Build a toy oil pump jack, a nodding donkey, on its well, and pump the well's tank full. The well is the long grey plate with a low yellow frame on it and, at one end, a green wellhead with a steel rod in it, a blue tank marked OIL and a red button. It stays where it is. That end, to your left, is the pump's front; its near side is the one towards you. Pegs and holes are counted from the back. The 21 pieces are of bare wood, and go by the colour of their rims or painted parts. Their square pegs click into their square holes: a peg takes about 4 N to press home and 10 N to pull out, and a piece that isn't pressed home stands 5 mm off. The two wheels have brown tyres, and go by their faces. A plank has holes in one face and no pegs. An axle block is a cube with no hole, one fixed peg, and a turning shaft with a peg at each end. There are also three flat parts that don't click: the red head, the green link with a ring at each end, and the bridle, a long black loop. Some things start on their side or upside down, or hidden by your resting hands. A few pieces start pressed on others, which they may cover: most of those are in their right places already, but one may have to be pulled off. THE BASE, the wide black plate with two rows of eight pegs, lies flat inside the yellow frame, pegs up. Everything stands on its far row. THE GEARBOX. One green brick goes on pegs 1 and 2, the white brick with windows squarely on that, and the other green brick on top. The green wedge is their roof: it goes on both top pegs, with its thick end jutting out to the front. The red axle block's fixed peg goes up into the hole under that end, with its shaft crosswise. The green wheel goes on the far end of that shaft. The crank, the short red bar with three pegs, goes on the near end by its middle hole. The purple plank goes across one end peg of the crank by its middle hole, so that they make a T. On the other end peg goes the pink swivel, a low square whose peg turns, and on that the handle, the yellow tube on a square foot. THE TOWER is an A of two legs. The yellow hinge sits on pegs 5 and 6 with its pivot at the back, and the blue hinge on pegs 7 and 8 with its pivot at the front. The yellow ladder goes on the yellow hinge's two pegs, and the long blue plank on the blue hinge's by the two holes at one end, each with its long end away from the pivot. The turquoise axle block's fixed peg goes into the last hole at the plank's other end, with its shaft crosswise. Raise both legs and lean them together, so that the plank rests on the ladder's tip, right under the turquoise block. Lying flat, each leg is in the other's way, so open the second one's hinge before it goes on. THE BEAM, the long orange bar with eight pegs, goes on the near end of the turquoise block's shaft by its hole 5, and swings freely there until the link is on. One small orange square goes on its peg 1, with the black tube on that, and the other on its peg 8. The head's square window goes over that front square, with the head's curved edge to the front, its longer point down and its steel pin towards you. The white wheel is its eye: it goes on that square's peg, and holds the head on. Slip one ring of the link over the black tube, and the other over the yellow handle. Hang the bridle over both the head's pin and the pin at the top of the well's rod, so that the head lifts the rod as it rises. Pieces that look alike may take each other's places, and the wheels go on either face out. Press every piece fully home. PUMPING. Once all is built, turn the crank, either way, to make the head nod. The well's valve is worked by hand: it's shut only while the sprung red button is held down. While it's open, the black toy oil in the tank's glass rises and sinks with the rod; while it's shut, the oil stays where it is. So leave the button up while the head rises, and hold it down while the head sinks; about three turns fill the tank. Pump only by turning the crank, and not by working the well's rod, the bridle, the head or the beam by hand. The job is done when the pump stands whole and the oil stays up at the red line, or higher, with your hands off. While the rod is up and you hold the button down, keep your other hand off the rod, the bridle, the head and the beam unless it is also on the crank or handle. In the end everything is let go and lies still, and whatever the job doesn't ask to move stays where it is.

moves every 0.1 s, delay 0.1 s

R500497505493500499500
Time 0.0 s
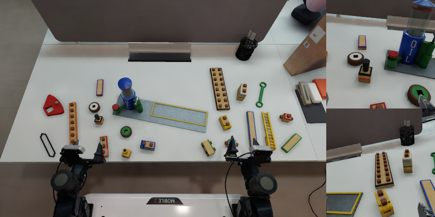C562 R575678317499508600598521499088 L427687315510520598599488493088

R499493510487499498500
R500485518484499497500
R500483524482499497500
R500485530482499497490
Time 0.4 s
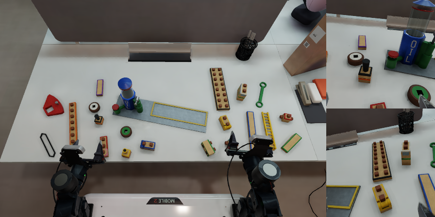C562 R575675324499530595598518496088 L427687315510520598599488493088

R500487533483498497490
R500492523488499497494
R500494524489499497500
R501496530487498497500
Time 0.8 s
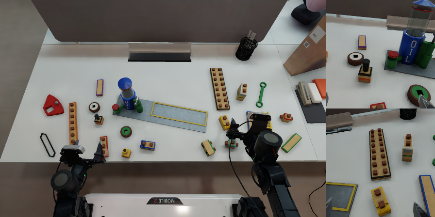C562 R574672336499548588599513494078 L427687315510520598599488493088

R501496531488498498500
R500499531488498498500
R500501533488498498500
R500503534487498498500
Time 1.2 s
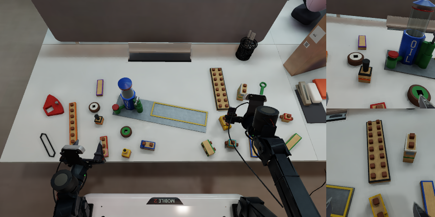C562 R574673350499562578599509494078 L427687315510520598599488493088

R500506534487498498500
R500509533488498498500
R499511533488497498500
R499513532488497498500
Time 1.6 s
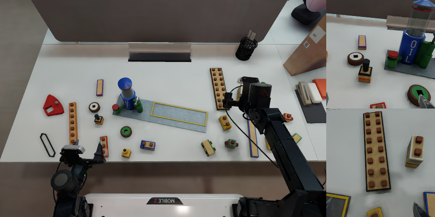C562 R574676364499574567600506495078 L427687315510520598599488493088

R498516531488497499500
R498518530487497499500
R499520528487497499500
R499522525488497499500
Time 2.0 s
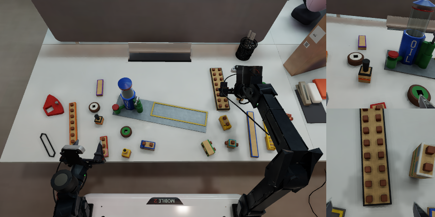C562 R574684378499584554600503497078 L427687315510520598599488493088

R499523524487497499500
R498525522487497499500
R498525517488497499500
R498523512489498499500
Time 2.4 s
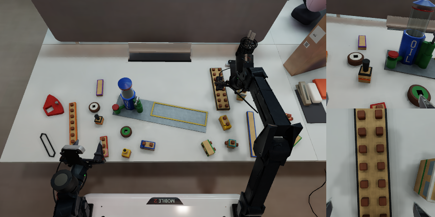C562 R573695388499591541600501499078 L427687315510520598599488493088

R498517510491498499500
R498508504495498499500
R498507501496498500500
R498507502496499500500
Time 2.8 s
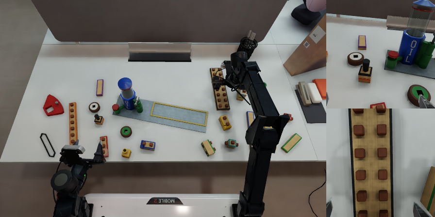C562 R573701391499594533600501501078 L427687315510520598599488493088

R499509502496499500500
R499508500495499500500
R499505501496498500500
R499504500497498499500
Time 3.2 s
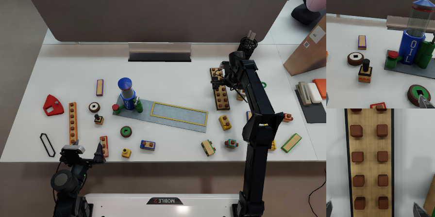C562 R573705393499596529600501502078 L427687315510520598599488493088

R499505500497499499500
R499504501497499500500
R498503500
R498500497
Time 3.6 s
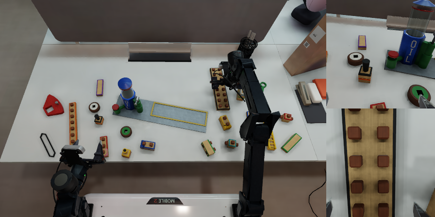C562 R573708394499597526600500502078 L427687315510520598599488493088

R499498498
R499497498
R499497498
R499497498
R499497499
R499497499
R499497500
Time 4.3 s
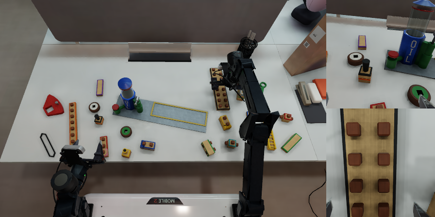C562 R572708393499597524600500503078 L427687315510520598599488493088

R500497500
R500497500
R500498500
hold
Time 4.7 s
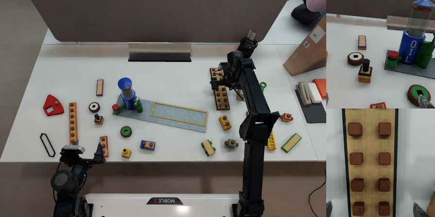C562 R572707393499597525600500503078 L427687315510520598599488493088

hold
hold
R499508503
R498514506
R497517507
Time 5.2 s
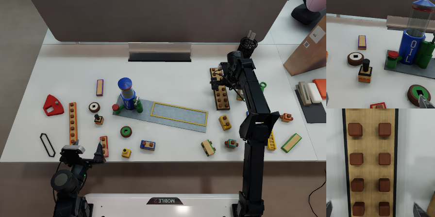C562 R572708394499597526600500503078 L427687315510520598599488493088

R497518506
R499515505
R500513504
R500512504
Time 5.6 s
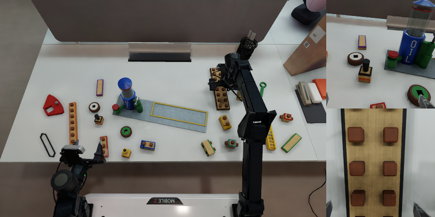C562 R571712395499597526600500504078 L427687315510520598599488493088

R500513503
R500514503
R500513503
R500510502500500500460
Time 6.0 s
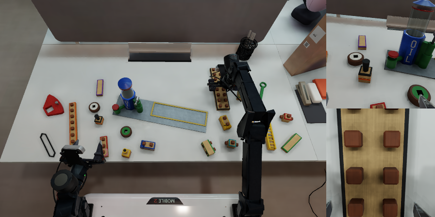C562 R571716396499597525600500504078 L427687315510520598599488493088

R500506501501500500460
R500504501500500500460
R500503501500500500460
R500504500500500500460
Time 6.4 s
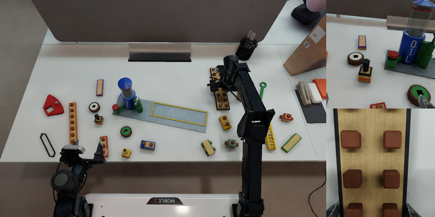C562 R571716396499597526600500504063 L427687315510520598599488493088

R500504500500500500460
R500503500
R500503500
R500503500
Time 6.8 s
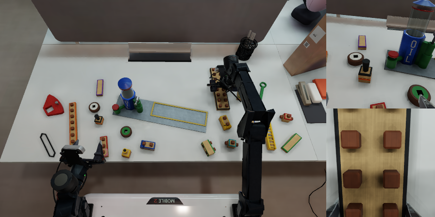C562 R571716396499596526600500504063 L427687315510520598599488493088

R500502500
R500502500
R500502500
R500502500
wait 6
R500487500
R500471500
R490469493499493500490
R480473488499486499490
R471480484498480499490
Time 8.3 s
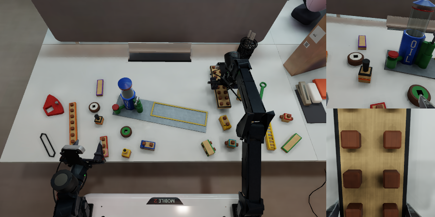C562 R569711395498597524599499510063 L427687315510520598599488493088

R468479484500478500490
R470480485501478500490
R473481487502478500490
R472483487502478500490
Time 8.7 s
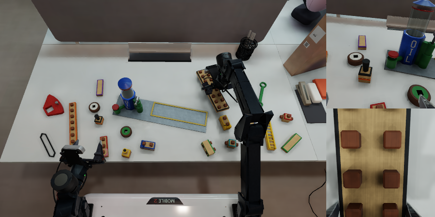C562 R557708388493598520593499537063 L427687315510520598599488493088

R471484486501478501490
R471485485502478501490
R472486483501478501490
R472487483502478501490
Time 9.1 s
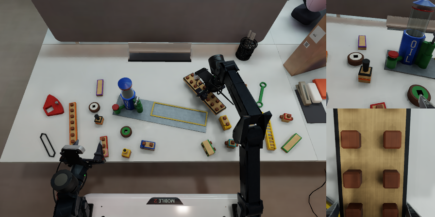C562 R546706381488598516579500561063 L427687315510520598599488493088

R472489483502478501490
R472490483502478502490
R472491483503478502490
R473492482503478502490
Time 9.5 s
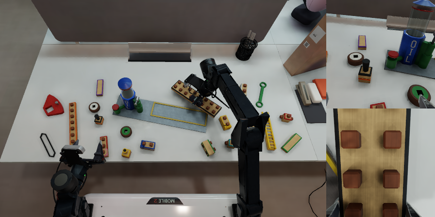C562 R537706373483598512560501580060 L427687315510520598599488493088

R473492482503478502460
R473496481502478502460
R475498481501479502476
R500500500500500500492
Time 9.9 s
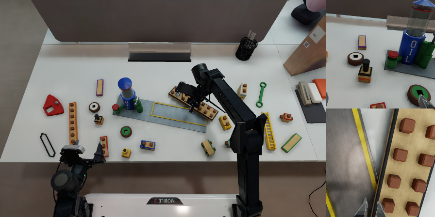C562 R527707365479597508536500593000 L427687315510520598599488493088

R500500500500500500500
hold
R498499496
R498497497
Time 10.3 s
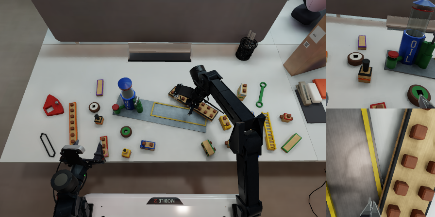C562 R527708365479597509537500593000 L427687315510520598599488493088

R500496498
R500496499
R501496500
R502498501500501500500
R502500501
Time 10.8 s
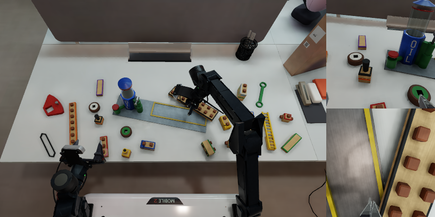C562 R527707365479597509537500593000 L427687315510520598599488493088

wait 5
R506498505498505501540
R511496511497510501540
R508497507497508501540
R508499505497508501540
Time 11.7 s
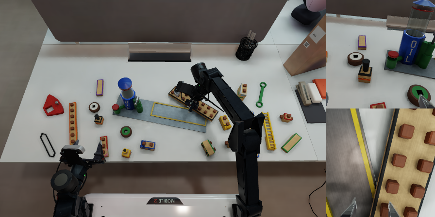C562 R530706369480597509544501590043 L427687315510520598599488493088

R507500506496508502536
R507499507497508502521
R506499504497507502506
R504499502498505501500
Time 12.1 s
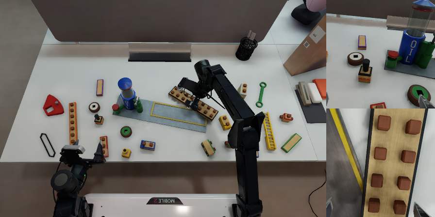C562 R533706372479597508552504585079 L427687315510520598599488493088

R503500502498504501500
R503501503497504502500
R504502504497505502500
R504502503497506502500
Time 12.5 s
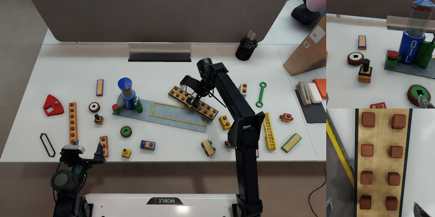C562 R534707374479597507556506582079 L427687315510520598599488493088

R503501501498504501500
hold
hold
R498499499
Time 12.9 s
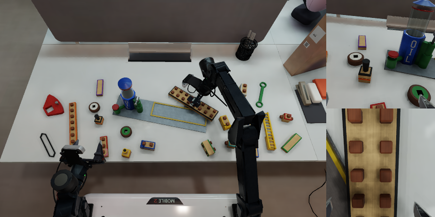C562 R536707375479597507560507580079 L427687315510520598599488493088

R498499499
R498500499
hold
hold
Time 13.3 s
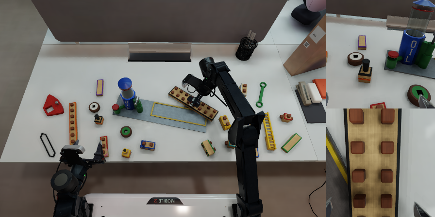C562 R536707375478597506560508580079 L427687315510520598599488493088

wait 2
R497508501
R495514501
R494517502501500500500
R496513503
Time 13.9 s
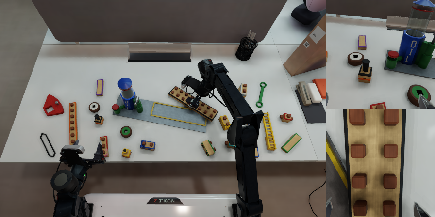C562 R534711374478597506560509580079 L427687315510520598599488493088

R497510504
R499508503
R499509502
R499509502
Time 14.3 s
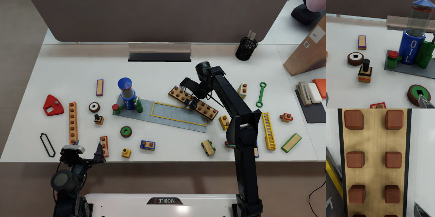C562 R533714375478597507560508580079 L427687315510520598599488493088

R499509502
R499508502
R499505501501500500460
R500502501501500500460
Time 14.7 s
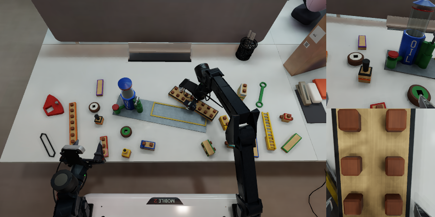C562 R532717375478597507560508580066 L427687315510520598599488493088

R500500501501500500460
R501499501501500500460
R501499501501500500460
R500499501501500500460
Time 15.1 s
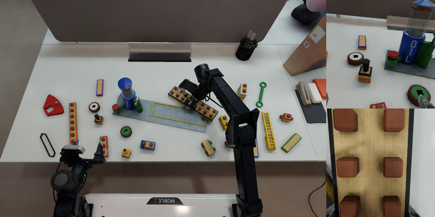C562 R532717375478597507560508580063 L427687315510520598599488493088

R501499501
hold
hold
hold
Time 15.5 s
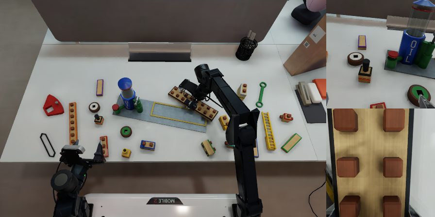C562 R532717375478597507560508580063 L427687315510520598599488493088

R500488500
R500477500500499499490
R490476493501493499490
R481484485502487499490
R473492478502482499490
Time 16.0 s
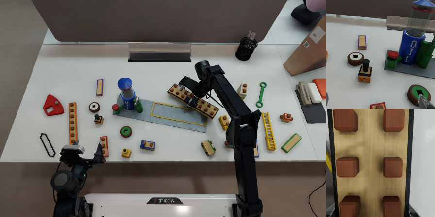C562 R530711373478597507554507584063 L427687315510520598599488493088

R472492479504481500490
R475494483505481501490
R478496486505483501490
R483497490504487501490
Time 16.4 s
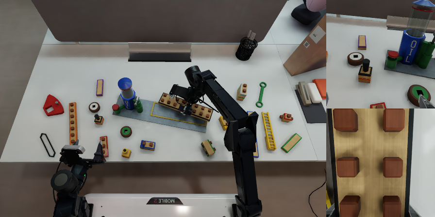C562 R521711364477597505534504594063 L427687315510520598599488493088

R485497491503490501490
R487498493503492501490
R489499493502493501490
R491498495502494501490
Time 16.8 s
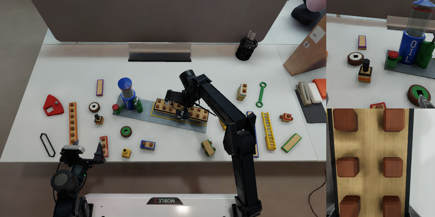C562 R517712360477597504523502597063 L427687315510520598599488493088

R495499498502496501490
R497501501
R498503502
R498504501
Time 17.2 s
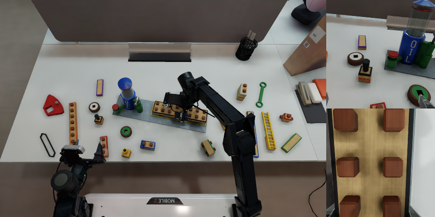C562 R516713360476597505521500598063 L427687315510520598599488493088

R499504501
hold
hold
hold
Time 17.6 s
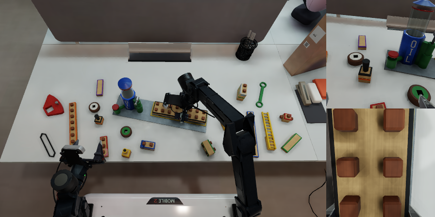C562 R516715360476597505520500598063 L427687315510520598599488493088

hold
hold
hold
R499501500
R499502500
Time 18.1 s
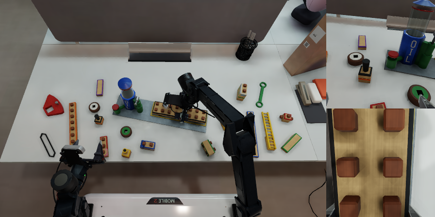C562 R516714360475597505520500598063 L427687315510520598599488493088

R499503500
R499504500
R499505499
R499505499
R499504499
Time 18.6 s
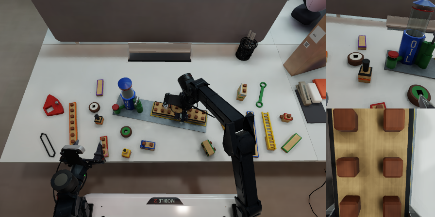C562 R516715360475597505520500598063 L427687315510520598599488493088

R499503499
R500503499
R500503499
R500503500
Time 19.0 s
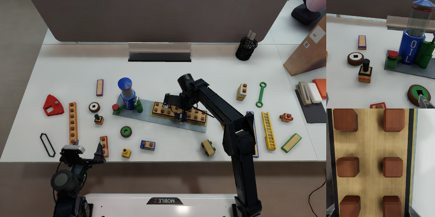C562 R516716360475597505520500598063 L427687315510520598599488493088

R499502500
hold
hold
hold
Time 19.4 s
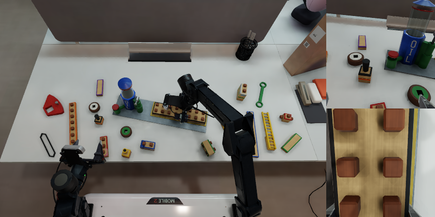C562 R516717360475597505520500598063 L427687315510520598599488493088

R499500500500501500514
R500500500500501500512
R500500500500500500509
hold
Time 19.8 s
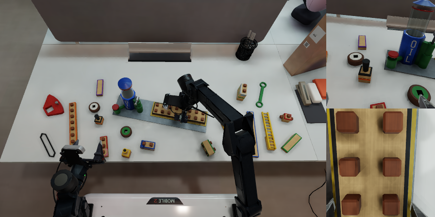C562 R515717360475597505520500598073 L427687315510520598599488493088

hold
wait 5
R504486498
R508472497
R518462503500506500500
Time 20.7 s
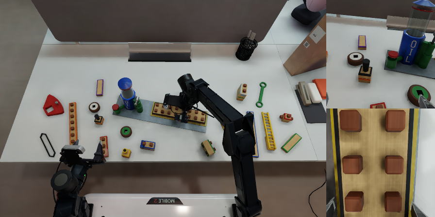C562 R516713359476597504520501598073 L427687315510520598599488493088

R527458509500512500500
R535465512499518499472
R538471512498521498472
R538477512498522498484
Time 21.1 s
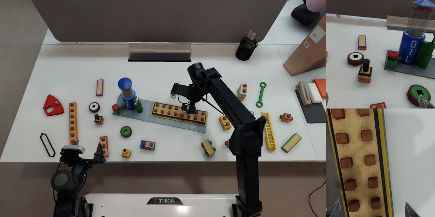C562 R527699365477597509538500592048 L427687315510520598599488493088

R535481511498522499500
R523490506498515499500
R524493507499515499500
R528493509499518499500
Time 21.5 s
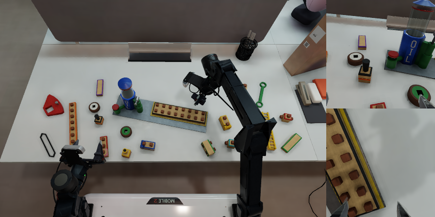C562 R537693369480597512557501582046 L427687315510520598599488493088

R535492511499522499500
R540493511499524498500
R538495510499523498500
R536496510499523499500
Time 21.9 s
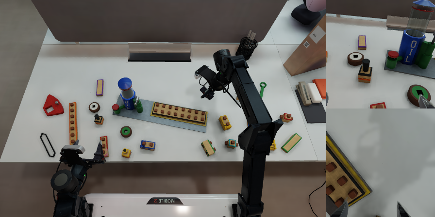C562 R551690375486597517578500563046 L427687315510520598599488493088

R535498509499523500500
R537500508499523500500
R537501508500523499500
R538502508500523499500
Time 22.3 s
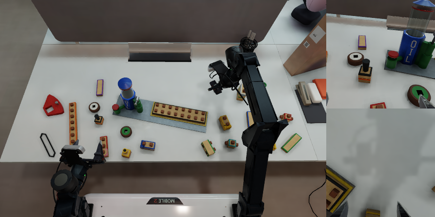C562 R563689379491598520592501539046 L427687315510520598599488493088

R538503508501523499500
R538505508501523499500
R538507509501523499500
R539510509501523500500
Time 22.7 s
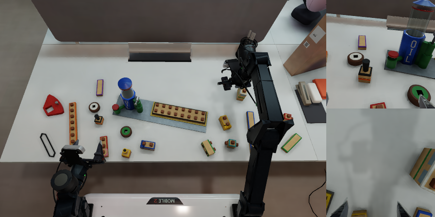C562 R577690383497597522599500512046 L427687315510520598599488493088

R536512508502521500500
R531511508502518499500
R525510508502514499500
R516508506501510499500
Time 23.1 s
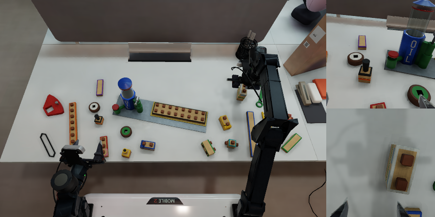C562 R590695385502597523599501488046 L427687315510520598599488493088

R513507505502507499500
R512507505502506499500
R511507504501505499500
R511505504501505499500
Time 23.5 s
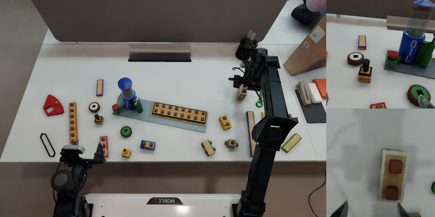C562 R592697387503597524598501482046 L427687315510520598599488493088

R511507503501505499500
R510506504501505498500
R509505504501504498500
R509505503501504499500
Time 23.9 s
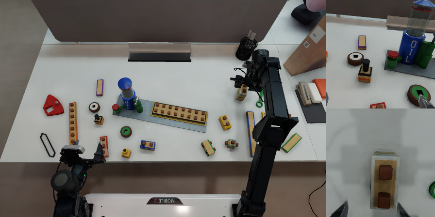C562 R594700387504597524597501478046 L427687315510520598599488493088

R507503503501503499500
R506502502
R504501501
R503501501
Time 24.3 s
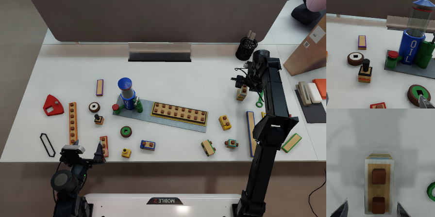C562 R596700388505597524597501476046 L427687315510520598599488493088

R503501502
R504500502
R503500501
hold
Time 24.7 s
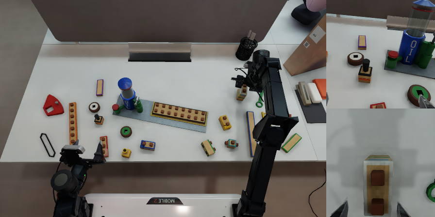C562 R596700388506597524597501475046 L427687315510520598599488493088

hold
hold
hold
R502508502
R503514504
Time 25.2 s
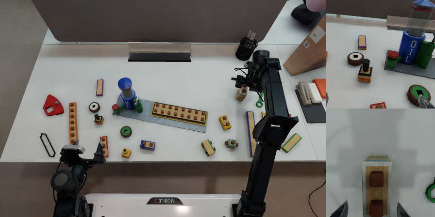C562 R596701388506597524597500475046 L427687315510520598599488493088

R504517505
R504515504
R502512503
R501510503
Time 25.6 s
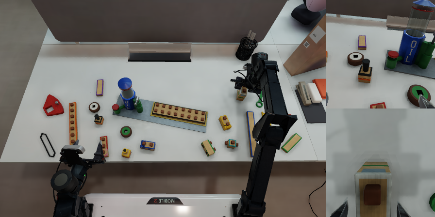C562 R597706390506597524597500474046 L427687315510520598599488493088

R501510503
R500510502
R500510501
R501509502
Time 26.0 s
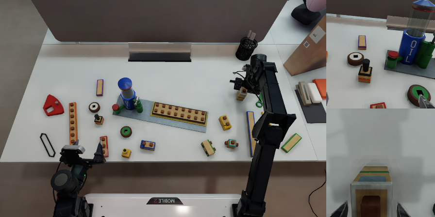C562 R598709391506597525597500474046 L427687315510520598599488493088

R501506502500500500460
R500504500500500500460
R500501500500500500468
R500501500500500500470
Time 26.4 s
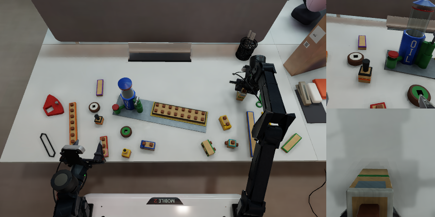C562 R598711391506597525597500474031 L427687315510520598599488493088

R500501500500500500470
R500501500500500500470
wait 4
R500486500
R500471499
R489470495499492500490
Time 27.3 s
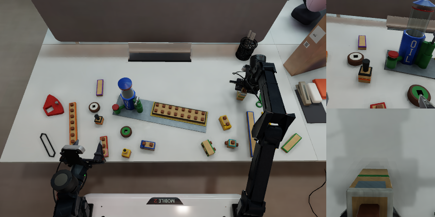C562 R598706392506597525597500474031 L427687315510520598599488493088

R479478490498484500490
R473485487496479500490
R469483490498477500490
R470483490499477500490
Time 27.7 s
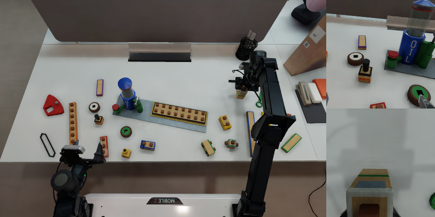C562 R590701388502597523600499495031 L427687315510520598599488493088

R472485489499478500490
R472486489499478500490
R471487489499477500490
R471488488499477500490
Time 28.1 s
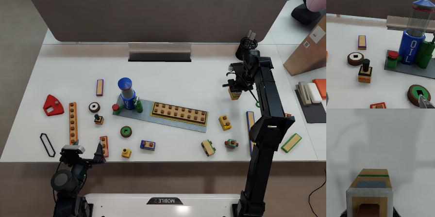C562 R580698384497598520598498522031 L427687315510520598599488493088

R472489487499477501490
R472490487499477501490
R472490487500477501490
R472491486500477501490
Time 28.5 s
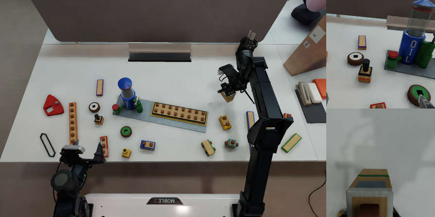C562 R570697378492598517588499548031 L427687315510520598599488493088

R472491486500477502490
R472492486500477502490
R472493485500477502490
R472494484501477502490
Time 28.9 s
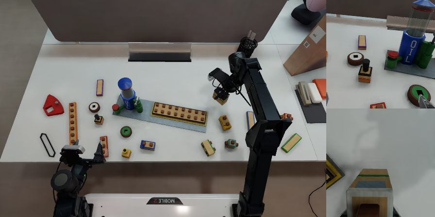C562 R561696373487598513571500571031 L427687315510520598599488493088

R472494485501478502490
R473494486502478503490
R473495486502477503490
R473497485501477503490
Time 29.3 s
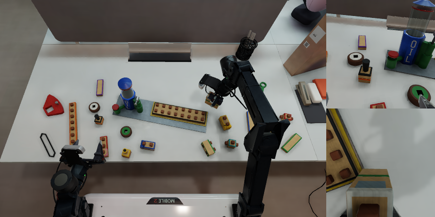C562 R552696366482598509549501587031 L427687315510520598599488493088

R473498485502478503490
R481497490501485503490
R484497492501487503490
R485498491501488503490
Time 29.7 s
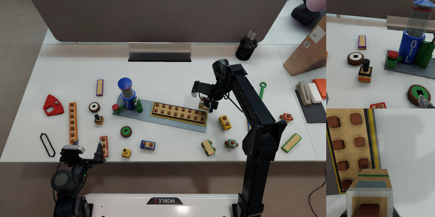C562 R545697362479598506530500596031 L427687315510520598599488493088

R485499490501488503490
R487500494501492503490
R492501497501496502490
R495503499
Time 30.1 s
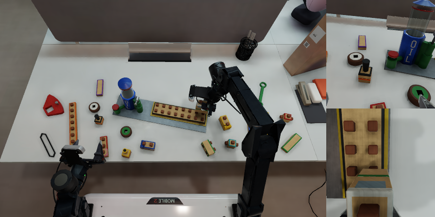C562 R542699360478597504520500598031 L427687315510520598599488493088

R496502498
R496502499
R496503498
R496500499
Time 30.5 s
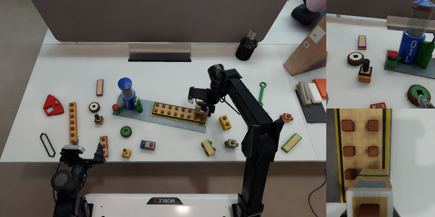C562 R541702359478597504520500598031 L427687315510520598599488493088

R496498498
R496496499
R497495498
R497495498
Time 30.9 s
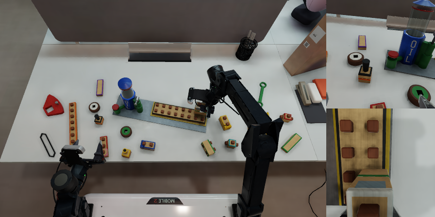C562 R541703359477597505520500598031 L427687315510520598599488493088

R497495498
R497495498
R498496499
R499498499
hold
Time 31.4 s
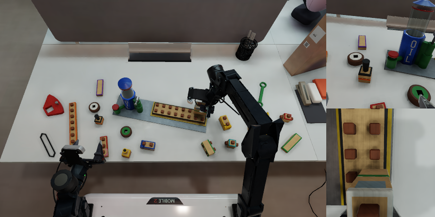C562 R541702359476597504519500598031 L427687315510520598599488493088

hold
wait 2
R500502499
R500503499
R501503500
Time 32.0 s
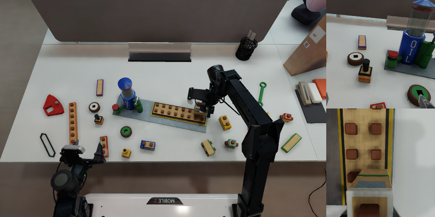C562 R541702358476597504519501598031 L427687315510520598599488493088

R501503502
R501502502
R501502502
R501502501
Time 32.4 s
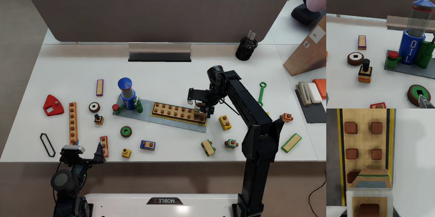C562 R541703359476597504519501598031 L427687315510520598599488493088

R500502501
R500502502
R500503502
R500505502
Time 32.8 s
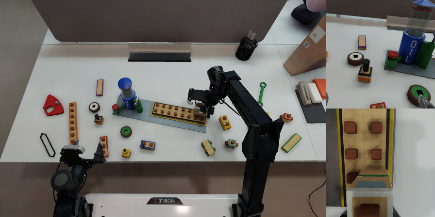C562 R541703359476597504519500598031 L427687315510520598599488493088

R500507502
R501506501
R501505501
R501504501
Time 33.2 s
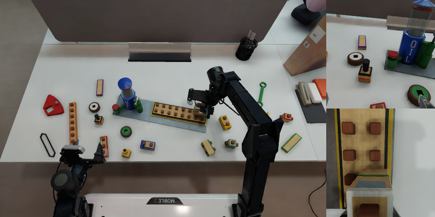C562 R541704359476597505519500598031 L427687315510520598599488493088

R501504501
R501504501
R501504501
R501503500
R501502500
hold
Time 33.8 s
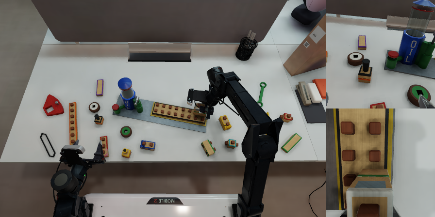C562 R540704359476597505519500598031 L427687315510520598599488493088

hold
R501508498499500499490
R502514497497500499490
R503516496497500498490
R502515496496500497490
R502514495495500495490
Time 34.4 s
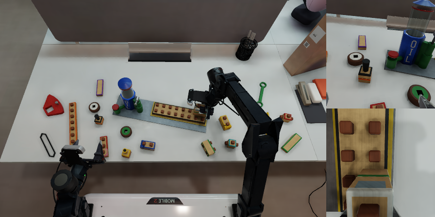C562 R541706359475597504519501598031 L427687315510520598599488493088

R502513495497500496490
R502513495500500498490
R502512495498500500490
R503512496495500500490
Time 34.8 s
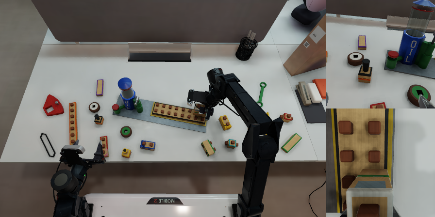C562 R541706359475597506520499598031 L427687315510520598599488493088

R502510497496500498490
R501507497498500497490
R500503499500500497490
R499499500501499498490
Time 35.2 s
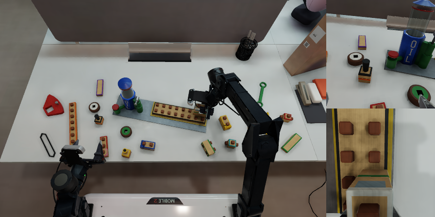C562 R541706359474596504520501598031 L427687315510520598599488493088

hold
hold
hold
hold
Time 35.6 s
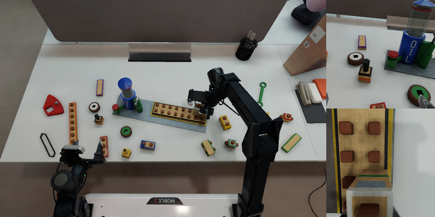C562 R540706359475597505519500598031 L427687315510520598599488493088

hold
hold
hold
R500500500500500500514
R500500500500500500512
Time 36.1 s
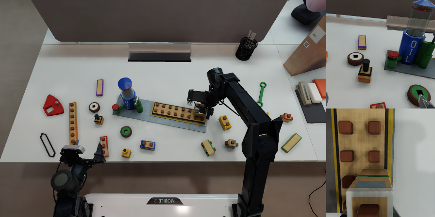C562 R541706359476597505519500598032 L427687315510520598599488493088

R500500500500500500510
hold
hold
hold
R503485499
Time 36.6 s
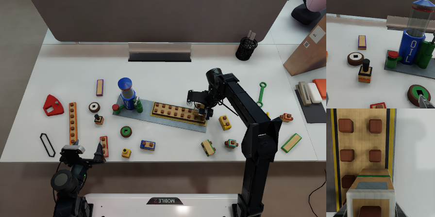C562 R541706359477597505519500598042 L427687315510520598599488493088

R508472498
R513464490497496502535
R518461482495491503535
R521474473493486505522
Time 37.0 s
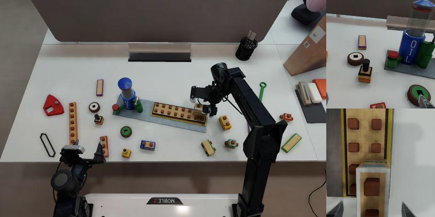C562 R545695357474597502515502599073 L427687315510520598599488493088

R521486467492482507505
R519497466493481510500
R516503465494481512500
R512506466496482514500
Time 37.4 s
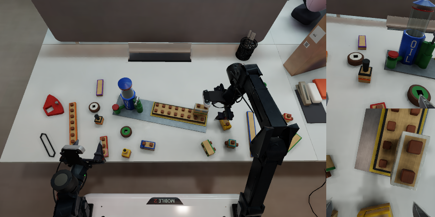C562 R554693346465593486493512599077 L427687315510520598599488493088

R510508467498482515500
R506511467500483517500
R503514466501485518500
R498516468502488517500
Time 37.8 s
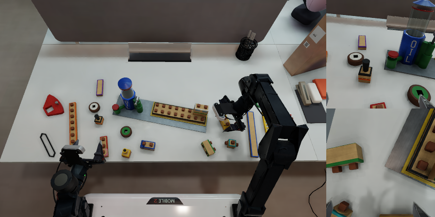C562 R559698333451583475472512595077 L427687315510520598599488493088

R495516474503490515500
R494514480504493513500
R495509486503495509500
R494506490503497506500
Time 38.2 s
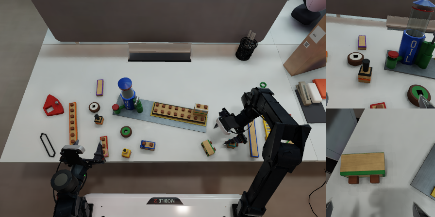C562 R558704324441575471461505592077 L427687315510520598599488493088

R494506491502498504500
R494506491501499503500
R495505493500499503500
R495504494
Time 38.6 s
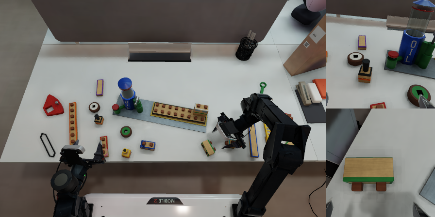C562 R557707321439574471460502591077 L427687315510520598599488493088

R495504494500499503500
R496504493
R495503494
R496502495500500502500
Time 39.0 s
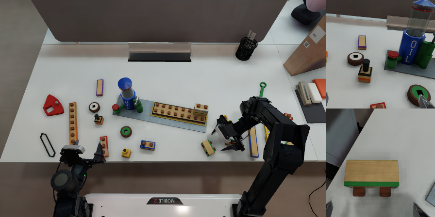C562 R556709319438573471459501591077 L427687315510520598599488493088

R497499497
R498498497
R498498498
R498498498
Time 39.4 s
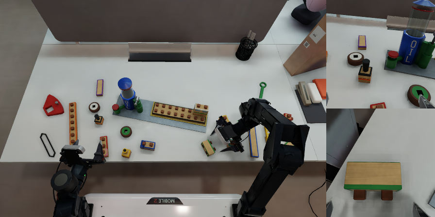C562 R555709319437573472459500591077 L427687315510520598599488493088

R499498498
R499498498
R499498498
R499498498
R499499498
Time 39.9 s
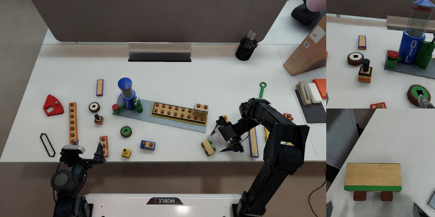C562 R555709319437572471459500591077 L427687315510520598599488493088

hold
hold
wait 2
R494506498
R490511496
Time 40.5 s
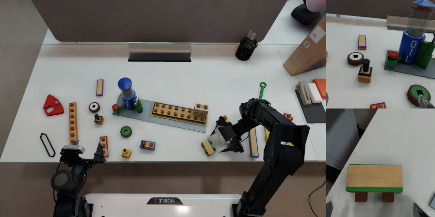C562 R555709318437572471459501591077 L427687315510520598599488493088

R488512497
R491510500
R492508501
R494508500
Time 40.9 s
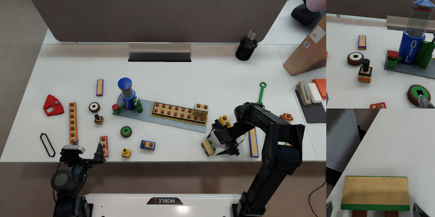C562 R551713316437572470458501591077 L427687315510520598599488493088

R494507500
R495506500
R495506501
R495506501
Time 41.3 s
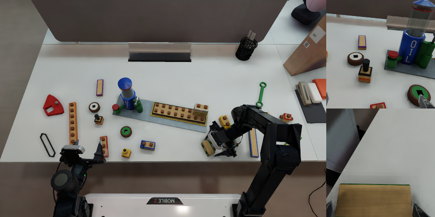C562 R549715315437572471458501591077 L427687315510520598599488493088

R497504501500501500460
R498503501500501501460
R499502501500501500460
R500502501500500500460
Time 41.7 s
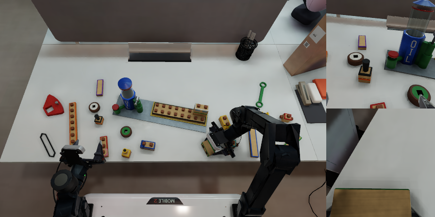C562 R548716315436572471459500591063 L427687315510520598599488493088

R500502501500500500460
R500502501500500500460
R500502501
hold
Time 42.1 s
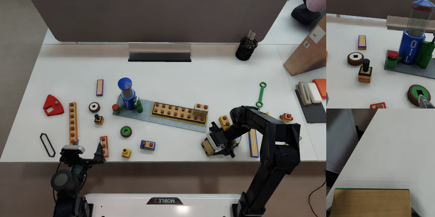C562 R548716315436571471459500591063 L427687315510520598599488493088

hold
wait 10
R501486501
R501471500
R500467503504495496490
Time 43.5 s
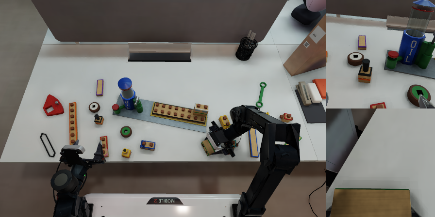C562 R548713317437572472459499591063 L427687315510520598599488493088

R499471506508491493490
R500480508511488491490
R502484508511488490490
R503488508512488489490
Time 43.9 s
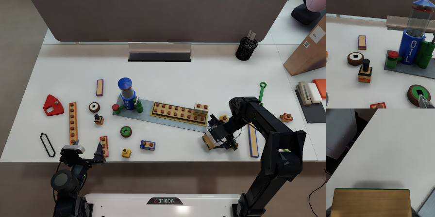C562 R548706321449582475447492584063 L427687315510520598599488493088

R503489509513487489490
R503489512514487490490
R503489513514488490490
R503489514514488489490
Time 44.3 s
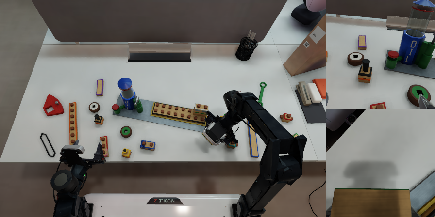C562 R549704325463592483432486572063 L427687315510520598599488493088

R503489515515489489490
R503489517515489489490
R503488518516489489490
R502487519516489488490
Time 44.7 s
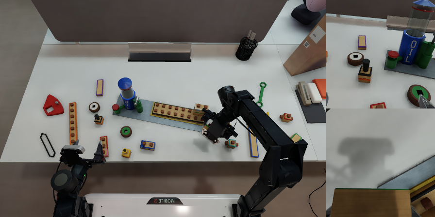C562 R549702331478597497421484558063 L427687315510520598599488493088

R501486520516490488490
R500484521517490489490
R501483521517491489490
R500481522518491488490
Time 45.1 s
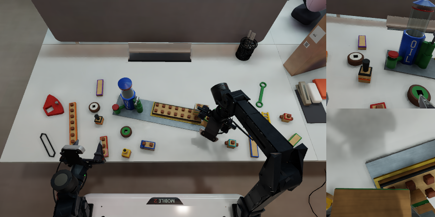C562 R549699338491598515412485544063 L427687315510520598599488493088

R499481523518492488490
R499480523518492488490
R499479523518493488490
R498478522519494488490
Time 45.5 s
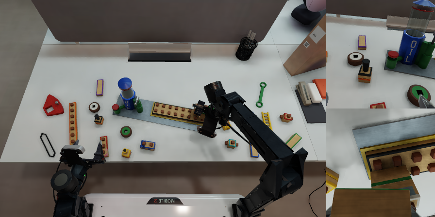C562 R547694347501594535406489531063 L427687315510520598599488493088

R497478522520494488490
R497478522520495488490
R497478522520496488490
R499483520519498489490
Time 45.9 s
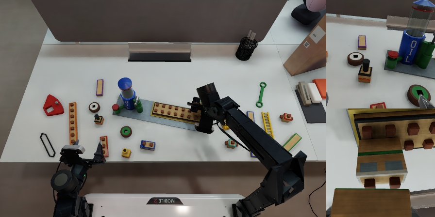C562 R545690354510582556403497522063 L427687315510520598599488493088

R500488517519499490490
R501494511513500494490
R501496507508500497490
R501497504504500499490
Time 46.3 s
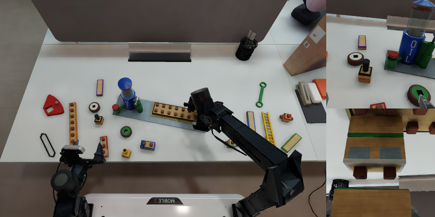C562 R544691358514573567402501520063 L427687315510520598599488493088

R501499502
R501501502
R501503501
R501500502
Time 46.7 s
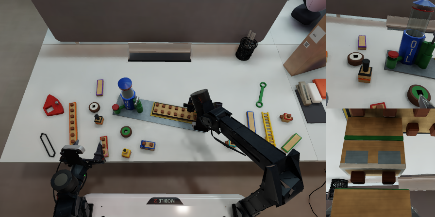C562 R544693358514572568402501519063 L427687315510520598599488493088

R501496502
R502494502503501500490
R502495502
R502494502
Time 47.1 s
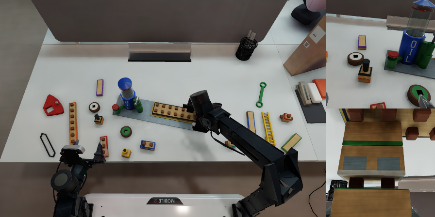C562 R544694359514572568402501519063 L427687315510520598599488493088

R502494501
R502494501
R502495501
R501497500
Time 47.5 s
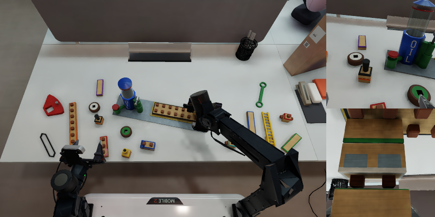C562 R544693359515571569402501520063 L427687315510520598599488493088

hold
hold
hold
hold
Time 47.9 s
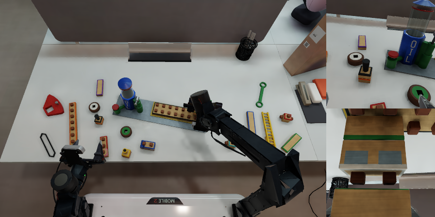C562 R544692359515571569402501520063 L427687315510520598599488493088

R500501501501500499490
R500502501
R500502501
R499503500
R500504500
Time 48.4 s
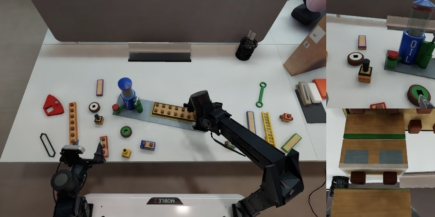C562 R544692359515570570402501520063 L427687315510520598599488493088

R500504500
R499504500
R500504500
R500505500
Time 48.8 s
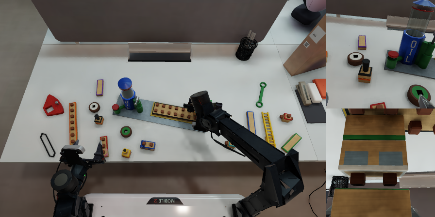C562 R544693359515569570402501520063 L427687315510520598599488493088

R500505500
R500507501500500500490
R501509501
R501507501
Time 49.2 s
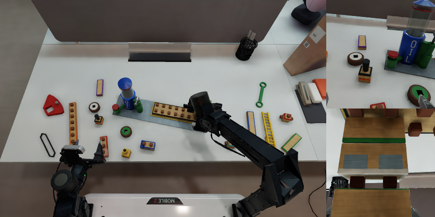C562 R544694359515569571402501520063 L427687315510520598599488493088

R500504501
R500503500
R500504500
R500503501
R500503501
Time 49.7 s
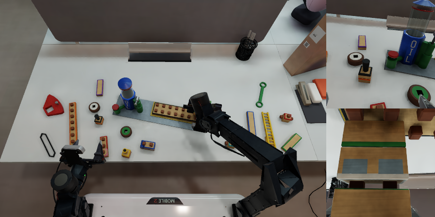C562 R544695359515569571402501520063 L427687315510520598599488493088

hold
hold
hold
R500510497498500499490
R501517495496499499490
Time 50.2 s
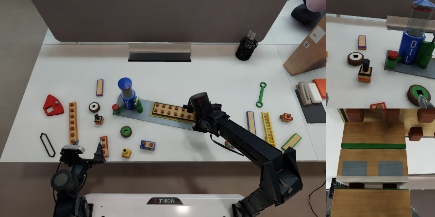C562 R544695360515569571402501520063 L427687315510520598599488493088

R501520493495499499490
R500521490492499498490
R499522489491498497490
R500522489493498498490
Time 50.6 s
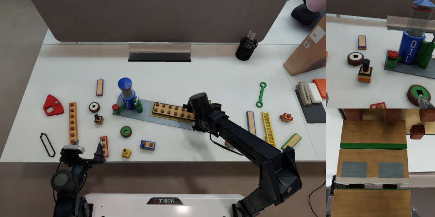C562 R545695360517567572402502521063 L427687315510520598599488493088

R501522489495499500490
R501521489493498501490
R500521490489498502490
R499518491490498501490
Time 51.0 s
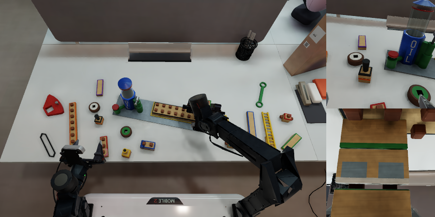C562 R545695360517567573402502521063 L427687315510520598599488493088

R498515491493498500490
R497509493496498500490
R498504495498499501490
R499505495
R499506495
R498506496497499501490
R499506496497499501490
R500505496
R499505496
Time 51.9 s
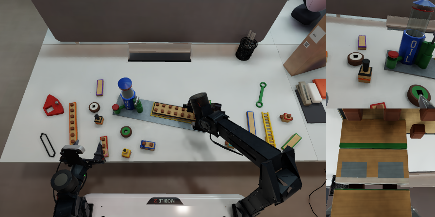C562 R545695360516567572402501521063 L427687315510520598599488493088

R499505497
R499504497
R500504498
R500504498
R499503498
R499503499
R500503499
R500502499
R500502499
R500502499
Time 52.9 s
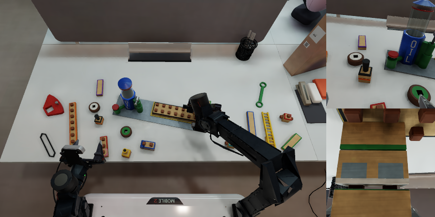C562 R544696360516568571402501521063 L427687315510520598599488493088

R500502499
hold
R500502499
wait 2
R500505498499499499490
R500508497498499499490
R501510496497500499490
R501511496496500498490
R502513495494499497490
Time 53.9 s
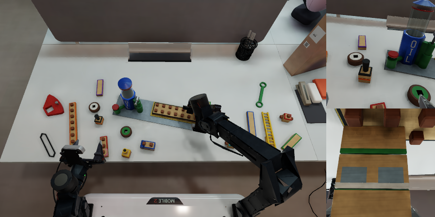C562 R544697359515569571402501520063 L427687315510520598599488493088

R502514494493499495490
R501514494495499495490
R502514493498499496490
R503514494499499498490
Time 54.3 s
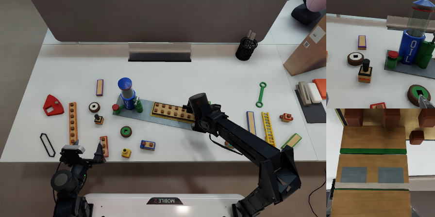C562 R544697359517568571402501521063 L427687315510520598599488493088

R503514495498499501490
R501514495494498502490
R500514494491498503490
R499514493490498501490
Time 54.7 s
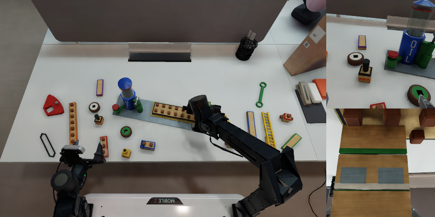C562 R544697360515568572402501520063 L427687315510520598599488493088

R499514492490498499490
R499514491492499497490
R500514491494499494490
R502511492497499496490
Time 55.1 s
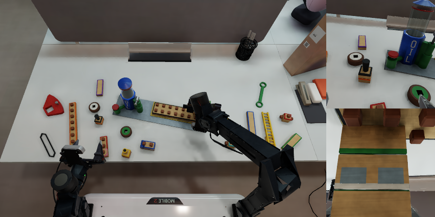C562 R544697360516569570402501521063 L427687315510520598599488493088

R502507495499500499490
R502502498500500500490
R500496500501500500490
R499497500
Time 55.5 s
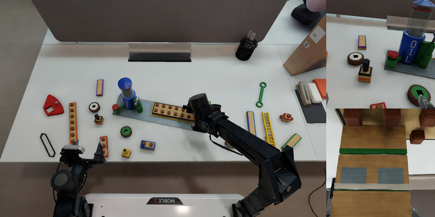C562 R544697360516568571402501521063 L427687315510520598599488493088

R500498500
R501498500
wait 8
R501499500500500500514
R501499500500500500512
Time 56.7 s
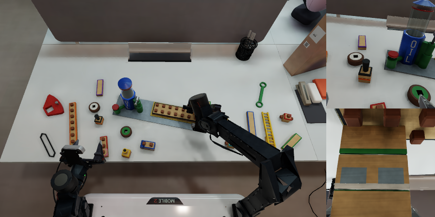C562 R544697359515569571402501520064 L427687315510520598599488493088

R500498501501500500510
R499492507504501501500
R500492507504501501500
R500494505503501500500
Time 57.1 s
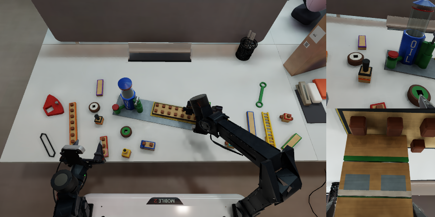C562 R545698358515571569402502520073 L427687315510520598599488493088

R497486493
R494478481
R496476478500504505500
R501481482499509509500
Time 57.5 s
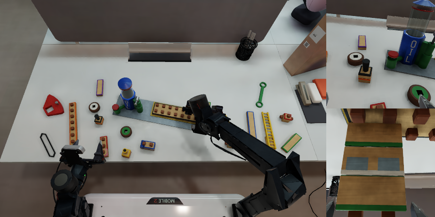C562 R543691354515569571402500521073 L427687315510520598599488493088

R507488487498513512500
R508492491498515515500
R509496493497516516500
R509498494497517516500
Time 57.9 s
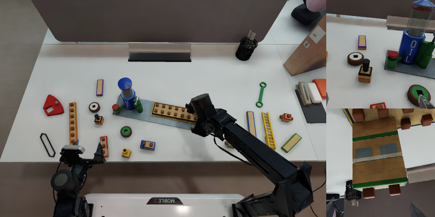C562 R545687351516573566408486537073 L427687315510520598599488493088

R509499494497517516500
R508500494498517516500
R508501494498517516500
R508502494498517516500
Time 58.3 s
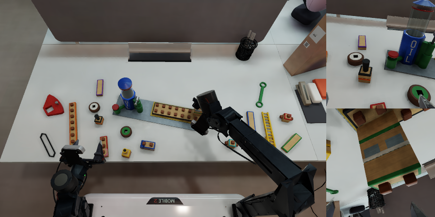C562 R549687350516578561423472557073 L427687315510520598599488493088

R508502495498517516500
R507502495498517516500
R507502495498518515500
R507502495498518515500
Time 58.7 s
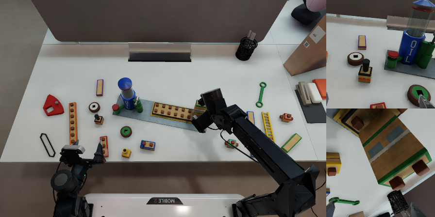C562 R552687349515582556443461573073 L427687315510520598599488493088

R507503495498518515500
R507504495497518515500
R507504495497518515472
R506505496497518514472
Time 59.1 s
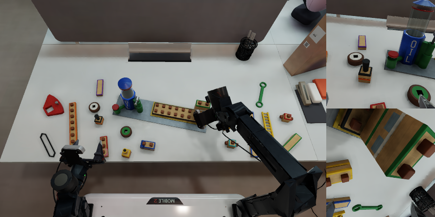C562 R554687348513585551468455584062 L427687315510520598599488493088

R506506495497519514483
R506506495497519514500
R506506496497519514500
R505507496497519514500
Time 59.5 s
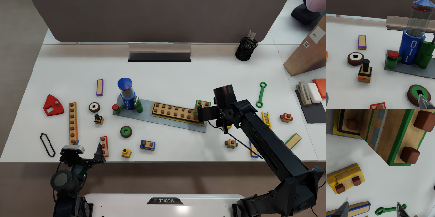C562 R557689348511588545496455589046 L427687315510520598599488493088

R505507496497519513500
R505507495497519513500
R505507495497519513500
R505507496496519513500
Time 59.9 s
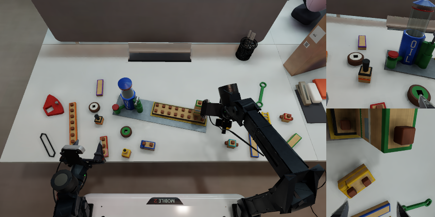C562 R560690347510591541523458588046 L427687315510520598599488493088

R505508496496519513500
R505507495497520513500
R504507495497520513500
R504509495496520513500
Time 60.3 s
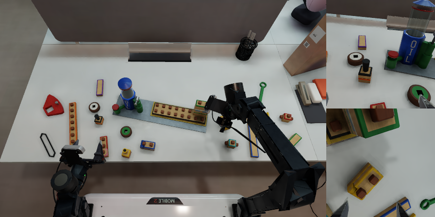C562 R563692348506593536549466580046 L427687315510520598599488493088

R504510495495520513500
R504510495496520512500
R503510496496520512500
R503510496496520512500
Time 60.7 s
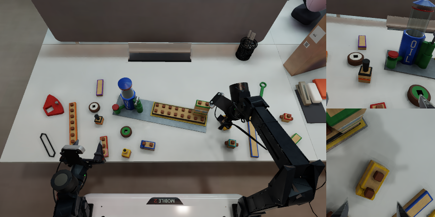C562 R566695347503595531572476566046 L427687315510520598599488493088

R504512496496520512500
R504513496496520512500
R503514497496519511500
R501514498497516510500
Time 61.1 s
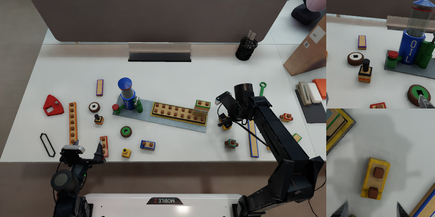C562 R570699347499596527588488546046 L427687315510520598599488493088

R500512498497513509500
R499510499498510507500
R499509499498507505500
R499509499498506505500
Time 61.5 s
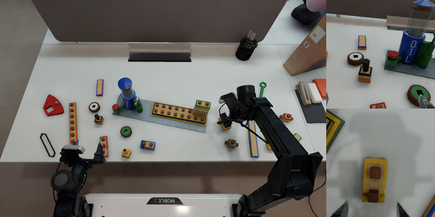C562 R571702347496597525594495534046 L427687315510520598599488493088

R498509499498506505500
R498508499499505504500
R498505499499503503500
R497503499499502503500
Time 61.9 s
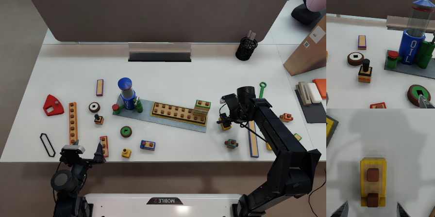C562 R571705347495597524596498529046 L427687315510520598599488493088

R497502498
R497501499
R497501499
R497501498
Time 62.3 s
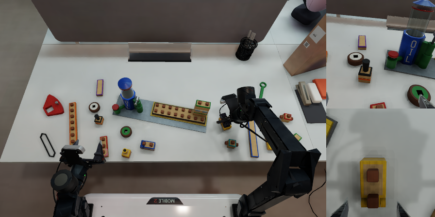C562 R571705347494597524596499528046 L427687315510520598599488493088

R498501499
hold
hold
hold
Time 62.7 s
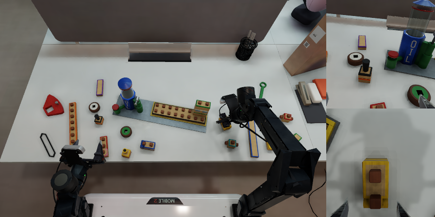C562 R571705347493597524596500528046 L427687315510520598599488493088

hold
R500508502
R500515504
R500517506
R501513507
R500510506
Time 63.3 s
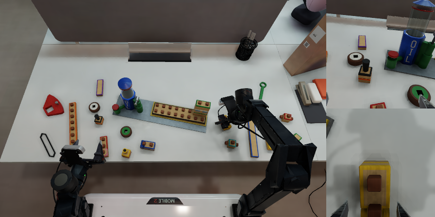C562 R571711348493597522596501528046 L427687315510520598599488493088

R499508505
R499507504
R499507504502499499500
R499508503
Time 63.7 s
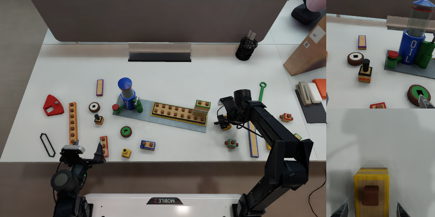C562 R571714349493597523596500528046 L427687315510520598599488493088

R500508504
R500504504
R500501502501500499460
R500500502501500499460
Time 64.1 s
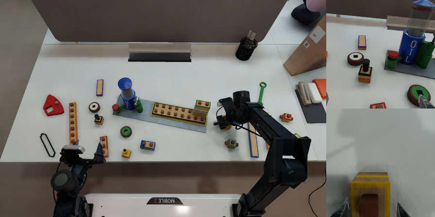C562 R571716350493597524596500528031 L427687315510520598599488493088

R501500502501500499469
R501499502501500499470
R501499502501500499470
R501500501
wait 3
R500485501
R499470501
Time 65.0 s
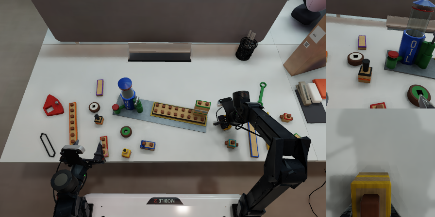C562 R571715350494597524596499528031 L427687315510520598599488493088

R484461491499496501490
R468462481498492501490
R455468477496487501490
R453470482497484500490
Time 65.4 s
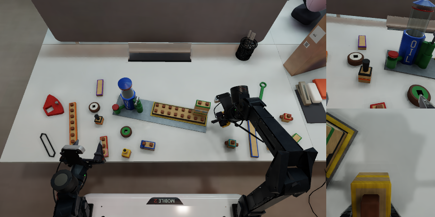C562 R560701347491597524593499537031 L427687315510520598599488493088

R458476488497483500490
R464481493497483500490
R473487495497486500490
R471491497497485500490
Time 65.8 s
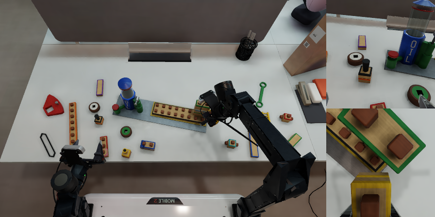C562 R545693344487597522583499555031 L427687315510520598599488493088

R468491499497483499490
R474493499498486500490
R474495500497486500490
R470495503497483500490
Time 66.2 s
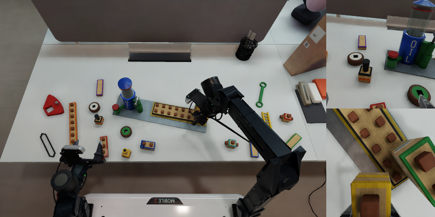C562 R535690345484597518572499569031 L427687315510520598599488493088

R475496502498486500490
R475498502497486500490
R472499507498484500490
R477501505498486500490
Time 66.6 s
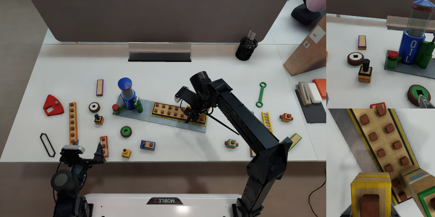C562 R523689349481597515557499582031 L427687315510520598599488493088

R477503506497485500490
R474504511498483500490
R479505507498486501490
R483509509497486501490
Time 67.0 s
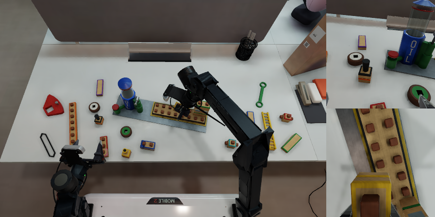C562 R514691353479597511541499591031 L427687315510520598599488493088

R485512518498485500490
R487514519498486500490
R496515515497489500490
R503512514498492501490
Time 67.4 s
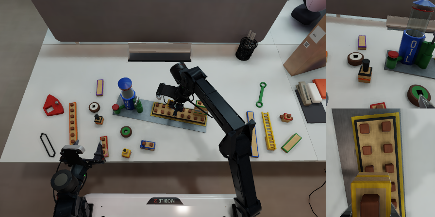C562 R508697361477597507527499596031 L427687315510520598599488493088

R505511512498493501490
R505509510498495501490
R503506505498496501490
R500506499497497501490
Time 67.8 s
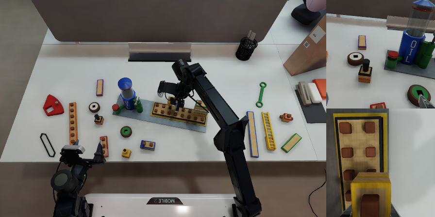C562 R510701367477597507522499598031 L427687315510520598599488493088

R498507495497498501490
R499507495
R498507496
R497504496
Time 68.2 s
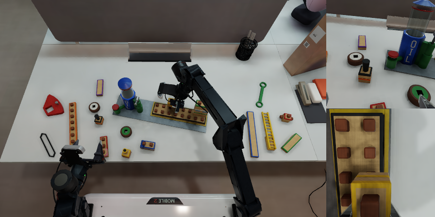C562 R510705367477597505521500598031 L427687315510520598599488493088

R497504496
R498500496
R498496497
R499494497
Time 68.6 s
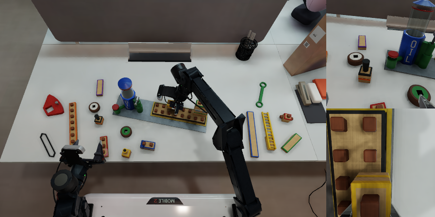C562 R510708366477597504520501598031 L427687315510520598599488493088

R499494497
R499494497
R499494497
R499495497
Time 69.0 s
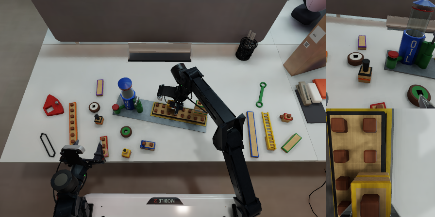C562 R509707366476597504520501598031 L427687315510520598599488493088

R500497498
R500498499
hold
hold
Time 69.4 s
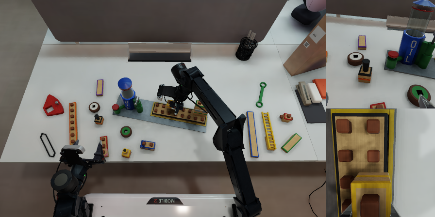C562 R509706365476597503520501598031 L427687315510520598599488493088

hold
R500501499
R500502498
R500503499
R500504500
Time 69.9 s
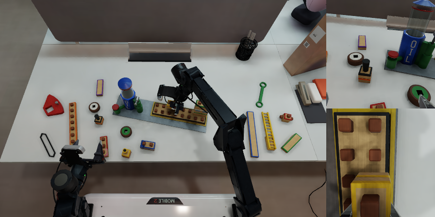C562 R510707365476597503520502598031 L427687315510520598599488493088

R500504501
R499503501
R499503501
R500503501
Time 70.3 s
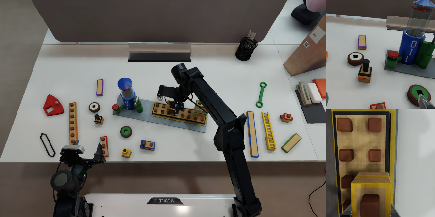C562 R509707365476597504520501598031 L427687315510520598599488493088

R500504500
R500505500
R500506500
R499507501
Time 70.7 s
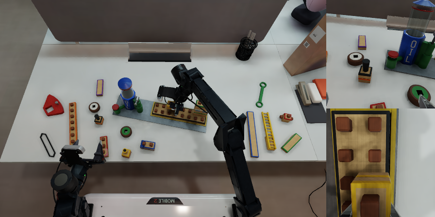C562 R509708365476597504520501598031 L427687315510520598599488493088

R500506500
R500504500
R500503500
hold
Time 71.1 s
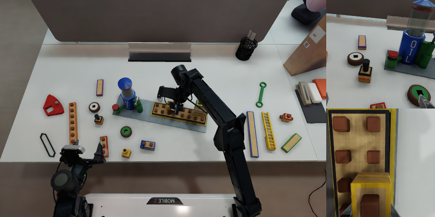C562 R509709365476597504520501598031 L427687315510520598599488493088

hold
R500502500
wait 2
R502510499498500499490
R503517497497500498490
R504519497497500498490
R504518496496500496490
R503518495495500494490
R504517495498500495490
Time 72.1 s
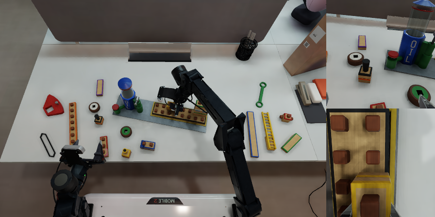C562 R509710365476597502520503598031 L427687315510520598599488493088

R505516496500500497490
R504515496498500499490
R504515496494500500490
R503511497496500499490
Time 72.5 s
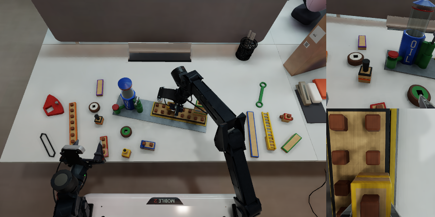C562 R509711365475597504520501598031 L427687315510520598599488493088

R500508497498499498490
R501503499500500498490
R500498500501500499490
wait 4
R500500500500500499514
R500500500500500499512
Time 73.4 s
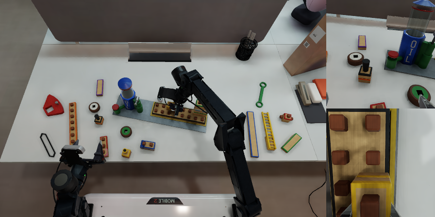C562 R509711365475597504520501598032 L427687315510520598599488493088

R500500500500500499510
hold
hold
hold
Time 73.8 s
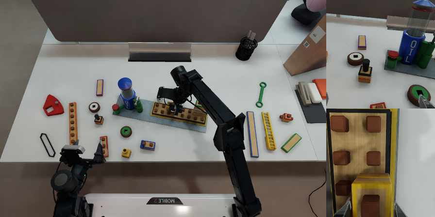C562 R509710365476597504519501598041 L427687315510520598599488493088

R505488499
R510474499
R517463495498504499500
R521458491497508499500
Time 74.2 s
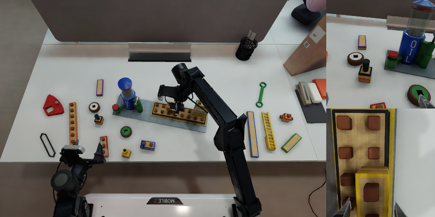C562 R511703365477597504520501598041 L427687315510520598599488493088

R534459490497513498500
R545462491497518498500
R546472493498518498500
R541481493498516498500
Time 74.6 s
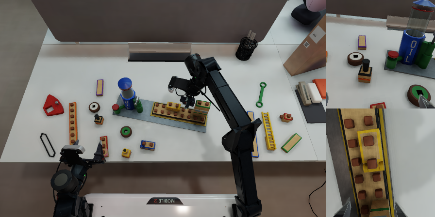C562 R527689364479598505539503592041 L427687315510520598599488493088

R536486494498515499500
R521491495499509500500
R523491495500509499500
R529491494500511499500
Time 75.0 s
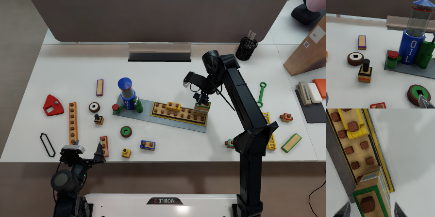C562 R537685362482598506552505585041 L427687315510520598599488493088

R535489494500514499500
R539491494500515499500
R538494491500515499500
R535495491500514499500
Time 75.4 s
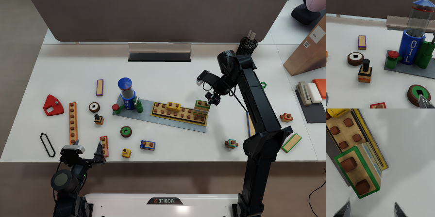C562 R552682360485599508567505574041 L427687315510520598599488493088

R535496491501514499500
R536498489501515499500
R535499489501514499500
R535501489501514499500
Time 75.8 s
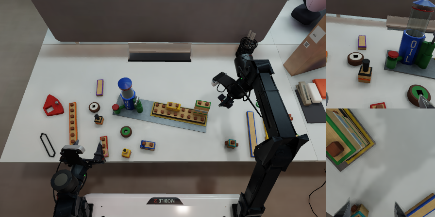C562 R565681356487599510579504561041 L427687315510520598599488493088

R534504487500514499500
R534504486500515499500
R534506486501515499500
R533508485501514499500
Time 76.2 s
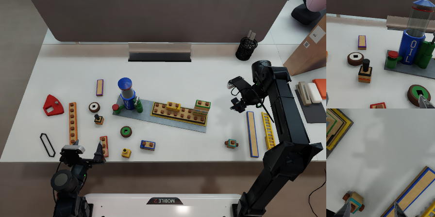C562 R579683351490599511589504545041 L427687315510520598599488493088

R533509485501514498500
R521505491501509499500
R520506490501509499500
R524510486501510499500
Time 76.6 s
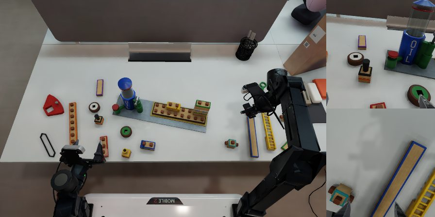C562 R589687346493599512595502532041 L427687315510520598599488493088

R530513482500513499500
R521508490501509499500
R519509489501508499500
R522513485501509499500
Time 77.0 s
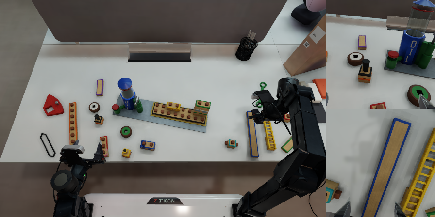C562 R598691341496599512598502520041 L427687315510520598599488493088

R528516480501512499500
R519510489501508499500
R517511489501508499500
R519514486501509499500
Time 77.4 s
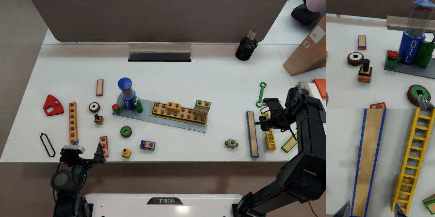C562 R607696335498599513600501508041 L427687315510520598599488493088

R521516483500510499500
R518512488501507499500
R514510490501505499500
R511509492501504499500
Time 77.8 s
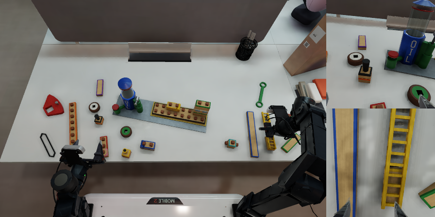C562 R614701329499599512600501497041 L427687315510520598599488493088

R509508493501504499500
R507506495501503499500
R506504496
R506504496500502499500
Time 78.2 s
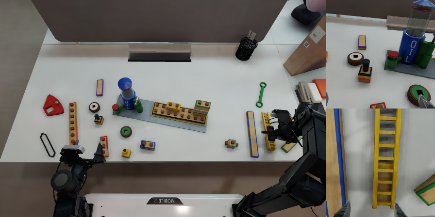C562 R617704327500599512600501493041 L427687315510520598599488493088

R506505496
R506505495500502499500
R505505496500502500500
R504503497
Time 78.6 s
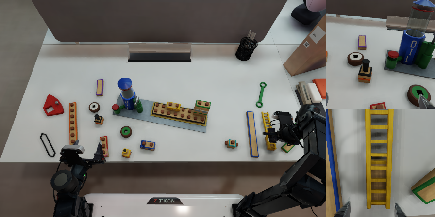C562 R618705325501599512600500490041 L427687315510520598599488493088

R502501499
hold
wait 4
R501510501
R501517502501500500500
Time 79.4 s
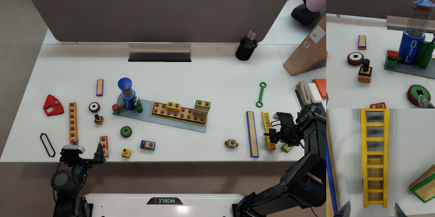C562 R619706325501599512599500490041 L427687315510520598599488493088

R501519502
R501514503
R501511504
R500509503
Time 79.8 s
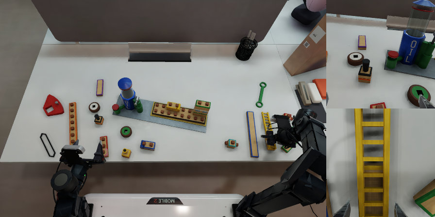C562 R619713325501599513599500490041 L427687315510520598599488493088

R500508503
R499508502
R499508502
R499508502
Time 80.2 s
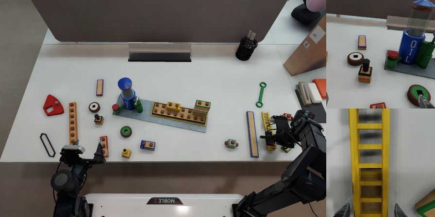C562 R620715325501599513599500490041 L427687315510520598599488493088

R500506502
R499503502501500500460
R499501501501500500460
R499500501500500500470
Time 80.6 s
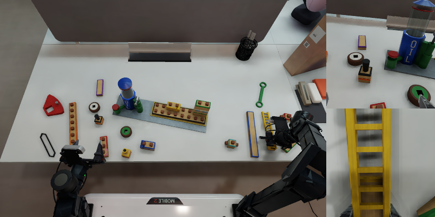C562 R620717326501599513599500490031 L427687315510520598599488493088

R499500501500500500470
R499500501500500500470
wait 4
R500485500
R500470500
R493455505500496500490
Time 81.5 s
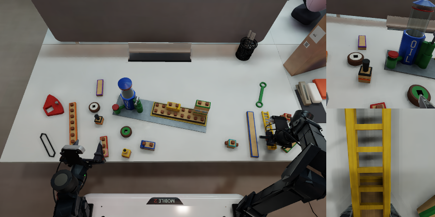C562 R620712326501599514599500490031 L427687315510520598599488493088

R484449511500492500490
R474453518500488500490
R471457523500486500490
R467462527500484501490
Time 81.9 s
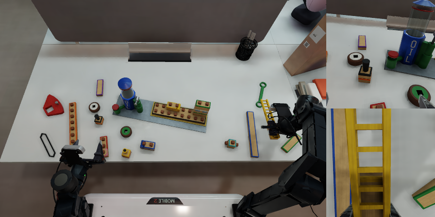C562 R611694335500599516600499504031 L427687315510520598599488493088

R465467529500483501490
R467477524499485501490
R471483520499487500490
R473485518499488500490
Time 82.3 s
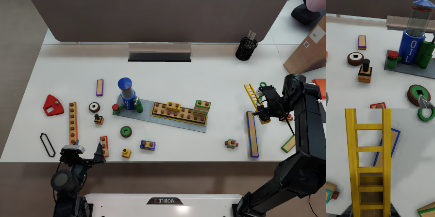C562 R597683345496598517597500524031 L427687315510520598599488493088

R484490510500492500490
R483492510500492500490
R478490513500490500490
R471489518501488499490
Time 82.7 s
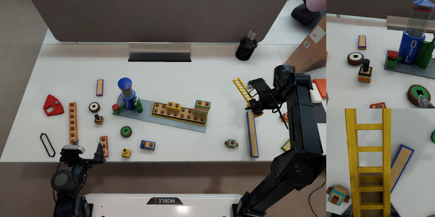C562 R588680351493598517593500536031 L427687315510520598599488493088

R480493510500491500490
R481494509500492500490
R476494511500490499490
R469493515500487499490
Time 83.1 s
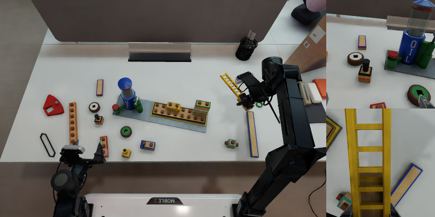C562 R578677356490598517588500548031 L427687315510520598599488493088

R480496509500491500490
R481498507500492500490
R475497509500490499490
R466497512501488499490
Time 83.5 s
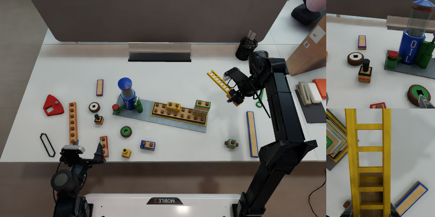C562 R567676360488598516581500559031 L427687315510520598599488493088

R478498506500492500490
R481499505500492500490
R475500507500490499490
R466502509501487500490
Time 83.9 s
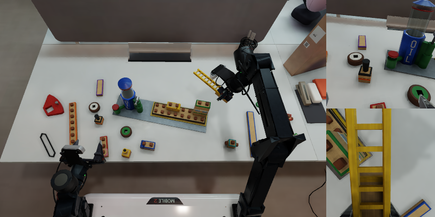C562 R556676363485598515573500569031 L427687315510520598599488493088

R477502505500491500490
R479502504500492500490
R474504505501490499490
R466506505501487499490
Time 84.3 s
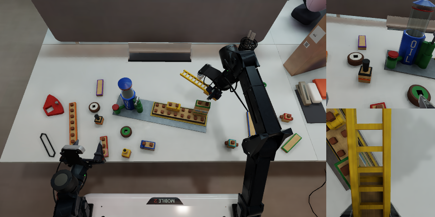C562 R545677365482597514563500578031 L427687315510520598599488493088

R477504503501491500490
R480505503500492500490
R475507504501490500490
R468512503500487500490
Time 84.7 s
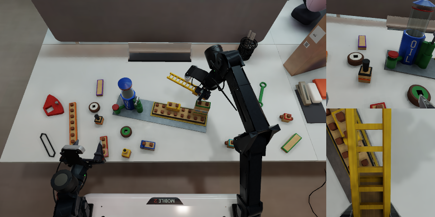C562 R534680366480597512552500585031 L427687315510520598599488493088

R476507501500490500490
R480509501501491500490
R476512501501490500490
R471517504501488500490
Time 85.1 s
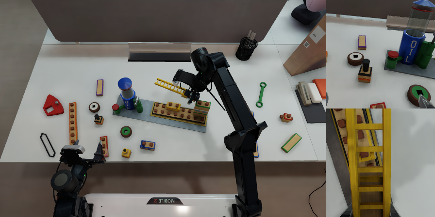C562 R523684365479597510540500591031 L427687315510520598599488493088

R478512502500490500490
R484511501500492500490
R486512501501492500490
R486514503501492500490
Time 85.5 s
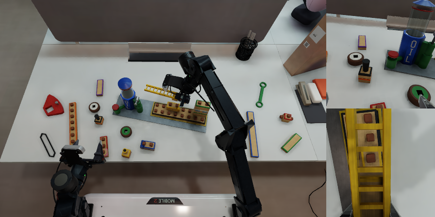C562 R515690365478597507529500596031 L427687315510520598599488493088

R486513502501492501490
R490509501500494501490
R496507502
R499507501
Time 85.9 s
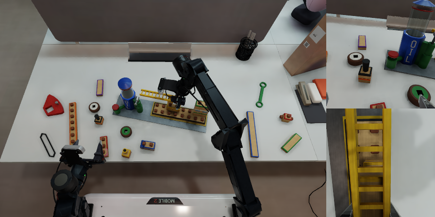C562 R510695365477597504522501598031 L427687315510520598599488493088

R499506501
R499501502
R499500502
R500500502
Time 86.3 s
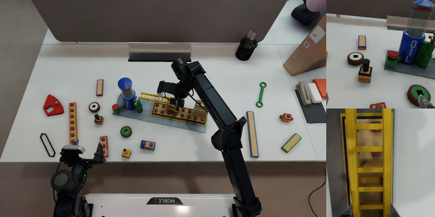C562 R510700365477597503521502598031 L427687315510520598599488493088

R500499501
R500496501
R500494502
R501494501
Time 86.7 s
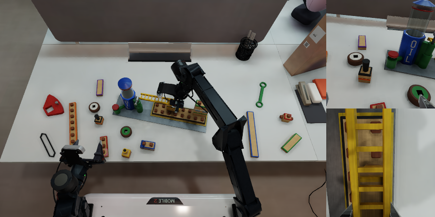C562 R509701365477597504521502598031 L427687315510520598599488493088

R501494501
R501494501
R501494501
R501495501
R501497501
R501499501
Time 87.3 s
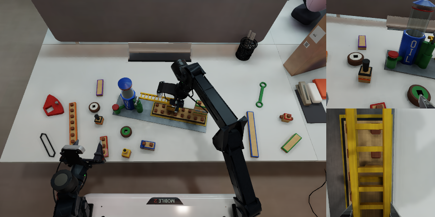C562 R509700365476597504521501598031 L427687315510520598599488493088

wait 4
R501502499
R501503499
R500503500
R499503500
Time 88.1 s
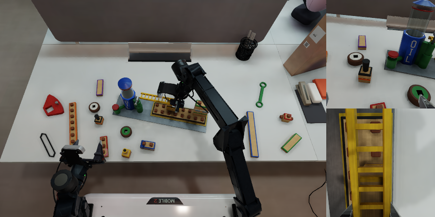C562 R510701365476597504521501598031 L427687315510520598599488493088

R500503500
R500502500
R499502500
R499502500
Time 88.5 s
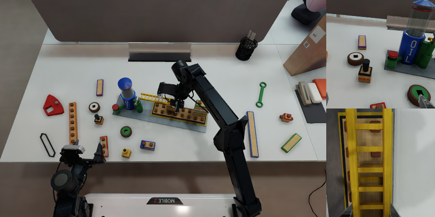C562 R510701365476597505521501598031 L427687315510520598599488493088

R500502500
R500503500
R500505500
R499507500
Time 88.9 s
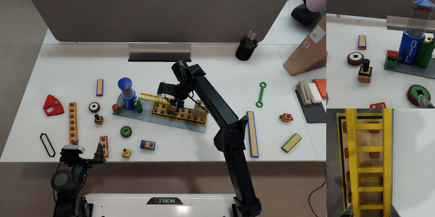C562 R510702365476597505521500598031 L427687315510520598599488493088

R499505500
R500503500
R500503500
R499503500
R499502500
R500502499
R499502499
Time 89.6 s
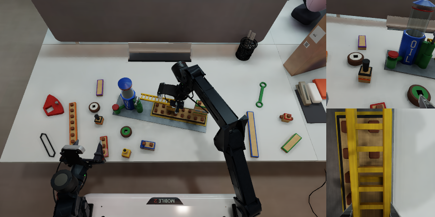C562 R510703365476597505521500598031 L427687315510520598599488493088

hold
hold
R502510498499500499490
R503517497497500498490
R504519497497500497490
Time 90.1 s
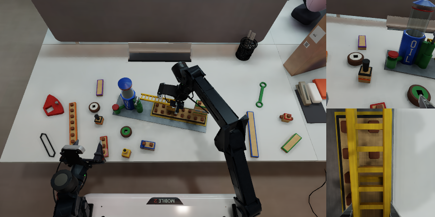C562 R510703365476597506521500598031 L427687315510520598599488493088

R503519496495500496490
R503518495494500495490
R504516495497500496490
R505516496500500498490
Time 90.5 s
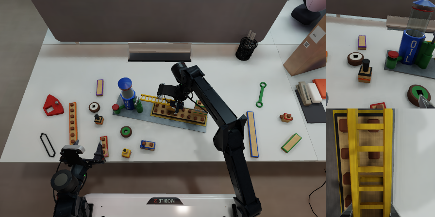C562 R510704365477597505521500598031 L427687315510520598599488493088

R504516496497500499490
R504516496494501499490
R503512497495501498490
R502509497497500497490
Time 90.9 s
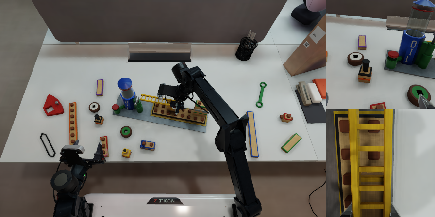C562 R510704365475597505521500598031 L427687315510520598599488493088

R501504498499500498490
R500499500501500499490
hold
hold
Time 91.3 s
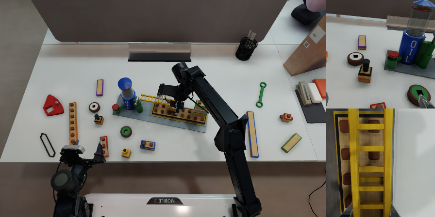C562 R510704365475597505521500598031 L427687315510520598599488493088

hold
hold
hold
hold
hold
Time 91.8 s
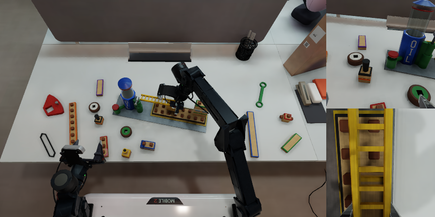C562 R510704365476597505521500598031 L427687315510520598599488493088

hold
R500501500500500500514 L512492503498501501500
R500501500500500500512 L525484505496502502500
R500500500499500500510 L520480506498500502500
L517483513500498501460
L521487519500499501460
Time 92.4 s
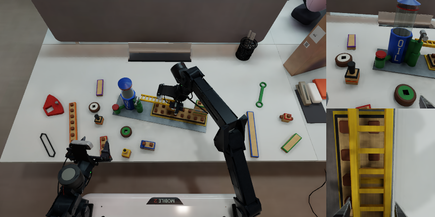C562 R509704365477597506520499598042 L436684317513527595599491489075

R501501499 L526482523502500501460
L515483516504499500460
R503492499 L516489516504499499463
R505483499 L523496520503500500478
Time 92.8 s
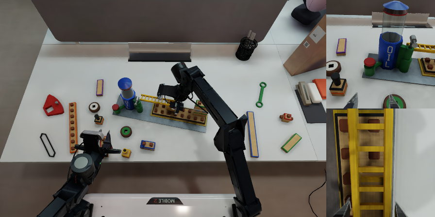C562 R510704365477597505521500598042 L444681324513527595599494488011

R507478498 L530495523503501500495
R505486498 L518492516504500499500
R503490495501503500500 L518495515504500498500
R502488494502506500500 L523502518
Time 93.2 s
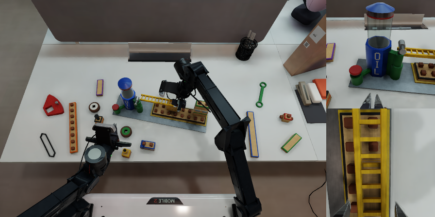C562 R512699364477597504522501598042 L453682331515527595599495486002

R502483496504508500500 L529505521503500500500
R500485500504506500500 L518499514503500499500
R501492500504508500500 L517502513503500499500
R502497498504511500500 L522509515
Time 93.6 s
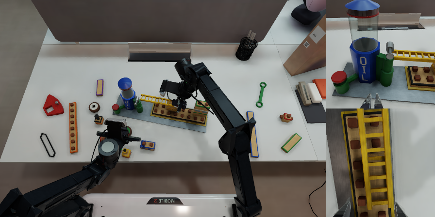C562 R513696363477597508530499595042 L462685338516526595599496484002

R502494498505513501500 L527514518503501500500
R500493501505509501500 L516504512503500499500
R500495501505509501500 L515506512503500498500
R502498499505511501500 L519513515
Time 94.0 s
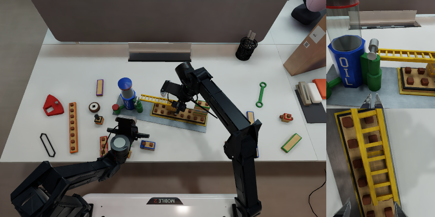C562 R513696361478597514542496591042 L469690343518525595598496483002

R502497498506513502500 L523521516502501500500
R501495502505509502500 L514509510
R501496502505509502500 L513509513
R502499499505511502500 L516514518
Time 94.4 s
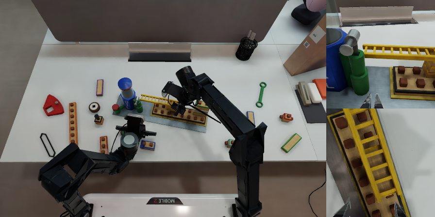C562 R514696360479596520553494585042 L476697349519524595598497482002

R503499498506513502500 L518522520502500501500
R504500499508516504463 L517517524
R506502498508518505463 L516512528502501500500
R504499501506513504477 L511506521
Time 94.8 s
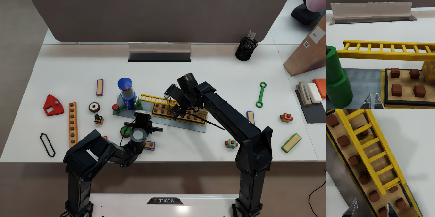C562 R517699357480594529568492573009 L483706358519524595598498481002

R504499501507514505500 L504502509
R506502499508516506500
R510504498508519507505
R511504501509520508505
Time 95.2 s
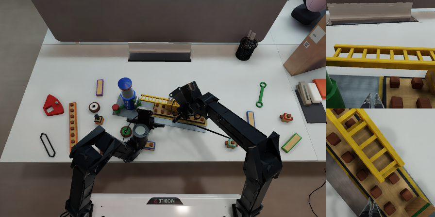C562 R520701355480591537580493560001 L483707360519523595598498481002

R507500504507513506500
R508499505507511505500
R509499504507511505500
R509500504506512505500
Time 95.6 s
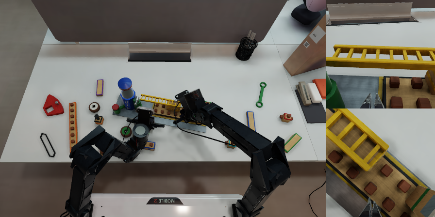C562 R523704354480587545589496546001 L483707360519523595598498481002

R506498505505509504500
R506497506505507503500
R507498506505507503500
R508499506505507503500
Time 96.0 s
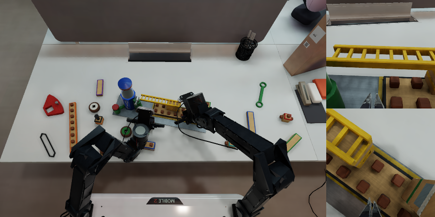C562 R526705355481585549592499538001 L484707360519523595598498481002

R508499506505507503500
R506497506504505502500
R503495506504503501500
R501494505503502500500
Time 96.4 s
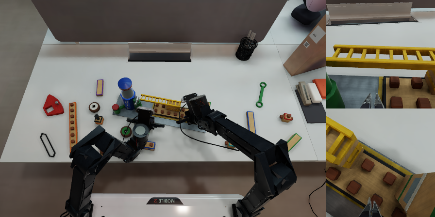C562 R528706355481584551594501533001 L484707360519523595598498481002

R501495504503502500500
R501495504
R501495504
R500496503
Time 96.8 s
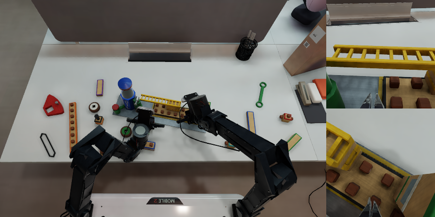C562 R528705356482583553595500532001 L484707360519523595598498481002

R500498502
hold
hold
hold
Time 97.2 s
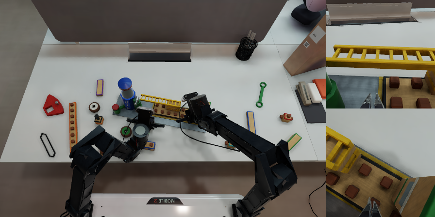C562 R528705357482582554595500532001 L484707360519523595598498481002

hold
R499507499
R498514498
R499517496498499499500
R500517496
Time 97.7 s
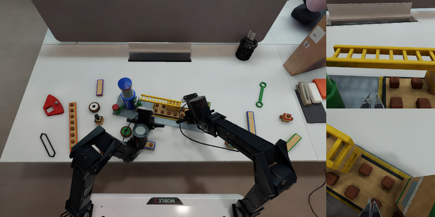C562 R528708356482582554595500532001 L484707360519523595598498481002

R501516496497500499500 L504500510
R502515495497500499500 L508499520501501501500
R502510496 L509501521
R501509496 L506503518498501502500
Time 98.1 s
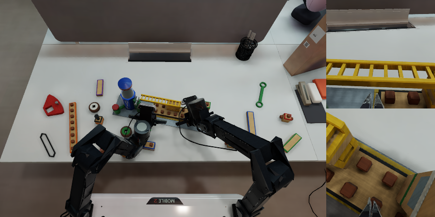C562 R528710356482583554595500532001 L486705366520521596598498480002

R502509496497500499500 L506492509
R502509495497500499500 L506480502
R502509495497500499500 L509470498
R502509495497500499500 L511465498
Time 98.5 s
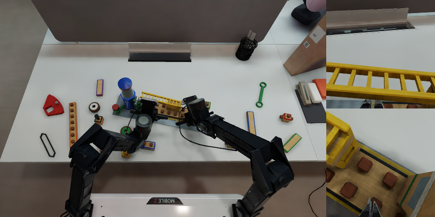C562 R528710356482582554595500532001 L489699368521523595598499478002

R502508495497499499500 L513468496
R502508495497499499500 L514471496
R502508495497500499500 L518473495
R502508496497500499500 L521475494
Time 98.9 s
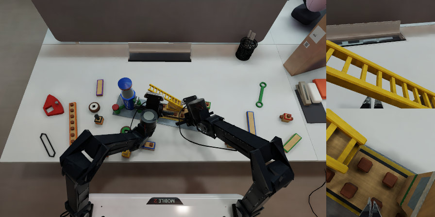C562 R528710356482582554595500532001 L495687367521523595598500478002

R502508495497500499500 L522478494
R502508495497499499500 L521483494
R502508495497499499500 L513489496
R502508495497499499500 L505495499
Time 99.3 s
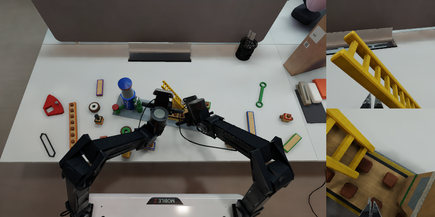C562 R528710356482582554595500532001 L504680365521523595598500478002

R502508495497500499500
R502508495497500499500
R502508495497500499500
R502508495497499499500 L496501494
R502508495497499499500 L494502489
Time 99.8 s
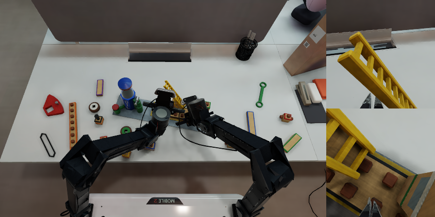C562 R528710356482582554595500532001 L503680365521523595598500479002

R502508495497500499500 L494502489
R502508495497500499500 L496500490
R502508495497500499500 L497500491
R502508495497499499500 L498500491
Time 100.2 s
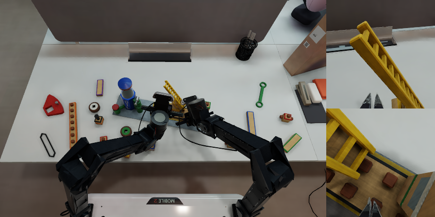C562 R528710356482582554595500532001 L502681361521523595598500479002

R502508495496499499500 L497500492
R502508495496500499500 L497500492
R502508495497500498500 L497500492
R502507495497500498500 L498500494
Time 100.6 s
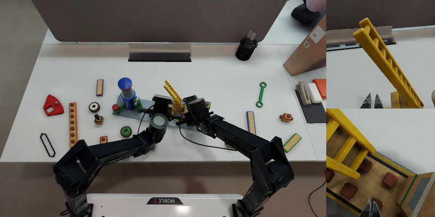C562 R528710356482582554595500532001 L502680358521523595598500479002

R502507495497499499500 L498500497
R502507495497499499500
R502507495497500499500
R502507495497500499500
R502507495497500499500
R502507495497499499500
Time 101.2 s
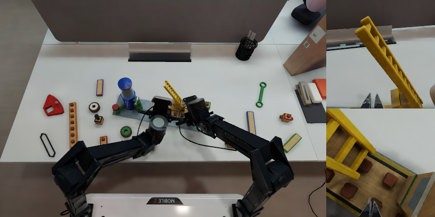C562 R528710356482582554595500531001 L501680357520523595598500479002

R502507495497499499500
R502507495497500499500
R502507496497500499500
R502507496497500499500
R502507495497500499500
R502507495497500499500
R502507495497500499500
R501494498498499499500
R500480500500500500500
R513477495497501499540
R524474494495502499540
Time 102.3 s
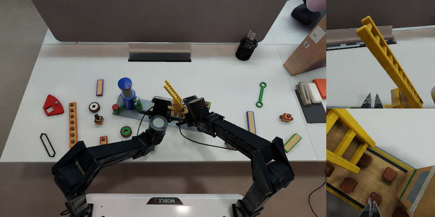C562 R529708353484586549595500532015 L501680357520523595598500479002

R531479491492503498530
R533486487490503498511
R530489486490502498500
R530488488490502499500
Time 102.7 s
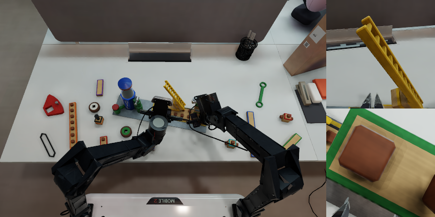C562 R543705349490592537597500526044 L501680357520523595598500479002

R532487490489502500500
R529487492490502500500
R531489496491502500500
R534491498490503501500
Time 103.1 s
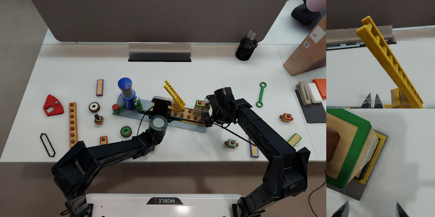C562 R555703346493597523598502521044 L501680357520523595598500479002

R533491500491503501500
R535493504493505501500
R534495508494505501500
R533496510494505501500
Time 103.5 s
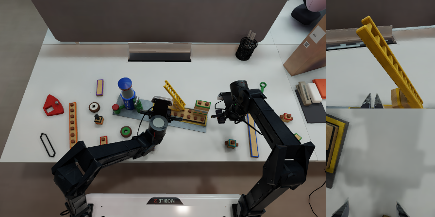C562 R569702348494599510599505513044 L501680357520523595598500479002

R535497511496505500500
R535498511497506499500
R534499512498506499500
R535500511498506498500
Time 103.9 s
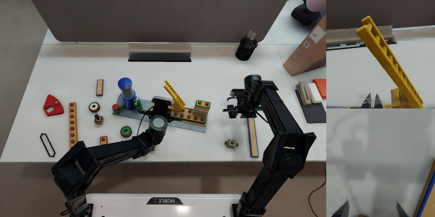C562 R583704352495600503600505503044 L501680357520523595598500479002

R534501510498505498500
R530500509499505498500
R522499507500503498500
R518498506501503498500
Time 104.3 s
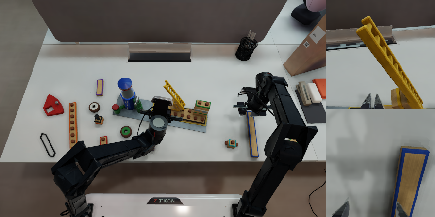C562 R595706355497600500600503495044 L501680357520523595598500479002

R517497506501502498500
R514497505501502498500
R512497504
R511496504501501498500
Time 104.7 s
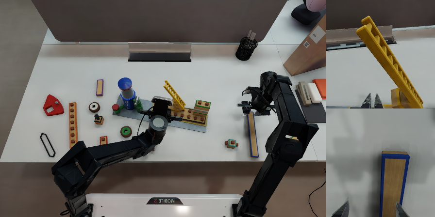C562 R599708356497600498600503492044 L501680357520523595598500479002

R510496505
R509496505502501498500
R509496504
R509496504502501499500
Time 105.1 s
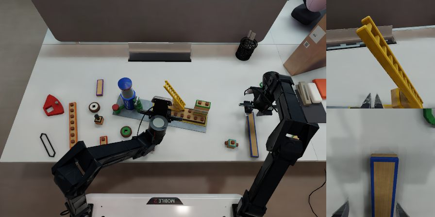C562 R601709356498600498600502491044 L501680357520523595598500479002

R507495505
R504495504
R501494503
R501494503
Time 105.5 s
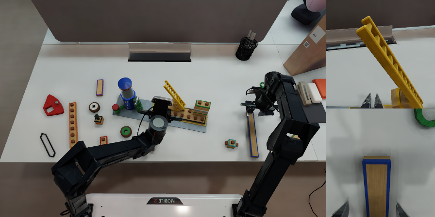C562 R603709357498600498599501490044 L501680357520523595598500479002

R502494503
R502494503
R501494503
R501495502
R500496502
R500497501
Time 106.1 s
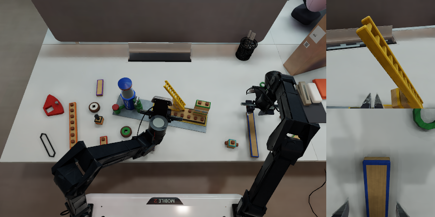C562 R603708357499600499600501490044 L501680357520523595598500479002

hold
hold
hold
hold
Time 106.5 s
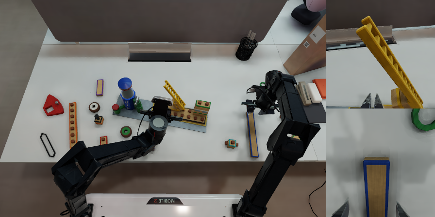C562 R603707358499600500600501490044 L501680357520523595598500479002

R501510500
R502517501
R502518502
R502517502
R501515501
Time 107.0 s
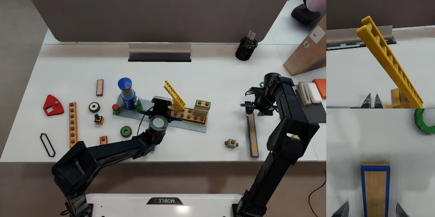C562 R603712358499600500600501490044 L501680357520523595598500479002

R501513501
R501512500
R501512500
R501512500
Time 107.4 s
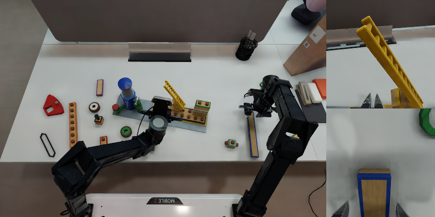C562 R603715358499600500600501490044 L501680357520523595598500479002

R501512500
R501509500499500500460
R501506500499500500460
R500504500500500500470
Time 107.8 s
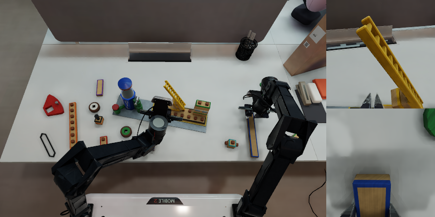C562 R603717358499600500600501490031 L501680357520523595598500479002

R500504500500500500470
R500504500500500500470
R500504500
R500503501
R500503501
R500503500
R500503500
R500503501
R500503501
R500503500
R500503500
R500503501
R500503501
R500503501
R500503500
R500492500 L488494495497499502500
R500481500 L475487491495498505500
R500475499 L472486491494498505500
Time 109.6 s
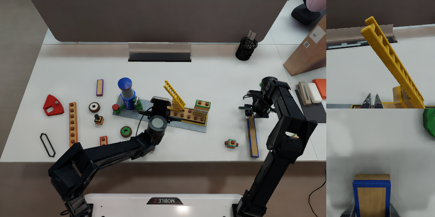C562 R604716358499600500600501490031 L498677355520525595598501479002

R488474494499497500490 L468492493493497507500
R476475489499493500490 L466497492491498508500
R469475487499491500490 L464496492491498508500
R476482491500494501490 L476499495493499505500
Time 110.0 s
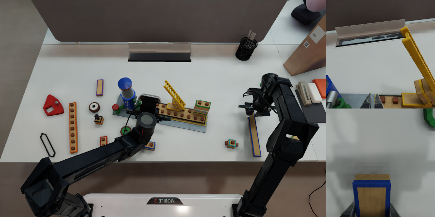C562 R598709355500600499600500497031 L485671352514534593598506483002

R477484491500494501490 L475502495493499505500
R472484490499491500490 L469502494491498505500
R466481490499489500490 L463498493491498506500
R475485493500492501490 L475501495493499505500
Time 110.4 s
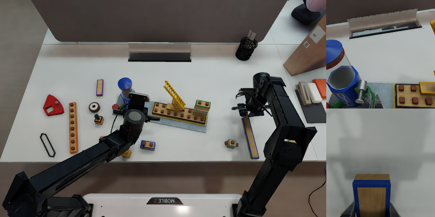C562 R587704352500600499600500508031 L474670349509542590599509486002

R477487491500493501490 L476502494493499504500
R472487490499491500490 L470502493491498504500
R464484490500488500490 L463500491491498504500
R473487493500491501490 L475502493493499504500
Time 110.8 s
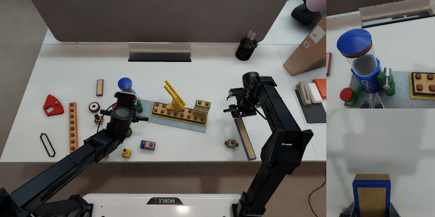C562 R576701350500600499598500520031 L462668346505550586599511488002

R476488492499492500490 L477504491492499503500
R472489491499491500490 L471505489491499503500
R464486490500488500490 L463502488490498503500
R474488492500491501490 L476503491493499503500
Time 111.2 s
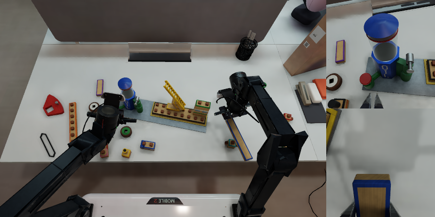C562 R566698347501600499595500532031 L451668342501558581599512490002

R476490491499492501490 L478505488492499502500
R472490490499490500490 L473505485491499502500
R464488489500487500490 L466505482489498502500
R475489492500491501490 L478505488492499501500
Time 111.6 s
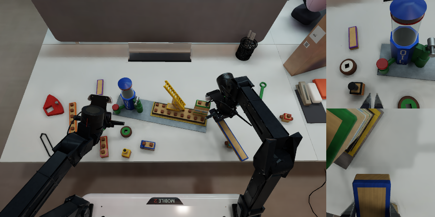C562 R554697344501600498589500545031 L441669337498566575599512492002

R477490492500492501490 L479506486492499500500
R473490490500490500490 L475506482491499499500
R464489488500487500490 L469507477489498499500
R475490491500491501490 L481506484491499500500
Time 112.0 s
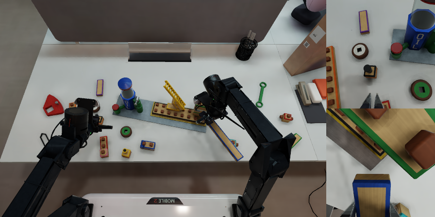C562 R543695341501600499583500556031 L431670331496572569599510496002

R477491491500491500490 L483507482492499499500
R473492489499490500490 L478508478491498497500
R465492487499487500490 L472510474490498496500
R476494489499491501490 L483510481492500497500
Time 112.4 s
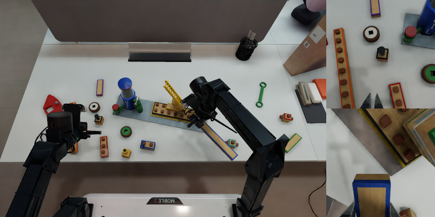C562 R533693337501600499574500567031 L421671323495578562600506500002

R477495489499491500490 L489509484493500496500
R471494488499489500490 L487510483494499495500
R464494485499487500490 L483511481494498494500
R477495488499491500490 L491508487495500496500
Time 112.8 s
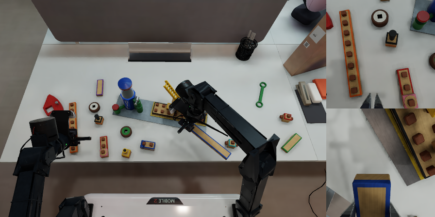C562 R521693333501600500564500577031 L415673317497581558600501504002

R479496489499492500490 L500505494497502498500
R474496488499490500490 L503503498498502499500
R465496484499487500490 L502503499
R477496487499491500490 L502503499
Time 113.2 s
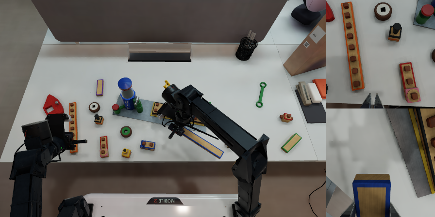C562 R511692329501600500553500585031 L414674316498582557600500503002

R479497488499491500490 L502503499
R474498488500489500490 L502502499
R466499485500487500490
R478498488499491500490
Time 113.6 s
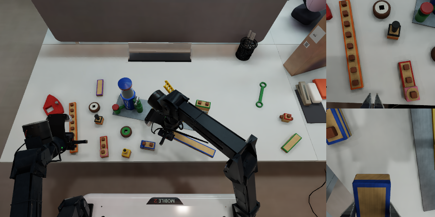C562 R500693324500600500541500591031 L415675316499583556600499503002

R480500491499492500490
R474503491499490500490
R467505489500487500490
R478502489499491500490
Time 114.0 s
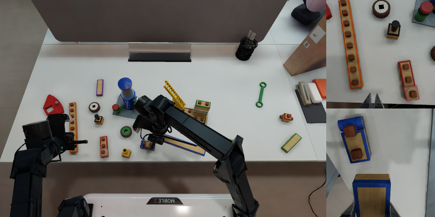C562 R490696321500600500529500596031 L415675316499583556600499503002

R484503496499493500490
R485505500500493499490
R485508501500493499490
R486505498499494499490
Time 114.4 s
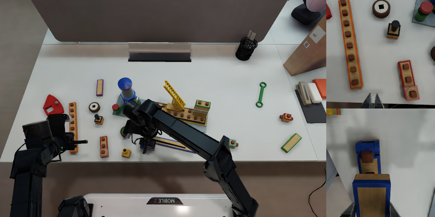C562 R483700320501600500520500598031 L415675316499583556600499503002

R490501498499495500490
R497502497
R500503496
R499504496
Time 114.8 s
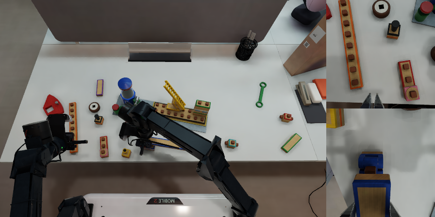C562 R481703320501600500516500599031 L415675316499583556600499503002

R498502497
R498502497
R499502497
R499500497
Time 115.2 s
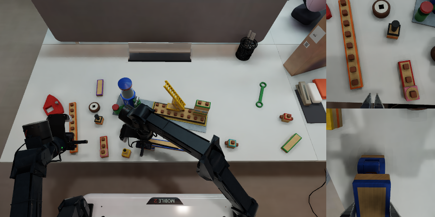C562 R480706320501600500516500599031 L415675316499583556600499503002

R499497497
R499495497
R500494497
R500493497
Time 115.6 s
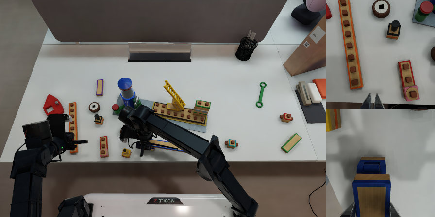C562 R480707320501600500516500599031 L415675316499583556600499503002

R500493497
R500493497
R500494497
R500495499
R500497500
hold
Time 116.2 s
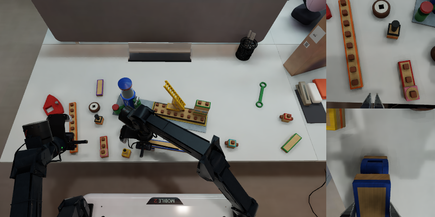C562 R480706319501600499515501599031 L415675316499583556600499503002

hold
hold
R501501500
R502503501
R502504501
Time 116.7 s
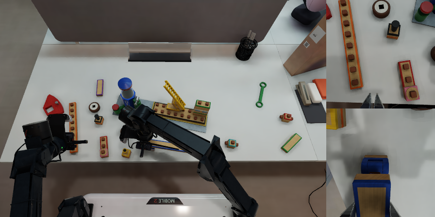C562 R480705319501600499516501599031 L415675316499583556600499503002

R501504501
R500503501
R499503501
R500503501
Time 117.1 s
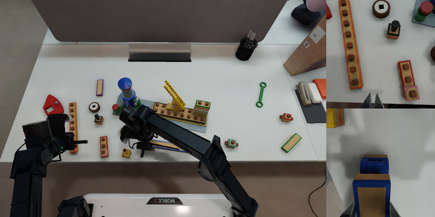C562 R481706319501600499516501599031 L415675316499583556600499503002

R500504501
R500504501
R500504501
R500506501
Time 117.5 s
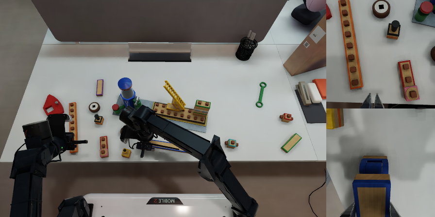C562 R480707319501600499516501599031 L415675316499583556600499503002

R500507501
R500506501
R500504501
R500504501
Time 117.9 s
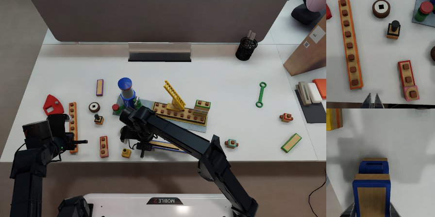C562 R480708319500600499516501599031 L415675316499583556600499503002

R501503501
R501503501
R501503501
R500503501
R500502500
R500502500
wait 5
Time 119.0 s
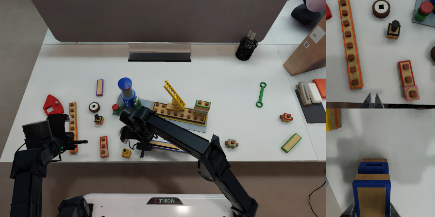C562 R480708319500600499516501599031 L415675316499583556600499503002

hold
R502508499500501499490
R503515498499501498490
R502515498
R503513498497500496490
R503511497496500495490
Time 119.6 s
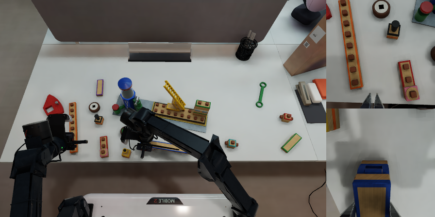C562 R480710319500600499516501599031 L415675316499583556600499503002

R503511497499500497490
R502511497502500499490
R503511497499501500490
R503511498496501500490
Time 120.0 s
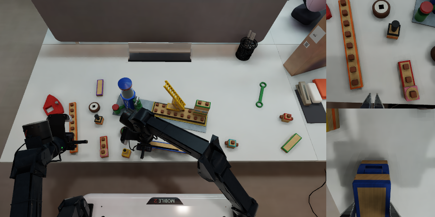C562 R480710319500600501516499599031 L415675316499583556600499503002

R502509498497500499490
R500506497
R500500499499500498490
R500494499500500499490
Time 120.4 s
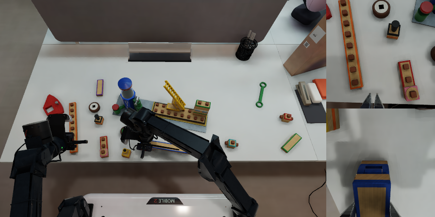C562 R480710319500600499516501599031 L415675316499583556600499503002

R500495499
R500497499
R499497499
R500498499
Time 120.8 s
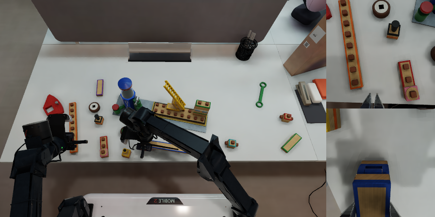C562 R480709319501600499516501599031 L415675316499583556600499503002

R500498499
R500498499
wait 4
R502500500501501506490
R504500501502501511490
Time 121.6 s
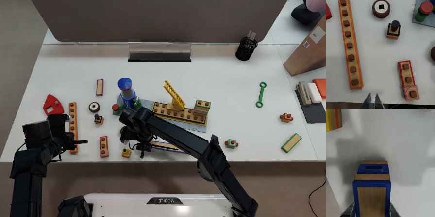C562 R481710318500600499516501599031 L415675316499583556600499503002

R503497503503500514490
R501496503504500515490
R500498503503500510514
R497499503502500505512
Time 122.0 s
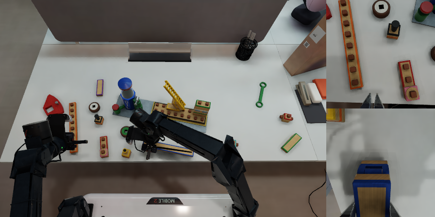C562 R483708318485599502517500599032 L415675316499583556600499503002

R496499502501499502510
R498499500
hold
hold
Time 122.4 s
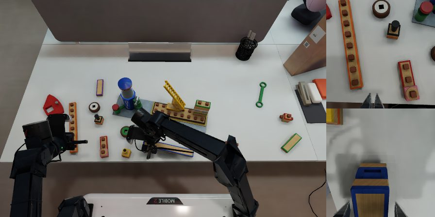C562 R483708319485599503517500599042 L415675316499583556600499503002

L514498497497501501540
L529497494494501502540
L525497493494499503540
R501491500 L522506496496497504540
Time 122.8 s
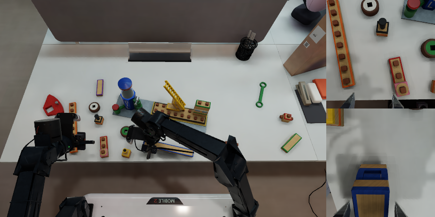C562 R483708319484599503516500599042 L424673315501586552600501497046

R503482499 L526513499497497506531
R505476499 L530516500497497506515
R513475500500503501500 L529516502500497506500
R520477502500506501500 L528516502503498506500
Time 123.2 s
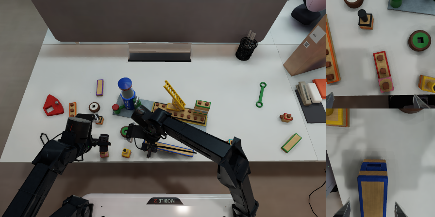C562 R484700318482598504516499599042 L436679315495588548600508496077

R524477503501507501500 L529517503505498507500
R529479505501509501500 L529516502507498506500
R533480506502511501500 L529516500509499505500
R534481506502511501500 L529515499510500504500
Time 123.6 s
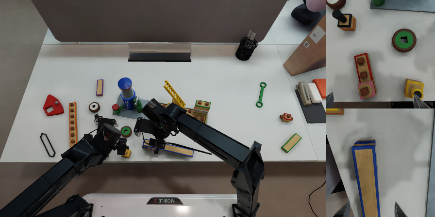C562 R494691321480598508526498596042 L449686315489584553598516494077

R535483506502511502500 L530515498511501503500
R536485506502511502500 L529515497512501501500
R535485506503511502500 L529514496512501501500
R521491504502507501500 L516507499509499500500
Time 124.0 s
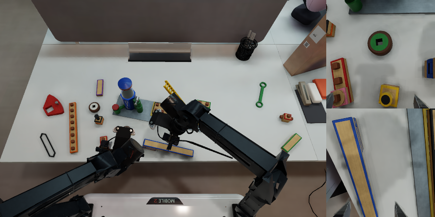C562 R507684323478597514539496592042 L462693313490578562597521490077

R522492504502508501500 L516508497510500499500
R530492503502510501500 L521513494512502499500
R537488505503512502500 L527517491513504499500
R523492504502508501500 L516508497509501499500
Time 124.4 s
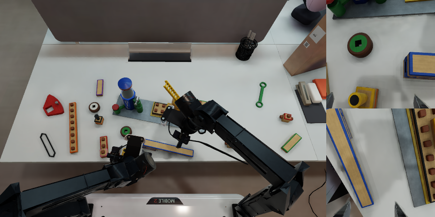C562 R517679325477595520549494587042 L471699310494570571597521487077

R523495503502508500500 L514508498510501497500
R530495501502510501500 L517514495512503497500
R539491502504513502500 L522520492514504496500
R524494503503508501500 L514509497510502496500
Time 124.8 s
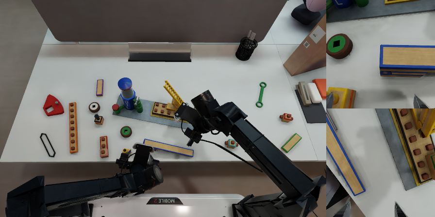C562 R529676326477594526559492580042 L478705307500562578597521484077

R523497501503508501500 L507506504509500497500
R530498499503510501500 L506510507510500498500
R538494500504513501500 L506515508510501498500
R523496502503508501500 L504506506508501498500
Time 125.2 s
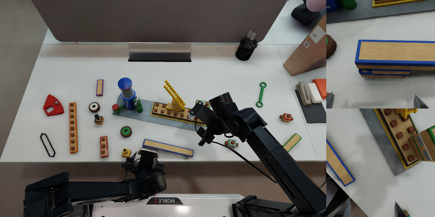C562 R539673325479592532568490573042 L482711308504555584597518484077

R523499500503508500500 L501498504505500499500
R530499497504511501500 L497496503503499500500
R539497496505513501500 L496498502
R538498496505513501500 L496499502
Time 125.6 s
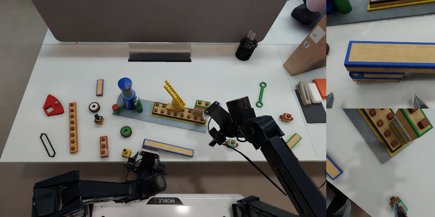C562 R551672324482590540577488563042 L483711308506552585597517483077

R537501495505513500500 L496498501
R535502495505512500500 L497499501
R535503495505512500500 L497499501
R532504496505511500500
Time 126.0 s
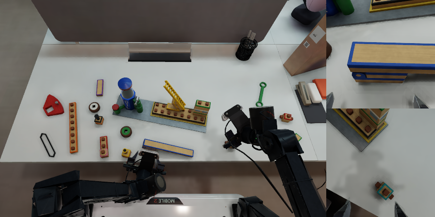C562 R565672322489587548587485548042 L482711309505551586597518484077

R527503496504510500500
R522503498504508500500
R518503499503506499500
R515503500502505499500
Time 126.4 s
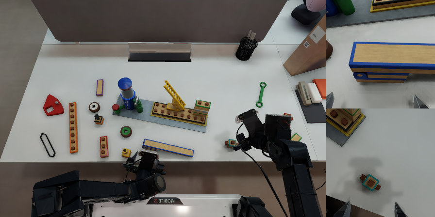C562 R574673320495585553591483537042 L482711309505551586597518484077

R512503500502504499500
R510503500502503500500
R509502501501503500500
R508502501501503500500
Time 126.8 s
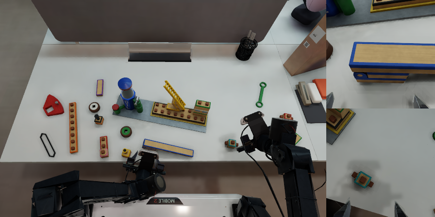C562 R578674319498583555593482532042 L482711309505551586597518484077

R508502501
R509502501501502499500
R506501501
R503501502
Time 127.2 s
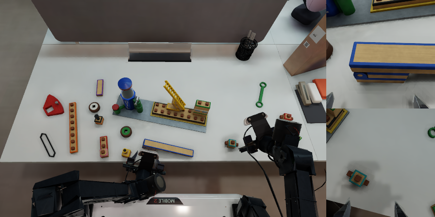C562 R581675319499583556593481530042 L482711309505551586597518484077

R502501502
R502501502
R502501502
R502501502
R502501502
hold
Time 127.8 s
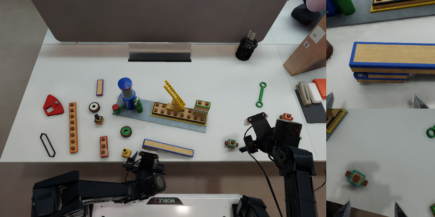C562 R581675319500583556593480530042 L482711309505551586597518484077

hold
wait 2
L503504508
L506507515
L508509516
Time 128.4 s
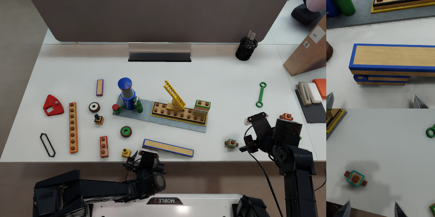C562 R581675319500583556594480529042 L482712311503551586597519485077

L509507513
L507505507
L505504506
L504505506
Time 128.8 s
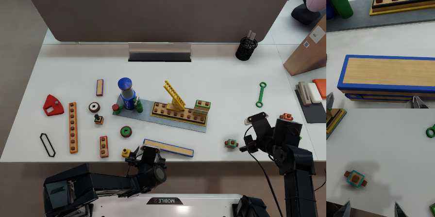C562 R581675319500583556594480529042 L483713315504550586597518485077

L504506506
L505506506
L505505506
L505505506
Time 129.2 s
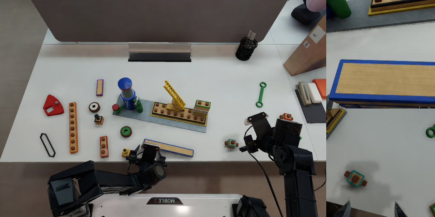C562 R581675319500583556594480529042 L483715318504551586597519485077

L504504504
L504503502499502500460
L504502500499502500460
L503502500499501499460
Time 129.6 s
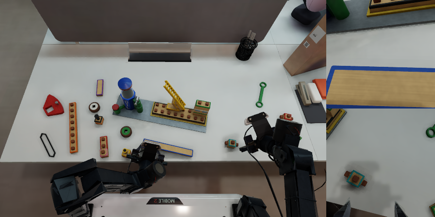C562 R581675319500583556594480529042 L484716319504551586597519484063

L503502499499501499460
L503502499499501499460
L503502500
L502502500
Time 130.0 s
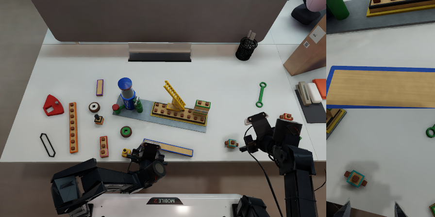C562 R581675319500583556594480529042 L484716319504550586597518484063

L501502499
L501501499
L501501499
hold
R494498498500494498500 L500486499
R489496497500488495500 L501471498
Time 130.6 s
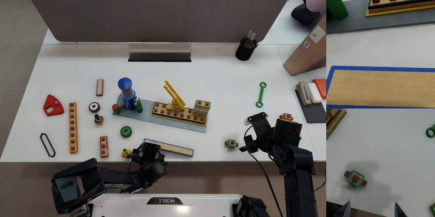C562 R581675319500583556593480531042 L484715319506552585597518483063

R491496497499490496500 L499474500
R490496496499488494505 L508484505498504505490
R487496494499484492505 L516490509494508509490
R485495493499481490500 L524487511491512510490
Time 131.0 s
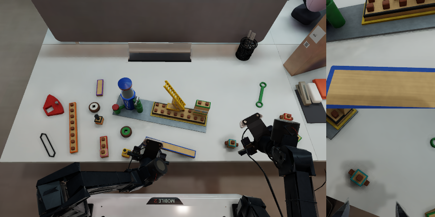C562 R576674318496583556585473546046 L489709320509557581595520475063

R486495493499481490500 L524488511491514510490
R486496493499480490500 L523490509490515511490
R487497493499480490500 L523491508490515511490
R487497493500480490500 L522491508490516510490
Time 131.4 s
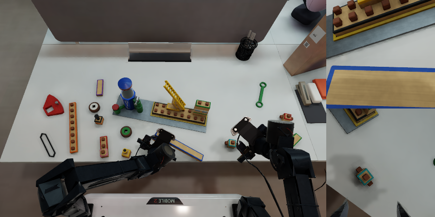C562 R570672315491584554566465566046 L499705324517570569585525454063

R487497493500481490500 L521491508491516508490
R487497493500480489500 L521490508491517507490
R487498493501480489500 L522490507491517507490
R488499493501480490500 L521489506491518505490
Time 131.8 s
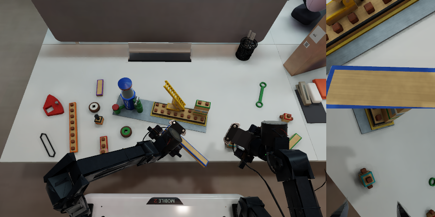C562 R565671312487584552542457580046 L508702327524581553571522433063

R488499493501481490500 L520490505490518504490
R488499493501481490500 L520489506491519503490
R488498493501480490500 L519489505491519502490
R488499493501480490500 L518489504491519501490
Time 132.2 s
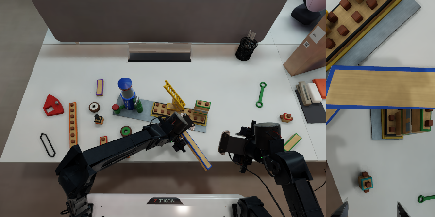C562 R560671309483585551516452586046 L516699330532588535553513416063

R488500493501480490500 L519489503491520499490
R489500493502481490500 L518489503491520498490
R489499493502481490500 L518489503491520497490
R489500493502480491500 L517489502491519495490
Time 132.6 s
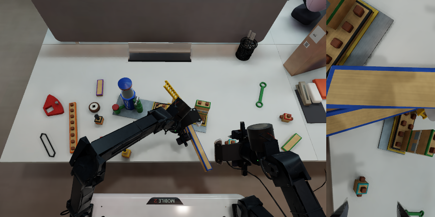C562 R555671306480585549488449585046 L523696333541590514532500405063

R489500493502480491500 L516490502491519493490
R489501493502480491500 L516491502491519491490
R489501493503480490500 L516492501492519490490
R489501493503480490500 L515494500493517490490
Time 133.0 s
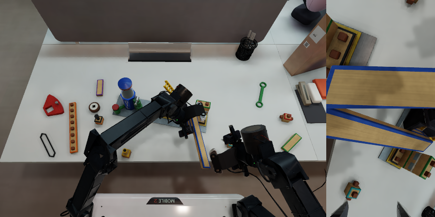C562 R550672304476585546461448576046 L529695336551585494510487401063

R489501493503480491500 L513496500494515491490
R490502493503480491500 L507496498496509494490
R489502493504480491500 L502495496498504497490
R489502493504480491500 L501493497
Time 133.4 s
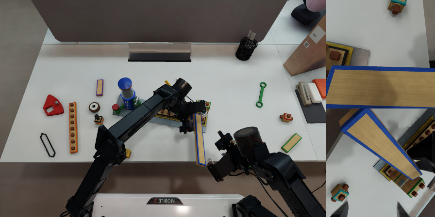C562 R546672301473586544438450560046 L532695337556581483497481402063

R489503493504481491500 L502493498
R489504494504481491500 L502493498
R489504495504481491500 L502493498
R493502497503487494500 L501494499
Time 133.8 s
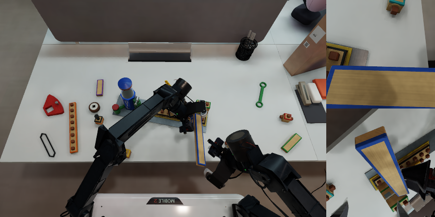C562 R542673298470586541421454540046 L532695337556581482497481402063

R494502497503489495500 L501495499
R494503497503490495500 L501496499
R494503497503489495500 L500497499
R496503498502492496500 L500498500
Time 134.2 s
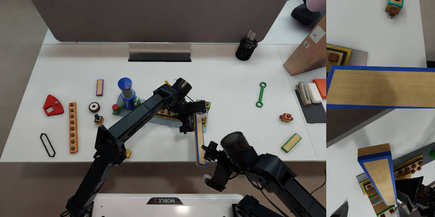C562 R539674297469586540414457526046 L532694336557580482496481402063

R496503498502492496500
R495503497502492496500
R494503497503491495500
R497502498502494496500
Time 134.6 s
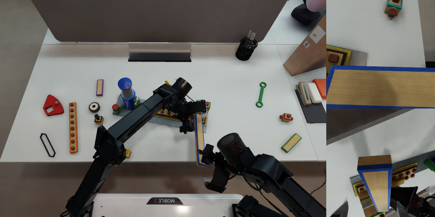C562 R537675296468586539410459516046 L532694336557580482496481402063

R500502500501498498500
R502501500
hold
hold
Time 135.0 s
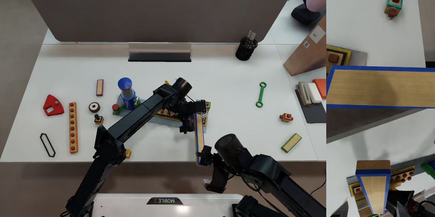C562 R537675296468586539409460513046 L532694336557580482496481402063

hold
hold
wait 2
R497507504
R494513507499499499500
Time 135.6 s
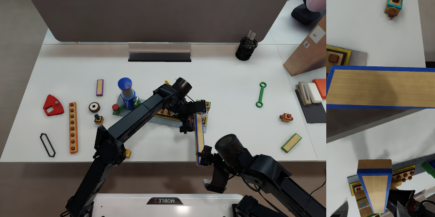C562 R537676296469587539409461514046 L532694336557580482496481402063

R492513509
R492509508
R494506506
R495506505
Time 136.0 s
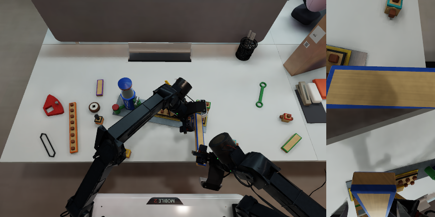C562 R535681298470587538408463513046 L532694336557580482496481402063

R495506504
R495506504
R495505504
R495505503
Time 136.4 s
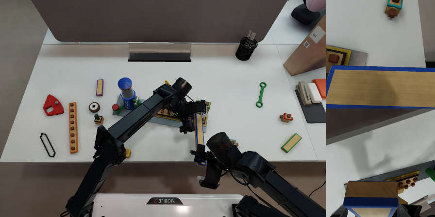C562 R534683300470587538408463513046 L532694336557580482496481402063

R496502502500500501460
R498500501500500501460
R499499501500500501468
R499499500500500500470
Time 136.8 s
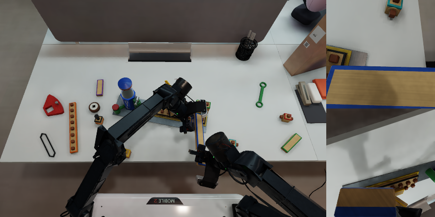C562 R533684300469587538408462513031 L532694336557580483496481402063

R499499500500500500470
R499500501500500500470
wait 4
L500500499500500500515
L500500499500500500515
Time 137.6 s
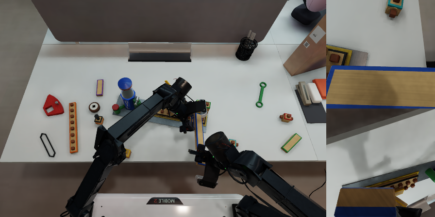C562 R533684300469587538408462513031 L532694337557580483496481402064

L500500499500500500513
hold
hold
hold
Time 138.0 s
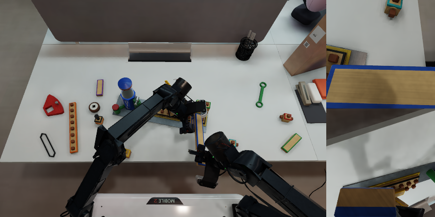C562 R533684300470588538408463513031 L532694336557580482496481402077

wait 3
L493491503
L486483505
R516501500500502496490 L482478506
R531502500501504493490 L482478506
R530503499500504492490 L488486502
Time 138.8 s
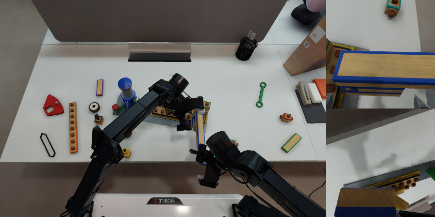C562 R537683301472588539408464515031 L527687338557580484497482402077

R529509504500503490490 L494494500
R531513511501503490490 L498498498
R532514513502503489490
R530513517503501490490
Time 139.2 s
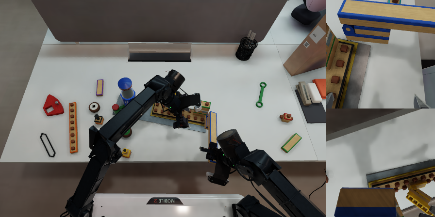C562 R549687304484590542406474520031 L526685338557580483497482402077

R528514521503500491490
R526514521502500491490
R525515521502499492490
R526516523503499491490
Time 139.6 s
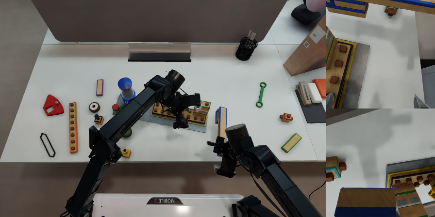C562 R559692313494589545404483521031 L526685338557580483496481402077

R525515522503499492490
R525514522503499492490
R527515522502500492490
R526515521502500492490
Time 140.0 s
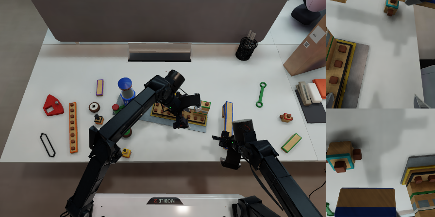C562 R568698321502588547403491521031 L526685338557580482496481402077

R523513518502499492490
R519511515501499493490
R516510512501500494490
R514509509501500495490
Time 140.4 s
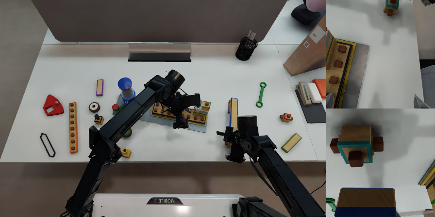C562 R575703328508587549402497520031 L526685338557580482496481402077

R510506506501500496490
R506507502
R504508500
R503510499
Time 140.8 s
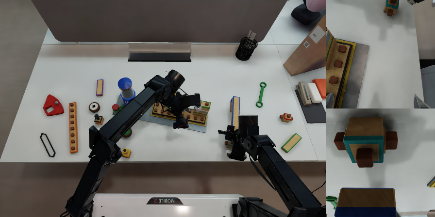C562 R577705329510586550402499520031 L526685338557580482496481402077

R503509500
R502509500
R502509500
R502506499
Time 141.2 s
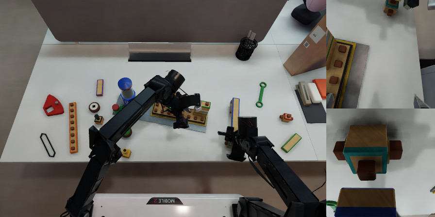C562 R578708329510586550402500520031 L526685338557580482496481402077

R501503499
hold
R501501499
R501502499
R501502499
R501501499
hold
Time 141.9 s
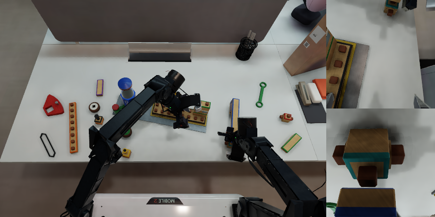C562 R578709329510586550402500520031 L526685338557580482496481402077

hold
R501501498
R501501497500499499490
R501501498
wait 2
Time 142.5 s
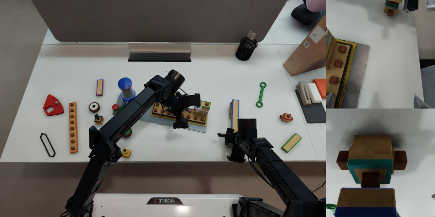C562 R578709328511586550402501519031 L526685338557580482496481402077

hold
hold
R500500500
R500501499
R500502499
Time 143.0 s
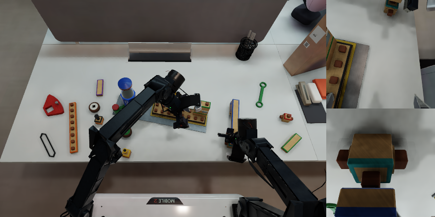C562 R578710328511586550402501519031 L526685338557580482496481402077

R500502500
R500502501
R500502501
R500503500
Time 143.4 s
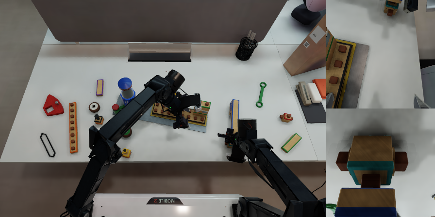C562 R578710329511586551402501519031 L526685338557580482496481402077

R500503500
R500503500
R500503500
R500504500
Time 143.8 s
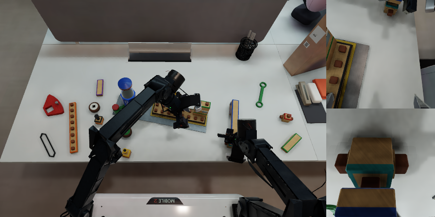C562 R578711329511586551402501519031 L526685338557580482496481402077

R500506500
R500505500
R500503500
hold
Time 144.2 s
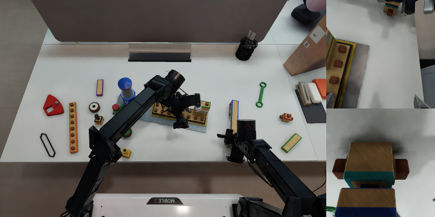C562 R578712329511585551402501519031 L526685338557580482496481402077

hold
R500502499
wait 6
R500507497498500501490
R500512495497500501490
R500511495497500501490
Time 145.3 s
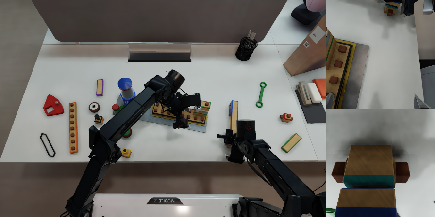C562 R578713329511586550402501519031 L526685338557580482496481402077

R499509494496499499490
R498510493495499498490
R500508493497500500490
R502508493499501501490
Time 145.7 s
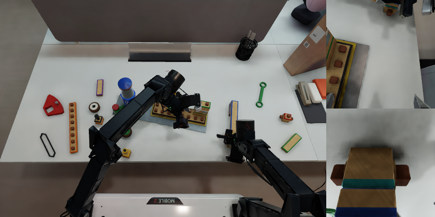C562 R578713329512585551402502519031 L526685338557580482496481402077

R499509493497500503490
R499510493494500503490
R499508494495499502490
R498506494496499500490
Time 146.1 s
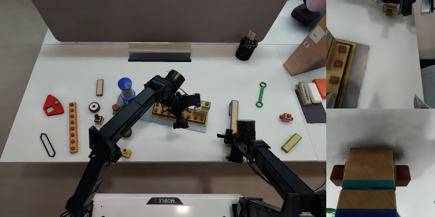C562 R579713330511585551402500519031 L526685338557580482496481402077

R498501495498500500490
R499496497
R500497497
R500498497
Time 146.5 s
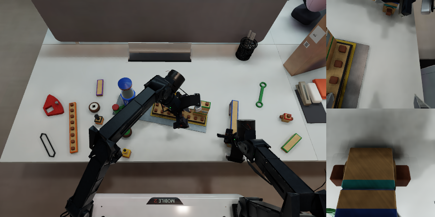C562 R579713329511586550402501519031 L526685338557580482496481402077

R499499497
R499499497
R500499497
R500499498
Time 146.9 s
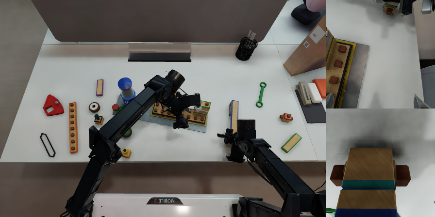C562 R579713329511586550402501519031 L526685338557580482496481402077

hold
hold
hold
hold
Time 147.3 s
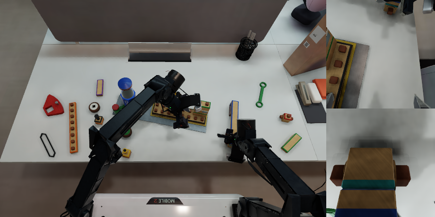C562 R579712329511586549402501519031 L526685338557580482496481402077

L493494496495495501500
L486488492491491502500
L480483491487486503500
L478481493486484503500
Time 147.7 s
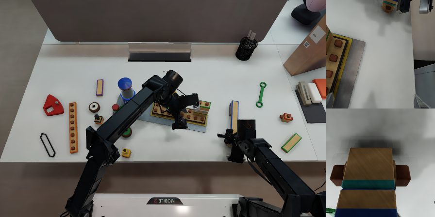C562 R579712329511586549402501519031 L522682336557580481505473404077

L478485494485483503500
L479487495485482503500
L480488496486482503500
L480488496487482503500
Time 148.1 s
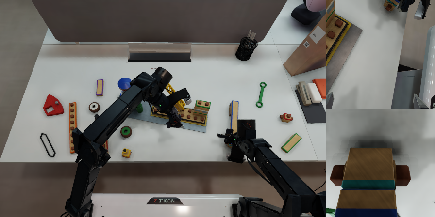C562 R579712329511586549402501519031 L514676334559578479526457413077

L481489497487482503500
L482489498487481503500
L482491498486481503500
L482491499486481503500
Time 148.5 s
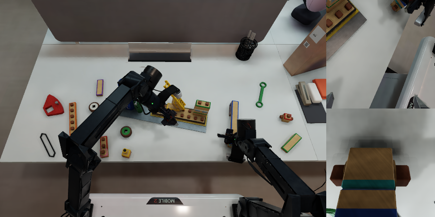C562 R579712329511586549402501519031 L506672333561577481546446429077

R500488500501499500490 L482492499486482502500
R500476500 L482492498487482502500
R490468505506499498490 L485493498488484502500
R481467510511498497490 L488494499490485502500
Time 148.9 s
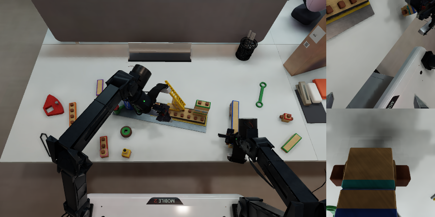C562 R577706328510586550402501518031 L500669333564575483561438451077

R477469511513497497490 L489496499490487502500
R476470512515499497490 L489497500491487502500
R473471513517499498490 L489497500491488501500
R471472514518499499490 L490496499491488501500
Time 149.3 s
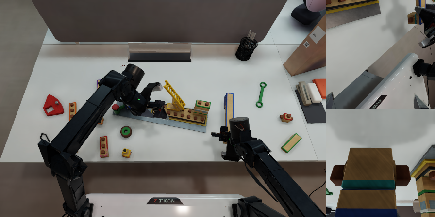C562 R567697330509578562401501513031 L495668332565575485568434468077

R483480511513501499490 L494497500494492501500
R481482510513501501490 L494498499494492501500
R474481510515500502490 L492498499493490501500
R466477511518499504490 L490496500492488501500
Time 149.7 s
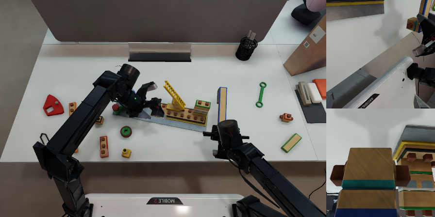C562 R557693331507569572400500510031 L493667332566574486572433481077

R479481510514501503490 L494497501495491501500
R479483508513502504490 L494498500494491501500
R471484506514501506490 L492498500493490501500
R463482505516500508490 L490497500492488501500
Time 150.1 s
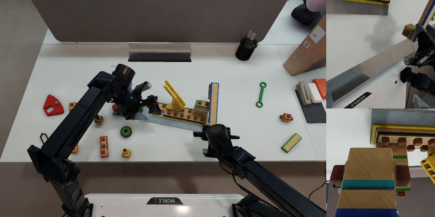C562 R546690332502560580400494507031 L490666332567574488574432495077

R476483506513501507490 L493498500494492501500
R477484504513502507490 L494498500494492500500
R470484501513501509490 L493498500493490500500
R462483499514500511490 L491497500492488501500
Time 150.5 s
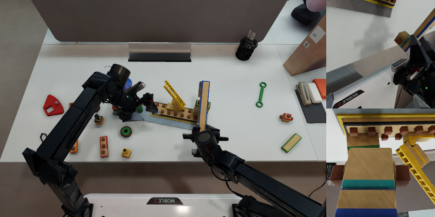C562 R535687331496550586401486503031 L487665332568573490573433509077

R476484502511501509490 L495498501495492501500
R477485500511502510490 L495499500494492501500
R471486496512501512490 L493499500492490500500
R463486492512500514490 L491498501491488500500
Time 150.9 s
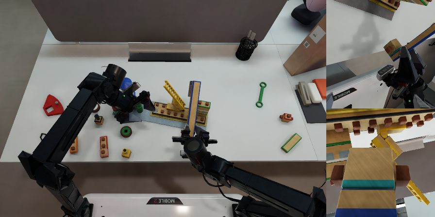C562 R523685329489541591403477498031 L485664332569572492572434523077

R477486497509501511490 L494498501494491500500
R479486496509502512490 L495499500494491501500
R473486492510501514490 L494498500493490500500
R465486487510500517490 L492498501492488500500
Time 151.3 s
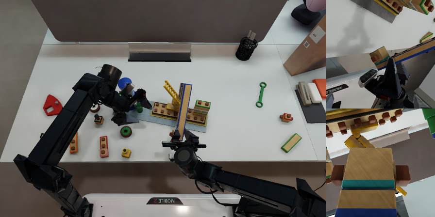C562 R512684325482532593406466494031 L482663332570572494568437536077

R479487493507501513490 L494499501494492500500
R480488493506501513490 L495499501494492500500
R474488489507501516490 L494498501492490500500
R466489484507500518490 L492498501491488500500
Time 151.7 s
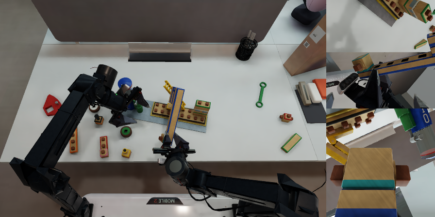C562 R502684320476524594411455489031 L480662332571571497563439549077

R467488483507500519490 L493498500491487500500
R469489483506500520490 L493498500490487500500
R470491484505500520490 L494497502491487500500
R470493484504500520490 L494498502491489499500
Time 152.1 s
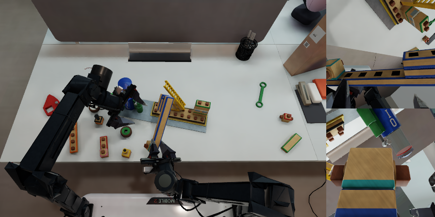C562 R489684313470515594421441484031 L477661332571570500554445564077

R473494484503500519490 L495498501493490499500
R477494486503499518490 L496499501494492500500
R483493490502500515490 L497499501495494500500
R486494493502500513490 L498500501497496500500
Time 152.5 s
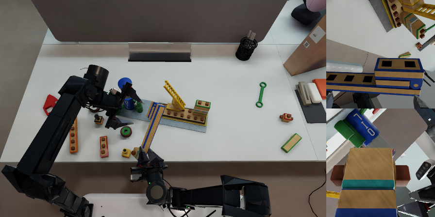C562 R479686307465508593432429481031 L476660332572569502546450573077

R489495494501501512490
R491496495501500510490
R493495496501500509490
R493495496501500509490
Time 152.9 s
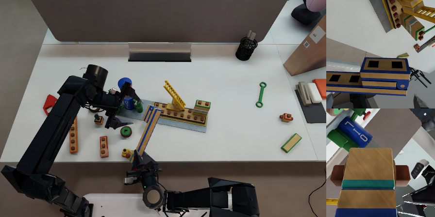C562 R475687305464505593437425480031 L476660332572569502545450574077

R493495496501500508490
R494495496501500508490
R494495496501501508490
R496494497500501507490
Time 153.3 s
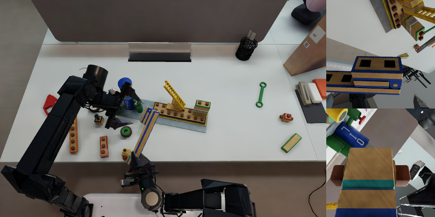C562 R472687303463503593441422479031 L476660332572569502545451575077

R499493499500500506490
R500494500500501504490
R500493500501501504490
R501493500501501504490
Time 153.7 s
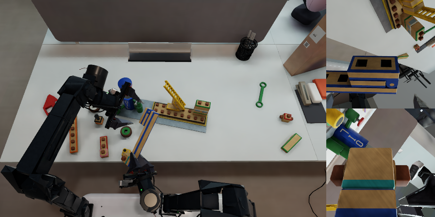C562 R471687303463503593442421480031 L476660332572569502545451575077

R501494500501500504490
R501496500
R500497500
hold
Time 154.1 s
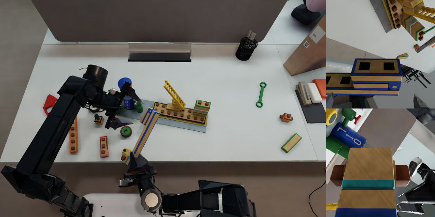C562 R471686303463502593445419480031 L476660332572569502545451575077

hold
hold
hold
hold
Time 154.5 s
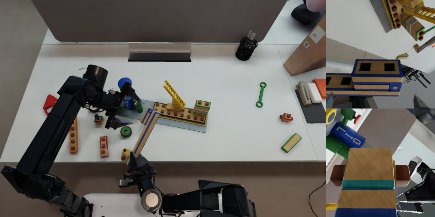C562 R472686303464501593445419480031 L476660332572569502545451575077

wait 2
L507506501
L512511502
L514512503
L512510503500499499500
L507506502
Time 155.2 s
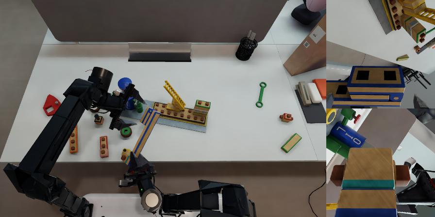C562 R472686303464501593445419480031 L479664333572569503544450575077

L506505502
L506505501
L507506501
L506506501
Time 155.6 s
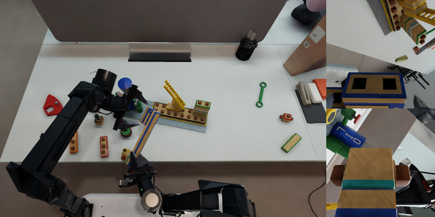C562 R472686303464501593445419480031 L481666333573569503544450575077

L506506501
L506507501
L505505501
L502503501499500500460
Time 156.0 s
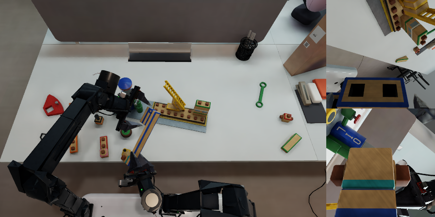C562 R472686303464501593445419480031 L483667333573569504543450575077

L501502501499500500460
L501502501499500500460
L501502501500500500460
L501502501500500500460
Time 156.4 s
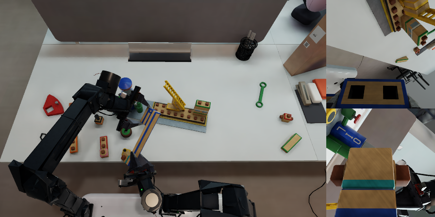C562 R472686303464501593445419480031 L483667333573569503543450575063

L501501501500500500460
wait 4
R504498495498496499490 L499501501501501501490
R509496492495493498490 L498501502501502501490
R514493489492488497490 L498501502502504502490
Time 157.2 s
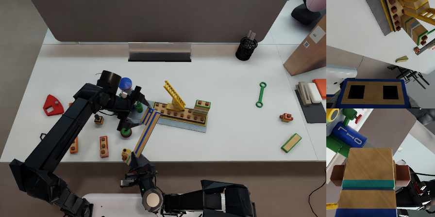C562 R474685302461504592444419480031 L484667334573568503544450575063

R517491487490486497490 L498501501503505502490
R518490486489484497490 L497502500504505502490
R519490487489484497490 L496503500504506503490
R520489490489484497490 L497502501504506503490
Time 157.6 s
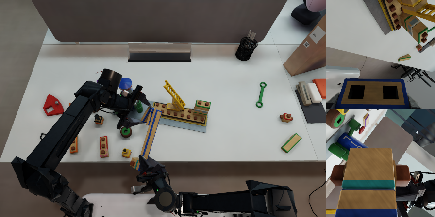C562 R482681297444518581444419480031 L484667334572569501549448570063

R520488491490485497490 L497502500504506503490
R520488493490484496490 L497502500504506503490
R521487494490484496490 L498502501504506502490
R521487495490484496490 L498502500504506502490
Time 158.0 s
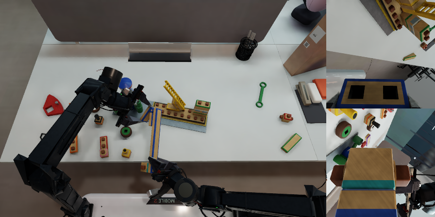C562 R491675294430531564445419480031 L484667335571571500554446564063

R521486496490484496490 L498501500504507502490
R520484499490484496490 L498500500505507502490
R520484500490484496490 L498500500505507502490
R520484502490484496490 L498500500505506502490
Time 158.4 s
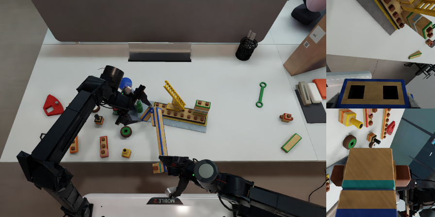C562 R500669294421543544445419480031 L484667336569572498560444558063

R519485502491484496490 L498500500504506503490
R512490501494489497490 L498500500503504502490
R509492501495491498490 L497501500503504502490
R509492504495492498490 L497501500503504502490
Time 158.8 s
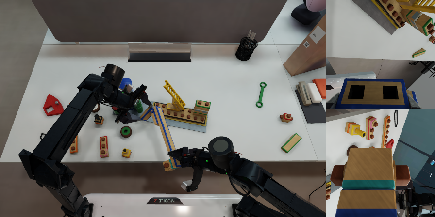C562 R506665295418550528444419480031 L484667336569573497563443553063

R508492502495491498490 L498501500503503502490
R506494502496492499490 L498501499502503502490
R504496501497494499490 L497501500502502502490
R503496501497495499490 L497501500502502502490
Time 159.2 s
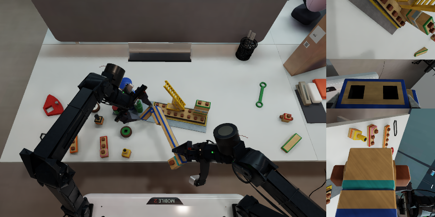C562 R510662297417553518444419480031 L484667336568573497565442550063

R504495502497495499490 L497500499502502502490
R505495502497494499490 L498500499502502502490
R505496502497494499490
R503497501498496500490
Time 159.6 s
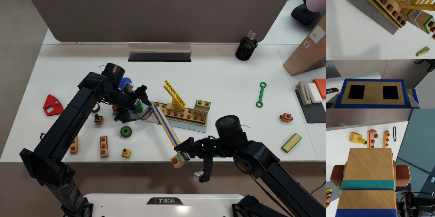C562 R511660298417555511444419480031 L484667336567574497566442547063

hold
hold
hold
hold
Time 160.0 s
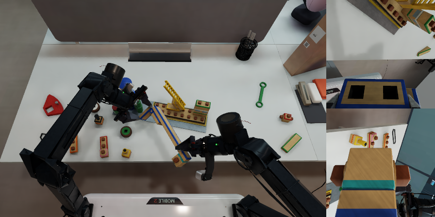C562 R512660298417555510445419480031 L484667336567574497567442547063

hold
hold
hold
hold
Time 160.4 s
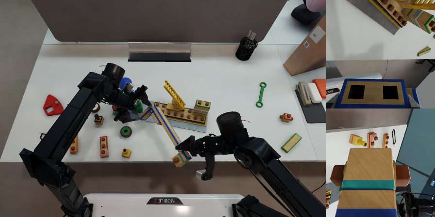C562 R512660298417555509445419480031 L483667336567574497567442547063

R500500500500499500515
R500500500500499500515
R500500500500500500512
R500503499 L502498501
R501503500 L502497501
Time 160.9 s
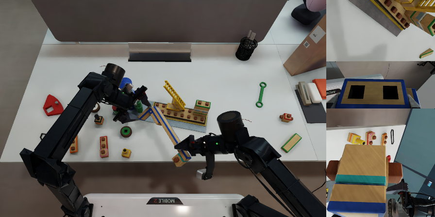C562 R512659298416554509446419478044 L483668336565576497568444547063

R501503500 L503497500
R501502500 L503497500
R513495498 L502497500
R525488497 L501498500
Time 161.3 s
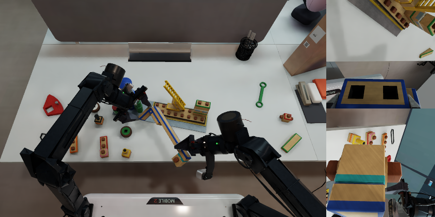C562 R513659298416554510445419479044 L483668336565576497568443547063

R522484494496502498500 L501498499
R514486493492503496500 L502498499
R505490495487507494500 L501498499
R499493498484511492500
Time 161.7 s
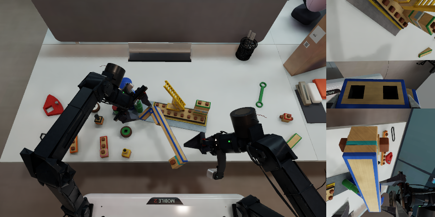C562 R519651298418557510442420486044 L483667336566575497567443547063

R497494501483514491505
R498494502483516491505
R499495503484518492500
R499496504484518492500
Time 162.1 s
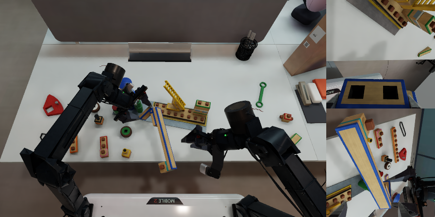C562 R516647298426566513435425511049 L483667336566575497567442547063

R498496506485519492500
R498498506486519492500
R499498506488520493500
R499498506488521494500
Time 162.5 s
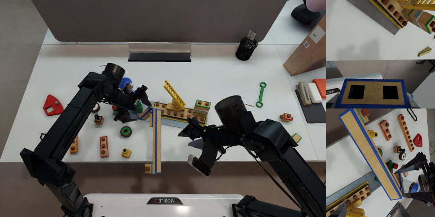C562 R514644300436574518434434537049 L483667336566575496567443547063

R498498507489521494500
R498499508490521494500
R498500509491522495500
R498500509492522495500
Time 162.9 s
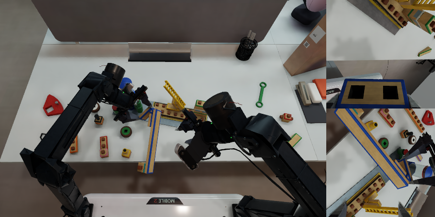C562 R511641303445580524443443559049 L483667336566575496567443547063

R497500509493523496500
R497501509493523497500
R497501509495523497500
R496501509496523498500
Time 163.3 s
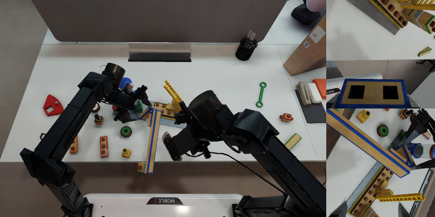C562 R507640306455584532460450576049 L483667336566575496567443547063

R496502509497524498500
R496502510497524499500
R496503510498524500500
R496503510499523500500
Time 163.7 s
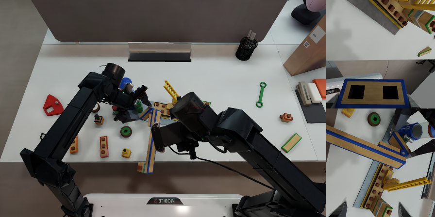C562 R503641310465585540483453586049 L483667336566575496567443547063

R495503510501523501500
R495504509502523501500
R495504509503524502500
R495504510503524503500
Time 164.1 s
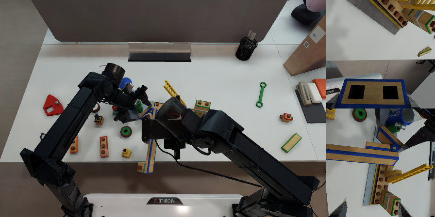C562 R499642313475583549508451587049 L483667336566575496567443547063

R495505510504523503500
R495506509505523503500
R495507509507522504500
R496508509508522504500
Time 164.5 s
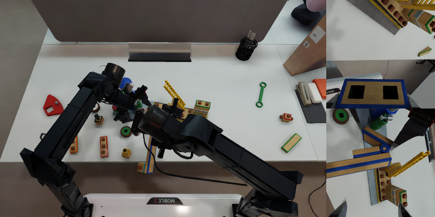C562 R495645316485580558533449579049 L483667336566575496567443547063

R496509510509522505500
R496511509509522506500
R498512508510520505500
R500510507510516504500
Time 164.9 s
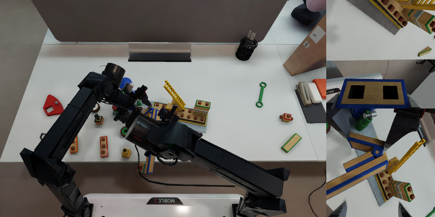C562 R493649319495574567555446563049 L483667336566575496567443547063

R502508506509513503500
R502504505506509502500
R503503504505507501500
R504504504505506500500
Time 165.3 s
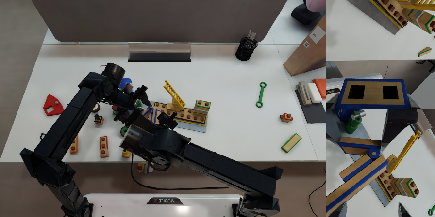C562 R492653320500570572564445554049 L483667336566575496567443547063

R504505504506506500500
R504504503506507501500
R504503503506507501500
R504499503505505500500
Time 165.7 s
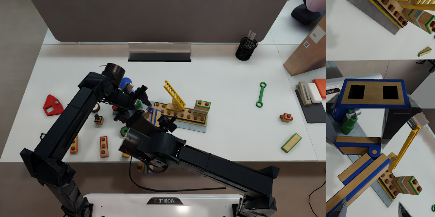C562 R493656320503567574569445547049 L483667336566575496567443547063

R504498503504502499500
R504497503503501498500
R504496502503501498500
R504495502503501498500
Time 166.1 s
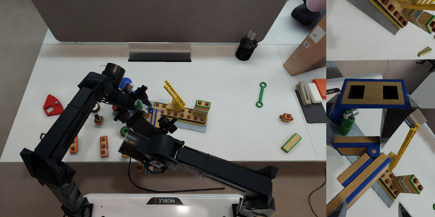C562 R493656321504567575570445546049 L483667336566575496567443547063

R504495502503501498500
R503497501
R502498500
hold
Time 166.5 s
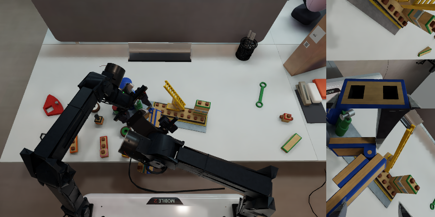C562 R493656321505565576569443544049 L483667336566575496567443547063

hold
hold
hold
R499502500501501502500 L500501499500498501490
R499504499503503504500 L499502498499496502490
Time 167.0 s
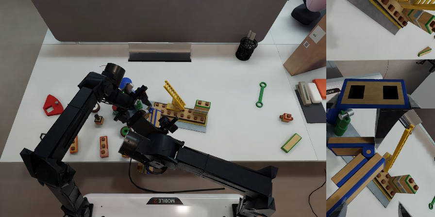C562 R494656321505564576570443543049 L483667336566575496567443547063

R496508499505505508500 L498503498499491504490
R494510498507506511500 L498503497498488505490
R493511498509508514500 L498503496498485505490
R493511498510509515500 L497503496498484506490
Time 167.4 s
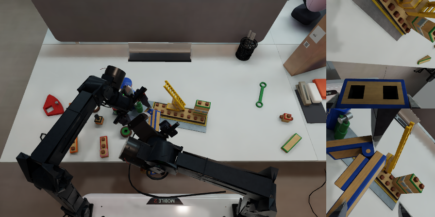C562 R493659320504559581578448534049 L482669334562578503564448557063

R495507500507507511500 L498502498499488504490
R496506500506506510500 L498502499499489503490
R497506500506506509500 L498503499498489503490
R496508498506505509500 L498502498499490504490
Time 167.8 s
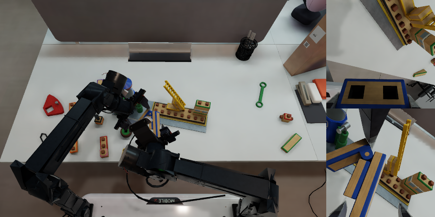C562 R491662319504553585586455524049 L481670333557582509558453567063

R496506499504504507500 L499501499500492503490
R497505500504504507500 L498502499500492503490
R497506500505505507500 L498502499499492503490
R497507499504504506500 L499501500499493502490
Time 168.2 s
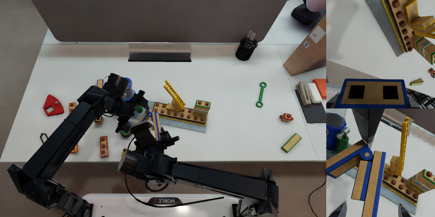C562 R491663319503548588591462517049 L481670332553584513553456572063

R497506500503503505500 L499501500500494502490
R498505500503502504500 L499501500500495502490
R499504500502502502500 L500500500501497501490
R499503500
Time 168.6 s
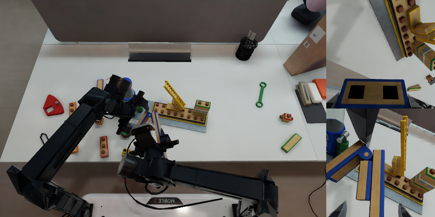C562 R490664318503546589593466514049 L481671331550585514550458576063

R500502501
hold
hold
hold
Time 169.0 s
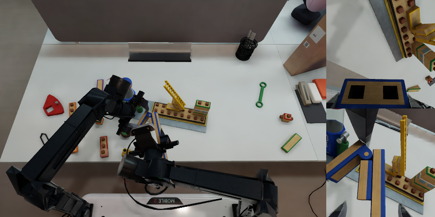C562 R490665319504545589593467513049 L481671332550585515550457576063

hold
hold
hold
R501504508
R501507514
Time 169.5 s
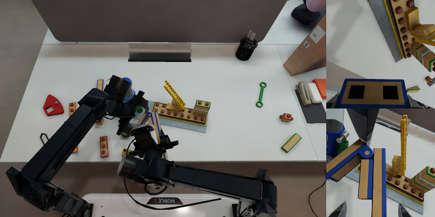C562 R490665319504545589593467513049 L481671332550585516550457575063

R500508515
R499507512
R497506508
R498506506
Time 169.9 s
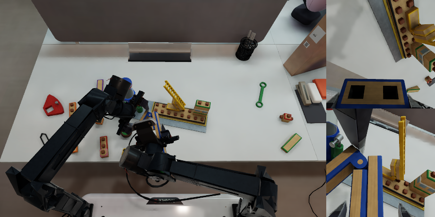C562 R491667325505544590594466511049 L481671332550585516550457575063

R498506506
R498507506
R498506507
R498506506
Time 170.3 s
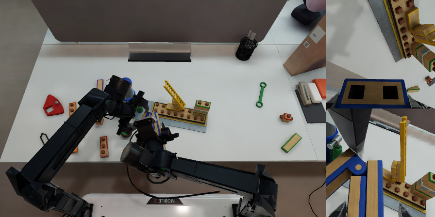C562 R491668327505544589594466511049 L481671332550585516550457575063

R497504503499498501460
R497503500499498501460
R499502499499499500465
R500502500499500500470 L498501499
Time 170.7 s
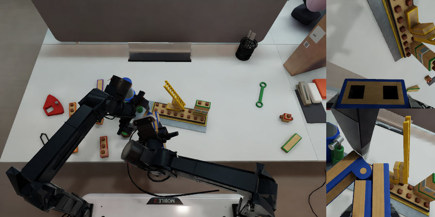C562 R490669328504545589594468512031 L481670332550585516550456575063

R500502499499500500470
R500501499499499499470
R500501500
hold
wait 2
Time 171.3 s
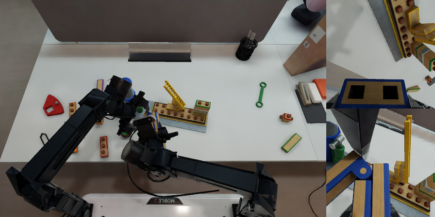C562 R490669328504545589594468513031 L481671331550585516550457575063

R502500500499497499490 L499500501
R503499501498494498490 L499500501500502501490
R503498501497489496490 L499499502501503501490
R504497502496487495490 L500499503502504501490
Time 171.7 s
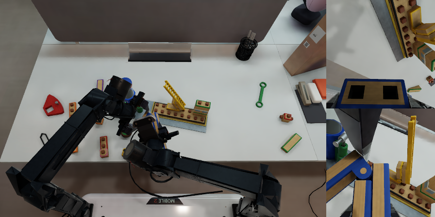C562 R490669328498547588592466521031 L481671331550586514551458575063

R504498502496486495490 L500500504502505501490
R503498503496486495490 L499500504502506502490
R503498503496486495490 L499500504503505502490
R503498503496485495490 L499500504503505502490
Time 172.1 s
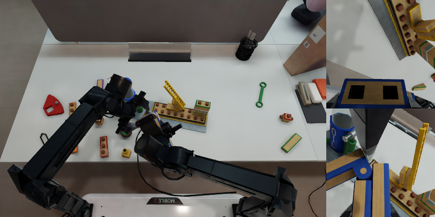C562 R491669328485553584584462539031 L481670331549586513556457571063

R503498503496485495490 L500500504503506502490
R503498503496486495490 L500501504503506502490
R502499503496488496490 L499501504502505502490
R502499502497490496490 L499501503502504502490
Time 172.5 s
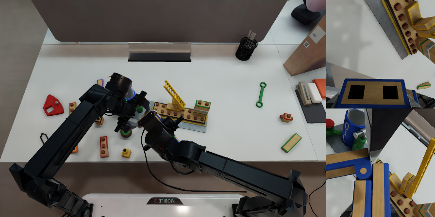C562 R492668329474559577573460555031 L481670332548587512561457567063

R502500501498494498490 L500501503502503501490
L500500503
L500500503
L500500503
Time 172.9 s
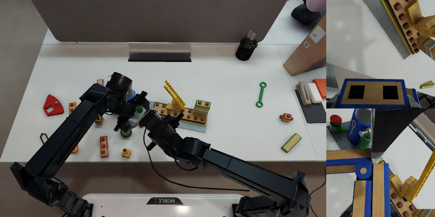C562 R492668329471560574569459560031 L480670332548587511562457565063

L500500502
L500500502
L500500502
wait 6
L500500501500499500515
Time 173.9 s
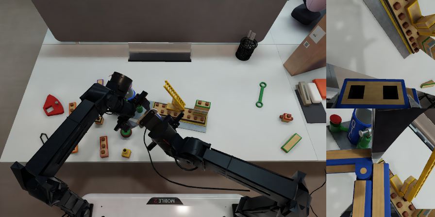C562 R493668329471560574569459560031 L481670332548587511563457565063

L500500501500500500515
L500500501500500500513
R496495501 L502502496
R495495500 L502502495
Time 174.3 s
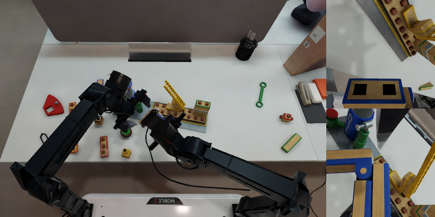C562 R495669330473562574569459559031 L480670334548587514562455564077

R495495500 L501502496
R497496501 L501501497
R498498501 L501501498
hold
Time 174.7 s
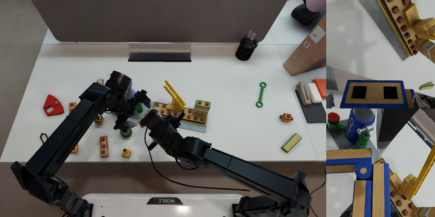C562 R493668330472561574570460559031 L480670333548587512563456565077

L494489497
L487477496
R499500504502497494490 L479472495501500502500
R498500508504494487490 L472474494502501504500
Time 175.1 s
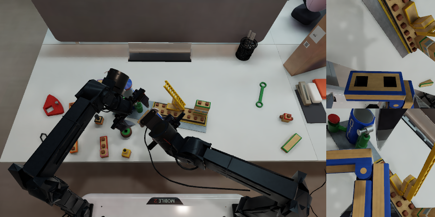C562 R493668330472560575568458560031 L477664332548587512563457565077

R499501510504493484490 L465485493504503507500
R501503509503494484490 L460495494506504509500
R501504508503494485490 L459499496507504510500
R501504508503494485490 L459502496507504511500
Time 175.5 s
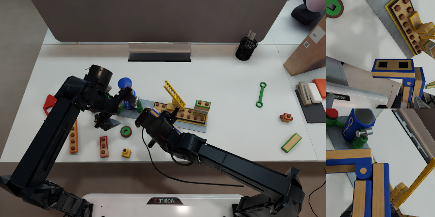C562 R491668333475560576555444562031 L464659330541590515568459560077

R501504508502494485490 L459504496507505511500
R501504508502494485490 L460504495506506511500
R501505508502494485490 L460506494505506512500
R501505508502493485490 L460508493504506512500
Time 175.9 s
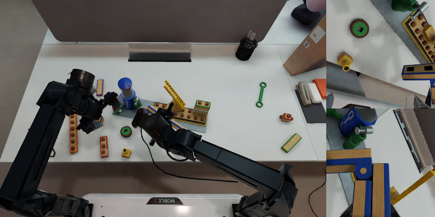C562 R490669336479561576539434564031 L449661327530593519576464554077

R501505509502493485490 L460509493504506512500
R501505509502494485490 L461510492503506512500
R500505508502494485490 L462511491502507512500
R501505507502494485490 L462512491502507512500
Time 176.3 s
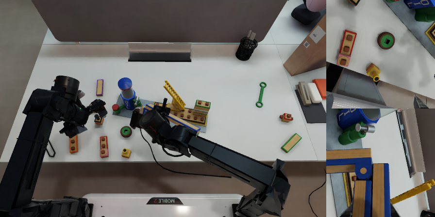C562 R489670339482562577522426564031 L435665323519596519584474548077

R501505508502494485490 L463513490501507512500
R501506509502493485490 L464514490500507512500
R502506508501493485490 L465515490500507511500
R501506510501493482490 L466518490499507510500
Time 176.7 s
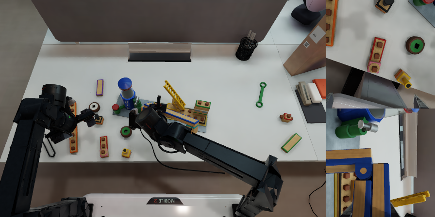C562 R488672342486562577503422563031 L423670318508598517590485541077

R500507511502492480490 L466519490499507510500
R502507507501494486490 L478512494500505507500
R503507507500493485490 L490503499501503504500
R501506510501492482490 L497500501
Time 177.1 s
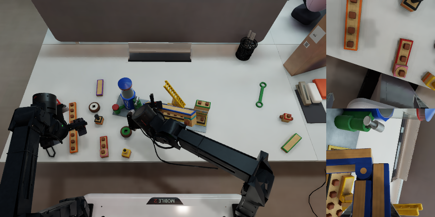C562 R488674345489562578484422560031 L415675315502599515593492536077

R500510512501491479490 L497500500
R501511511500490478490 L497500500
R501510511500490478490 L498500500
R502510512500490478490
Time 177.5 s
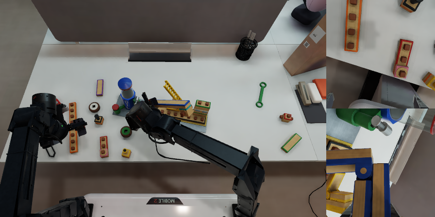C562 R486677349494562578458427555031 L415675315502599516593492536077

R502511512500490477490
R502511512500490477490
R502511512499490478490
R503512512499490478490
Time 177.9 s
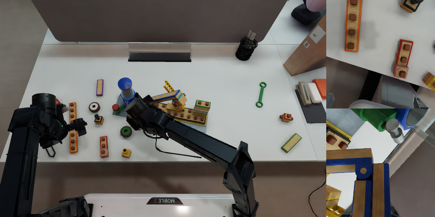C562 R486681354499562578435440547031 L415675315502599516593493536077

R503513512499490477490
R503513512499490477490
R503513512498490478490
R504513512498490478490
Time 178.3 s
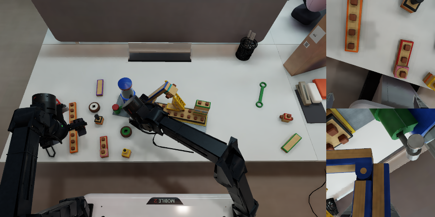C562 R485685358504562578416459537031 L415675315502599516593493536077

R504513512498490477490
R504514512497490477490
R504515512497490478490
R505514511497491480490
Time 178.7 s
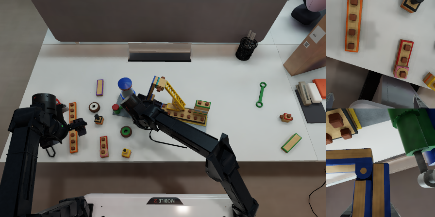C562 R485690363509562578405482525031 L415675315502599516593493536077

R505509507498494486490
R506508504499498492490
R506508503499500496490
R506509503500500497490
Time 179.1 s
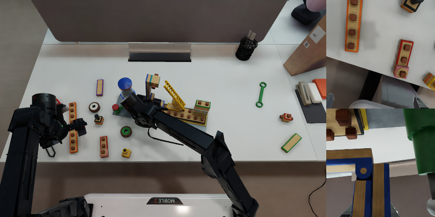C562 R486693366511561578402492520031 L415675315502599516593493536077

R506510502
R505510502
R505508502
R505507501
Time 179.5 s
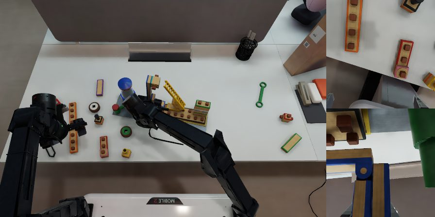C562 R487696367511561579402492519031 L415675315502599516593493536077

R504506500
R503504500
R503504500
R503504499
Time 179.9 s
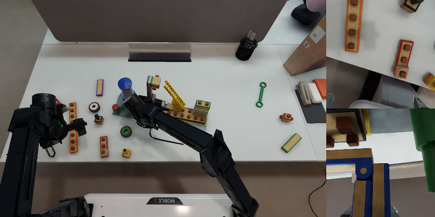C562 R487696367511561579402492519031 L415675315502599516593493536077

R504503499
R503503499
R503502500
hold
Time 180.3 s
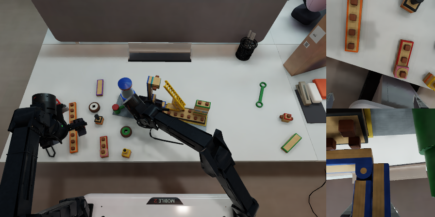C562 R488697367511561578402493519031 L415675315502599516593493536077

hold
hold
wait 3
R501500501501501502490
R501501503502501505490
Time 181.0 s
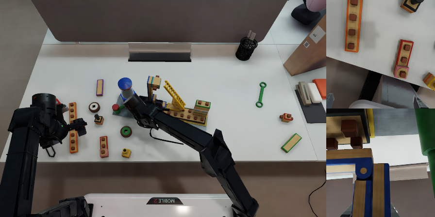C562 R488698367512561578402494520031 L415675315502599516593493536077

R501498504502501505490
R499494503501501505490
R497493501501500504490
R497494500501499503490
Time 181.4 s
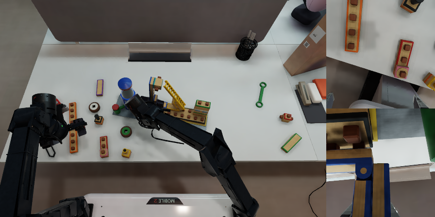C562 R489699367512561578403493521031 L415675315502599516593493536077

R497495500
R496494500
R497496500
R498498500
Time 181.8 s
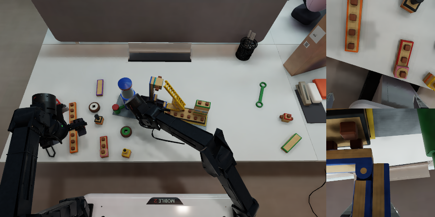C562 R489698367511561579403491521031 L415675315502599516593493536077

R498498500
hold
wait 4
R501502501
R503505501
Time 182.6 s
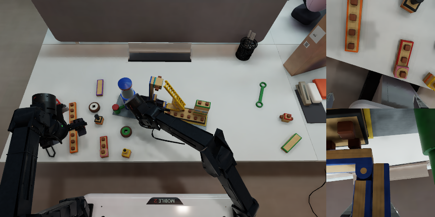C562 R488698368510561579403490520031 L415675315502599516593493536077

R503507501
R503507501
R503506501
R503507500
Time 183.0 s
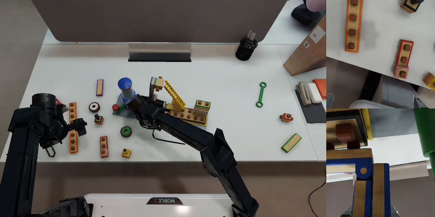C562 R488699368509560579403489520031 L415675315502599516593493536077

R504507500
R505505500
R506505499
R506505499
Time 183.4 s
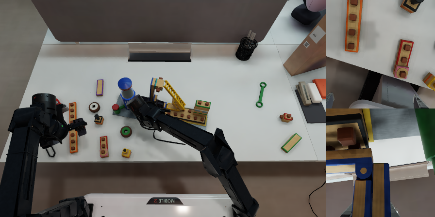C562 R489700367509560579403489520031 L415675315502599516593493536077

R504505500
R503505501
R503504503
R503504503
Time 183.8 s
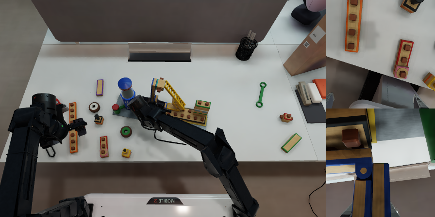C562 R490700368509560579403489520031 L415675315502599516593493536077

R503504503
R503504503
R503505504
R503505504
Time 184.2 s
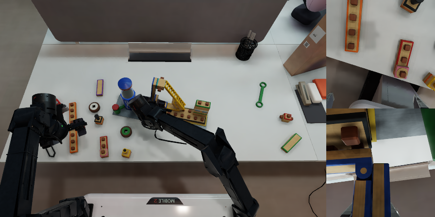C562 R490700368509560579403488520031 L415675315502599516593493536077

R503505505498501499490
R503506505497501499490
R503508503493501500490
R502510501491500500490
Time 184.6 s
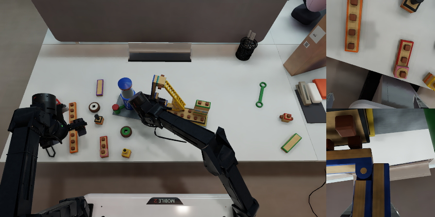C562 R490699370509562578403488521031 L415675315502599516593493536077

R503511500490500500490
R503512499490500500490
R503511498493500499490
R503510498496500499490
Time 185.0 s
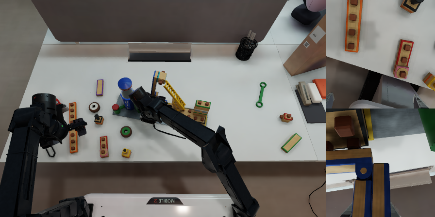C562 R490699370507569572403488521031 L415675315502599516593493536077

R502509499
R502509499
R503509499
R503507500
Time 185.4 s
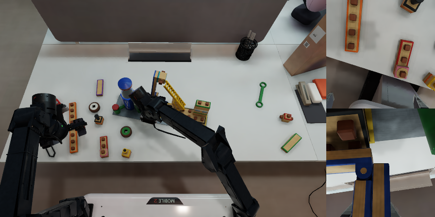C562 R490699370507569572403488521031 L415675315502599516593493536077

R502506500
R501505499
R501504499
R501504499
R501503499
R500503499
R500503499
R500503499
R500503499
R500503499
R500503499
R500502499
R500502499
R500502499
R500502499
R500502499
R501502499
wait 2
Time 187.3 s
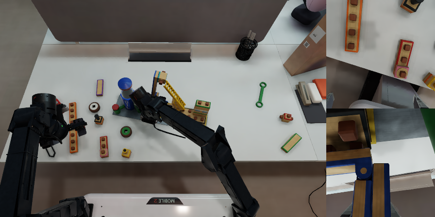C562 R490700371508569572403489522031 L415675315502599516593493536077

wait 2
R500499499
R500497499500500501490
R499495498
R498492498500499501490
R498492498
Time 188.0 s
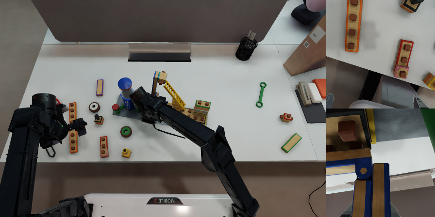C562 R490700370508569572403488522031 L415675315502599516593493536077

R498491498
R498491499
R499491500
R499488502503500501490
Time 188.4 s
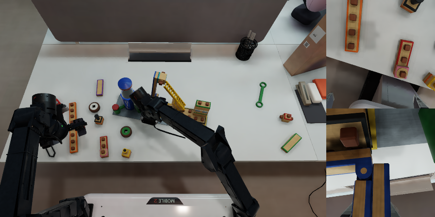C562 R490701369507572569403489521031 L415675315502599516593493536077

R499487502503501501490
R498487502503501501490
R499487502503500501490
R499488502504500501490
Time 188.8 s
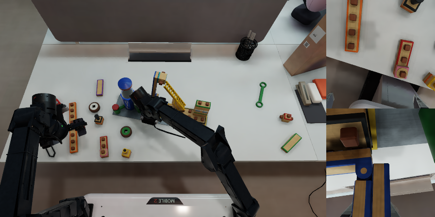C562 R490701369507572569403489521031 L415675315502599516593493536077

R498489502503501501490
R499490502503501501490
R499492502
R500496503
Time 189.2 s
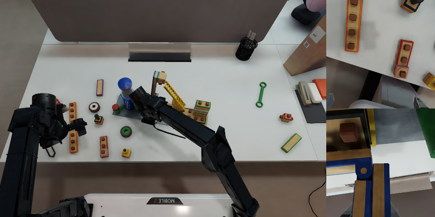C562 R490700369507571570403489521031 L415675315502599516593493536077

R500496503
R500497502
R501498502
hold
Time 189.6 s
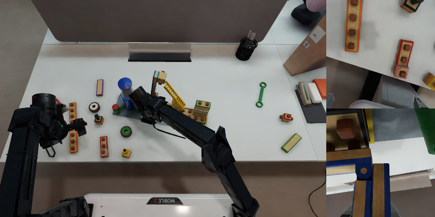C562 R489699370507570571403488521031 L415675315502599516593493536077

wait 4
R501502500499500500490
R503503500498500501490
R503504499
R501504498
R499503498
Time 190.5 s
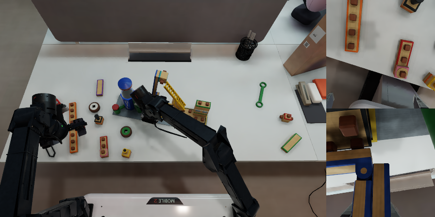C562 R491699370507570571403488522031 L415675315502599516593493536077

R499504499
R499504498
R499503498
R499503499
R500503499
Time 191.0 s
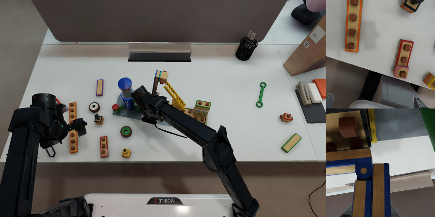C562 R490699370506571570403487522031 L415675315502599516593493536077

hold
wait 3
R499501499
R498501498
R498502498
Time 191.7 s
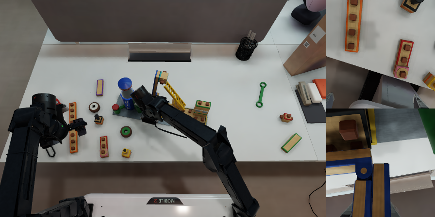C562 R490699370506571570403487522031 L415675315502599516593493536077

R498502498
R499503499
R499503499
R500503500
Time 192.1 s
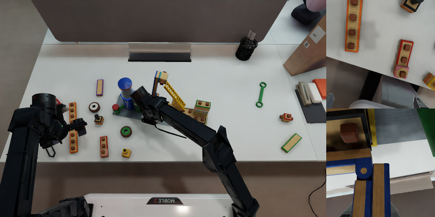C562 R490700369506571570403487522031 L415675315502599516593493536077

R501504501
R500505501
R500505501
R500504500
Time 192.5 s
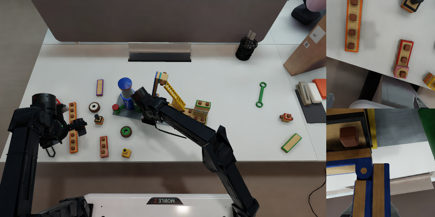C562 R490701369506571570403487522031 L415675315502599516593493536077

R500503501
R500503500
R500503500
R500503500
R501502500
R501502500
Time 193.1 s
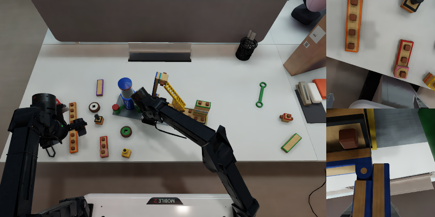C562 R490701369506571570403487522031 L415675315502599516593493536077

R501502500
hold
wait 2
R500505500
R501508499498499500490
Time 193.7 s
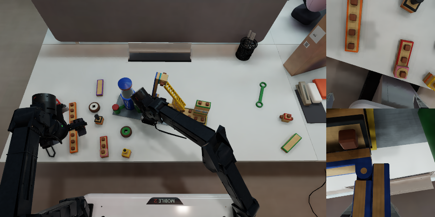C562 R490702369506571571403487522031 L415675315502599516593493536077

R501510498
R500512496497498501490
R501514496496499502490
R502517495495499502490
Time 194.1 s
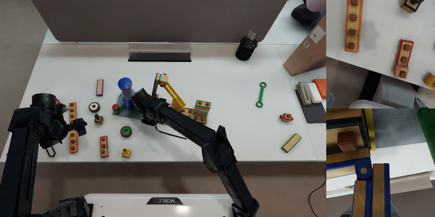C562 R490702369505570572403485521031 L415675315502599516593493536077

R502518495495499502490
R502518495495498502490
R502518495495498502490
R502518495495499502490
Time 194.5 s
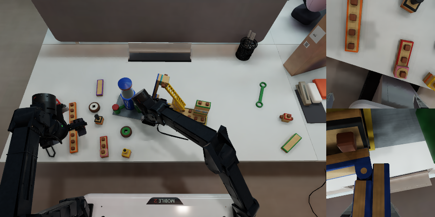C562 R490702369503569573404482521031 L415675315502599516593493536077

R502518495494499501490
R502518496494499501490
R502514497495499502490
R501509498496499502490
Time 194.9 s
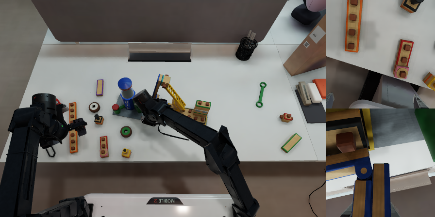C562 R490702369502568573404481521031 L415675315502599516593493536077

R500506498497499502490
R498503499498499502490
R498504498
R499504498
R499504499
R498504498
R498504498
R499504498
R499504498
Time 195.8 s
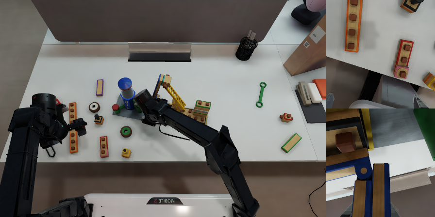C562 R490702369501569573404479521031 L415675315502599516593493536077

R498504499
R498504498
R498504498
R498503498
R499503499
R499503499
R499503499
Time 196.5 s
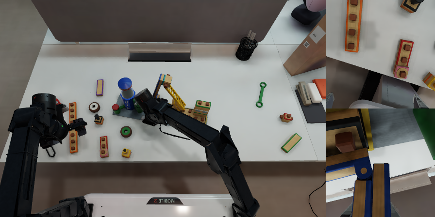C562 R491702369500569572405479521031 L415675315502599516593493536077

R499503499
R500503499
R499503499
R499503499
R500503499
R500503499
R499502499
R499503499499499500514
R500503499499499500513
R499502499499499499511
R503490504504502498500
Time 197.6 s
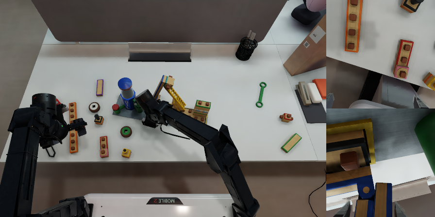C562 R491707368499574567404480520042 L415675315502599516593493536077

R501485506505502499500
R500489504504501500500
R500492502
R500486491
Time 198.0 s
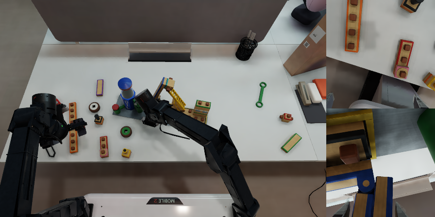C562 R491704369500571570404479521043 L415675315502599516593493536077

R500480481
R501483479501498498462
R504492482502495495462
R509506489504491491476
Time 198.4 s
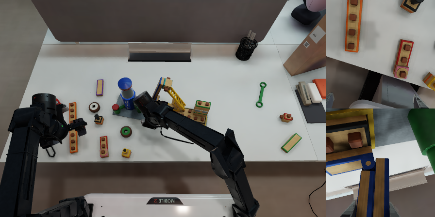C562 R491698363498568573404478518031 L415675315502599516593493536077

R512514491505487485475
R515520492505485481475
R519523492504485479490
R519526495501488480490
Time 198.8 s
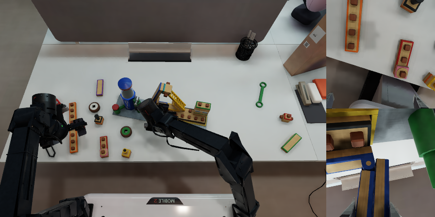C562 R491698362490558581401483500032 L415675315502599516593493536077

R520529500498492481490
R521531506495496484490
R522533511494498487490
R522534510494500489476
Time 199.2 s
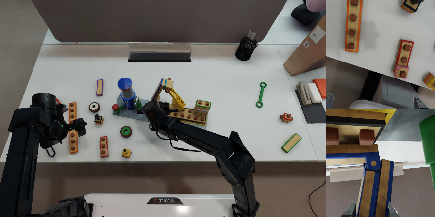C562 R496705364493560580400497493010 L415675315502599516593493536077

R508518512498500497495
R499511508
R499512504499499500500
R501512501
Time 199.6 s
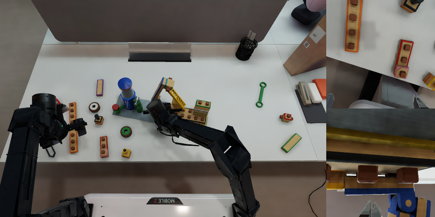C562 R499709368496561579400500494001 L415675315502599516593493536077

R501512499498499499500
R501513499498499499500
R501515498497499498500
R502518497496499498500
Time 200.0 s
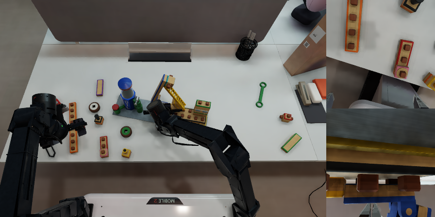C562 R499710368496560580400500494001 L415675315502599516593493536077

R502521495495498498500
R502524494495498497500
R503526493494498497500
R504525493493498497500
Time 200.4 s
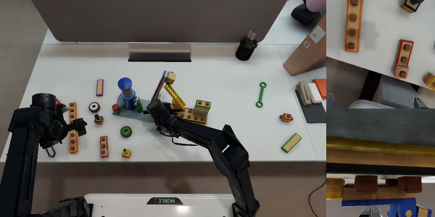C562 R499710369496559581400500495001 L415675315502599516593493536077

R503525492493498497500
R501517493494497497500
R500508494495497498500
R499501495496498499500
R499494497497498500500
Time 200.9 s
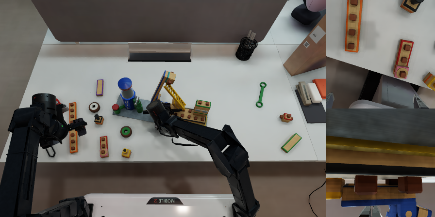C562 R499710369496560580400500494001 L415675315502599516593493536077

R499496498
R499497499
hold
hold
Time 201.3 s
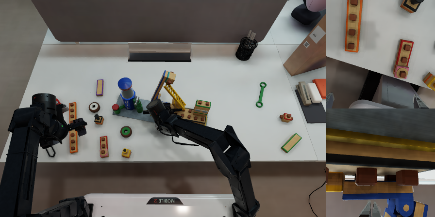C562 R499709368495561579400500493001 L415675315502599516593493536077

hold
hold
hold
hold
hold
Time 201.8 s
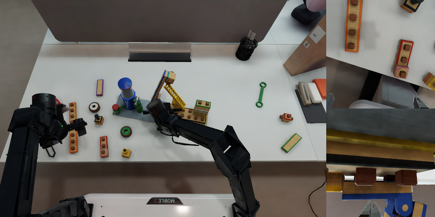C562 R498709368494561579400500493001 L415675315502599516593493536077

R501503500
R503506500499500499500
R503508500
R502510499
R501511499499499499500
R500513499
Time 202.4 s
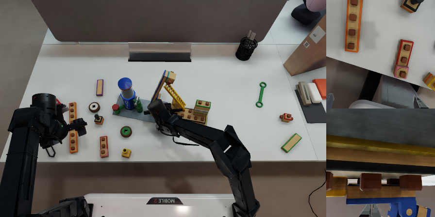C562 R499710368495561579400500493001 L415675315502599516593493536077

R501516498498499498500
R502518497497499498500
R502520495496499497500
R503523494495499497500
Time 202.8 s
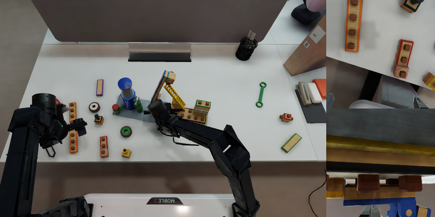C562 R499710369494560580400499493001 L415675315502599516593493536077

R503523494495499496500
R504525493494498496500
R504528492494498496500
R503528491493498496500
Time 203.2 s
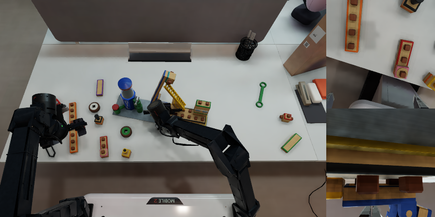C562 R499710369495558581400500494001 L415675315502599516593493536077

R503527491493498496500
R503527490492497496500
R503527490492497496500
R503527490492497496500
R502527490492497496500
R502527490492497496500
R503527490492497496500
R503527490492497496500
R502527490492497496500
R502527490492497496500
R502527490492497496500
R502527490492497496500
R502527490492497496500
R500500500500500500500
hold
R501504499
R501504499
R501504499
R501504499
R501503500
R500501500
R500500500500500500500
hold
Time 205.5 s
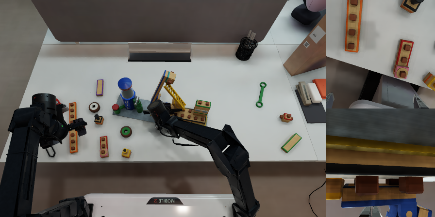C562 R499710369495558581400500494001 L415675315502599516593493536077

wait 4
R500498500500500500505
R500496500500500500505
R499497497498499500500
R498497495496498499500
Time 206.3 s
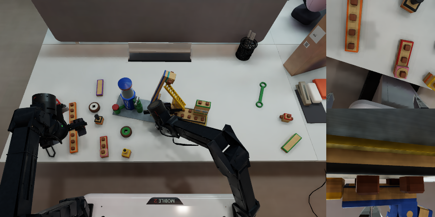C562 R499710369495559581400500493001 L415675315502599516593493536077

R498499496497498499500
R498500498
R498503499
R498506498
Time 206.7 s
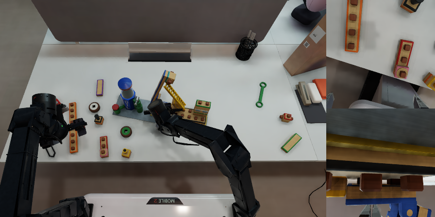C562 R499710368494561579400501492001 L415675315502599516593493536077

R498508497498499499500
R499511495497499498500
R500514494496499498500
R500517493495498497500
R502518493495499497500
R504519494495499497500
R505518495495500497500
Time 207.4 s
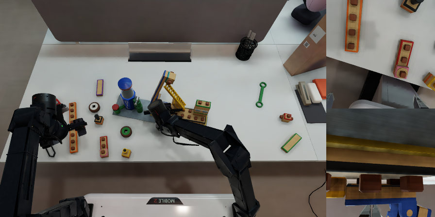C562 R499710368494560580400500493001 L415675315502599516593493536077

R505516496496500497500
R504518494495499496500
R504520492494499496500
R501520491494498496500
R498520489494497497500
R498518491495498497500
R500517493495498497500
R502518493494499497500
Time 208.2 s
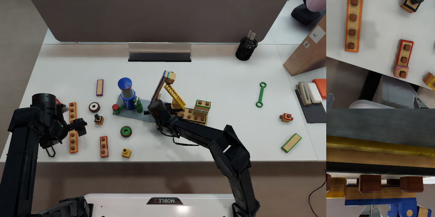C562 R499710368495560580400501493001 L415675315502599516593493536077

R504519494494499497500
R504519494494499497500
R503519493494498497500
R501513494496499498500
R499508496497499499500
R498501498498499500500
R497495499499499500500
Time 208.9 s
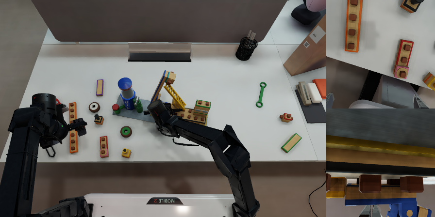C562 R499710368495560580400501493001 L415675315502599516593493536077

R498496499
R498498499
R498498499
R498498499
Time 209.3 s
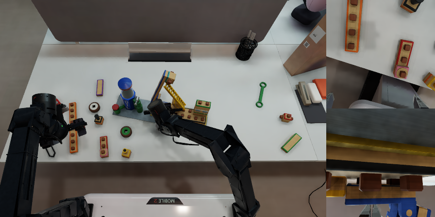C562 R499710368494561579400501492001 L415675315502599516593493536077

R498498499
R498498499
R499498500
R499498500
R499498500
R499498500
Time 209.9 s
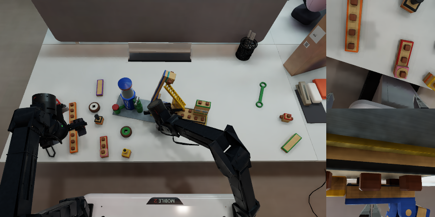C562 R499710368494562579400501492001 L415675315502599516593493536077

R499498501
hold
hold
hold
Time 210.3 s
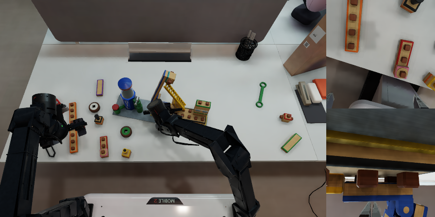C562 R499709368494561579400501492001 L415675315502599516593493536077

hold
R500500500501500501500
R499501499
R499504499
R500506499500499500500
R501509498499499499500
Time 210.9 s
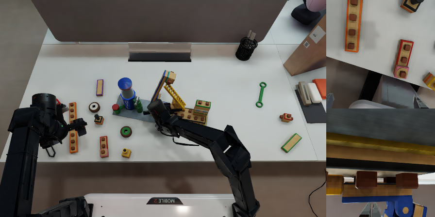C562 R498710368493561579400500492001 L415675315502599516593493536077

R501510497498499499500
R501509497
R502512497497500498500
R503515496496500497500
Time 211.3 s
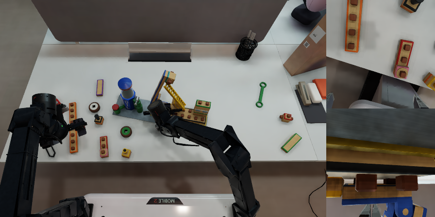C562 R498710368493560579400500492001 L415675315502599516593493536077

R504515496496500497500
R504517495496499497500
R505519494495499497500
R504518495495499497500
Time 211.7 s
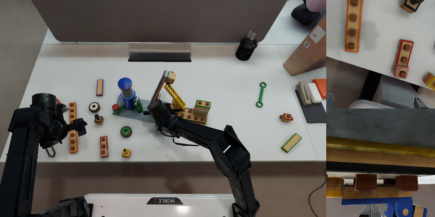C562 R498710368493560580400500492001 L415675315502599516593493536077

R504518494495499497500
R504518494495499497500
R504518494495499497500
R504518494495499497500
R504518494495499497500
R504516494495499497500
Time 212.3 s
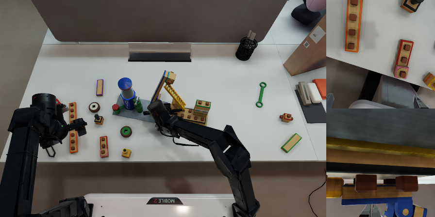C562 R498710368494560580400500492001 L415675315502599516593493536077

R503515494495499497500
R503515494495499497500
R502513495496499498500
R502513495496499498500
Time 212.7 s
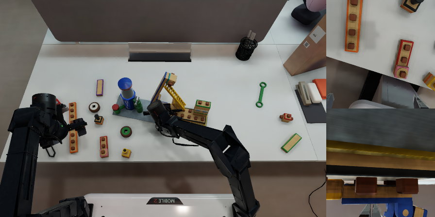C562 R498710368494560580400501492001 L415675315502599516593493536077

R502513494496499498500
R502513494496499498500
R502513494496499498500
R502513495496498498500
R502513495495498498500
R501513494495499498500
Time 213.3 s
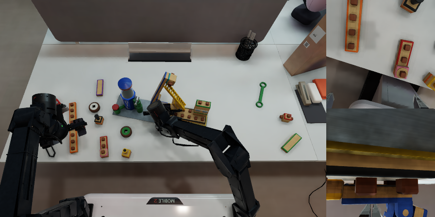C562 R498710368494560580400500492001 L415675315502599516593493536077

R502513494495499498500
R502513494496498498500
R502513494496498498500
R502513494495499498500
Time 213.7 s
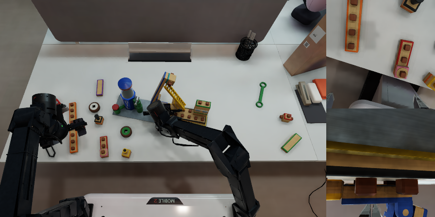C562 R498711368494560580400500492001 L415675315502599516593493536077

R502512494495499498500
R502512494496499498500
R502509496497499498500
R502508496497499498500
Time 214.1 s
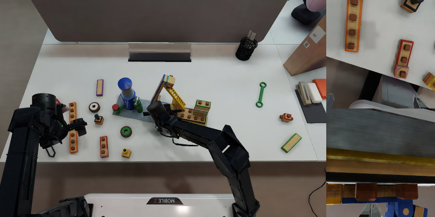C562 R498711367494561579400501492001 L415675315502599516593493536077

R502510496497499498500
R502511495496499498500
R502512495496499498500
R502514495496499498500
R502514495496499498500
R502514495496499498500
R502514495496499498500
R502514495496499498500
R502514495496499499500
R502514495496499499500
R502514495496499498500
R502514495495498498500
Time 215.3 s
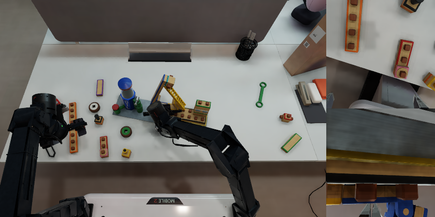C562 R498711367494560580400501492001 L415675315502599516593493536077

R502514495495499498500
R502514495495499498500
R502514495496499499500
R502514495496498499500
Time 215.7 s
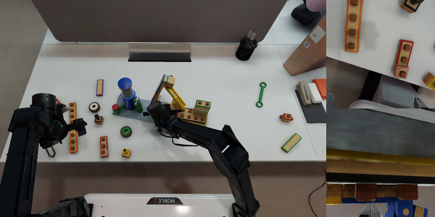C562 R498711367494560580400501492001 L415675315502599516593493536077

R502514495496498498500
R502514495495498498500
R502514495495498498500
R500508497497499499500
R499501499498499501500
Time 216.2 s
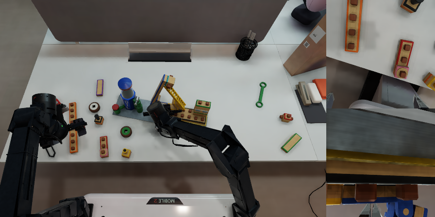C562 R498711367494560580400501492001 L415675315502599516593493536077

R498494500499499501500
R496487501500499502500
R497488501
R499490502
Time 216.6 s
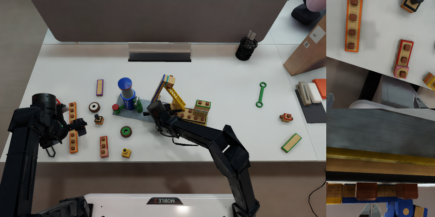C562 R499711367493562578400500491001 L415675315502599516593493536077

R499490502
R499490502503501501500
R499490502503501501500
R499490502503501501500
R499491502
R499491503503501501500
R499491503503501501500
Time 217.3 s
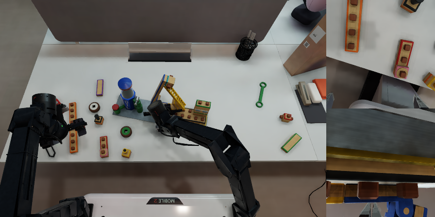C562 R499711367493562578400501491001 L415675315502599516593493536077

R498492503502501502500
R498492503502501502500
R498493503
R499494503
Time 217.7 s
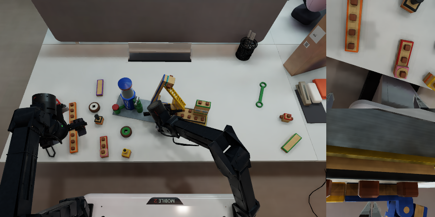C562 R499711367494562578400501491001 L415675315502599516593493536077

R499496503
R499497502
R499498501
hold
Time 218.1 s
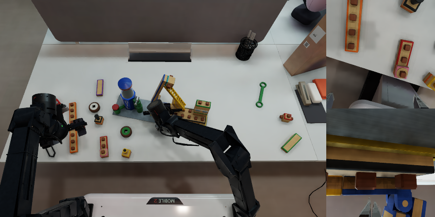C562 R498710368493561579400500492001 L415675315502599516593493536077

hold
R506488488501503498500
R511477475500507496500
R503463473502508497500
R494458478503508498500
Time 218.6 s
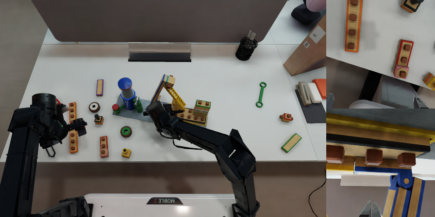C562 R500700361499559581400502498001 L415675315502599516593493536077

R484457490505506499500
R480456498506505500500
R481462506506504500500
R484472510505503499500
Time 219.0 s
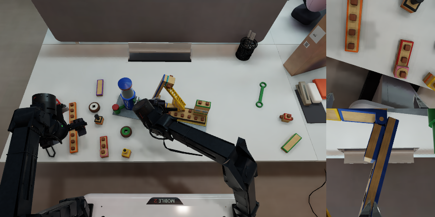C562 R491680360502550586400498504001 L415675315502599516593493536077

R497490518502502497500
R506501524500501497500
R512508518499500497500
R514509510
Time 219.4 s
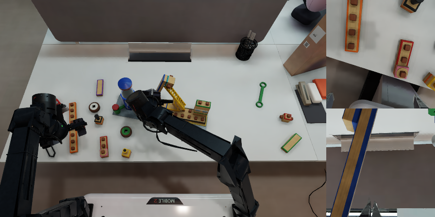C562 R491677368505547588400499507001 L415675315502599516593493536077

R509507502
R506502499
R499501495
R492501491
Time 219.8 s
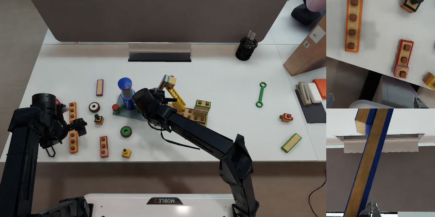C562 R493678368504548588400499505001 L415675315502599516593493536077

R493501492
R495502491
R499505491
R500505490
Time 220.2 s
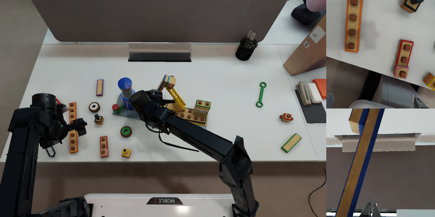C562 R491678365504548588400499505001 L415675315502599516593493536077

R499503490
R500502491
R500503492
R500503491
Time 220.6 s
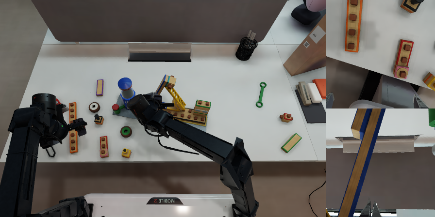C562 R490678362504548588400499505001 L415675315502599516593493536077

R500502494
R501502497
R502502499
R502502499
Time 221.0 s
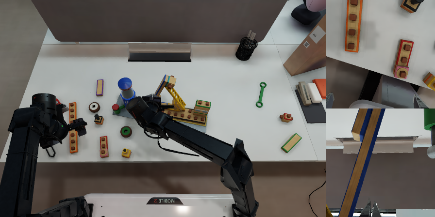C562 R490678360504548588400499505001 L415675315502599516593493536077

R502502499
R502502499
R502502499
hold
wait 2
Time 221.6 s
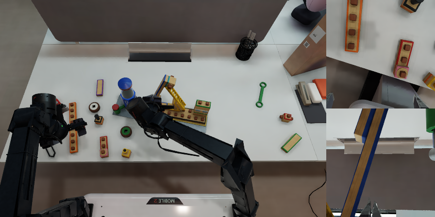C562 R490678360505548588400500505001 L415675315502599516593493536077

hold
L501498515500501501500
L502496530501503501500
L501497531502503501500
L501499532502503501469
L502500535502504501469
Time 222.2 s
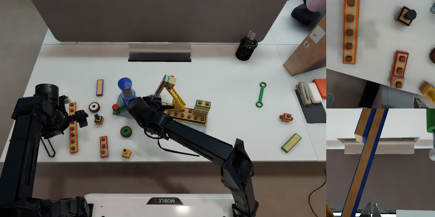C562 R490678360505548588400500505001 L415674326501599517594493533065

L502502539502505502481
L502504539502505502500
L502506539502504502500
L502507538502504501500
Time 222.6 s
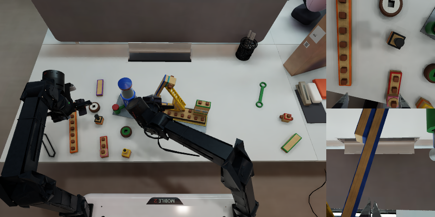C562 R490678360505548588400500505001 L415676341500598518596495528047

L502509538502504501500
L503511538502504501500
L504512537502504502500
L503513536502504502500
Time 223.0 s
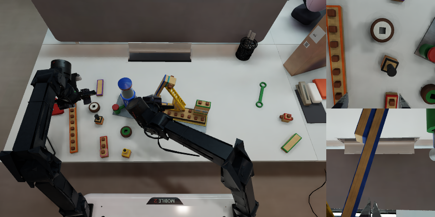C562 R490678360505548588400500505001 L416681355500598519597496523047

L503515535502504501500
L503516535502504501500
L504518534502504501500
L504519534502504501500
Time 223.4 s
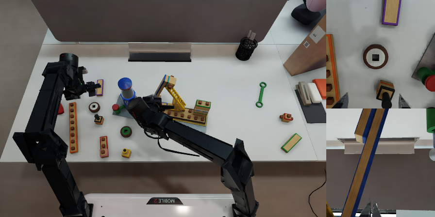C562 R490678360505548588400500505001 L416688368500598521598496519047

L504520533502504502500
L504522531502504502500
L504521528502504501500
L503518525502503501500
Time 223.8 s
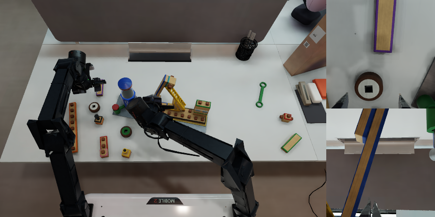C562 R490678360505548588400500505001 L417697380499598522599498514047

L502514520502503501500
L501511516
L501509513
L501508510
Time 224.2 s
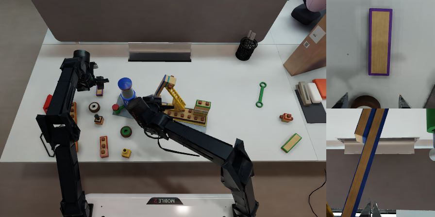C562 R490678360505548588400500505001 L418702386499597523599498512047

L501507507501501501500
L501505507
L501504508502502500500
L501505507
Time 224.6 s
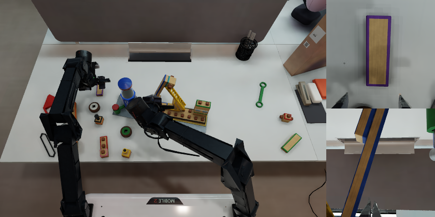C562 R490678360505548588400500505001 L418705388498597523599499511047

L501505507
L501503506
L501501504
L500499502
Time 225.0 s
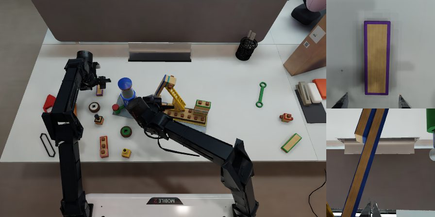C562 R490678360505548588400500505001 L418707390498597524599499510047

hold
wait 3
L501508504
L501514506
L501518506
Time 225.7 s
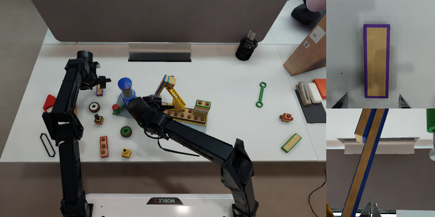C562 R490678360505548588400500505001 L418709391498597525599499510047

L501515504
L501511503
L500510502
L500509502
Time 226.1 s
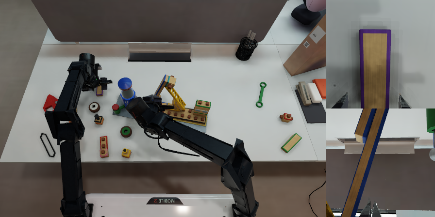C562 R490678360505548588400500505001 L418713393498597525599499510047

L500510502
L500510502
L500508502
L501505501500499500460
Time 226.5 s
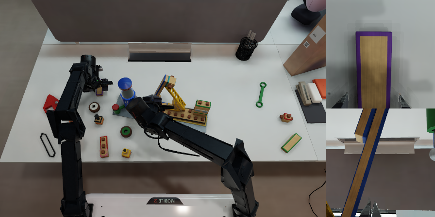C562 R490678360505548588400500505001 L418716393498597525599499510047

L501503500500499500460
L500502499500500500468
L500502499500500501470
L500503499500500500470
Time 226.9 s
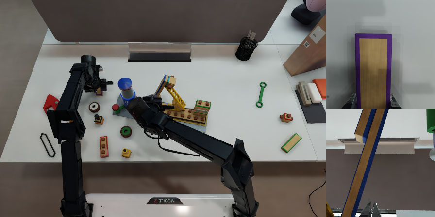C562 R490678360505548588400500505001 L418717394498597525600499510031

L500502499499499500470
L500502499
L500502499
L500502499
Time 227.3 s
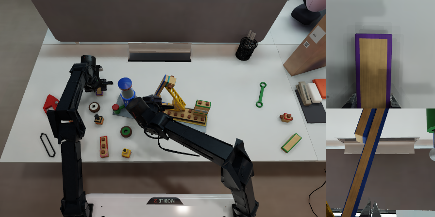C562 R490678360505548588400500505001 L418717394498597525600499510031

hold
hold
hold
hold
L500487499
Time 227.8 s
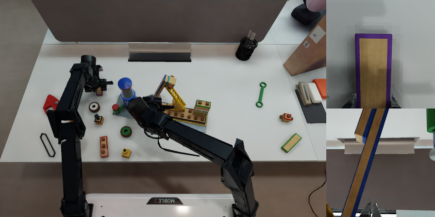C562 R490678360505548588400500505001 L418717394498597525599499510031

L500472498
L500461488499507501490
L500457480499514502490
L502460475499520502490
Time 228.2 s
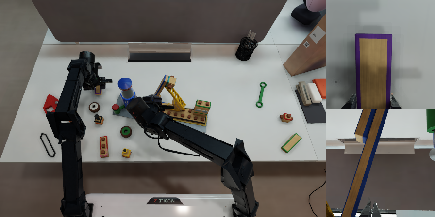C562 R490678360505548588400500505001 L418708390499598521600501504031

L503463475499522501490
L504469473499523501490
L503474471499523501490
L502476472500523500490
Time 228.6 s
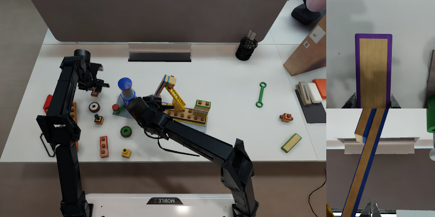C562 R490678360505548588400500505001 L421698379503599517597501477031

L503478473501522500490
L503482471501522500490
L504484471501523499490
L504487471502523499490
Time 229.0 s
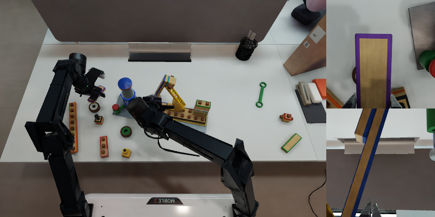C562 R490678360505548588400500505001 L422693367508599513588500452031

L504489471502523499490
L504492470503523498490
L504494470503523498490
L505497469503523498490
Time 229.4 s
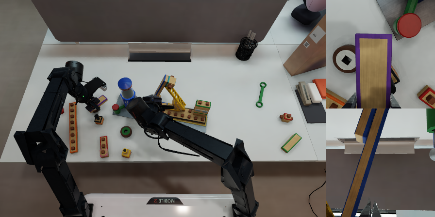C562 R490678360505548588400500505001 L424692354512599509571498430031

L506499469503523497490
L506503468503522497490
L506506468504522497490
L504502482504515497490
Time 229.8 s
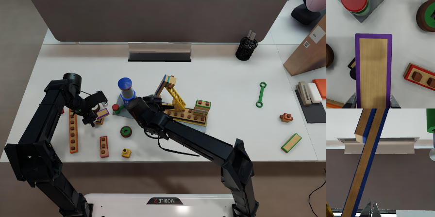C562 R490678360505548588400500505001 L427695341516599505550496413031

L504504483504514497490
L505509477504516496490
L505507479503514496490
L504508485504512497490
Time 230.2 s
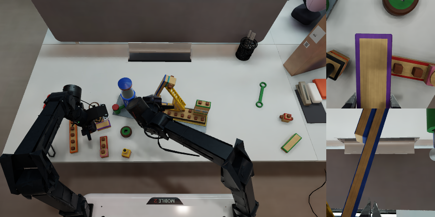C562 R490678360505548588400500505001 L428699332520598503534496406031

L504510487504511497490
L504509487504510497490
L504506491504508497490
L503502495503505497490
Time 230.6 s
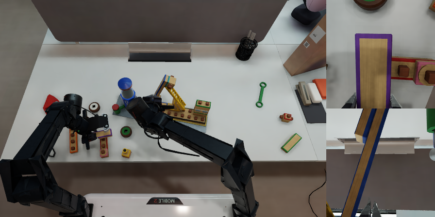C562 R490678360505548588400500505001 L429704326521598503524498403031

L502503499503503497490
L501504501502501498490
L501504502
L501505502
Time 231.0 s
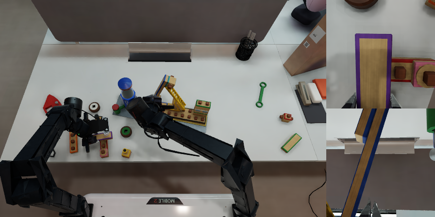C562 R490678360505548588400500505001 L429706326522597504522499402031

L501506502
L500506502
L500503502
hold
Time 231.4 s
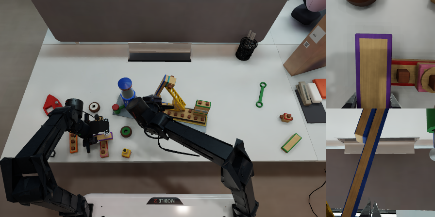C562 R490678360505548588400500505001 L428709326522597504522499402031

L502498501
L502498500
L501498500
L501498501
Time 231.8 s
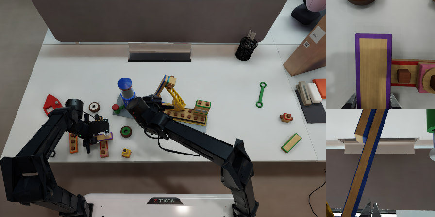C562 R490678360505548588400500505001 L429709326523597504522499402031

L501498501
L501498501
hold
hold
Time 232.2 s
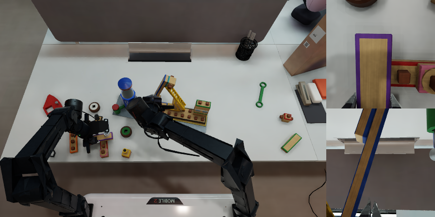C562 R490678360505548588400500505001 L429709326524597504522499402031

hold
L500501500
L500502499
L500503499
L500503499
L500503500
L500503500
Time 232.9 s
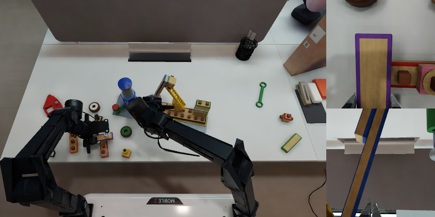C562 R490678360505548588400500505001 L429709326523597505522500402031

L500503499
L500503499
L500504499
L500504499
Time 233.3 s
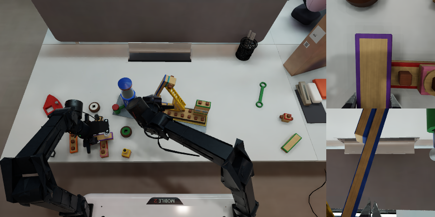C562 R490678360505548588400500505001 L429710326523597505522500402031

L500506499
L501508499
L500507499
L499507499
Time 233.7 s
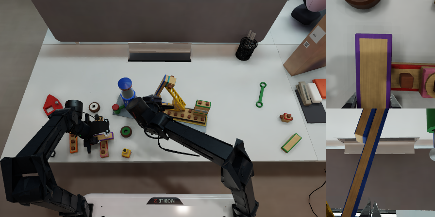C562 R490678360505548588400500505001 L429710327525597506522501402031

L498507498
L498507498
L498507498
L498507498
L497506498
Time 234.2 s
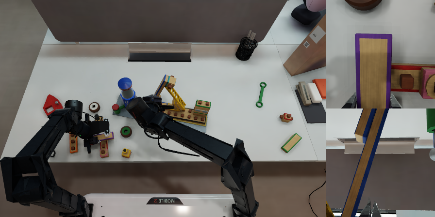C562 R490678360505548588400500505001 L429710327525597506522501402031

L497506498
L497506498
L497506498
L497506498
L497506498
L497506498
L496501498
L495496497
L496497496
L498498497
L498499500
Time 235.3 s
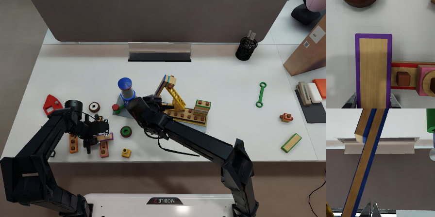C562 R490678360505548588400500505001 L429710326524597504522499402031

hold
L498500500
hold
L499501500
hold
L500502500
L501503500
L501505501
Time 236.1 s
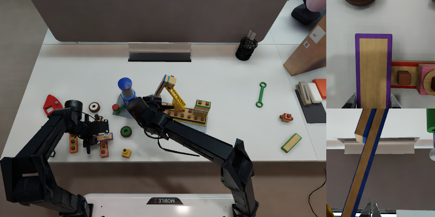C562 R490678360505548588400500505001 L429710326524597505521500402031

L501507501
L500506500
L500503500
hold
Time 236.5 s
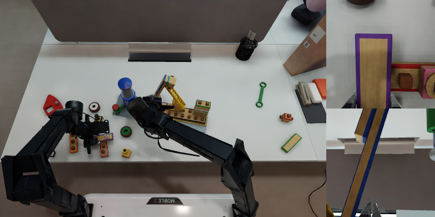C562 R490678360505548588400500505001 L429711326524597505521500402031

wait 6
L499506498
L499510497499501501490
L499510497
L498507497497500500490
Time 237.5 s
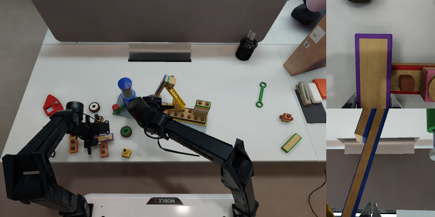C562 R490678360505548588400500505001 L429713326523597505522500402031

L498507497496500499490
L498507497499500500490
L499507496502500502490
L499507497500500503490
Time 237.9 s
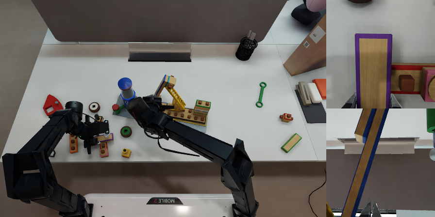C562 R490678360505548588400500505001 L429713326525597506522501402031

L499506497496501504490
L498505498497501502490
L498505498499500500490
L499500500500500500490
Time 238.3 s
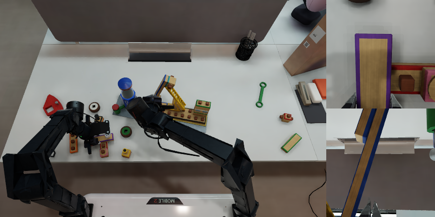C562 R490678360505548588400500505001 L429713326523597505522499402031

L500496501501500500490
L499497500
L499498500
L500498500
L500497500
L499497500
L499498500
L500498500
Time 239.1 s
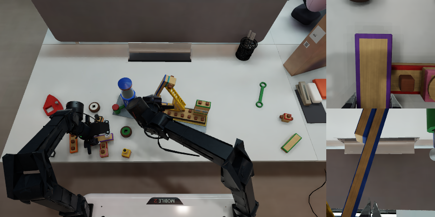C562 R490678360505548588400500505001 L428713326523597505522499402031

hold
hold
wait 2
R512493494498502503500 L501500500
R524486489497504507500 L501502500
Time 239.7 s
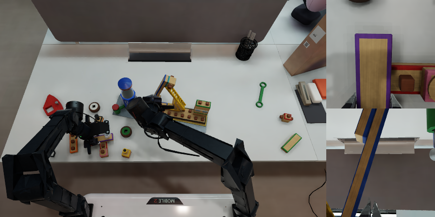C562 R491678359505549587400500506001 L428712326523597505522500402031

R526484488498505508500 L500503500
R527486489498505508500 L500502500500500499514
R530491488497504508500 L501502500500500499512
R533489488497504509500 L501502499499500499510
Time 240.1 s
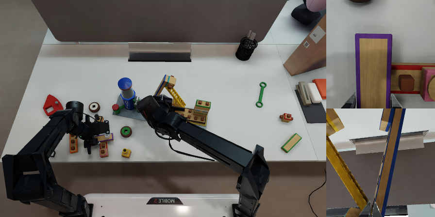C562 R502671355506552585401490513001 L429712326523597505521500402041

R520493493498503507500 L501502500
R520496493497503506500 L501502499
R525498490496503507500
R534493489497505509500
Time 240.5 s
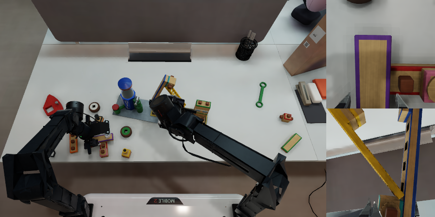C562 R512668352505555584403482518001 L429713326524597505521500402042

R522495494499504507500
R521499493498503506500 L498492499
R525501490497503508500 L495483499
R533497488498504509500 L493477499
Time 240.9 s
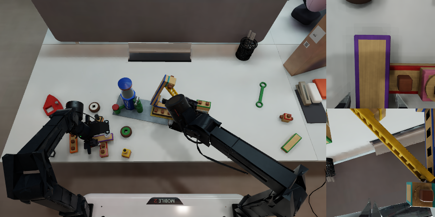C562 R523665349505556582407473524001 L428710326524597504522499402042

R521498493498503506500 L496484499
R519501492498503506500 L504486495499503503500
R525504489497503508500 L511483493498505505500
R534501487498505510500 L513478493497505507500
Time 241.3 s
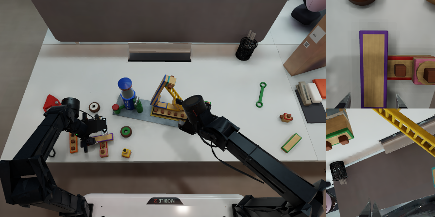C562 R534664345505558581411466530001 L429704325522597503518499402042

R520501492499503507500 L506486495497502505500
R519504490499502507500 L510491493497503507500
R524506487498503508500 L517493490497505509500
R532503485499505510500 L523492489497507511500
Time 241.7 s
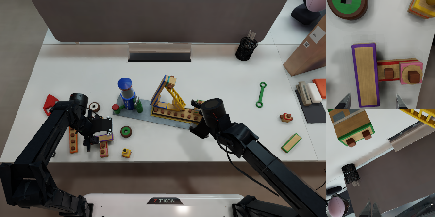C562 R545664341504559581416458535001 L436700323515599497511496401042

R518503491499503507500 L512494493498504508500
R516507489499502507500 L511496493499504508500
R522510486499503508500 L514497491499505510500
R530508483500504510500 L521497489499507512500
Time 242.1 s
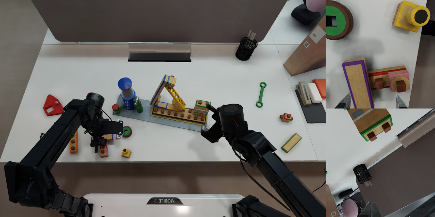C562 R555665336503560580423450540001 L443698320506600494503494400042

R517505490500502507500 L511498493500503509500
R514507489501502507500 L510500493501503509500
R520511484501503509500 L513500492502505510500
R526511481502504511500 L520500489503508511500
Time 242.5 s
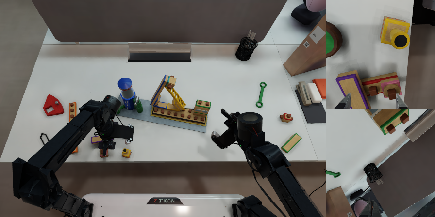C562 R564668331502559581431443544001 L450698317494600494495493400042

R514506489501502508500 L510499494503504508500
R512508489502501507500 L509502495503503508500
R515512485503502508500 L511503494504504509500
R517512484503502507500 L514504492504506508500
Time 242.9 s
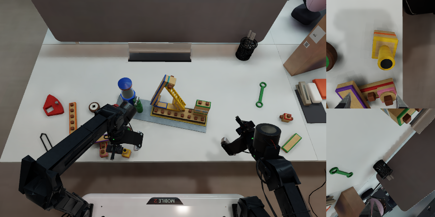C562 R573671324503557582440435546001 L457699314485599497487495401042

R512509489503501506500 L510503495505505507500
R505505495502499504500 L504502498504502505500
R504505496503499504500 L502503499503501505500
R505505495503499503500 L502505499503502504500
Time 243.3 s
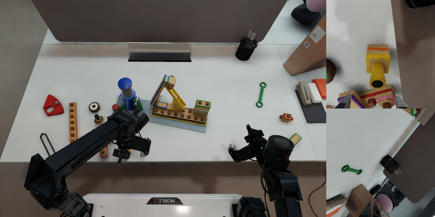C562 R578674321502554584445430546001 L461700311480598500483497402042

R504505495502499503500 L503505499504502504500
R502503497502499502500 L502504500504502503500
R502504498502499502500 L501504500503501503500
R503504498502499502500 L501504500503501503500
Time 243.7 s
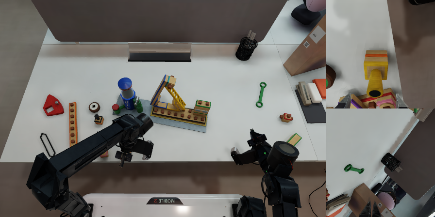C562 R580675318502552586447428545001 L462702310477597503480498402042

R502503498502499502500 L501503500503501503500
R502502498502499502500 L501503500503501503500
R501502499 L500502501503501503500
R498501501 L498501502502500503500
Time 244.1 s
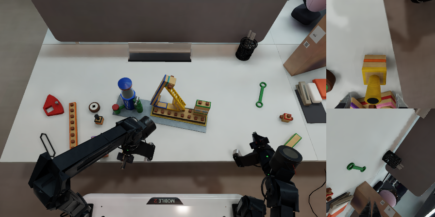C562 R582676317503550587449426544001 L464703309476597505478499403042

R497500502 L497500503
R498500502 L497499503
R498500502 L498499502
R497500502 L498499502
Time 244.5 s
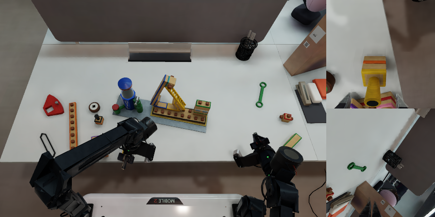C562 R582676317502550587449426544001 L464703310474597505478499402042

R498500502 L498499502
hold
hold
hold
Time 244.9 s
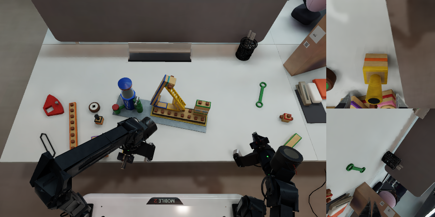C562 R582676317501550587449426543001 L463703310473596506478500402042

hold
L498508501
L496516502
L495518502
L496514503500499499500
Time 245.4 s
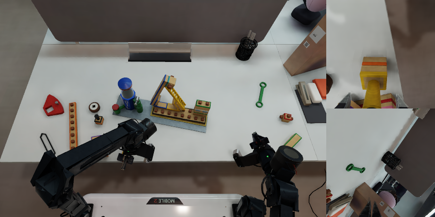C562 R582676317501550587449426543001 L462707310473596505479500402042

L498511502
L499510501
L499509501
L499509501
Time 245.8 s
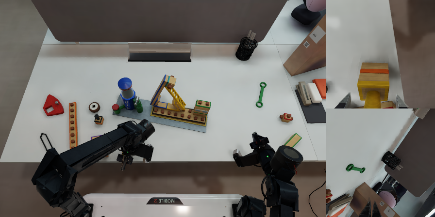C562 R582676317501550587449426543001 L461711310473596505480500402042

L499509501
L499509500
L499506500500501500460
L500503500500501500460
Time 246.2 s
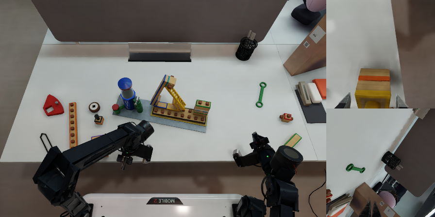C562 R582676317501550587449426543001 L460713311473596505480500402031

L500501500500501500470
L500501500500501500470
L500501500500501500470
hold
hold
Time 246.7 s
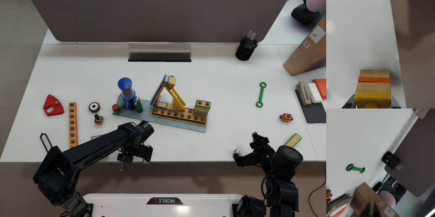C562 R582676317501550587449426543001 L460713311473596506479500402031

hold
hold
R488496499503494499540 L500486500
R476491498505488498540 L500471499
R469491499506483498531 L502469497496497494490
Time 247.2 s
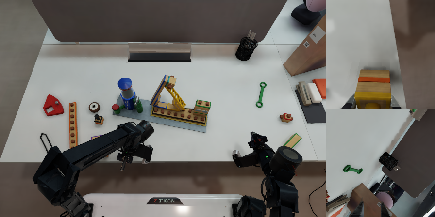C562 R578675317496547588446425537035 L460710311473596506479500402031

R468492500507482497512 L504476495492493489490
R467493502508481497500 L507483491489492485490
R468493503508481497500 L509483490489492483490
R469494504509481497500 L511482490489492482490
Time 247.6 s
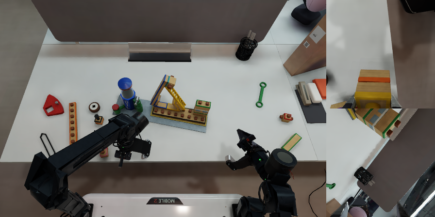C562 R566672317475539589438423516046 L462702309488599494488493401031

R469494504509481496500 L512483491489492482490
R468494504510481497500 L514482491489493481490
R468494504510482497500 L514481491490493481490
R468495503510482497500 L515480491491493480490
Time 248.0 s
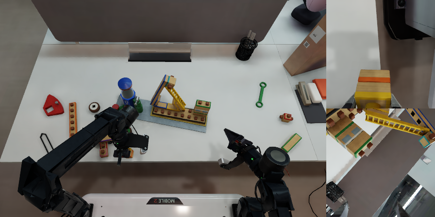C562 R554671318455530584435425492046 L465697307511598482496483402031

R469494502511482497500 L515480492491493480490
R469495501511482498500 L516479493492493479490
R468495499512482498500 L516479493492493479490
R467496498512482498500 L516477495493493479490
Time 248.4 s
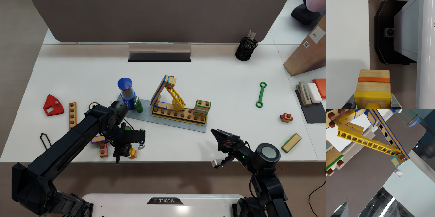C562 R542670319436521574438428468046 L469691305536590477500475403031

R467496497512482498500 L516477496493493478490
R467496495513483499500 L515476497493493478490
R468496493513483499500 L515475497494493477490
R468496491513483500500 L514474498495493477490
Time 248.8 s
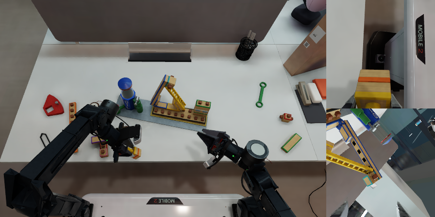C562 R529670317421513559448434446046 L472685304559577475503467406031

R467497490513483500500 L514473499495493477490
R466498489514483501500 L513473500496494477490
R466498488514483501500 L512472500496494476490
R466499486514484501500 L510473500496494476490
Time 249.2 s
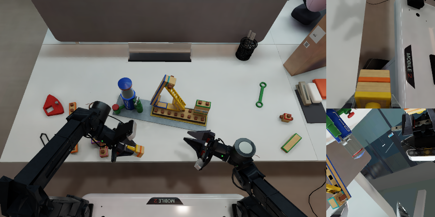C562 R516671313409505541464442427046 L475678304578559478502463407031

R465499485514484502500 L509473499496495476490
R479497491510490502500 L506480500498497483490
R481497492510492502500 L505483499498498486490
R478499491509491502500 L504485499498498488490
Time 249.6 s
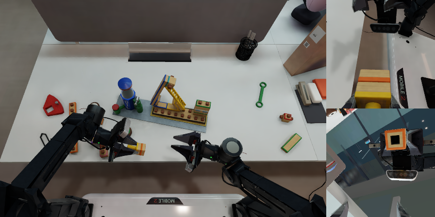C562 R506672308403500526478450416046 L477673304589542481499460408031

R477501490508491502500 L504485498498498488490
R484498493507494502500 L503487499499499490490
R488498495506496502500 L502489500500499493490
R489500496505496502500 L502490501500500495490
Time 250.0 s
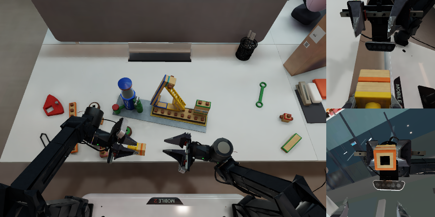C562 R498673305401496516488455411046 L477672303592535482498459409031

R490500496504497502500 L502491501500500496490
R491499497504498501500 L502491500499500496490
R493499498504498501500 L502491500499500496490
R493500498503498501500 L502493500
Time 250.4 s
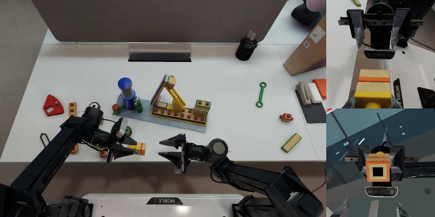C562 R495674304401494511493458409046 L477671304593533482497459409031

R493500497503498501500 L501496500
R493500497503498501500 L500498500
R496500499
hold
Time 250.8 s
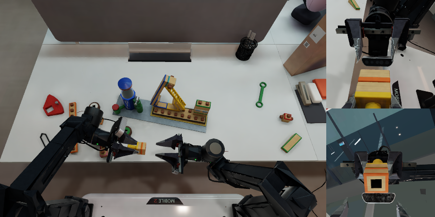C562 R492674303401493508495460409046 L477670304593531482496459409031

hold
hold
hold
hold
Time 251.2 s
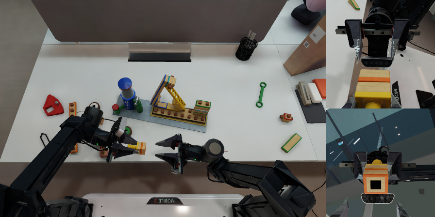C562 R492674303401493508495461408046 L477670304593531482496459409031

R491499501
R484498501
R483499502499502501500
R487501502
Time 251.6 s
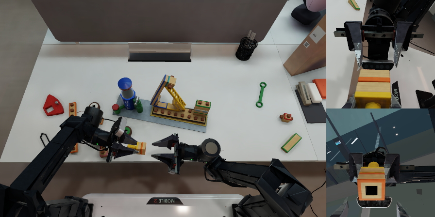C562 R487673302401492507497461408046 L477670304593531482496459409031

R490500503
R491499503
R492500503
R493500502
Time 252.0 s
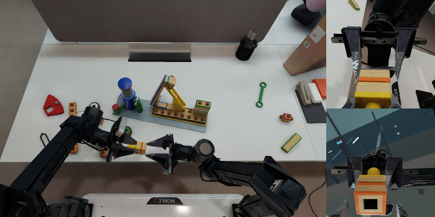C562 R484673302401492508496461408046 L477670304593531482496459409031

R493500503
R493501503
R495502502499501499460
R498502501499501499460
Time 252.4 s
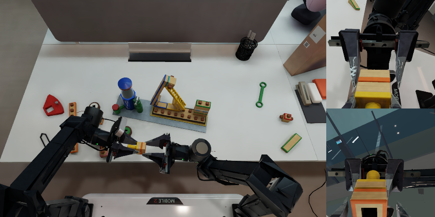C562 R481673303401492509495461408033 L477670304593531482496459409031

R500502500500500499467
R500502500500500499470
R500502500500500499470
R500502500499500499470
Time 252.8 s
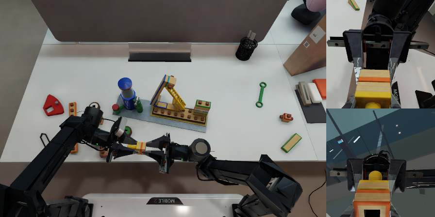C562 R481673303401492509495461408031 L477670304593531482496459409031

hold
hold
hold
hold
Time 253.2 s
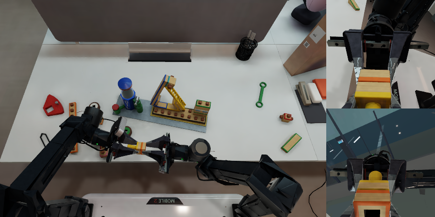C562 R481673303401492509495461408031 L477670304593531482496459409031

R502503502 L499501502501499501490
R504504504499502499490 L497502504501498501490
R504504503 L497502503
R504504502 L496502503500498502490
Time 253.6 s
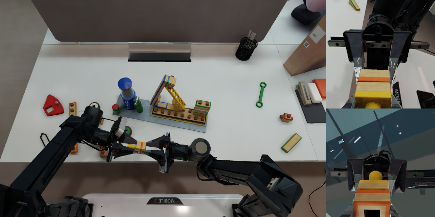C562 R481673303401492510494461408031 L477670304593531482496460409031

R505504502 L495502504500497502490
R505505503 L494503504500497502490
R506506503499501499490 L493503505500497501490
R507506503 L493503505500496502490
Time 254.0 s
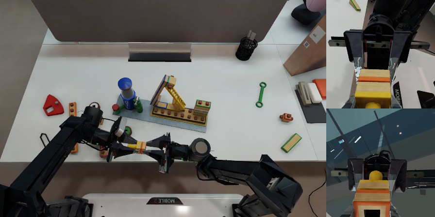C562 R481673304401492510494461408031 L477670304594531483497459409031

R507506504498502499490 L493503505500495503490
R503501501 L497500501500498502490
R502499501 L498502501499499503490
R503498502 L498503500499500503490
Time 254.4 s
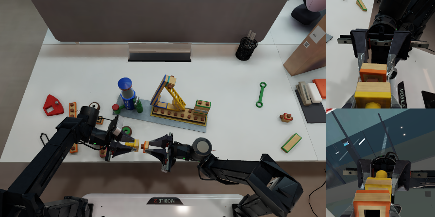C562 R484676305401495512491459409031 L475670306593533487502461408031

R503498502501501501490 L498504501
R502497501 L498503500
R501496501 L498503500499500501490
R501496501 L498502499
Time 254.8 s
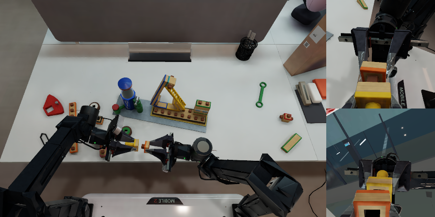C562 R484677306401496512490459409031 L475670306593534487502460408031

R501496500 L499502499
R501496500
R501496500
R501497500
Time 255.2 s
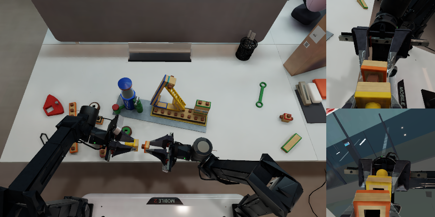C562 R484676305401495512491459409031 L475670306593534487502459409031

R501498500
hold
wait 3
R505500500 L494500501
R510501499 L489500501
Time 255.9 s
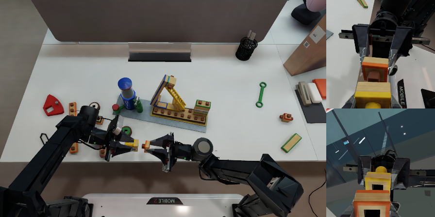C562 R485676305401494513490460409031 L474671306593535487502459409031

R510501498 L488499501
R507500499 L492498500
R503500499 L493499500
L493499501
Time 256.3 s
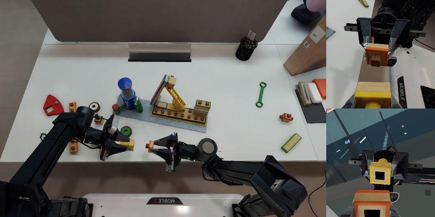C562 R488676306401494513490460409031 L470671307593534487502459409031

L492499501
L492499500
L493499500
L497499500
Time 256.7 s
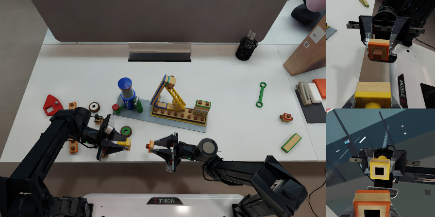C562 R488676306401494513490460409031 L467670307593534487502459409031

hold
hold
hold
L497503500500502507490
L494507500499504513490
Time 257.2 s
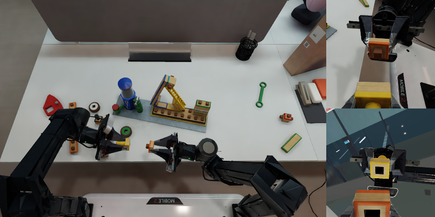C562 R488676306401494513490460409031 L467671307592537487503461408031

L490512499499505518490
L488515497498506520490
L487516496498506521490
L486517496498506521490
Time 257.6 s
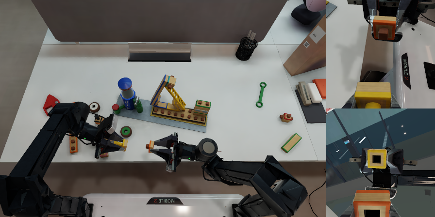C562 R488676306401494513490460409031 L463675307579557480505461408031

L484518497499505522490
L483518497500504522490
L482518499501504522490
L482518500502504521490
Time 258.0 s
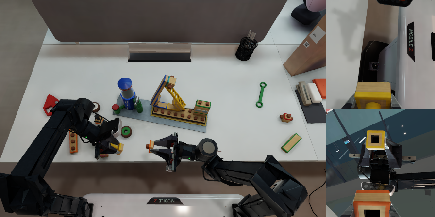C562 R488676306401494513490460409031 L458681305559576474508462408031

L481517502503503521490
L481517503504503522490
L480516505505502522490
L479516507505502522490
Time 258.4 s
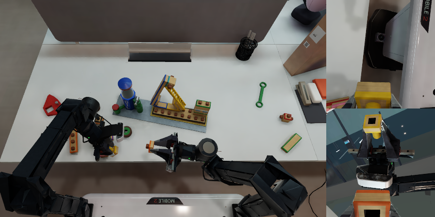C562 R488676306401494513490460409031 L451687306535590474512468406031

L479515508506501521490
L479515508507501521490
L479514509509500521490
L479513510510500521490
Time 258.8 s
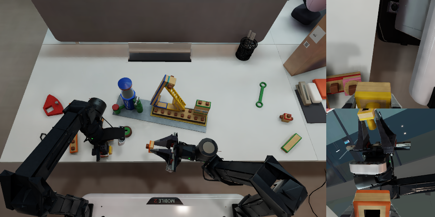C562 R488676306401494513490460409030 L444693308509597479516478404031

L480513511511500520490
L481513511511499520490
L483512511512499518490
L485511510512499516490
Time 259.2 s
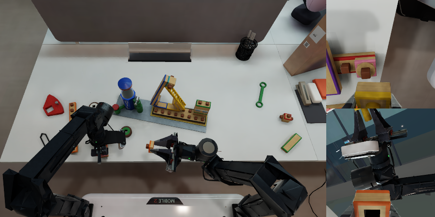C562 R488676306401494513490460409030 L438698310484598490518493402031

L489507508509499511490
L494506505505499506490
L498507503503499502490
L499508502
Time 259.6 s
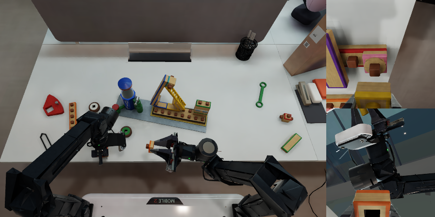C562 R488676306401494513490460409030 L436701311476597496518500402031

L500508502
L500508502
L500508502
L500506502
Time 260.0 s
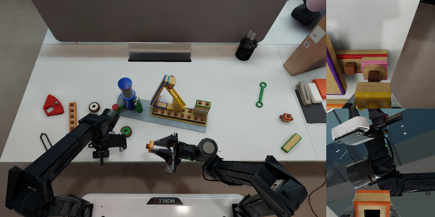C562 R488676306401494513490460409030 L436704311476597497518501402031

L499503502
L499501501
hold
hold
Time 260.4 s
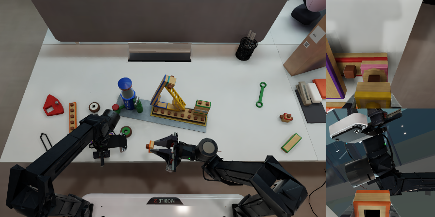C562 R488676306401494513490460409030 L436705311476597497518501402031

hold
hold
hold
hold
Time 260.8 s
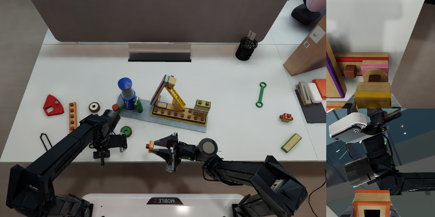C562 R488676306401494513490460409030 L436705311475597497519502402031

hold
L499501500
L498502500
L498503500
L499503500
hold
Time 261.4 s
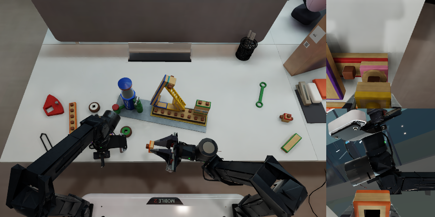C562 R488676306401494513490460409030 L436706311475597497519502402031

L500501500
L500502500
L500502500
L500502500
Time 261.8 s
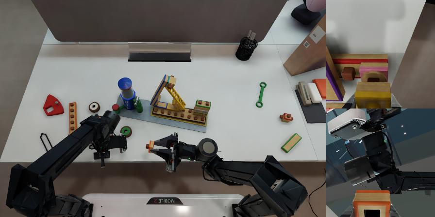C562 R488676306401494513490460409030 L436707311475597498519503402031

L500502500
L499505500
L500507500
L500505500
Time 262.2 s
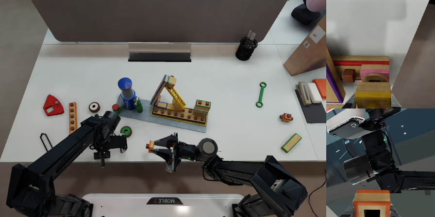C562 R488676306401494513490460409030 L436708311475597498519503402031

L500502500
hold
L500502499
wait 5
L499505499
L499508498499499500490
L500508498
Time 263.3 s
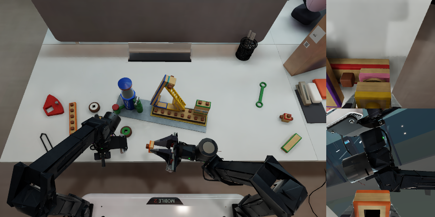C562 R488676306401494513490460409030 L436709311475597498519503402031

L500506498498500500490
L499506498497500499490
L500506498499500499490
L500506498502500500490
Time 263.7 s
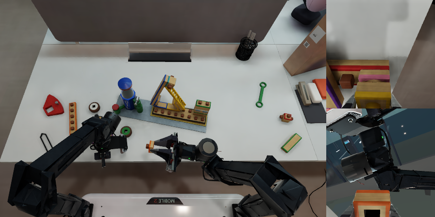C562 R488676306401494513490460409030 L436709311475597497519502402031

L500506498500500502490
L500506498497500503490
L500505498497499501490
L499504499500498499490
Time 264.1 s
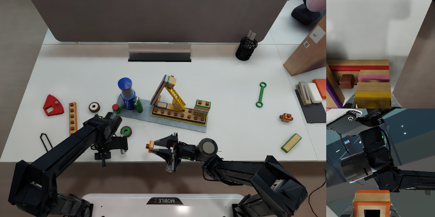C562 R488676306401494513490460409030 L436709311473596497517502401031

L499500499
L499497500
L499497500
L500498500
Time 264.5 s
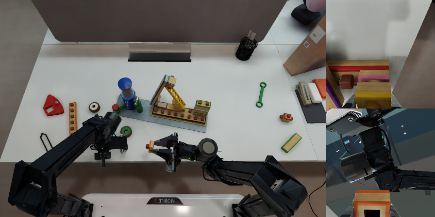C562 R488676306401494513490460409030 L436709311474597497518502402031

L500498500
L500498500
L500498500
L500498500
L500498501
L501498502
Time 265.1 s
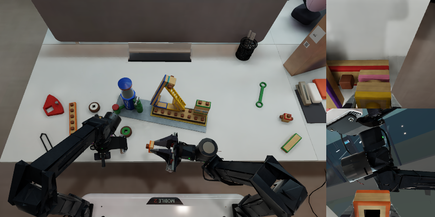C562 R488676306401494513490460409030 L435709311474597497519501402031

hold
hold
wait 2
R500500501493500500490 L500501500
R499501503486501499490 L500503500
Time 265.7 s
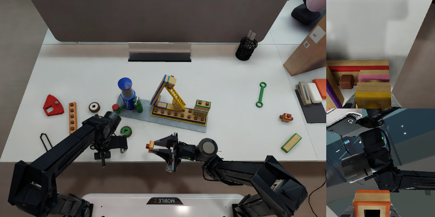C562 R488676305401494513490458410030 L435709311474597497519502402031

R499502504480501499490 L500503500501500500514
R498502504478501500490 L500502500500500500512
R498503504477502500490 L500501500500500500510
R499502505477502500490
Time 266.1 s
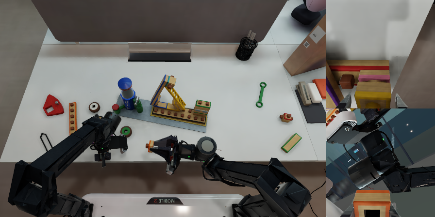C562 R488677306401500515489437423030 L436709311474597497519502402041

R499502505477503500490 L502492500
R499503506477503500490 L505483500
R499503506476503500490 L506478499
R499503505476503500490 L505478498
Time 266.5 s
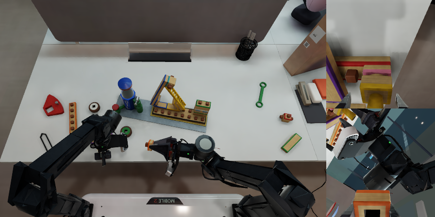C562 R487678307402505517486418445030 L437704312474597498519503402042

R500503505477504500490 L502487497
R500503505477504500490 L500495498
R499503504477504500490 L499499498
R499503504477504500490
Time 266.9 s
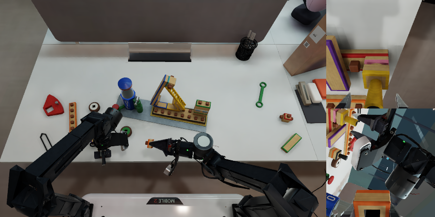C562 R487679308403512520482406470030 L437701312474597497519502402042

R499504504477504501490
R500504504477505501490
R500504504477505501490
R500504505477506501490
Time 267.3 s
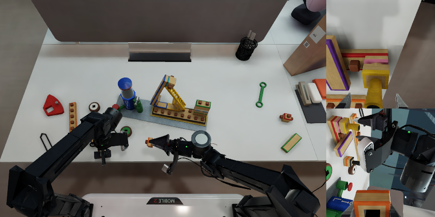C562 R487680309404518522481402498030 L437701312474597497519502402042

R500504504477506501490
R500503504477506501490
R500503503477506501490
R500504503477506501490
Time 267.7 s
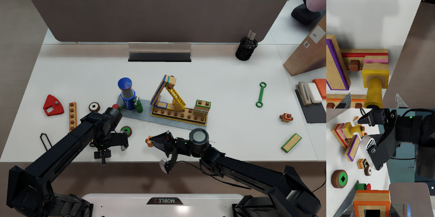C562 R487681310406524524482405527030 L437701312474597497519502402042

R500504503478507501490
R500504503478507501490
R501504503478508501490
R501503503478508501490
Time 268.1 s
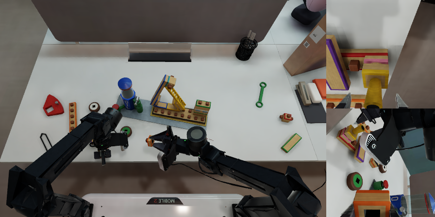C562 R487682312408531525486416552030 L437701311474597497519502402042

R501503503478508501490
R500503503478508501490
R501504502478509501490
R501505502478509501490
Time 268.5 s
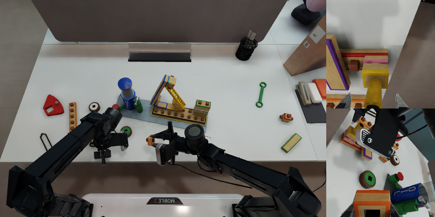C562 R487683313411537525493433574030 L437701311474597497519502402042

R501505502478509501490
R501504502478509501490
R501506502478510501490
R502506502479510501490
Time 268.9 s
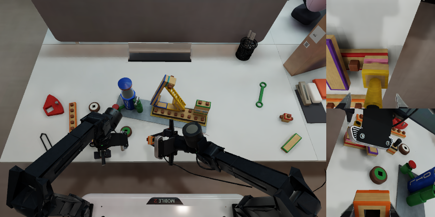C562 R487684314413543525503454589030 L437701311474597497519502402042

R502506502479511501490
R502505501479511500490
R502505501479511500490
R502506501479511501490
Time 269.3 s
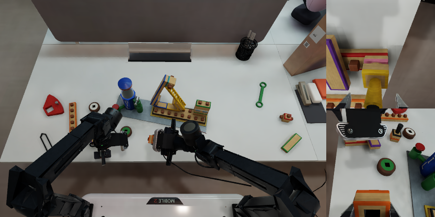C562 R487686315417550525516478596030 L437701311474597497519502402042

R502506501480512501490
R502506501480512500490
R502505501480512500490
R503505501480513500490
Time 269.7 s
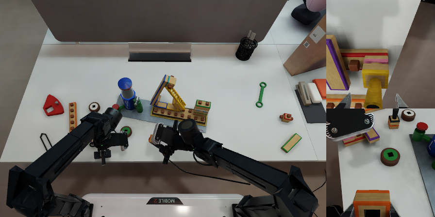C562 R488688317421556524530501595030 L437701311474597497519502402042

R503505500480513501490
R503505500481513501490
R503506500481513500490
R503505501481514500490
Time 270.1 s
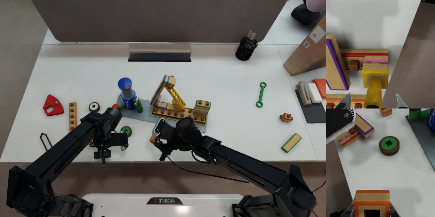C562 R489690318425562523545522586030 L437701311474597497519502402042

R502503500488509500490
R501501499495504500490
hold
hold
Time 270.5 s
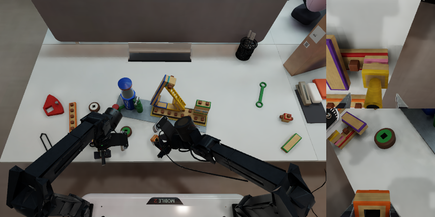C562 R490690318427564523552530580030 L437701311474597497519502402042

hold
R501501500493505500490
R502503500487511500490
R503505501483514500490
R504506500482515500490
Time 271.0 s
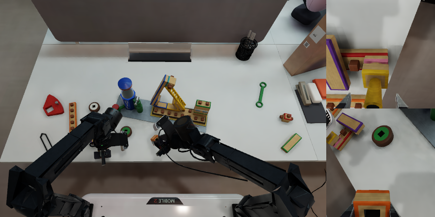C562 R490691319430567523560539570030 L437701311474597497519502402042

R504506500483515500490
R504505500483516499490
R504505500483516499490
R505505500483516499490
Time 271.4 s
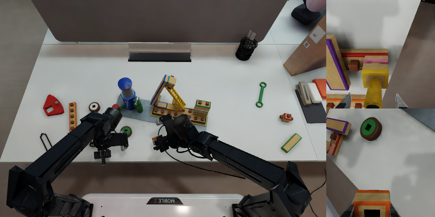C562 R492693319435573521572551547030 L437701311474597497519502402042

R505506500484516499490
R505506500484517499490
R505506500484517499490
R505505499485517499490
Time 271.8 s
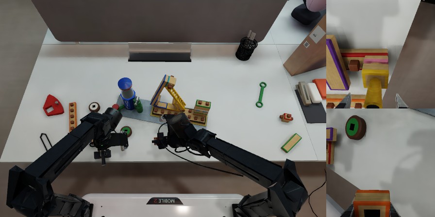C562 R493695320440578519580557520030 L437701311474597497519502402042

R505505499485518498490
R505505499485518498490
R506506499486518498490
R506506499486518498490
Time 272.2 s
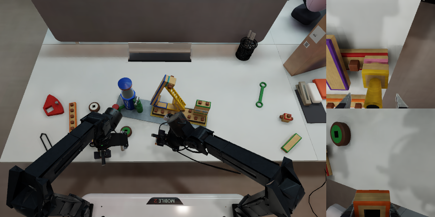C562 R495697320446582518583556492030 L437701311474597497519502402042

R506505499486518498490
R506505499486519498490
R506505499487519497490
R507505499487519497490
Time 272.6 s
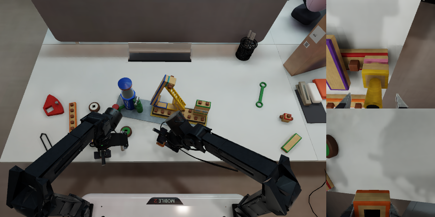C562 R497699320452586515579550464030 L437701311474597497519502402042

R507505498487519497490
R507506498488520497490
R507506498488520497490
R507505499488520496490
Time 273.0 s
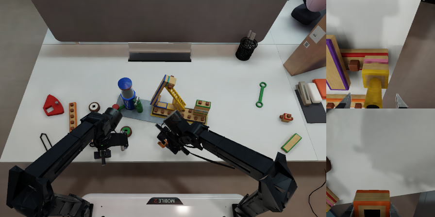C562 R500701320458590513569541440030 L437701311474597497519502402042

R507505499489520496490
R508505498489521496490
R508505497490521496490
R507505498490521495490
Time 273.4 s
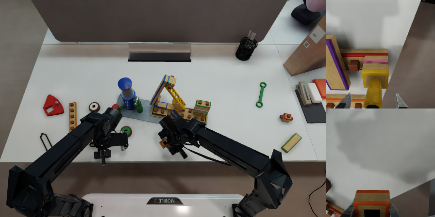C562 R502703320465593511552529420030 L437701311474597497519502402042

R507505498490521495490
R508505498490521495490
R509506498491521495490
R509506498491521494490
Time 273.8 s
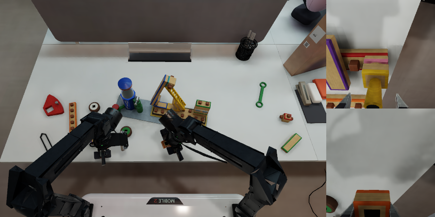C562 R504704319473596509531517407030 L437701311474597497519502402042

R508505498492521494490
R508505497492521494490
R509505497493522494490
R509506497493522493490
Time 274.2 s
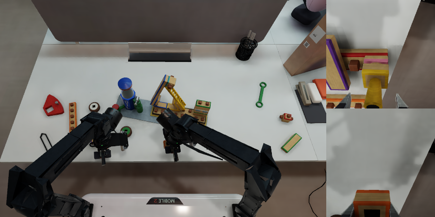C562 R506706319481598507506508401030 L437701311474597497519502402042

R508506498493522493490
R509506498493522493490
R509506497494522493490
R509505497495522493490
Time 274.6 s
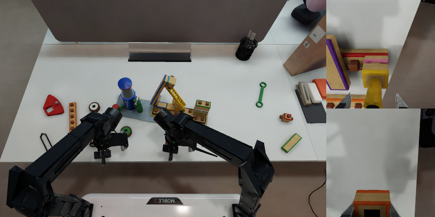C562 R508708318489599504480501402030 L437701311474597497519502402042

R509506498495522492490
R509506498495522492490
R508510497496516493490
R506512497498509495490
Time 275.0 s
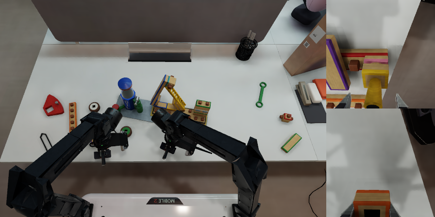C562 R510710318496600502456500410030 L437701311474597497519502402042

R505512497499505497490
R505508498499503497490
R504507498499502498490
R504508499
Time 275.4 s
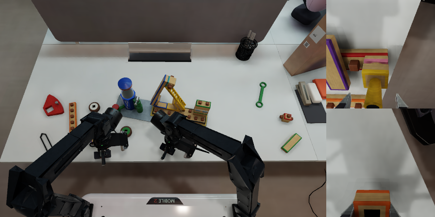C562 R510713318498600501452500412030 L437701311474597497519502402042

R504509499
R505510499
R505507498
R504504498
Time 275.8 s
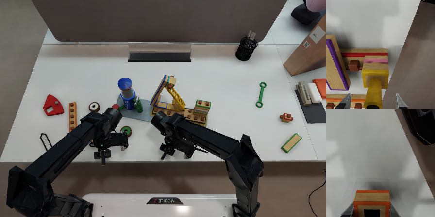C562 R510716318498600501452500413030 L437701311474597497519502402042

R504502498
R504502498
R504502498
R505502497
R504501498
R504501498
R503501499
R503501498
R503501498
R503501498
R503501499
R503501499
R502501498
R502501498
R502501499
R502501499
R502500499
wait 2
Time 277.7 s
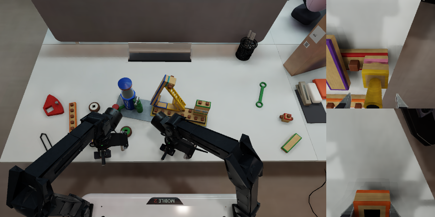C562 R511716318499600501452501413030 L437701311474597497519502402042

hold
hold
R500486499
R499471499
R495467504503497509490
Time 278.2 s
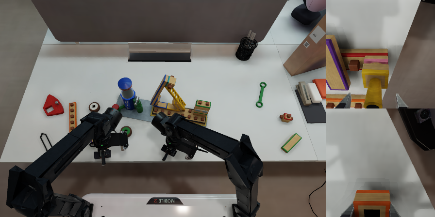C562 R514713316504600498452500412030 L437701311474597497519502402042

R490469509507494517490
R488475509508491521490
R486477511510490523490
R484477513512489523490
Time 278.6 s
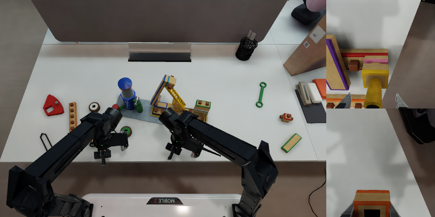C562 R515706317488599503458498409030 L437701311474597497519502402042

R482476513513488523490
R483476514515488522490
R484475514516488522490
R484474514517487521490
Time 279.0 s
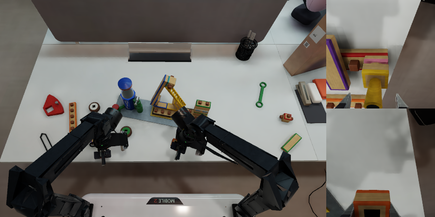C562 R514702319467594511470500405030 L437701311474597497519502402042

R484472514518487520490
R485472514519487519490 L513491503497502494506
R486471514520488519490 L525483505495504488506
R487470513521488518490 L533480505492505483500
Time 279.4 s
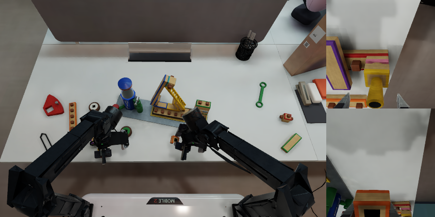C562 R513698321449584519482511402030 L441698313481598496518500402047

R488469512521487517490 L534481502490505482500
R488473511516491513490 L522489499493504488500
R489473510517491512490 L523489499493504488500
R490472509520490513490 L528486501492505485500
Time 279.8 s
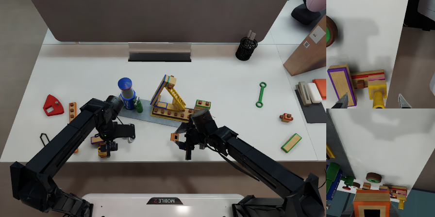C562 R512694322438575524490523403030 L451692315497599489512489401047

R491468509523488515490 L536483503491505480500
R492466510525488515490 L536483501491506480500
R492466508526488514490 L536483502492506480500
R493466507526489512490 L535483502492505479500
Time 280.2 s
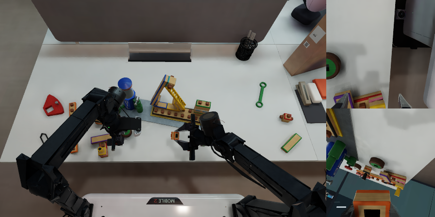C562 R513690324427561531496541409030 L463685317520596480502479402047

R494466505527489512490 L536483503492505478500
R495466504527489511490 L536482503493505478500
R495466503528489510490 L537482503494505478500
R496465503528489510490 L537481504494505478500
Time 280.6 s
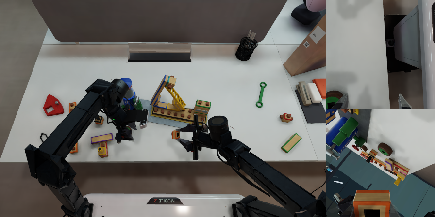C562 R513685324419547535501561421030 L475679320543586472491473404047

R497466501529489509490 L537481504494504478500
R498466500529490509490 L537481504495504477500
R498467498529490508490 L537480503495504477500
R498468497529490507490 L537480503495503477500
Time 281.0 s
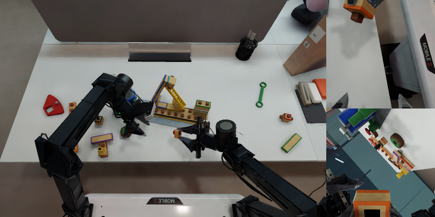C562 R514681323413532537503578438030 L487674323562571466479472406047

R497471498523493506490 L525486502497502484500
R497473498521494505490 L522487501497502486500
R498474498521494505490 L522487501497502486500
R498474497520494505490 L523487500497503486500
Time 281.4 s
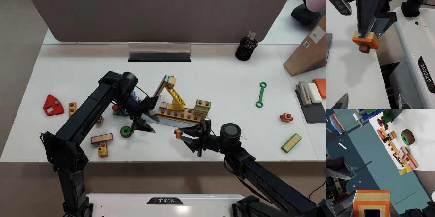C562 R515678322410524537503588452030 L496670324572558462473473408047

R498474498518494504490 L519489500498502488500
R498476498517495504490 L516491499498502490500
R497478498516495504490 L514492499498501491500
R497478498515496504490 L512493499498501493500
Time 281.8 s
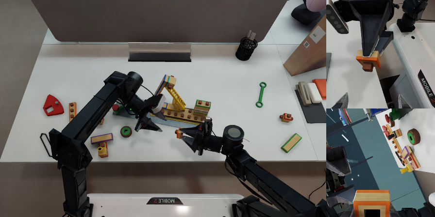C562 R516676322409519537503592461030 L501668324576550459468475409047

R497478498514496504490 L511493499498501493500
R498479498513496503490 L510494498497501493500
R498479498513496503490 L511493498498501493500
R497480498513496503490 L510493499498501494500
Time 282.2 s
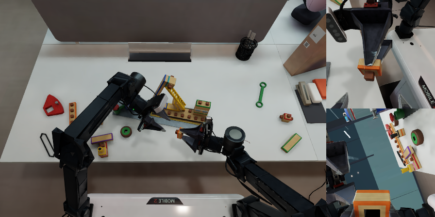C562 R516675322408516537503594466030 L504667324579545458465476409047

R497480498512496504490 L507495500498501495500
R497480498510496503490 L504496500498500497500
R497481499509497503490 L503496500499500497500
R496482499509497503490 L502495500499500497500
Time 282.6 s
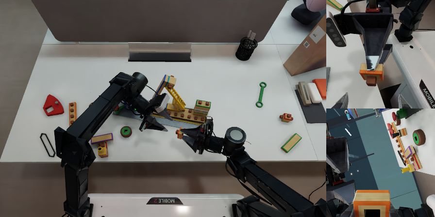C562 R516675321408515536503595468030 L505667324579544457465476410047

R496481499509497503490 L502495499499500497500
R498484500507498503490 L502495499
R499490500505499502490 L502497500
R499495500 L501498500
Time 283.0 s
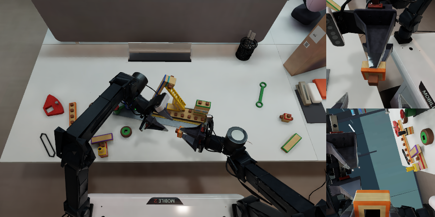C562 R515671321407510535501597475030 L505666324580542457464476410047

R499498500
hold
hold
hold
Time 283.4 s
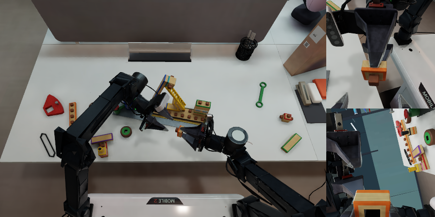C562 R515670321407509536500597476030 L505666324580541457464476410047

L508503496
L514506493501501500500
L516506493
L512504495
L509503496
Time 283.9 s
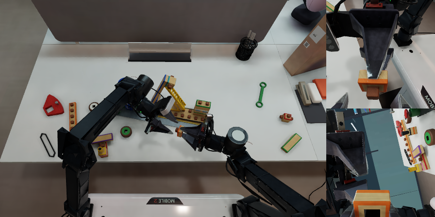C562 R515670321407509536500597476030 L511668321580541456463476410047

L507503497
L506503497
L506504497
L506503497
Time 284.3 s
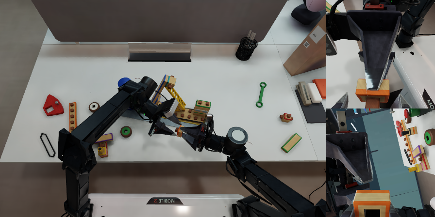C562 R515670321407509536500597476030 L514669320580541456463476410047

L506503497
L503502499
L501502501501500501460
L499502501501500501460
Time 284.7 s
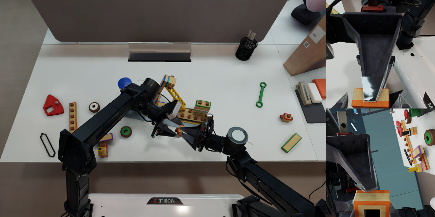C562 R515670321407509536500597476030 L515670319580541456462476410034

L499502501501500501467
L499502501501500501470
L499502501501500501470
L499502501501500501470
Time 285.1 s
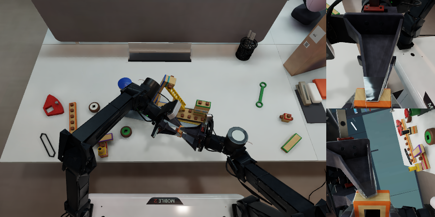C562 R515670321407509535500597477030 L515669319580541456462476410031

L499502501
L499502500
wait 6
R500500500499500500515
R500500500499500500515
R500500500500500500513
R500498500 L502495500
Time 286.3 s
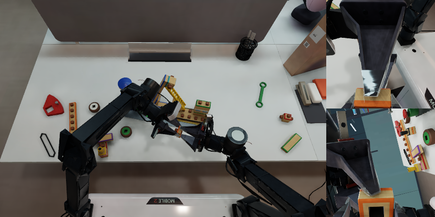C562 R515671321407510536500597475044 L515671319579544457463477410031

R500498500 L502495499
R500498500 L502495499
R500498499 L501496500
L501497500
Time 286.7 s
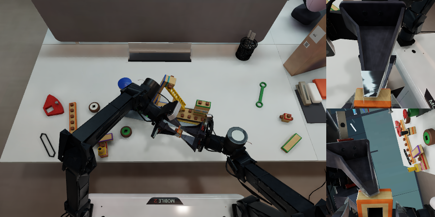C562 R515670321407509536500597476044 L515670319579543456463477410031

hold
R511499495
R522498491
R526499488 L489499504498496505490
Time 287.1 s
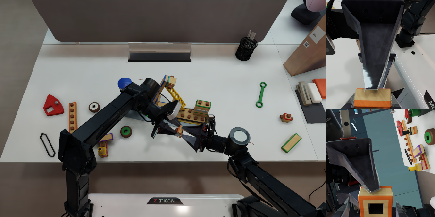C562 R519669320407508536499597478044 L515670319579542456462477410031

R524501487498498499500 L479498507495491511490
R513503491497498499500 L470500510494487516490
R504504494497499499500 L467502510494486517490
R500504497 L466507510493486518490
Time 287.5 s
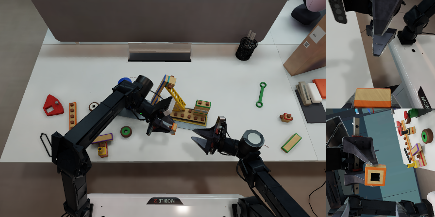C562 R526668318407509536500597477044 L506669322579550463478467408031

R500503499 L465509510492486518490
R500503500 L464510509492486518490
R500503500 L464510508493486518490
R500503500 L464511508493485518490
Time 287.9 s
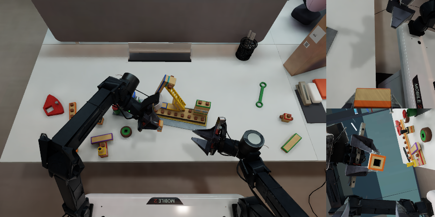C562 R526668317407509536500597476044 L494671326574561471502455411031

L463512507492485517490
L462513507492485517490
L462514506492485517490
L462514505492485517490
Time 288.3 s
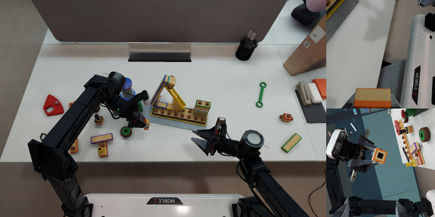C562 R526669317407510536501597476044 L481674328566571477527449418031

L461514504491485517490
L460514503491485517490
L460514502491486517490
L460514501491486516490
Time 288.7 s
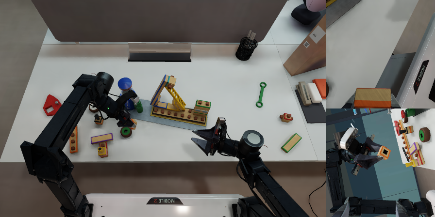C562 R526669317407510536501597476044 L467679330557580481551447432031

L459514500491485516490
L458515498490485517490
L458514497490485517490
L458514496490485516490
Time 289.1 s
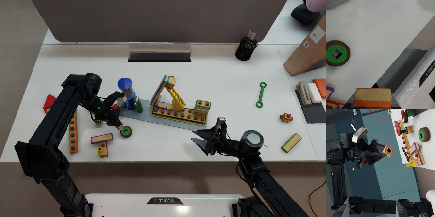C562 R526669317407510536501597475044 L453683331547586481571451449031

L458515495490486516490
L458515494489486516490
L458516492488486516490
L471511493492491512490
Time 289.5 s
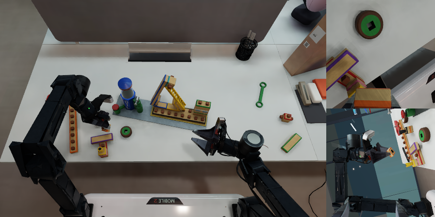C562 R526669317407510536501597475044 L439688329536590478586458470031

L472511492492491512490
L467513491490489513490
L472511492491492511490
L470511490491492511490
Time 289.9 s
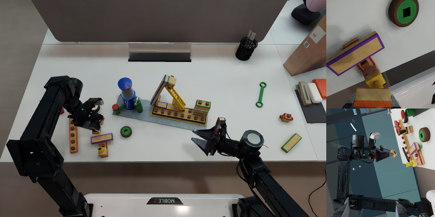C562 R526669317407510536501597475044 L429691328529592474593466485031

L467512488490490513490
L472510489491492511490
L471511489490492511490
L467513487489490512490
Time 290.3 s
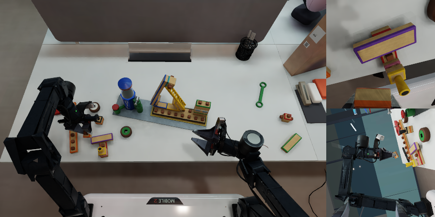C562 R526669317407510536501597475044 L421695326524592469597474498031

L472511488491492511490
L471511487490492512490
L469514486489491512490
L472513487490493511490
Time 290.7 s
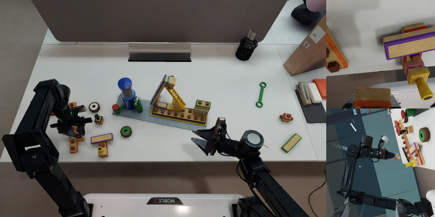C562 R526669317407510536501597475044 L411699322518590461598486512031

L475511488491494510490
L477510489492495509490
L479511489492495508490
L481509489492496508490
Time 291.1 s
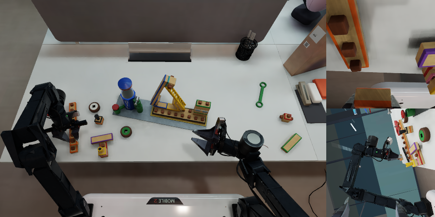C562 R526669317407510536501597475044 L404704319515588456597494522031

L487509491494499506490
L492508493496501504490
L493508494497501503490
L493508495497501503490
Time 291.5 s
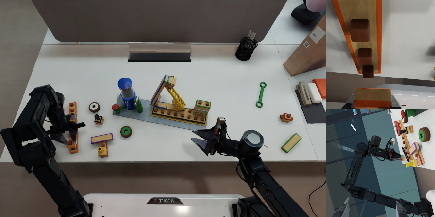C562 R526669317407510536501597475044 L402707318514588454597497524031

L494508494497501503490
L494508494497501502490
L494506494497501502490
L495503494497501503490
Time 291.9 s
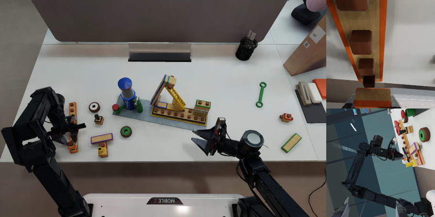C562 R526669317407510536501597475044 L401710318514588454597497525031

L495501494497502503490
L496500495497502503490
L496500495497502502490
L496500494497502502490
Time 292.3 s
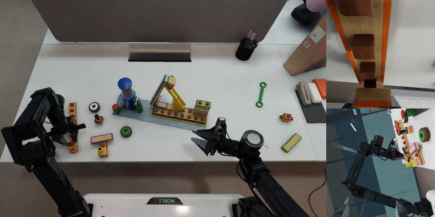C562 R526669317407510536501597475044 L401710318513588454597498525031

L497500495497501502490
L498499496
L499499498
hold
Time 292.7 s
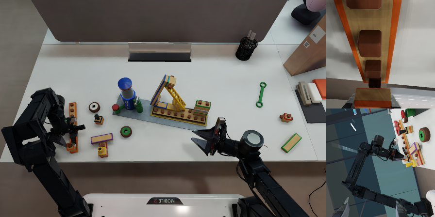C562 R526669317407510536501597475044 L400710317512587451597500524031

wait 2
L501501500
L501502500
L501503500
L500503500
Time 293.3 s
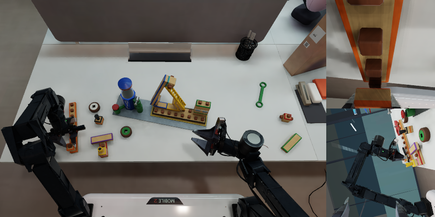C562 R526669317407510536501597475044 L400710317512586451597500524031

L500503501
L500503501
L500503501
L500503501
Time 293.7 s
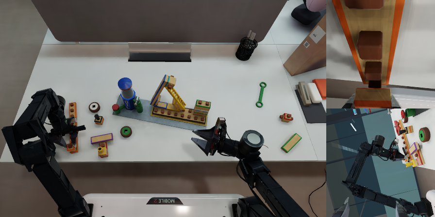C562 R526669317407510536501597475044 L400711317512586451597500524031

L500503500
L500503500
L500505500
L500507501
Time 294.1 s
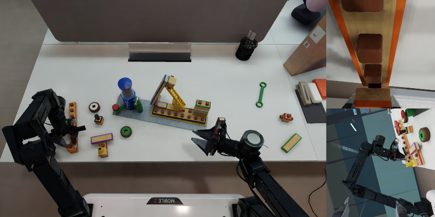C562 R526669317407510536501597475044 L400712316512586451597500524031

L500505501
L500503501
hold
hold
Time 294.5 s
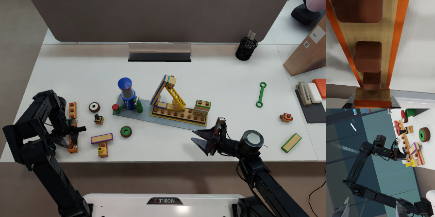C562 R526669317407510536501597475044 L400713316512586451597500524031

L500506501
L500510502501501500490
L500511503
L499509502501500499490
L499507502500500498490
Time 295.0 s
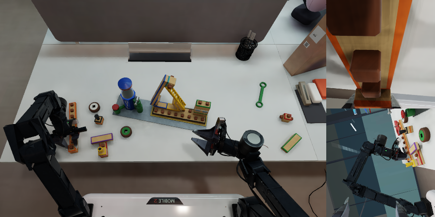C562 R526669317407510536501597475044 L400714316512586451597501524031

L500506503502500499490
L500506503504500501490
L500507503503500502490
L500507503500500502490
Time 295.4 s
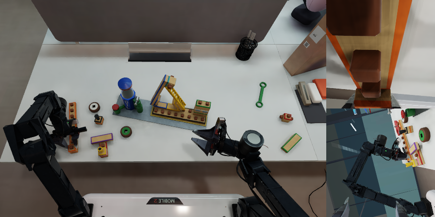C562 R526669317407510536501597475044 L400714316511587451597501524031

L499505502
L499504502501500499490
L499500501
L500496501
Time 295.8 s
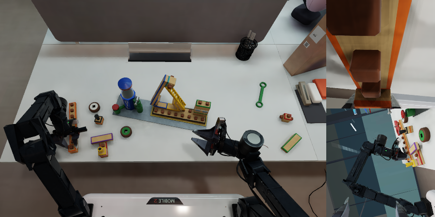C562 R526669317407510536501597475044 L400714316511586451597501524031

L500497500
L500497500
L499497500
L499498500
L500498501
L500497501
L500498500
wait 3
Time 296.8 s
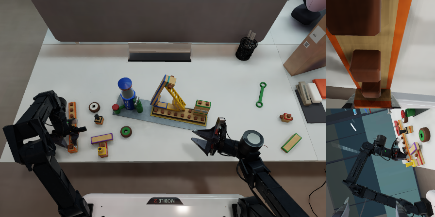C562 R526669317407510536501597475044 L400714316511587451597501524031

hold
L500501500
L500503500
L500503500499500500514
L500502501500500500512
L500502501500500500510
L500502501
L500502501
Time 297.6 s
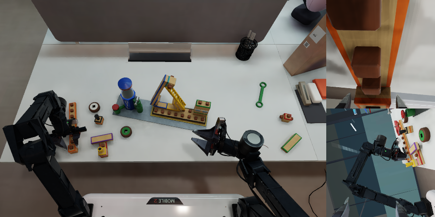C562 R526669317407510536501597475044 L400714316511587451597501524042

L500502501
L499490507
L499478513
L503467511503501501500
L507462505506502502500
L515466508511506502500
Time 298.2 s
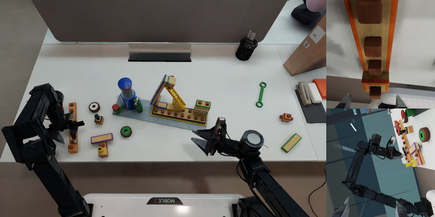C562 R526669317407510536501597475044 L400704321509589455598501522042

L522474514515509502500
L527486521516511501500
L528493525516511501500
L528500528515510500500
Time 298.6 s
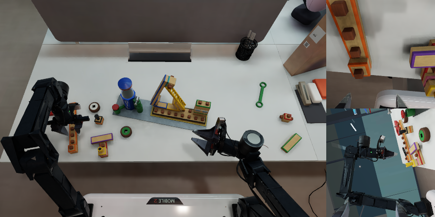C562 R526669317407510536501597475044 L409696328502596472600501510042

L527504530514510499500
L521504525512508499500
L518507525510507499500
L516510526509506500500
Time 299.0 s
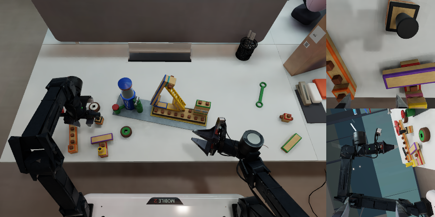C562 R526669317407510536501597475044 L418698337500599486600500498042

L515511526509506499500
L513509523507505499500
L509508519505504499500
L505509515504502500500
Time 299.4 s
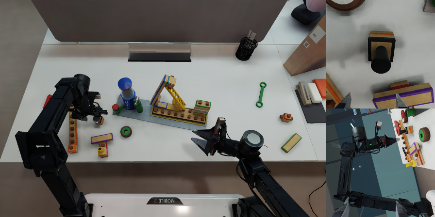C562 R526669317407510536501597475044 L422702344500600493600499492042

L504507513504502500500
L503506512503501500500
L502506510
L503505510503501500500
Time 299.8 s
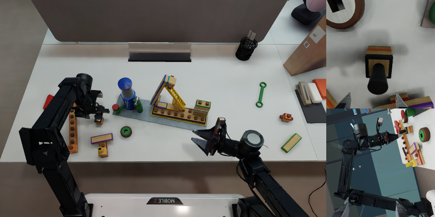C562 R526669317407510536501597475044 L423705347500600495600499491042

L503504510503502500500
L503504510503502500500
L502504507
L502501505
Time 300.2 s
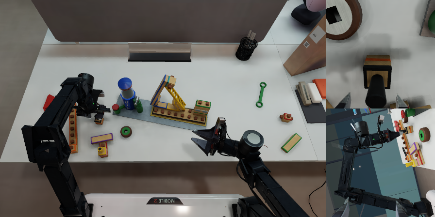C562 R526669317407510536501597475044 L423706349500600496599500489042

L501500504
L501500503
L501500504
L501500503
L501500503
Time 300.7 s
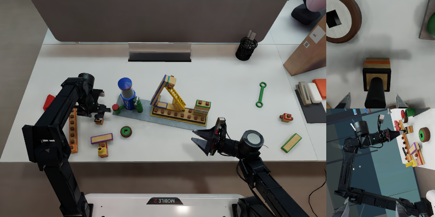C562 R526669317407510536501597475044 L423706350500600497599500489042

L500500502
hold
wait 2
L501509500
L501516500
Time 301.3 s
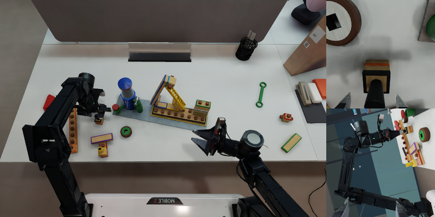C562 R526669317407510536501597475044 L423707351500600498599500489042

L501519500
L501515500
L501512501
L500510500
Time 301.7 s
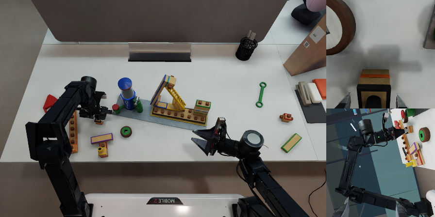C562 R526669317407510536501597475044 L424713351500600498599500488042

L500509499
L500509499
L500509499
L500509499
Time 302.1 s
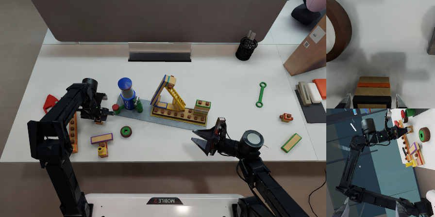C562 R526669317407510536501597475044 L424716351500600498599500488042

L500506499
L500503499500499500460
L500501499500499500460
L500501499500500500470
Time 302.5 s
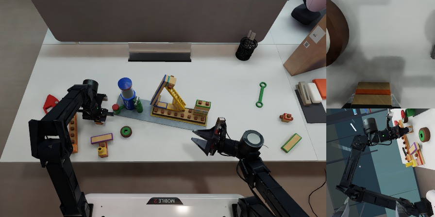C562 R526669317407510536501597475044 L424717351500600498599500488031

L500501499500500500470
L500501499500500500470
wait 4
L500486499
L500471499
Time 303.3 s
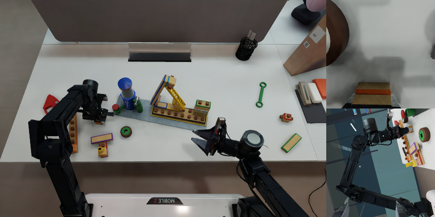C562 R526669317407510536501597475044 L424717351500600498599500488031

L489468507500496500490
L478472517500493500490
L472479519499492500490
L470486517498491500490
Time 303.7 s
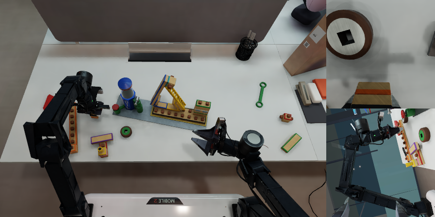C562 R526669317407510536501597475044 L418706356500600499600500494031

L471487518499491500490
L470488519499491500490
L482492510499494500490
L481495508499494499490
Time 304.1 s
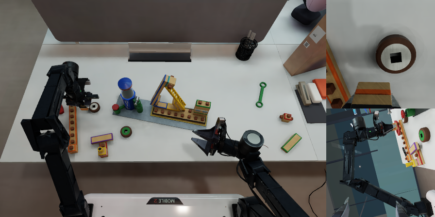C562 R526669317407510536501597475044 L407703363500600499600500505031

L474494513499492499490
L467494517500490500490
L476496507499493500490
L481500504499494500490
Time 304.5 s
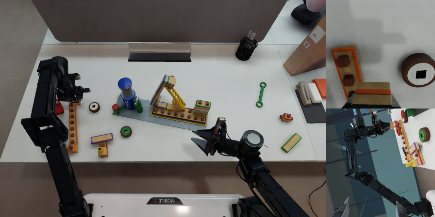C562 R526669317407510536501597475044 L396702368500600499599500515031

L481502506499494500490
L481503507500494500490
L481502504499494500490
L487499503500496500490
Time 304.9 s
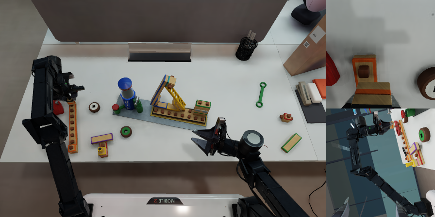C562 R526669317407510536501597475044 L390704371500600499598500521031

L494503499
L497505499
L497505501
L497501502
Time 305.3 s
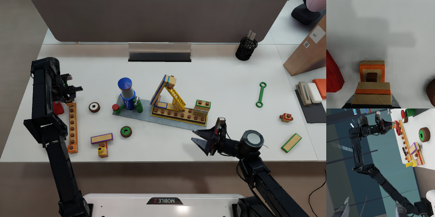C562 R526669317407510536501597475044 L389708370501600496598500522031

L497499501
L497499502
L497498502
L498496501
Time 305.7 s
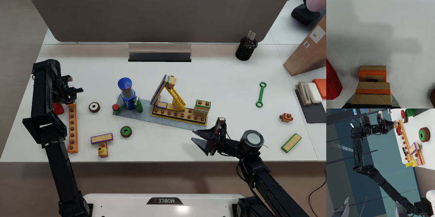C562 R526669317407510536501597475044 L388710370501600497597500522031

L498494501
L498494501
L498494501
L498494501
L499495500
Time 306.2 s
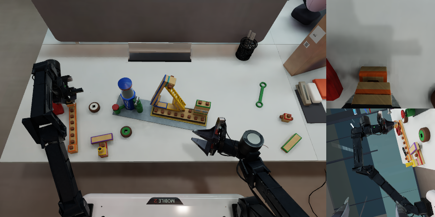C562 R526669317407510536501597475044 L388710371501600498597500523031

L500496500
L500498500
hold
hold
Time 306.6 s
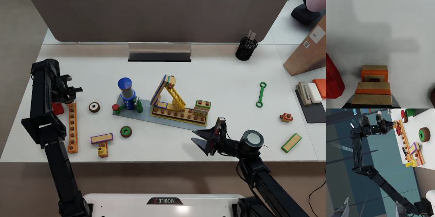C562 R526669317407510536501597475044 L388709371500600498597500523031

hold
L500501499
L499502499
L499503500
L499503500
L500502501
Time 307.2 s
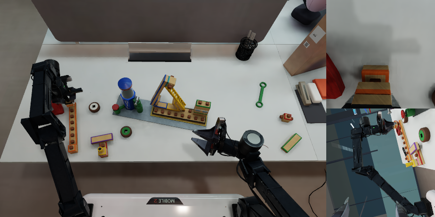C562 R526669317407510536501597475044 L388710370501600498597500523031

L500502501
L500502501
L500502501
L500502500
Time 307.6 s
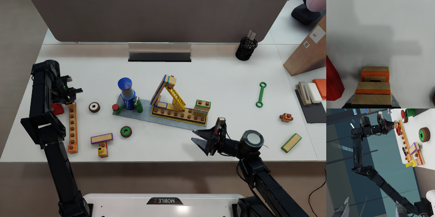C562 R526669317407510536501597475044 L388710370500600498597500523031

L500503500
L500505500
L500507500
L500505500
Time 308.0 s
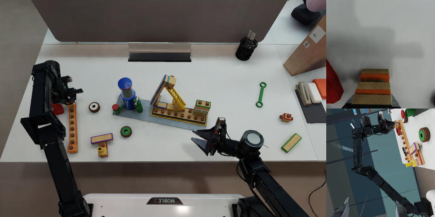C562 R526669317407510536501597475044 L388712370501600498597500523031

hold
hold
hold
hold
hold
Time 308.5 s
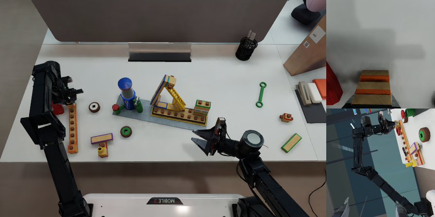C562 R526669317407510536501597475044 L388712370500600498597500523031

hold
L501508500499500500490
L502514499498500499490
L502513499
L501511498497500498490
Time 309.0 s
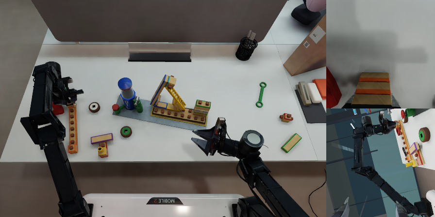C562 R526669317407510536501597475044 L388713370501600498597500523031

L501511498496500497490
L502511498498500499490
L502511498501500500490
L502511498499500501490
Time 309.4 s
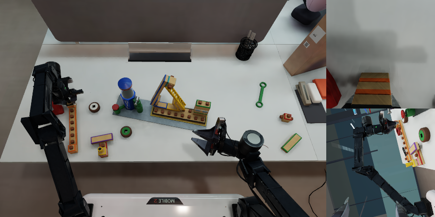C562 R526669317407510536501597475044 L388713370501600499597499523031

L502511498495500502490
L500509498496500501490
L499507499498500499490
L499501500500500499490
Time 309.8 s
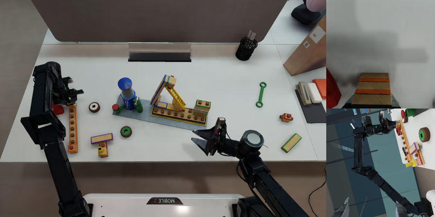C562 R526669317407510536501597475044 L388713370501600498597500523031

L500496501
L500496501
L500498498
L501500497
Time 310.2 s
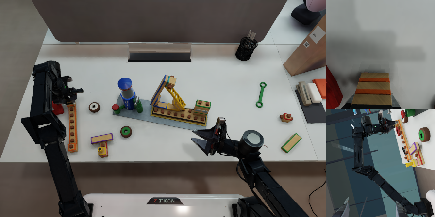C562 R526669317407510536501597475044 L387712372500600499597500523031

L501501497
L501501497
L501501497
L501501498
hold
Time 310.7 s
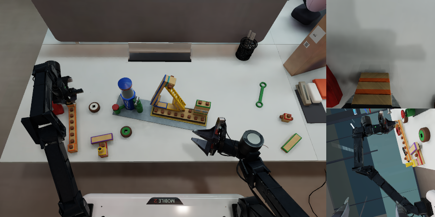C562 R526669317407510536501597475044 L388712371501600498597500523031

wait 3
L500502500
L500503500
L500502500501500500514
L500500501501500501512
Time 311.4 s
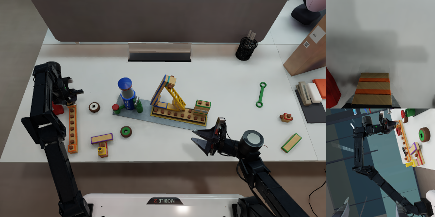C562 R526669317407510536501597475044 L388713370501600497597500523032

L499500501501500501510
L499498502
L499498502
L499498502
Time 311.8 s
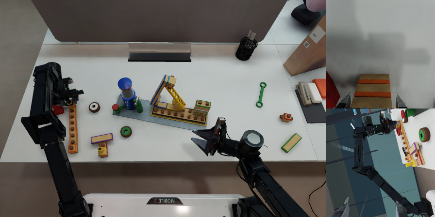C562 R526669317407510536501597475044 L388714370501600497597500523042

L500485501
L500472500
L500473498499496502500
L501485494496492504500
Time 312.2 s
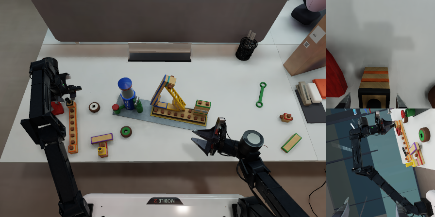C562 R526669317407510536501597475044 L387703372499600502597500524042

L496495494497487507500
L492496497499484509500
L478494504506484507540
L466493509511486505540
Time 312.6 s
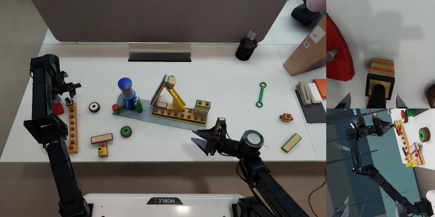C562 R526669317407510536501597475044 L385702371491600499592509539056

L468496508509490504532
L470501506509492502513
L475506502508494500500
L477505505510495499500
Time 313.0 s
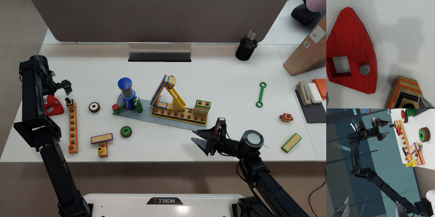C562 R526669317407510536501597475044 L374702371487599508586507550087

L476503504509496500500
L485501504506498500500
L491503502505498500500
L494505498504497499500
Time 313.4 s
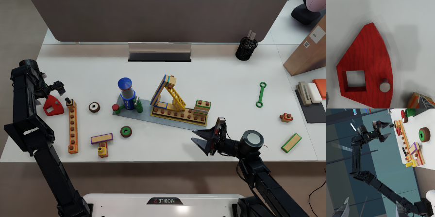C562 R526669317407510536501597475044 L367704371486598515584503555087

L493504498504496499500
L492503498503497500500
L493503499503497500500
L494503498503497500500
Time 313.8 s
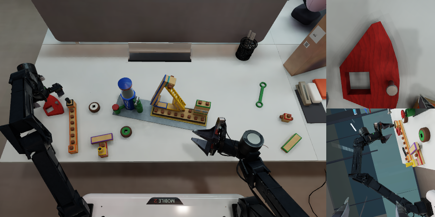C562 R526669317407510536501597475044 L365706369486598517582502557087

L493503498503496499500
L495502500503497500500
L497501501
L499499502
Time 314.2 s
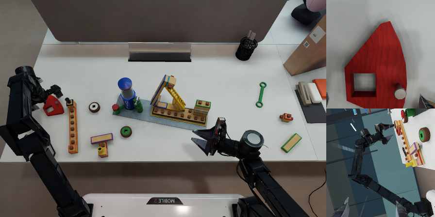C562 R526669317407510536501597475044 L364707368486597519580500560087

L499499502
hold
hold
hold
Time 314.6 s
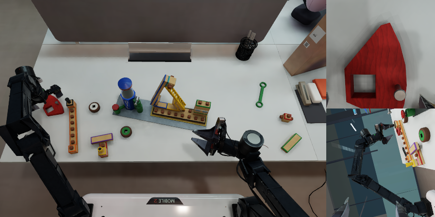C562 R526669317407510536501597475044 L364707368485597519580500560087

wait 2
L499508502
L498515503
L498519503
L499519503
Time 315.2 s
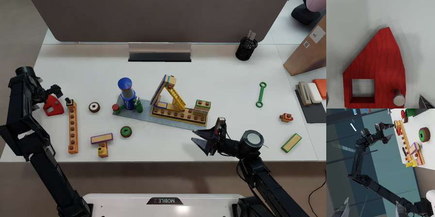C562 R526669317407510536501597475044 L363709370485597521580500560087

L499517502
L498514501
L498514501499499500500
L498514501
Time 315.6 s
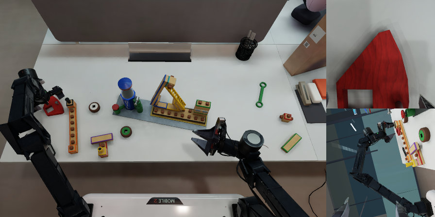C562 R526669317407510536501597475044 L363713370485597521580500560087

L498514500
L498513500
L499510499499500500460
L499508499499500500460
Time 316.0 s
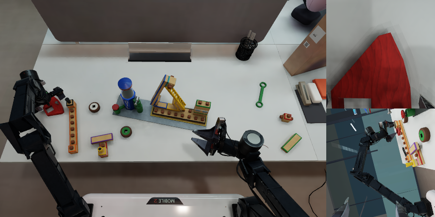C562 R526669317407510536501597475044 L362715371484597521579500561079

L499506499499500500460
L499506499499500500460
L499506499499500500460
L499506499
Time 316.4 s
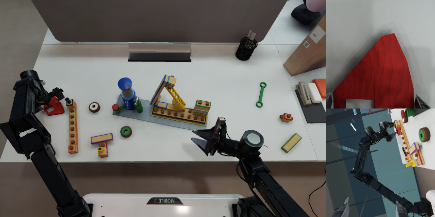C562 R526669317407510536501597475044 L362715371484597521579500561079

L499506499
L500505499
L500505499
L500505499
L500504499
L500504499
L500505499
L500504499
L500505499
L500505499
L500505499
L500504499
L500490499
L500475498
L505472491497507499490
L511474485496514500490
L515478481496519500490
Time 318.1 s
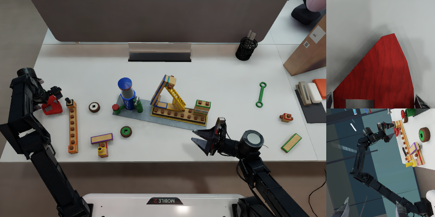C562 R526669317407510536501597475044 L363710368487597518583501556079

L516479481496521500490
L516481481497522500490
L516483479497522500490
L516483479497522500490
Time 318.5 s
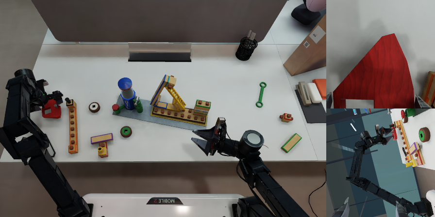C562 R526669317407510536501597475044 L369705361492598516595502533079

L516484480497522500490
L516485479498523500490
L517486479498523499490
L517487479498523499490
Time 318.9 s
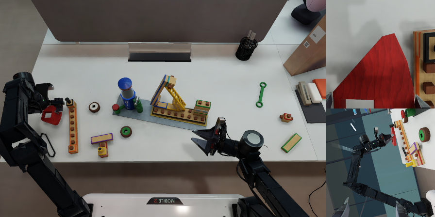C562 R526669317407510536501597475044 L374701354496599514600503506079

L517488479498522499490
L518490478499522499490
L518490478499522498490
L518490479500523498490
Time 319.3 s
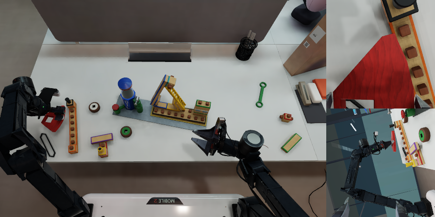C562 R526669317407510536501597475044 L380699346501599512598501479079

L518492478500523498490
L518493477500523498490
L518493478500522498490
L519494478500522497490
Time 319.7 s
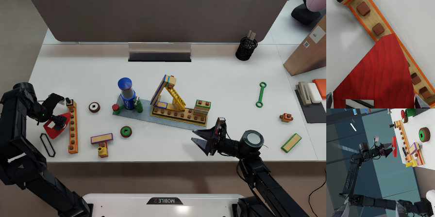C562 R526669317407510536501597475044 L386698338506599511589499454079

L519495477501523497490
L520496477501523497490
L519496477501522497490
L519498477502522496490
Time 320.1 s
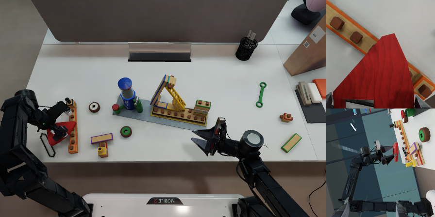C562 R526669317407510536501597475044 L392698330511599509573498432079

L520499477502523496490
L520499477502523496490
L520500477503522496490
L520502477503522496490
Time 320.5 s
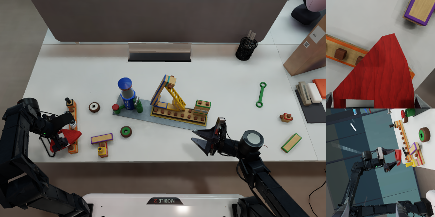C562 R526669317407510536501597475044 L399699322516598507552498415079

L519502478503522496490
L513500487503515496490
L512500489503512496490
L513501488502512496490
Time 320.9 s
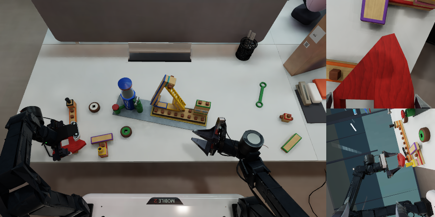C562 R526669317407510536501597475044 L403701316520598507534500406079

L513501488502512497490
L509503492501507497490
L506504497501503498490
L504505499
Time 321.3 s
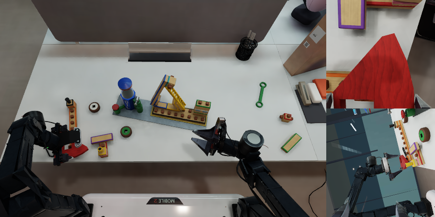C562 R526669317407510536501597475044 L405703313522597506525501403079

L504505499
L503505499
L503505499
L504503499
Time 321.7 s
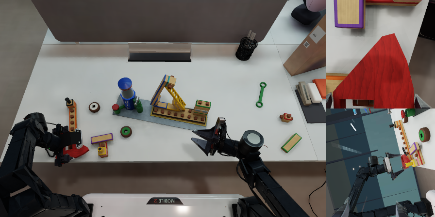C562 R526669317407510536501597475044 L405706313522597507525501403079

L504500499
L504499499
L505498498
L505498498
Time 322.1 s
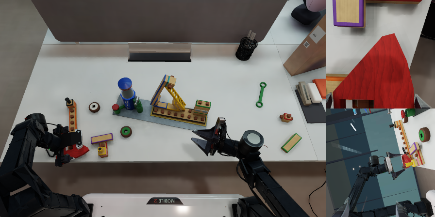C562 R526669317407510536501597475044 L405707313522597507525502403079

L505498498
L504498498
L502498499
L501498500
hold
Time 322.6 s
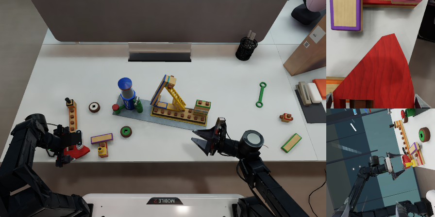C562 R526669317407510536501597475044 L406706312524597507525501403079

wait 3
L501502499
L502505499
L501506499
L501505500
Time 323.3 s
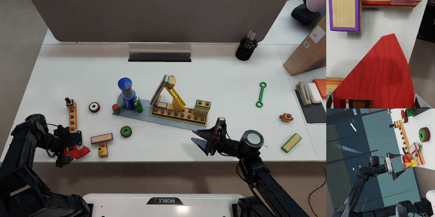C562 R526669317407510536501597475044 L406707312524597507525501403079

L500505500
L500505500
L500505500
L501506500
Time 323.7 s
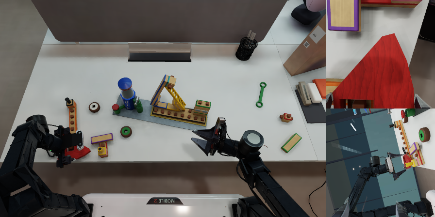C562 R526669317407510536501597475044 L406708312523597508525502403079

L501508500
L500510500
L499510499
L499509499
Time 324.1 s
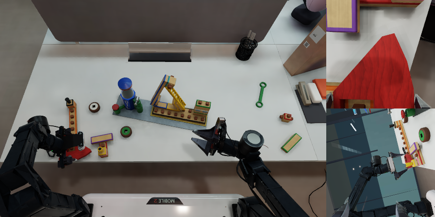C562 R526669317407510536501597475044 L406710312524597508524502403079

L499507500
L499504500
L499503499
L499502499
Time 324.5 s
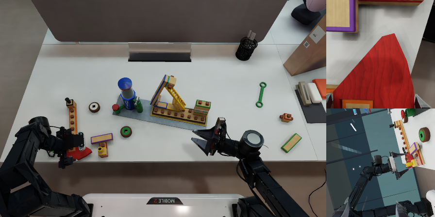C562 R526669317407510536501597475044 L406712312524597508524502403079

L500502499
L500502499
L499502499
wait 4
L499501500500500500514
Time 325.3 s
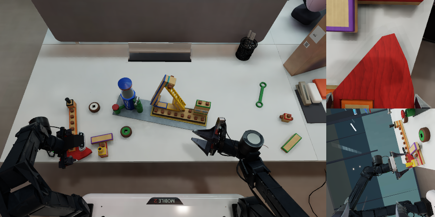C562 R526669317407510536501597475044 L406712312524597507524501403079

L500500500500500500510
L500500500500500500508
hold
hold
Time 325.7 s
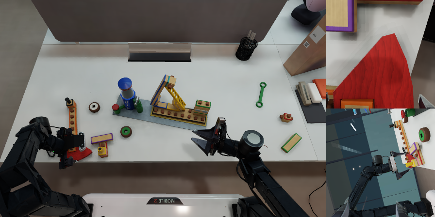C562 R526669317407510536501597475044 L406712312524597507524501403087

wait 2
L497487499
L493474498
L492465507499501501500
L495464515498503502500
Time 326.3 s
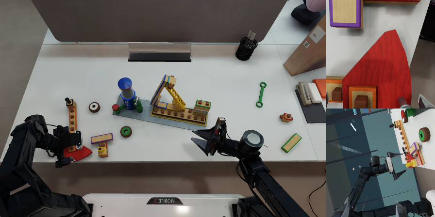C562 R526669317407510536501597475044 L404704314523597508525502403087

L498471523498505503478
L501479527497505503478
L500483528497505503488
L502487530498505504500
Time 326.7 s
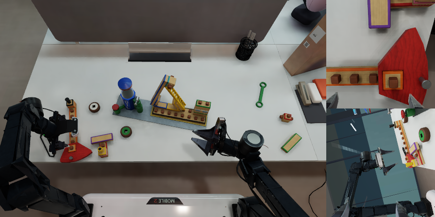C562 R526669317407510536501597475044 L403694325519598504517501401066

L504490532498505505500
L505492532498505505500
L507496532498505505500
L509499533499505505500
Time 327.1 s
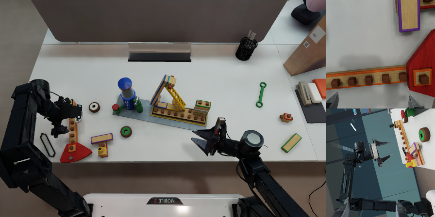C562 R526669317407510536501597475044 L404691338513599501509500400066

L509501532499504505500
L511504531500504505500
L512508531500504505500
L512509530500504505500
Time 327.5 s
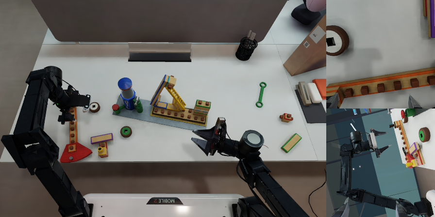C562 R526669317407510536501597475044 L408694352507600500502500400066

L513513528500504505500
L512515524500504504500
L511514521500503504500
L508510517501502503500
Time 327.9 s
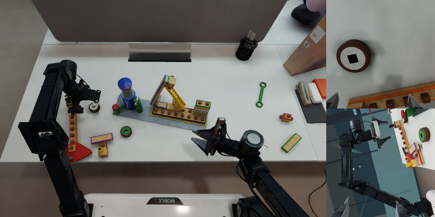C562 R526669317407510536501597475044 L413700361502600499495499400066

L504505510
L502505508501501501500
L501507508
L502508508501501502500
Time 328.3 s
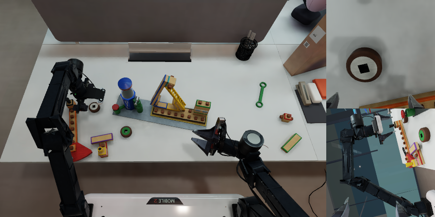C562 R526669317407510536501597475044 L415703364500600499494499400066

L502506507
L502504507
L502505507
L502505506501501501500
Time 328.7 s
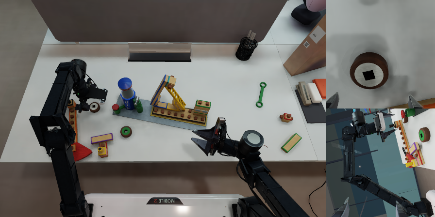C562 R526669317407510536501597475044 L416705366499600499492499400066

L501505506
L500502505
L500500503
L500498502
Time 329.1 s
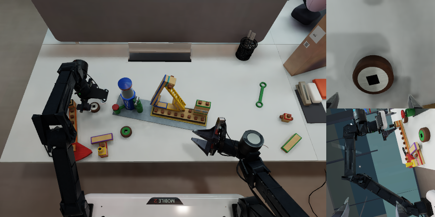C562 R526669317407510536501597475044 L416707368499600499492499400066

L499498502
L499499501
L499499501
hold
L500508501
L500515501
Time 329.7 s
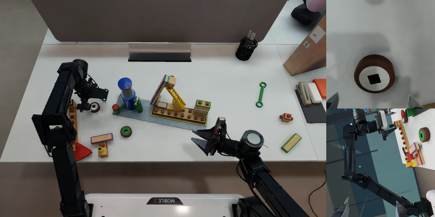C562 R526669317407510536501597475044 L416707368498600500492500400066

L500517502
L500515502
L500512501
L501510501
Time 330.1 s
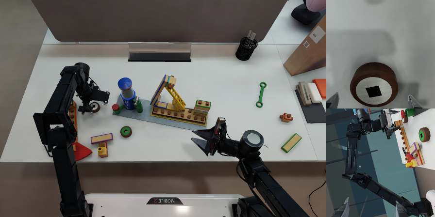C562 R526669317407510536501597475044 L416713368498600500492500400066

L500509501
L500509500
L500509500
L500509500
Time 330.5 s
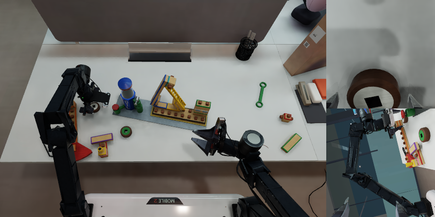C562 R526669317407510536501597475044 L416716368498600500492500400066

L500506500500500500460
L500503500500500500460
L500501500500500500460
L500501500500500500460
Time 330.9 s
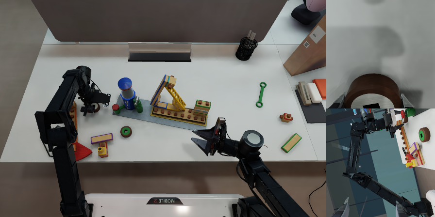C562 R526669317407510536501597475044 L416717368498600500492500400052

L500501500500500500460
L500501500500500500460
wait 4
L500487499
L500474499
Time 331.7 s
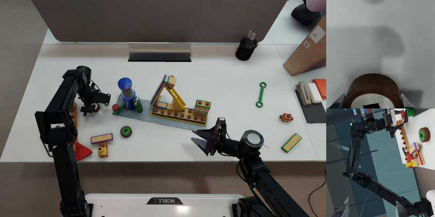C562 R526669317407510536501597475044 L416717368498600500492500400052

L494466486500501500490
L487464472500502500490
L485468466500504500490
L483475467500504500490
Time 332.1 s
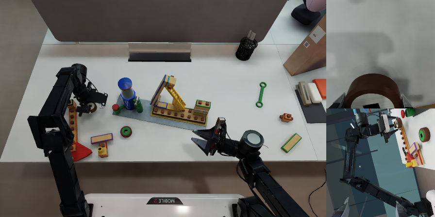C562 R526669317407510536501597475044 L413706360498600500490500400052

L487481471500504500490
L488484470500504500490
L488485468501504500490
L488486469501504500490
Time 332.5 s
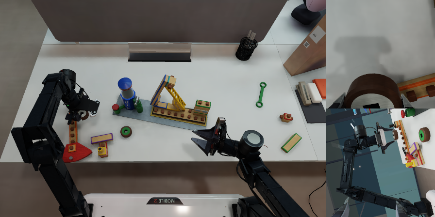C562 R526669317407510536501597475044 L409701347498600499486498401052

L489489469502504500490
L490492467501505500490
L490493469501505500490
L491496469501504500490
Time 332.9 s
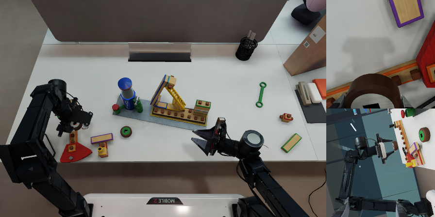C562 R526669317407510536501597475044 L405698334498600499481499402052

L491499466501504500490
L492500467501504500490
L493501473501504500490
L495503479501504500490
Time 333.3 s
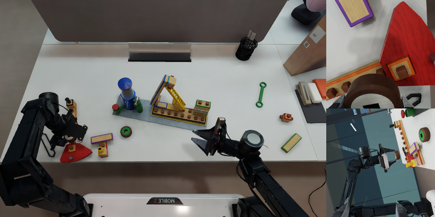C562 R526669317407510536501597475044 L403699321498600500477499403052

L496503483501503500490
L497502487
L498500492
L499502497
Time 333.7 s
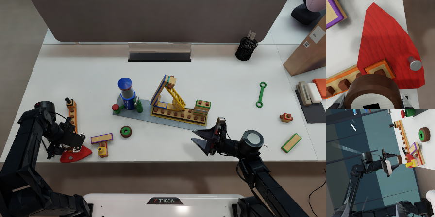C562 R526669317407510536501597475044 L402701316498600500475500403052

L499504499
L499506500
L499506500
L499506500
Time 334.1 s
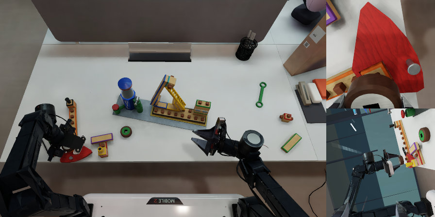C562 R526669317407510536501597475044 L402703315498600501475500403052

L499506500
L499503501
hold
hold
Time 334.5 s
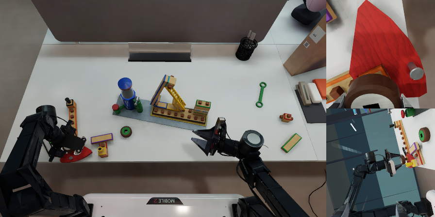C562 R526669317407510536501597475044 L401705315498600501475500403052

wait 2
L500500499
L501501499
L501502499
L501503499
L501502500
L501502501
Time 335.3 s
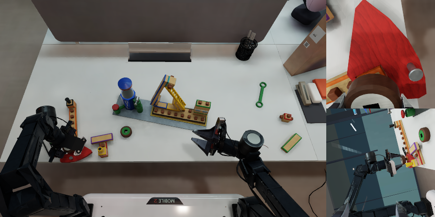C562 R526669317407510536501597475044 L401706315498600501475500403052

L501502500
L501502500
L501502500
L501502500
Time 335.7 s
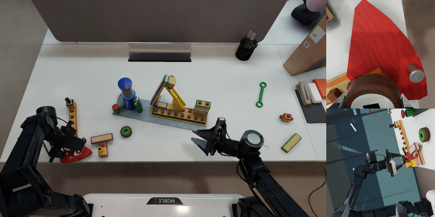C562 R526669317407510536501597475044 L401707315498600501475500403052

L501504501500501499490
L501507501
L501506501
L501506501
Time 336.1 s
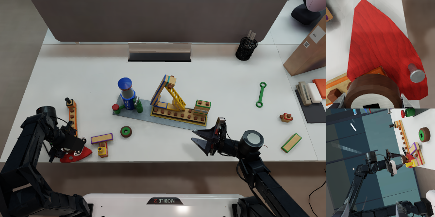C562 R526669317407510536501597475044 L401707315498600501474500403052

L501506501
L501506501
L501506501
L501506501
L501506501
L501506501
L501506501
L501506501
L501506501
L501506501
L501506501
L502501501
L502496500
L502497500
L502497500
L502499500
hold
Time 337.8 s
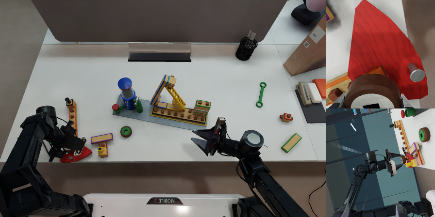C562 R526669317407510536501597475044 L401706315498600501474500403052

L501500500
L501501500
hold
L501502500
L501502500
L501503500
L500505500
L500507501
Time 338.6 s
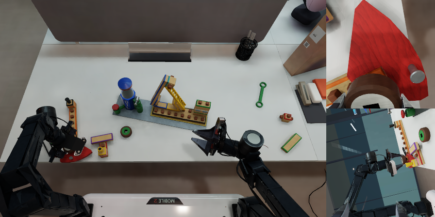C562 R526669317407510536501597475044 L401707315498600501474501403052

L500506501
L500506501
L500506501
L500506501
L500506501
L500506501
L500506501
L500506501
L500506501
L500506501
L500506501
L500506501
L500506501
L500500501
L500493501
L500494500
L500496500
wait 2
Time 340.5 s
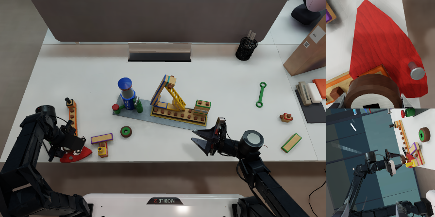C562 R526669317407510536501597475044 L401705316498600501474500403052

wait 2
L500500499
L500502498
L501502499
L501503499
L500503500
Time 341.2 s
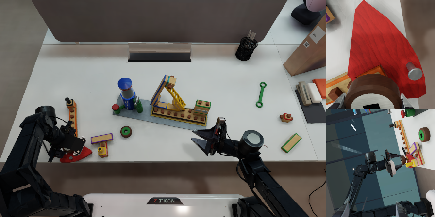C562 R526669317407510536501597475044 L401706315499600501474500403052

L500503500
L500503501
L501503500
L501504500
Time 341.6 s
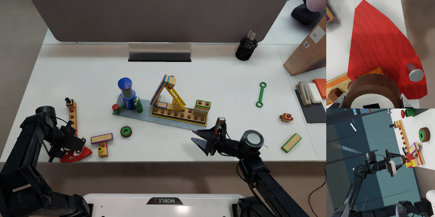C562 R526669317407510536501597475044 L401706315498600501474501403052

L501504500
L501505500
L501507501
L501507500
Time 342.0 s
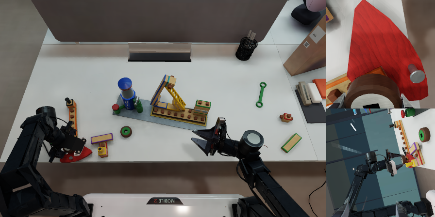C562 R526669317407510536501597475044 L401706315498600501474501403052

L501506500
L501506501
L500506501
L500506500
L501506500
L501506501
L501506501
L500506500
L500506500
L501506501
L501506501
L501506500
L501501500
L502496499
L502497499
hold
L501501500
hold
L500502500
L500502500
L500503500
L501503500
L500503500
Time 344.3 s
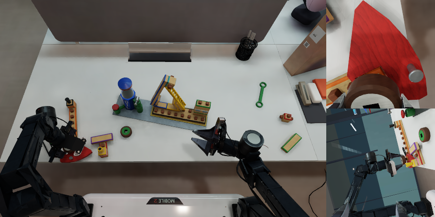C562 R526669317407510536501597475044 L401706315498600501474501403052

L500504500
L499506500
L499508500
L499507500
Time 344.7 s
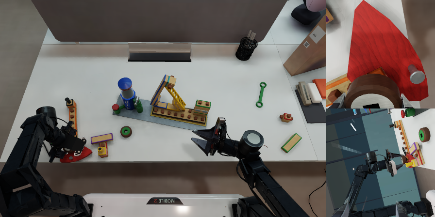C562 R526669317407510536501597475044 L401707315498600501474501403052

L500506501
L500506501
L500506500
L499506500
L499506501
L500506501
L500506501
L500506500
L499506500
L499506501
L500506500
L500506500
L500500501
L500494500
L500495500
L500497499
hold
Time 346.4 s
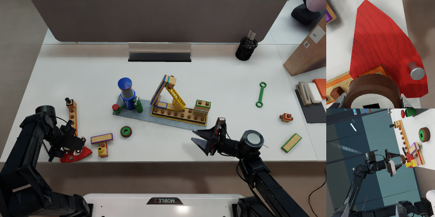C562 R526669317407510536501597475044 L401705315498600501474501403052

hold
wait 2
L500500500500495500490
L500500500500490500490
L500500500500487500490
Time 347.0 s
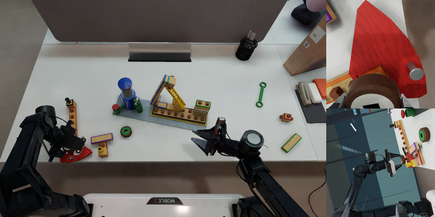C562 R526669317407510536501597475044 L401705315499600501478501402052

L500500500501486500490
L500499500501487500490
L500500500501487500490
L500501500500491500490
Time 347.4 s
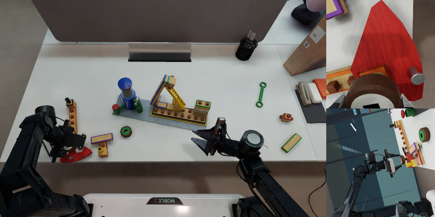C562 R526669317407510536501597475044 L401705315498600501494501400052

L500501500500495500490
hold
hold
hold
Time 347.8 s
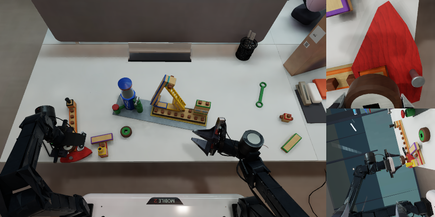C562 R526669317407510536501597475044 L401705315498600501498501400052

L500502500
L500503500
L500503500
L500503500
L500504500
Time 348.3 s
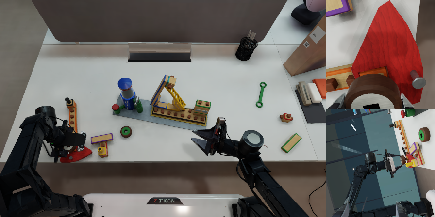C562 R526669317407510536501597475044 L401705315498600502499502400052

L500504499
L500503499
L500503500
L500503500
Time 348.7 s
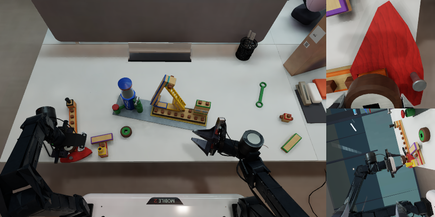C562 R526669317407510536501597475044 L401706315498600502499502400052

L500503500
L500505500
L500507501
L500505501
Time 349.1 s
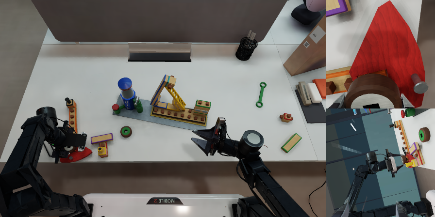C562 R526669317407510536501597475044 L401708315498600502499502400052

L500502500
hold
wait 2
L500506499499501500490
L500510498
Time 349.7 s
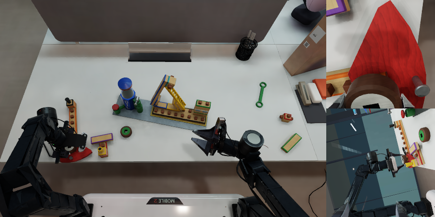C562 R526669317407510536501597475044 L401708315498600501499501400052

L500510498
L500508497497500499490
L500506497496500498490
L501506498499500499490
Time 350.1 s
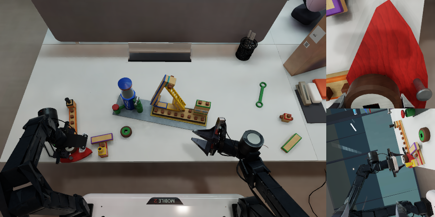C562 R526669317407510536501597475044 L401709315499600500498500400052

L501506498502500500490
L501506498500500501490
L501506498496500502490
L500505498497500501490
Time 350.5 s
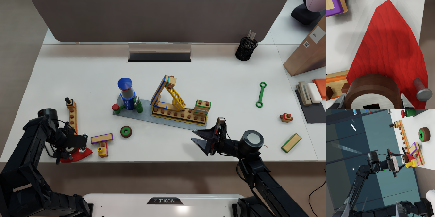C562 R526669317407510536501597475044 L401709315497600501498501400052

L499504498499500499490
L499500500
L500496501501500499490
L500497500
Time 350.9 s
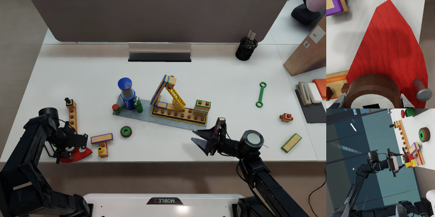C562 R526669317407510536501597475044 L401709315497600501499500400052

L500498500
L500498501
L500498501
L500498501
L500498501
L500498501
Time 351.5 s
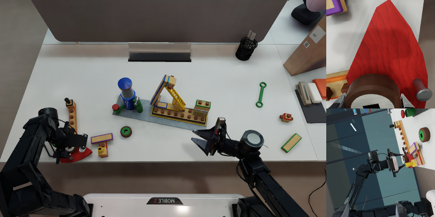C562 R526669317407510536501597475044 L401709315498600501499501400052

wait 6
R512507507501502494500 L500501500
R524514513501504489500 L501502500
R522515512501504489500 L501503500
R524514508500503489500 L501503500500501500514
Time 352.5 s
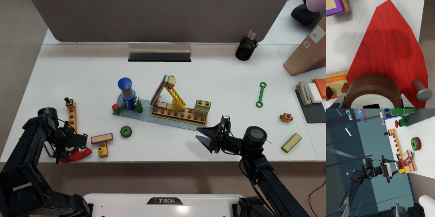C562 R532672322410518540509597476044 L401709315498600501499501400052

R530512508501504487500 L501502500500500500512
R532512507501504487500 L501502500500500500510
R532511503499503488500 L501502498
R535508501499504488500 L501502498
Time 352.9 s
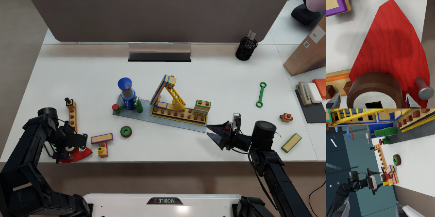C562 R545676326417532547522594476044 L401709316498600502499502400062

R535506500499504488500 L501502498
R535505497498504487500 L500494498
R536504496497504487500 L499487498
R534504495497504488500 L499484499
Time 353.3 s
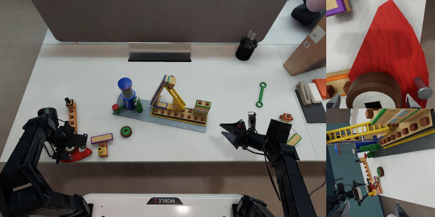C562 R559677327427545552536589473044 L401707316498600502499502400062

R534504494496504487500 L500484499
R535504494495505486500 L500484498
R529503494495504488500 L500486498
R530505493493503488500 L500493498
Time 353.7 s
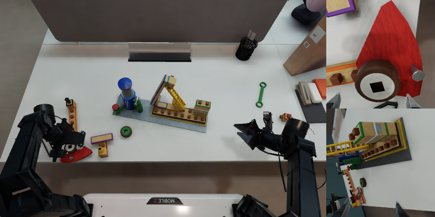C562 R573677326440558555548581466044 L401701316498600502499502400062

R534505492492504487500 L500498498
R527505492493503489500
R527506492493503490500
R532507493492504488500
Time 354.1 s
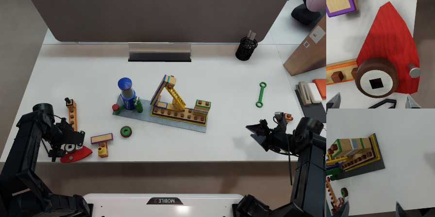C562 R584679325453571553558570458044 L401701316498600502499502400062

R527506494493504490500
R527507494492504490500
R532508494491504489500
R529507494492504490500
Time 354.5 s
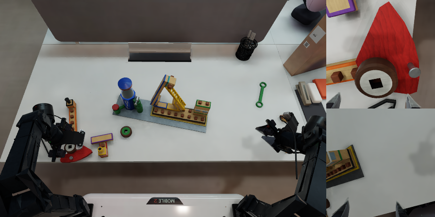C562 R597682324468581548565556449044 L401701315498600502499502400062

R529508494492504490500
R532509495491505489500
R530509495492505490500
R531509497493505490500
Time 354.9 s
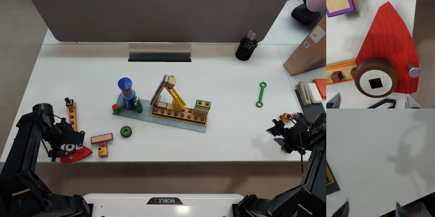C562 R608685323482589542569542440044 L401701315498600502499502400062

R534510497492506489500
R533510498493505490500
R533511498493506490500
R534513499493506490500
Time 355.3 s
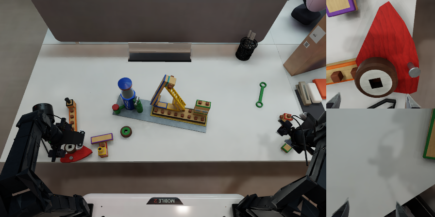C562 R621689324497594535569527433044 L401701315498600502499502400062

R535514499492506489500
R534518499492506490500
R531519499493505492500
R526518498494504493500
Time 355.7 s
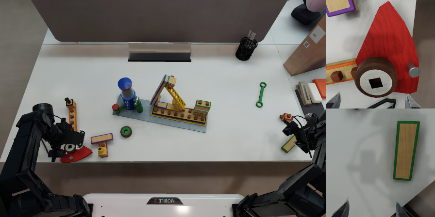C562 R633697324511596526568512427044 L401701315498600502499502400062

R521514499495503494500
R516512499496502496500
R511512498497502498500
R509509498497501498500
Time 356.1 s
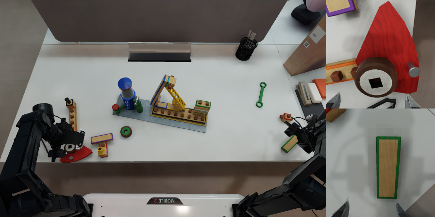C562 R639702324516596521566506425044 L401701315498600502499502400062

R506508498
R505508497
R505507497498501499500
R504507497497501499500
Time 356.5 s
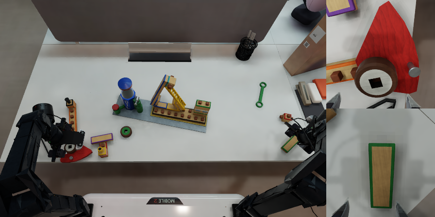C562 R641705325518596520566503425044 L401701315498600502499502400062

R504507497497500499500
R502506498
R501503498
R500502498
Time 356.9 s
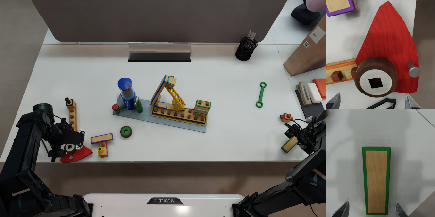C562 R642706324519597518566502425044 L401701315498600502499502400062

R499501498
R499501498
R499501497
R499501497
R499501498
hold
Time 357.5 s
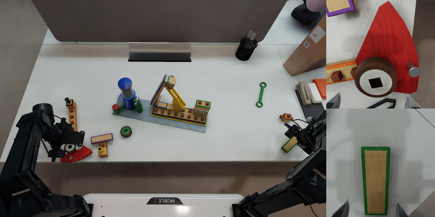C562 R642707324519597518566501425044 L401701315498600502499502400062

hold
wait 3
R502508502
R504515503
R505517504
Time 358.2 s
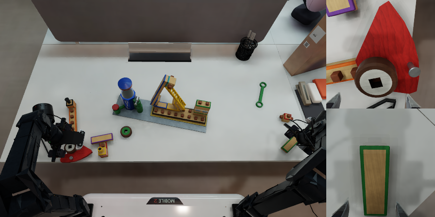C562 R642710324518597517566501425044 L401701315498600502499502400062

R506513504
R505510504
R504508503
R504508502
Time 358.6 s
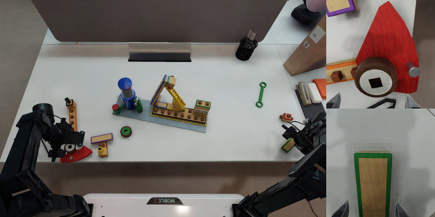C562 R643714325518597517566501425044 L401701315498600502499502400062

R504507502
R503508502
R503507502
R503505502501501499460
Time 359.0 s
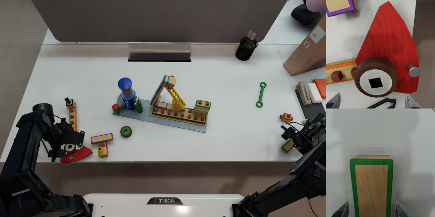C562 R644717326518597517566501425044 L401701315498600502499502400062

R502502501501501499460
R502500501501501500470
R501500501500500500470
R501500501500500500470
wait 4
R500486500
R500471500
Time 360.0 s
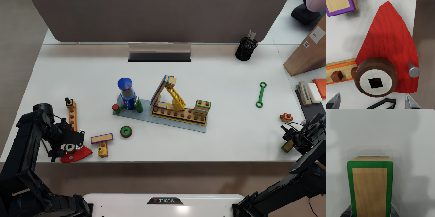C562 R644717326518597516566501425031 L401701315498600502499502400062

R501468509500493500490
R501472518500486500490
R499481523499481501490
R497486524498479501490
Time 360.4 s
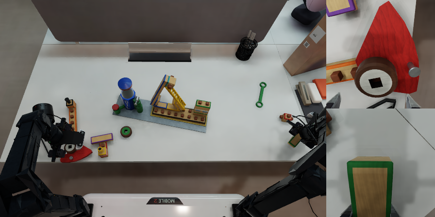C562 R647706331517597519574500433031 L401701315498600502499502400062

R498487524499478501490
R499487523499478501490
R498490523499478501490
R497492522500478501490
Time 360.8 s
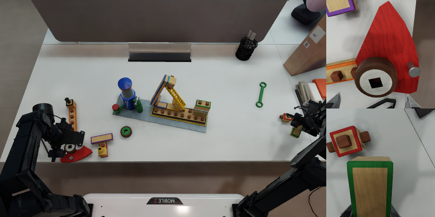C562 R647701341512597522589499455031 L401701315498600502499502400062

R496495514500485501490
R495497513500487501490
R497498514500487500490
R497498512501489500490
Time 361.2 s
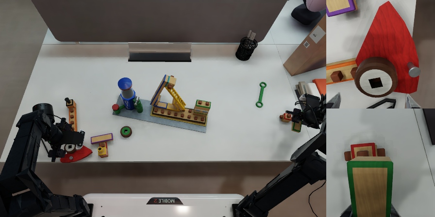C562 R646700347508597523596499471031 L401701315498600502499502400062

R496502506501494501490
R496505503501497501490
R497507503
R497508503
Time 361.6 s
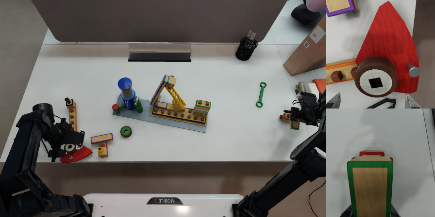C562 R645702348507597523597499476031 L401701315498600502499502400062

R497507503
R497507503
R498504503
R498501502
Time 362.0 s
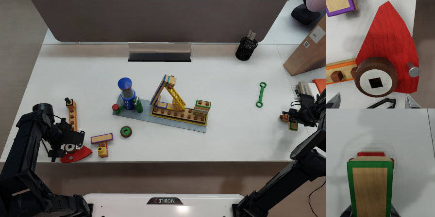C562 R645705348507597524597499476031 L401701315498600502499502400062

R498500502
R498499501
R498499501
R497499502
R498499501
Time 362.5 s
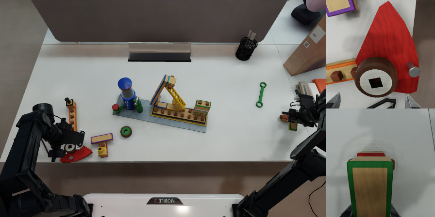C562 R645705348506597524597500476031 L401701315498600502499502400062

hold
hold
R500498501
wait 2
R499500500
R498501501
R498502501
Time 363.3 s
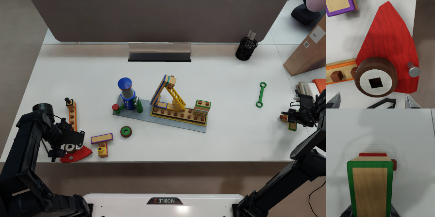C562 R644706349506597524597500477031 L401701315498600502499502400062

R499503500
R500502500
R501502500
hold
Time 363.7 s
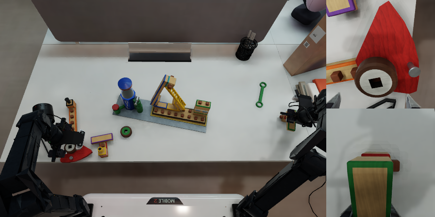C562 R644706349506597524597500477031 L401701315498600502499502400062

R500502500
R500503500
R500503500
R500505500
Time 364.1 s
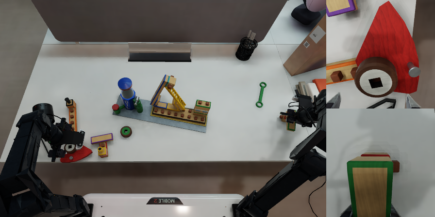C562 R644707349506597525597500477031 L401701315498600502499502400062

R500507500
R500506499
R501504500
R500503500
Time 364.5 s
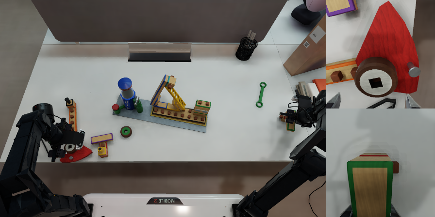C562 R644707349506597525597500477031 L401701315498600502499502400062

R500503500
R500503500
R500503499
R500503500
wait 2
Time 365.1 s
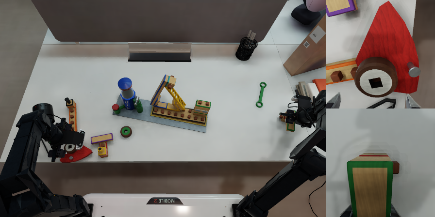C562 R644708349506597525597500477031 L401701315498600502499502400062

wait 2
R498509497498500501490
R497515495496500502490
R497515495496500502490
R497513494496500501490
R497512493495500500490
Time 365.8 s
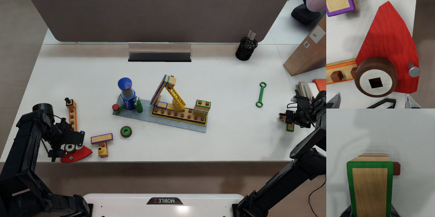C562 R644709349506597524597500477031 L401701315498600502499502400062

R497512493497501501490
R497512494499501503490
R496512494497500504490
R496511494494500504490
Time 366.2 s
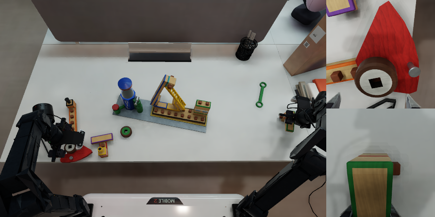C562 R644709349505597525597501477031 L401701315498600502499502400062

R497509496496500502490
R498507496498500500490
R500501498499500499490
R502495499500500498490
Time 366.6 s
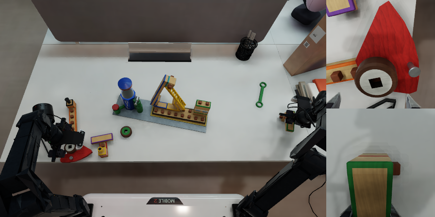C562 R644709349505597524597501477031 L401701315498600502499502400062

R502496499
R501497499
R501497499
R501497498
R501497498
R501497499
R501497499
R500498499
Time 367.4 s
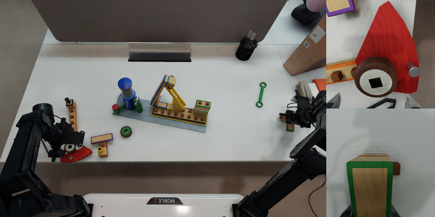C562 R644709349506597523597500477031 L401701315498600502499502400062

R500498500
hold
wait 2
R499505499500500501490
R498510498499500502490
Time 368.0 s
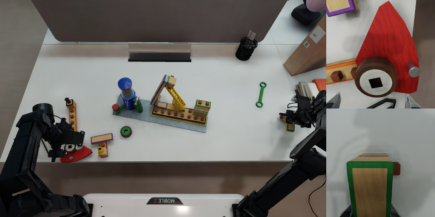C562 R644709349506597523597500477031 L401701315498600502499502400062

R496511498498500502490
R495512498497500502490
R495514496496500501490
R496516494494500500490
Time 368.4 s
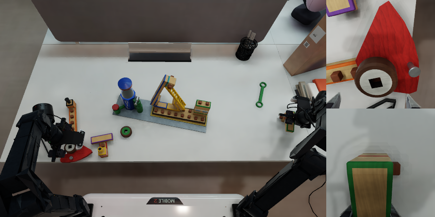C562 R644709349506597523597500477031 L401701315498600502499502400062

R497516494496500500490
R497516494499500501490
R497516494500500504490
R497516495499500507490
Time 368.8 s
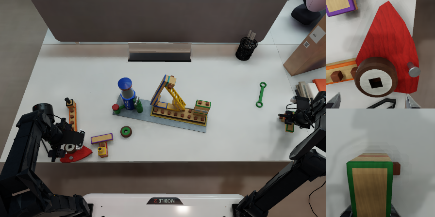C562 R644710348507596525597499477031 L401701315498600502499502400062

R496515495495500507490
R495514496493500506490
R495514495492500503490
R495514494491500501490
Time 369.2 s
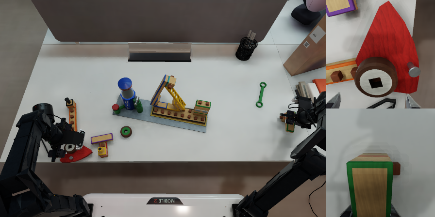C562 R644709349504597523597502477031 L401701315498600502499502400062

R495515494493500499490
R495516493496500498490
R497512495499500500490
R499509497500500503490
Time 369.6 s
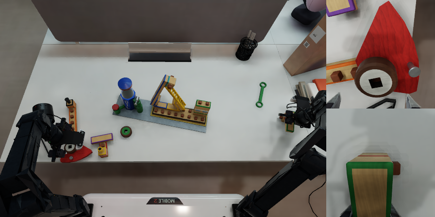C562 R644709349507597523597498477031 L401701315498600502499502400062

R501502499501500503490
R500495503502500501490
R500496503
R500498503
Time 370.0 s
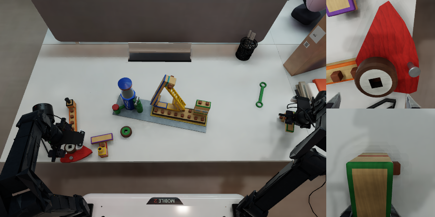C562 R644709349506597523597499477031 L401701315498600502499502400062

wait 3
R499505500499500501490
R498510498
R497513497498500502490
R496514496497500503490
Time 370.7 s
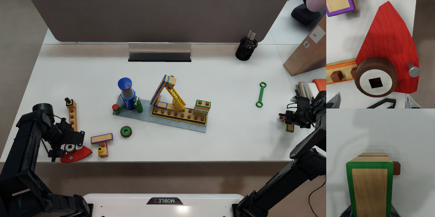C562 R644710348506597524597500477031 L401701315498600502499502400062

R496515495495500501490
R495517493492500499490
R496517493496500499490
R497518493500500501490
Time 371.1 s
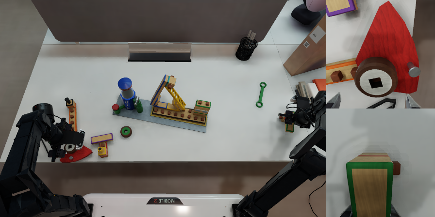C562 R644709349508597523597497477031 L401701315498600502499502400062

R498518494500500505490
R497517495499500508490
R496516495495500508490
R494515495492499508490
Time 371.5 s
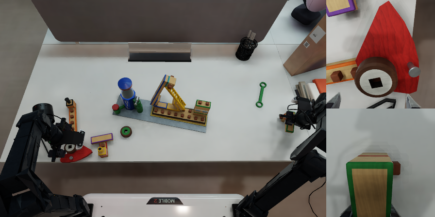C562 R644710348504597526597503476031 L401701315498600502499502400062

R494515494490500504490
R494515493489500501490
R494516493492500497490
R495517492495500496490
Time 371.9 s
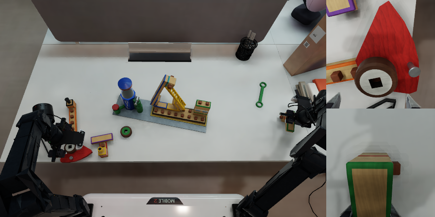C562 R644710349505598520597500477031 L401701315498600502499502400062

R498513495499500500490
R499510497501500504490
R501502499502500503490
R501495503502500501490
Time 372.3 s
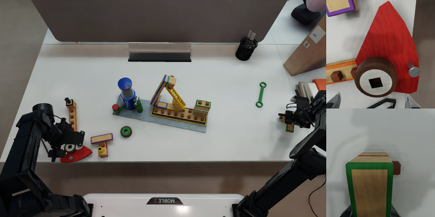C562 R644710348506597523597500476031 L401701315498600502499502400062

R501496503
R501498502
hold
hold
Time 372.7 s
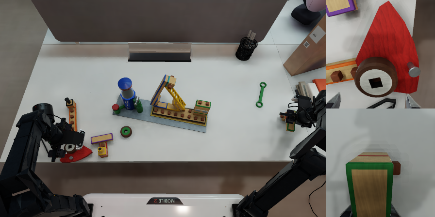C562 R644708349506597524597500476031 L401701315498600502499502400062

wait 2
R499502500 L513496505497501502500
R500504500 L526493511495503505500
R500504500 L526495510495502505500
R500503500 L525497507495501506500
R500502500 L528498509495501508500
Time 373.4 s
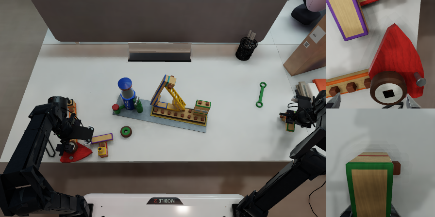C562 R644709349506597523597500476031 L410698320492600497494496400062

R500502500 L531498511496502508500
R500502500 L530500510497501509500
R500502501 L531501510499502510500
L531502509499502510500
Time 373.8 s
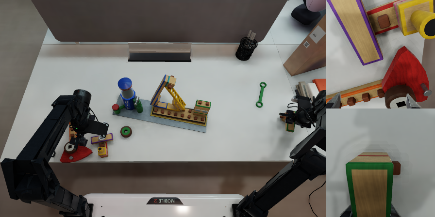C562 R644709349506597523597500476031 L423698325481598494489492401062

L531503509500502509500
L532504508501502510500
L530504507502502510500
L531506506503503509500
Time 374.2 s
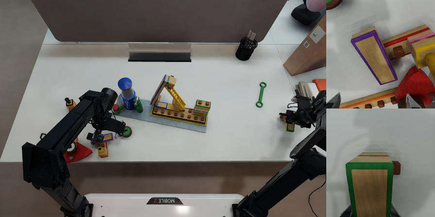C562 R644709349506597523597500476031 L437699329470595496484490402062

L532507506505503509500
L530507506505503509500
L530508506506503508500
L526509505506503508500
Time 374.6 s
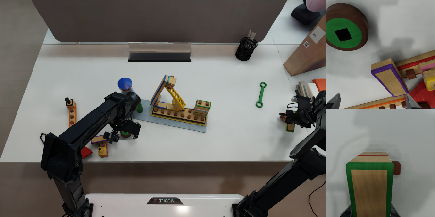C562 R644709349506597523597500476031 L449702332461592502479494402062

L523508504505503507500
L519507504505503505500
L510503503504501504500
L508504503503501503500
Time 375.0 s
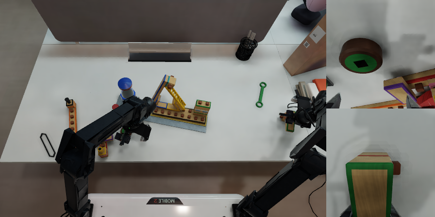C562 R644709349506597523597500476031 L457705333455589508475497403062

L508505504503501503500
L508505503503501503500
L507504503503501503500
L506503503503501503500
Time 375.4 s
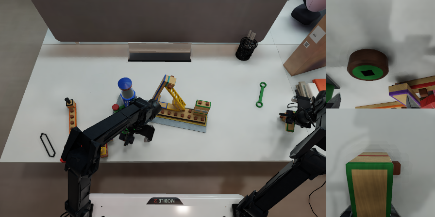C562 R644709349506597523597500476031 L460707334453588511474498403062

L506504502503501502500
L506504502503501502500
L505503503503501502500
L502502502
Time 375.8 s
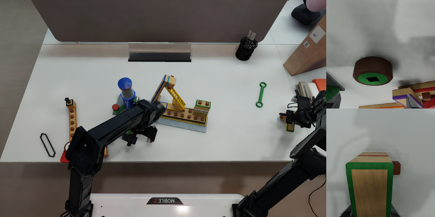C562 R644709349506597523597500476031 L462708334452587514473500404062

hold
hold
hold
L495508503
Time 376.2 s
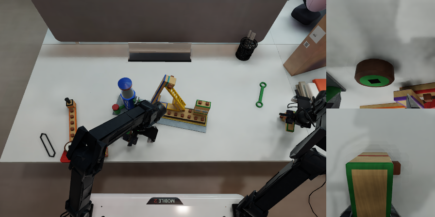C562 R644709349506597523597500476031 L463708334451586514473501404062

L492514504
L491516504
L492513505
L494511504
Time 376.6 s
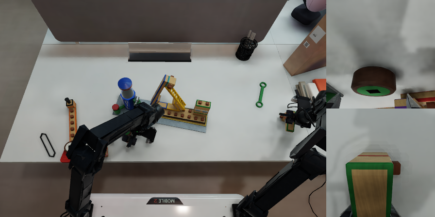C562 R644709349506597523597500476031 L460713335451586515473502404062

L495509503
L495508502
L495507502
L495508502
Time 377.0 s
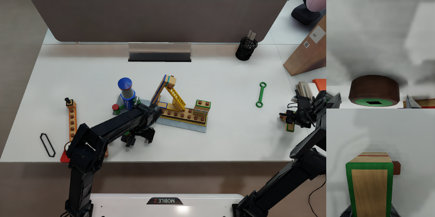C562 R644709349506597523597500476031 L459716336451586515473502404062

L495508502
L496505501500500501460
L497502501500500501460
L498501500499501501460
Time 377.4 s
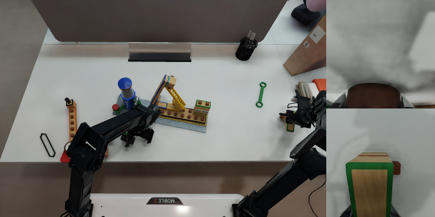C562 R644709349506597523597500476031 L458718336451586515473502404051

L498501500499501501460
L498501500500500501460
hold
hold
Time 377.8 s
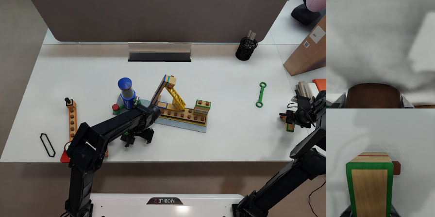C562 R644709349506597523597500476031 L458718336451586515473502404051

hold
hold
R489493498501493500490 L500486499
R478486496501486501490 L500471499499501500490
R482487497501488501490 L501474499
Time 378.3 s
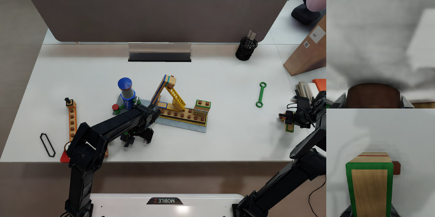C562 R641708348503597524599501483031 L457714336450585514473500404051

R479485497501486501490 L508481497496505495490
R472485493500483501490 L515488494491509491490
R465481492501479501490 L522488492488512487490
R464481493502478501490 L523489491488513485490
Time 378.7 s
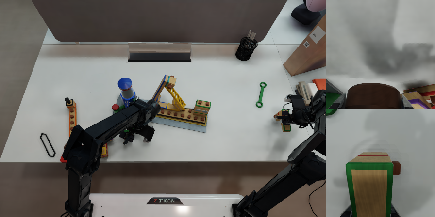C562 R632702346498597526600501503031 L461709335459590511464496407051

R463484493501478502490 L523491490488514485490
R464485492501478502490 L524491490488514485490
R463486491502478502490 L525491491489515484490
R462487491502478502490 L525491490490515484490
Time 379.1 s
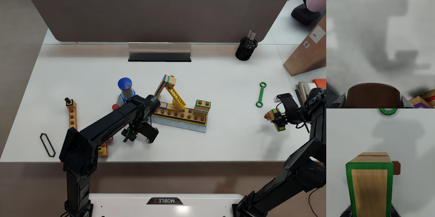C562 R618696344489596526595503530031 L469707333476597503448491415051

R462489491503478502490 L526490491492516483490
R463489490503479502490 L526490491492516483490
R463490490503479502490 L527490492493516482490
R463490490504479502490 L527490492494516482490
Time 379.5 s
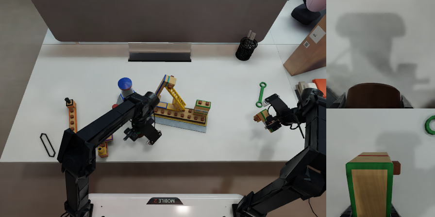C562 R605691340480595526584502555031 L476705330495600496432494427051

R462492488504478503490 L528490492495516482490
R463492488504478503490 L529488493496516481490
R463493487504478503490 L529487493497516480490
R463493487504479502490 L528487493498516480490
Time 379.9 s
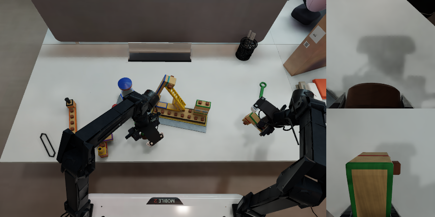C562 R591688335471593525566500575031 L484704328513599490420504441051

R463494486504479503490 L528486493499516480490
R464494485505479503490 L528486492499516480490
R465495484505479504490 L527486492499516479490
R464495484505479504490 L527485492499516479490
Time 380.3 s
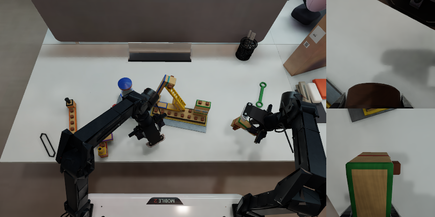C562 R579686330463590522544496590031 L492701326531594485413522456051

R464497483505479504490 L527484491500516479490
R465497483505479504490 L528484490501516479490
R467498482506480504490 L527484490502515479490
R467498481506480504490 L526484490502515479490
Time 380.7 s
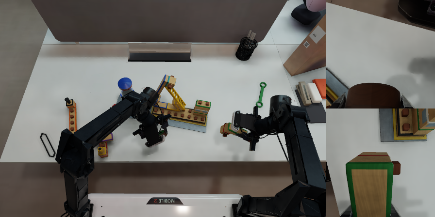C562 R567685323455588517519490598031 L499698325548585479413542473051

R467498481506480504490 L525482490502515478490
R467499481506480505490 L525481489502515478490
R468501480506480505490 L524482489503514478490
R469501480506480505490 L524483488503514478490
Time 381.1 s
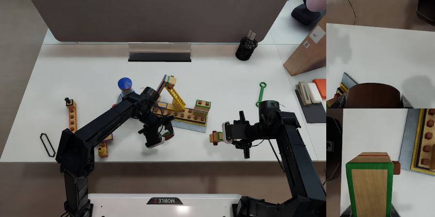C562 R556685315448584512494483598031 L506694322562574474422561489051

R469502480506480506490 L524483487503514478490
R469502480506480506490 L523482487504514477490
R469503479506480506490 L521482486504514477490
R470504478507480506490 L521481485504513477490
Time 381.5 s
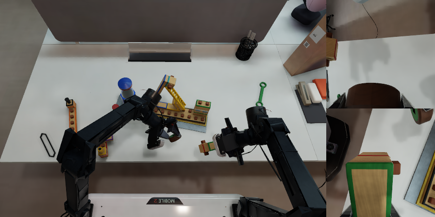C562 R545686307441581504470474592031 L513691319573561468438578505051

R473505480506483506490 L520481483504513477490
R477505483504486506490 L519482483504513478490
R486502490502491504490 L513484488502509484490
R493500495500496503490 L512486487501509485490
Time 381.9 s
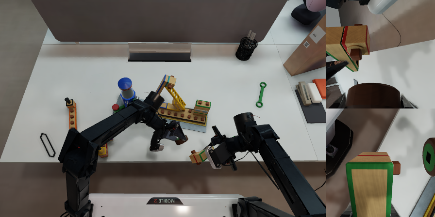C562 R538688301437578498455466583031 L518688315579547462456588518051

R497499497 L512487485501509485490
R498499497 L511487485501508486490
R498500496 L509490487500505490490
R498500496 L507492489499503493490
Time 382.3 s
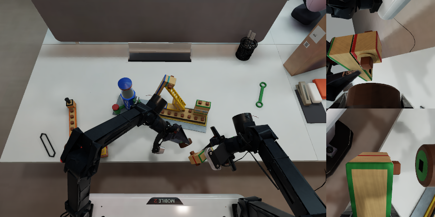C562 R538688301436577498455465582031 L521688312581540457467592523051

R499500497 L506492489499502495490
R499500498 L506489490499502495490
L506489490499502496490
L506491489499502496490
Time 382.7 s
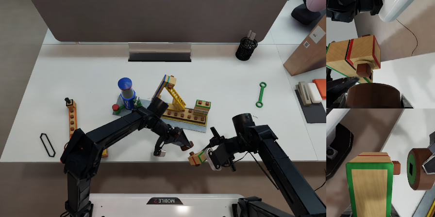C562 R537688301436577497455466583031 L522689310581539457469592523051

L505491491499501496490
L504490495499501496490
L503489497499501496490
L502490497499501497490
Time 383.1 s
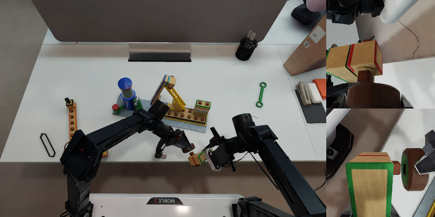C562 R537688300436576497455466583031 L523689308581538457469592523051

L502490497499501497490
L502490496499502497490
L502491496499502497490
L501494497
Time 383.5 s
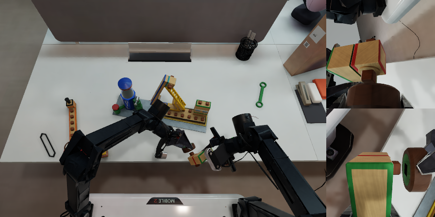C562 R537688300436576497455466583031 L524687308582537456471593523051

L500496499
L500498500
hold
hold
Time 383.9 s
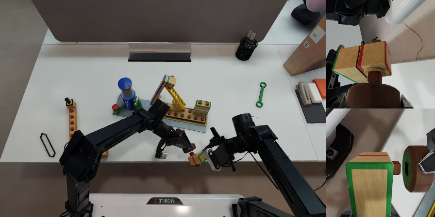C562 R537688300436576497455466583031 L524687307582536455472593523051

hold
hold
L500500500499499502490
L500501499498498503490
L500501499497498504490
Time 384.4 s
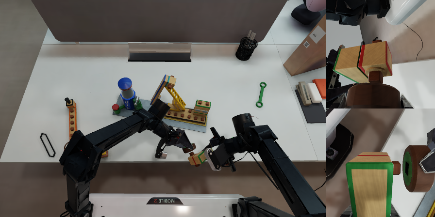C562 R537688300436576497455466583031 L524686307582536455471593521051

L500502499497498505490
L499503500498498505490
L500503501499499503490
L500503501
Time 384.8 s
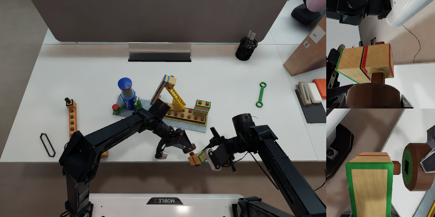C562 R537688300436576497455466583031 L524686307581537455468593518051

L500503501
L500504500
L500503500
L500503500
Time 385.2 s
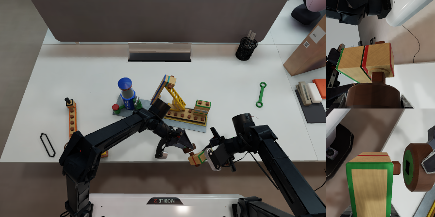C562 R537688300436576497455466583031 L524686307581537455468593519051

L500502500
hold
hold
L500502499
L500503498
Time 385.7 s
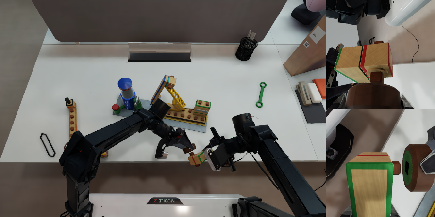C562 R537688300436576497455466583031 L524686307581538455467593518051

L501502498
L502501498
L502500498
hold
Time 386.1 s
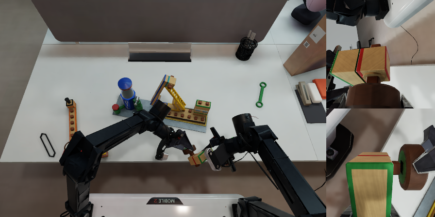C562 R537688300436576497455466583031 L524688306581538455467593518051

hold
L501498499
L501498499
L501498498
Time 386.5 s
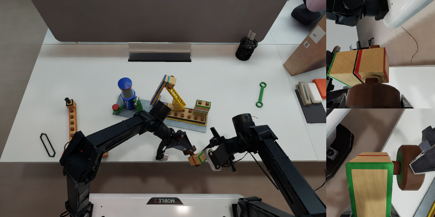C562 R537688300436576496455466583031 L524688306581538455466593518051

L502498496
L503499495
L503499496
R500499502 L502498496
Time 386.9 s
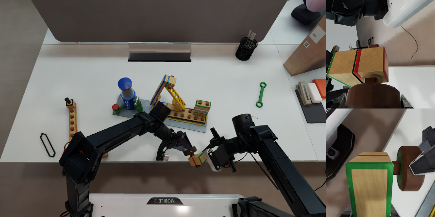C562 R538688300436577496455467583031 L525688305581538456466592518051

R499498502 L502497496
R499498502 L502497496
R499498502 L502497496
R499498502 L502497496
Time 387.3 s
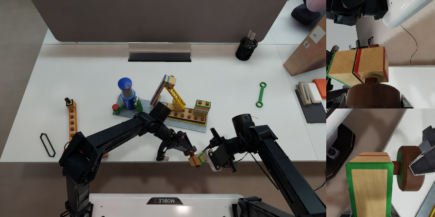C562 R538688300436577496455467583031 L525688305581538456466592518051

R499498502 L502498496
R499498502 L501498497
R499499502 L501498497
R499499502 L501498497
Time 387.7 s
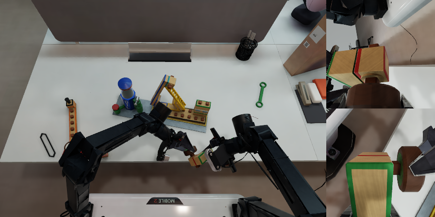C562 R538688300436577496454467583031 L525688305581538456466592519051

R499499502 L501498497
R499499502 L501498497
R499499502 L500498497
R499499502 L500499498
R499499502 L500499498
R499499502 L500499497
R499499501 L500499498
L500499498
L500499498
R499499502 L500499498
L500499498
L500499498
L498497502
L496496504
L495496506
L495500506
R501501498 L496503505
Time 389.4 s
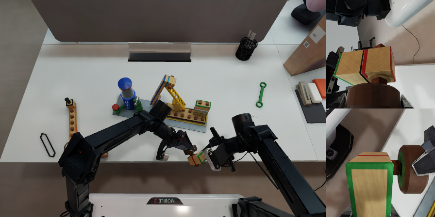C562 R537688301435576497455465582031 L524686306581538455468593520051

R502502498 L496504505
R502502498 L497505503
R502501498 L498505502
R502501498 L498505502
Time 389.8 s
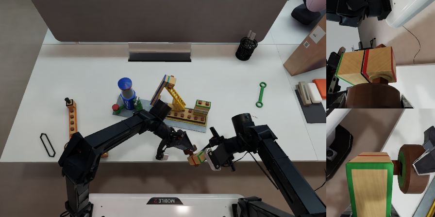C562 R537688300435576496455465582031 L524686305581537454469593520051

R502501498 L498505503499498502490
L498505503499498503490
L498505503499498503490
L498505502499498503490
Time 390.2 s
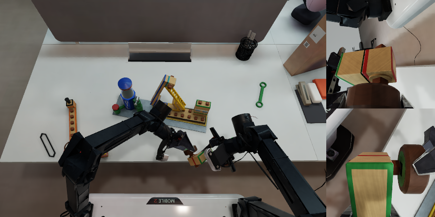C562 R537688300435576496455466582031 L525686305581537454469593519051

L499506502500498502490
L500507500
L502507499
L501506500500498503490
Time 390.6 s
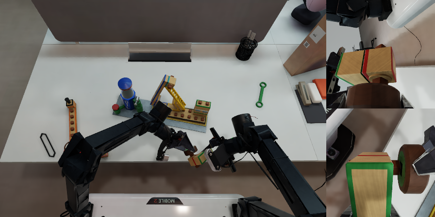C562 R538688300436577495454467582031 L525686305582536455469593519051

R499499501 L500506501500499503490
R498499502 L499505501
R498499502 L499505501
R498499502 L500506501
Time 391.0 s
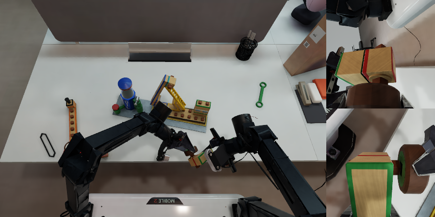C562 R538688300437577495454467582031 L525686304581536455469593518051

R498499502 L500505501
R498499501 L500505501
L500505500
L500504500
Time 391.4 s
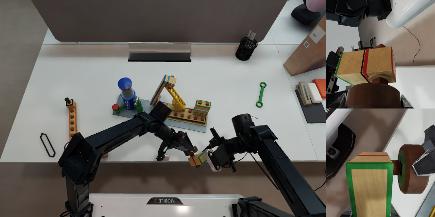C562 R538688300437577496454467582031 L525687305581537455468593519051

L500504500
L500503500
hold
hold
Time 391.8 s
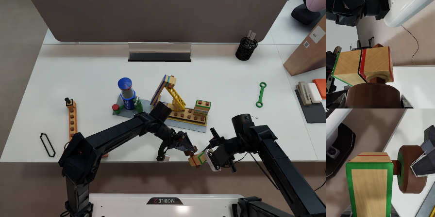C562 R538689300437577496454467582031 L525687305581538456467592519051

hold
R499498502501500501490 L501502494
R499497504502501502490 L503504490
R498495506503501502490 L504503488498502501490
R497493509504501503490 L504502487498503501490
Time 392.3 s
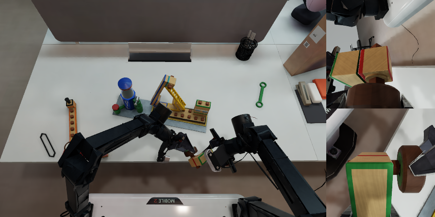C562 R538689299438578495454468583031 L525689304581539457467592519051

R496492510505501504490 L503501485498503501490
R495490512506501505490 L503502484500502502490
R494490513506501505490 L502501486499504502490
R494490513507501505490 L501500487497506503490
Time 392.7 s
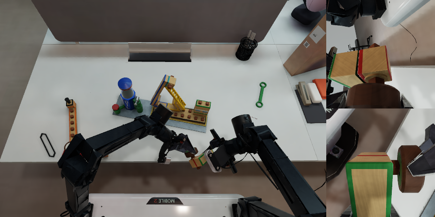C562 R539690299439579494453470583031 L526689304581541458465591522051

R494489513507501506490 L500500487493507500490
R494489513506501506490 L500499486492506498490
R493489512506500506490 L500499486491503497490
R493489513507500506490 L500499486492500497490
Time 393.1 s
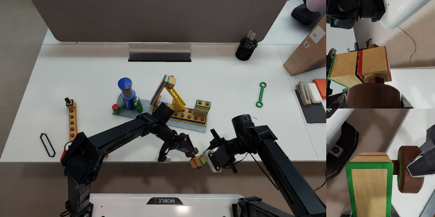C562 R539690299439579494454470583031 L526689304580539455467592521051

R493489514507500506490 L500498487495499499490
R493489515507501506490 L501498487498499500490
R493489514507501506490 L501499487499501502490
R493489514507501506490 L501499487500504503490
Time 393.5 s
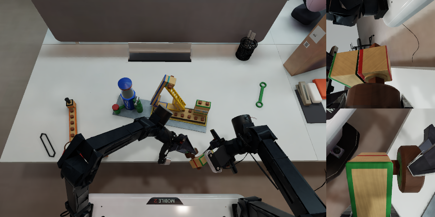C562 R539690298439579494453470583031 L526689303582538458467592519051

R493490512506501505490 L500498491498504502490
R493492510505500505490 L499497493496504499490
R494492509505500505490 L500497493495504498490
R494492508504500505490 L499496495496503498490
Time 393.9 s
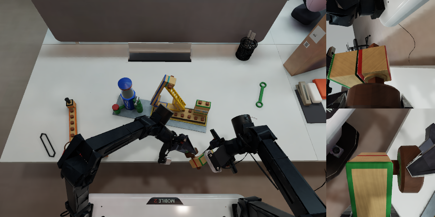C562 R539690299439579494453470583031 L526689304581540457465591520051

R494493507504500504490 L498495498497502498490
R495494506503500504490 L498495500497501498490
R496495504502500504490 L498494502497501498490
R496496502501500503490 L498494503
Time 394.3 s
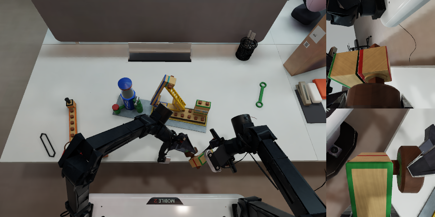C562 R538689299438578495453468582031 L526689304581540457465592520051

R497496502 L498495502
R497496501 L498496501
R498497500 L499496500
R498497501 L499496501
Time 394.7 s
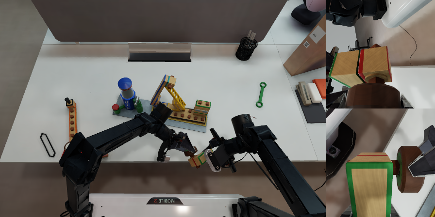C562 R538689300437578496454467582031 L525688305581539456466592519051

R498497501 L499496501
R498497500 L499496500
R499498500 L500497500
hold
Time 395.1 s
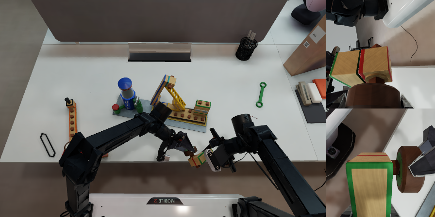C562 R537689300437577496454467582031 L525688305581539456466592518051

hold
L499498502
L498497505
L497496507
L496497508
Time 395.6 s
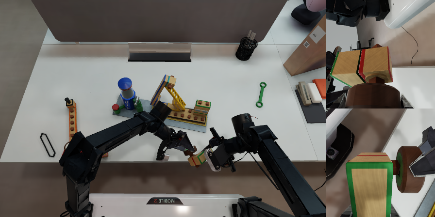C562 R537688300435576496455465582031 L524687306581538455467593518051

R502503499 L496498508
R503504498 L497499507
R504504498499501497490 L498500505
R504505497499501497490 L499499505
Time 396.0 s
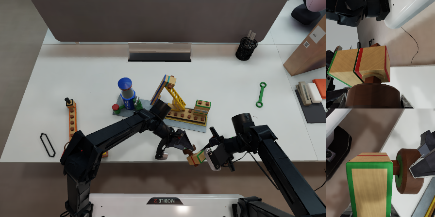C562 R536687300434575497455464582031 L524687306580537454467593517051

R504505498499500497490 L499499506502498500490
R504505498498500497490 L499500506502498500490
R504505498499500497490 L499500506502498500490
R504504498499500497490 L499499505
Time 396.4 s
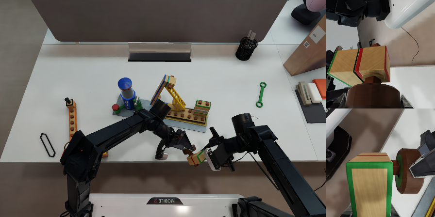C562 R536687301434575497455464582031 L524687306581537454467593517051

R503503498 L499499505
R502503497 L500498504
R501502497 L500498504
R501502497 L500498503
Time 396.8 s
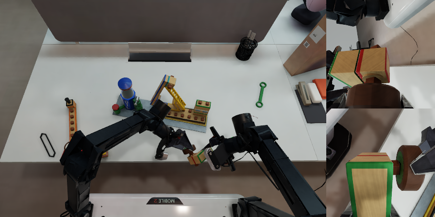C562 R537688301435576498455464582031 L524687306581538455466593517051

R501501497 L500499502
R500501498
hold
hold
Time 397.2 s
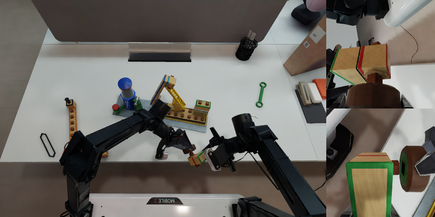C562 R537688300436577497455466582031 L524687307581538455467593518051

hold
L500499499
L499499497500499501490
L500500497
L501502497
L501503497
L501502497
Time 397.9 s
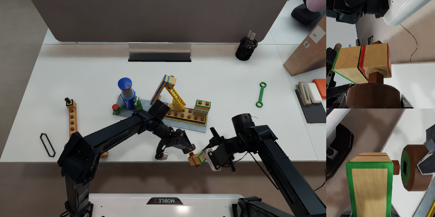C562 R537688300436577497455466582031 L524687306581539456466592518051

L501501497
L501501497
L501501497
L501502497
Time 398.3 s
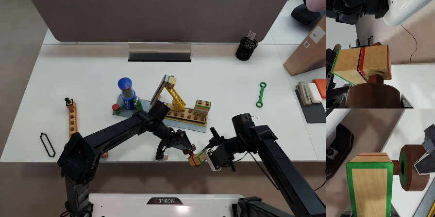C562 R537688300436577497455466582031 L524687306581539456466592518051

L502502495
L503503494
L502502495
L501501496
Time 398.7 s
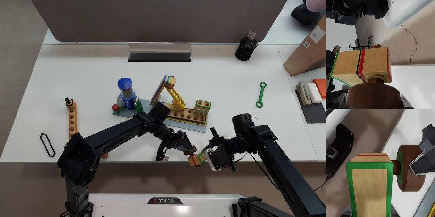C562 R537688300436577496454466582031 L524687305581539457466592518051

L501501497
L501501497
L501501497
L501501497
L501501497
L501501497
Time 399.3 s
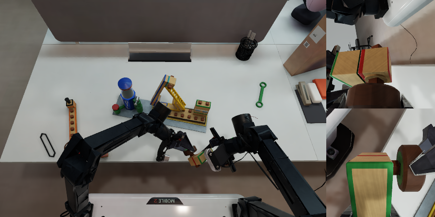C562 R537688300436577496454466582031 L525687305581539457465592518051

L500500497
L500501498
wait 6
L498499502
L496498506
L494498508
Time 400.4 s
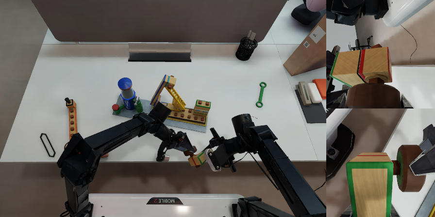C562 R537688300436577496454466582031 L524687305581539456465592518051

L495498506
R501501498 L497499505
R502501498 L499499504
R502501498 L499499503
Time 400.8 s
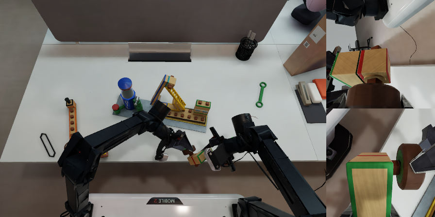C562 R537688301435576497455465582031 L523687306581539456465592518051

R501501498 L500499502
R501501498 L500499503
L500499503
L500499503
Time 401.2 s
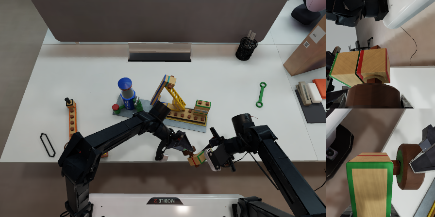C562 R537688300435576496455466582031 L524687305581539455465592517051

L501499502
L501499502
L500499502
L502499501
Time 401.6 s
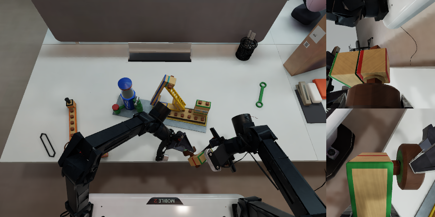C562 R537688300436577496454467582031 L524688305581538455466592517051

L503499499
L502498499
R498498502 L501498500
R498498502 L501498500
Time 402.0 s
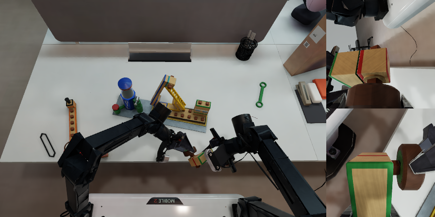C562 R538689300437577496454467583031 L524688304581538456465592517051

R498498502 L501498500
R499498502
R499499502
R498499501
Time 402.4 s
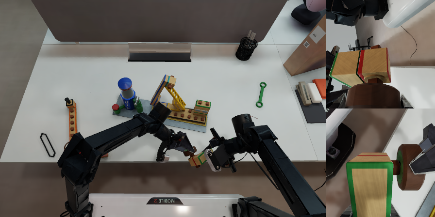C562 R538689300437577496454467582031 L524688305581539456465592517051

R498499501
R499499501
hold
hold
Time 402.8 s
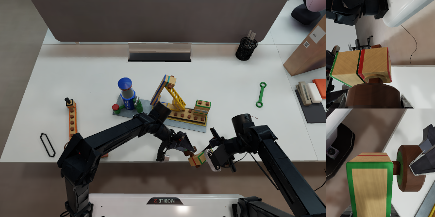C562 R537688300436577496454466582031 L525688305581539457466592518051

hold
L499499501
L497498504
L496498506
L496498508
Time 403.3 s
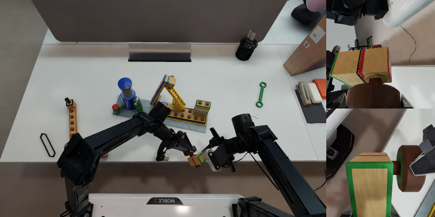C562 R537688300435576496455465582031 L524687305581540457465592518051

R502501499 L496499508
R502502498 L497499507
R503502497 L497500506
R503502497 L498500506
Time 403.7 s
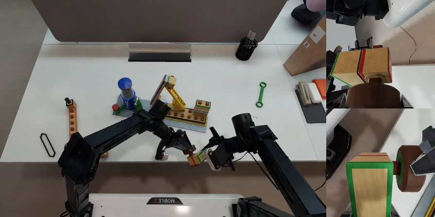C562 R537688301434575497455464582031 L524686306580539456465592518051

R503502497 L498500506
R502503497 L498501507
R502503498 L498501507
R502502498 L498501507
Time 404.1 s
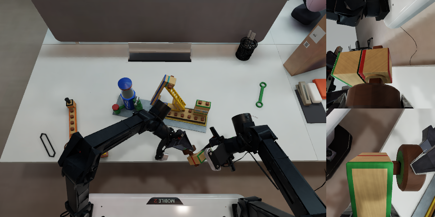C562 R537688301435576497455465582031 L524686306580538455466592517051

R502502498 L499500505
R501501498 L500500504
L500500503
hold
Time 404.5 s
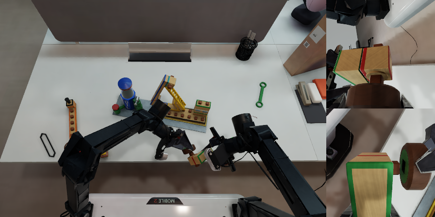C562 R537688300436577497455465582031 L523686306581538455466592517051

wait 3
L500501499500499502490
L501501499499498504490
L501501499498497506490
L500500499497497507490
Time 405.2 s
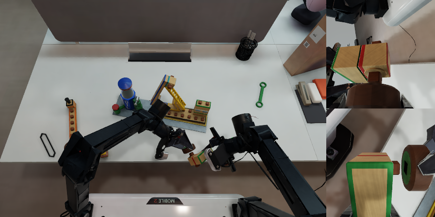C562 R537688300436577496455466582031 L523687307581540457463591516051

L500499498498498505490
L499499499499499503490
hold
hold
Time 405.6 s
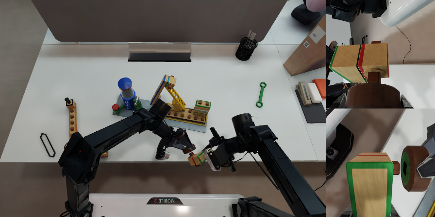C562 R537688300436577496455466582031 L523687307580542457459590513051

hold
hold
hold
hold
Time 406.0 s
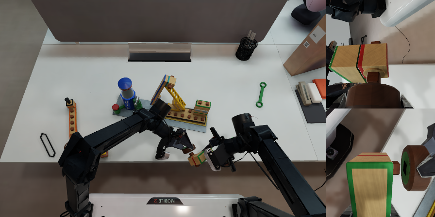C562 R537688300436577496455466582031 L523687307579543457459590513051

hold
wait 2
L501500499
L502500498
L502500498
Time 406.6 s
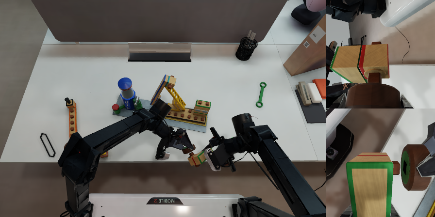C562 R537688300436577496455466582031 L524687306579543457458590513051

L502501498
L501502498
L501502498
L500502498
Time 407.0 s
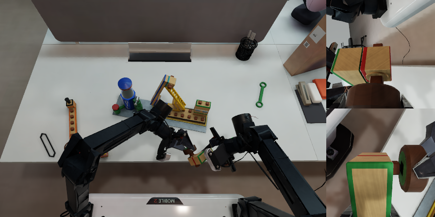C562 R537688300436577496455466582031 L524687306579543457458590513051

L500502499
L501502499
L501502498
L502502496
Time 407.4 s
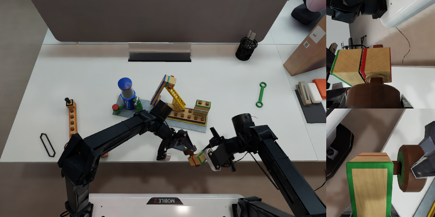C562 R537688300436577496454466582031 L525687305579543457458590513051

L503503495
L502502496
R499499501 L501501497
R499499502 L500501497
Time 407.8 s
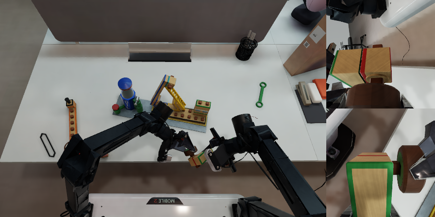C562 R538688300437577496454467582031 L525687305580543458458590514051

R499499502 L500501497
R498499501 L500501497
R498499501 L500501497
R499498502 L501501497
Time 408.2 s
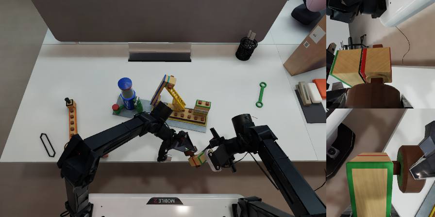C562 R538688300437577496454467582031 L525687305580543458458590514051

R499498502 L500500498
R498498501 L500500498
R498498501 L500500498
R499499502 L500500498
R499499502 L500500498
R499499501 L500500498
R499499501 L500500498
R499499501 L500500498
R499499501 L500500498
R499499501 L498499502
R499499501 L496498505
L495498507
L496500506
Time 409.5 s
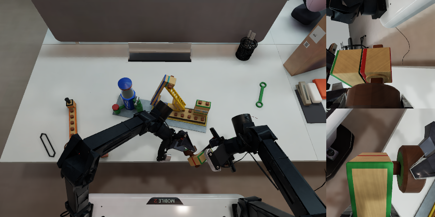C562 R537688300435576496455465582031 L524686305579543457459590514051

R502501499 L498501505
R502501499 L499501505
R502501499 L500502504
R502502499 L500502503
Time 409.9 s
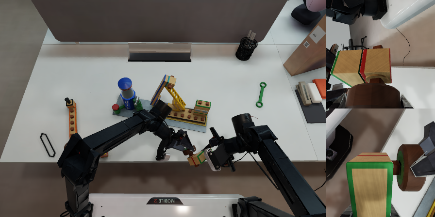C562 R537688300435576496455465582031 L524686305579543456459590514051

R502502499 L500502503
R501502499 L500502502
L501502501
L501502501
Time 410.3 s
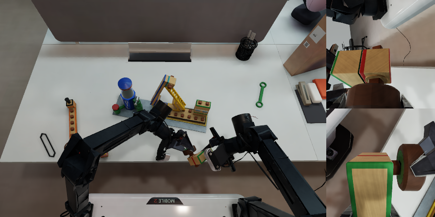C562 R537688300436576496455465582031 L524687305579542456459590513051

L501501501
L501501501
L503501499
L504502497
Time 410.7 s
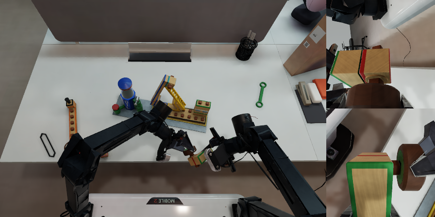C562 R537688300436577496454466582031 L524687305579542456459590513051

L503501497
R499498502 L502500499
R498497502 L502499499
R498498502
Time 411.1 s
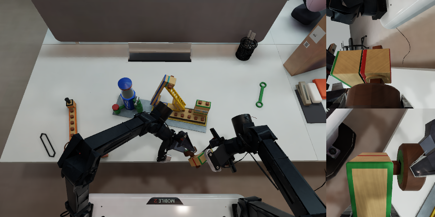C562 R538689300437578496454467583031 L525688304580543457459590513051

R498498502
R498498502
R498498501
R498498501
R499498501
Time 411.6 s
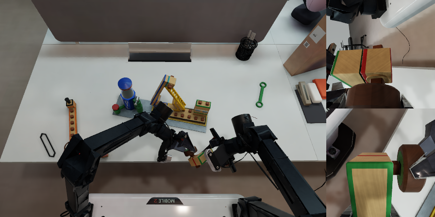C562 R538689300437578496454467582031 L525687305580543458458590514051

R499498501
R498498501
R498498501
R499498501
R499498501
R499498501
R499498501
R499498501 L499499502
R499499500 L497498504
R499499501 L496498506
L495499508
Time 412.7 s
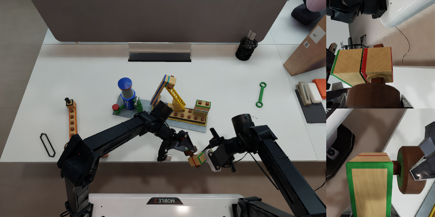C562 R537688300435576496454466582031 L525686305579544458458590514051

L495499509
R502502498 L496501507
R503503497 L497502505
R503503497 L497503505
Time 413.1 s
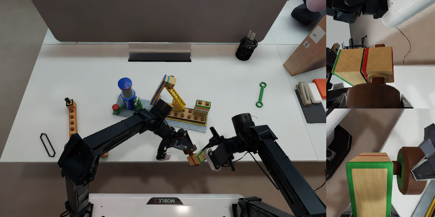C562 R536687301434575497455464582031 L524686306579543457459590514051

R503503497 L497503506
R503503497 L497503505
R503503498 L497503506
R503503498 L497502506
R502503498 L498501505
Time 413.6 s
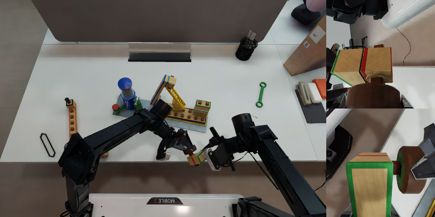C562 R537687301434575497455464582031 L524686306579543456459590513051

R502503498 L499500505
R503503497 L500500505
R503503497 L500500504
R501503497 L500500503
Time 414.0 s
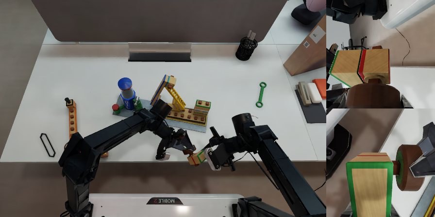C562 R537688301435576497455465582031 L524687306579543456459590513051

R501502498 L500500502
R501501499
R500501498
hold
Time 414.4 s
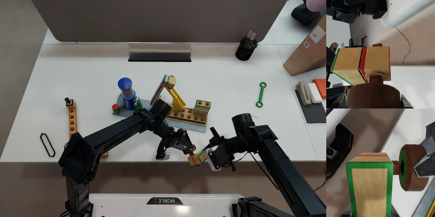C562 R537688300436577497455465582031 L524686306579543456459590513051

hold
hold
hold
L501500499500499501490
L501501497499499501490
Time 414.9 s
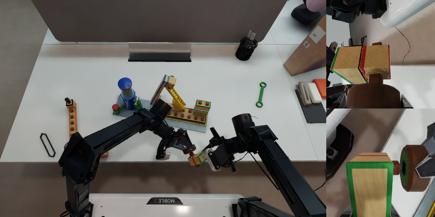C562 R537688300436577497455466582031 L524687306579543457458590514051

L500501497
L501500497
L501499498
L501498498
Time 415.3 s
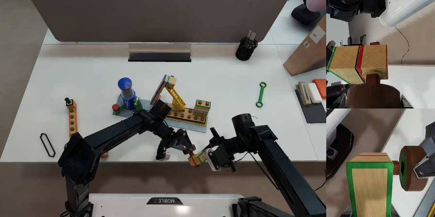C562 R537688300436577496455466582031 L524687306579543457458590513051

L500498498
L500499498
hold
hold
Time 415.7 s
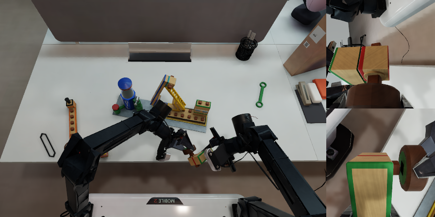C562 R537688300436577496455466582031 L524687306579543457458590512051

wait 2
L500499499
hold
L501500499
L501501498
L501501498
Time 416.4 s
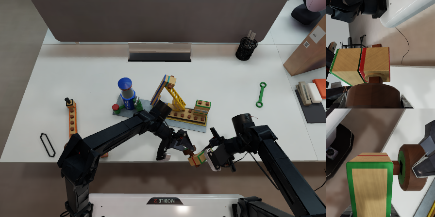C562 R537688300436577497455466582031 L524687305579543457458590512051

L501501498
hold
L501500498
L501501497
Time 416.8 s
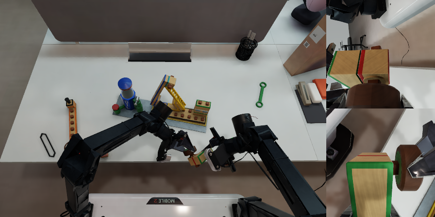C562 R537688300436577497455466582031 L524687305579543457458590512051

L502501496
L501501497
L501500499
hold
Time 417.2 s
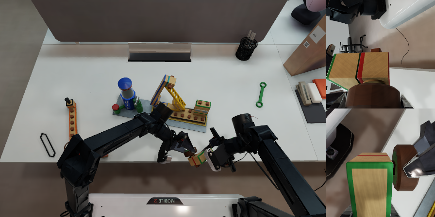C562 R537688300436577496455466582031 L525688304579543458458590512051

hold
R500499502 L502502494499500501490
R500498504501501501490 L504503489498501502490
R499497506502501502490 L504503487498502502490
R497494508504501503490 L503502486497503501490
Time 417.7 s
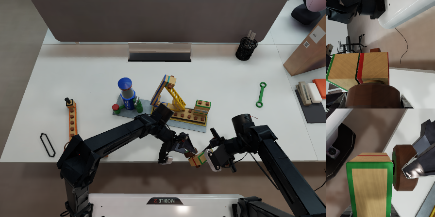C562 R538689300437577496454467583031 L526689303579545458456589512051

R496493510505501503490 L502502485498502501490
R495492511506501504490 L502503485499502502490
R496493511505501504490 L500503487498504502490
R496493511505501504490 L500503488497507502490
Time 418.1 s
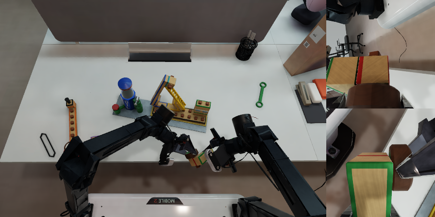C562 R538688300437578496454467582031 L526689302579546460455588513052

R495493511505501504490 L500502488494507501490
R495493511505501504490 L499502487492506499490
R495493510504501504490 L499502487492503498490
R495493510504500504490 L500501487493501497490
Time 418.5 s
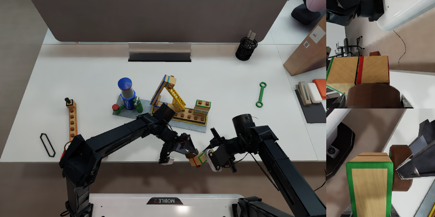C562 R538688300437577497454466582031 L526689303578545457456589512052

R495494509504500504490 L501502486496500499490
R495493508504500504490 L501501485498499500490
R496493507504501503490 L501501485499502502490
R496494507503501503490 L502502484499505504490
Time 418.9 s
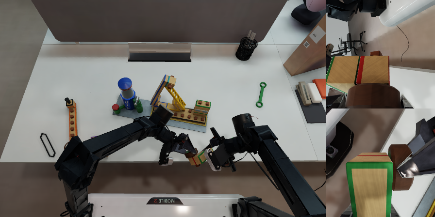C562 R538688301436577498454465582031 L526688304581544462457589512052

R497496503501500502490 L501502486497506502490
R497498500499500502490 L500503488495506500490
R497499500 L500502487494505499490
R497499498 L499501490495504499490
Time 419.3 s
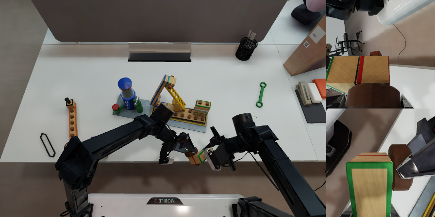C562 R538688301436577499454464581031 L526688304580546461455588513052

R498499497498500501490 L499500493496504499490
R498500496497500501490 L498500494496503499490
R499502494496500500490 L498500496496503499490
R499502493496499500490 L498499498497502500490
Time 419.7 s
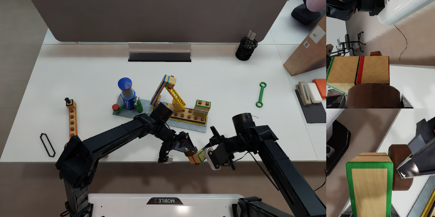C562 R537688302436576499455463582031 L525688305580545460456589513052

R500503492496499500490 L499500497497502500490
R501503492496499499490 L499501496497502500490
R501504491496499499490 L500501495497502499490
R501504491496499499490 L500501495497501499490
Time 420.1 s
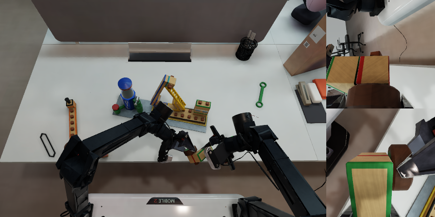C562 R537687302435576500456463581031 L525687305579545460456589513052

R501504491496499499490 L500501495497501499490
R501503492496499499490 L500501496
R502503494497499499490 L500501497
R502503495 L500500498
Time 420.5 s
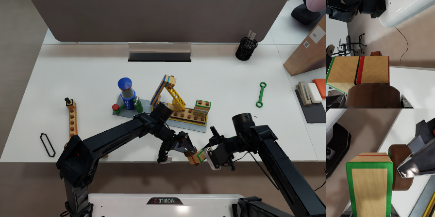C562 R537688301435576497455465582031 L525688304579544458457589512052

R501502497
R501502498
R502502498
R502502498
R501502498
R501501499
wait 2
L501500499
R502501501 L502501497
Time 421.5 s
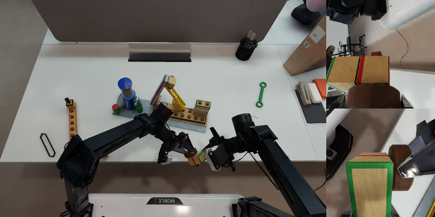C562 R537688300435576497455465582031 L525688303579544458457589511052

L501501498501500500514
L500500499501500500513
L500499501501500501511
hold
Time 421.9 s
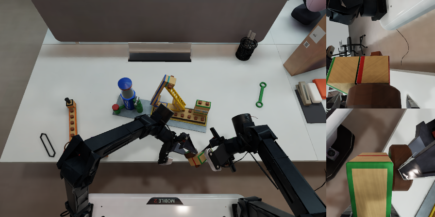C562 R537688300436576496455466583031 L526688303579543457457590511063

hold
hold
hold
hold
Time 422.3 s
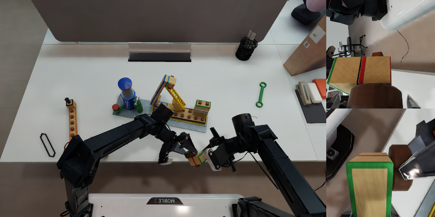C562 R537688300436576496455466582031 L525688303579544457457589511063

hold
L492496506
L486493509
L484492510
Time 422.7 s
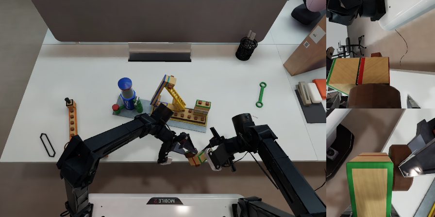C562 R537688300436576496455466582031 L523688304579545458455589512063

L489492506
L491492503
L492492502
L492492502
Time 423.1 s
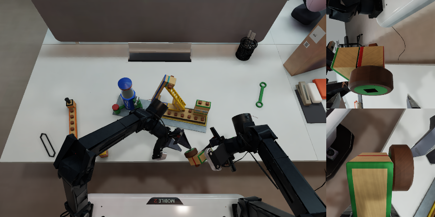C562 R537688300436576496455466582031 L519686307578546458455588512063

L493492503
L494492502
L494493502
L494493502
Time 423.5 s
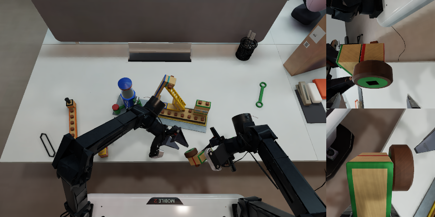C562 R537688300436576496455466582031 L517684308578546458455588512063

L496494501
L498495499
L499496498
L500496499
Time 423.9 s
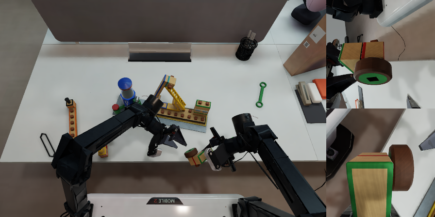C562 R537688300436576496455466582031 L516684309578546458455588512063

L500496499
L500496499
L500498499
hold
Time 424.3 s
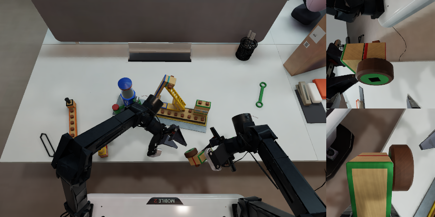C562 R537688300436576496455466582031 L516683308579545457456589512063

hold
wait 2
R500488509499503498490 L487495506500496504500
R500477518497505496490 L475489512501491507500
R500479517496505496490 L474491513501491508500
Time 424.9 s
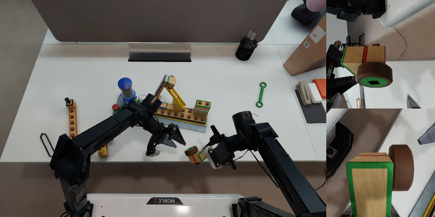C562 R537683305437578499456466583031 L512680310580546461454588510063

R500482516494506496490 L475496511501491510500
R500481521493508495490 L472498511500489512500
R500479525494509494490 L470496511500489512500
R501481526493510494490 L469497512500488512500
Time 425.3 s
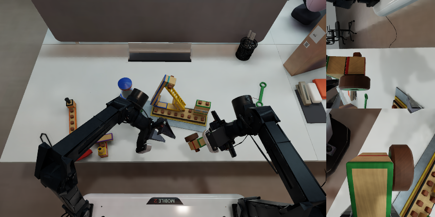C562 R537675315442581500462473588031 L502676314579554472445583505063

R501483527493511493490 L468499510500488513500
R501485527493511493490 L469498510500488512500
R500487528494512493490 L468500509499488512500
R501489531494513493490 L466501508499487513500
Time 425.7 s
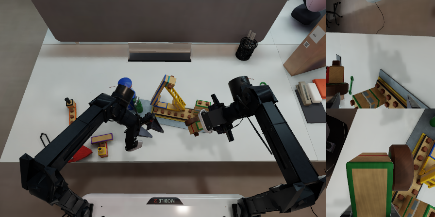C562 R536669327449586502472481594031 L491673317575564483435576496063

R501492526494512494490 L470501506499488512500
R501496527494513493490 L468501506499487512500
R501497530494515492490 L464502507498486513500
R501499523496512494490 L471503505498489511500
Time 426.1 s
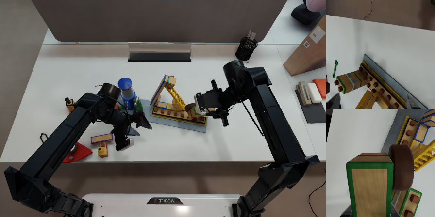C562 R535666340458590505486488598031 L479671319568573494427567484063

R501504522495512494490 L470503504498488511500
R501506527495514493490 L465502505499485512500
R500506521496512494490 L471502503499488511500
R502511519496513493490 L470503502498488511500
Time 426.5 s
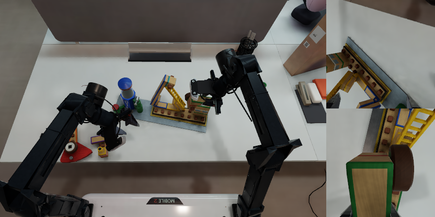C562 R535669350466594507500493600031 L468670320560580504424558472063

R502514522496515493490 L464504502498485512500
R502513517497511494490 L471503502498488510500
R503518511496510494490 L471504500498488511500
R503521510495510494490 L464504500498485512500
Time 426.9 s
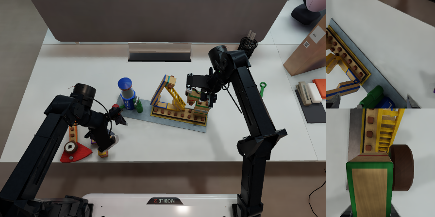C562 R535674357474596507514497599031 L459670320550586510423550460063

R502517509496508495490 L471503500498488510500
R505517504499505497490 L471504499498488510500
R507516499 L465505499498485512500
R506509501 L471504499498488510500
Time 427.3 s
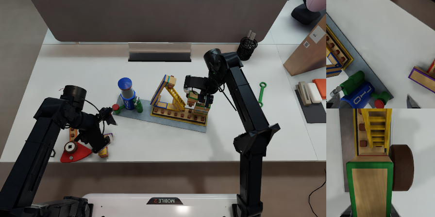C562 R535683359478598504520501598031 L447670319538591517426541447063

R503500502 L470505498497488510500
R503496501 L464505497497485511500
R502496500 L471505498498488510500
R502496500 L471505497498488510500
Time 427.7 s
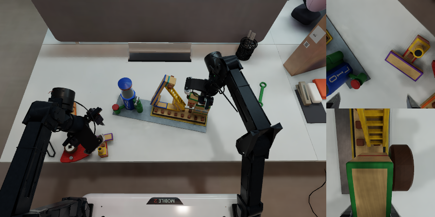C562 R537685360479598505521500598031 L437671318526595520431532435063

R501496500 L466506496497485511500
R500497500 L471505497498488510500
L474506497498489509500
L474506497498489508500
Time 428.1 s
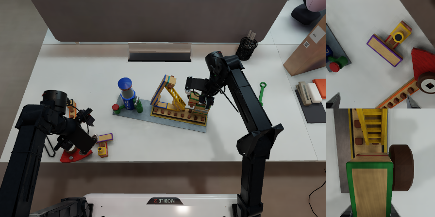C562 R537684360479598506521499598031 L429672317515597521439525425063

L474506497498489509500
L479505498498492507500
L482505499498493506500
L484505499499494506500
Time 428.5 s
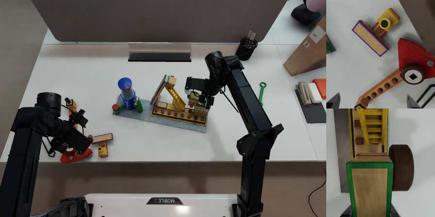C562 R537684360479598506521499598031 L422673316506598520446520419063

L486505499499495506500
L487504500499495505500
L487504500499495505500
L487504500498496505500
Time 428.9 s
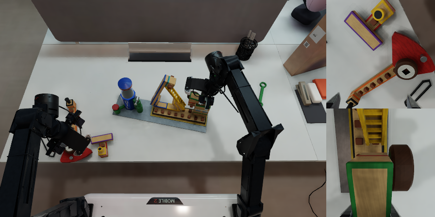C562 R537684359479598506521499598031 L419674315502598520449518416063

L488504500498496505500
L491503500499497504500
L493502500499498503500
L495502500
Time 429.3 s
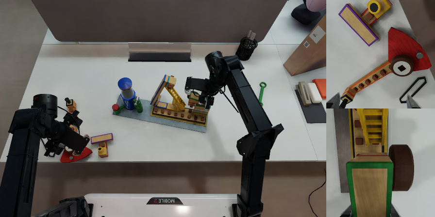C562 R537684359479598506521499598031 L417675315500598519451517414063

L495502500
L495502500
L495502500
L497502500
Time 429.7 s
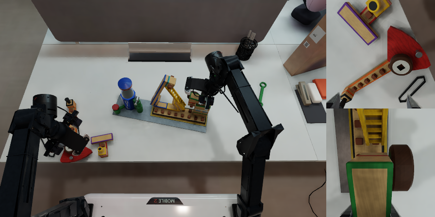C562 R537684359479598506521499598031 L416675315498598519452516414063

L498501500
hold
hold
hold
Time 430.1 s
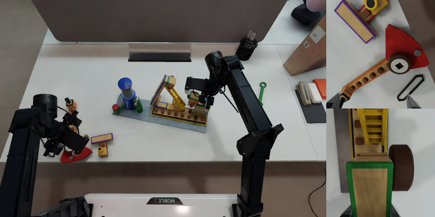C562 R537684359479598506521499598031 L416675315497598518452515414063

hold
R502502500
R503504499
R503504500
R502503501
R501502501
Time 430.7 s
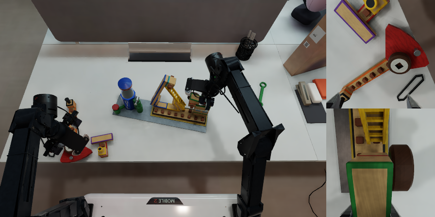C562 R537685359479598506522499598031 L416675315497598518452515414063

R501502501
hold
R501501500
R501502500
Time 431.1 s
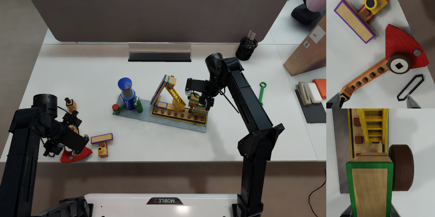C562 R537686359479598506522499598031 L416675315497598518452515414063

R501502501
R501504501
R501507501
R501506501
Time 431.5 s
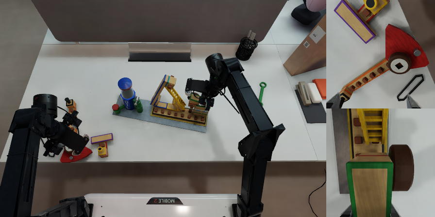C562 R537686359479597507522498598031 L416675315497598518452515414063

R501506501
R501506501
R500505500
R500504500
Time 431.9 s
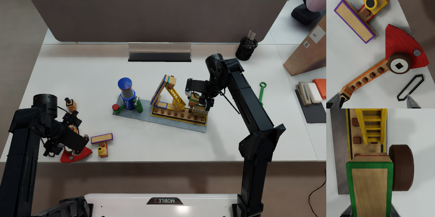C562 R537686359479597507522497598031 L416675315497598518452515414063

R501504499
R500503499
hold
hold
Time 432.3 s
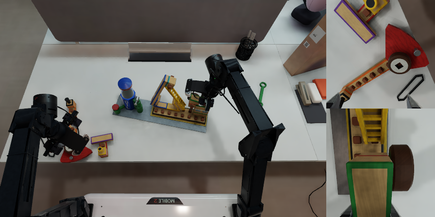C562 R537687359479598507521498598031 L416675315497598518452515414063

R501508499498500500490
R501514498497500500490
R501516497496500499490
R501515497495500497490
R501514496495500496490
R502512497497500497490
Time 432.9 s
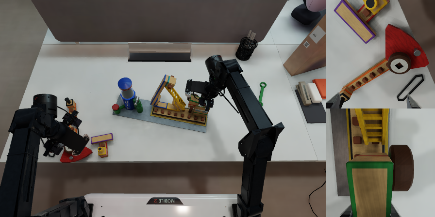C562 R537688359478597505521500598031 L416675315497598518452515414063

R502512497500500498490
R502512497498500499490
R502512498495500500490
R501509498496500499490
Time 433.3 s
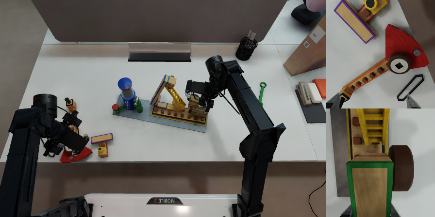C562 R537688359477597506521499598031 L416675315497598518452515414063

R500507498498500497490
R500503498499500498490
R500499499501500498490
R499499499
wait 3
L508505499497494500500
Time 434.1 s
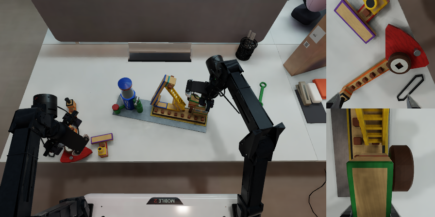C562 R537688359477597506521499598031 L416675315497598518452515414063

L515510498494488500500
L520516497493482500500
L521520497492479502500
L521523497493478504482
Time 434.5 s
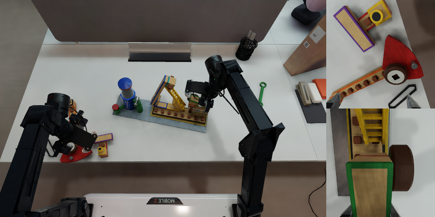C562 R537688359479598506521499598031 L422680315494599509468506406063

L521525497495477505482
L521526497497477506490
L521527497498477507500
L512517498499484505500
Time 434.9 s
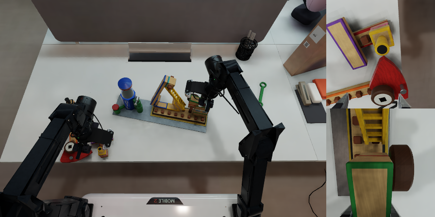C562 R537688359479598506521498598031 L431690314485599499493498400047

L509516498500487505500
L510517497501488505500
L511519496501489505500
L508513498501490504500
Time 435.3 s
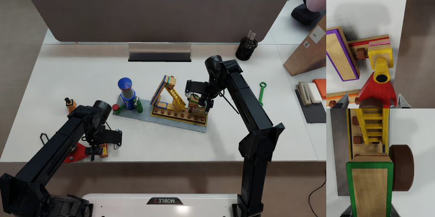C562 R537688359479598506521498598031 L435696313480598496508497400047

L506511498501492504500
L504510498501494503500
L503509498501495503500
L503508498501496503500
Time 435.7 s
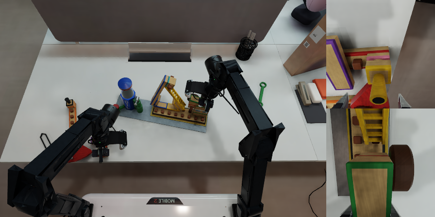C562 R537688359479598506521498598031 L437700313476597495516499401047

L503508498501496502500
L502508498501496502500
L502508498501497502500
L502505499
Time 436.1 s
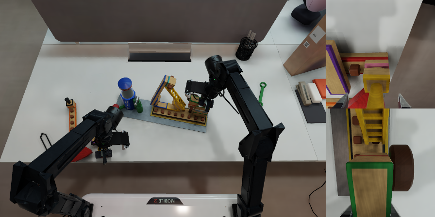C562 R537688359479598506521498598031 L439703312474596495520500402047

L500502499
hold
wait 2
L496509499500499501500
L494515500
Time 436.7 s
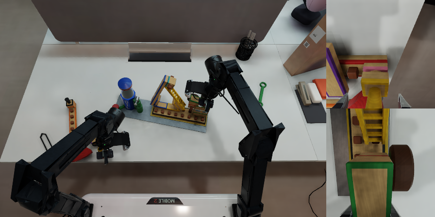C562 R537688359479598506521498598031 L438704312473596494521500402047

L494517501500498501500
L495514501
L496511501
L497509501
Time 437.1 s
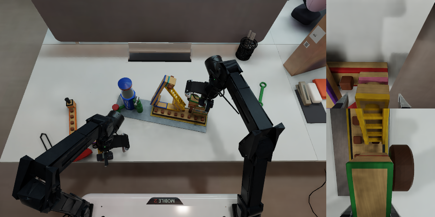C562 R537688359479598506521498598031 L437710311473596494523500403047

L498509500
L498508500
L497508500
L497508500
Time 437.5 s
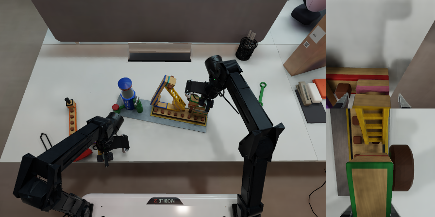C562 R537688359479598506521498598031 L436713311473596494524501403047

L498505500500500500460
L499502501500500500460
L499501500500500500468
L499501500500500500470
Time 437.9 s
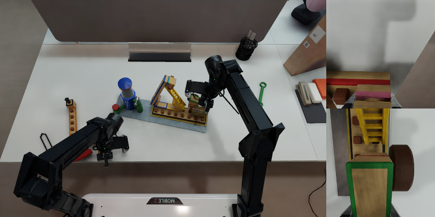C562 R537688359479598506521498598031 L436714311473596494524501403031

L499501500500500500470
L499501500500501500470
hold
hold
hold
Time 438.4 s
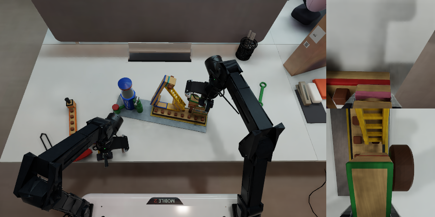C562 R537688359479598506521498598031 L436714311473596494523501403031

hold
L500486499
L500470499
L508470504506496500490
L516480508513491499490
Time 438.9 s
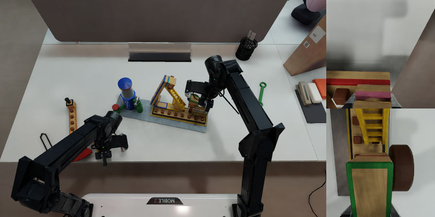C562 R537688359479598506521498598031 L436707312473596496524503403031

L521489511516488497490
L523490514519486496490
L524492516519485495490
L524493516519485494490
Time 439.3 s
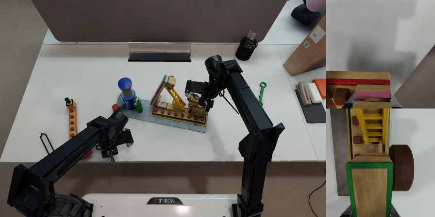C562 R537688359479598506521498598031 L444704316475596511538520410031

L524493516518485492490
L525493516518486491490
L527493516518486489490
L527493516518486488490
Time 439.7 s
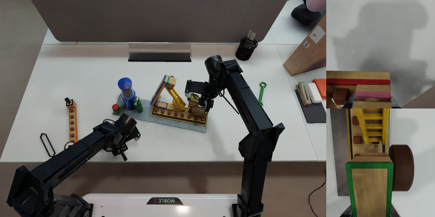C562 R537688359479598506521498598031 L452704320480594527554534423031

L528492516518486487490
L528491515517486486490
L529491515516487485490
L529491514515487484490
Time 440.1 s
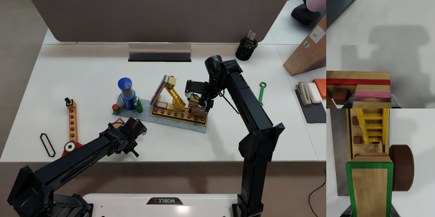C562 R537688359479598506521498598031 L461703325487590542569538439031

L529491513515487483490
L529491513514487483490
L529490512513487482490
L529490511513487481490
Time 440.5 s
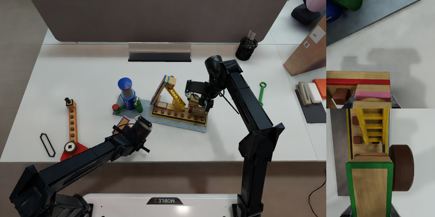C562 R537688359479598506521498598031 L470702328496584554584533456031

L529489510512488480490
L529489510512489480490
L529488509511489479490
L528488508510489479490
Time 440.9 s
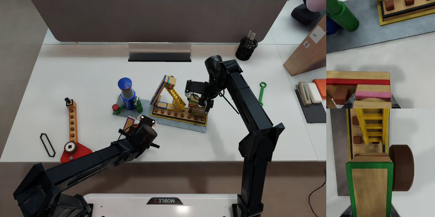C562 R537688359479598506521498598031 L479701330506576565594518470031

L528487507509489478490
L527486506509489477490
L527486505508490477490
L527485505508491477490
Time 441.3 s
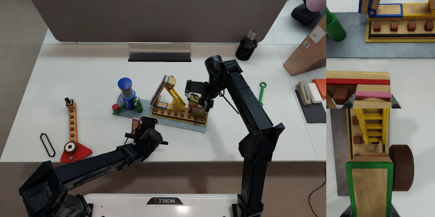C562 R537688359479598506521498598031 L487700332515567573598497483031

L526485504507491476490
L525485504506491476490
L525484503506492475490
L525484503505492475490
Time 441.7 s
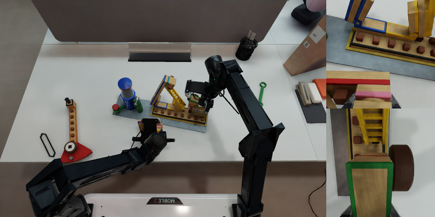C562 R537688359479598506521498598031 L495698332523557579596473491031

L524483502504492475490
L523483502504493475490
L522483501504494474490
L522483501503494474490
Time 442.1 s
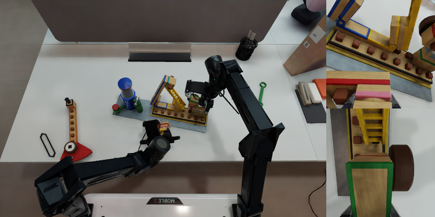C562 R537688359479598506521498598031 L502696333531547583586449497031

L521482501503494474490
L521482500502495474490
L520482500502495474490
L520483500501496474490
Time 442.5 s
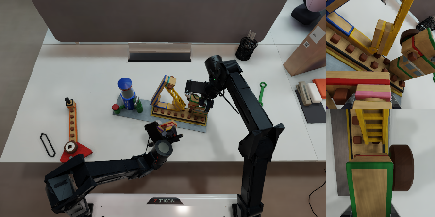C562 R537688359479598506521498598031 L509694333537536586569427501031

L519483500501496474490
L519482500501497473490
L519481501501497473490
L518481502501498472490
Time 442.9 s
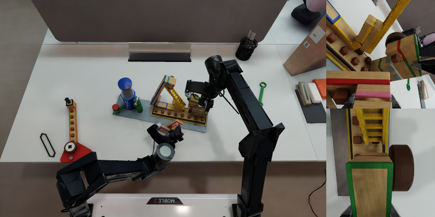C562 R537688359479598506521498598031 L514693333541525588547412504031

L518481502501499472490
L518482502501499473490
L518482503500500473490
L516482504500500472490
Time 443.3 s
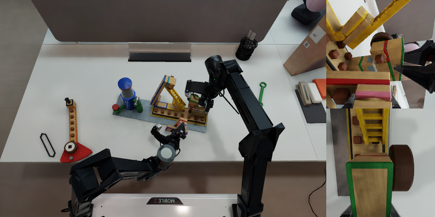C562 R537688359479598506521498598031 L519691335544513589520402504031

L515484505501501474490
L514484506501501475490
L512485507501502482490
L509486507502502489490
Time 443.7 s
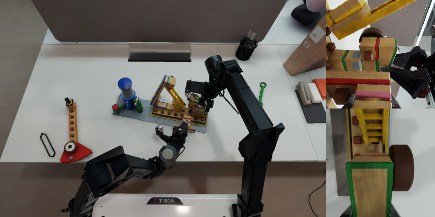C562 R537688359479598506521498598031 L523690337545502589496400504031

L507487507502502494490
L507489505501502495490
L508490505501502496490
L508491505501502496490
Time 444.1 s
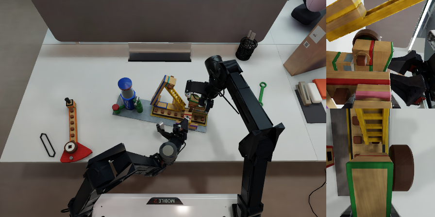C562 R537688359479598506521498598031 L524689340545501589494400504031

L507492504501502497490
L506491501501502496490
L506491499502502496490
L506491498502502496490
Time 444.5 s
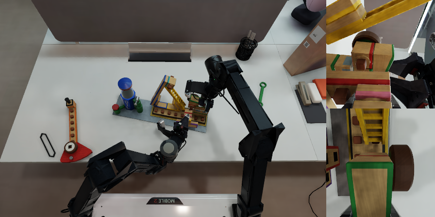C562 R537688359479598506521498598031 L524690342545501589494400504031

L505490498502501496490
L505488498502501496490
L504489499502501496490
L503492499501501497490
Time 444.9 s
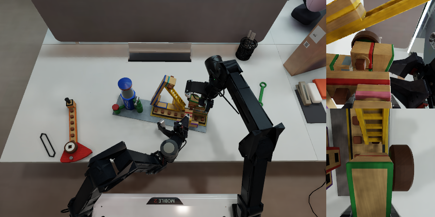C562 R537688359479598506521498598031 L524689342545499589492400503031

L503494498
L502496498
L501497499
L501497500
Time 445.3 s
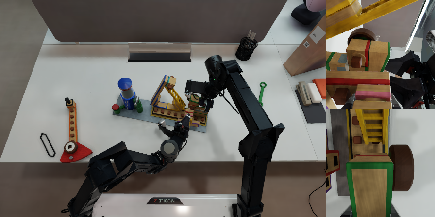C562 R537688359479598506521498598031 L525688342546499589491400503031

hold
hold
hold
hold
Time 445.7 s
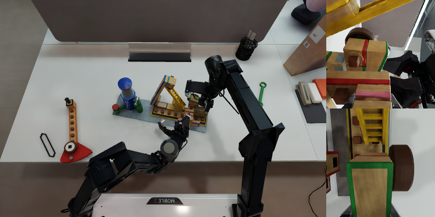C562 R537688359479598506521498598031 L525687342546498589491400503031

hold
L501501504501500501490
L503500507
L503501508
L502505508501500503490
L502506508501500504490
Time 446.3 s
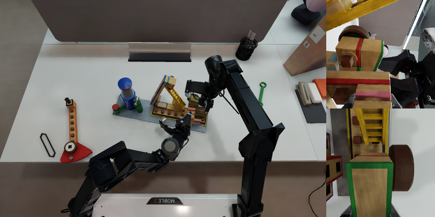C562 R537688359479598506521498598031 L527686344546497589490401501031

L503505508501501503490
L503505506
L501505503
L500505502
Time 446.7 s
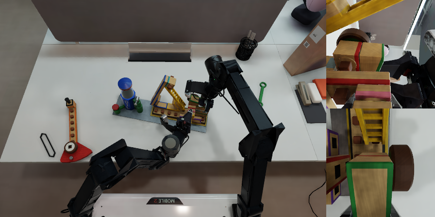C562 R537688359479598506521498598031 L527686346547496588491400501031

L500505501
L500505501
L500505501
L500503501
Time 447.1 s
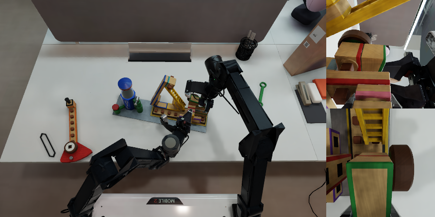C562 R537688359479598506521498598031 L527687346547497588492400501031

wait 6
L500500502
L500501503
L501501503
L500500503
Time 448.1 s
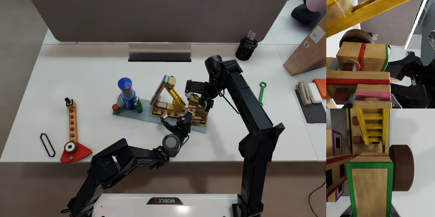C562 R537688359479598506521498598031 L528687347547497588493400501031

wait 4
L500499501
L499499501
L499499502
hold
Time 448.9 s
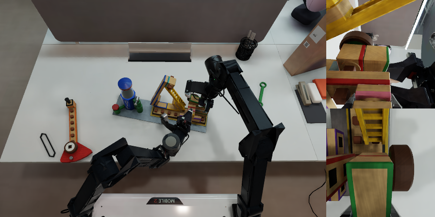C562 R537688359479598506521498598031 L528687348547497588493400501031

hold
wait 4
L501499501
L501499502
hold
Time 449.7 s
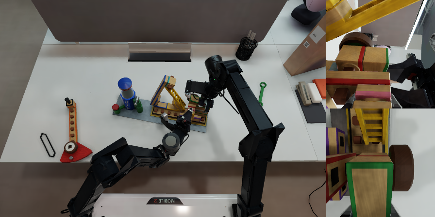C562 R537688359479598506521498598031 L528687348547497588493400501031

L500501502
L500501503
L500501504
L501501506
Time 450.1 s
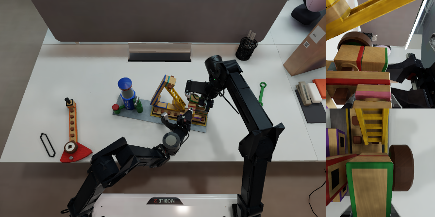C562 R537688359479598507521498598031 L528687348548497588493400501031

L500501505
L499502504
R500500498 L499501504
R500500498 L499501504
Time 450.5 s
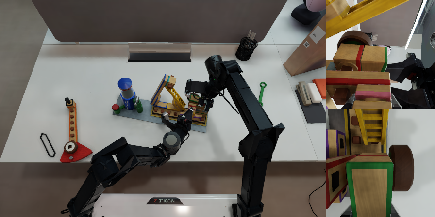C562 R537688360479597507521498598031 L528687349548497588493400501031

R500500498 L499501504
R500500498 L499501504
L499501503
L499501503
L499501503
L499501503
L499501503
L499501503
L499501503
L499501502
L499501500
L498501500
L497502500
L497502500
L496502502
L496502502
L496502502
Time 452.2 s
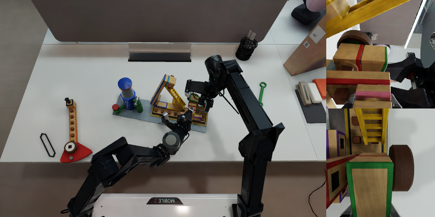C562 R537688360479597507521498598031 L528687349548497587492400501031

L497502503
L498502503
L498501504
L499501504
L499501504
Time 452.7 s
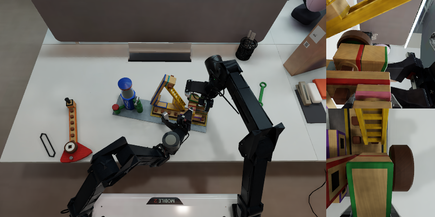C562 R537688360479597507521498598031 L528687349548497587492400501031

L499501504
L498500503
L498500503
L498500504
L498500504
L498500503
L498500503
L498500503
L498500504
L498500504
L499500503
L498500503
L498501500
L498501497
L498500497
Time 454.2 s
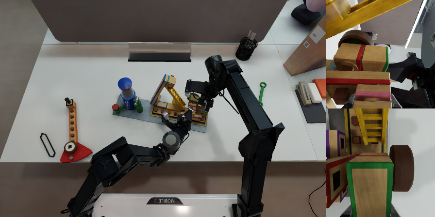C562 R537688360479597507521498598031 L528687349549497587492400501031

L499501496
L498501495
L498502495
L499501496
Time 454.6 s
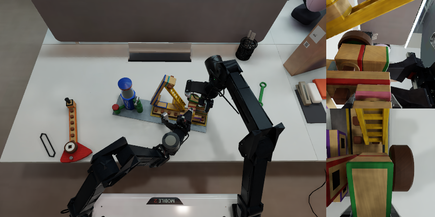C562 R537688359478597506521499598031 L528688348548497588493400501031

R501500502 L500499496
R501500502 L501498496
R501500502 L501499496
R501500502 L501499496
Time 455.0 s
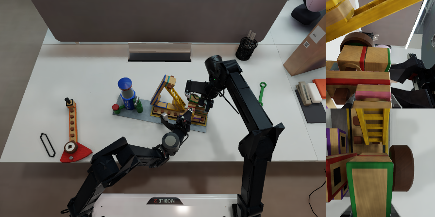C562 R537688359478597506521499598031 L527688348548498588493400501031

R501500502 L500498497
R501500502 L500498498
R501500502 L501498498
L502499498
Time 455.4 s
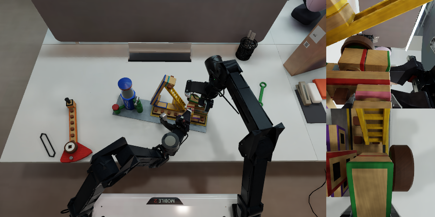C562 R537688359478597506521499598031 L527688348546498589493400501031

L502499498
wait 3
L500499499
L500499498
L501500497502500506490
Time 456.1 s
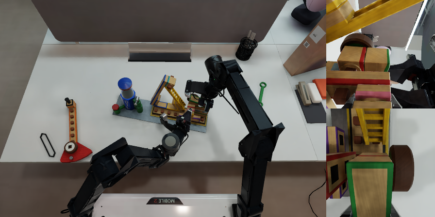C562 R537688359478597506521499598031 L527687348547497588493400501031

L502500497503500512490
L503501498504500516490
L504503499504501517490
L503503502502500511490
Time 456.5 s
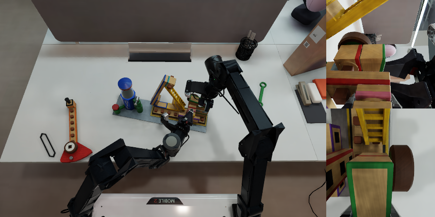C562 R537688359478597506521499598031 L528687347548501588509400497031

L502502504500500505490
L500502503
L500502502
hold
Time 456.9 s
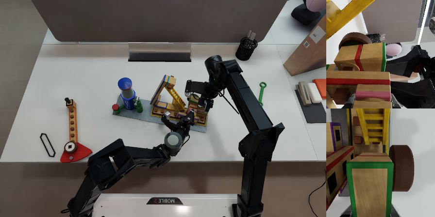C562 R537688359478597506521499598031 L528687347548503588513401496031

hold
hold
hold
hold
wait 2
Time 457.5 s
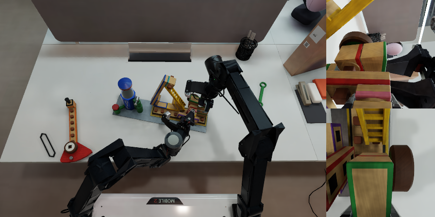C562 R537688359478597506521499598031 L529687347548503588513401497031

hold
L500500501
L499500502
L499500502
L500500502
hold
L500500502
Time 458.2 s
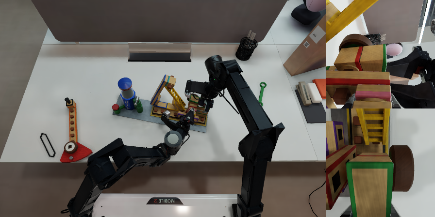C562 R537688359478597506521499598031 L528687348548503588513401497031

L500501502
L501501503
L501500504
L501500505
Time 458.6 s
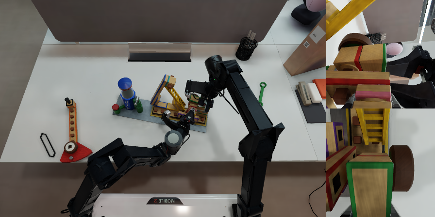C562 R537688359478597506521498598031 L529687348548504587514401497031

L500500504
hold
hold
hold
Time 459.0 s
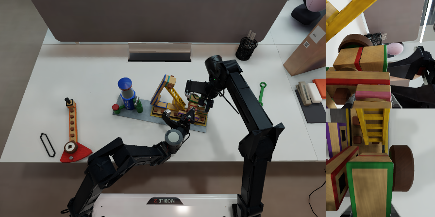C562 R537688359478597506521499598031 L529687349548504587514401497031

R499501497498500500490 L499498507501499499490
R497502494497499500490 L499498512501498499490
R498502494 L498497510
R497502493497499501490 L497497508
R497502492496499501490 L497497507499500500490
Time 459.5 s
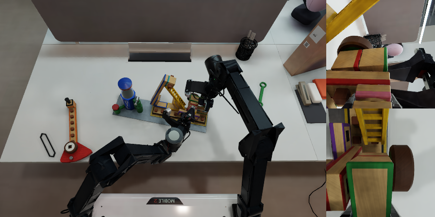C562 R537688360479597507521498598031 L529687351548504588513401497031

R496502492496499501490 L497497505501499499490
R496502492496499501490 L497499502503499498490
R497502492496499501490 L497497503502497498490
R497502492496499501490 L498497504500496499490
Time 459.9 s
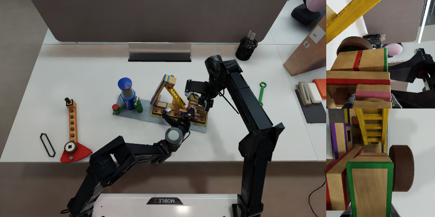C562 R537688360479597507521498598031 L529687351548502588512401496031

R498501494497500500490 L498498503500498500490
R499501495 L498499502500500500490
R500501497498500500490 L498499500
R500500498 L499499497500501500490
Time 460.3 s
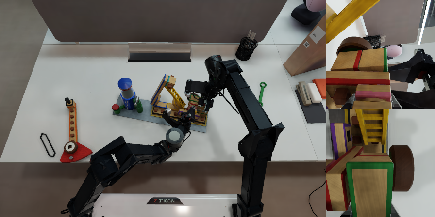C562 R537688360479597506521498598031 L529687351547503588513401496031

R501500499500501500490 L500500495
R501500500 L500500494
L499500496
L499500497
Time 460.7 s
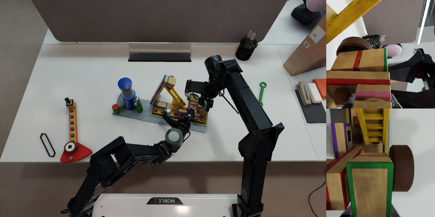C562 R537688359479598506521499598031 L529687351548502588513401496031

L500500498
L500500498
L500500498
R502500501
R502500501
R502500501
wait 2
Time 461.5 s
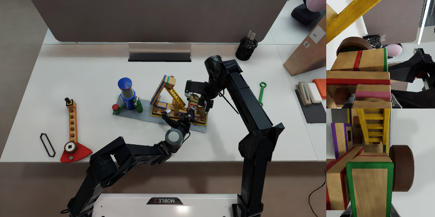C562 R537688359479598506521499598031 L529687350548503588513401496031

L500501502
L500501504
L500500503
L499500503
L499501504
L499501503
L499500503
L499501503
L499501503
L499500503
L500500502
hold
R500500501500500500514 L501500500500501500514
R500500501500499500513 L501500500500501500507
R499500500500499500511 L494500487500501500505
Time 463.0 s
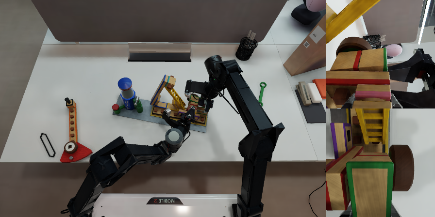C562 R538689359480598506521498598042 L529687351548502588512401496039

R497499500 L487502474
R500488499 L478497474499498505500
R503478498 L473492479500497508500
R504476496 L465492491500495513508
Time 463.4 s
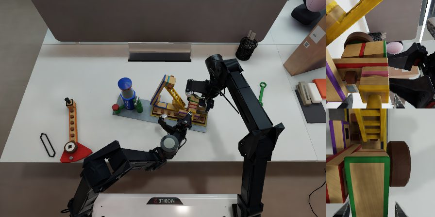C562 R538685360480598507521497598042 L523685342548504588516401496038

R503480495 L461496499499494518508
R502487496 L470500502499495516505
R501494497 L469503504499495517500
R499499498 L464505504498496519500
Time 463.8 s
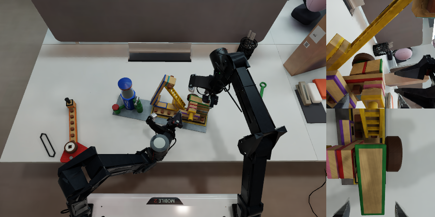C562 R540679359480598507522498598042 L511682342541513590533406498045

R498501499 L470504503498497515500
R498500499 L470506504498497516500
R497500499 L465509504497497519500
R497500499 L470507503498497516500
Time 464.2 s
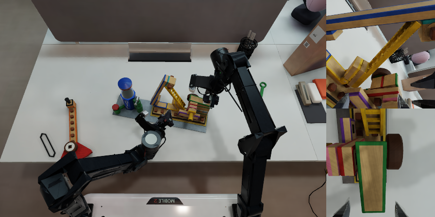C562 R540679359480598506522499598042 L499681343534522591550413502045

R498499500 L469509504497497516500
L465510504496498518500
L468508504496498516500
L468511502496498516500
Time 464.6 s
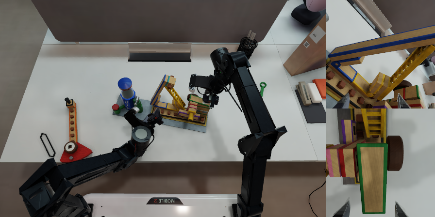C562 R540679359479598506521499598042 L486681345526529592563423507045

L465513501495499517500
L467512502495499516500
L466512502494499516500
L464514500493499517500
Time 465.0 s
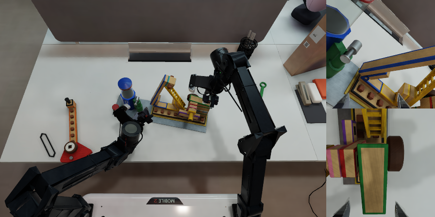C562 R540679359479598506521499598042 L475683346519538590575435511045

L465513500493499516500
L465514498493499515500
L463515498492499515500
L464514497492500515500
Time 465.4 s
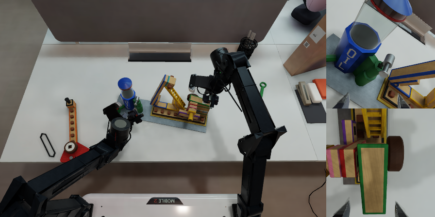C562 R540679359479598506521499598042 L461685347510547588585450518045

L464515496491500515500
L463516494490500514500
L463516494489500514500
L463516492489501513500
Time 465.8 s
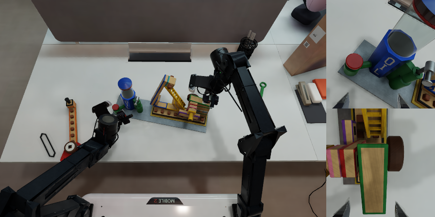C562 R540679359479598506521499598042 L448689346501557582591465523045

L463516492488502512500
L462515491488501512500
L477512493491501508500
L477511492492502507500
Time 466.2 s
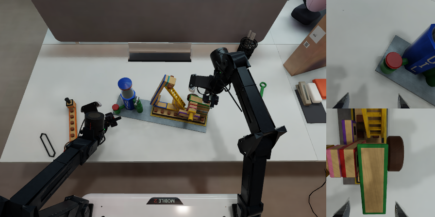C562 R540679359479598506521499598042 L435693343493567574594479527045

L470512491490502507500
L462514489488501509500
L477511491491501506500
L478511491491502505500
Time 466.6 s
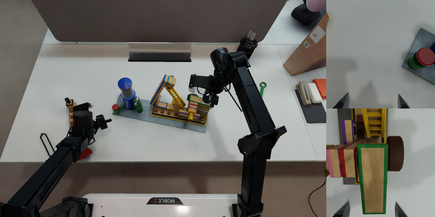C562 R540679359479598506521499598042 L424695341489573567595489528045

L471514490489502504500
L464517487487502505500
L478513489491502504500
L480513490492503502500
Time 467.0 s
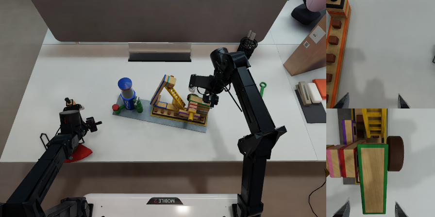C562 R540679359479598506521499598042 L413699338486579559596496528045

L475515491491503501500
L472517490490502501500
L479514491492502501500
L490509493495502501500
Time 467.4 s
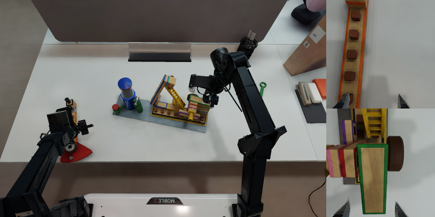C562 R540679359479598506521499598042 L404703335487584553596498527045

L492508494495502500500
L491509494495502499500
L490510494496501499500
L493509495496501500500
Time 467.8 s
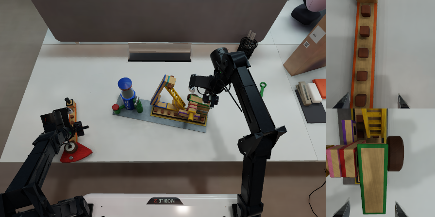C562 R540679359479598506521499598042 L400705334488585550597499526045

L494508496497501500500
L494507496497501500500
L494506496497501499500
L495506496497501499500
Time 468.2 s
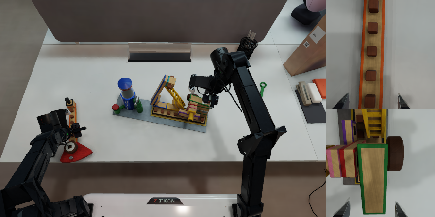C562 R540679359479598506521499598042 L397706334488586549597500525045

L497506496497501499500
L499506496
L501504496
L502504496
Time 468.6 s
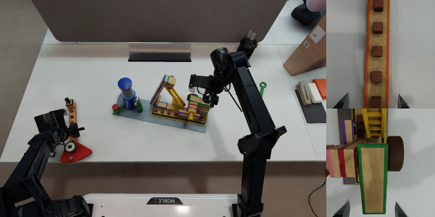C562 R540679359479598506521499598042 L396707334488587548597499525045

L502504496
L502503496
L502503496
L501503498
L501502499
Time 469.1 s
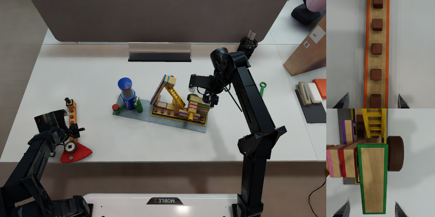C562 R540679359479598506521499598042 L396707333489587547597499524045

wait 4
L500508504
L499513508
L498514510
L498510510
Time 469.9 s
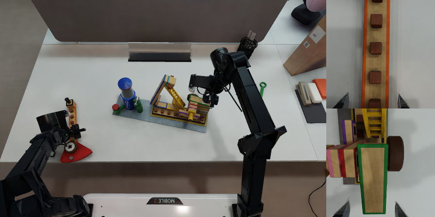C562 R540679359479598506521499598042 L396712335490588546597499524045

L498508509
L498506507
L498506506
L498505506
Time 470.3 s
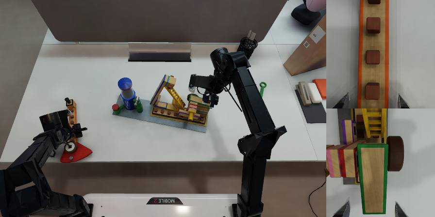C562 R540679359479598506521499598042 L396715337490588546597499523045

L497506505
L497505505
L498503504501499501460
L498500503501499501460
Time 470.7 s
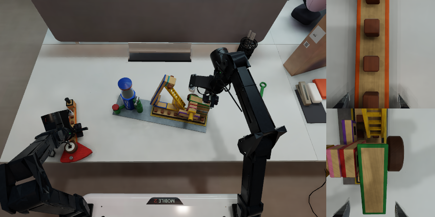C562 R540679359479598506521499598042 L395717338490588546597499523032

L498499502501499500469
L498499502501499500470
L499499502501499500470
L500499502
L499499502
L499499501
L499500501
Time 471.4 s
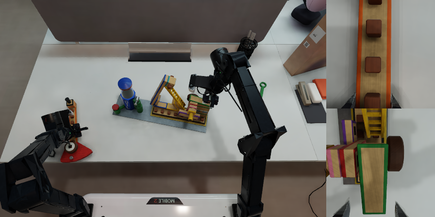C562 R540679359479598506521499598042 L395717338489588546597499524031

hold
hold
hold
hold
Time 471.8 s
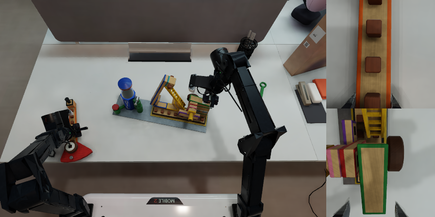C562 R540679359479598506521499598042 L395717338489588547597499524031

R497498502501506504500 L499485501
R495496505502512508500 L499469501
R496495505502510507500 L500473500
R496492507503510507500 L508476505503505502490
R495494507502512508500 L516477509505509504490
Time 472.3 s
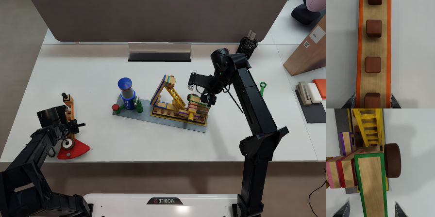C562 R537679360472596509531500595042 L395709339489587548597499524031

R495493507502513508500 L518471515508511505490
R495492508502513509500 L518468516509511506490
R494492509502513510500 L520468515509512506490
R494493509502512510500 L519470513508511506490
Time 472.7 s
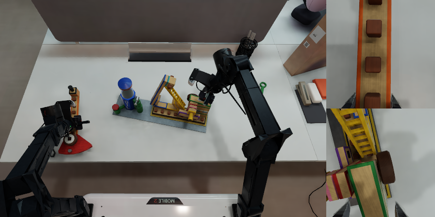C562 R536677363464592514546504589042 L403700345491581558599504510031

R494493509502512511500 L521470512509511506490
R494492509502513511500 L523469511509512507490
R494491509502512510500 L520470510509511507490
R494491510501511511500 L521470509509511507490
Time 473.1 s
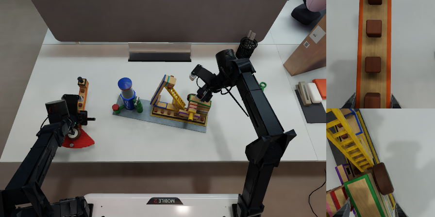C562 R534676365456588520558510581042 L412690349496575566599510495031

R493491510501512513500 L525470508510512507490
R494492508501511511500 L522472507509510506490
R494490509501511512500 L524471506510511507490
R494489510500511513500 L527471505510512508490
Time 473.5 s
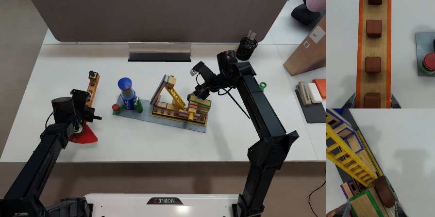C562 R531675368448581525566520573042 L421683351501568573597518482031

R494490509500510512500 L523474505509510507490
R494490509500510512489 L525474503510510506490
R494489509499510514489 L527473502511511507490
R495489508500508512494 L524476502510510506490
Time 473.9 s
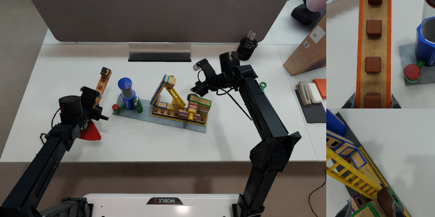C562 R529673371440574530571532563033 L432675353507561579591528470031

R494489508499508513500 L525479501509511507490
R494488509499509515500 L529478500511512508490
R495489507499508513500 L524478500510510506490
R494487507499507514500 L525479500511510506490
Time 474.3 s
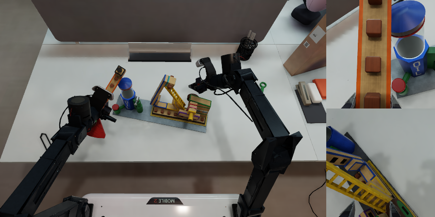C562 R527672373432566533571546554033 L443670353516554583583538459031

R493486507498508516500 L529480498511511507490
R495488506498506513500 L525482498510510506490
R495487506498506513500 L525482498511510506490
R494486506497506516500 L529483498512511508490
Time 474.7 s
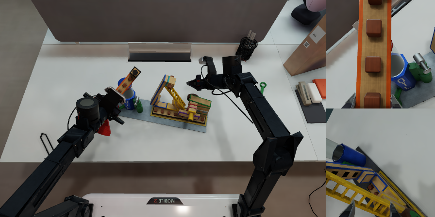C562 R525669375425556536566560545033 L453666352523548585574548453031

R496488505498504513500 L524484498510509506490
R495486504497504514500 L524485499511509506490
R494486504495504517500 L529486498513511507490
R496487503497503512500 L522488499511509505490
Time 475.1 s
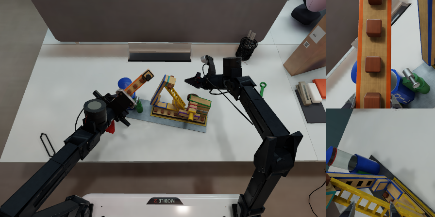C562 R523667376418545536556575536033 L464663351531540586562559449031

R495486502496502513500 L523487498512509506490
R494486502494502516500 L529487498514510508490
R493485500492501519500 L536487497516513509490
R493485500491500519500 L535487497517513508490
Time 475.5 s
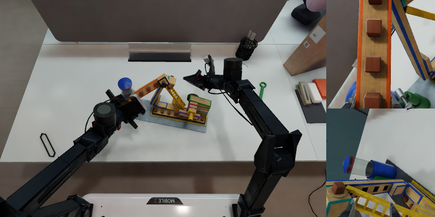C562 R521665376412533534542587526033 L475662350541533585549571450031

R491486499490499519500 L533488498519512508490
R490488498489497518500 L533488498520512508490
R490490497488495517500 L530488499520511508490
R489491496487494516500 L528487499521511508490
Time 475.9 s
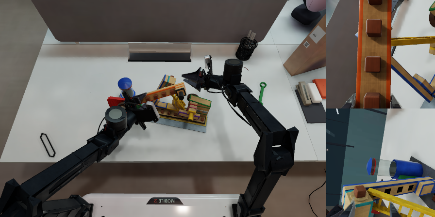C562 R518662375405517527521597512033 L487662350551522583532585458031

R493493498492496510500 L517489500515507505490
R494494499494497508500 L516490500514506504490
R494495500495497507500 L516490501515505504490
R494496499496497506500 L515491500514505504490
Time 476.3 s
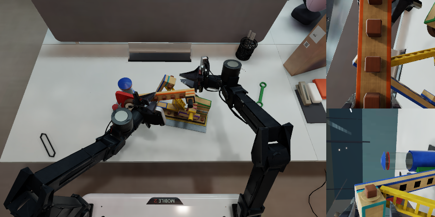C562 R515661375403509521509600500033 L494662350557513581521593470031

R497497500498498503500 L512490500514505504490
R500497501 L511491501514504503490
R500497501 L511492500513504503490
R501497501 L509491500512503502490
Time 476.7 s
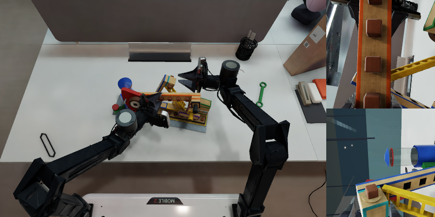C562 R514661374402507518507600497033 L499663350561507579514597481031

R501497502 L505490500509502501490
R500497501 L505491500509502501490
R501497501 L506492501511503502490
L508493501512503503490
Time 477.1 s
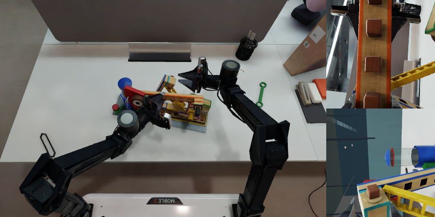C562 R514660374402507518506600498033 L501663351563502577510599490031

L505492500510502502490
L502490500507501500490
L500489500504500499490
L500491500503500499490
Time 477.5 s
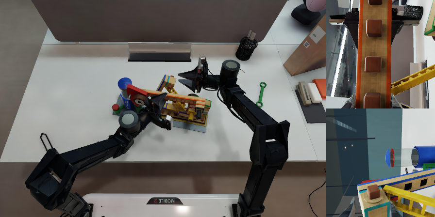C562 R515660375402507519506600498033 L502663351565499576507600496031

L500492500
L500492500
L500492500
L500493500
L500495500
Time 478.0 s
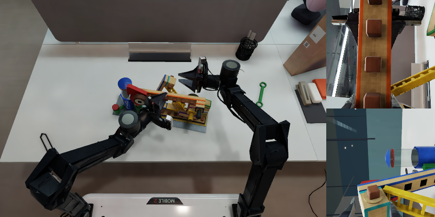C562 R515660375402507519507600498033 L502662351565498576507600497031

L500496500
L500498500
hold
hold
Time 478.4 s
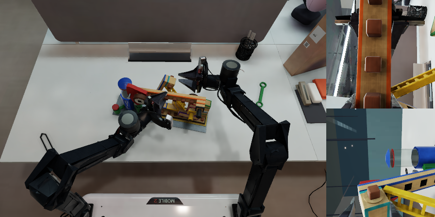C562 R515660375402507519507600498033 L502661351565497576508600498031

hold
R493501501
R488501503
R485501503
R487505503
R491507502
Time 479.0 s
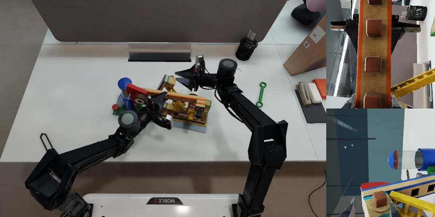C562 R510659375402506519506600500033 L502661351565497576508600498031

R492506502
R492505502
R491505503
R491506503
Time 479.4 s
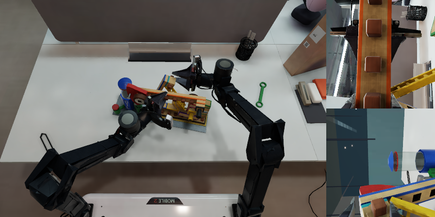C562 R508659376402506519506600500033 L502661351565497576508600498031

R494506502499500501468
R497506501499500501468
R499504500499500500482
R499502500499500500488
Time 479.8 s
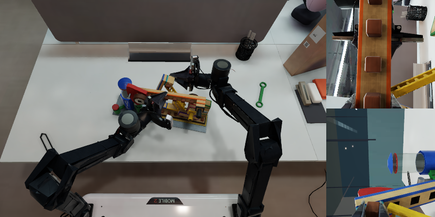C562 R507660376402506520506600499013 L502661351565497576508600498031

R499503500499500500488
R499503500499500500488
R499502500
R499502500
R499502500
R499502500
hold
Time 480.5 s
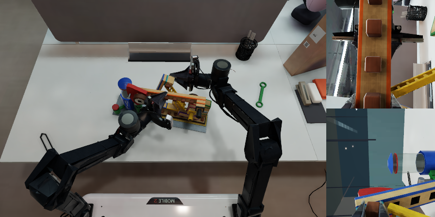C562 R506660376402506520506600499013 L502661351565497576508600498031

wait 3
R501502500 L500500504
R501502500 L501499507500500501490
R502502500 L502501508
R502502500 L502506508499501503490
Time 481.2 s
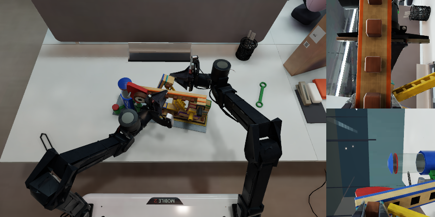C562 R506660376402506520506600499013 L503659353565495576508600500031

R503502500 L502508508498501504490
R503502500 L502507508499501504490
R503502500 L502506505499500503490
R502502500 L501507502
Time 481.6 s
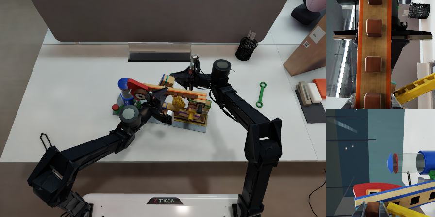C562 R507660376402506520506600499013 L503659355565497576505600499031

R502502500 L500506501
R502501500 L500505501
L500506501
L500506502
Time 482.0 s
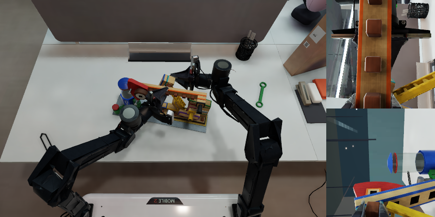C562 R507660376402506519506600499013 L503660355565498576505600499031

L500504501
L500502500
hold
hold
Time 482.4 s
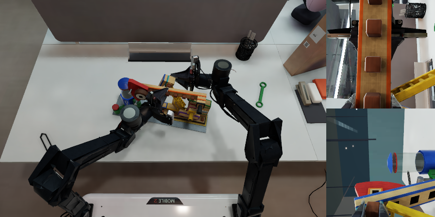C562 R507660376402506519506600499013 L503661355565499576504600498031

hold
L500500503
L500501505
L501501505
L502501503
L502500501
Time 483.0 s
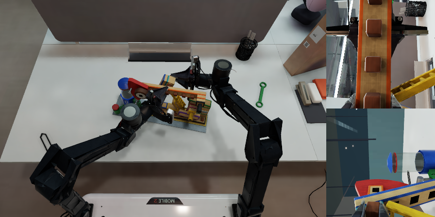C562 R507660376402506519506600499013 L503661357564499577504600498031

hold
hold
hold
hold
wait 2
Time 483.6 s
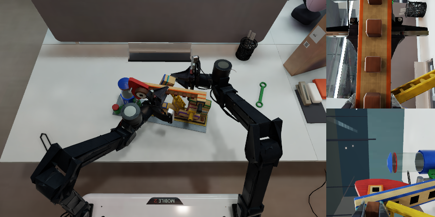C562 R507660376402506519506600499013 L504661357565499576504600498031

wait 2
L500499501
hold
L500500501
L500501502
L500501502
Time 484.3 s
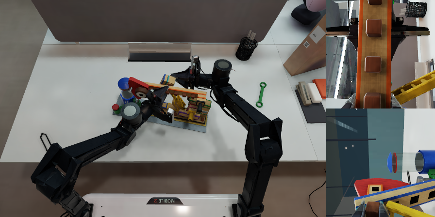C562 R507660376402506519506600499013 L504661358565499576504600498031

L500500502
L501499502
L501500502
L501500504
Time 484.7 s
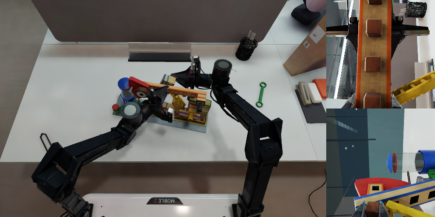C562 R508660376402506520506600499013 L504661358565499576504600498031

L501500505
R498500499 L500500503
R498500498 L499500502
R498500498
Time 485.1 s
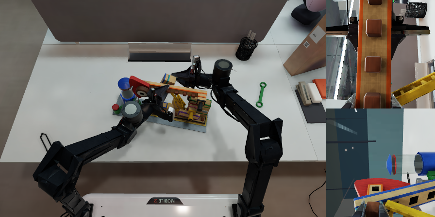C562 R508660377402506521506600498013 L504661359566499575504600498031

R498500498
R498500498
R498500498
R498500498
R498500498
R498500498
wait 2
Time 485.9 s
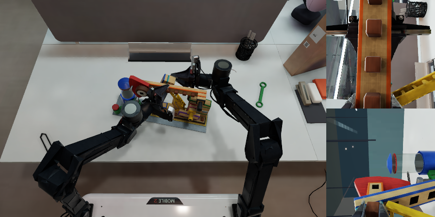C562 R507660376402506520506600499012 L504661359565499576504600498031

hold
R497500497500499500490 L500500506
R495500495500498500490 L499499510
R494500493500497500490 L498499510500499500490
R493500491500495500490 L497500507499498500490
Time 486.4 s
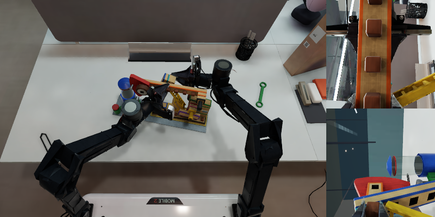C562 R508660378403506522506600499012 L504661361567499575504600498031

R492499489500494500490 L496500506498498501490
R492499489500494500490 L497500505500498500490
R492500489500494500490 L498501504503498500490
R492500489500494500490 L497500504502496500490
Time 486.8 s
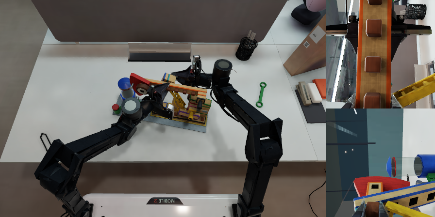C562 R508660378403506523506600498012 L504661361567499574505600498031

R492499488500494500490 L497499503500494500490
R494500490500494500490 L497500503500496501490
R495500491500495500490 L495500504500498501490
R496500492500496500490 L498500499
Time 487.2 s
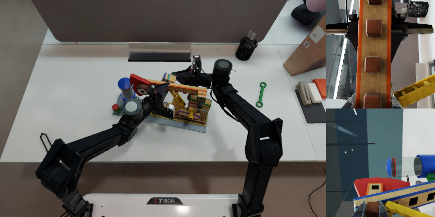C562 R508660378403507523506600499012 L505661361566498575505600498031

R497500494501496500490 L499501497
R498500495501497500490 L500501494500500501490
R499500495 L499500496
R499500496 L498500498
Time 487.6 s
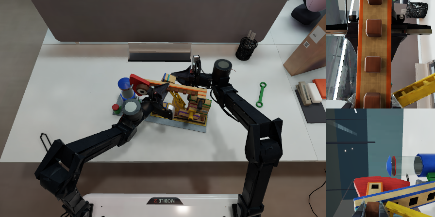C562 R508660377403506521506600500012 L504661360566499575504600498031

R499500497 L499500498
R499500497 L499500499
R499500497
R499500498
R499500498
hold
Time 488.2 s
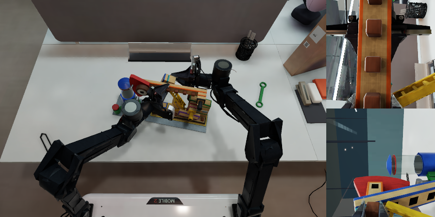C562 R508660377402506521506600500012 L504661360566499575504600498031

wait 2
R498500497499499500490 L498500504
R496500496499498500490 L497500508500498500490
R495500495499497501490 L498500508
R494500493499496501490 L497500508
R492499491499495501490 L497500508499499500490
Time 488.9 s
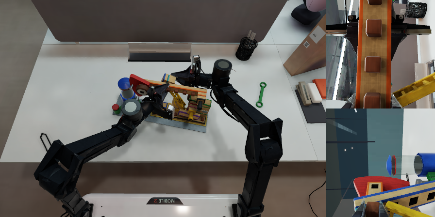C562 R508660377403506522506600500012 L504661360566499575504600498031

R491499489499494501490 L496500508498499501490
R492499489499494501490 L496500508500499500490
R491499488500494501490 L496500507503499499490
R491499488500494501490 L497500506504497499490
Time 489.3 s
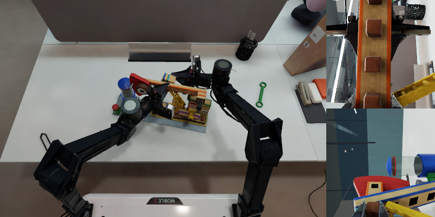C562 R508660378403506522506600499012 L504661361568499574504600497031

R491499488500493501490 L497499505505495499490
R491499488500493501490 L497500506502493500490
R491499488500493501490 L497500506500492500490
R491499488500493501490 L496500506497494501490
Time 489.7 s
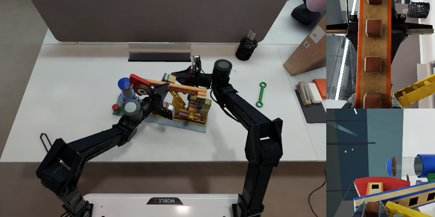C562 R508660378403506523506600499012 L504661361565497576505600500031

R491499488500493501490 L495500506495497502490
R491499488500493501490 L495501507496500502490
R492499488500494501490 L496501506498502501490
R494499490500495500490 L498500505501501500490
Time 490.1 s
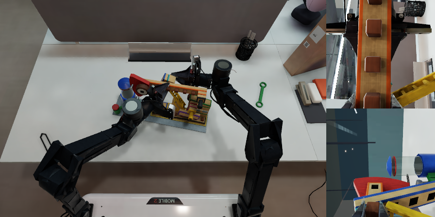C562 R508660377403506522506600500012 L504661361566501575503600496031

R496500493499496500490 L499500503503498499490
R497500495499496500490 L500500500503498499490
R499500496500497501490 L500500497
R500500498500498501490 L501500495501500500490
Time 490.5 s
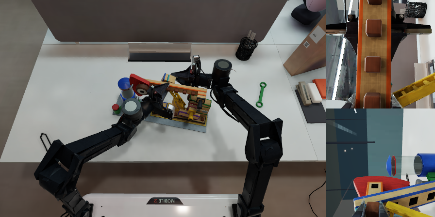C562 R508660377403507521507600500012 L504661361566499575504600498031

L500500497
hold
hold
hold
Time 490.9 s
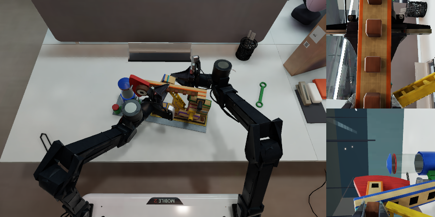C562 R507660376402506520506600500012 L504661360565499576504600498031

R499500498 L500500504
R497500496499498500490 L499500508500499500490
R495500495 L498500508
R493499492499496500490 L497500508500498500490
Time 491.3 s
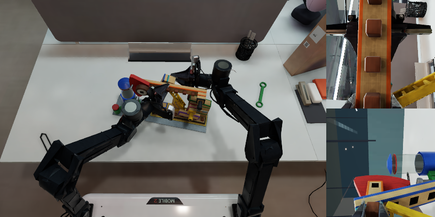C562 R507660377402506521506600499012 L504661360566499575504600498031

R492499490500495500490 L496500509497500501490
R490500488499494500490 L495500510493502502490
R490499487499493501490 L495501508499503500490
R490499486500493501490 L496501507507502498490
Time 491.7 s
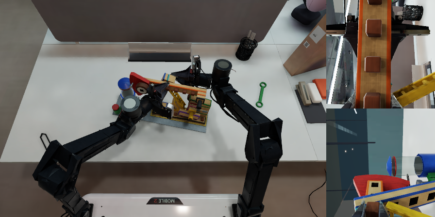C562 R508660378403506522506600499013 L504661361569503572503600494031

R490499486500492501490 L496499506511496497490
R490499486500492500490 L497500505510490497490
R491499486500492500490 L496499505503486499490
R491500487499493501490 L494499506498484501490
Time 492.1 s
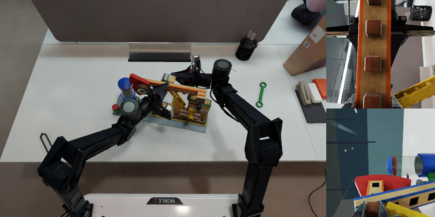C562 R507660377403506521506600499013 L504661361566494575506600503032

R491500487499493501490 L493501508492489503490
R491499488500494501490 L494501507489497504490
R491499489500494501490 L495501508492504503490
R491499489500494500490 L495502508496508501490
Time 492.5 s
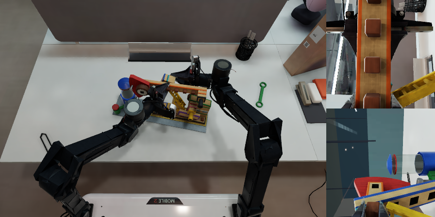C562 R507660377402506521506600498013 L504661361564503577502600494031

R494500490501495500490 L498501504502504499490
R497500492501496500490 L499501502505498498490
R497500492501496500490 L500500502505496498490
R499500494500497500490 L501500499503497498490
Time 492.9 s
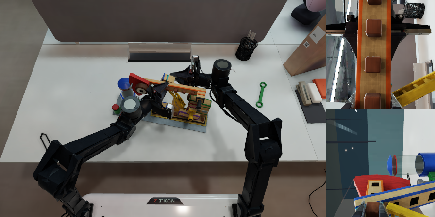C562 R507660377402506521506600499013 L504661361566500575503600497031

R501501496 L501500497501499499490
R502501498500499500490 L501500496
R502500499 L501500496500501500490
R503501500
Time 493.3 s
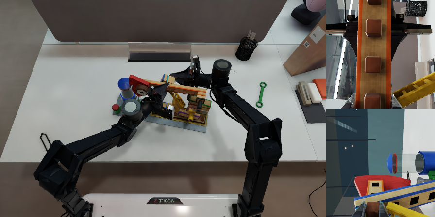C562 R507660376402506519506600500013 L504661360565499576504600498031

R503501501
R503500501
R503500501
R503501501
R503501502
R502501502
R502500502
R502500502
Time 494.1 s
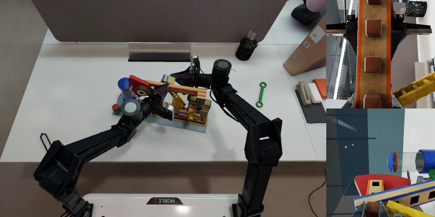C562 R507660376402506518506600500013 L504661360566499576504600498031

R502501502
R501500502
R501500502
R501500502
R499500500 L499501503500499500490
R497500498500500500490 L498502507
R495500496 L498501508
R494500494499498500490 L497501509500498500490
R492500492499496500490 L496501508499497497490
R490499490499495500490 L496501509499496495490
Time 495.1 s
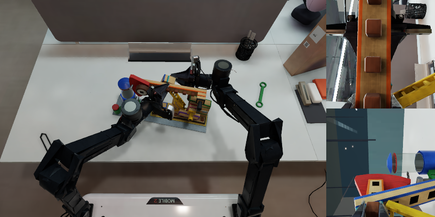C562 R507660376402506520506600499013 L504661360567499574504600498031

R490499490500495501490 L496500509501496501490
R490499489500495501490 L495500508502496507490
R490499489500495501490 L495501508499496505490
R490499488500494500490 L495502508496496501490
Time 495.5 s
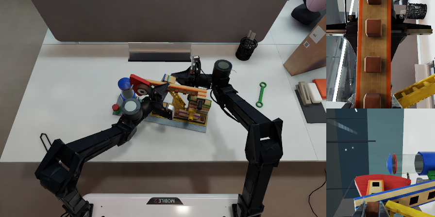C562 R508660377402506521506600499012 L505661361567500574503600497031

R490499488500494500490 L495502508498498498490
R490499488500494500490 L495502508501500495490
R490499488500494501490 L496500507504497497490
R489499488500494501490 L496500506505494500490
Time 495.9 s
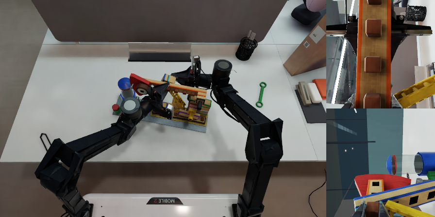C562 R508660377403506522506600499012 L504661361568497573505600499031

R489499488500494501490 L495500506502491504490
R490499488500494500490 L495500507499490506490
R489499488500494500490 L495501508498494503490
R490499489500494500490 L494502508499498500490
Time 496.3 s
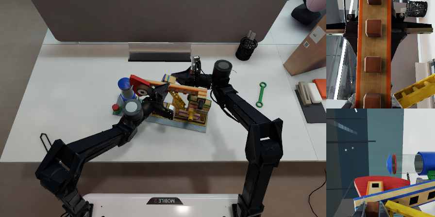C562 R508660376402506521506600499013 L505661361565500576503600498031

R490499489500494500490 L494501508
R490499489500494501490 L495501508
R493499491500495501490 L496501506
R495499494501496501490 L498501504500498500490
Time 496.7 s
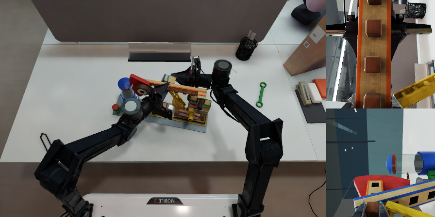C562 R508660377402506521506600499013 L504661361566499575504600498031

R496499495500497500490 L499501502
R498499497 L499501499
R499500499501498500490 L500501496500499500490
R500500500 L500501496
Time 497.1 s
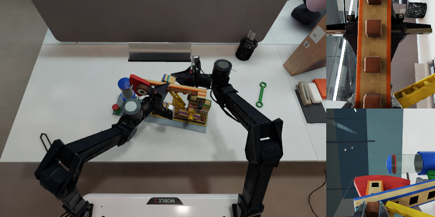C562 R507660376402507520506600499013 L504661360566499575504600498031

L500501497
L500501498
hold
hold
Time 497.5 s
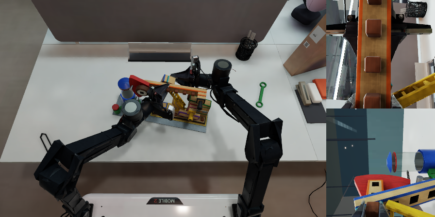C562 R507660376402506519506600499013 L504661360566499576504600498031

hold
hold
R501500502
R501500502
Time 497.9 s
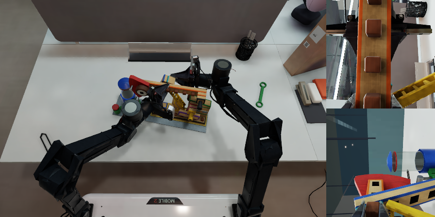C562 R507660376402506518506600500013 L504661360565499576504600498031

R501500502
R501500502
R501500502
R501500502
R501500502
L500501502
L499501504
R501500501500502500518 L500501504
R501500501500501500518 L501501502
R501499500500501500514 L501501502
R501494500 L501501501
R501494500
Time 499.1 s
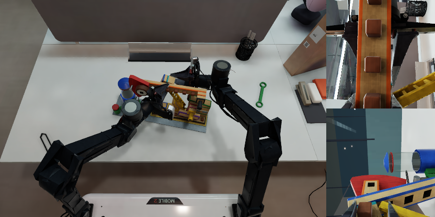C562 R507662376402507519507600498029 L504661360565499576503600498031

R500494500 L501501502
R500494500 L501501501
R500495499
R500496499
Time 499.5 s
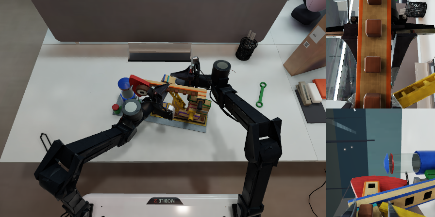C562 R507662376402507520507600498029 L504661360566499575503600498031

R500497499
hold
hold
hold
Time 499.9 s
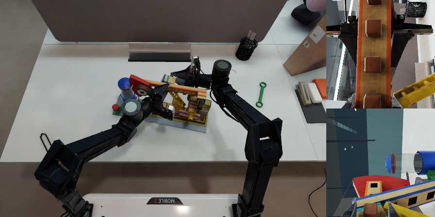C562 R507661376402506520506600499029 L504661360566499575503600498031

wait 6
R514500497
R528499493
R537499497502504498500
R540502503504509496500
R531504504504508496500
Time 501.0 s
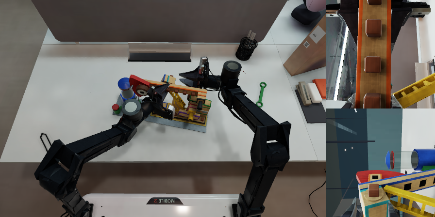C562 R520660375403507525508600501029 L504661360566499575503600498031

R529506505505510494500
R533508506505513492500
R529507506505512493500
R532510508505512492500
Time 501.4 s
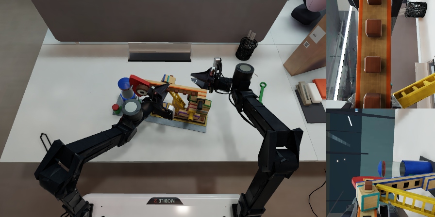C562 R531661377408512538515599506029 L504661360566499575503600498031

R535513508505514490500
R526511505504511492500
R528511505504511490500
R534514506504513488500
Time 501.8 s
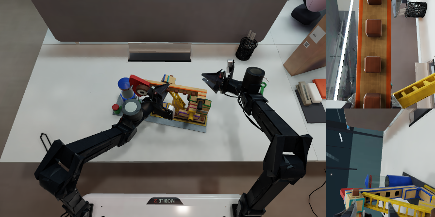C562 R542664379416519551527596509029 L504661360566499575503600498031

R526512504503510491500
R527514504503511490500
R532516504503512487500
R525512504502509489500
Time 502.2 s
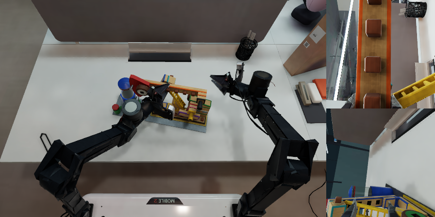C562 R552668380427526563540591509029 L504661360566499575503600498031

R528514503501510489500
R532518502501511487500
R525515502501509489500
R527516502500509488500
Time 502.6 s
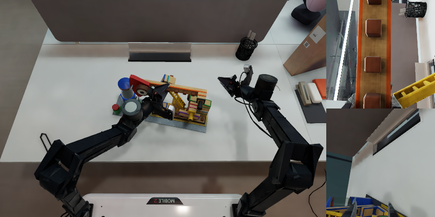C562 R562673381439534572553585505029 L504661360566499575503600498031

R532518501500510485500
R526515500500508488500
R528517499499508487500
R532519499498509485500
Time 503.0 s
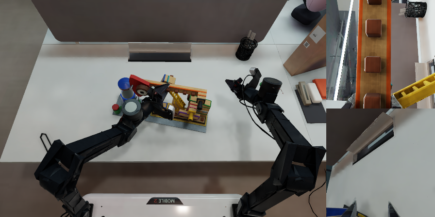C562 R571677381452541578566576500029 L504661360566499575503600498031

R525516499498507488500
R528517498497508487500
R532520497497508485500
R526517497497507488500
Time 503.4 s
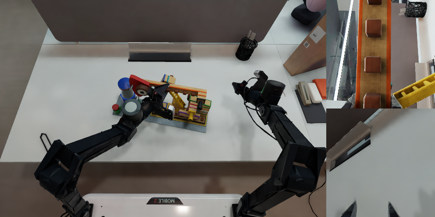C562 R581683380468549581577563493029 L504661360566499575503600498031

R528518497496507487500
R532521496495507485500
R526520496495506487500
R528522496494506487500
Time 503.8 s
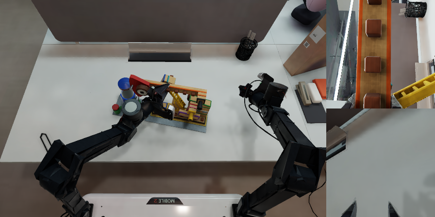C562 R591687380483555582585550484029 L504661360566499575503600498031

R532524496493507485500
R526521496493505488500
R529520495493505487500
R532522496492506486500
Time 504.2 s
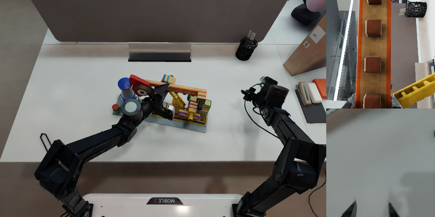C562 R600694379497562579591535477029 L504661360566499575503600498031

R528520496493505488500
R527521496492505488500
R525520497493504489500
R525520497493504489500
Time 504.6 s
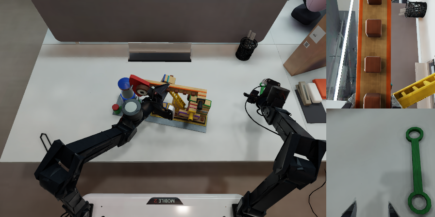C562 R609701378510567574593519470029 L504661360566499575503600498031

R521515498494503492500
R517511500495502493500
R514511499496502494500
R512513497495502495500
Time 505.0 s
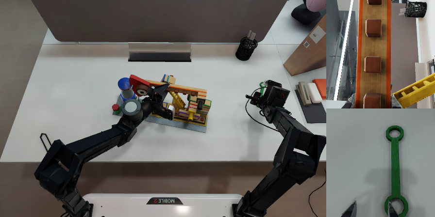C562 R615705378518569570594509467029 L504661360566499575503600498031

R511511498496502496500
R511509499497502497500
R510509499497502497500
R510509499497501497500
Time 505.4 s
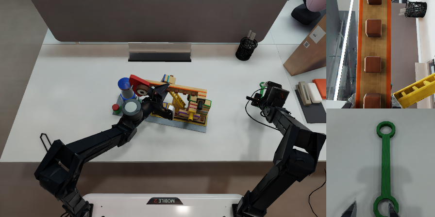C562 R618707378522570568594504465029 L504661360566499575503600498031

R509508499497501497500
R507506499498501498500
R505505499
R503504500
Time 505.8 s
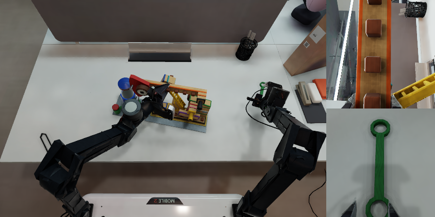C562 R619708378523571567594502465029 L504661360566499575503600498031

R503504500
R503504500
R503504499
R502503499
R502501500
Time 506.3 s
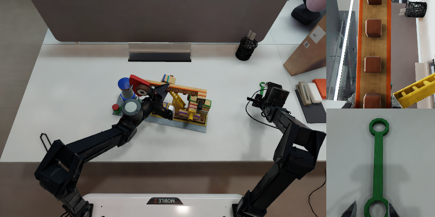C562 R619709378524571566594501465029 L504661360566499575503600498031

hold
hold
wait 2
R503507505
R505511510
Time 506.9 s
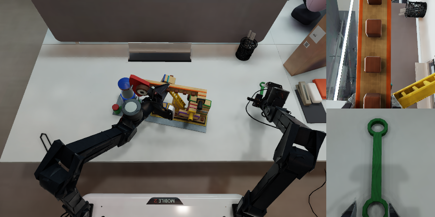C562 R620710379524571566594501465029 L504661360566499575503600498031

R505512511
R505508510
R504505508
R503505507
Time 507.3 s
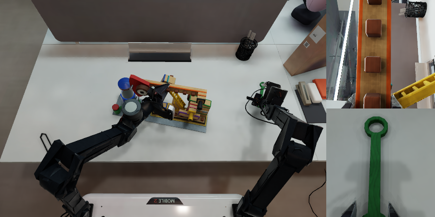C562 R622714382524572565593501464029 L504661360566499575503600498031

R502504506
R502504506
R502504506
R502504506
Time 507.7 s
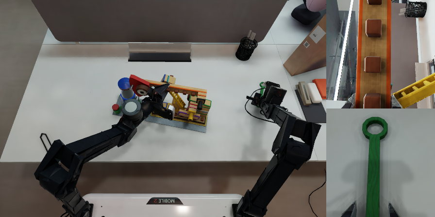C562 R623717384524572565593501464029 L504661360566499575503600498031

R501502504500500500470
R500499503500500500470
R500499501500500500484
R499500500500500500489
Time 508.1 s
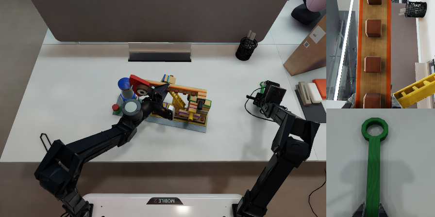C562 R623717385524571566593501464012 L504661360566499575503600498031

R499501499500500500489
R499501499500500500489
hold
hold
hold
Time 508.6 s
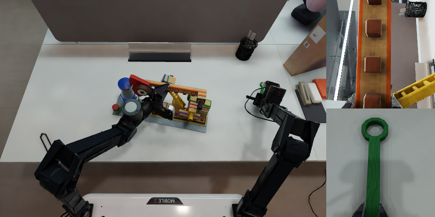C562 R623717385524572565593501464012 L504661360566499575503600498031

hold
R500484500 L501500500499500495490
R500469500 L502500499498501491490
R500473501 L502500498498501492490
R493478492498494495490 L502500498498501492490
R485485481494488491490 L501500498497501491490
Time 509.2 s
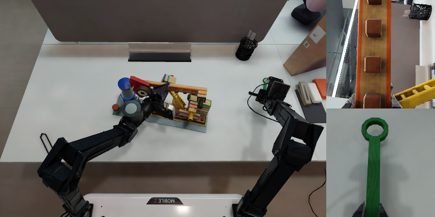C562 R623709384525571566594499466012 L505661361565495575512599497031

R481480477493485488490 L501500498498501493490
R479477480493483487490 L501500498499501496490
R477481480493483487490
R477484479492483487490
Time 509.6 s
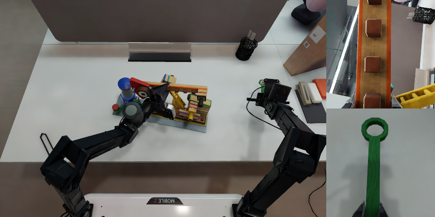C562 R615701376523572565597482486012 L505661361565492575518598495031

R476485480492483487490
R476484481493483487490
R475486481493483487490
R475487481493483487490
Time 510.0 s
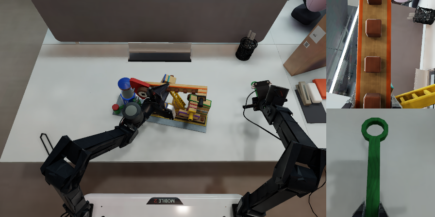C562 R606695369521573565594466508012 L505661361565492575518598495031

R475488481493482487490
R475489482493483487490
R475490482493483487490
R475491482493483488490
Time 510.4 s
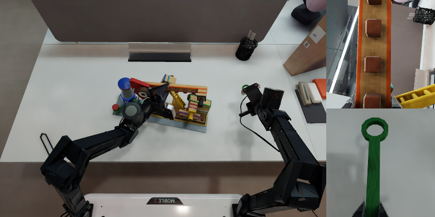C562 R596691362519574564582452531012 L505661360565491575518598495031

R476491482493483488490
R476491482493483487490
R476492481494483487490
R477493481494483487490
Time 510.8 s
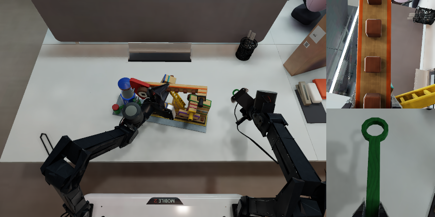C562 R587687355517575564565443550012 L505661360565491575518598495031

R478493482494483487490
R479493482494483487490
R479494482494483487490
R480494482494483487490
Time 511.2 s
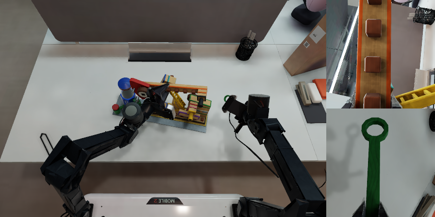C562 R578684348516576564542437565012 L505661360565491575518598495031

R480494482494483487490
R481494482494483486490
R481495482494483486490
R482495482495483486490
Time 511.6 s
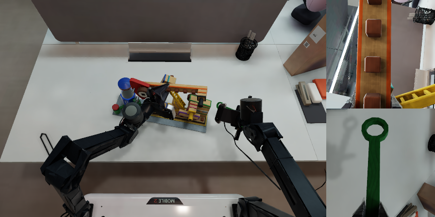C562 R571681341514576563516435574012 L505661360565491575518598495031

R483495483495483486490
R484494483495483486490
R484494484495483486490
R484492485496483486490
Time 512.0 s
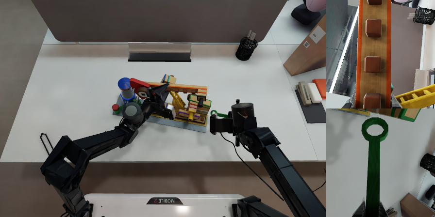C562 R564678335513576563487438577012 L505661360565491575518598495031

R485492486497483486490
R485492486497484486490
R485492487497484486490
R485492488497483486490
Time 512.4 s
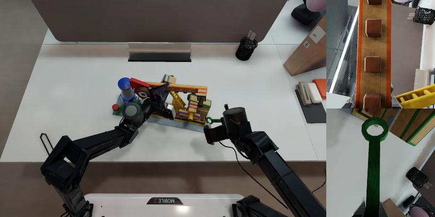C562 R558675330511575565461443573012 L505661360565491575518598495031

R485492488497483485490
R485491489498483485490
R484491490498484485490
R484491491498484485490
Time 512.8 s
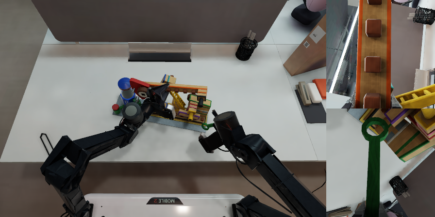C562 R552672325509574566437453562012 L505661360565491575518598495031

R482492492499484485490
R482493493499484485490
R479493495499484485490
R477493496500484484490
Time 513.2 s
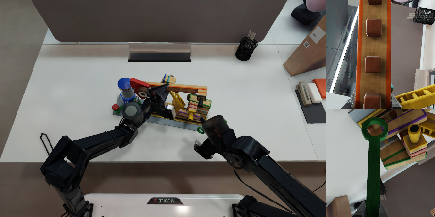C562 R544669323507572569419465546012 L505661360565491575518598495031

R475494498500485485490
R478495499500488487490
R482497499500490490490
R490498499500494493490
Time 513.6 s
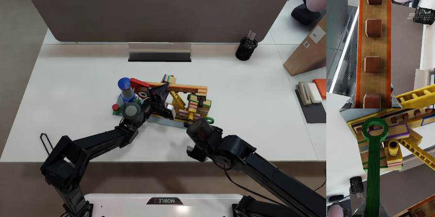C562 R534667322505571571408476530012 L505661360565491575518598495031

R492499500500496494490
R493500500501496494490
R493500499500496495490
R493499500500497496490
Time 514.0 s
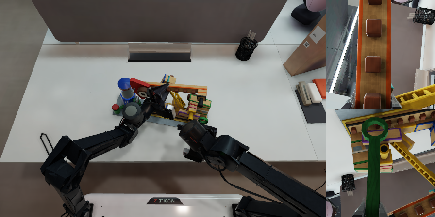C562 R531667322504570571405481525012 L505661360565491575518598495031

R493500501500498496490
R495500500501498496490
R495500500501498496490
R496499500500498496490
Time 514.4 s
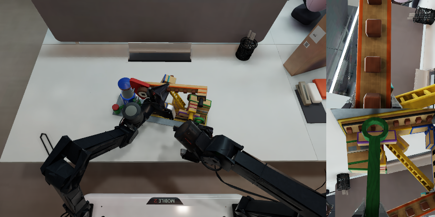C562 R528667322504569572404483521012 L505661360565491575518598495031

hold
hold
R503500499
R502500499
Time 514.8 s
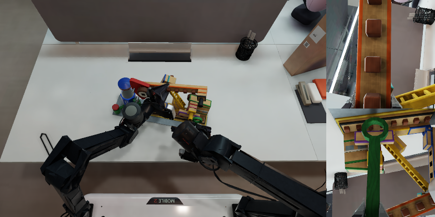C562 R527667322504569572403485520012 L505661360565491575518598495031

hold
hold
hold
hold
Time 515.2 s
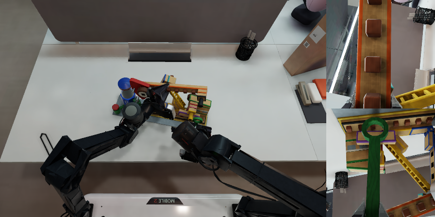C562 R528667322505569572403486521012 L505661360565491575518598495031

hold
R503500509
R505500516501500500490
R504500518
R500500512
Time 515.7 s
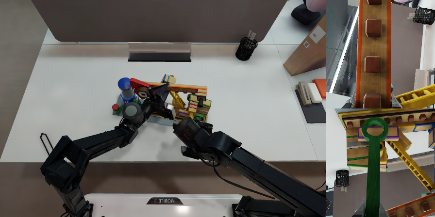C562 R530666327507568573403487522012 L505661360565491575518598495031

R498501509
R499500509
R499500509
R499500509
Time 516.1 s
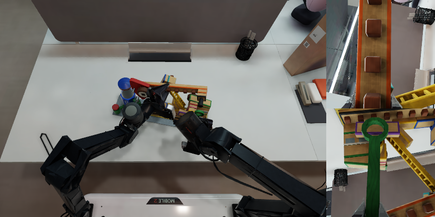C562 R530667330506569572403487521012 L505661360565491575518598495031

R499500508
R499499508
R499499507
R498500504
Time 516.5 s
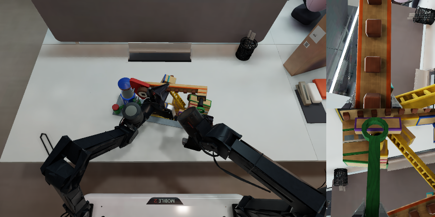C562 R531667333507569572403487521012 L505661360565491575518598495031

R498500502
R498500501
R498500501
R498500501
R498500501
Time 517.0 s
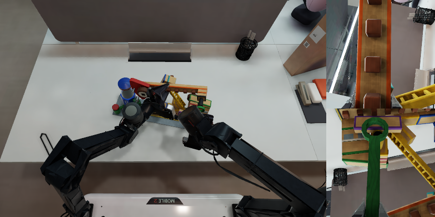C562 R531667333506569572403487521012 L505661360565491575518598495031

hold
hold
hold
hold
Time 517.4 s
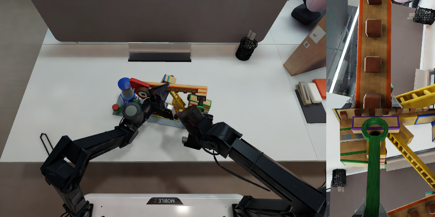C562 R530667333505569572403486520012 L505661360565491575518598495031

R500500501
R501501502
R501501503
R501501503
R501501503
R501500504
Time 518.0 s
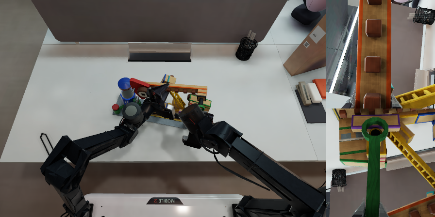C562 R531667334505569572403486521012 L505661360565491575518598495031

R501500504
R501499505
R501499506
R501499508
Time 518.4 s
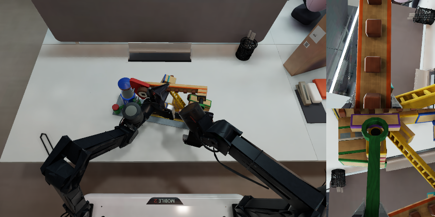C562 R531667335504569572403486520012 L505661361565491575519598495031

R501499507
R500500504
hold
hold
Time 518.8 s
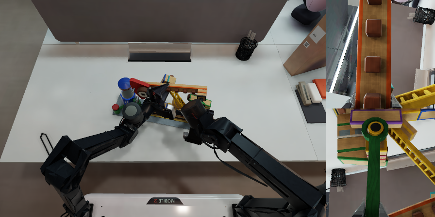C562 R531667338505569572403486521012 L505661361565491575519598495031

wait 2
R501499504
R502499508
R502499510
R502499511
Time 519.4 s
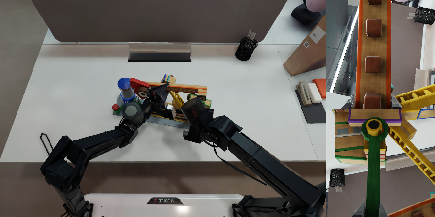C562 R532667339505569572403486520012 L504661361565491576519598495031

R501499508501500500517
R499499503500500500517
R499499500500500500514
hold
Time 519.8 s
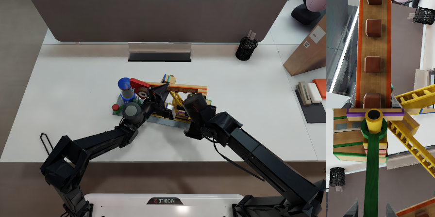C562 R532666342505569572403486521028 L505661361565491575519598495031

hold
R500501499
hold
R499492489
R497483480
R499476476
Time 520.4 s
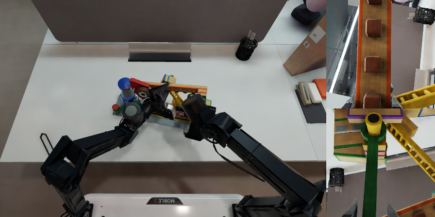C562 R531664338504570572403486519028 L505661361565491575519598495031

R502476477
R503487486
R503495494
R503499499
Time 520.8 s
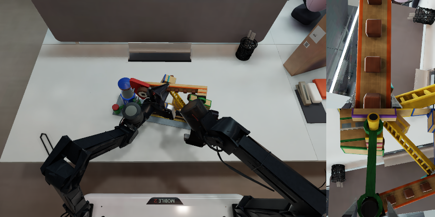C562 R531658333505569572403486520028 L505661361565491575519598495031

R502499500
R502499501
R502499501
R501499501
hold
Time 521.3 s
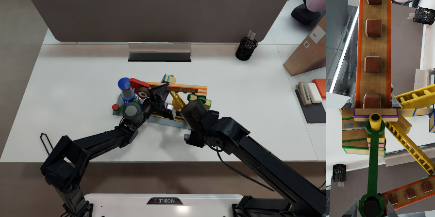C562 R531658333505569572403486520028 L505661361565491575519598495031

hold
hold
L500500500500499500517
L500500500500500500517
L499500501500500500514
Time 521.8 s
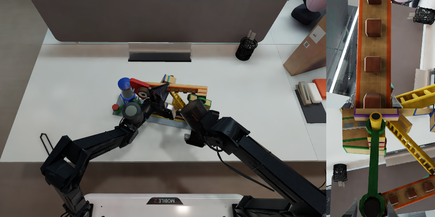C562 R531658333506569572403486520028 L505661361565491576518598495045

hold
hold
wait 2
L489502490
L479504480
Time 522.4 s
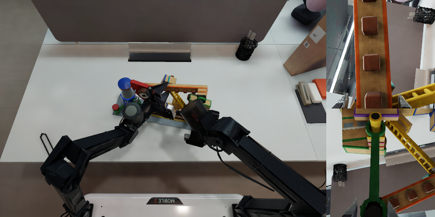C562 R531658333505569572403486520028 L504663359565493576518598494046

L475499477498499499500
L477494478495498498500
L478497483488496497500
L478502487482493496500
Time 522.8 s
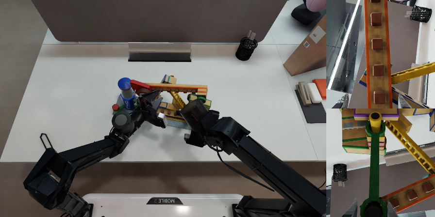C562 R531658333505569572403486520028 L495661350563495577520597489046

L475508491479491496500
L472511493479490497500
L471515494479490497496
L469517494479489497500
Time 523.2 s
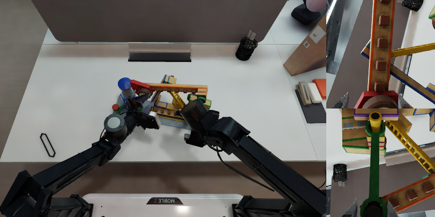C562 R531658333505569572403486520028 L485662347553511584528591470046

L467519495479488497500
L467519495480487497500
L466520495481487497500
L466520495481486497500
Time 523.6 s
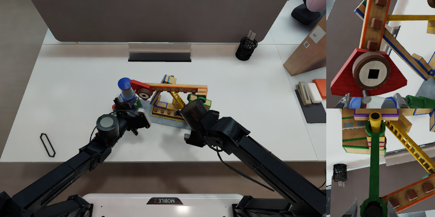C562 R531658333505569572403486520028 L473667345540529587538581455043

L465519495482486496500
L465518496482485496500
L465516496483485496500
L465516495484485496500
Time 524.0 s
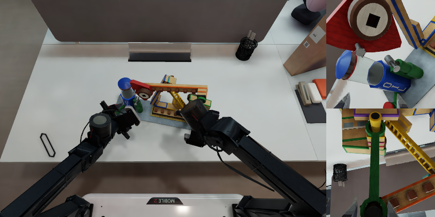C562 R531658333505569572403486520028 L460673343526546585551568447043

L465516495484484496500
L465514495485484496500
L465514494485483496500
L466514493486483495500
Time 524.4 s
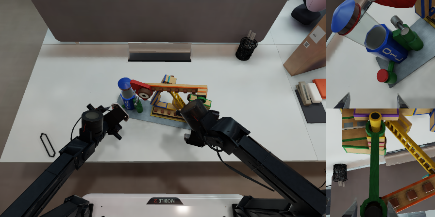C562 R531658333505569572403486520028 L447678341512561579565555448043

L466513492486483495500
L466512492486483495500
L468512492486483495500
L469513491486483495500
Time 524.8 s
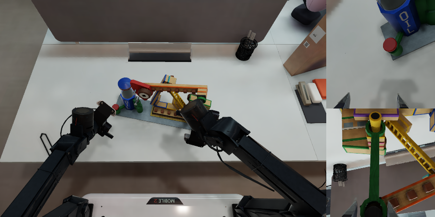C562 R531658333505569572403486520028 L434682339499572569579543456043

L469512490487483495500
L469511490487482494500
L471511490487482494500
L472511489488483493500
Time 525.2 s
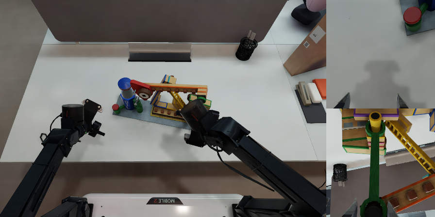C562 R531658333505569572403486520028 L422685336489582556590532471043

L472511489488483493500
L472510489488482493500
L473510489489482493500
L473511488489482493500
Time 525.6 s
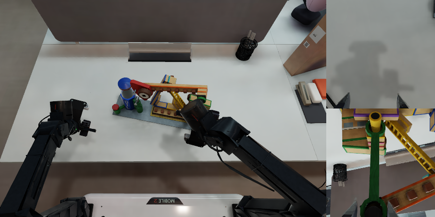C562 R531658333505569572403486520028 L410688333485590542597521489043

L473511489489482492500
L474510489489482492500
L474511488490482492500
L474511488490482492500
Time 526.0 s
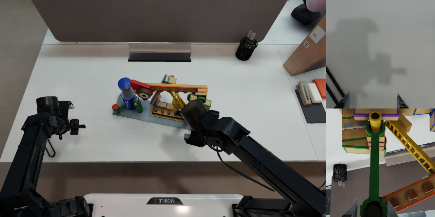C562 R531658333505569572403486520028 L399691329485595527599513511043

L473513488490481492500
L473513488490481492500
L472515487490481491500
L471516487491482491500
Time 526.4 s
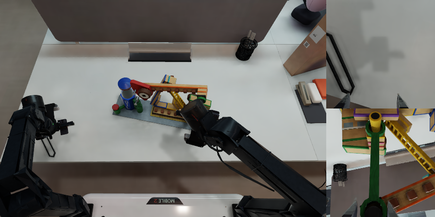C562 R531658333505569572403486520028 L387696326489598513594506534043

L473517487492484492500
L478515489493486493500
L484513491494489494500
L490509492496492495500
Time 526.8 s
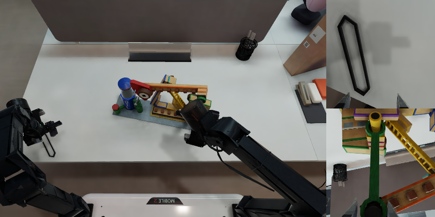C562 R531658333505569572403486520028 L377702322495600504586502551043

L493508493497494496500
L494507494497495496500
L494507494497496497500
L496506494497497497500
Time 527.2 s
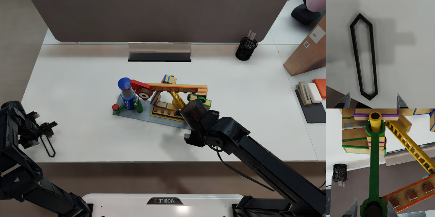C562 R531658333505569572403486520028 L373705321497600502583501556043

L497505495497497497500
L497505495498497497500
L497505495498497497500
L497505495498497497500
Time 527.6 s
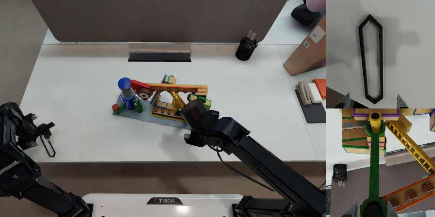C562 R531658333505569572403486520028 L371706320499600500581501559043

L500503496498498498500
L502501497
L503500497
L503500497
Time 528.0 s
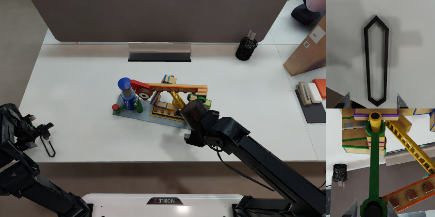C562 R531658333505569572403486520028 L370707320499600500580501560043

L503501497
L503501497
L503501498
L502500498
hold
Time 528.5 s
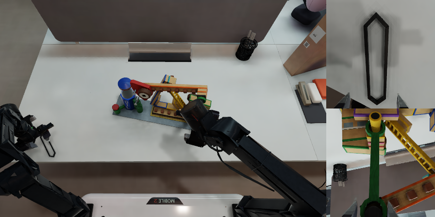C562 R531658333505569572403486520028 L370707319500600498580501560043

hold
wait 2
L500509500
L500516500
L500519501
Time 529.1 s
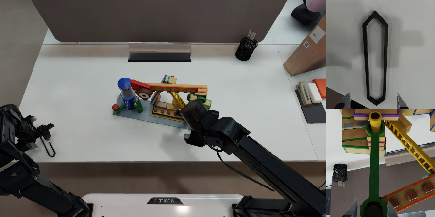C562 R531658333505569572403486520028 L371710319501600498580500560043

L500515502
L499511502
L500510502
L500509501
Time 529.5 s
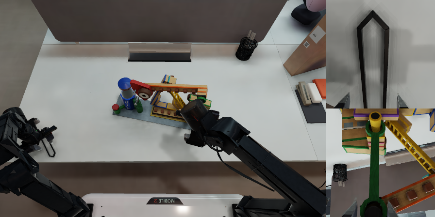C562 R531658333505569572403486520028 L371715319501600498580500560043

L500509501
L499509501
L500509501
L500505501500500501460
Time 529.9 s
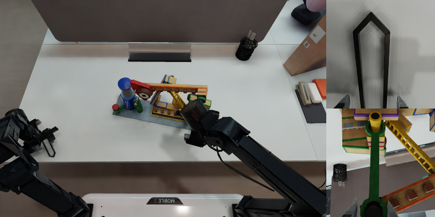C562 R531658333505569572403486520028 L371718319501600498580500560043

L500502501500500501460
L499501500500500501472
L499501500500500501474
L499501500500500500474
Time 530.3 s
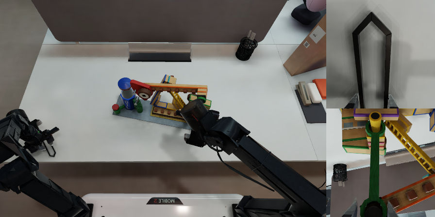C562 R531658333505569572403486520028 L371718319501600498580500560027

L499501500500500500474
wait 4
L499486500
L499471499
L512466505504504505490
L525468512508509509490
L533476518510513511490
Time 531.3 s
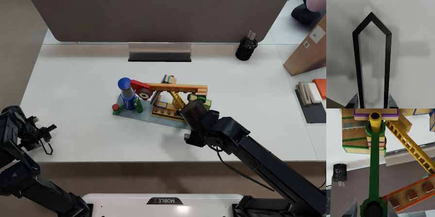C562 R531658333505569572403486520028 L374708321495600503583503556027

L531480519511512511490
L517487511507507508490
L517488512509507508490
L523488514511509509490
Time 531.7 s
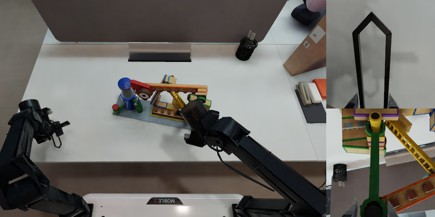C562 R531658333505569572403486520028 L383704327484598515589507545027

L531486520514512510490
L531487521516511510490
L531488520516511509490
L531487521517510508490
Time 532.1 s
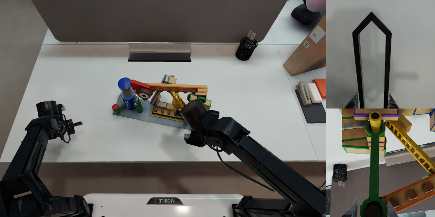C562 R531658333505569572403486520028 L396701333477591534594512531027

L519490515512506505490
L520490514512506504490
L526489514515508505490
L522490512512506504490
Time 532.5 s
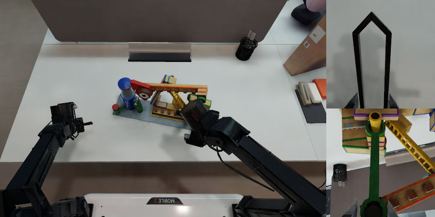C562 R531658333505569572403486520028 L406699338476583550596515522027

L522488513513506503490
L527488513516507503490
L524489511513506502490
L524487512514506501490
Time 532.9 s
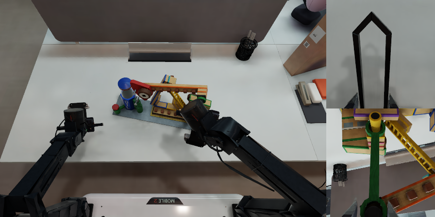C562 R531658333505569572403486520028 L416697342479574564598516515027

L529486511516507500490
L525488509514506500490
L525485509515505499490
L531484508517506498490
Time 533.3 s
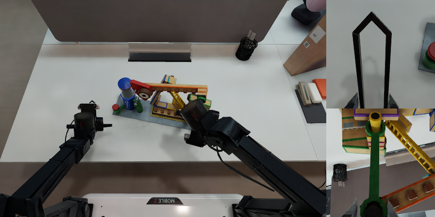C562 R531658333505569572403486520028 L425695345483563576598515509027

L527485507514506498490
L526483507515506497490
L531483506516507496490
L527485504513506497490
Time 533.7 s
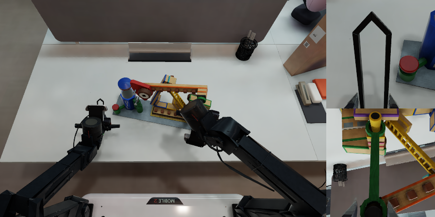C562 R531658333505569572403486520028 L436692346493550587599512502027

L527483504514505496490
L531482502516506495490
L526485502513506495490
L526482502514506494490
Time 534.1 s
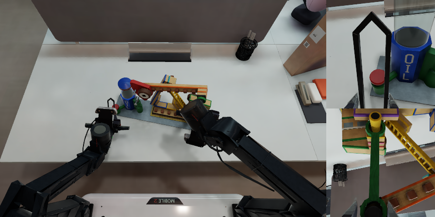C562 R531658333505569572403486520028 L447689347502536593600508495027

L531482501516507493490
L526483500513506494490
L522483501512505494490
L521485501512504494490
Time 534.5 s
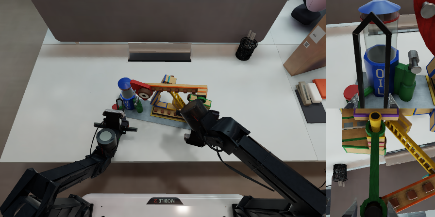C562 R531658333505569572403486520028 L456686348511522597599503488027

L521487501511505494490
L517486501510504495490
L511489500507502497490
L509491501506502497490
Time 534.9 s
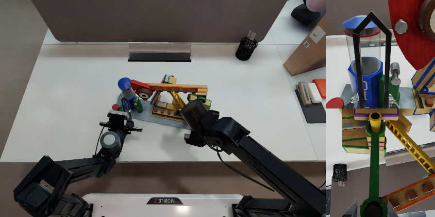C562 R531658333505569572403486520028 L462684348516512598599500484027

L509492502506502497490
L510492502506503497490
L510491502506503497490
L511492501506503497490
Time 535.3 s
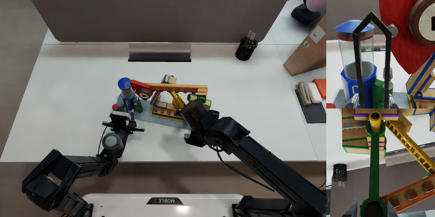C562 R531658333505569572403486520028 L464684349518507598598498482027

L511492501506503497490
L509492501505502498490
L506492501503502498490
L504493500
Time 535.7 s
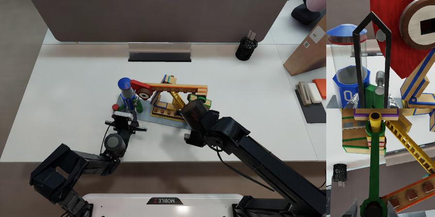C562 R531658333505569572403486520028 L466684349520503598598497480027

L503494500
L502495500
L502495500
L503494500
L502495500
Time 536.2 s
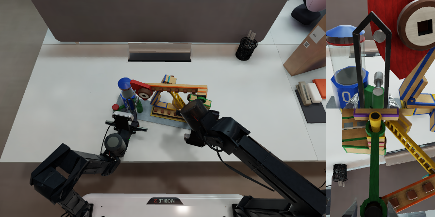C562 R531658333505569572403486520028 L467683349521503598598497479027

L501497500
hold
hold
L503500510502499501490
L506501520503499502490
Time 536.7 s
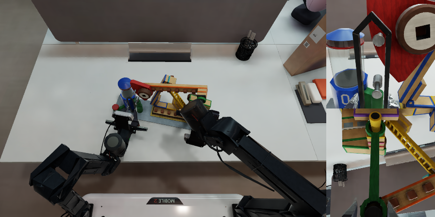C562 R531658333505569572403486520028 L468682350521501598598496479027

L506502521
L503502517
L502504513
L502508512
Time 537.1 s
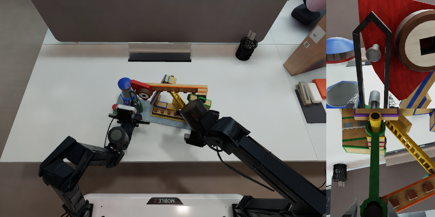C562 R531658333505569572403486520028 L469682357521498598598498479027

L502515508
L501521504
L500514501500500501515
L499504501501500500515
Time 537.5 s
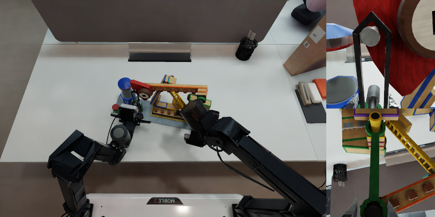C562 R531658333505569572403486520028 L470687359521500598598498479028

L499500500500499500513
L499503500
L499503501
L498502501
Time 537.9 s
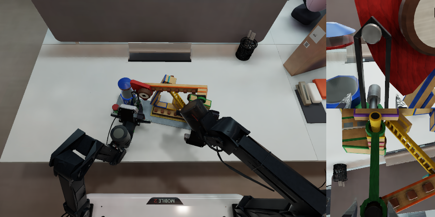C562 R531658333505569572403486520028 L470687360520499598598498480041

L499503500
L497503489
L495502481
L496498479
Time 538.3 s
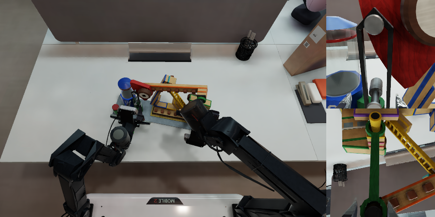C562 R531658333505569572403486520028 L469689356520502598598499480041

L498496486
L498497488
L497498489
L497498490
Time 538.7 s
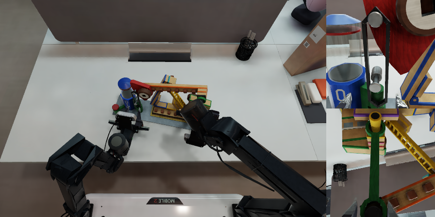C562 R531658333505569572403486520028 L468688351520501598598499480041

L498498491
L498497492
L498497492
L498498492
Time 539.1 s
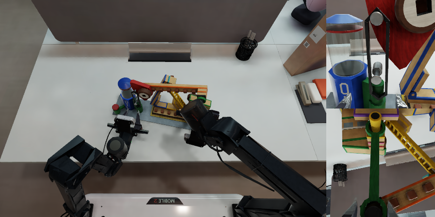C562 R531658333505569572403486520028 L467688348519501598598499481041

L499498493
L499498496
L500498499
hold
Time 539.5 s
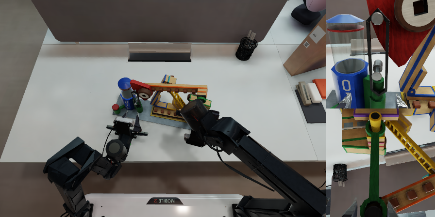C562 R531658333505569572403486520028 L467688346519500598598499481041

hold
R499501500502504505500 L493498505497502505500
R498503500505508509500 L486498511492503511500
R496504501507511513500 L482505514487504515500
R495503502509513516500 L483513514483505516500
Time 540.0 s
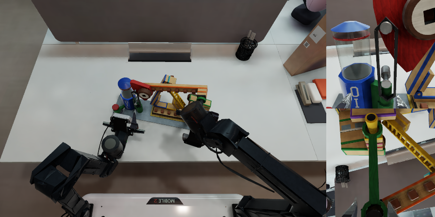C562 R530660333505567574406477527028 L462685350521508597598506479041

R495503503509514517507 L483517513481506515500
R495503503509514518507 L483517512480506513500
R494504503509514518500 L482519510479506511465
R494504503509513518500 L482518508479506510465
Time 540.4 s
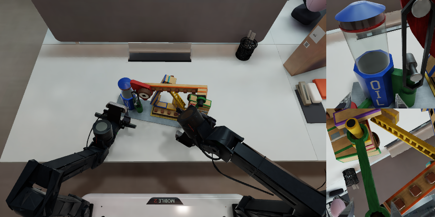C562 R528662334505560580419456539035 L454689355523534591595514471028

R494504503509513518500 L482516507478507507478
R495503503509513519500 L483514507478507505500
R494503503509513519500 L484514507477506502500
R494504503509512519500 L486516507477506500500
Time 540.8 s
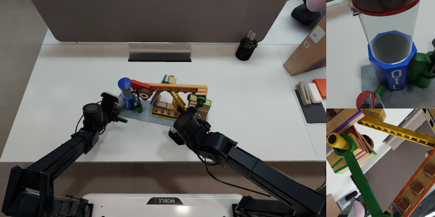C562 R525665335506554584437437545035 L446692360526557578592511462002

R495505502509512520500 L491517508479505499500
R495506502508511520500 L495516508482505498500
R495505502508511520500 L499511503489504498500
R495505502509511520500 L501505499495502499500
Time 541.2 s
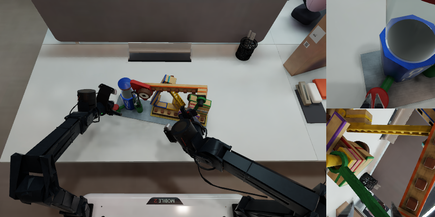C562 R523667336506547588460420546035 L443696364530571564590500457002

R495506501508511520500 L503502498
R495506501508510521500
R496506500508510521500
R496506500508510521500
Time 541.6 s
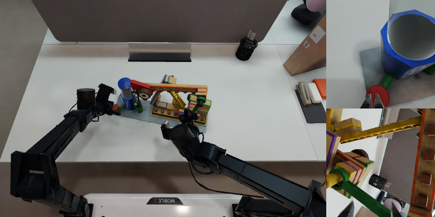C562 R521670336507541591486410542035 L443697363530572563590500457002

R496505500509510521500
R497506500509510521500
R498505500508509521500
R498505499508509522500
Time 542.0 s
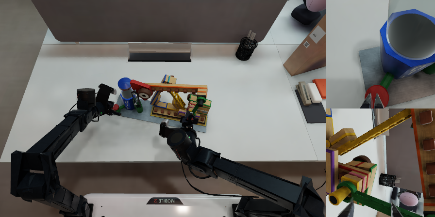C562 R520673336508535593512407534035 L443697363530572562590500457002

R498505498508508522500
R499506498508508522500
R500506498508508522500
R500506498508508522500
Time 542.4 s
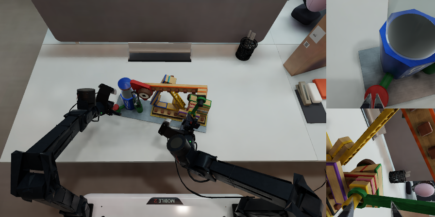C562 R519675336509530595539411524035 L443697363531572562590499456002

R500506498508508522500
R500505498508508522500
R500505497508507522500
R501505497509507522500
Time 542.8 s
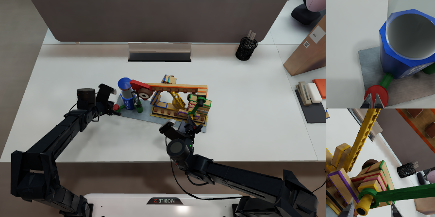C562 R520677335511524596562422512035 L443697363531572562590499456002

R502506497508507523500
R502505497508506523500
R502505497508506523500
R503506497508506522500
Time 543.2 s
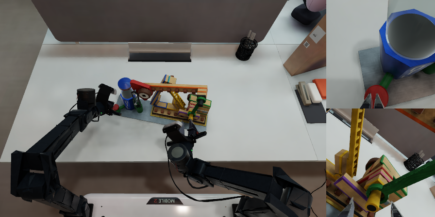C562 R521679334513520597580440501035 L443697363531572562590499456002

R503506497508506522500
R503505497508506523500
R503505497509505523500
R504505497508505522500
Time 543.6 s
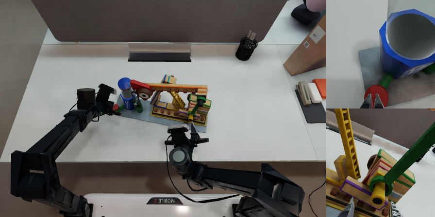C562 R522682333516515598593464491035 L443697363531572562590499456002

R502502498506503515500
R502503498506503515500
R503505498506504517500
R502504498505503514500
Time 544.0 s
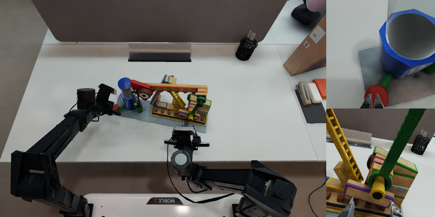C562 R524683333518512598597483484035 L443697363531572562590499456002

R502503499505503513500
R503504499505503514500
R503503499504502510500
R502501500502501505500
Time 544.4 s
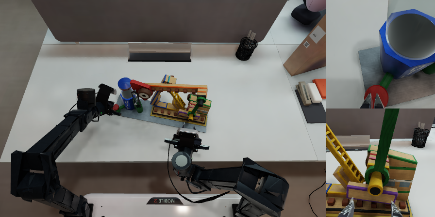C562 R525684333520510598598498480035 L443697363531572562590499456002

R500500500
hold
hold
hold
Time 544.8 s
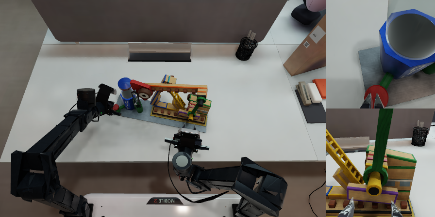C562 R525684333520510598598500480035 L443697363531572562590499456002

hold
R502501507 L500505500
R503501513 L501510500
R502500515 L501512500
R501500510 L501508500
R500500508 L501505500
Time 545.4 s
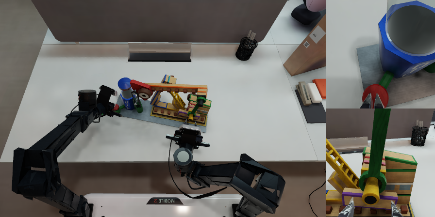C562 R527685337521510597598500479035 L443700363531572562590499456002

R500499508 L501506500
R500499509 L500508500
R500500508 L500507500
R500500508 L500506500
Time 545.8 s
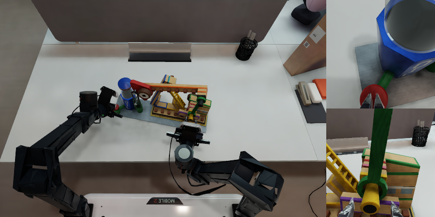C562 R527685340521510597598500479035 L444702363531572562590499456002

R500499508 L500506500
R499499506501499500465 L500505500
R499499503500499500465 L500502500
R499499501500499500480
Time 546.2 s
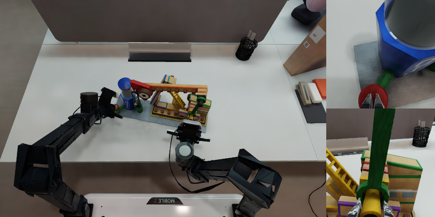C562 R527685342521510597598500479018 L444704363531572562590499456002

R499499501500499499483
R499499501500499499483
R499499501500499500483
hold
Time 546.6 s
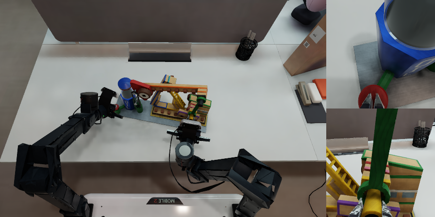C562 R527685342521510597598499479018 L444704363531572562590499456002

hold
hold
hold
hold
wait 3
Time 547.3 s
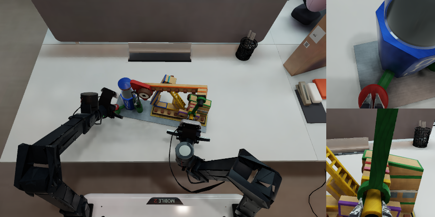C562 R527685342520510597598499480018 L444704363531572562590500456002

hold
R495499499
R491499498
R485502500
R482505502
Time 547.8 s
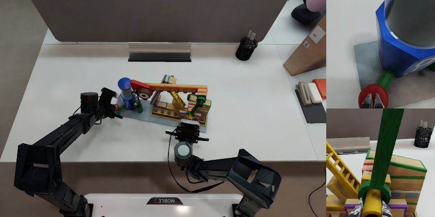C562 R525685342521510597598499479018 L444704363531572562590500456002

R482510502
R483514502
R488518501
R492521500
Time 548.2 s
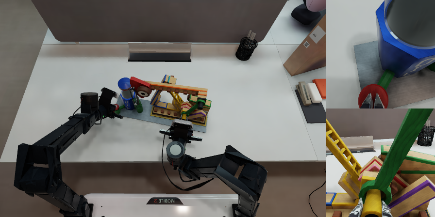C562 R519689343521509597598499479018 L444704363531572562590500456002

R498522499
R503522498
R508521497
R512521496
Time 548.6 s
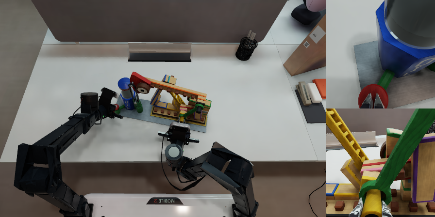C562 R519696343519509598598501481018 L444704363531572562590500456002

R517517495 L499509498498501500500
R520513494 L499518495496501500500
R522507493 L500516495497500500500
R523502493 L501510496
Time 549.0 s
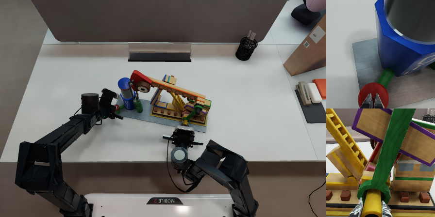C562 R525701342518510598598500482018 L444706363531572562590500456002

R521495494 L499509495497500500500
R518491495 L498509495496500501500
R514487495 L499509495496500501500
R511485496 L499509495496500500500
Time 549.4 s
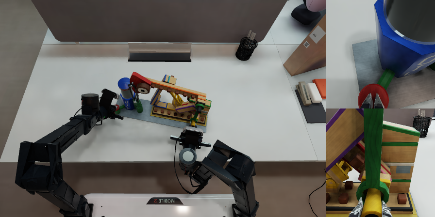C562 R533697340520509597598501479018 L444706363531572563590500456002

R505483497 L498508495496500500500
R501484498 L499508495497500501500
R497485499 L500498498498500501500
R493486500 L500489500500500500500
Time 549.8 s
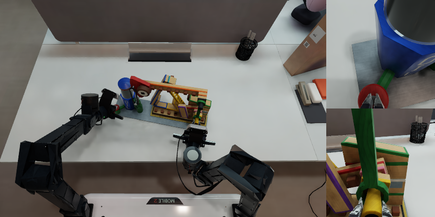C562 R533690340519509598598502480018 L444706363531572562590499456002

R491490500 L499491500
R492495500 L500492501
R494497500 L501493502
R495497500 L500493503
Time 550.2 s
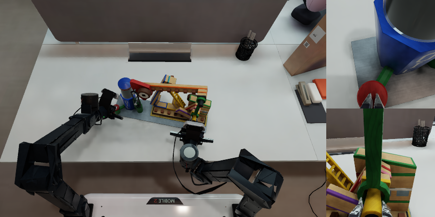C562 R530686341519510598598500481018 L444706363531573561590498456002

R496498499 L500492503
R496499500 L501492503
R495499502 L501494503
R495498502 L500495503
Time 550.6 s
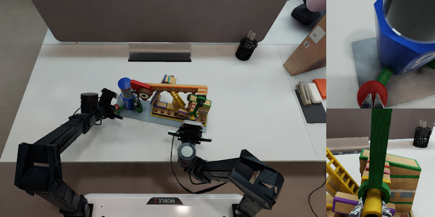C562 R528685341519510598598499481018 L444705363531573561590498456002

R497499501 L500496503
L501496502
L501497502
L500497502
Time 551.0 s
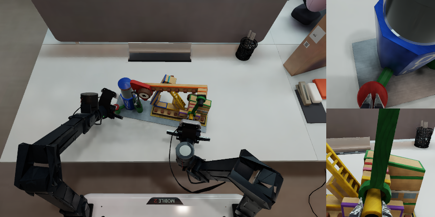C562 R527685342519510598598499481018 L444705363531573561590498456002

L500498502
L501498501
L501498501
hold
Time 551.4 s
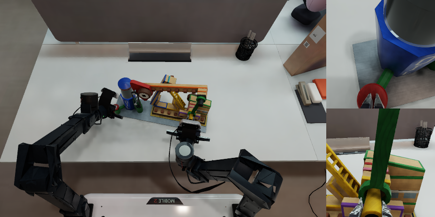C562 R527685342519510598598499481018 L444704363531572562590499456002

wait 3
R497500500
R493500499
R486502501
R481504503
R480510503
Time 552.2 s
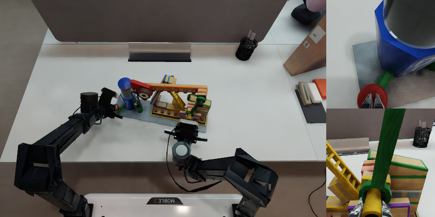C562 R523685342522509597598500478018 L444704363532572562590499456002

R482514502
R487519501499497499490
R490521500499497499490
R496523499
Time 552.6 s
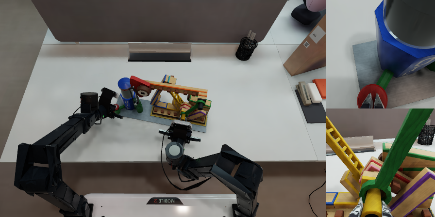C562 R519690343521509597598502479018 L444704363532572562590499456002

R502524499
R507523497
R512522496498500497490
R517517495498501497490 L499509497498500501500
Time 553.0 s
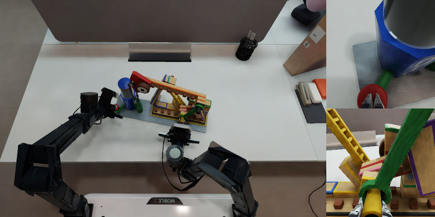C562 R520698343519509598598502481018 L444704363532572562590499456002

R520514494498501497490 L499518495497500501500
R522508494 L499517495497499501500
R523502494 L498512496
R521496494 L497509496497499501500
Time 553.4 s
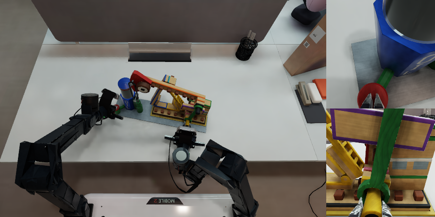C562 R528701341520510597598501479018 L444706363532572562589499455002

R517491495 L498509496497499501500
R512488496 L498509496497499501500
R509486497 L498509496497499501500
R504485498499498498490 L498509496497499501500
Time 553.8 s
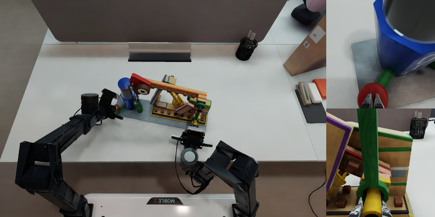C562 R533695340521509597598503478018 L444706363532572562589499455002

R501485498498498497490 L498508496497499501500
R496485500498498497490 L498499498499500500500
R493486500498499497490 L499489500500500500500
R492491500498500497490 L500490500
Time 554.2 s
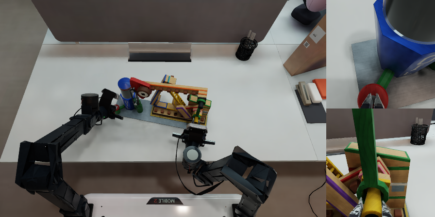C562 R532688340519508598598503481018 L444706363532572561590499455002

R493495500498500497490 L501492500
R495497500498500497490 L501494501
R495497500 L500493502
R496498500 L500493503
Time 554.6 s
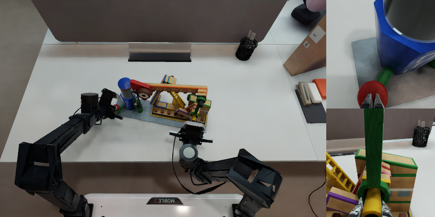C562 R529686341519509598598501481018 L444706363531573561590499456002

R495498501 L500493502
R494498502 L501494502
R494499502 L501496502
R497499502 L500497502
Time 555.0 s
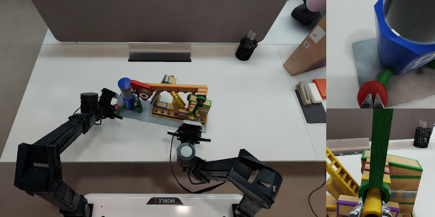C562 R527685341519509598598500481018 L444705363531573561590499456002

L500497502
L501497502
L501497502
L500498502
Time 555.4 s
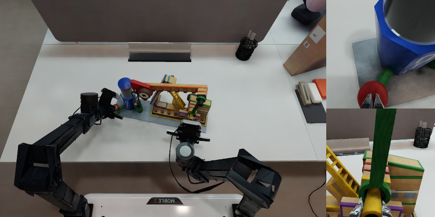C562 R527685342520509598598500480018 L444704363531573561590499456002

L500498501
L501498501
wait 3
R496500499 L500500501
R492500498 L499500501
R486503500
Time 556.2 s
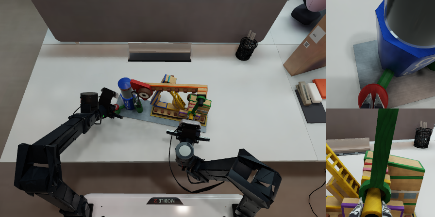C562 R526685342520510598598499481018 L444704363531572562590499456002

R482505502
R481510503
R483514502
R487518501
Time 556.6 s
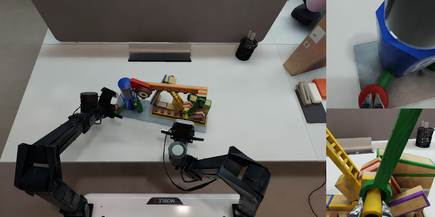C562 R520687343521509597598499479018 L444704363531572562590499456002

R491521500
R497523499
R503523498
R508522497
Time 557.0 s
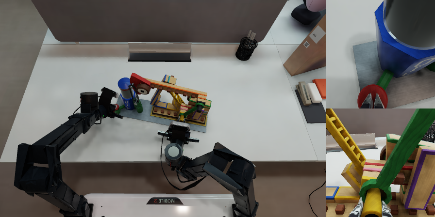C562 R518694343520508598598501480018 L444704363532572562590499455002

R512522496
R516517495 L499510497498500500500
R520514494 L499519495497499501500
R522508493 L499515495
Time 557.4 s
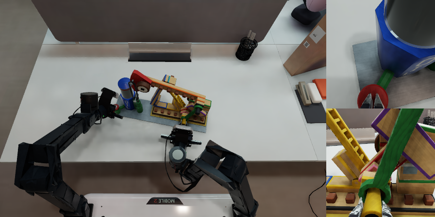C562 R522700342517509598598501483018 L444706363532572561590499455002

R524503493 L498509495
R522496494 L498509495497499501500
R518491494 L498509495497499501500
R514487495 L498508495497499501500
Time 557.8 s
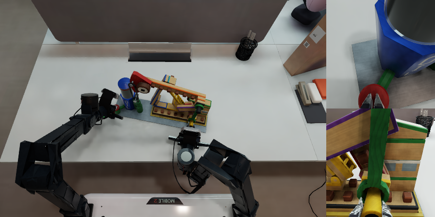C562 R531699341520509598598500480018 L444706364532572562589499455002

R511485496 L498509494497500501500
R505484497 L498508494497500502500
R501484498 L499508495497500501500
R496486499 L498499497498499501500
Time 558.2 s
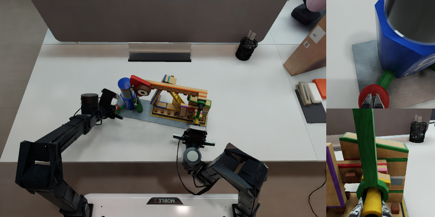C562 R534691340520508598598502480018 L444706364532571562589499455002

R493487500 L499489500500500500500
R492491500 L500490500
R493495500 L500491502
R494498499 L501492503
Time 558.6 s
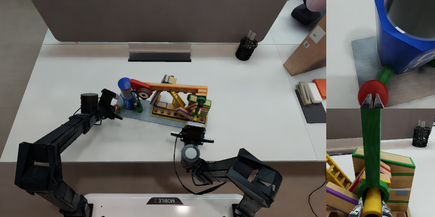C562 R530686341519509598598500481018 L443706362531573560590498456002

R495498499 L501491504
R496498499 L501491504
R496499500 L501491504
R495499502 L501493504
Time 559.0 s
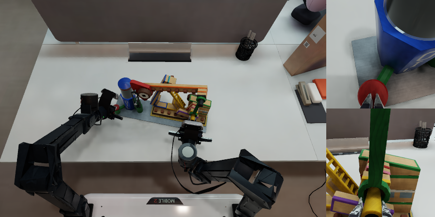C562 R528685341519509598598499481018 L443705362531573561590498456002

R495499502 L501494504
R498500501 L501495503
L501496502
L501497502
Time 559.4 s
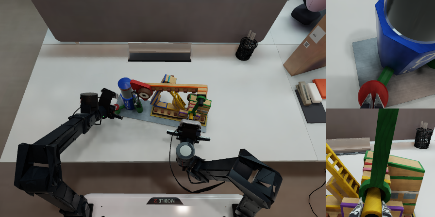C562 R527685342519510598598499481018 L443705363531573561590499456002

L500497502
L500498502
L501498501
hold
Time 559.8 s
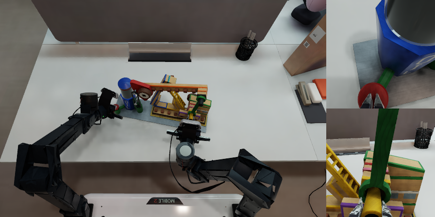C562 R527685342519509598598499481018 L444704363531572562590499456002

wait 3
R500500500500500501519 L500490500
R500500500500500500519 L500482500
R500500500500500500515 L498477496499499500500
L496479492498498500500
R498501490 L488481483496496501500
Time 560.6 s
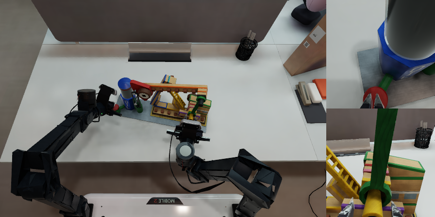C562 R527685342519509598598500481035 L443695363531571563590500456002

R496500481 L481481478496493501500
R495499478 L479483477495492501500
R502494482498500499500 L480487475494492501500
R507490484496500497500 L479489472494491501500
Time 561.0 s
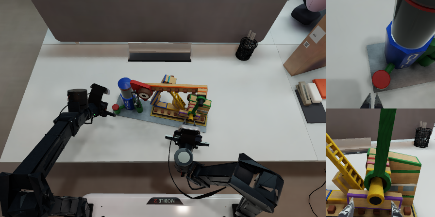C562 R526684335518510598598500482035 L437686355526573563593499463002

R508489486496500497500 L479489473495491502500
R517490493493498495500 L479491472494491502500
R528488500491497494500 L478492470494491501500
R531488503490497494500 L478493469494491501500
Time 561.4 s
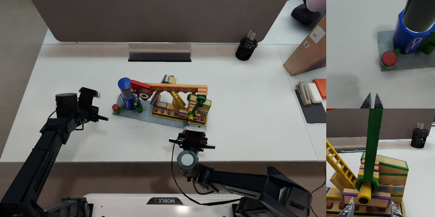C562 R532676332518514597598496483035 L430679345518575563596499473002

R532494502489496494500 L479494468493490501500
R533497501488495494500 L479496467493490501500
R533498501488495495500 L480497467494490501500
R532501498488495496500 L481499466494490501500
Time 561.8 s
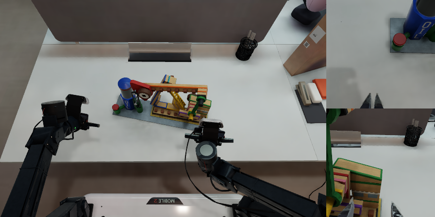C562 R546672334516525596599490487035 L424674334511578562599499484002

R533502495488495498500 L480501465493490501500
R532502494488496498500 L481502466493490501500
R531503490489495499500 L484505470494491500500
R530504487489495501500 L486507473494492500500
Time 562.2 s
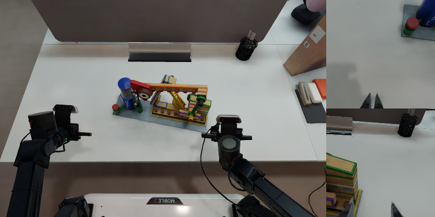C562 R560672333513537592599488491035 L418672322503580560600500495002

R528504486490495502500 L488508476494493500500
R526505483490494503500 L493507485495495500500
R522505481492494503500 L497507493497498500500
R517505482494494503500 L498506497
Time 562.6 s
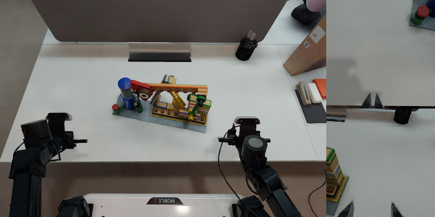C562 R573672327509546588599491495035 L415673316500582557600499501002

R512504486495495503500 L498504498
R505503492496496502500 L499504499
R504501493498496502500 L500504499
R505501492499497503500 L500503499
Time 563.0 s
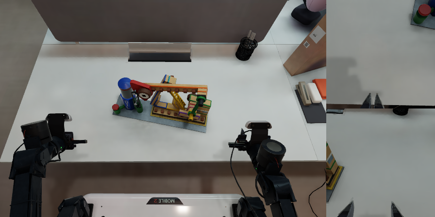C562 R577673324505550586600494498035 L415674316500582557600499501002

R505500493499497503500 L500502499
R503501494499497503500
R503501495499497502500
R502500495500497502500
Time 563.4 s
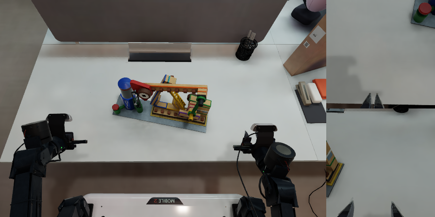C562 R580673321502550586600498499035 L415674316500583556600499501002

R502500495500497502500
R502500496500497502500
R500501497499497502500
R498500499
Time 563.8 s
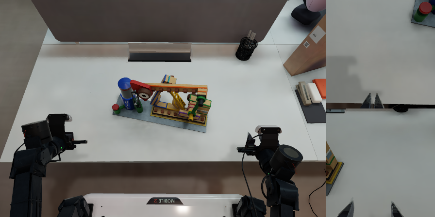C562 R582673320500550586600500500035 L415674316500583556600499502002

R497500500
R497500500
R498500500
R498499500
R498499500
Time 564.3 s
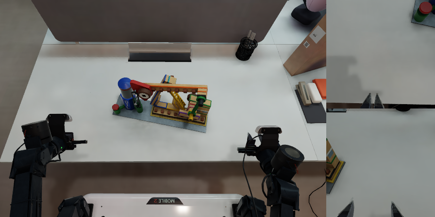C562 R582673320499551586600500501035 L415674316500583556600499502002

hold
hold
hold
hold
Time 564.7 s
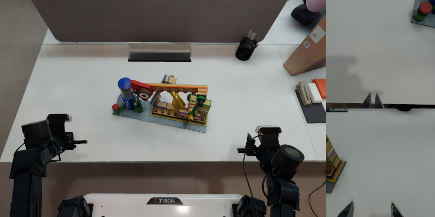C562 R581673320498551586600500502035 L415674316500583556600499502002

L500500500500500500540
L500500500500500500540
L500500500500500500540
L500500500500500500526
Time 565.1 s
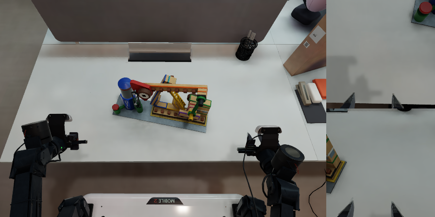C562 R581673320498551586600500502035 L415674316500583556600499502046

L500500500500500500514
L500500500500500500505
hold
hold
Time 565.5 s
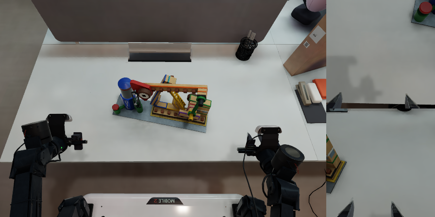C562 R581673320498551586600500502035 L415674316500583556600499502060

hold
hold
hold
hold
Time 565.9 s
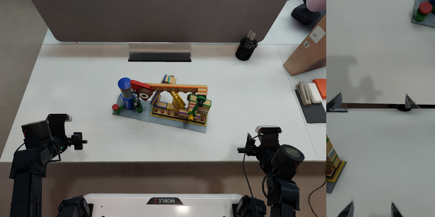C562 R581673320498551586600500502035 L415674316500583556600499502060

hold
hold
hold
hold
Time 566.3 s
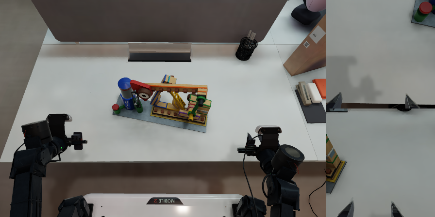C562 R581673320498551586600500502035 L415674316500583556600499502060

hold
hold
hold
hold
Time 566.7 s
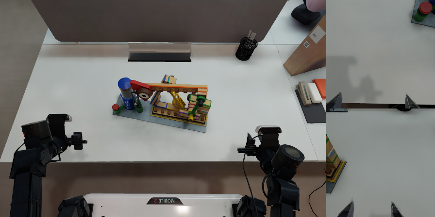C562 R581673320498551586600500502035 L415674316500583556600499502060

done
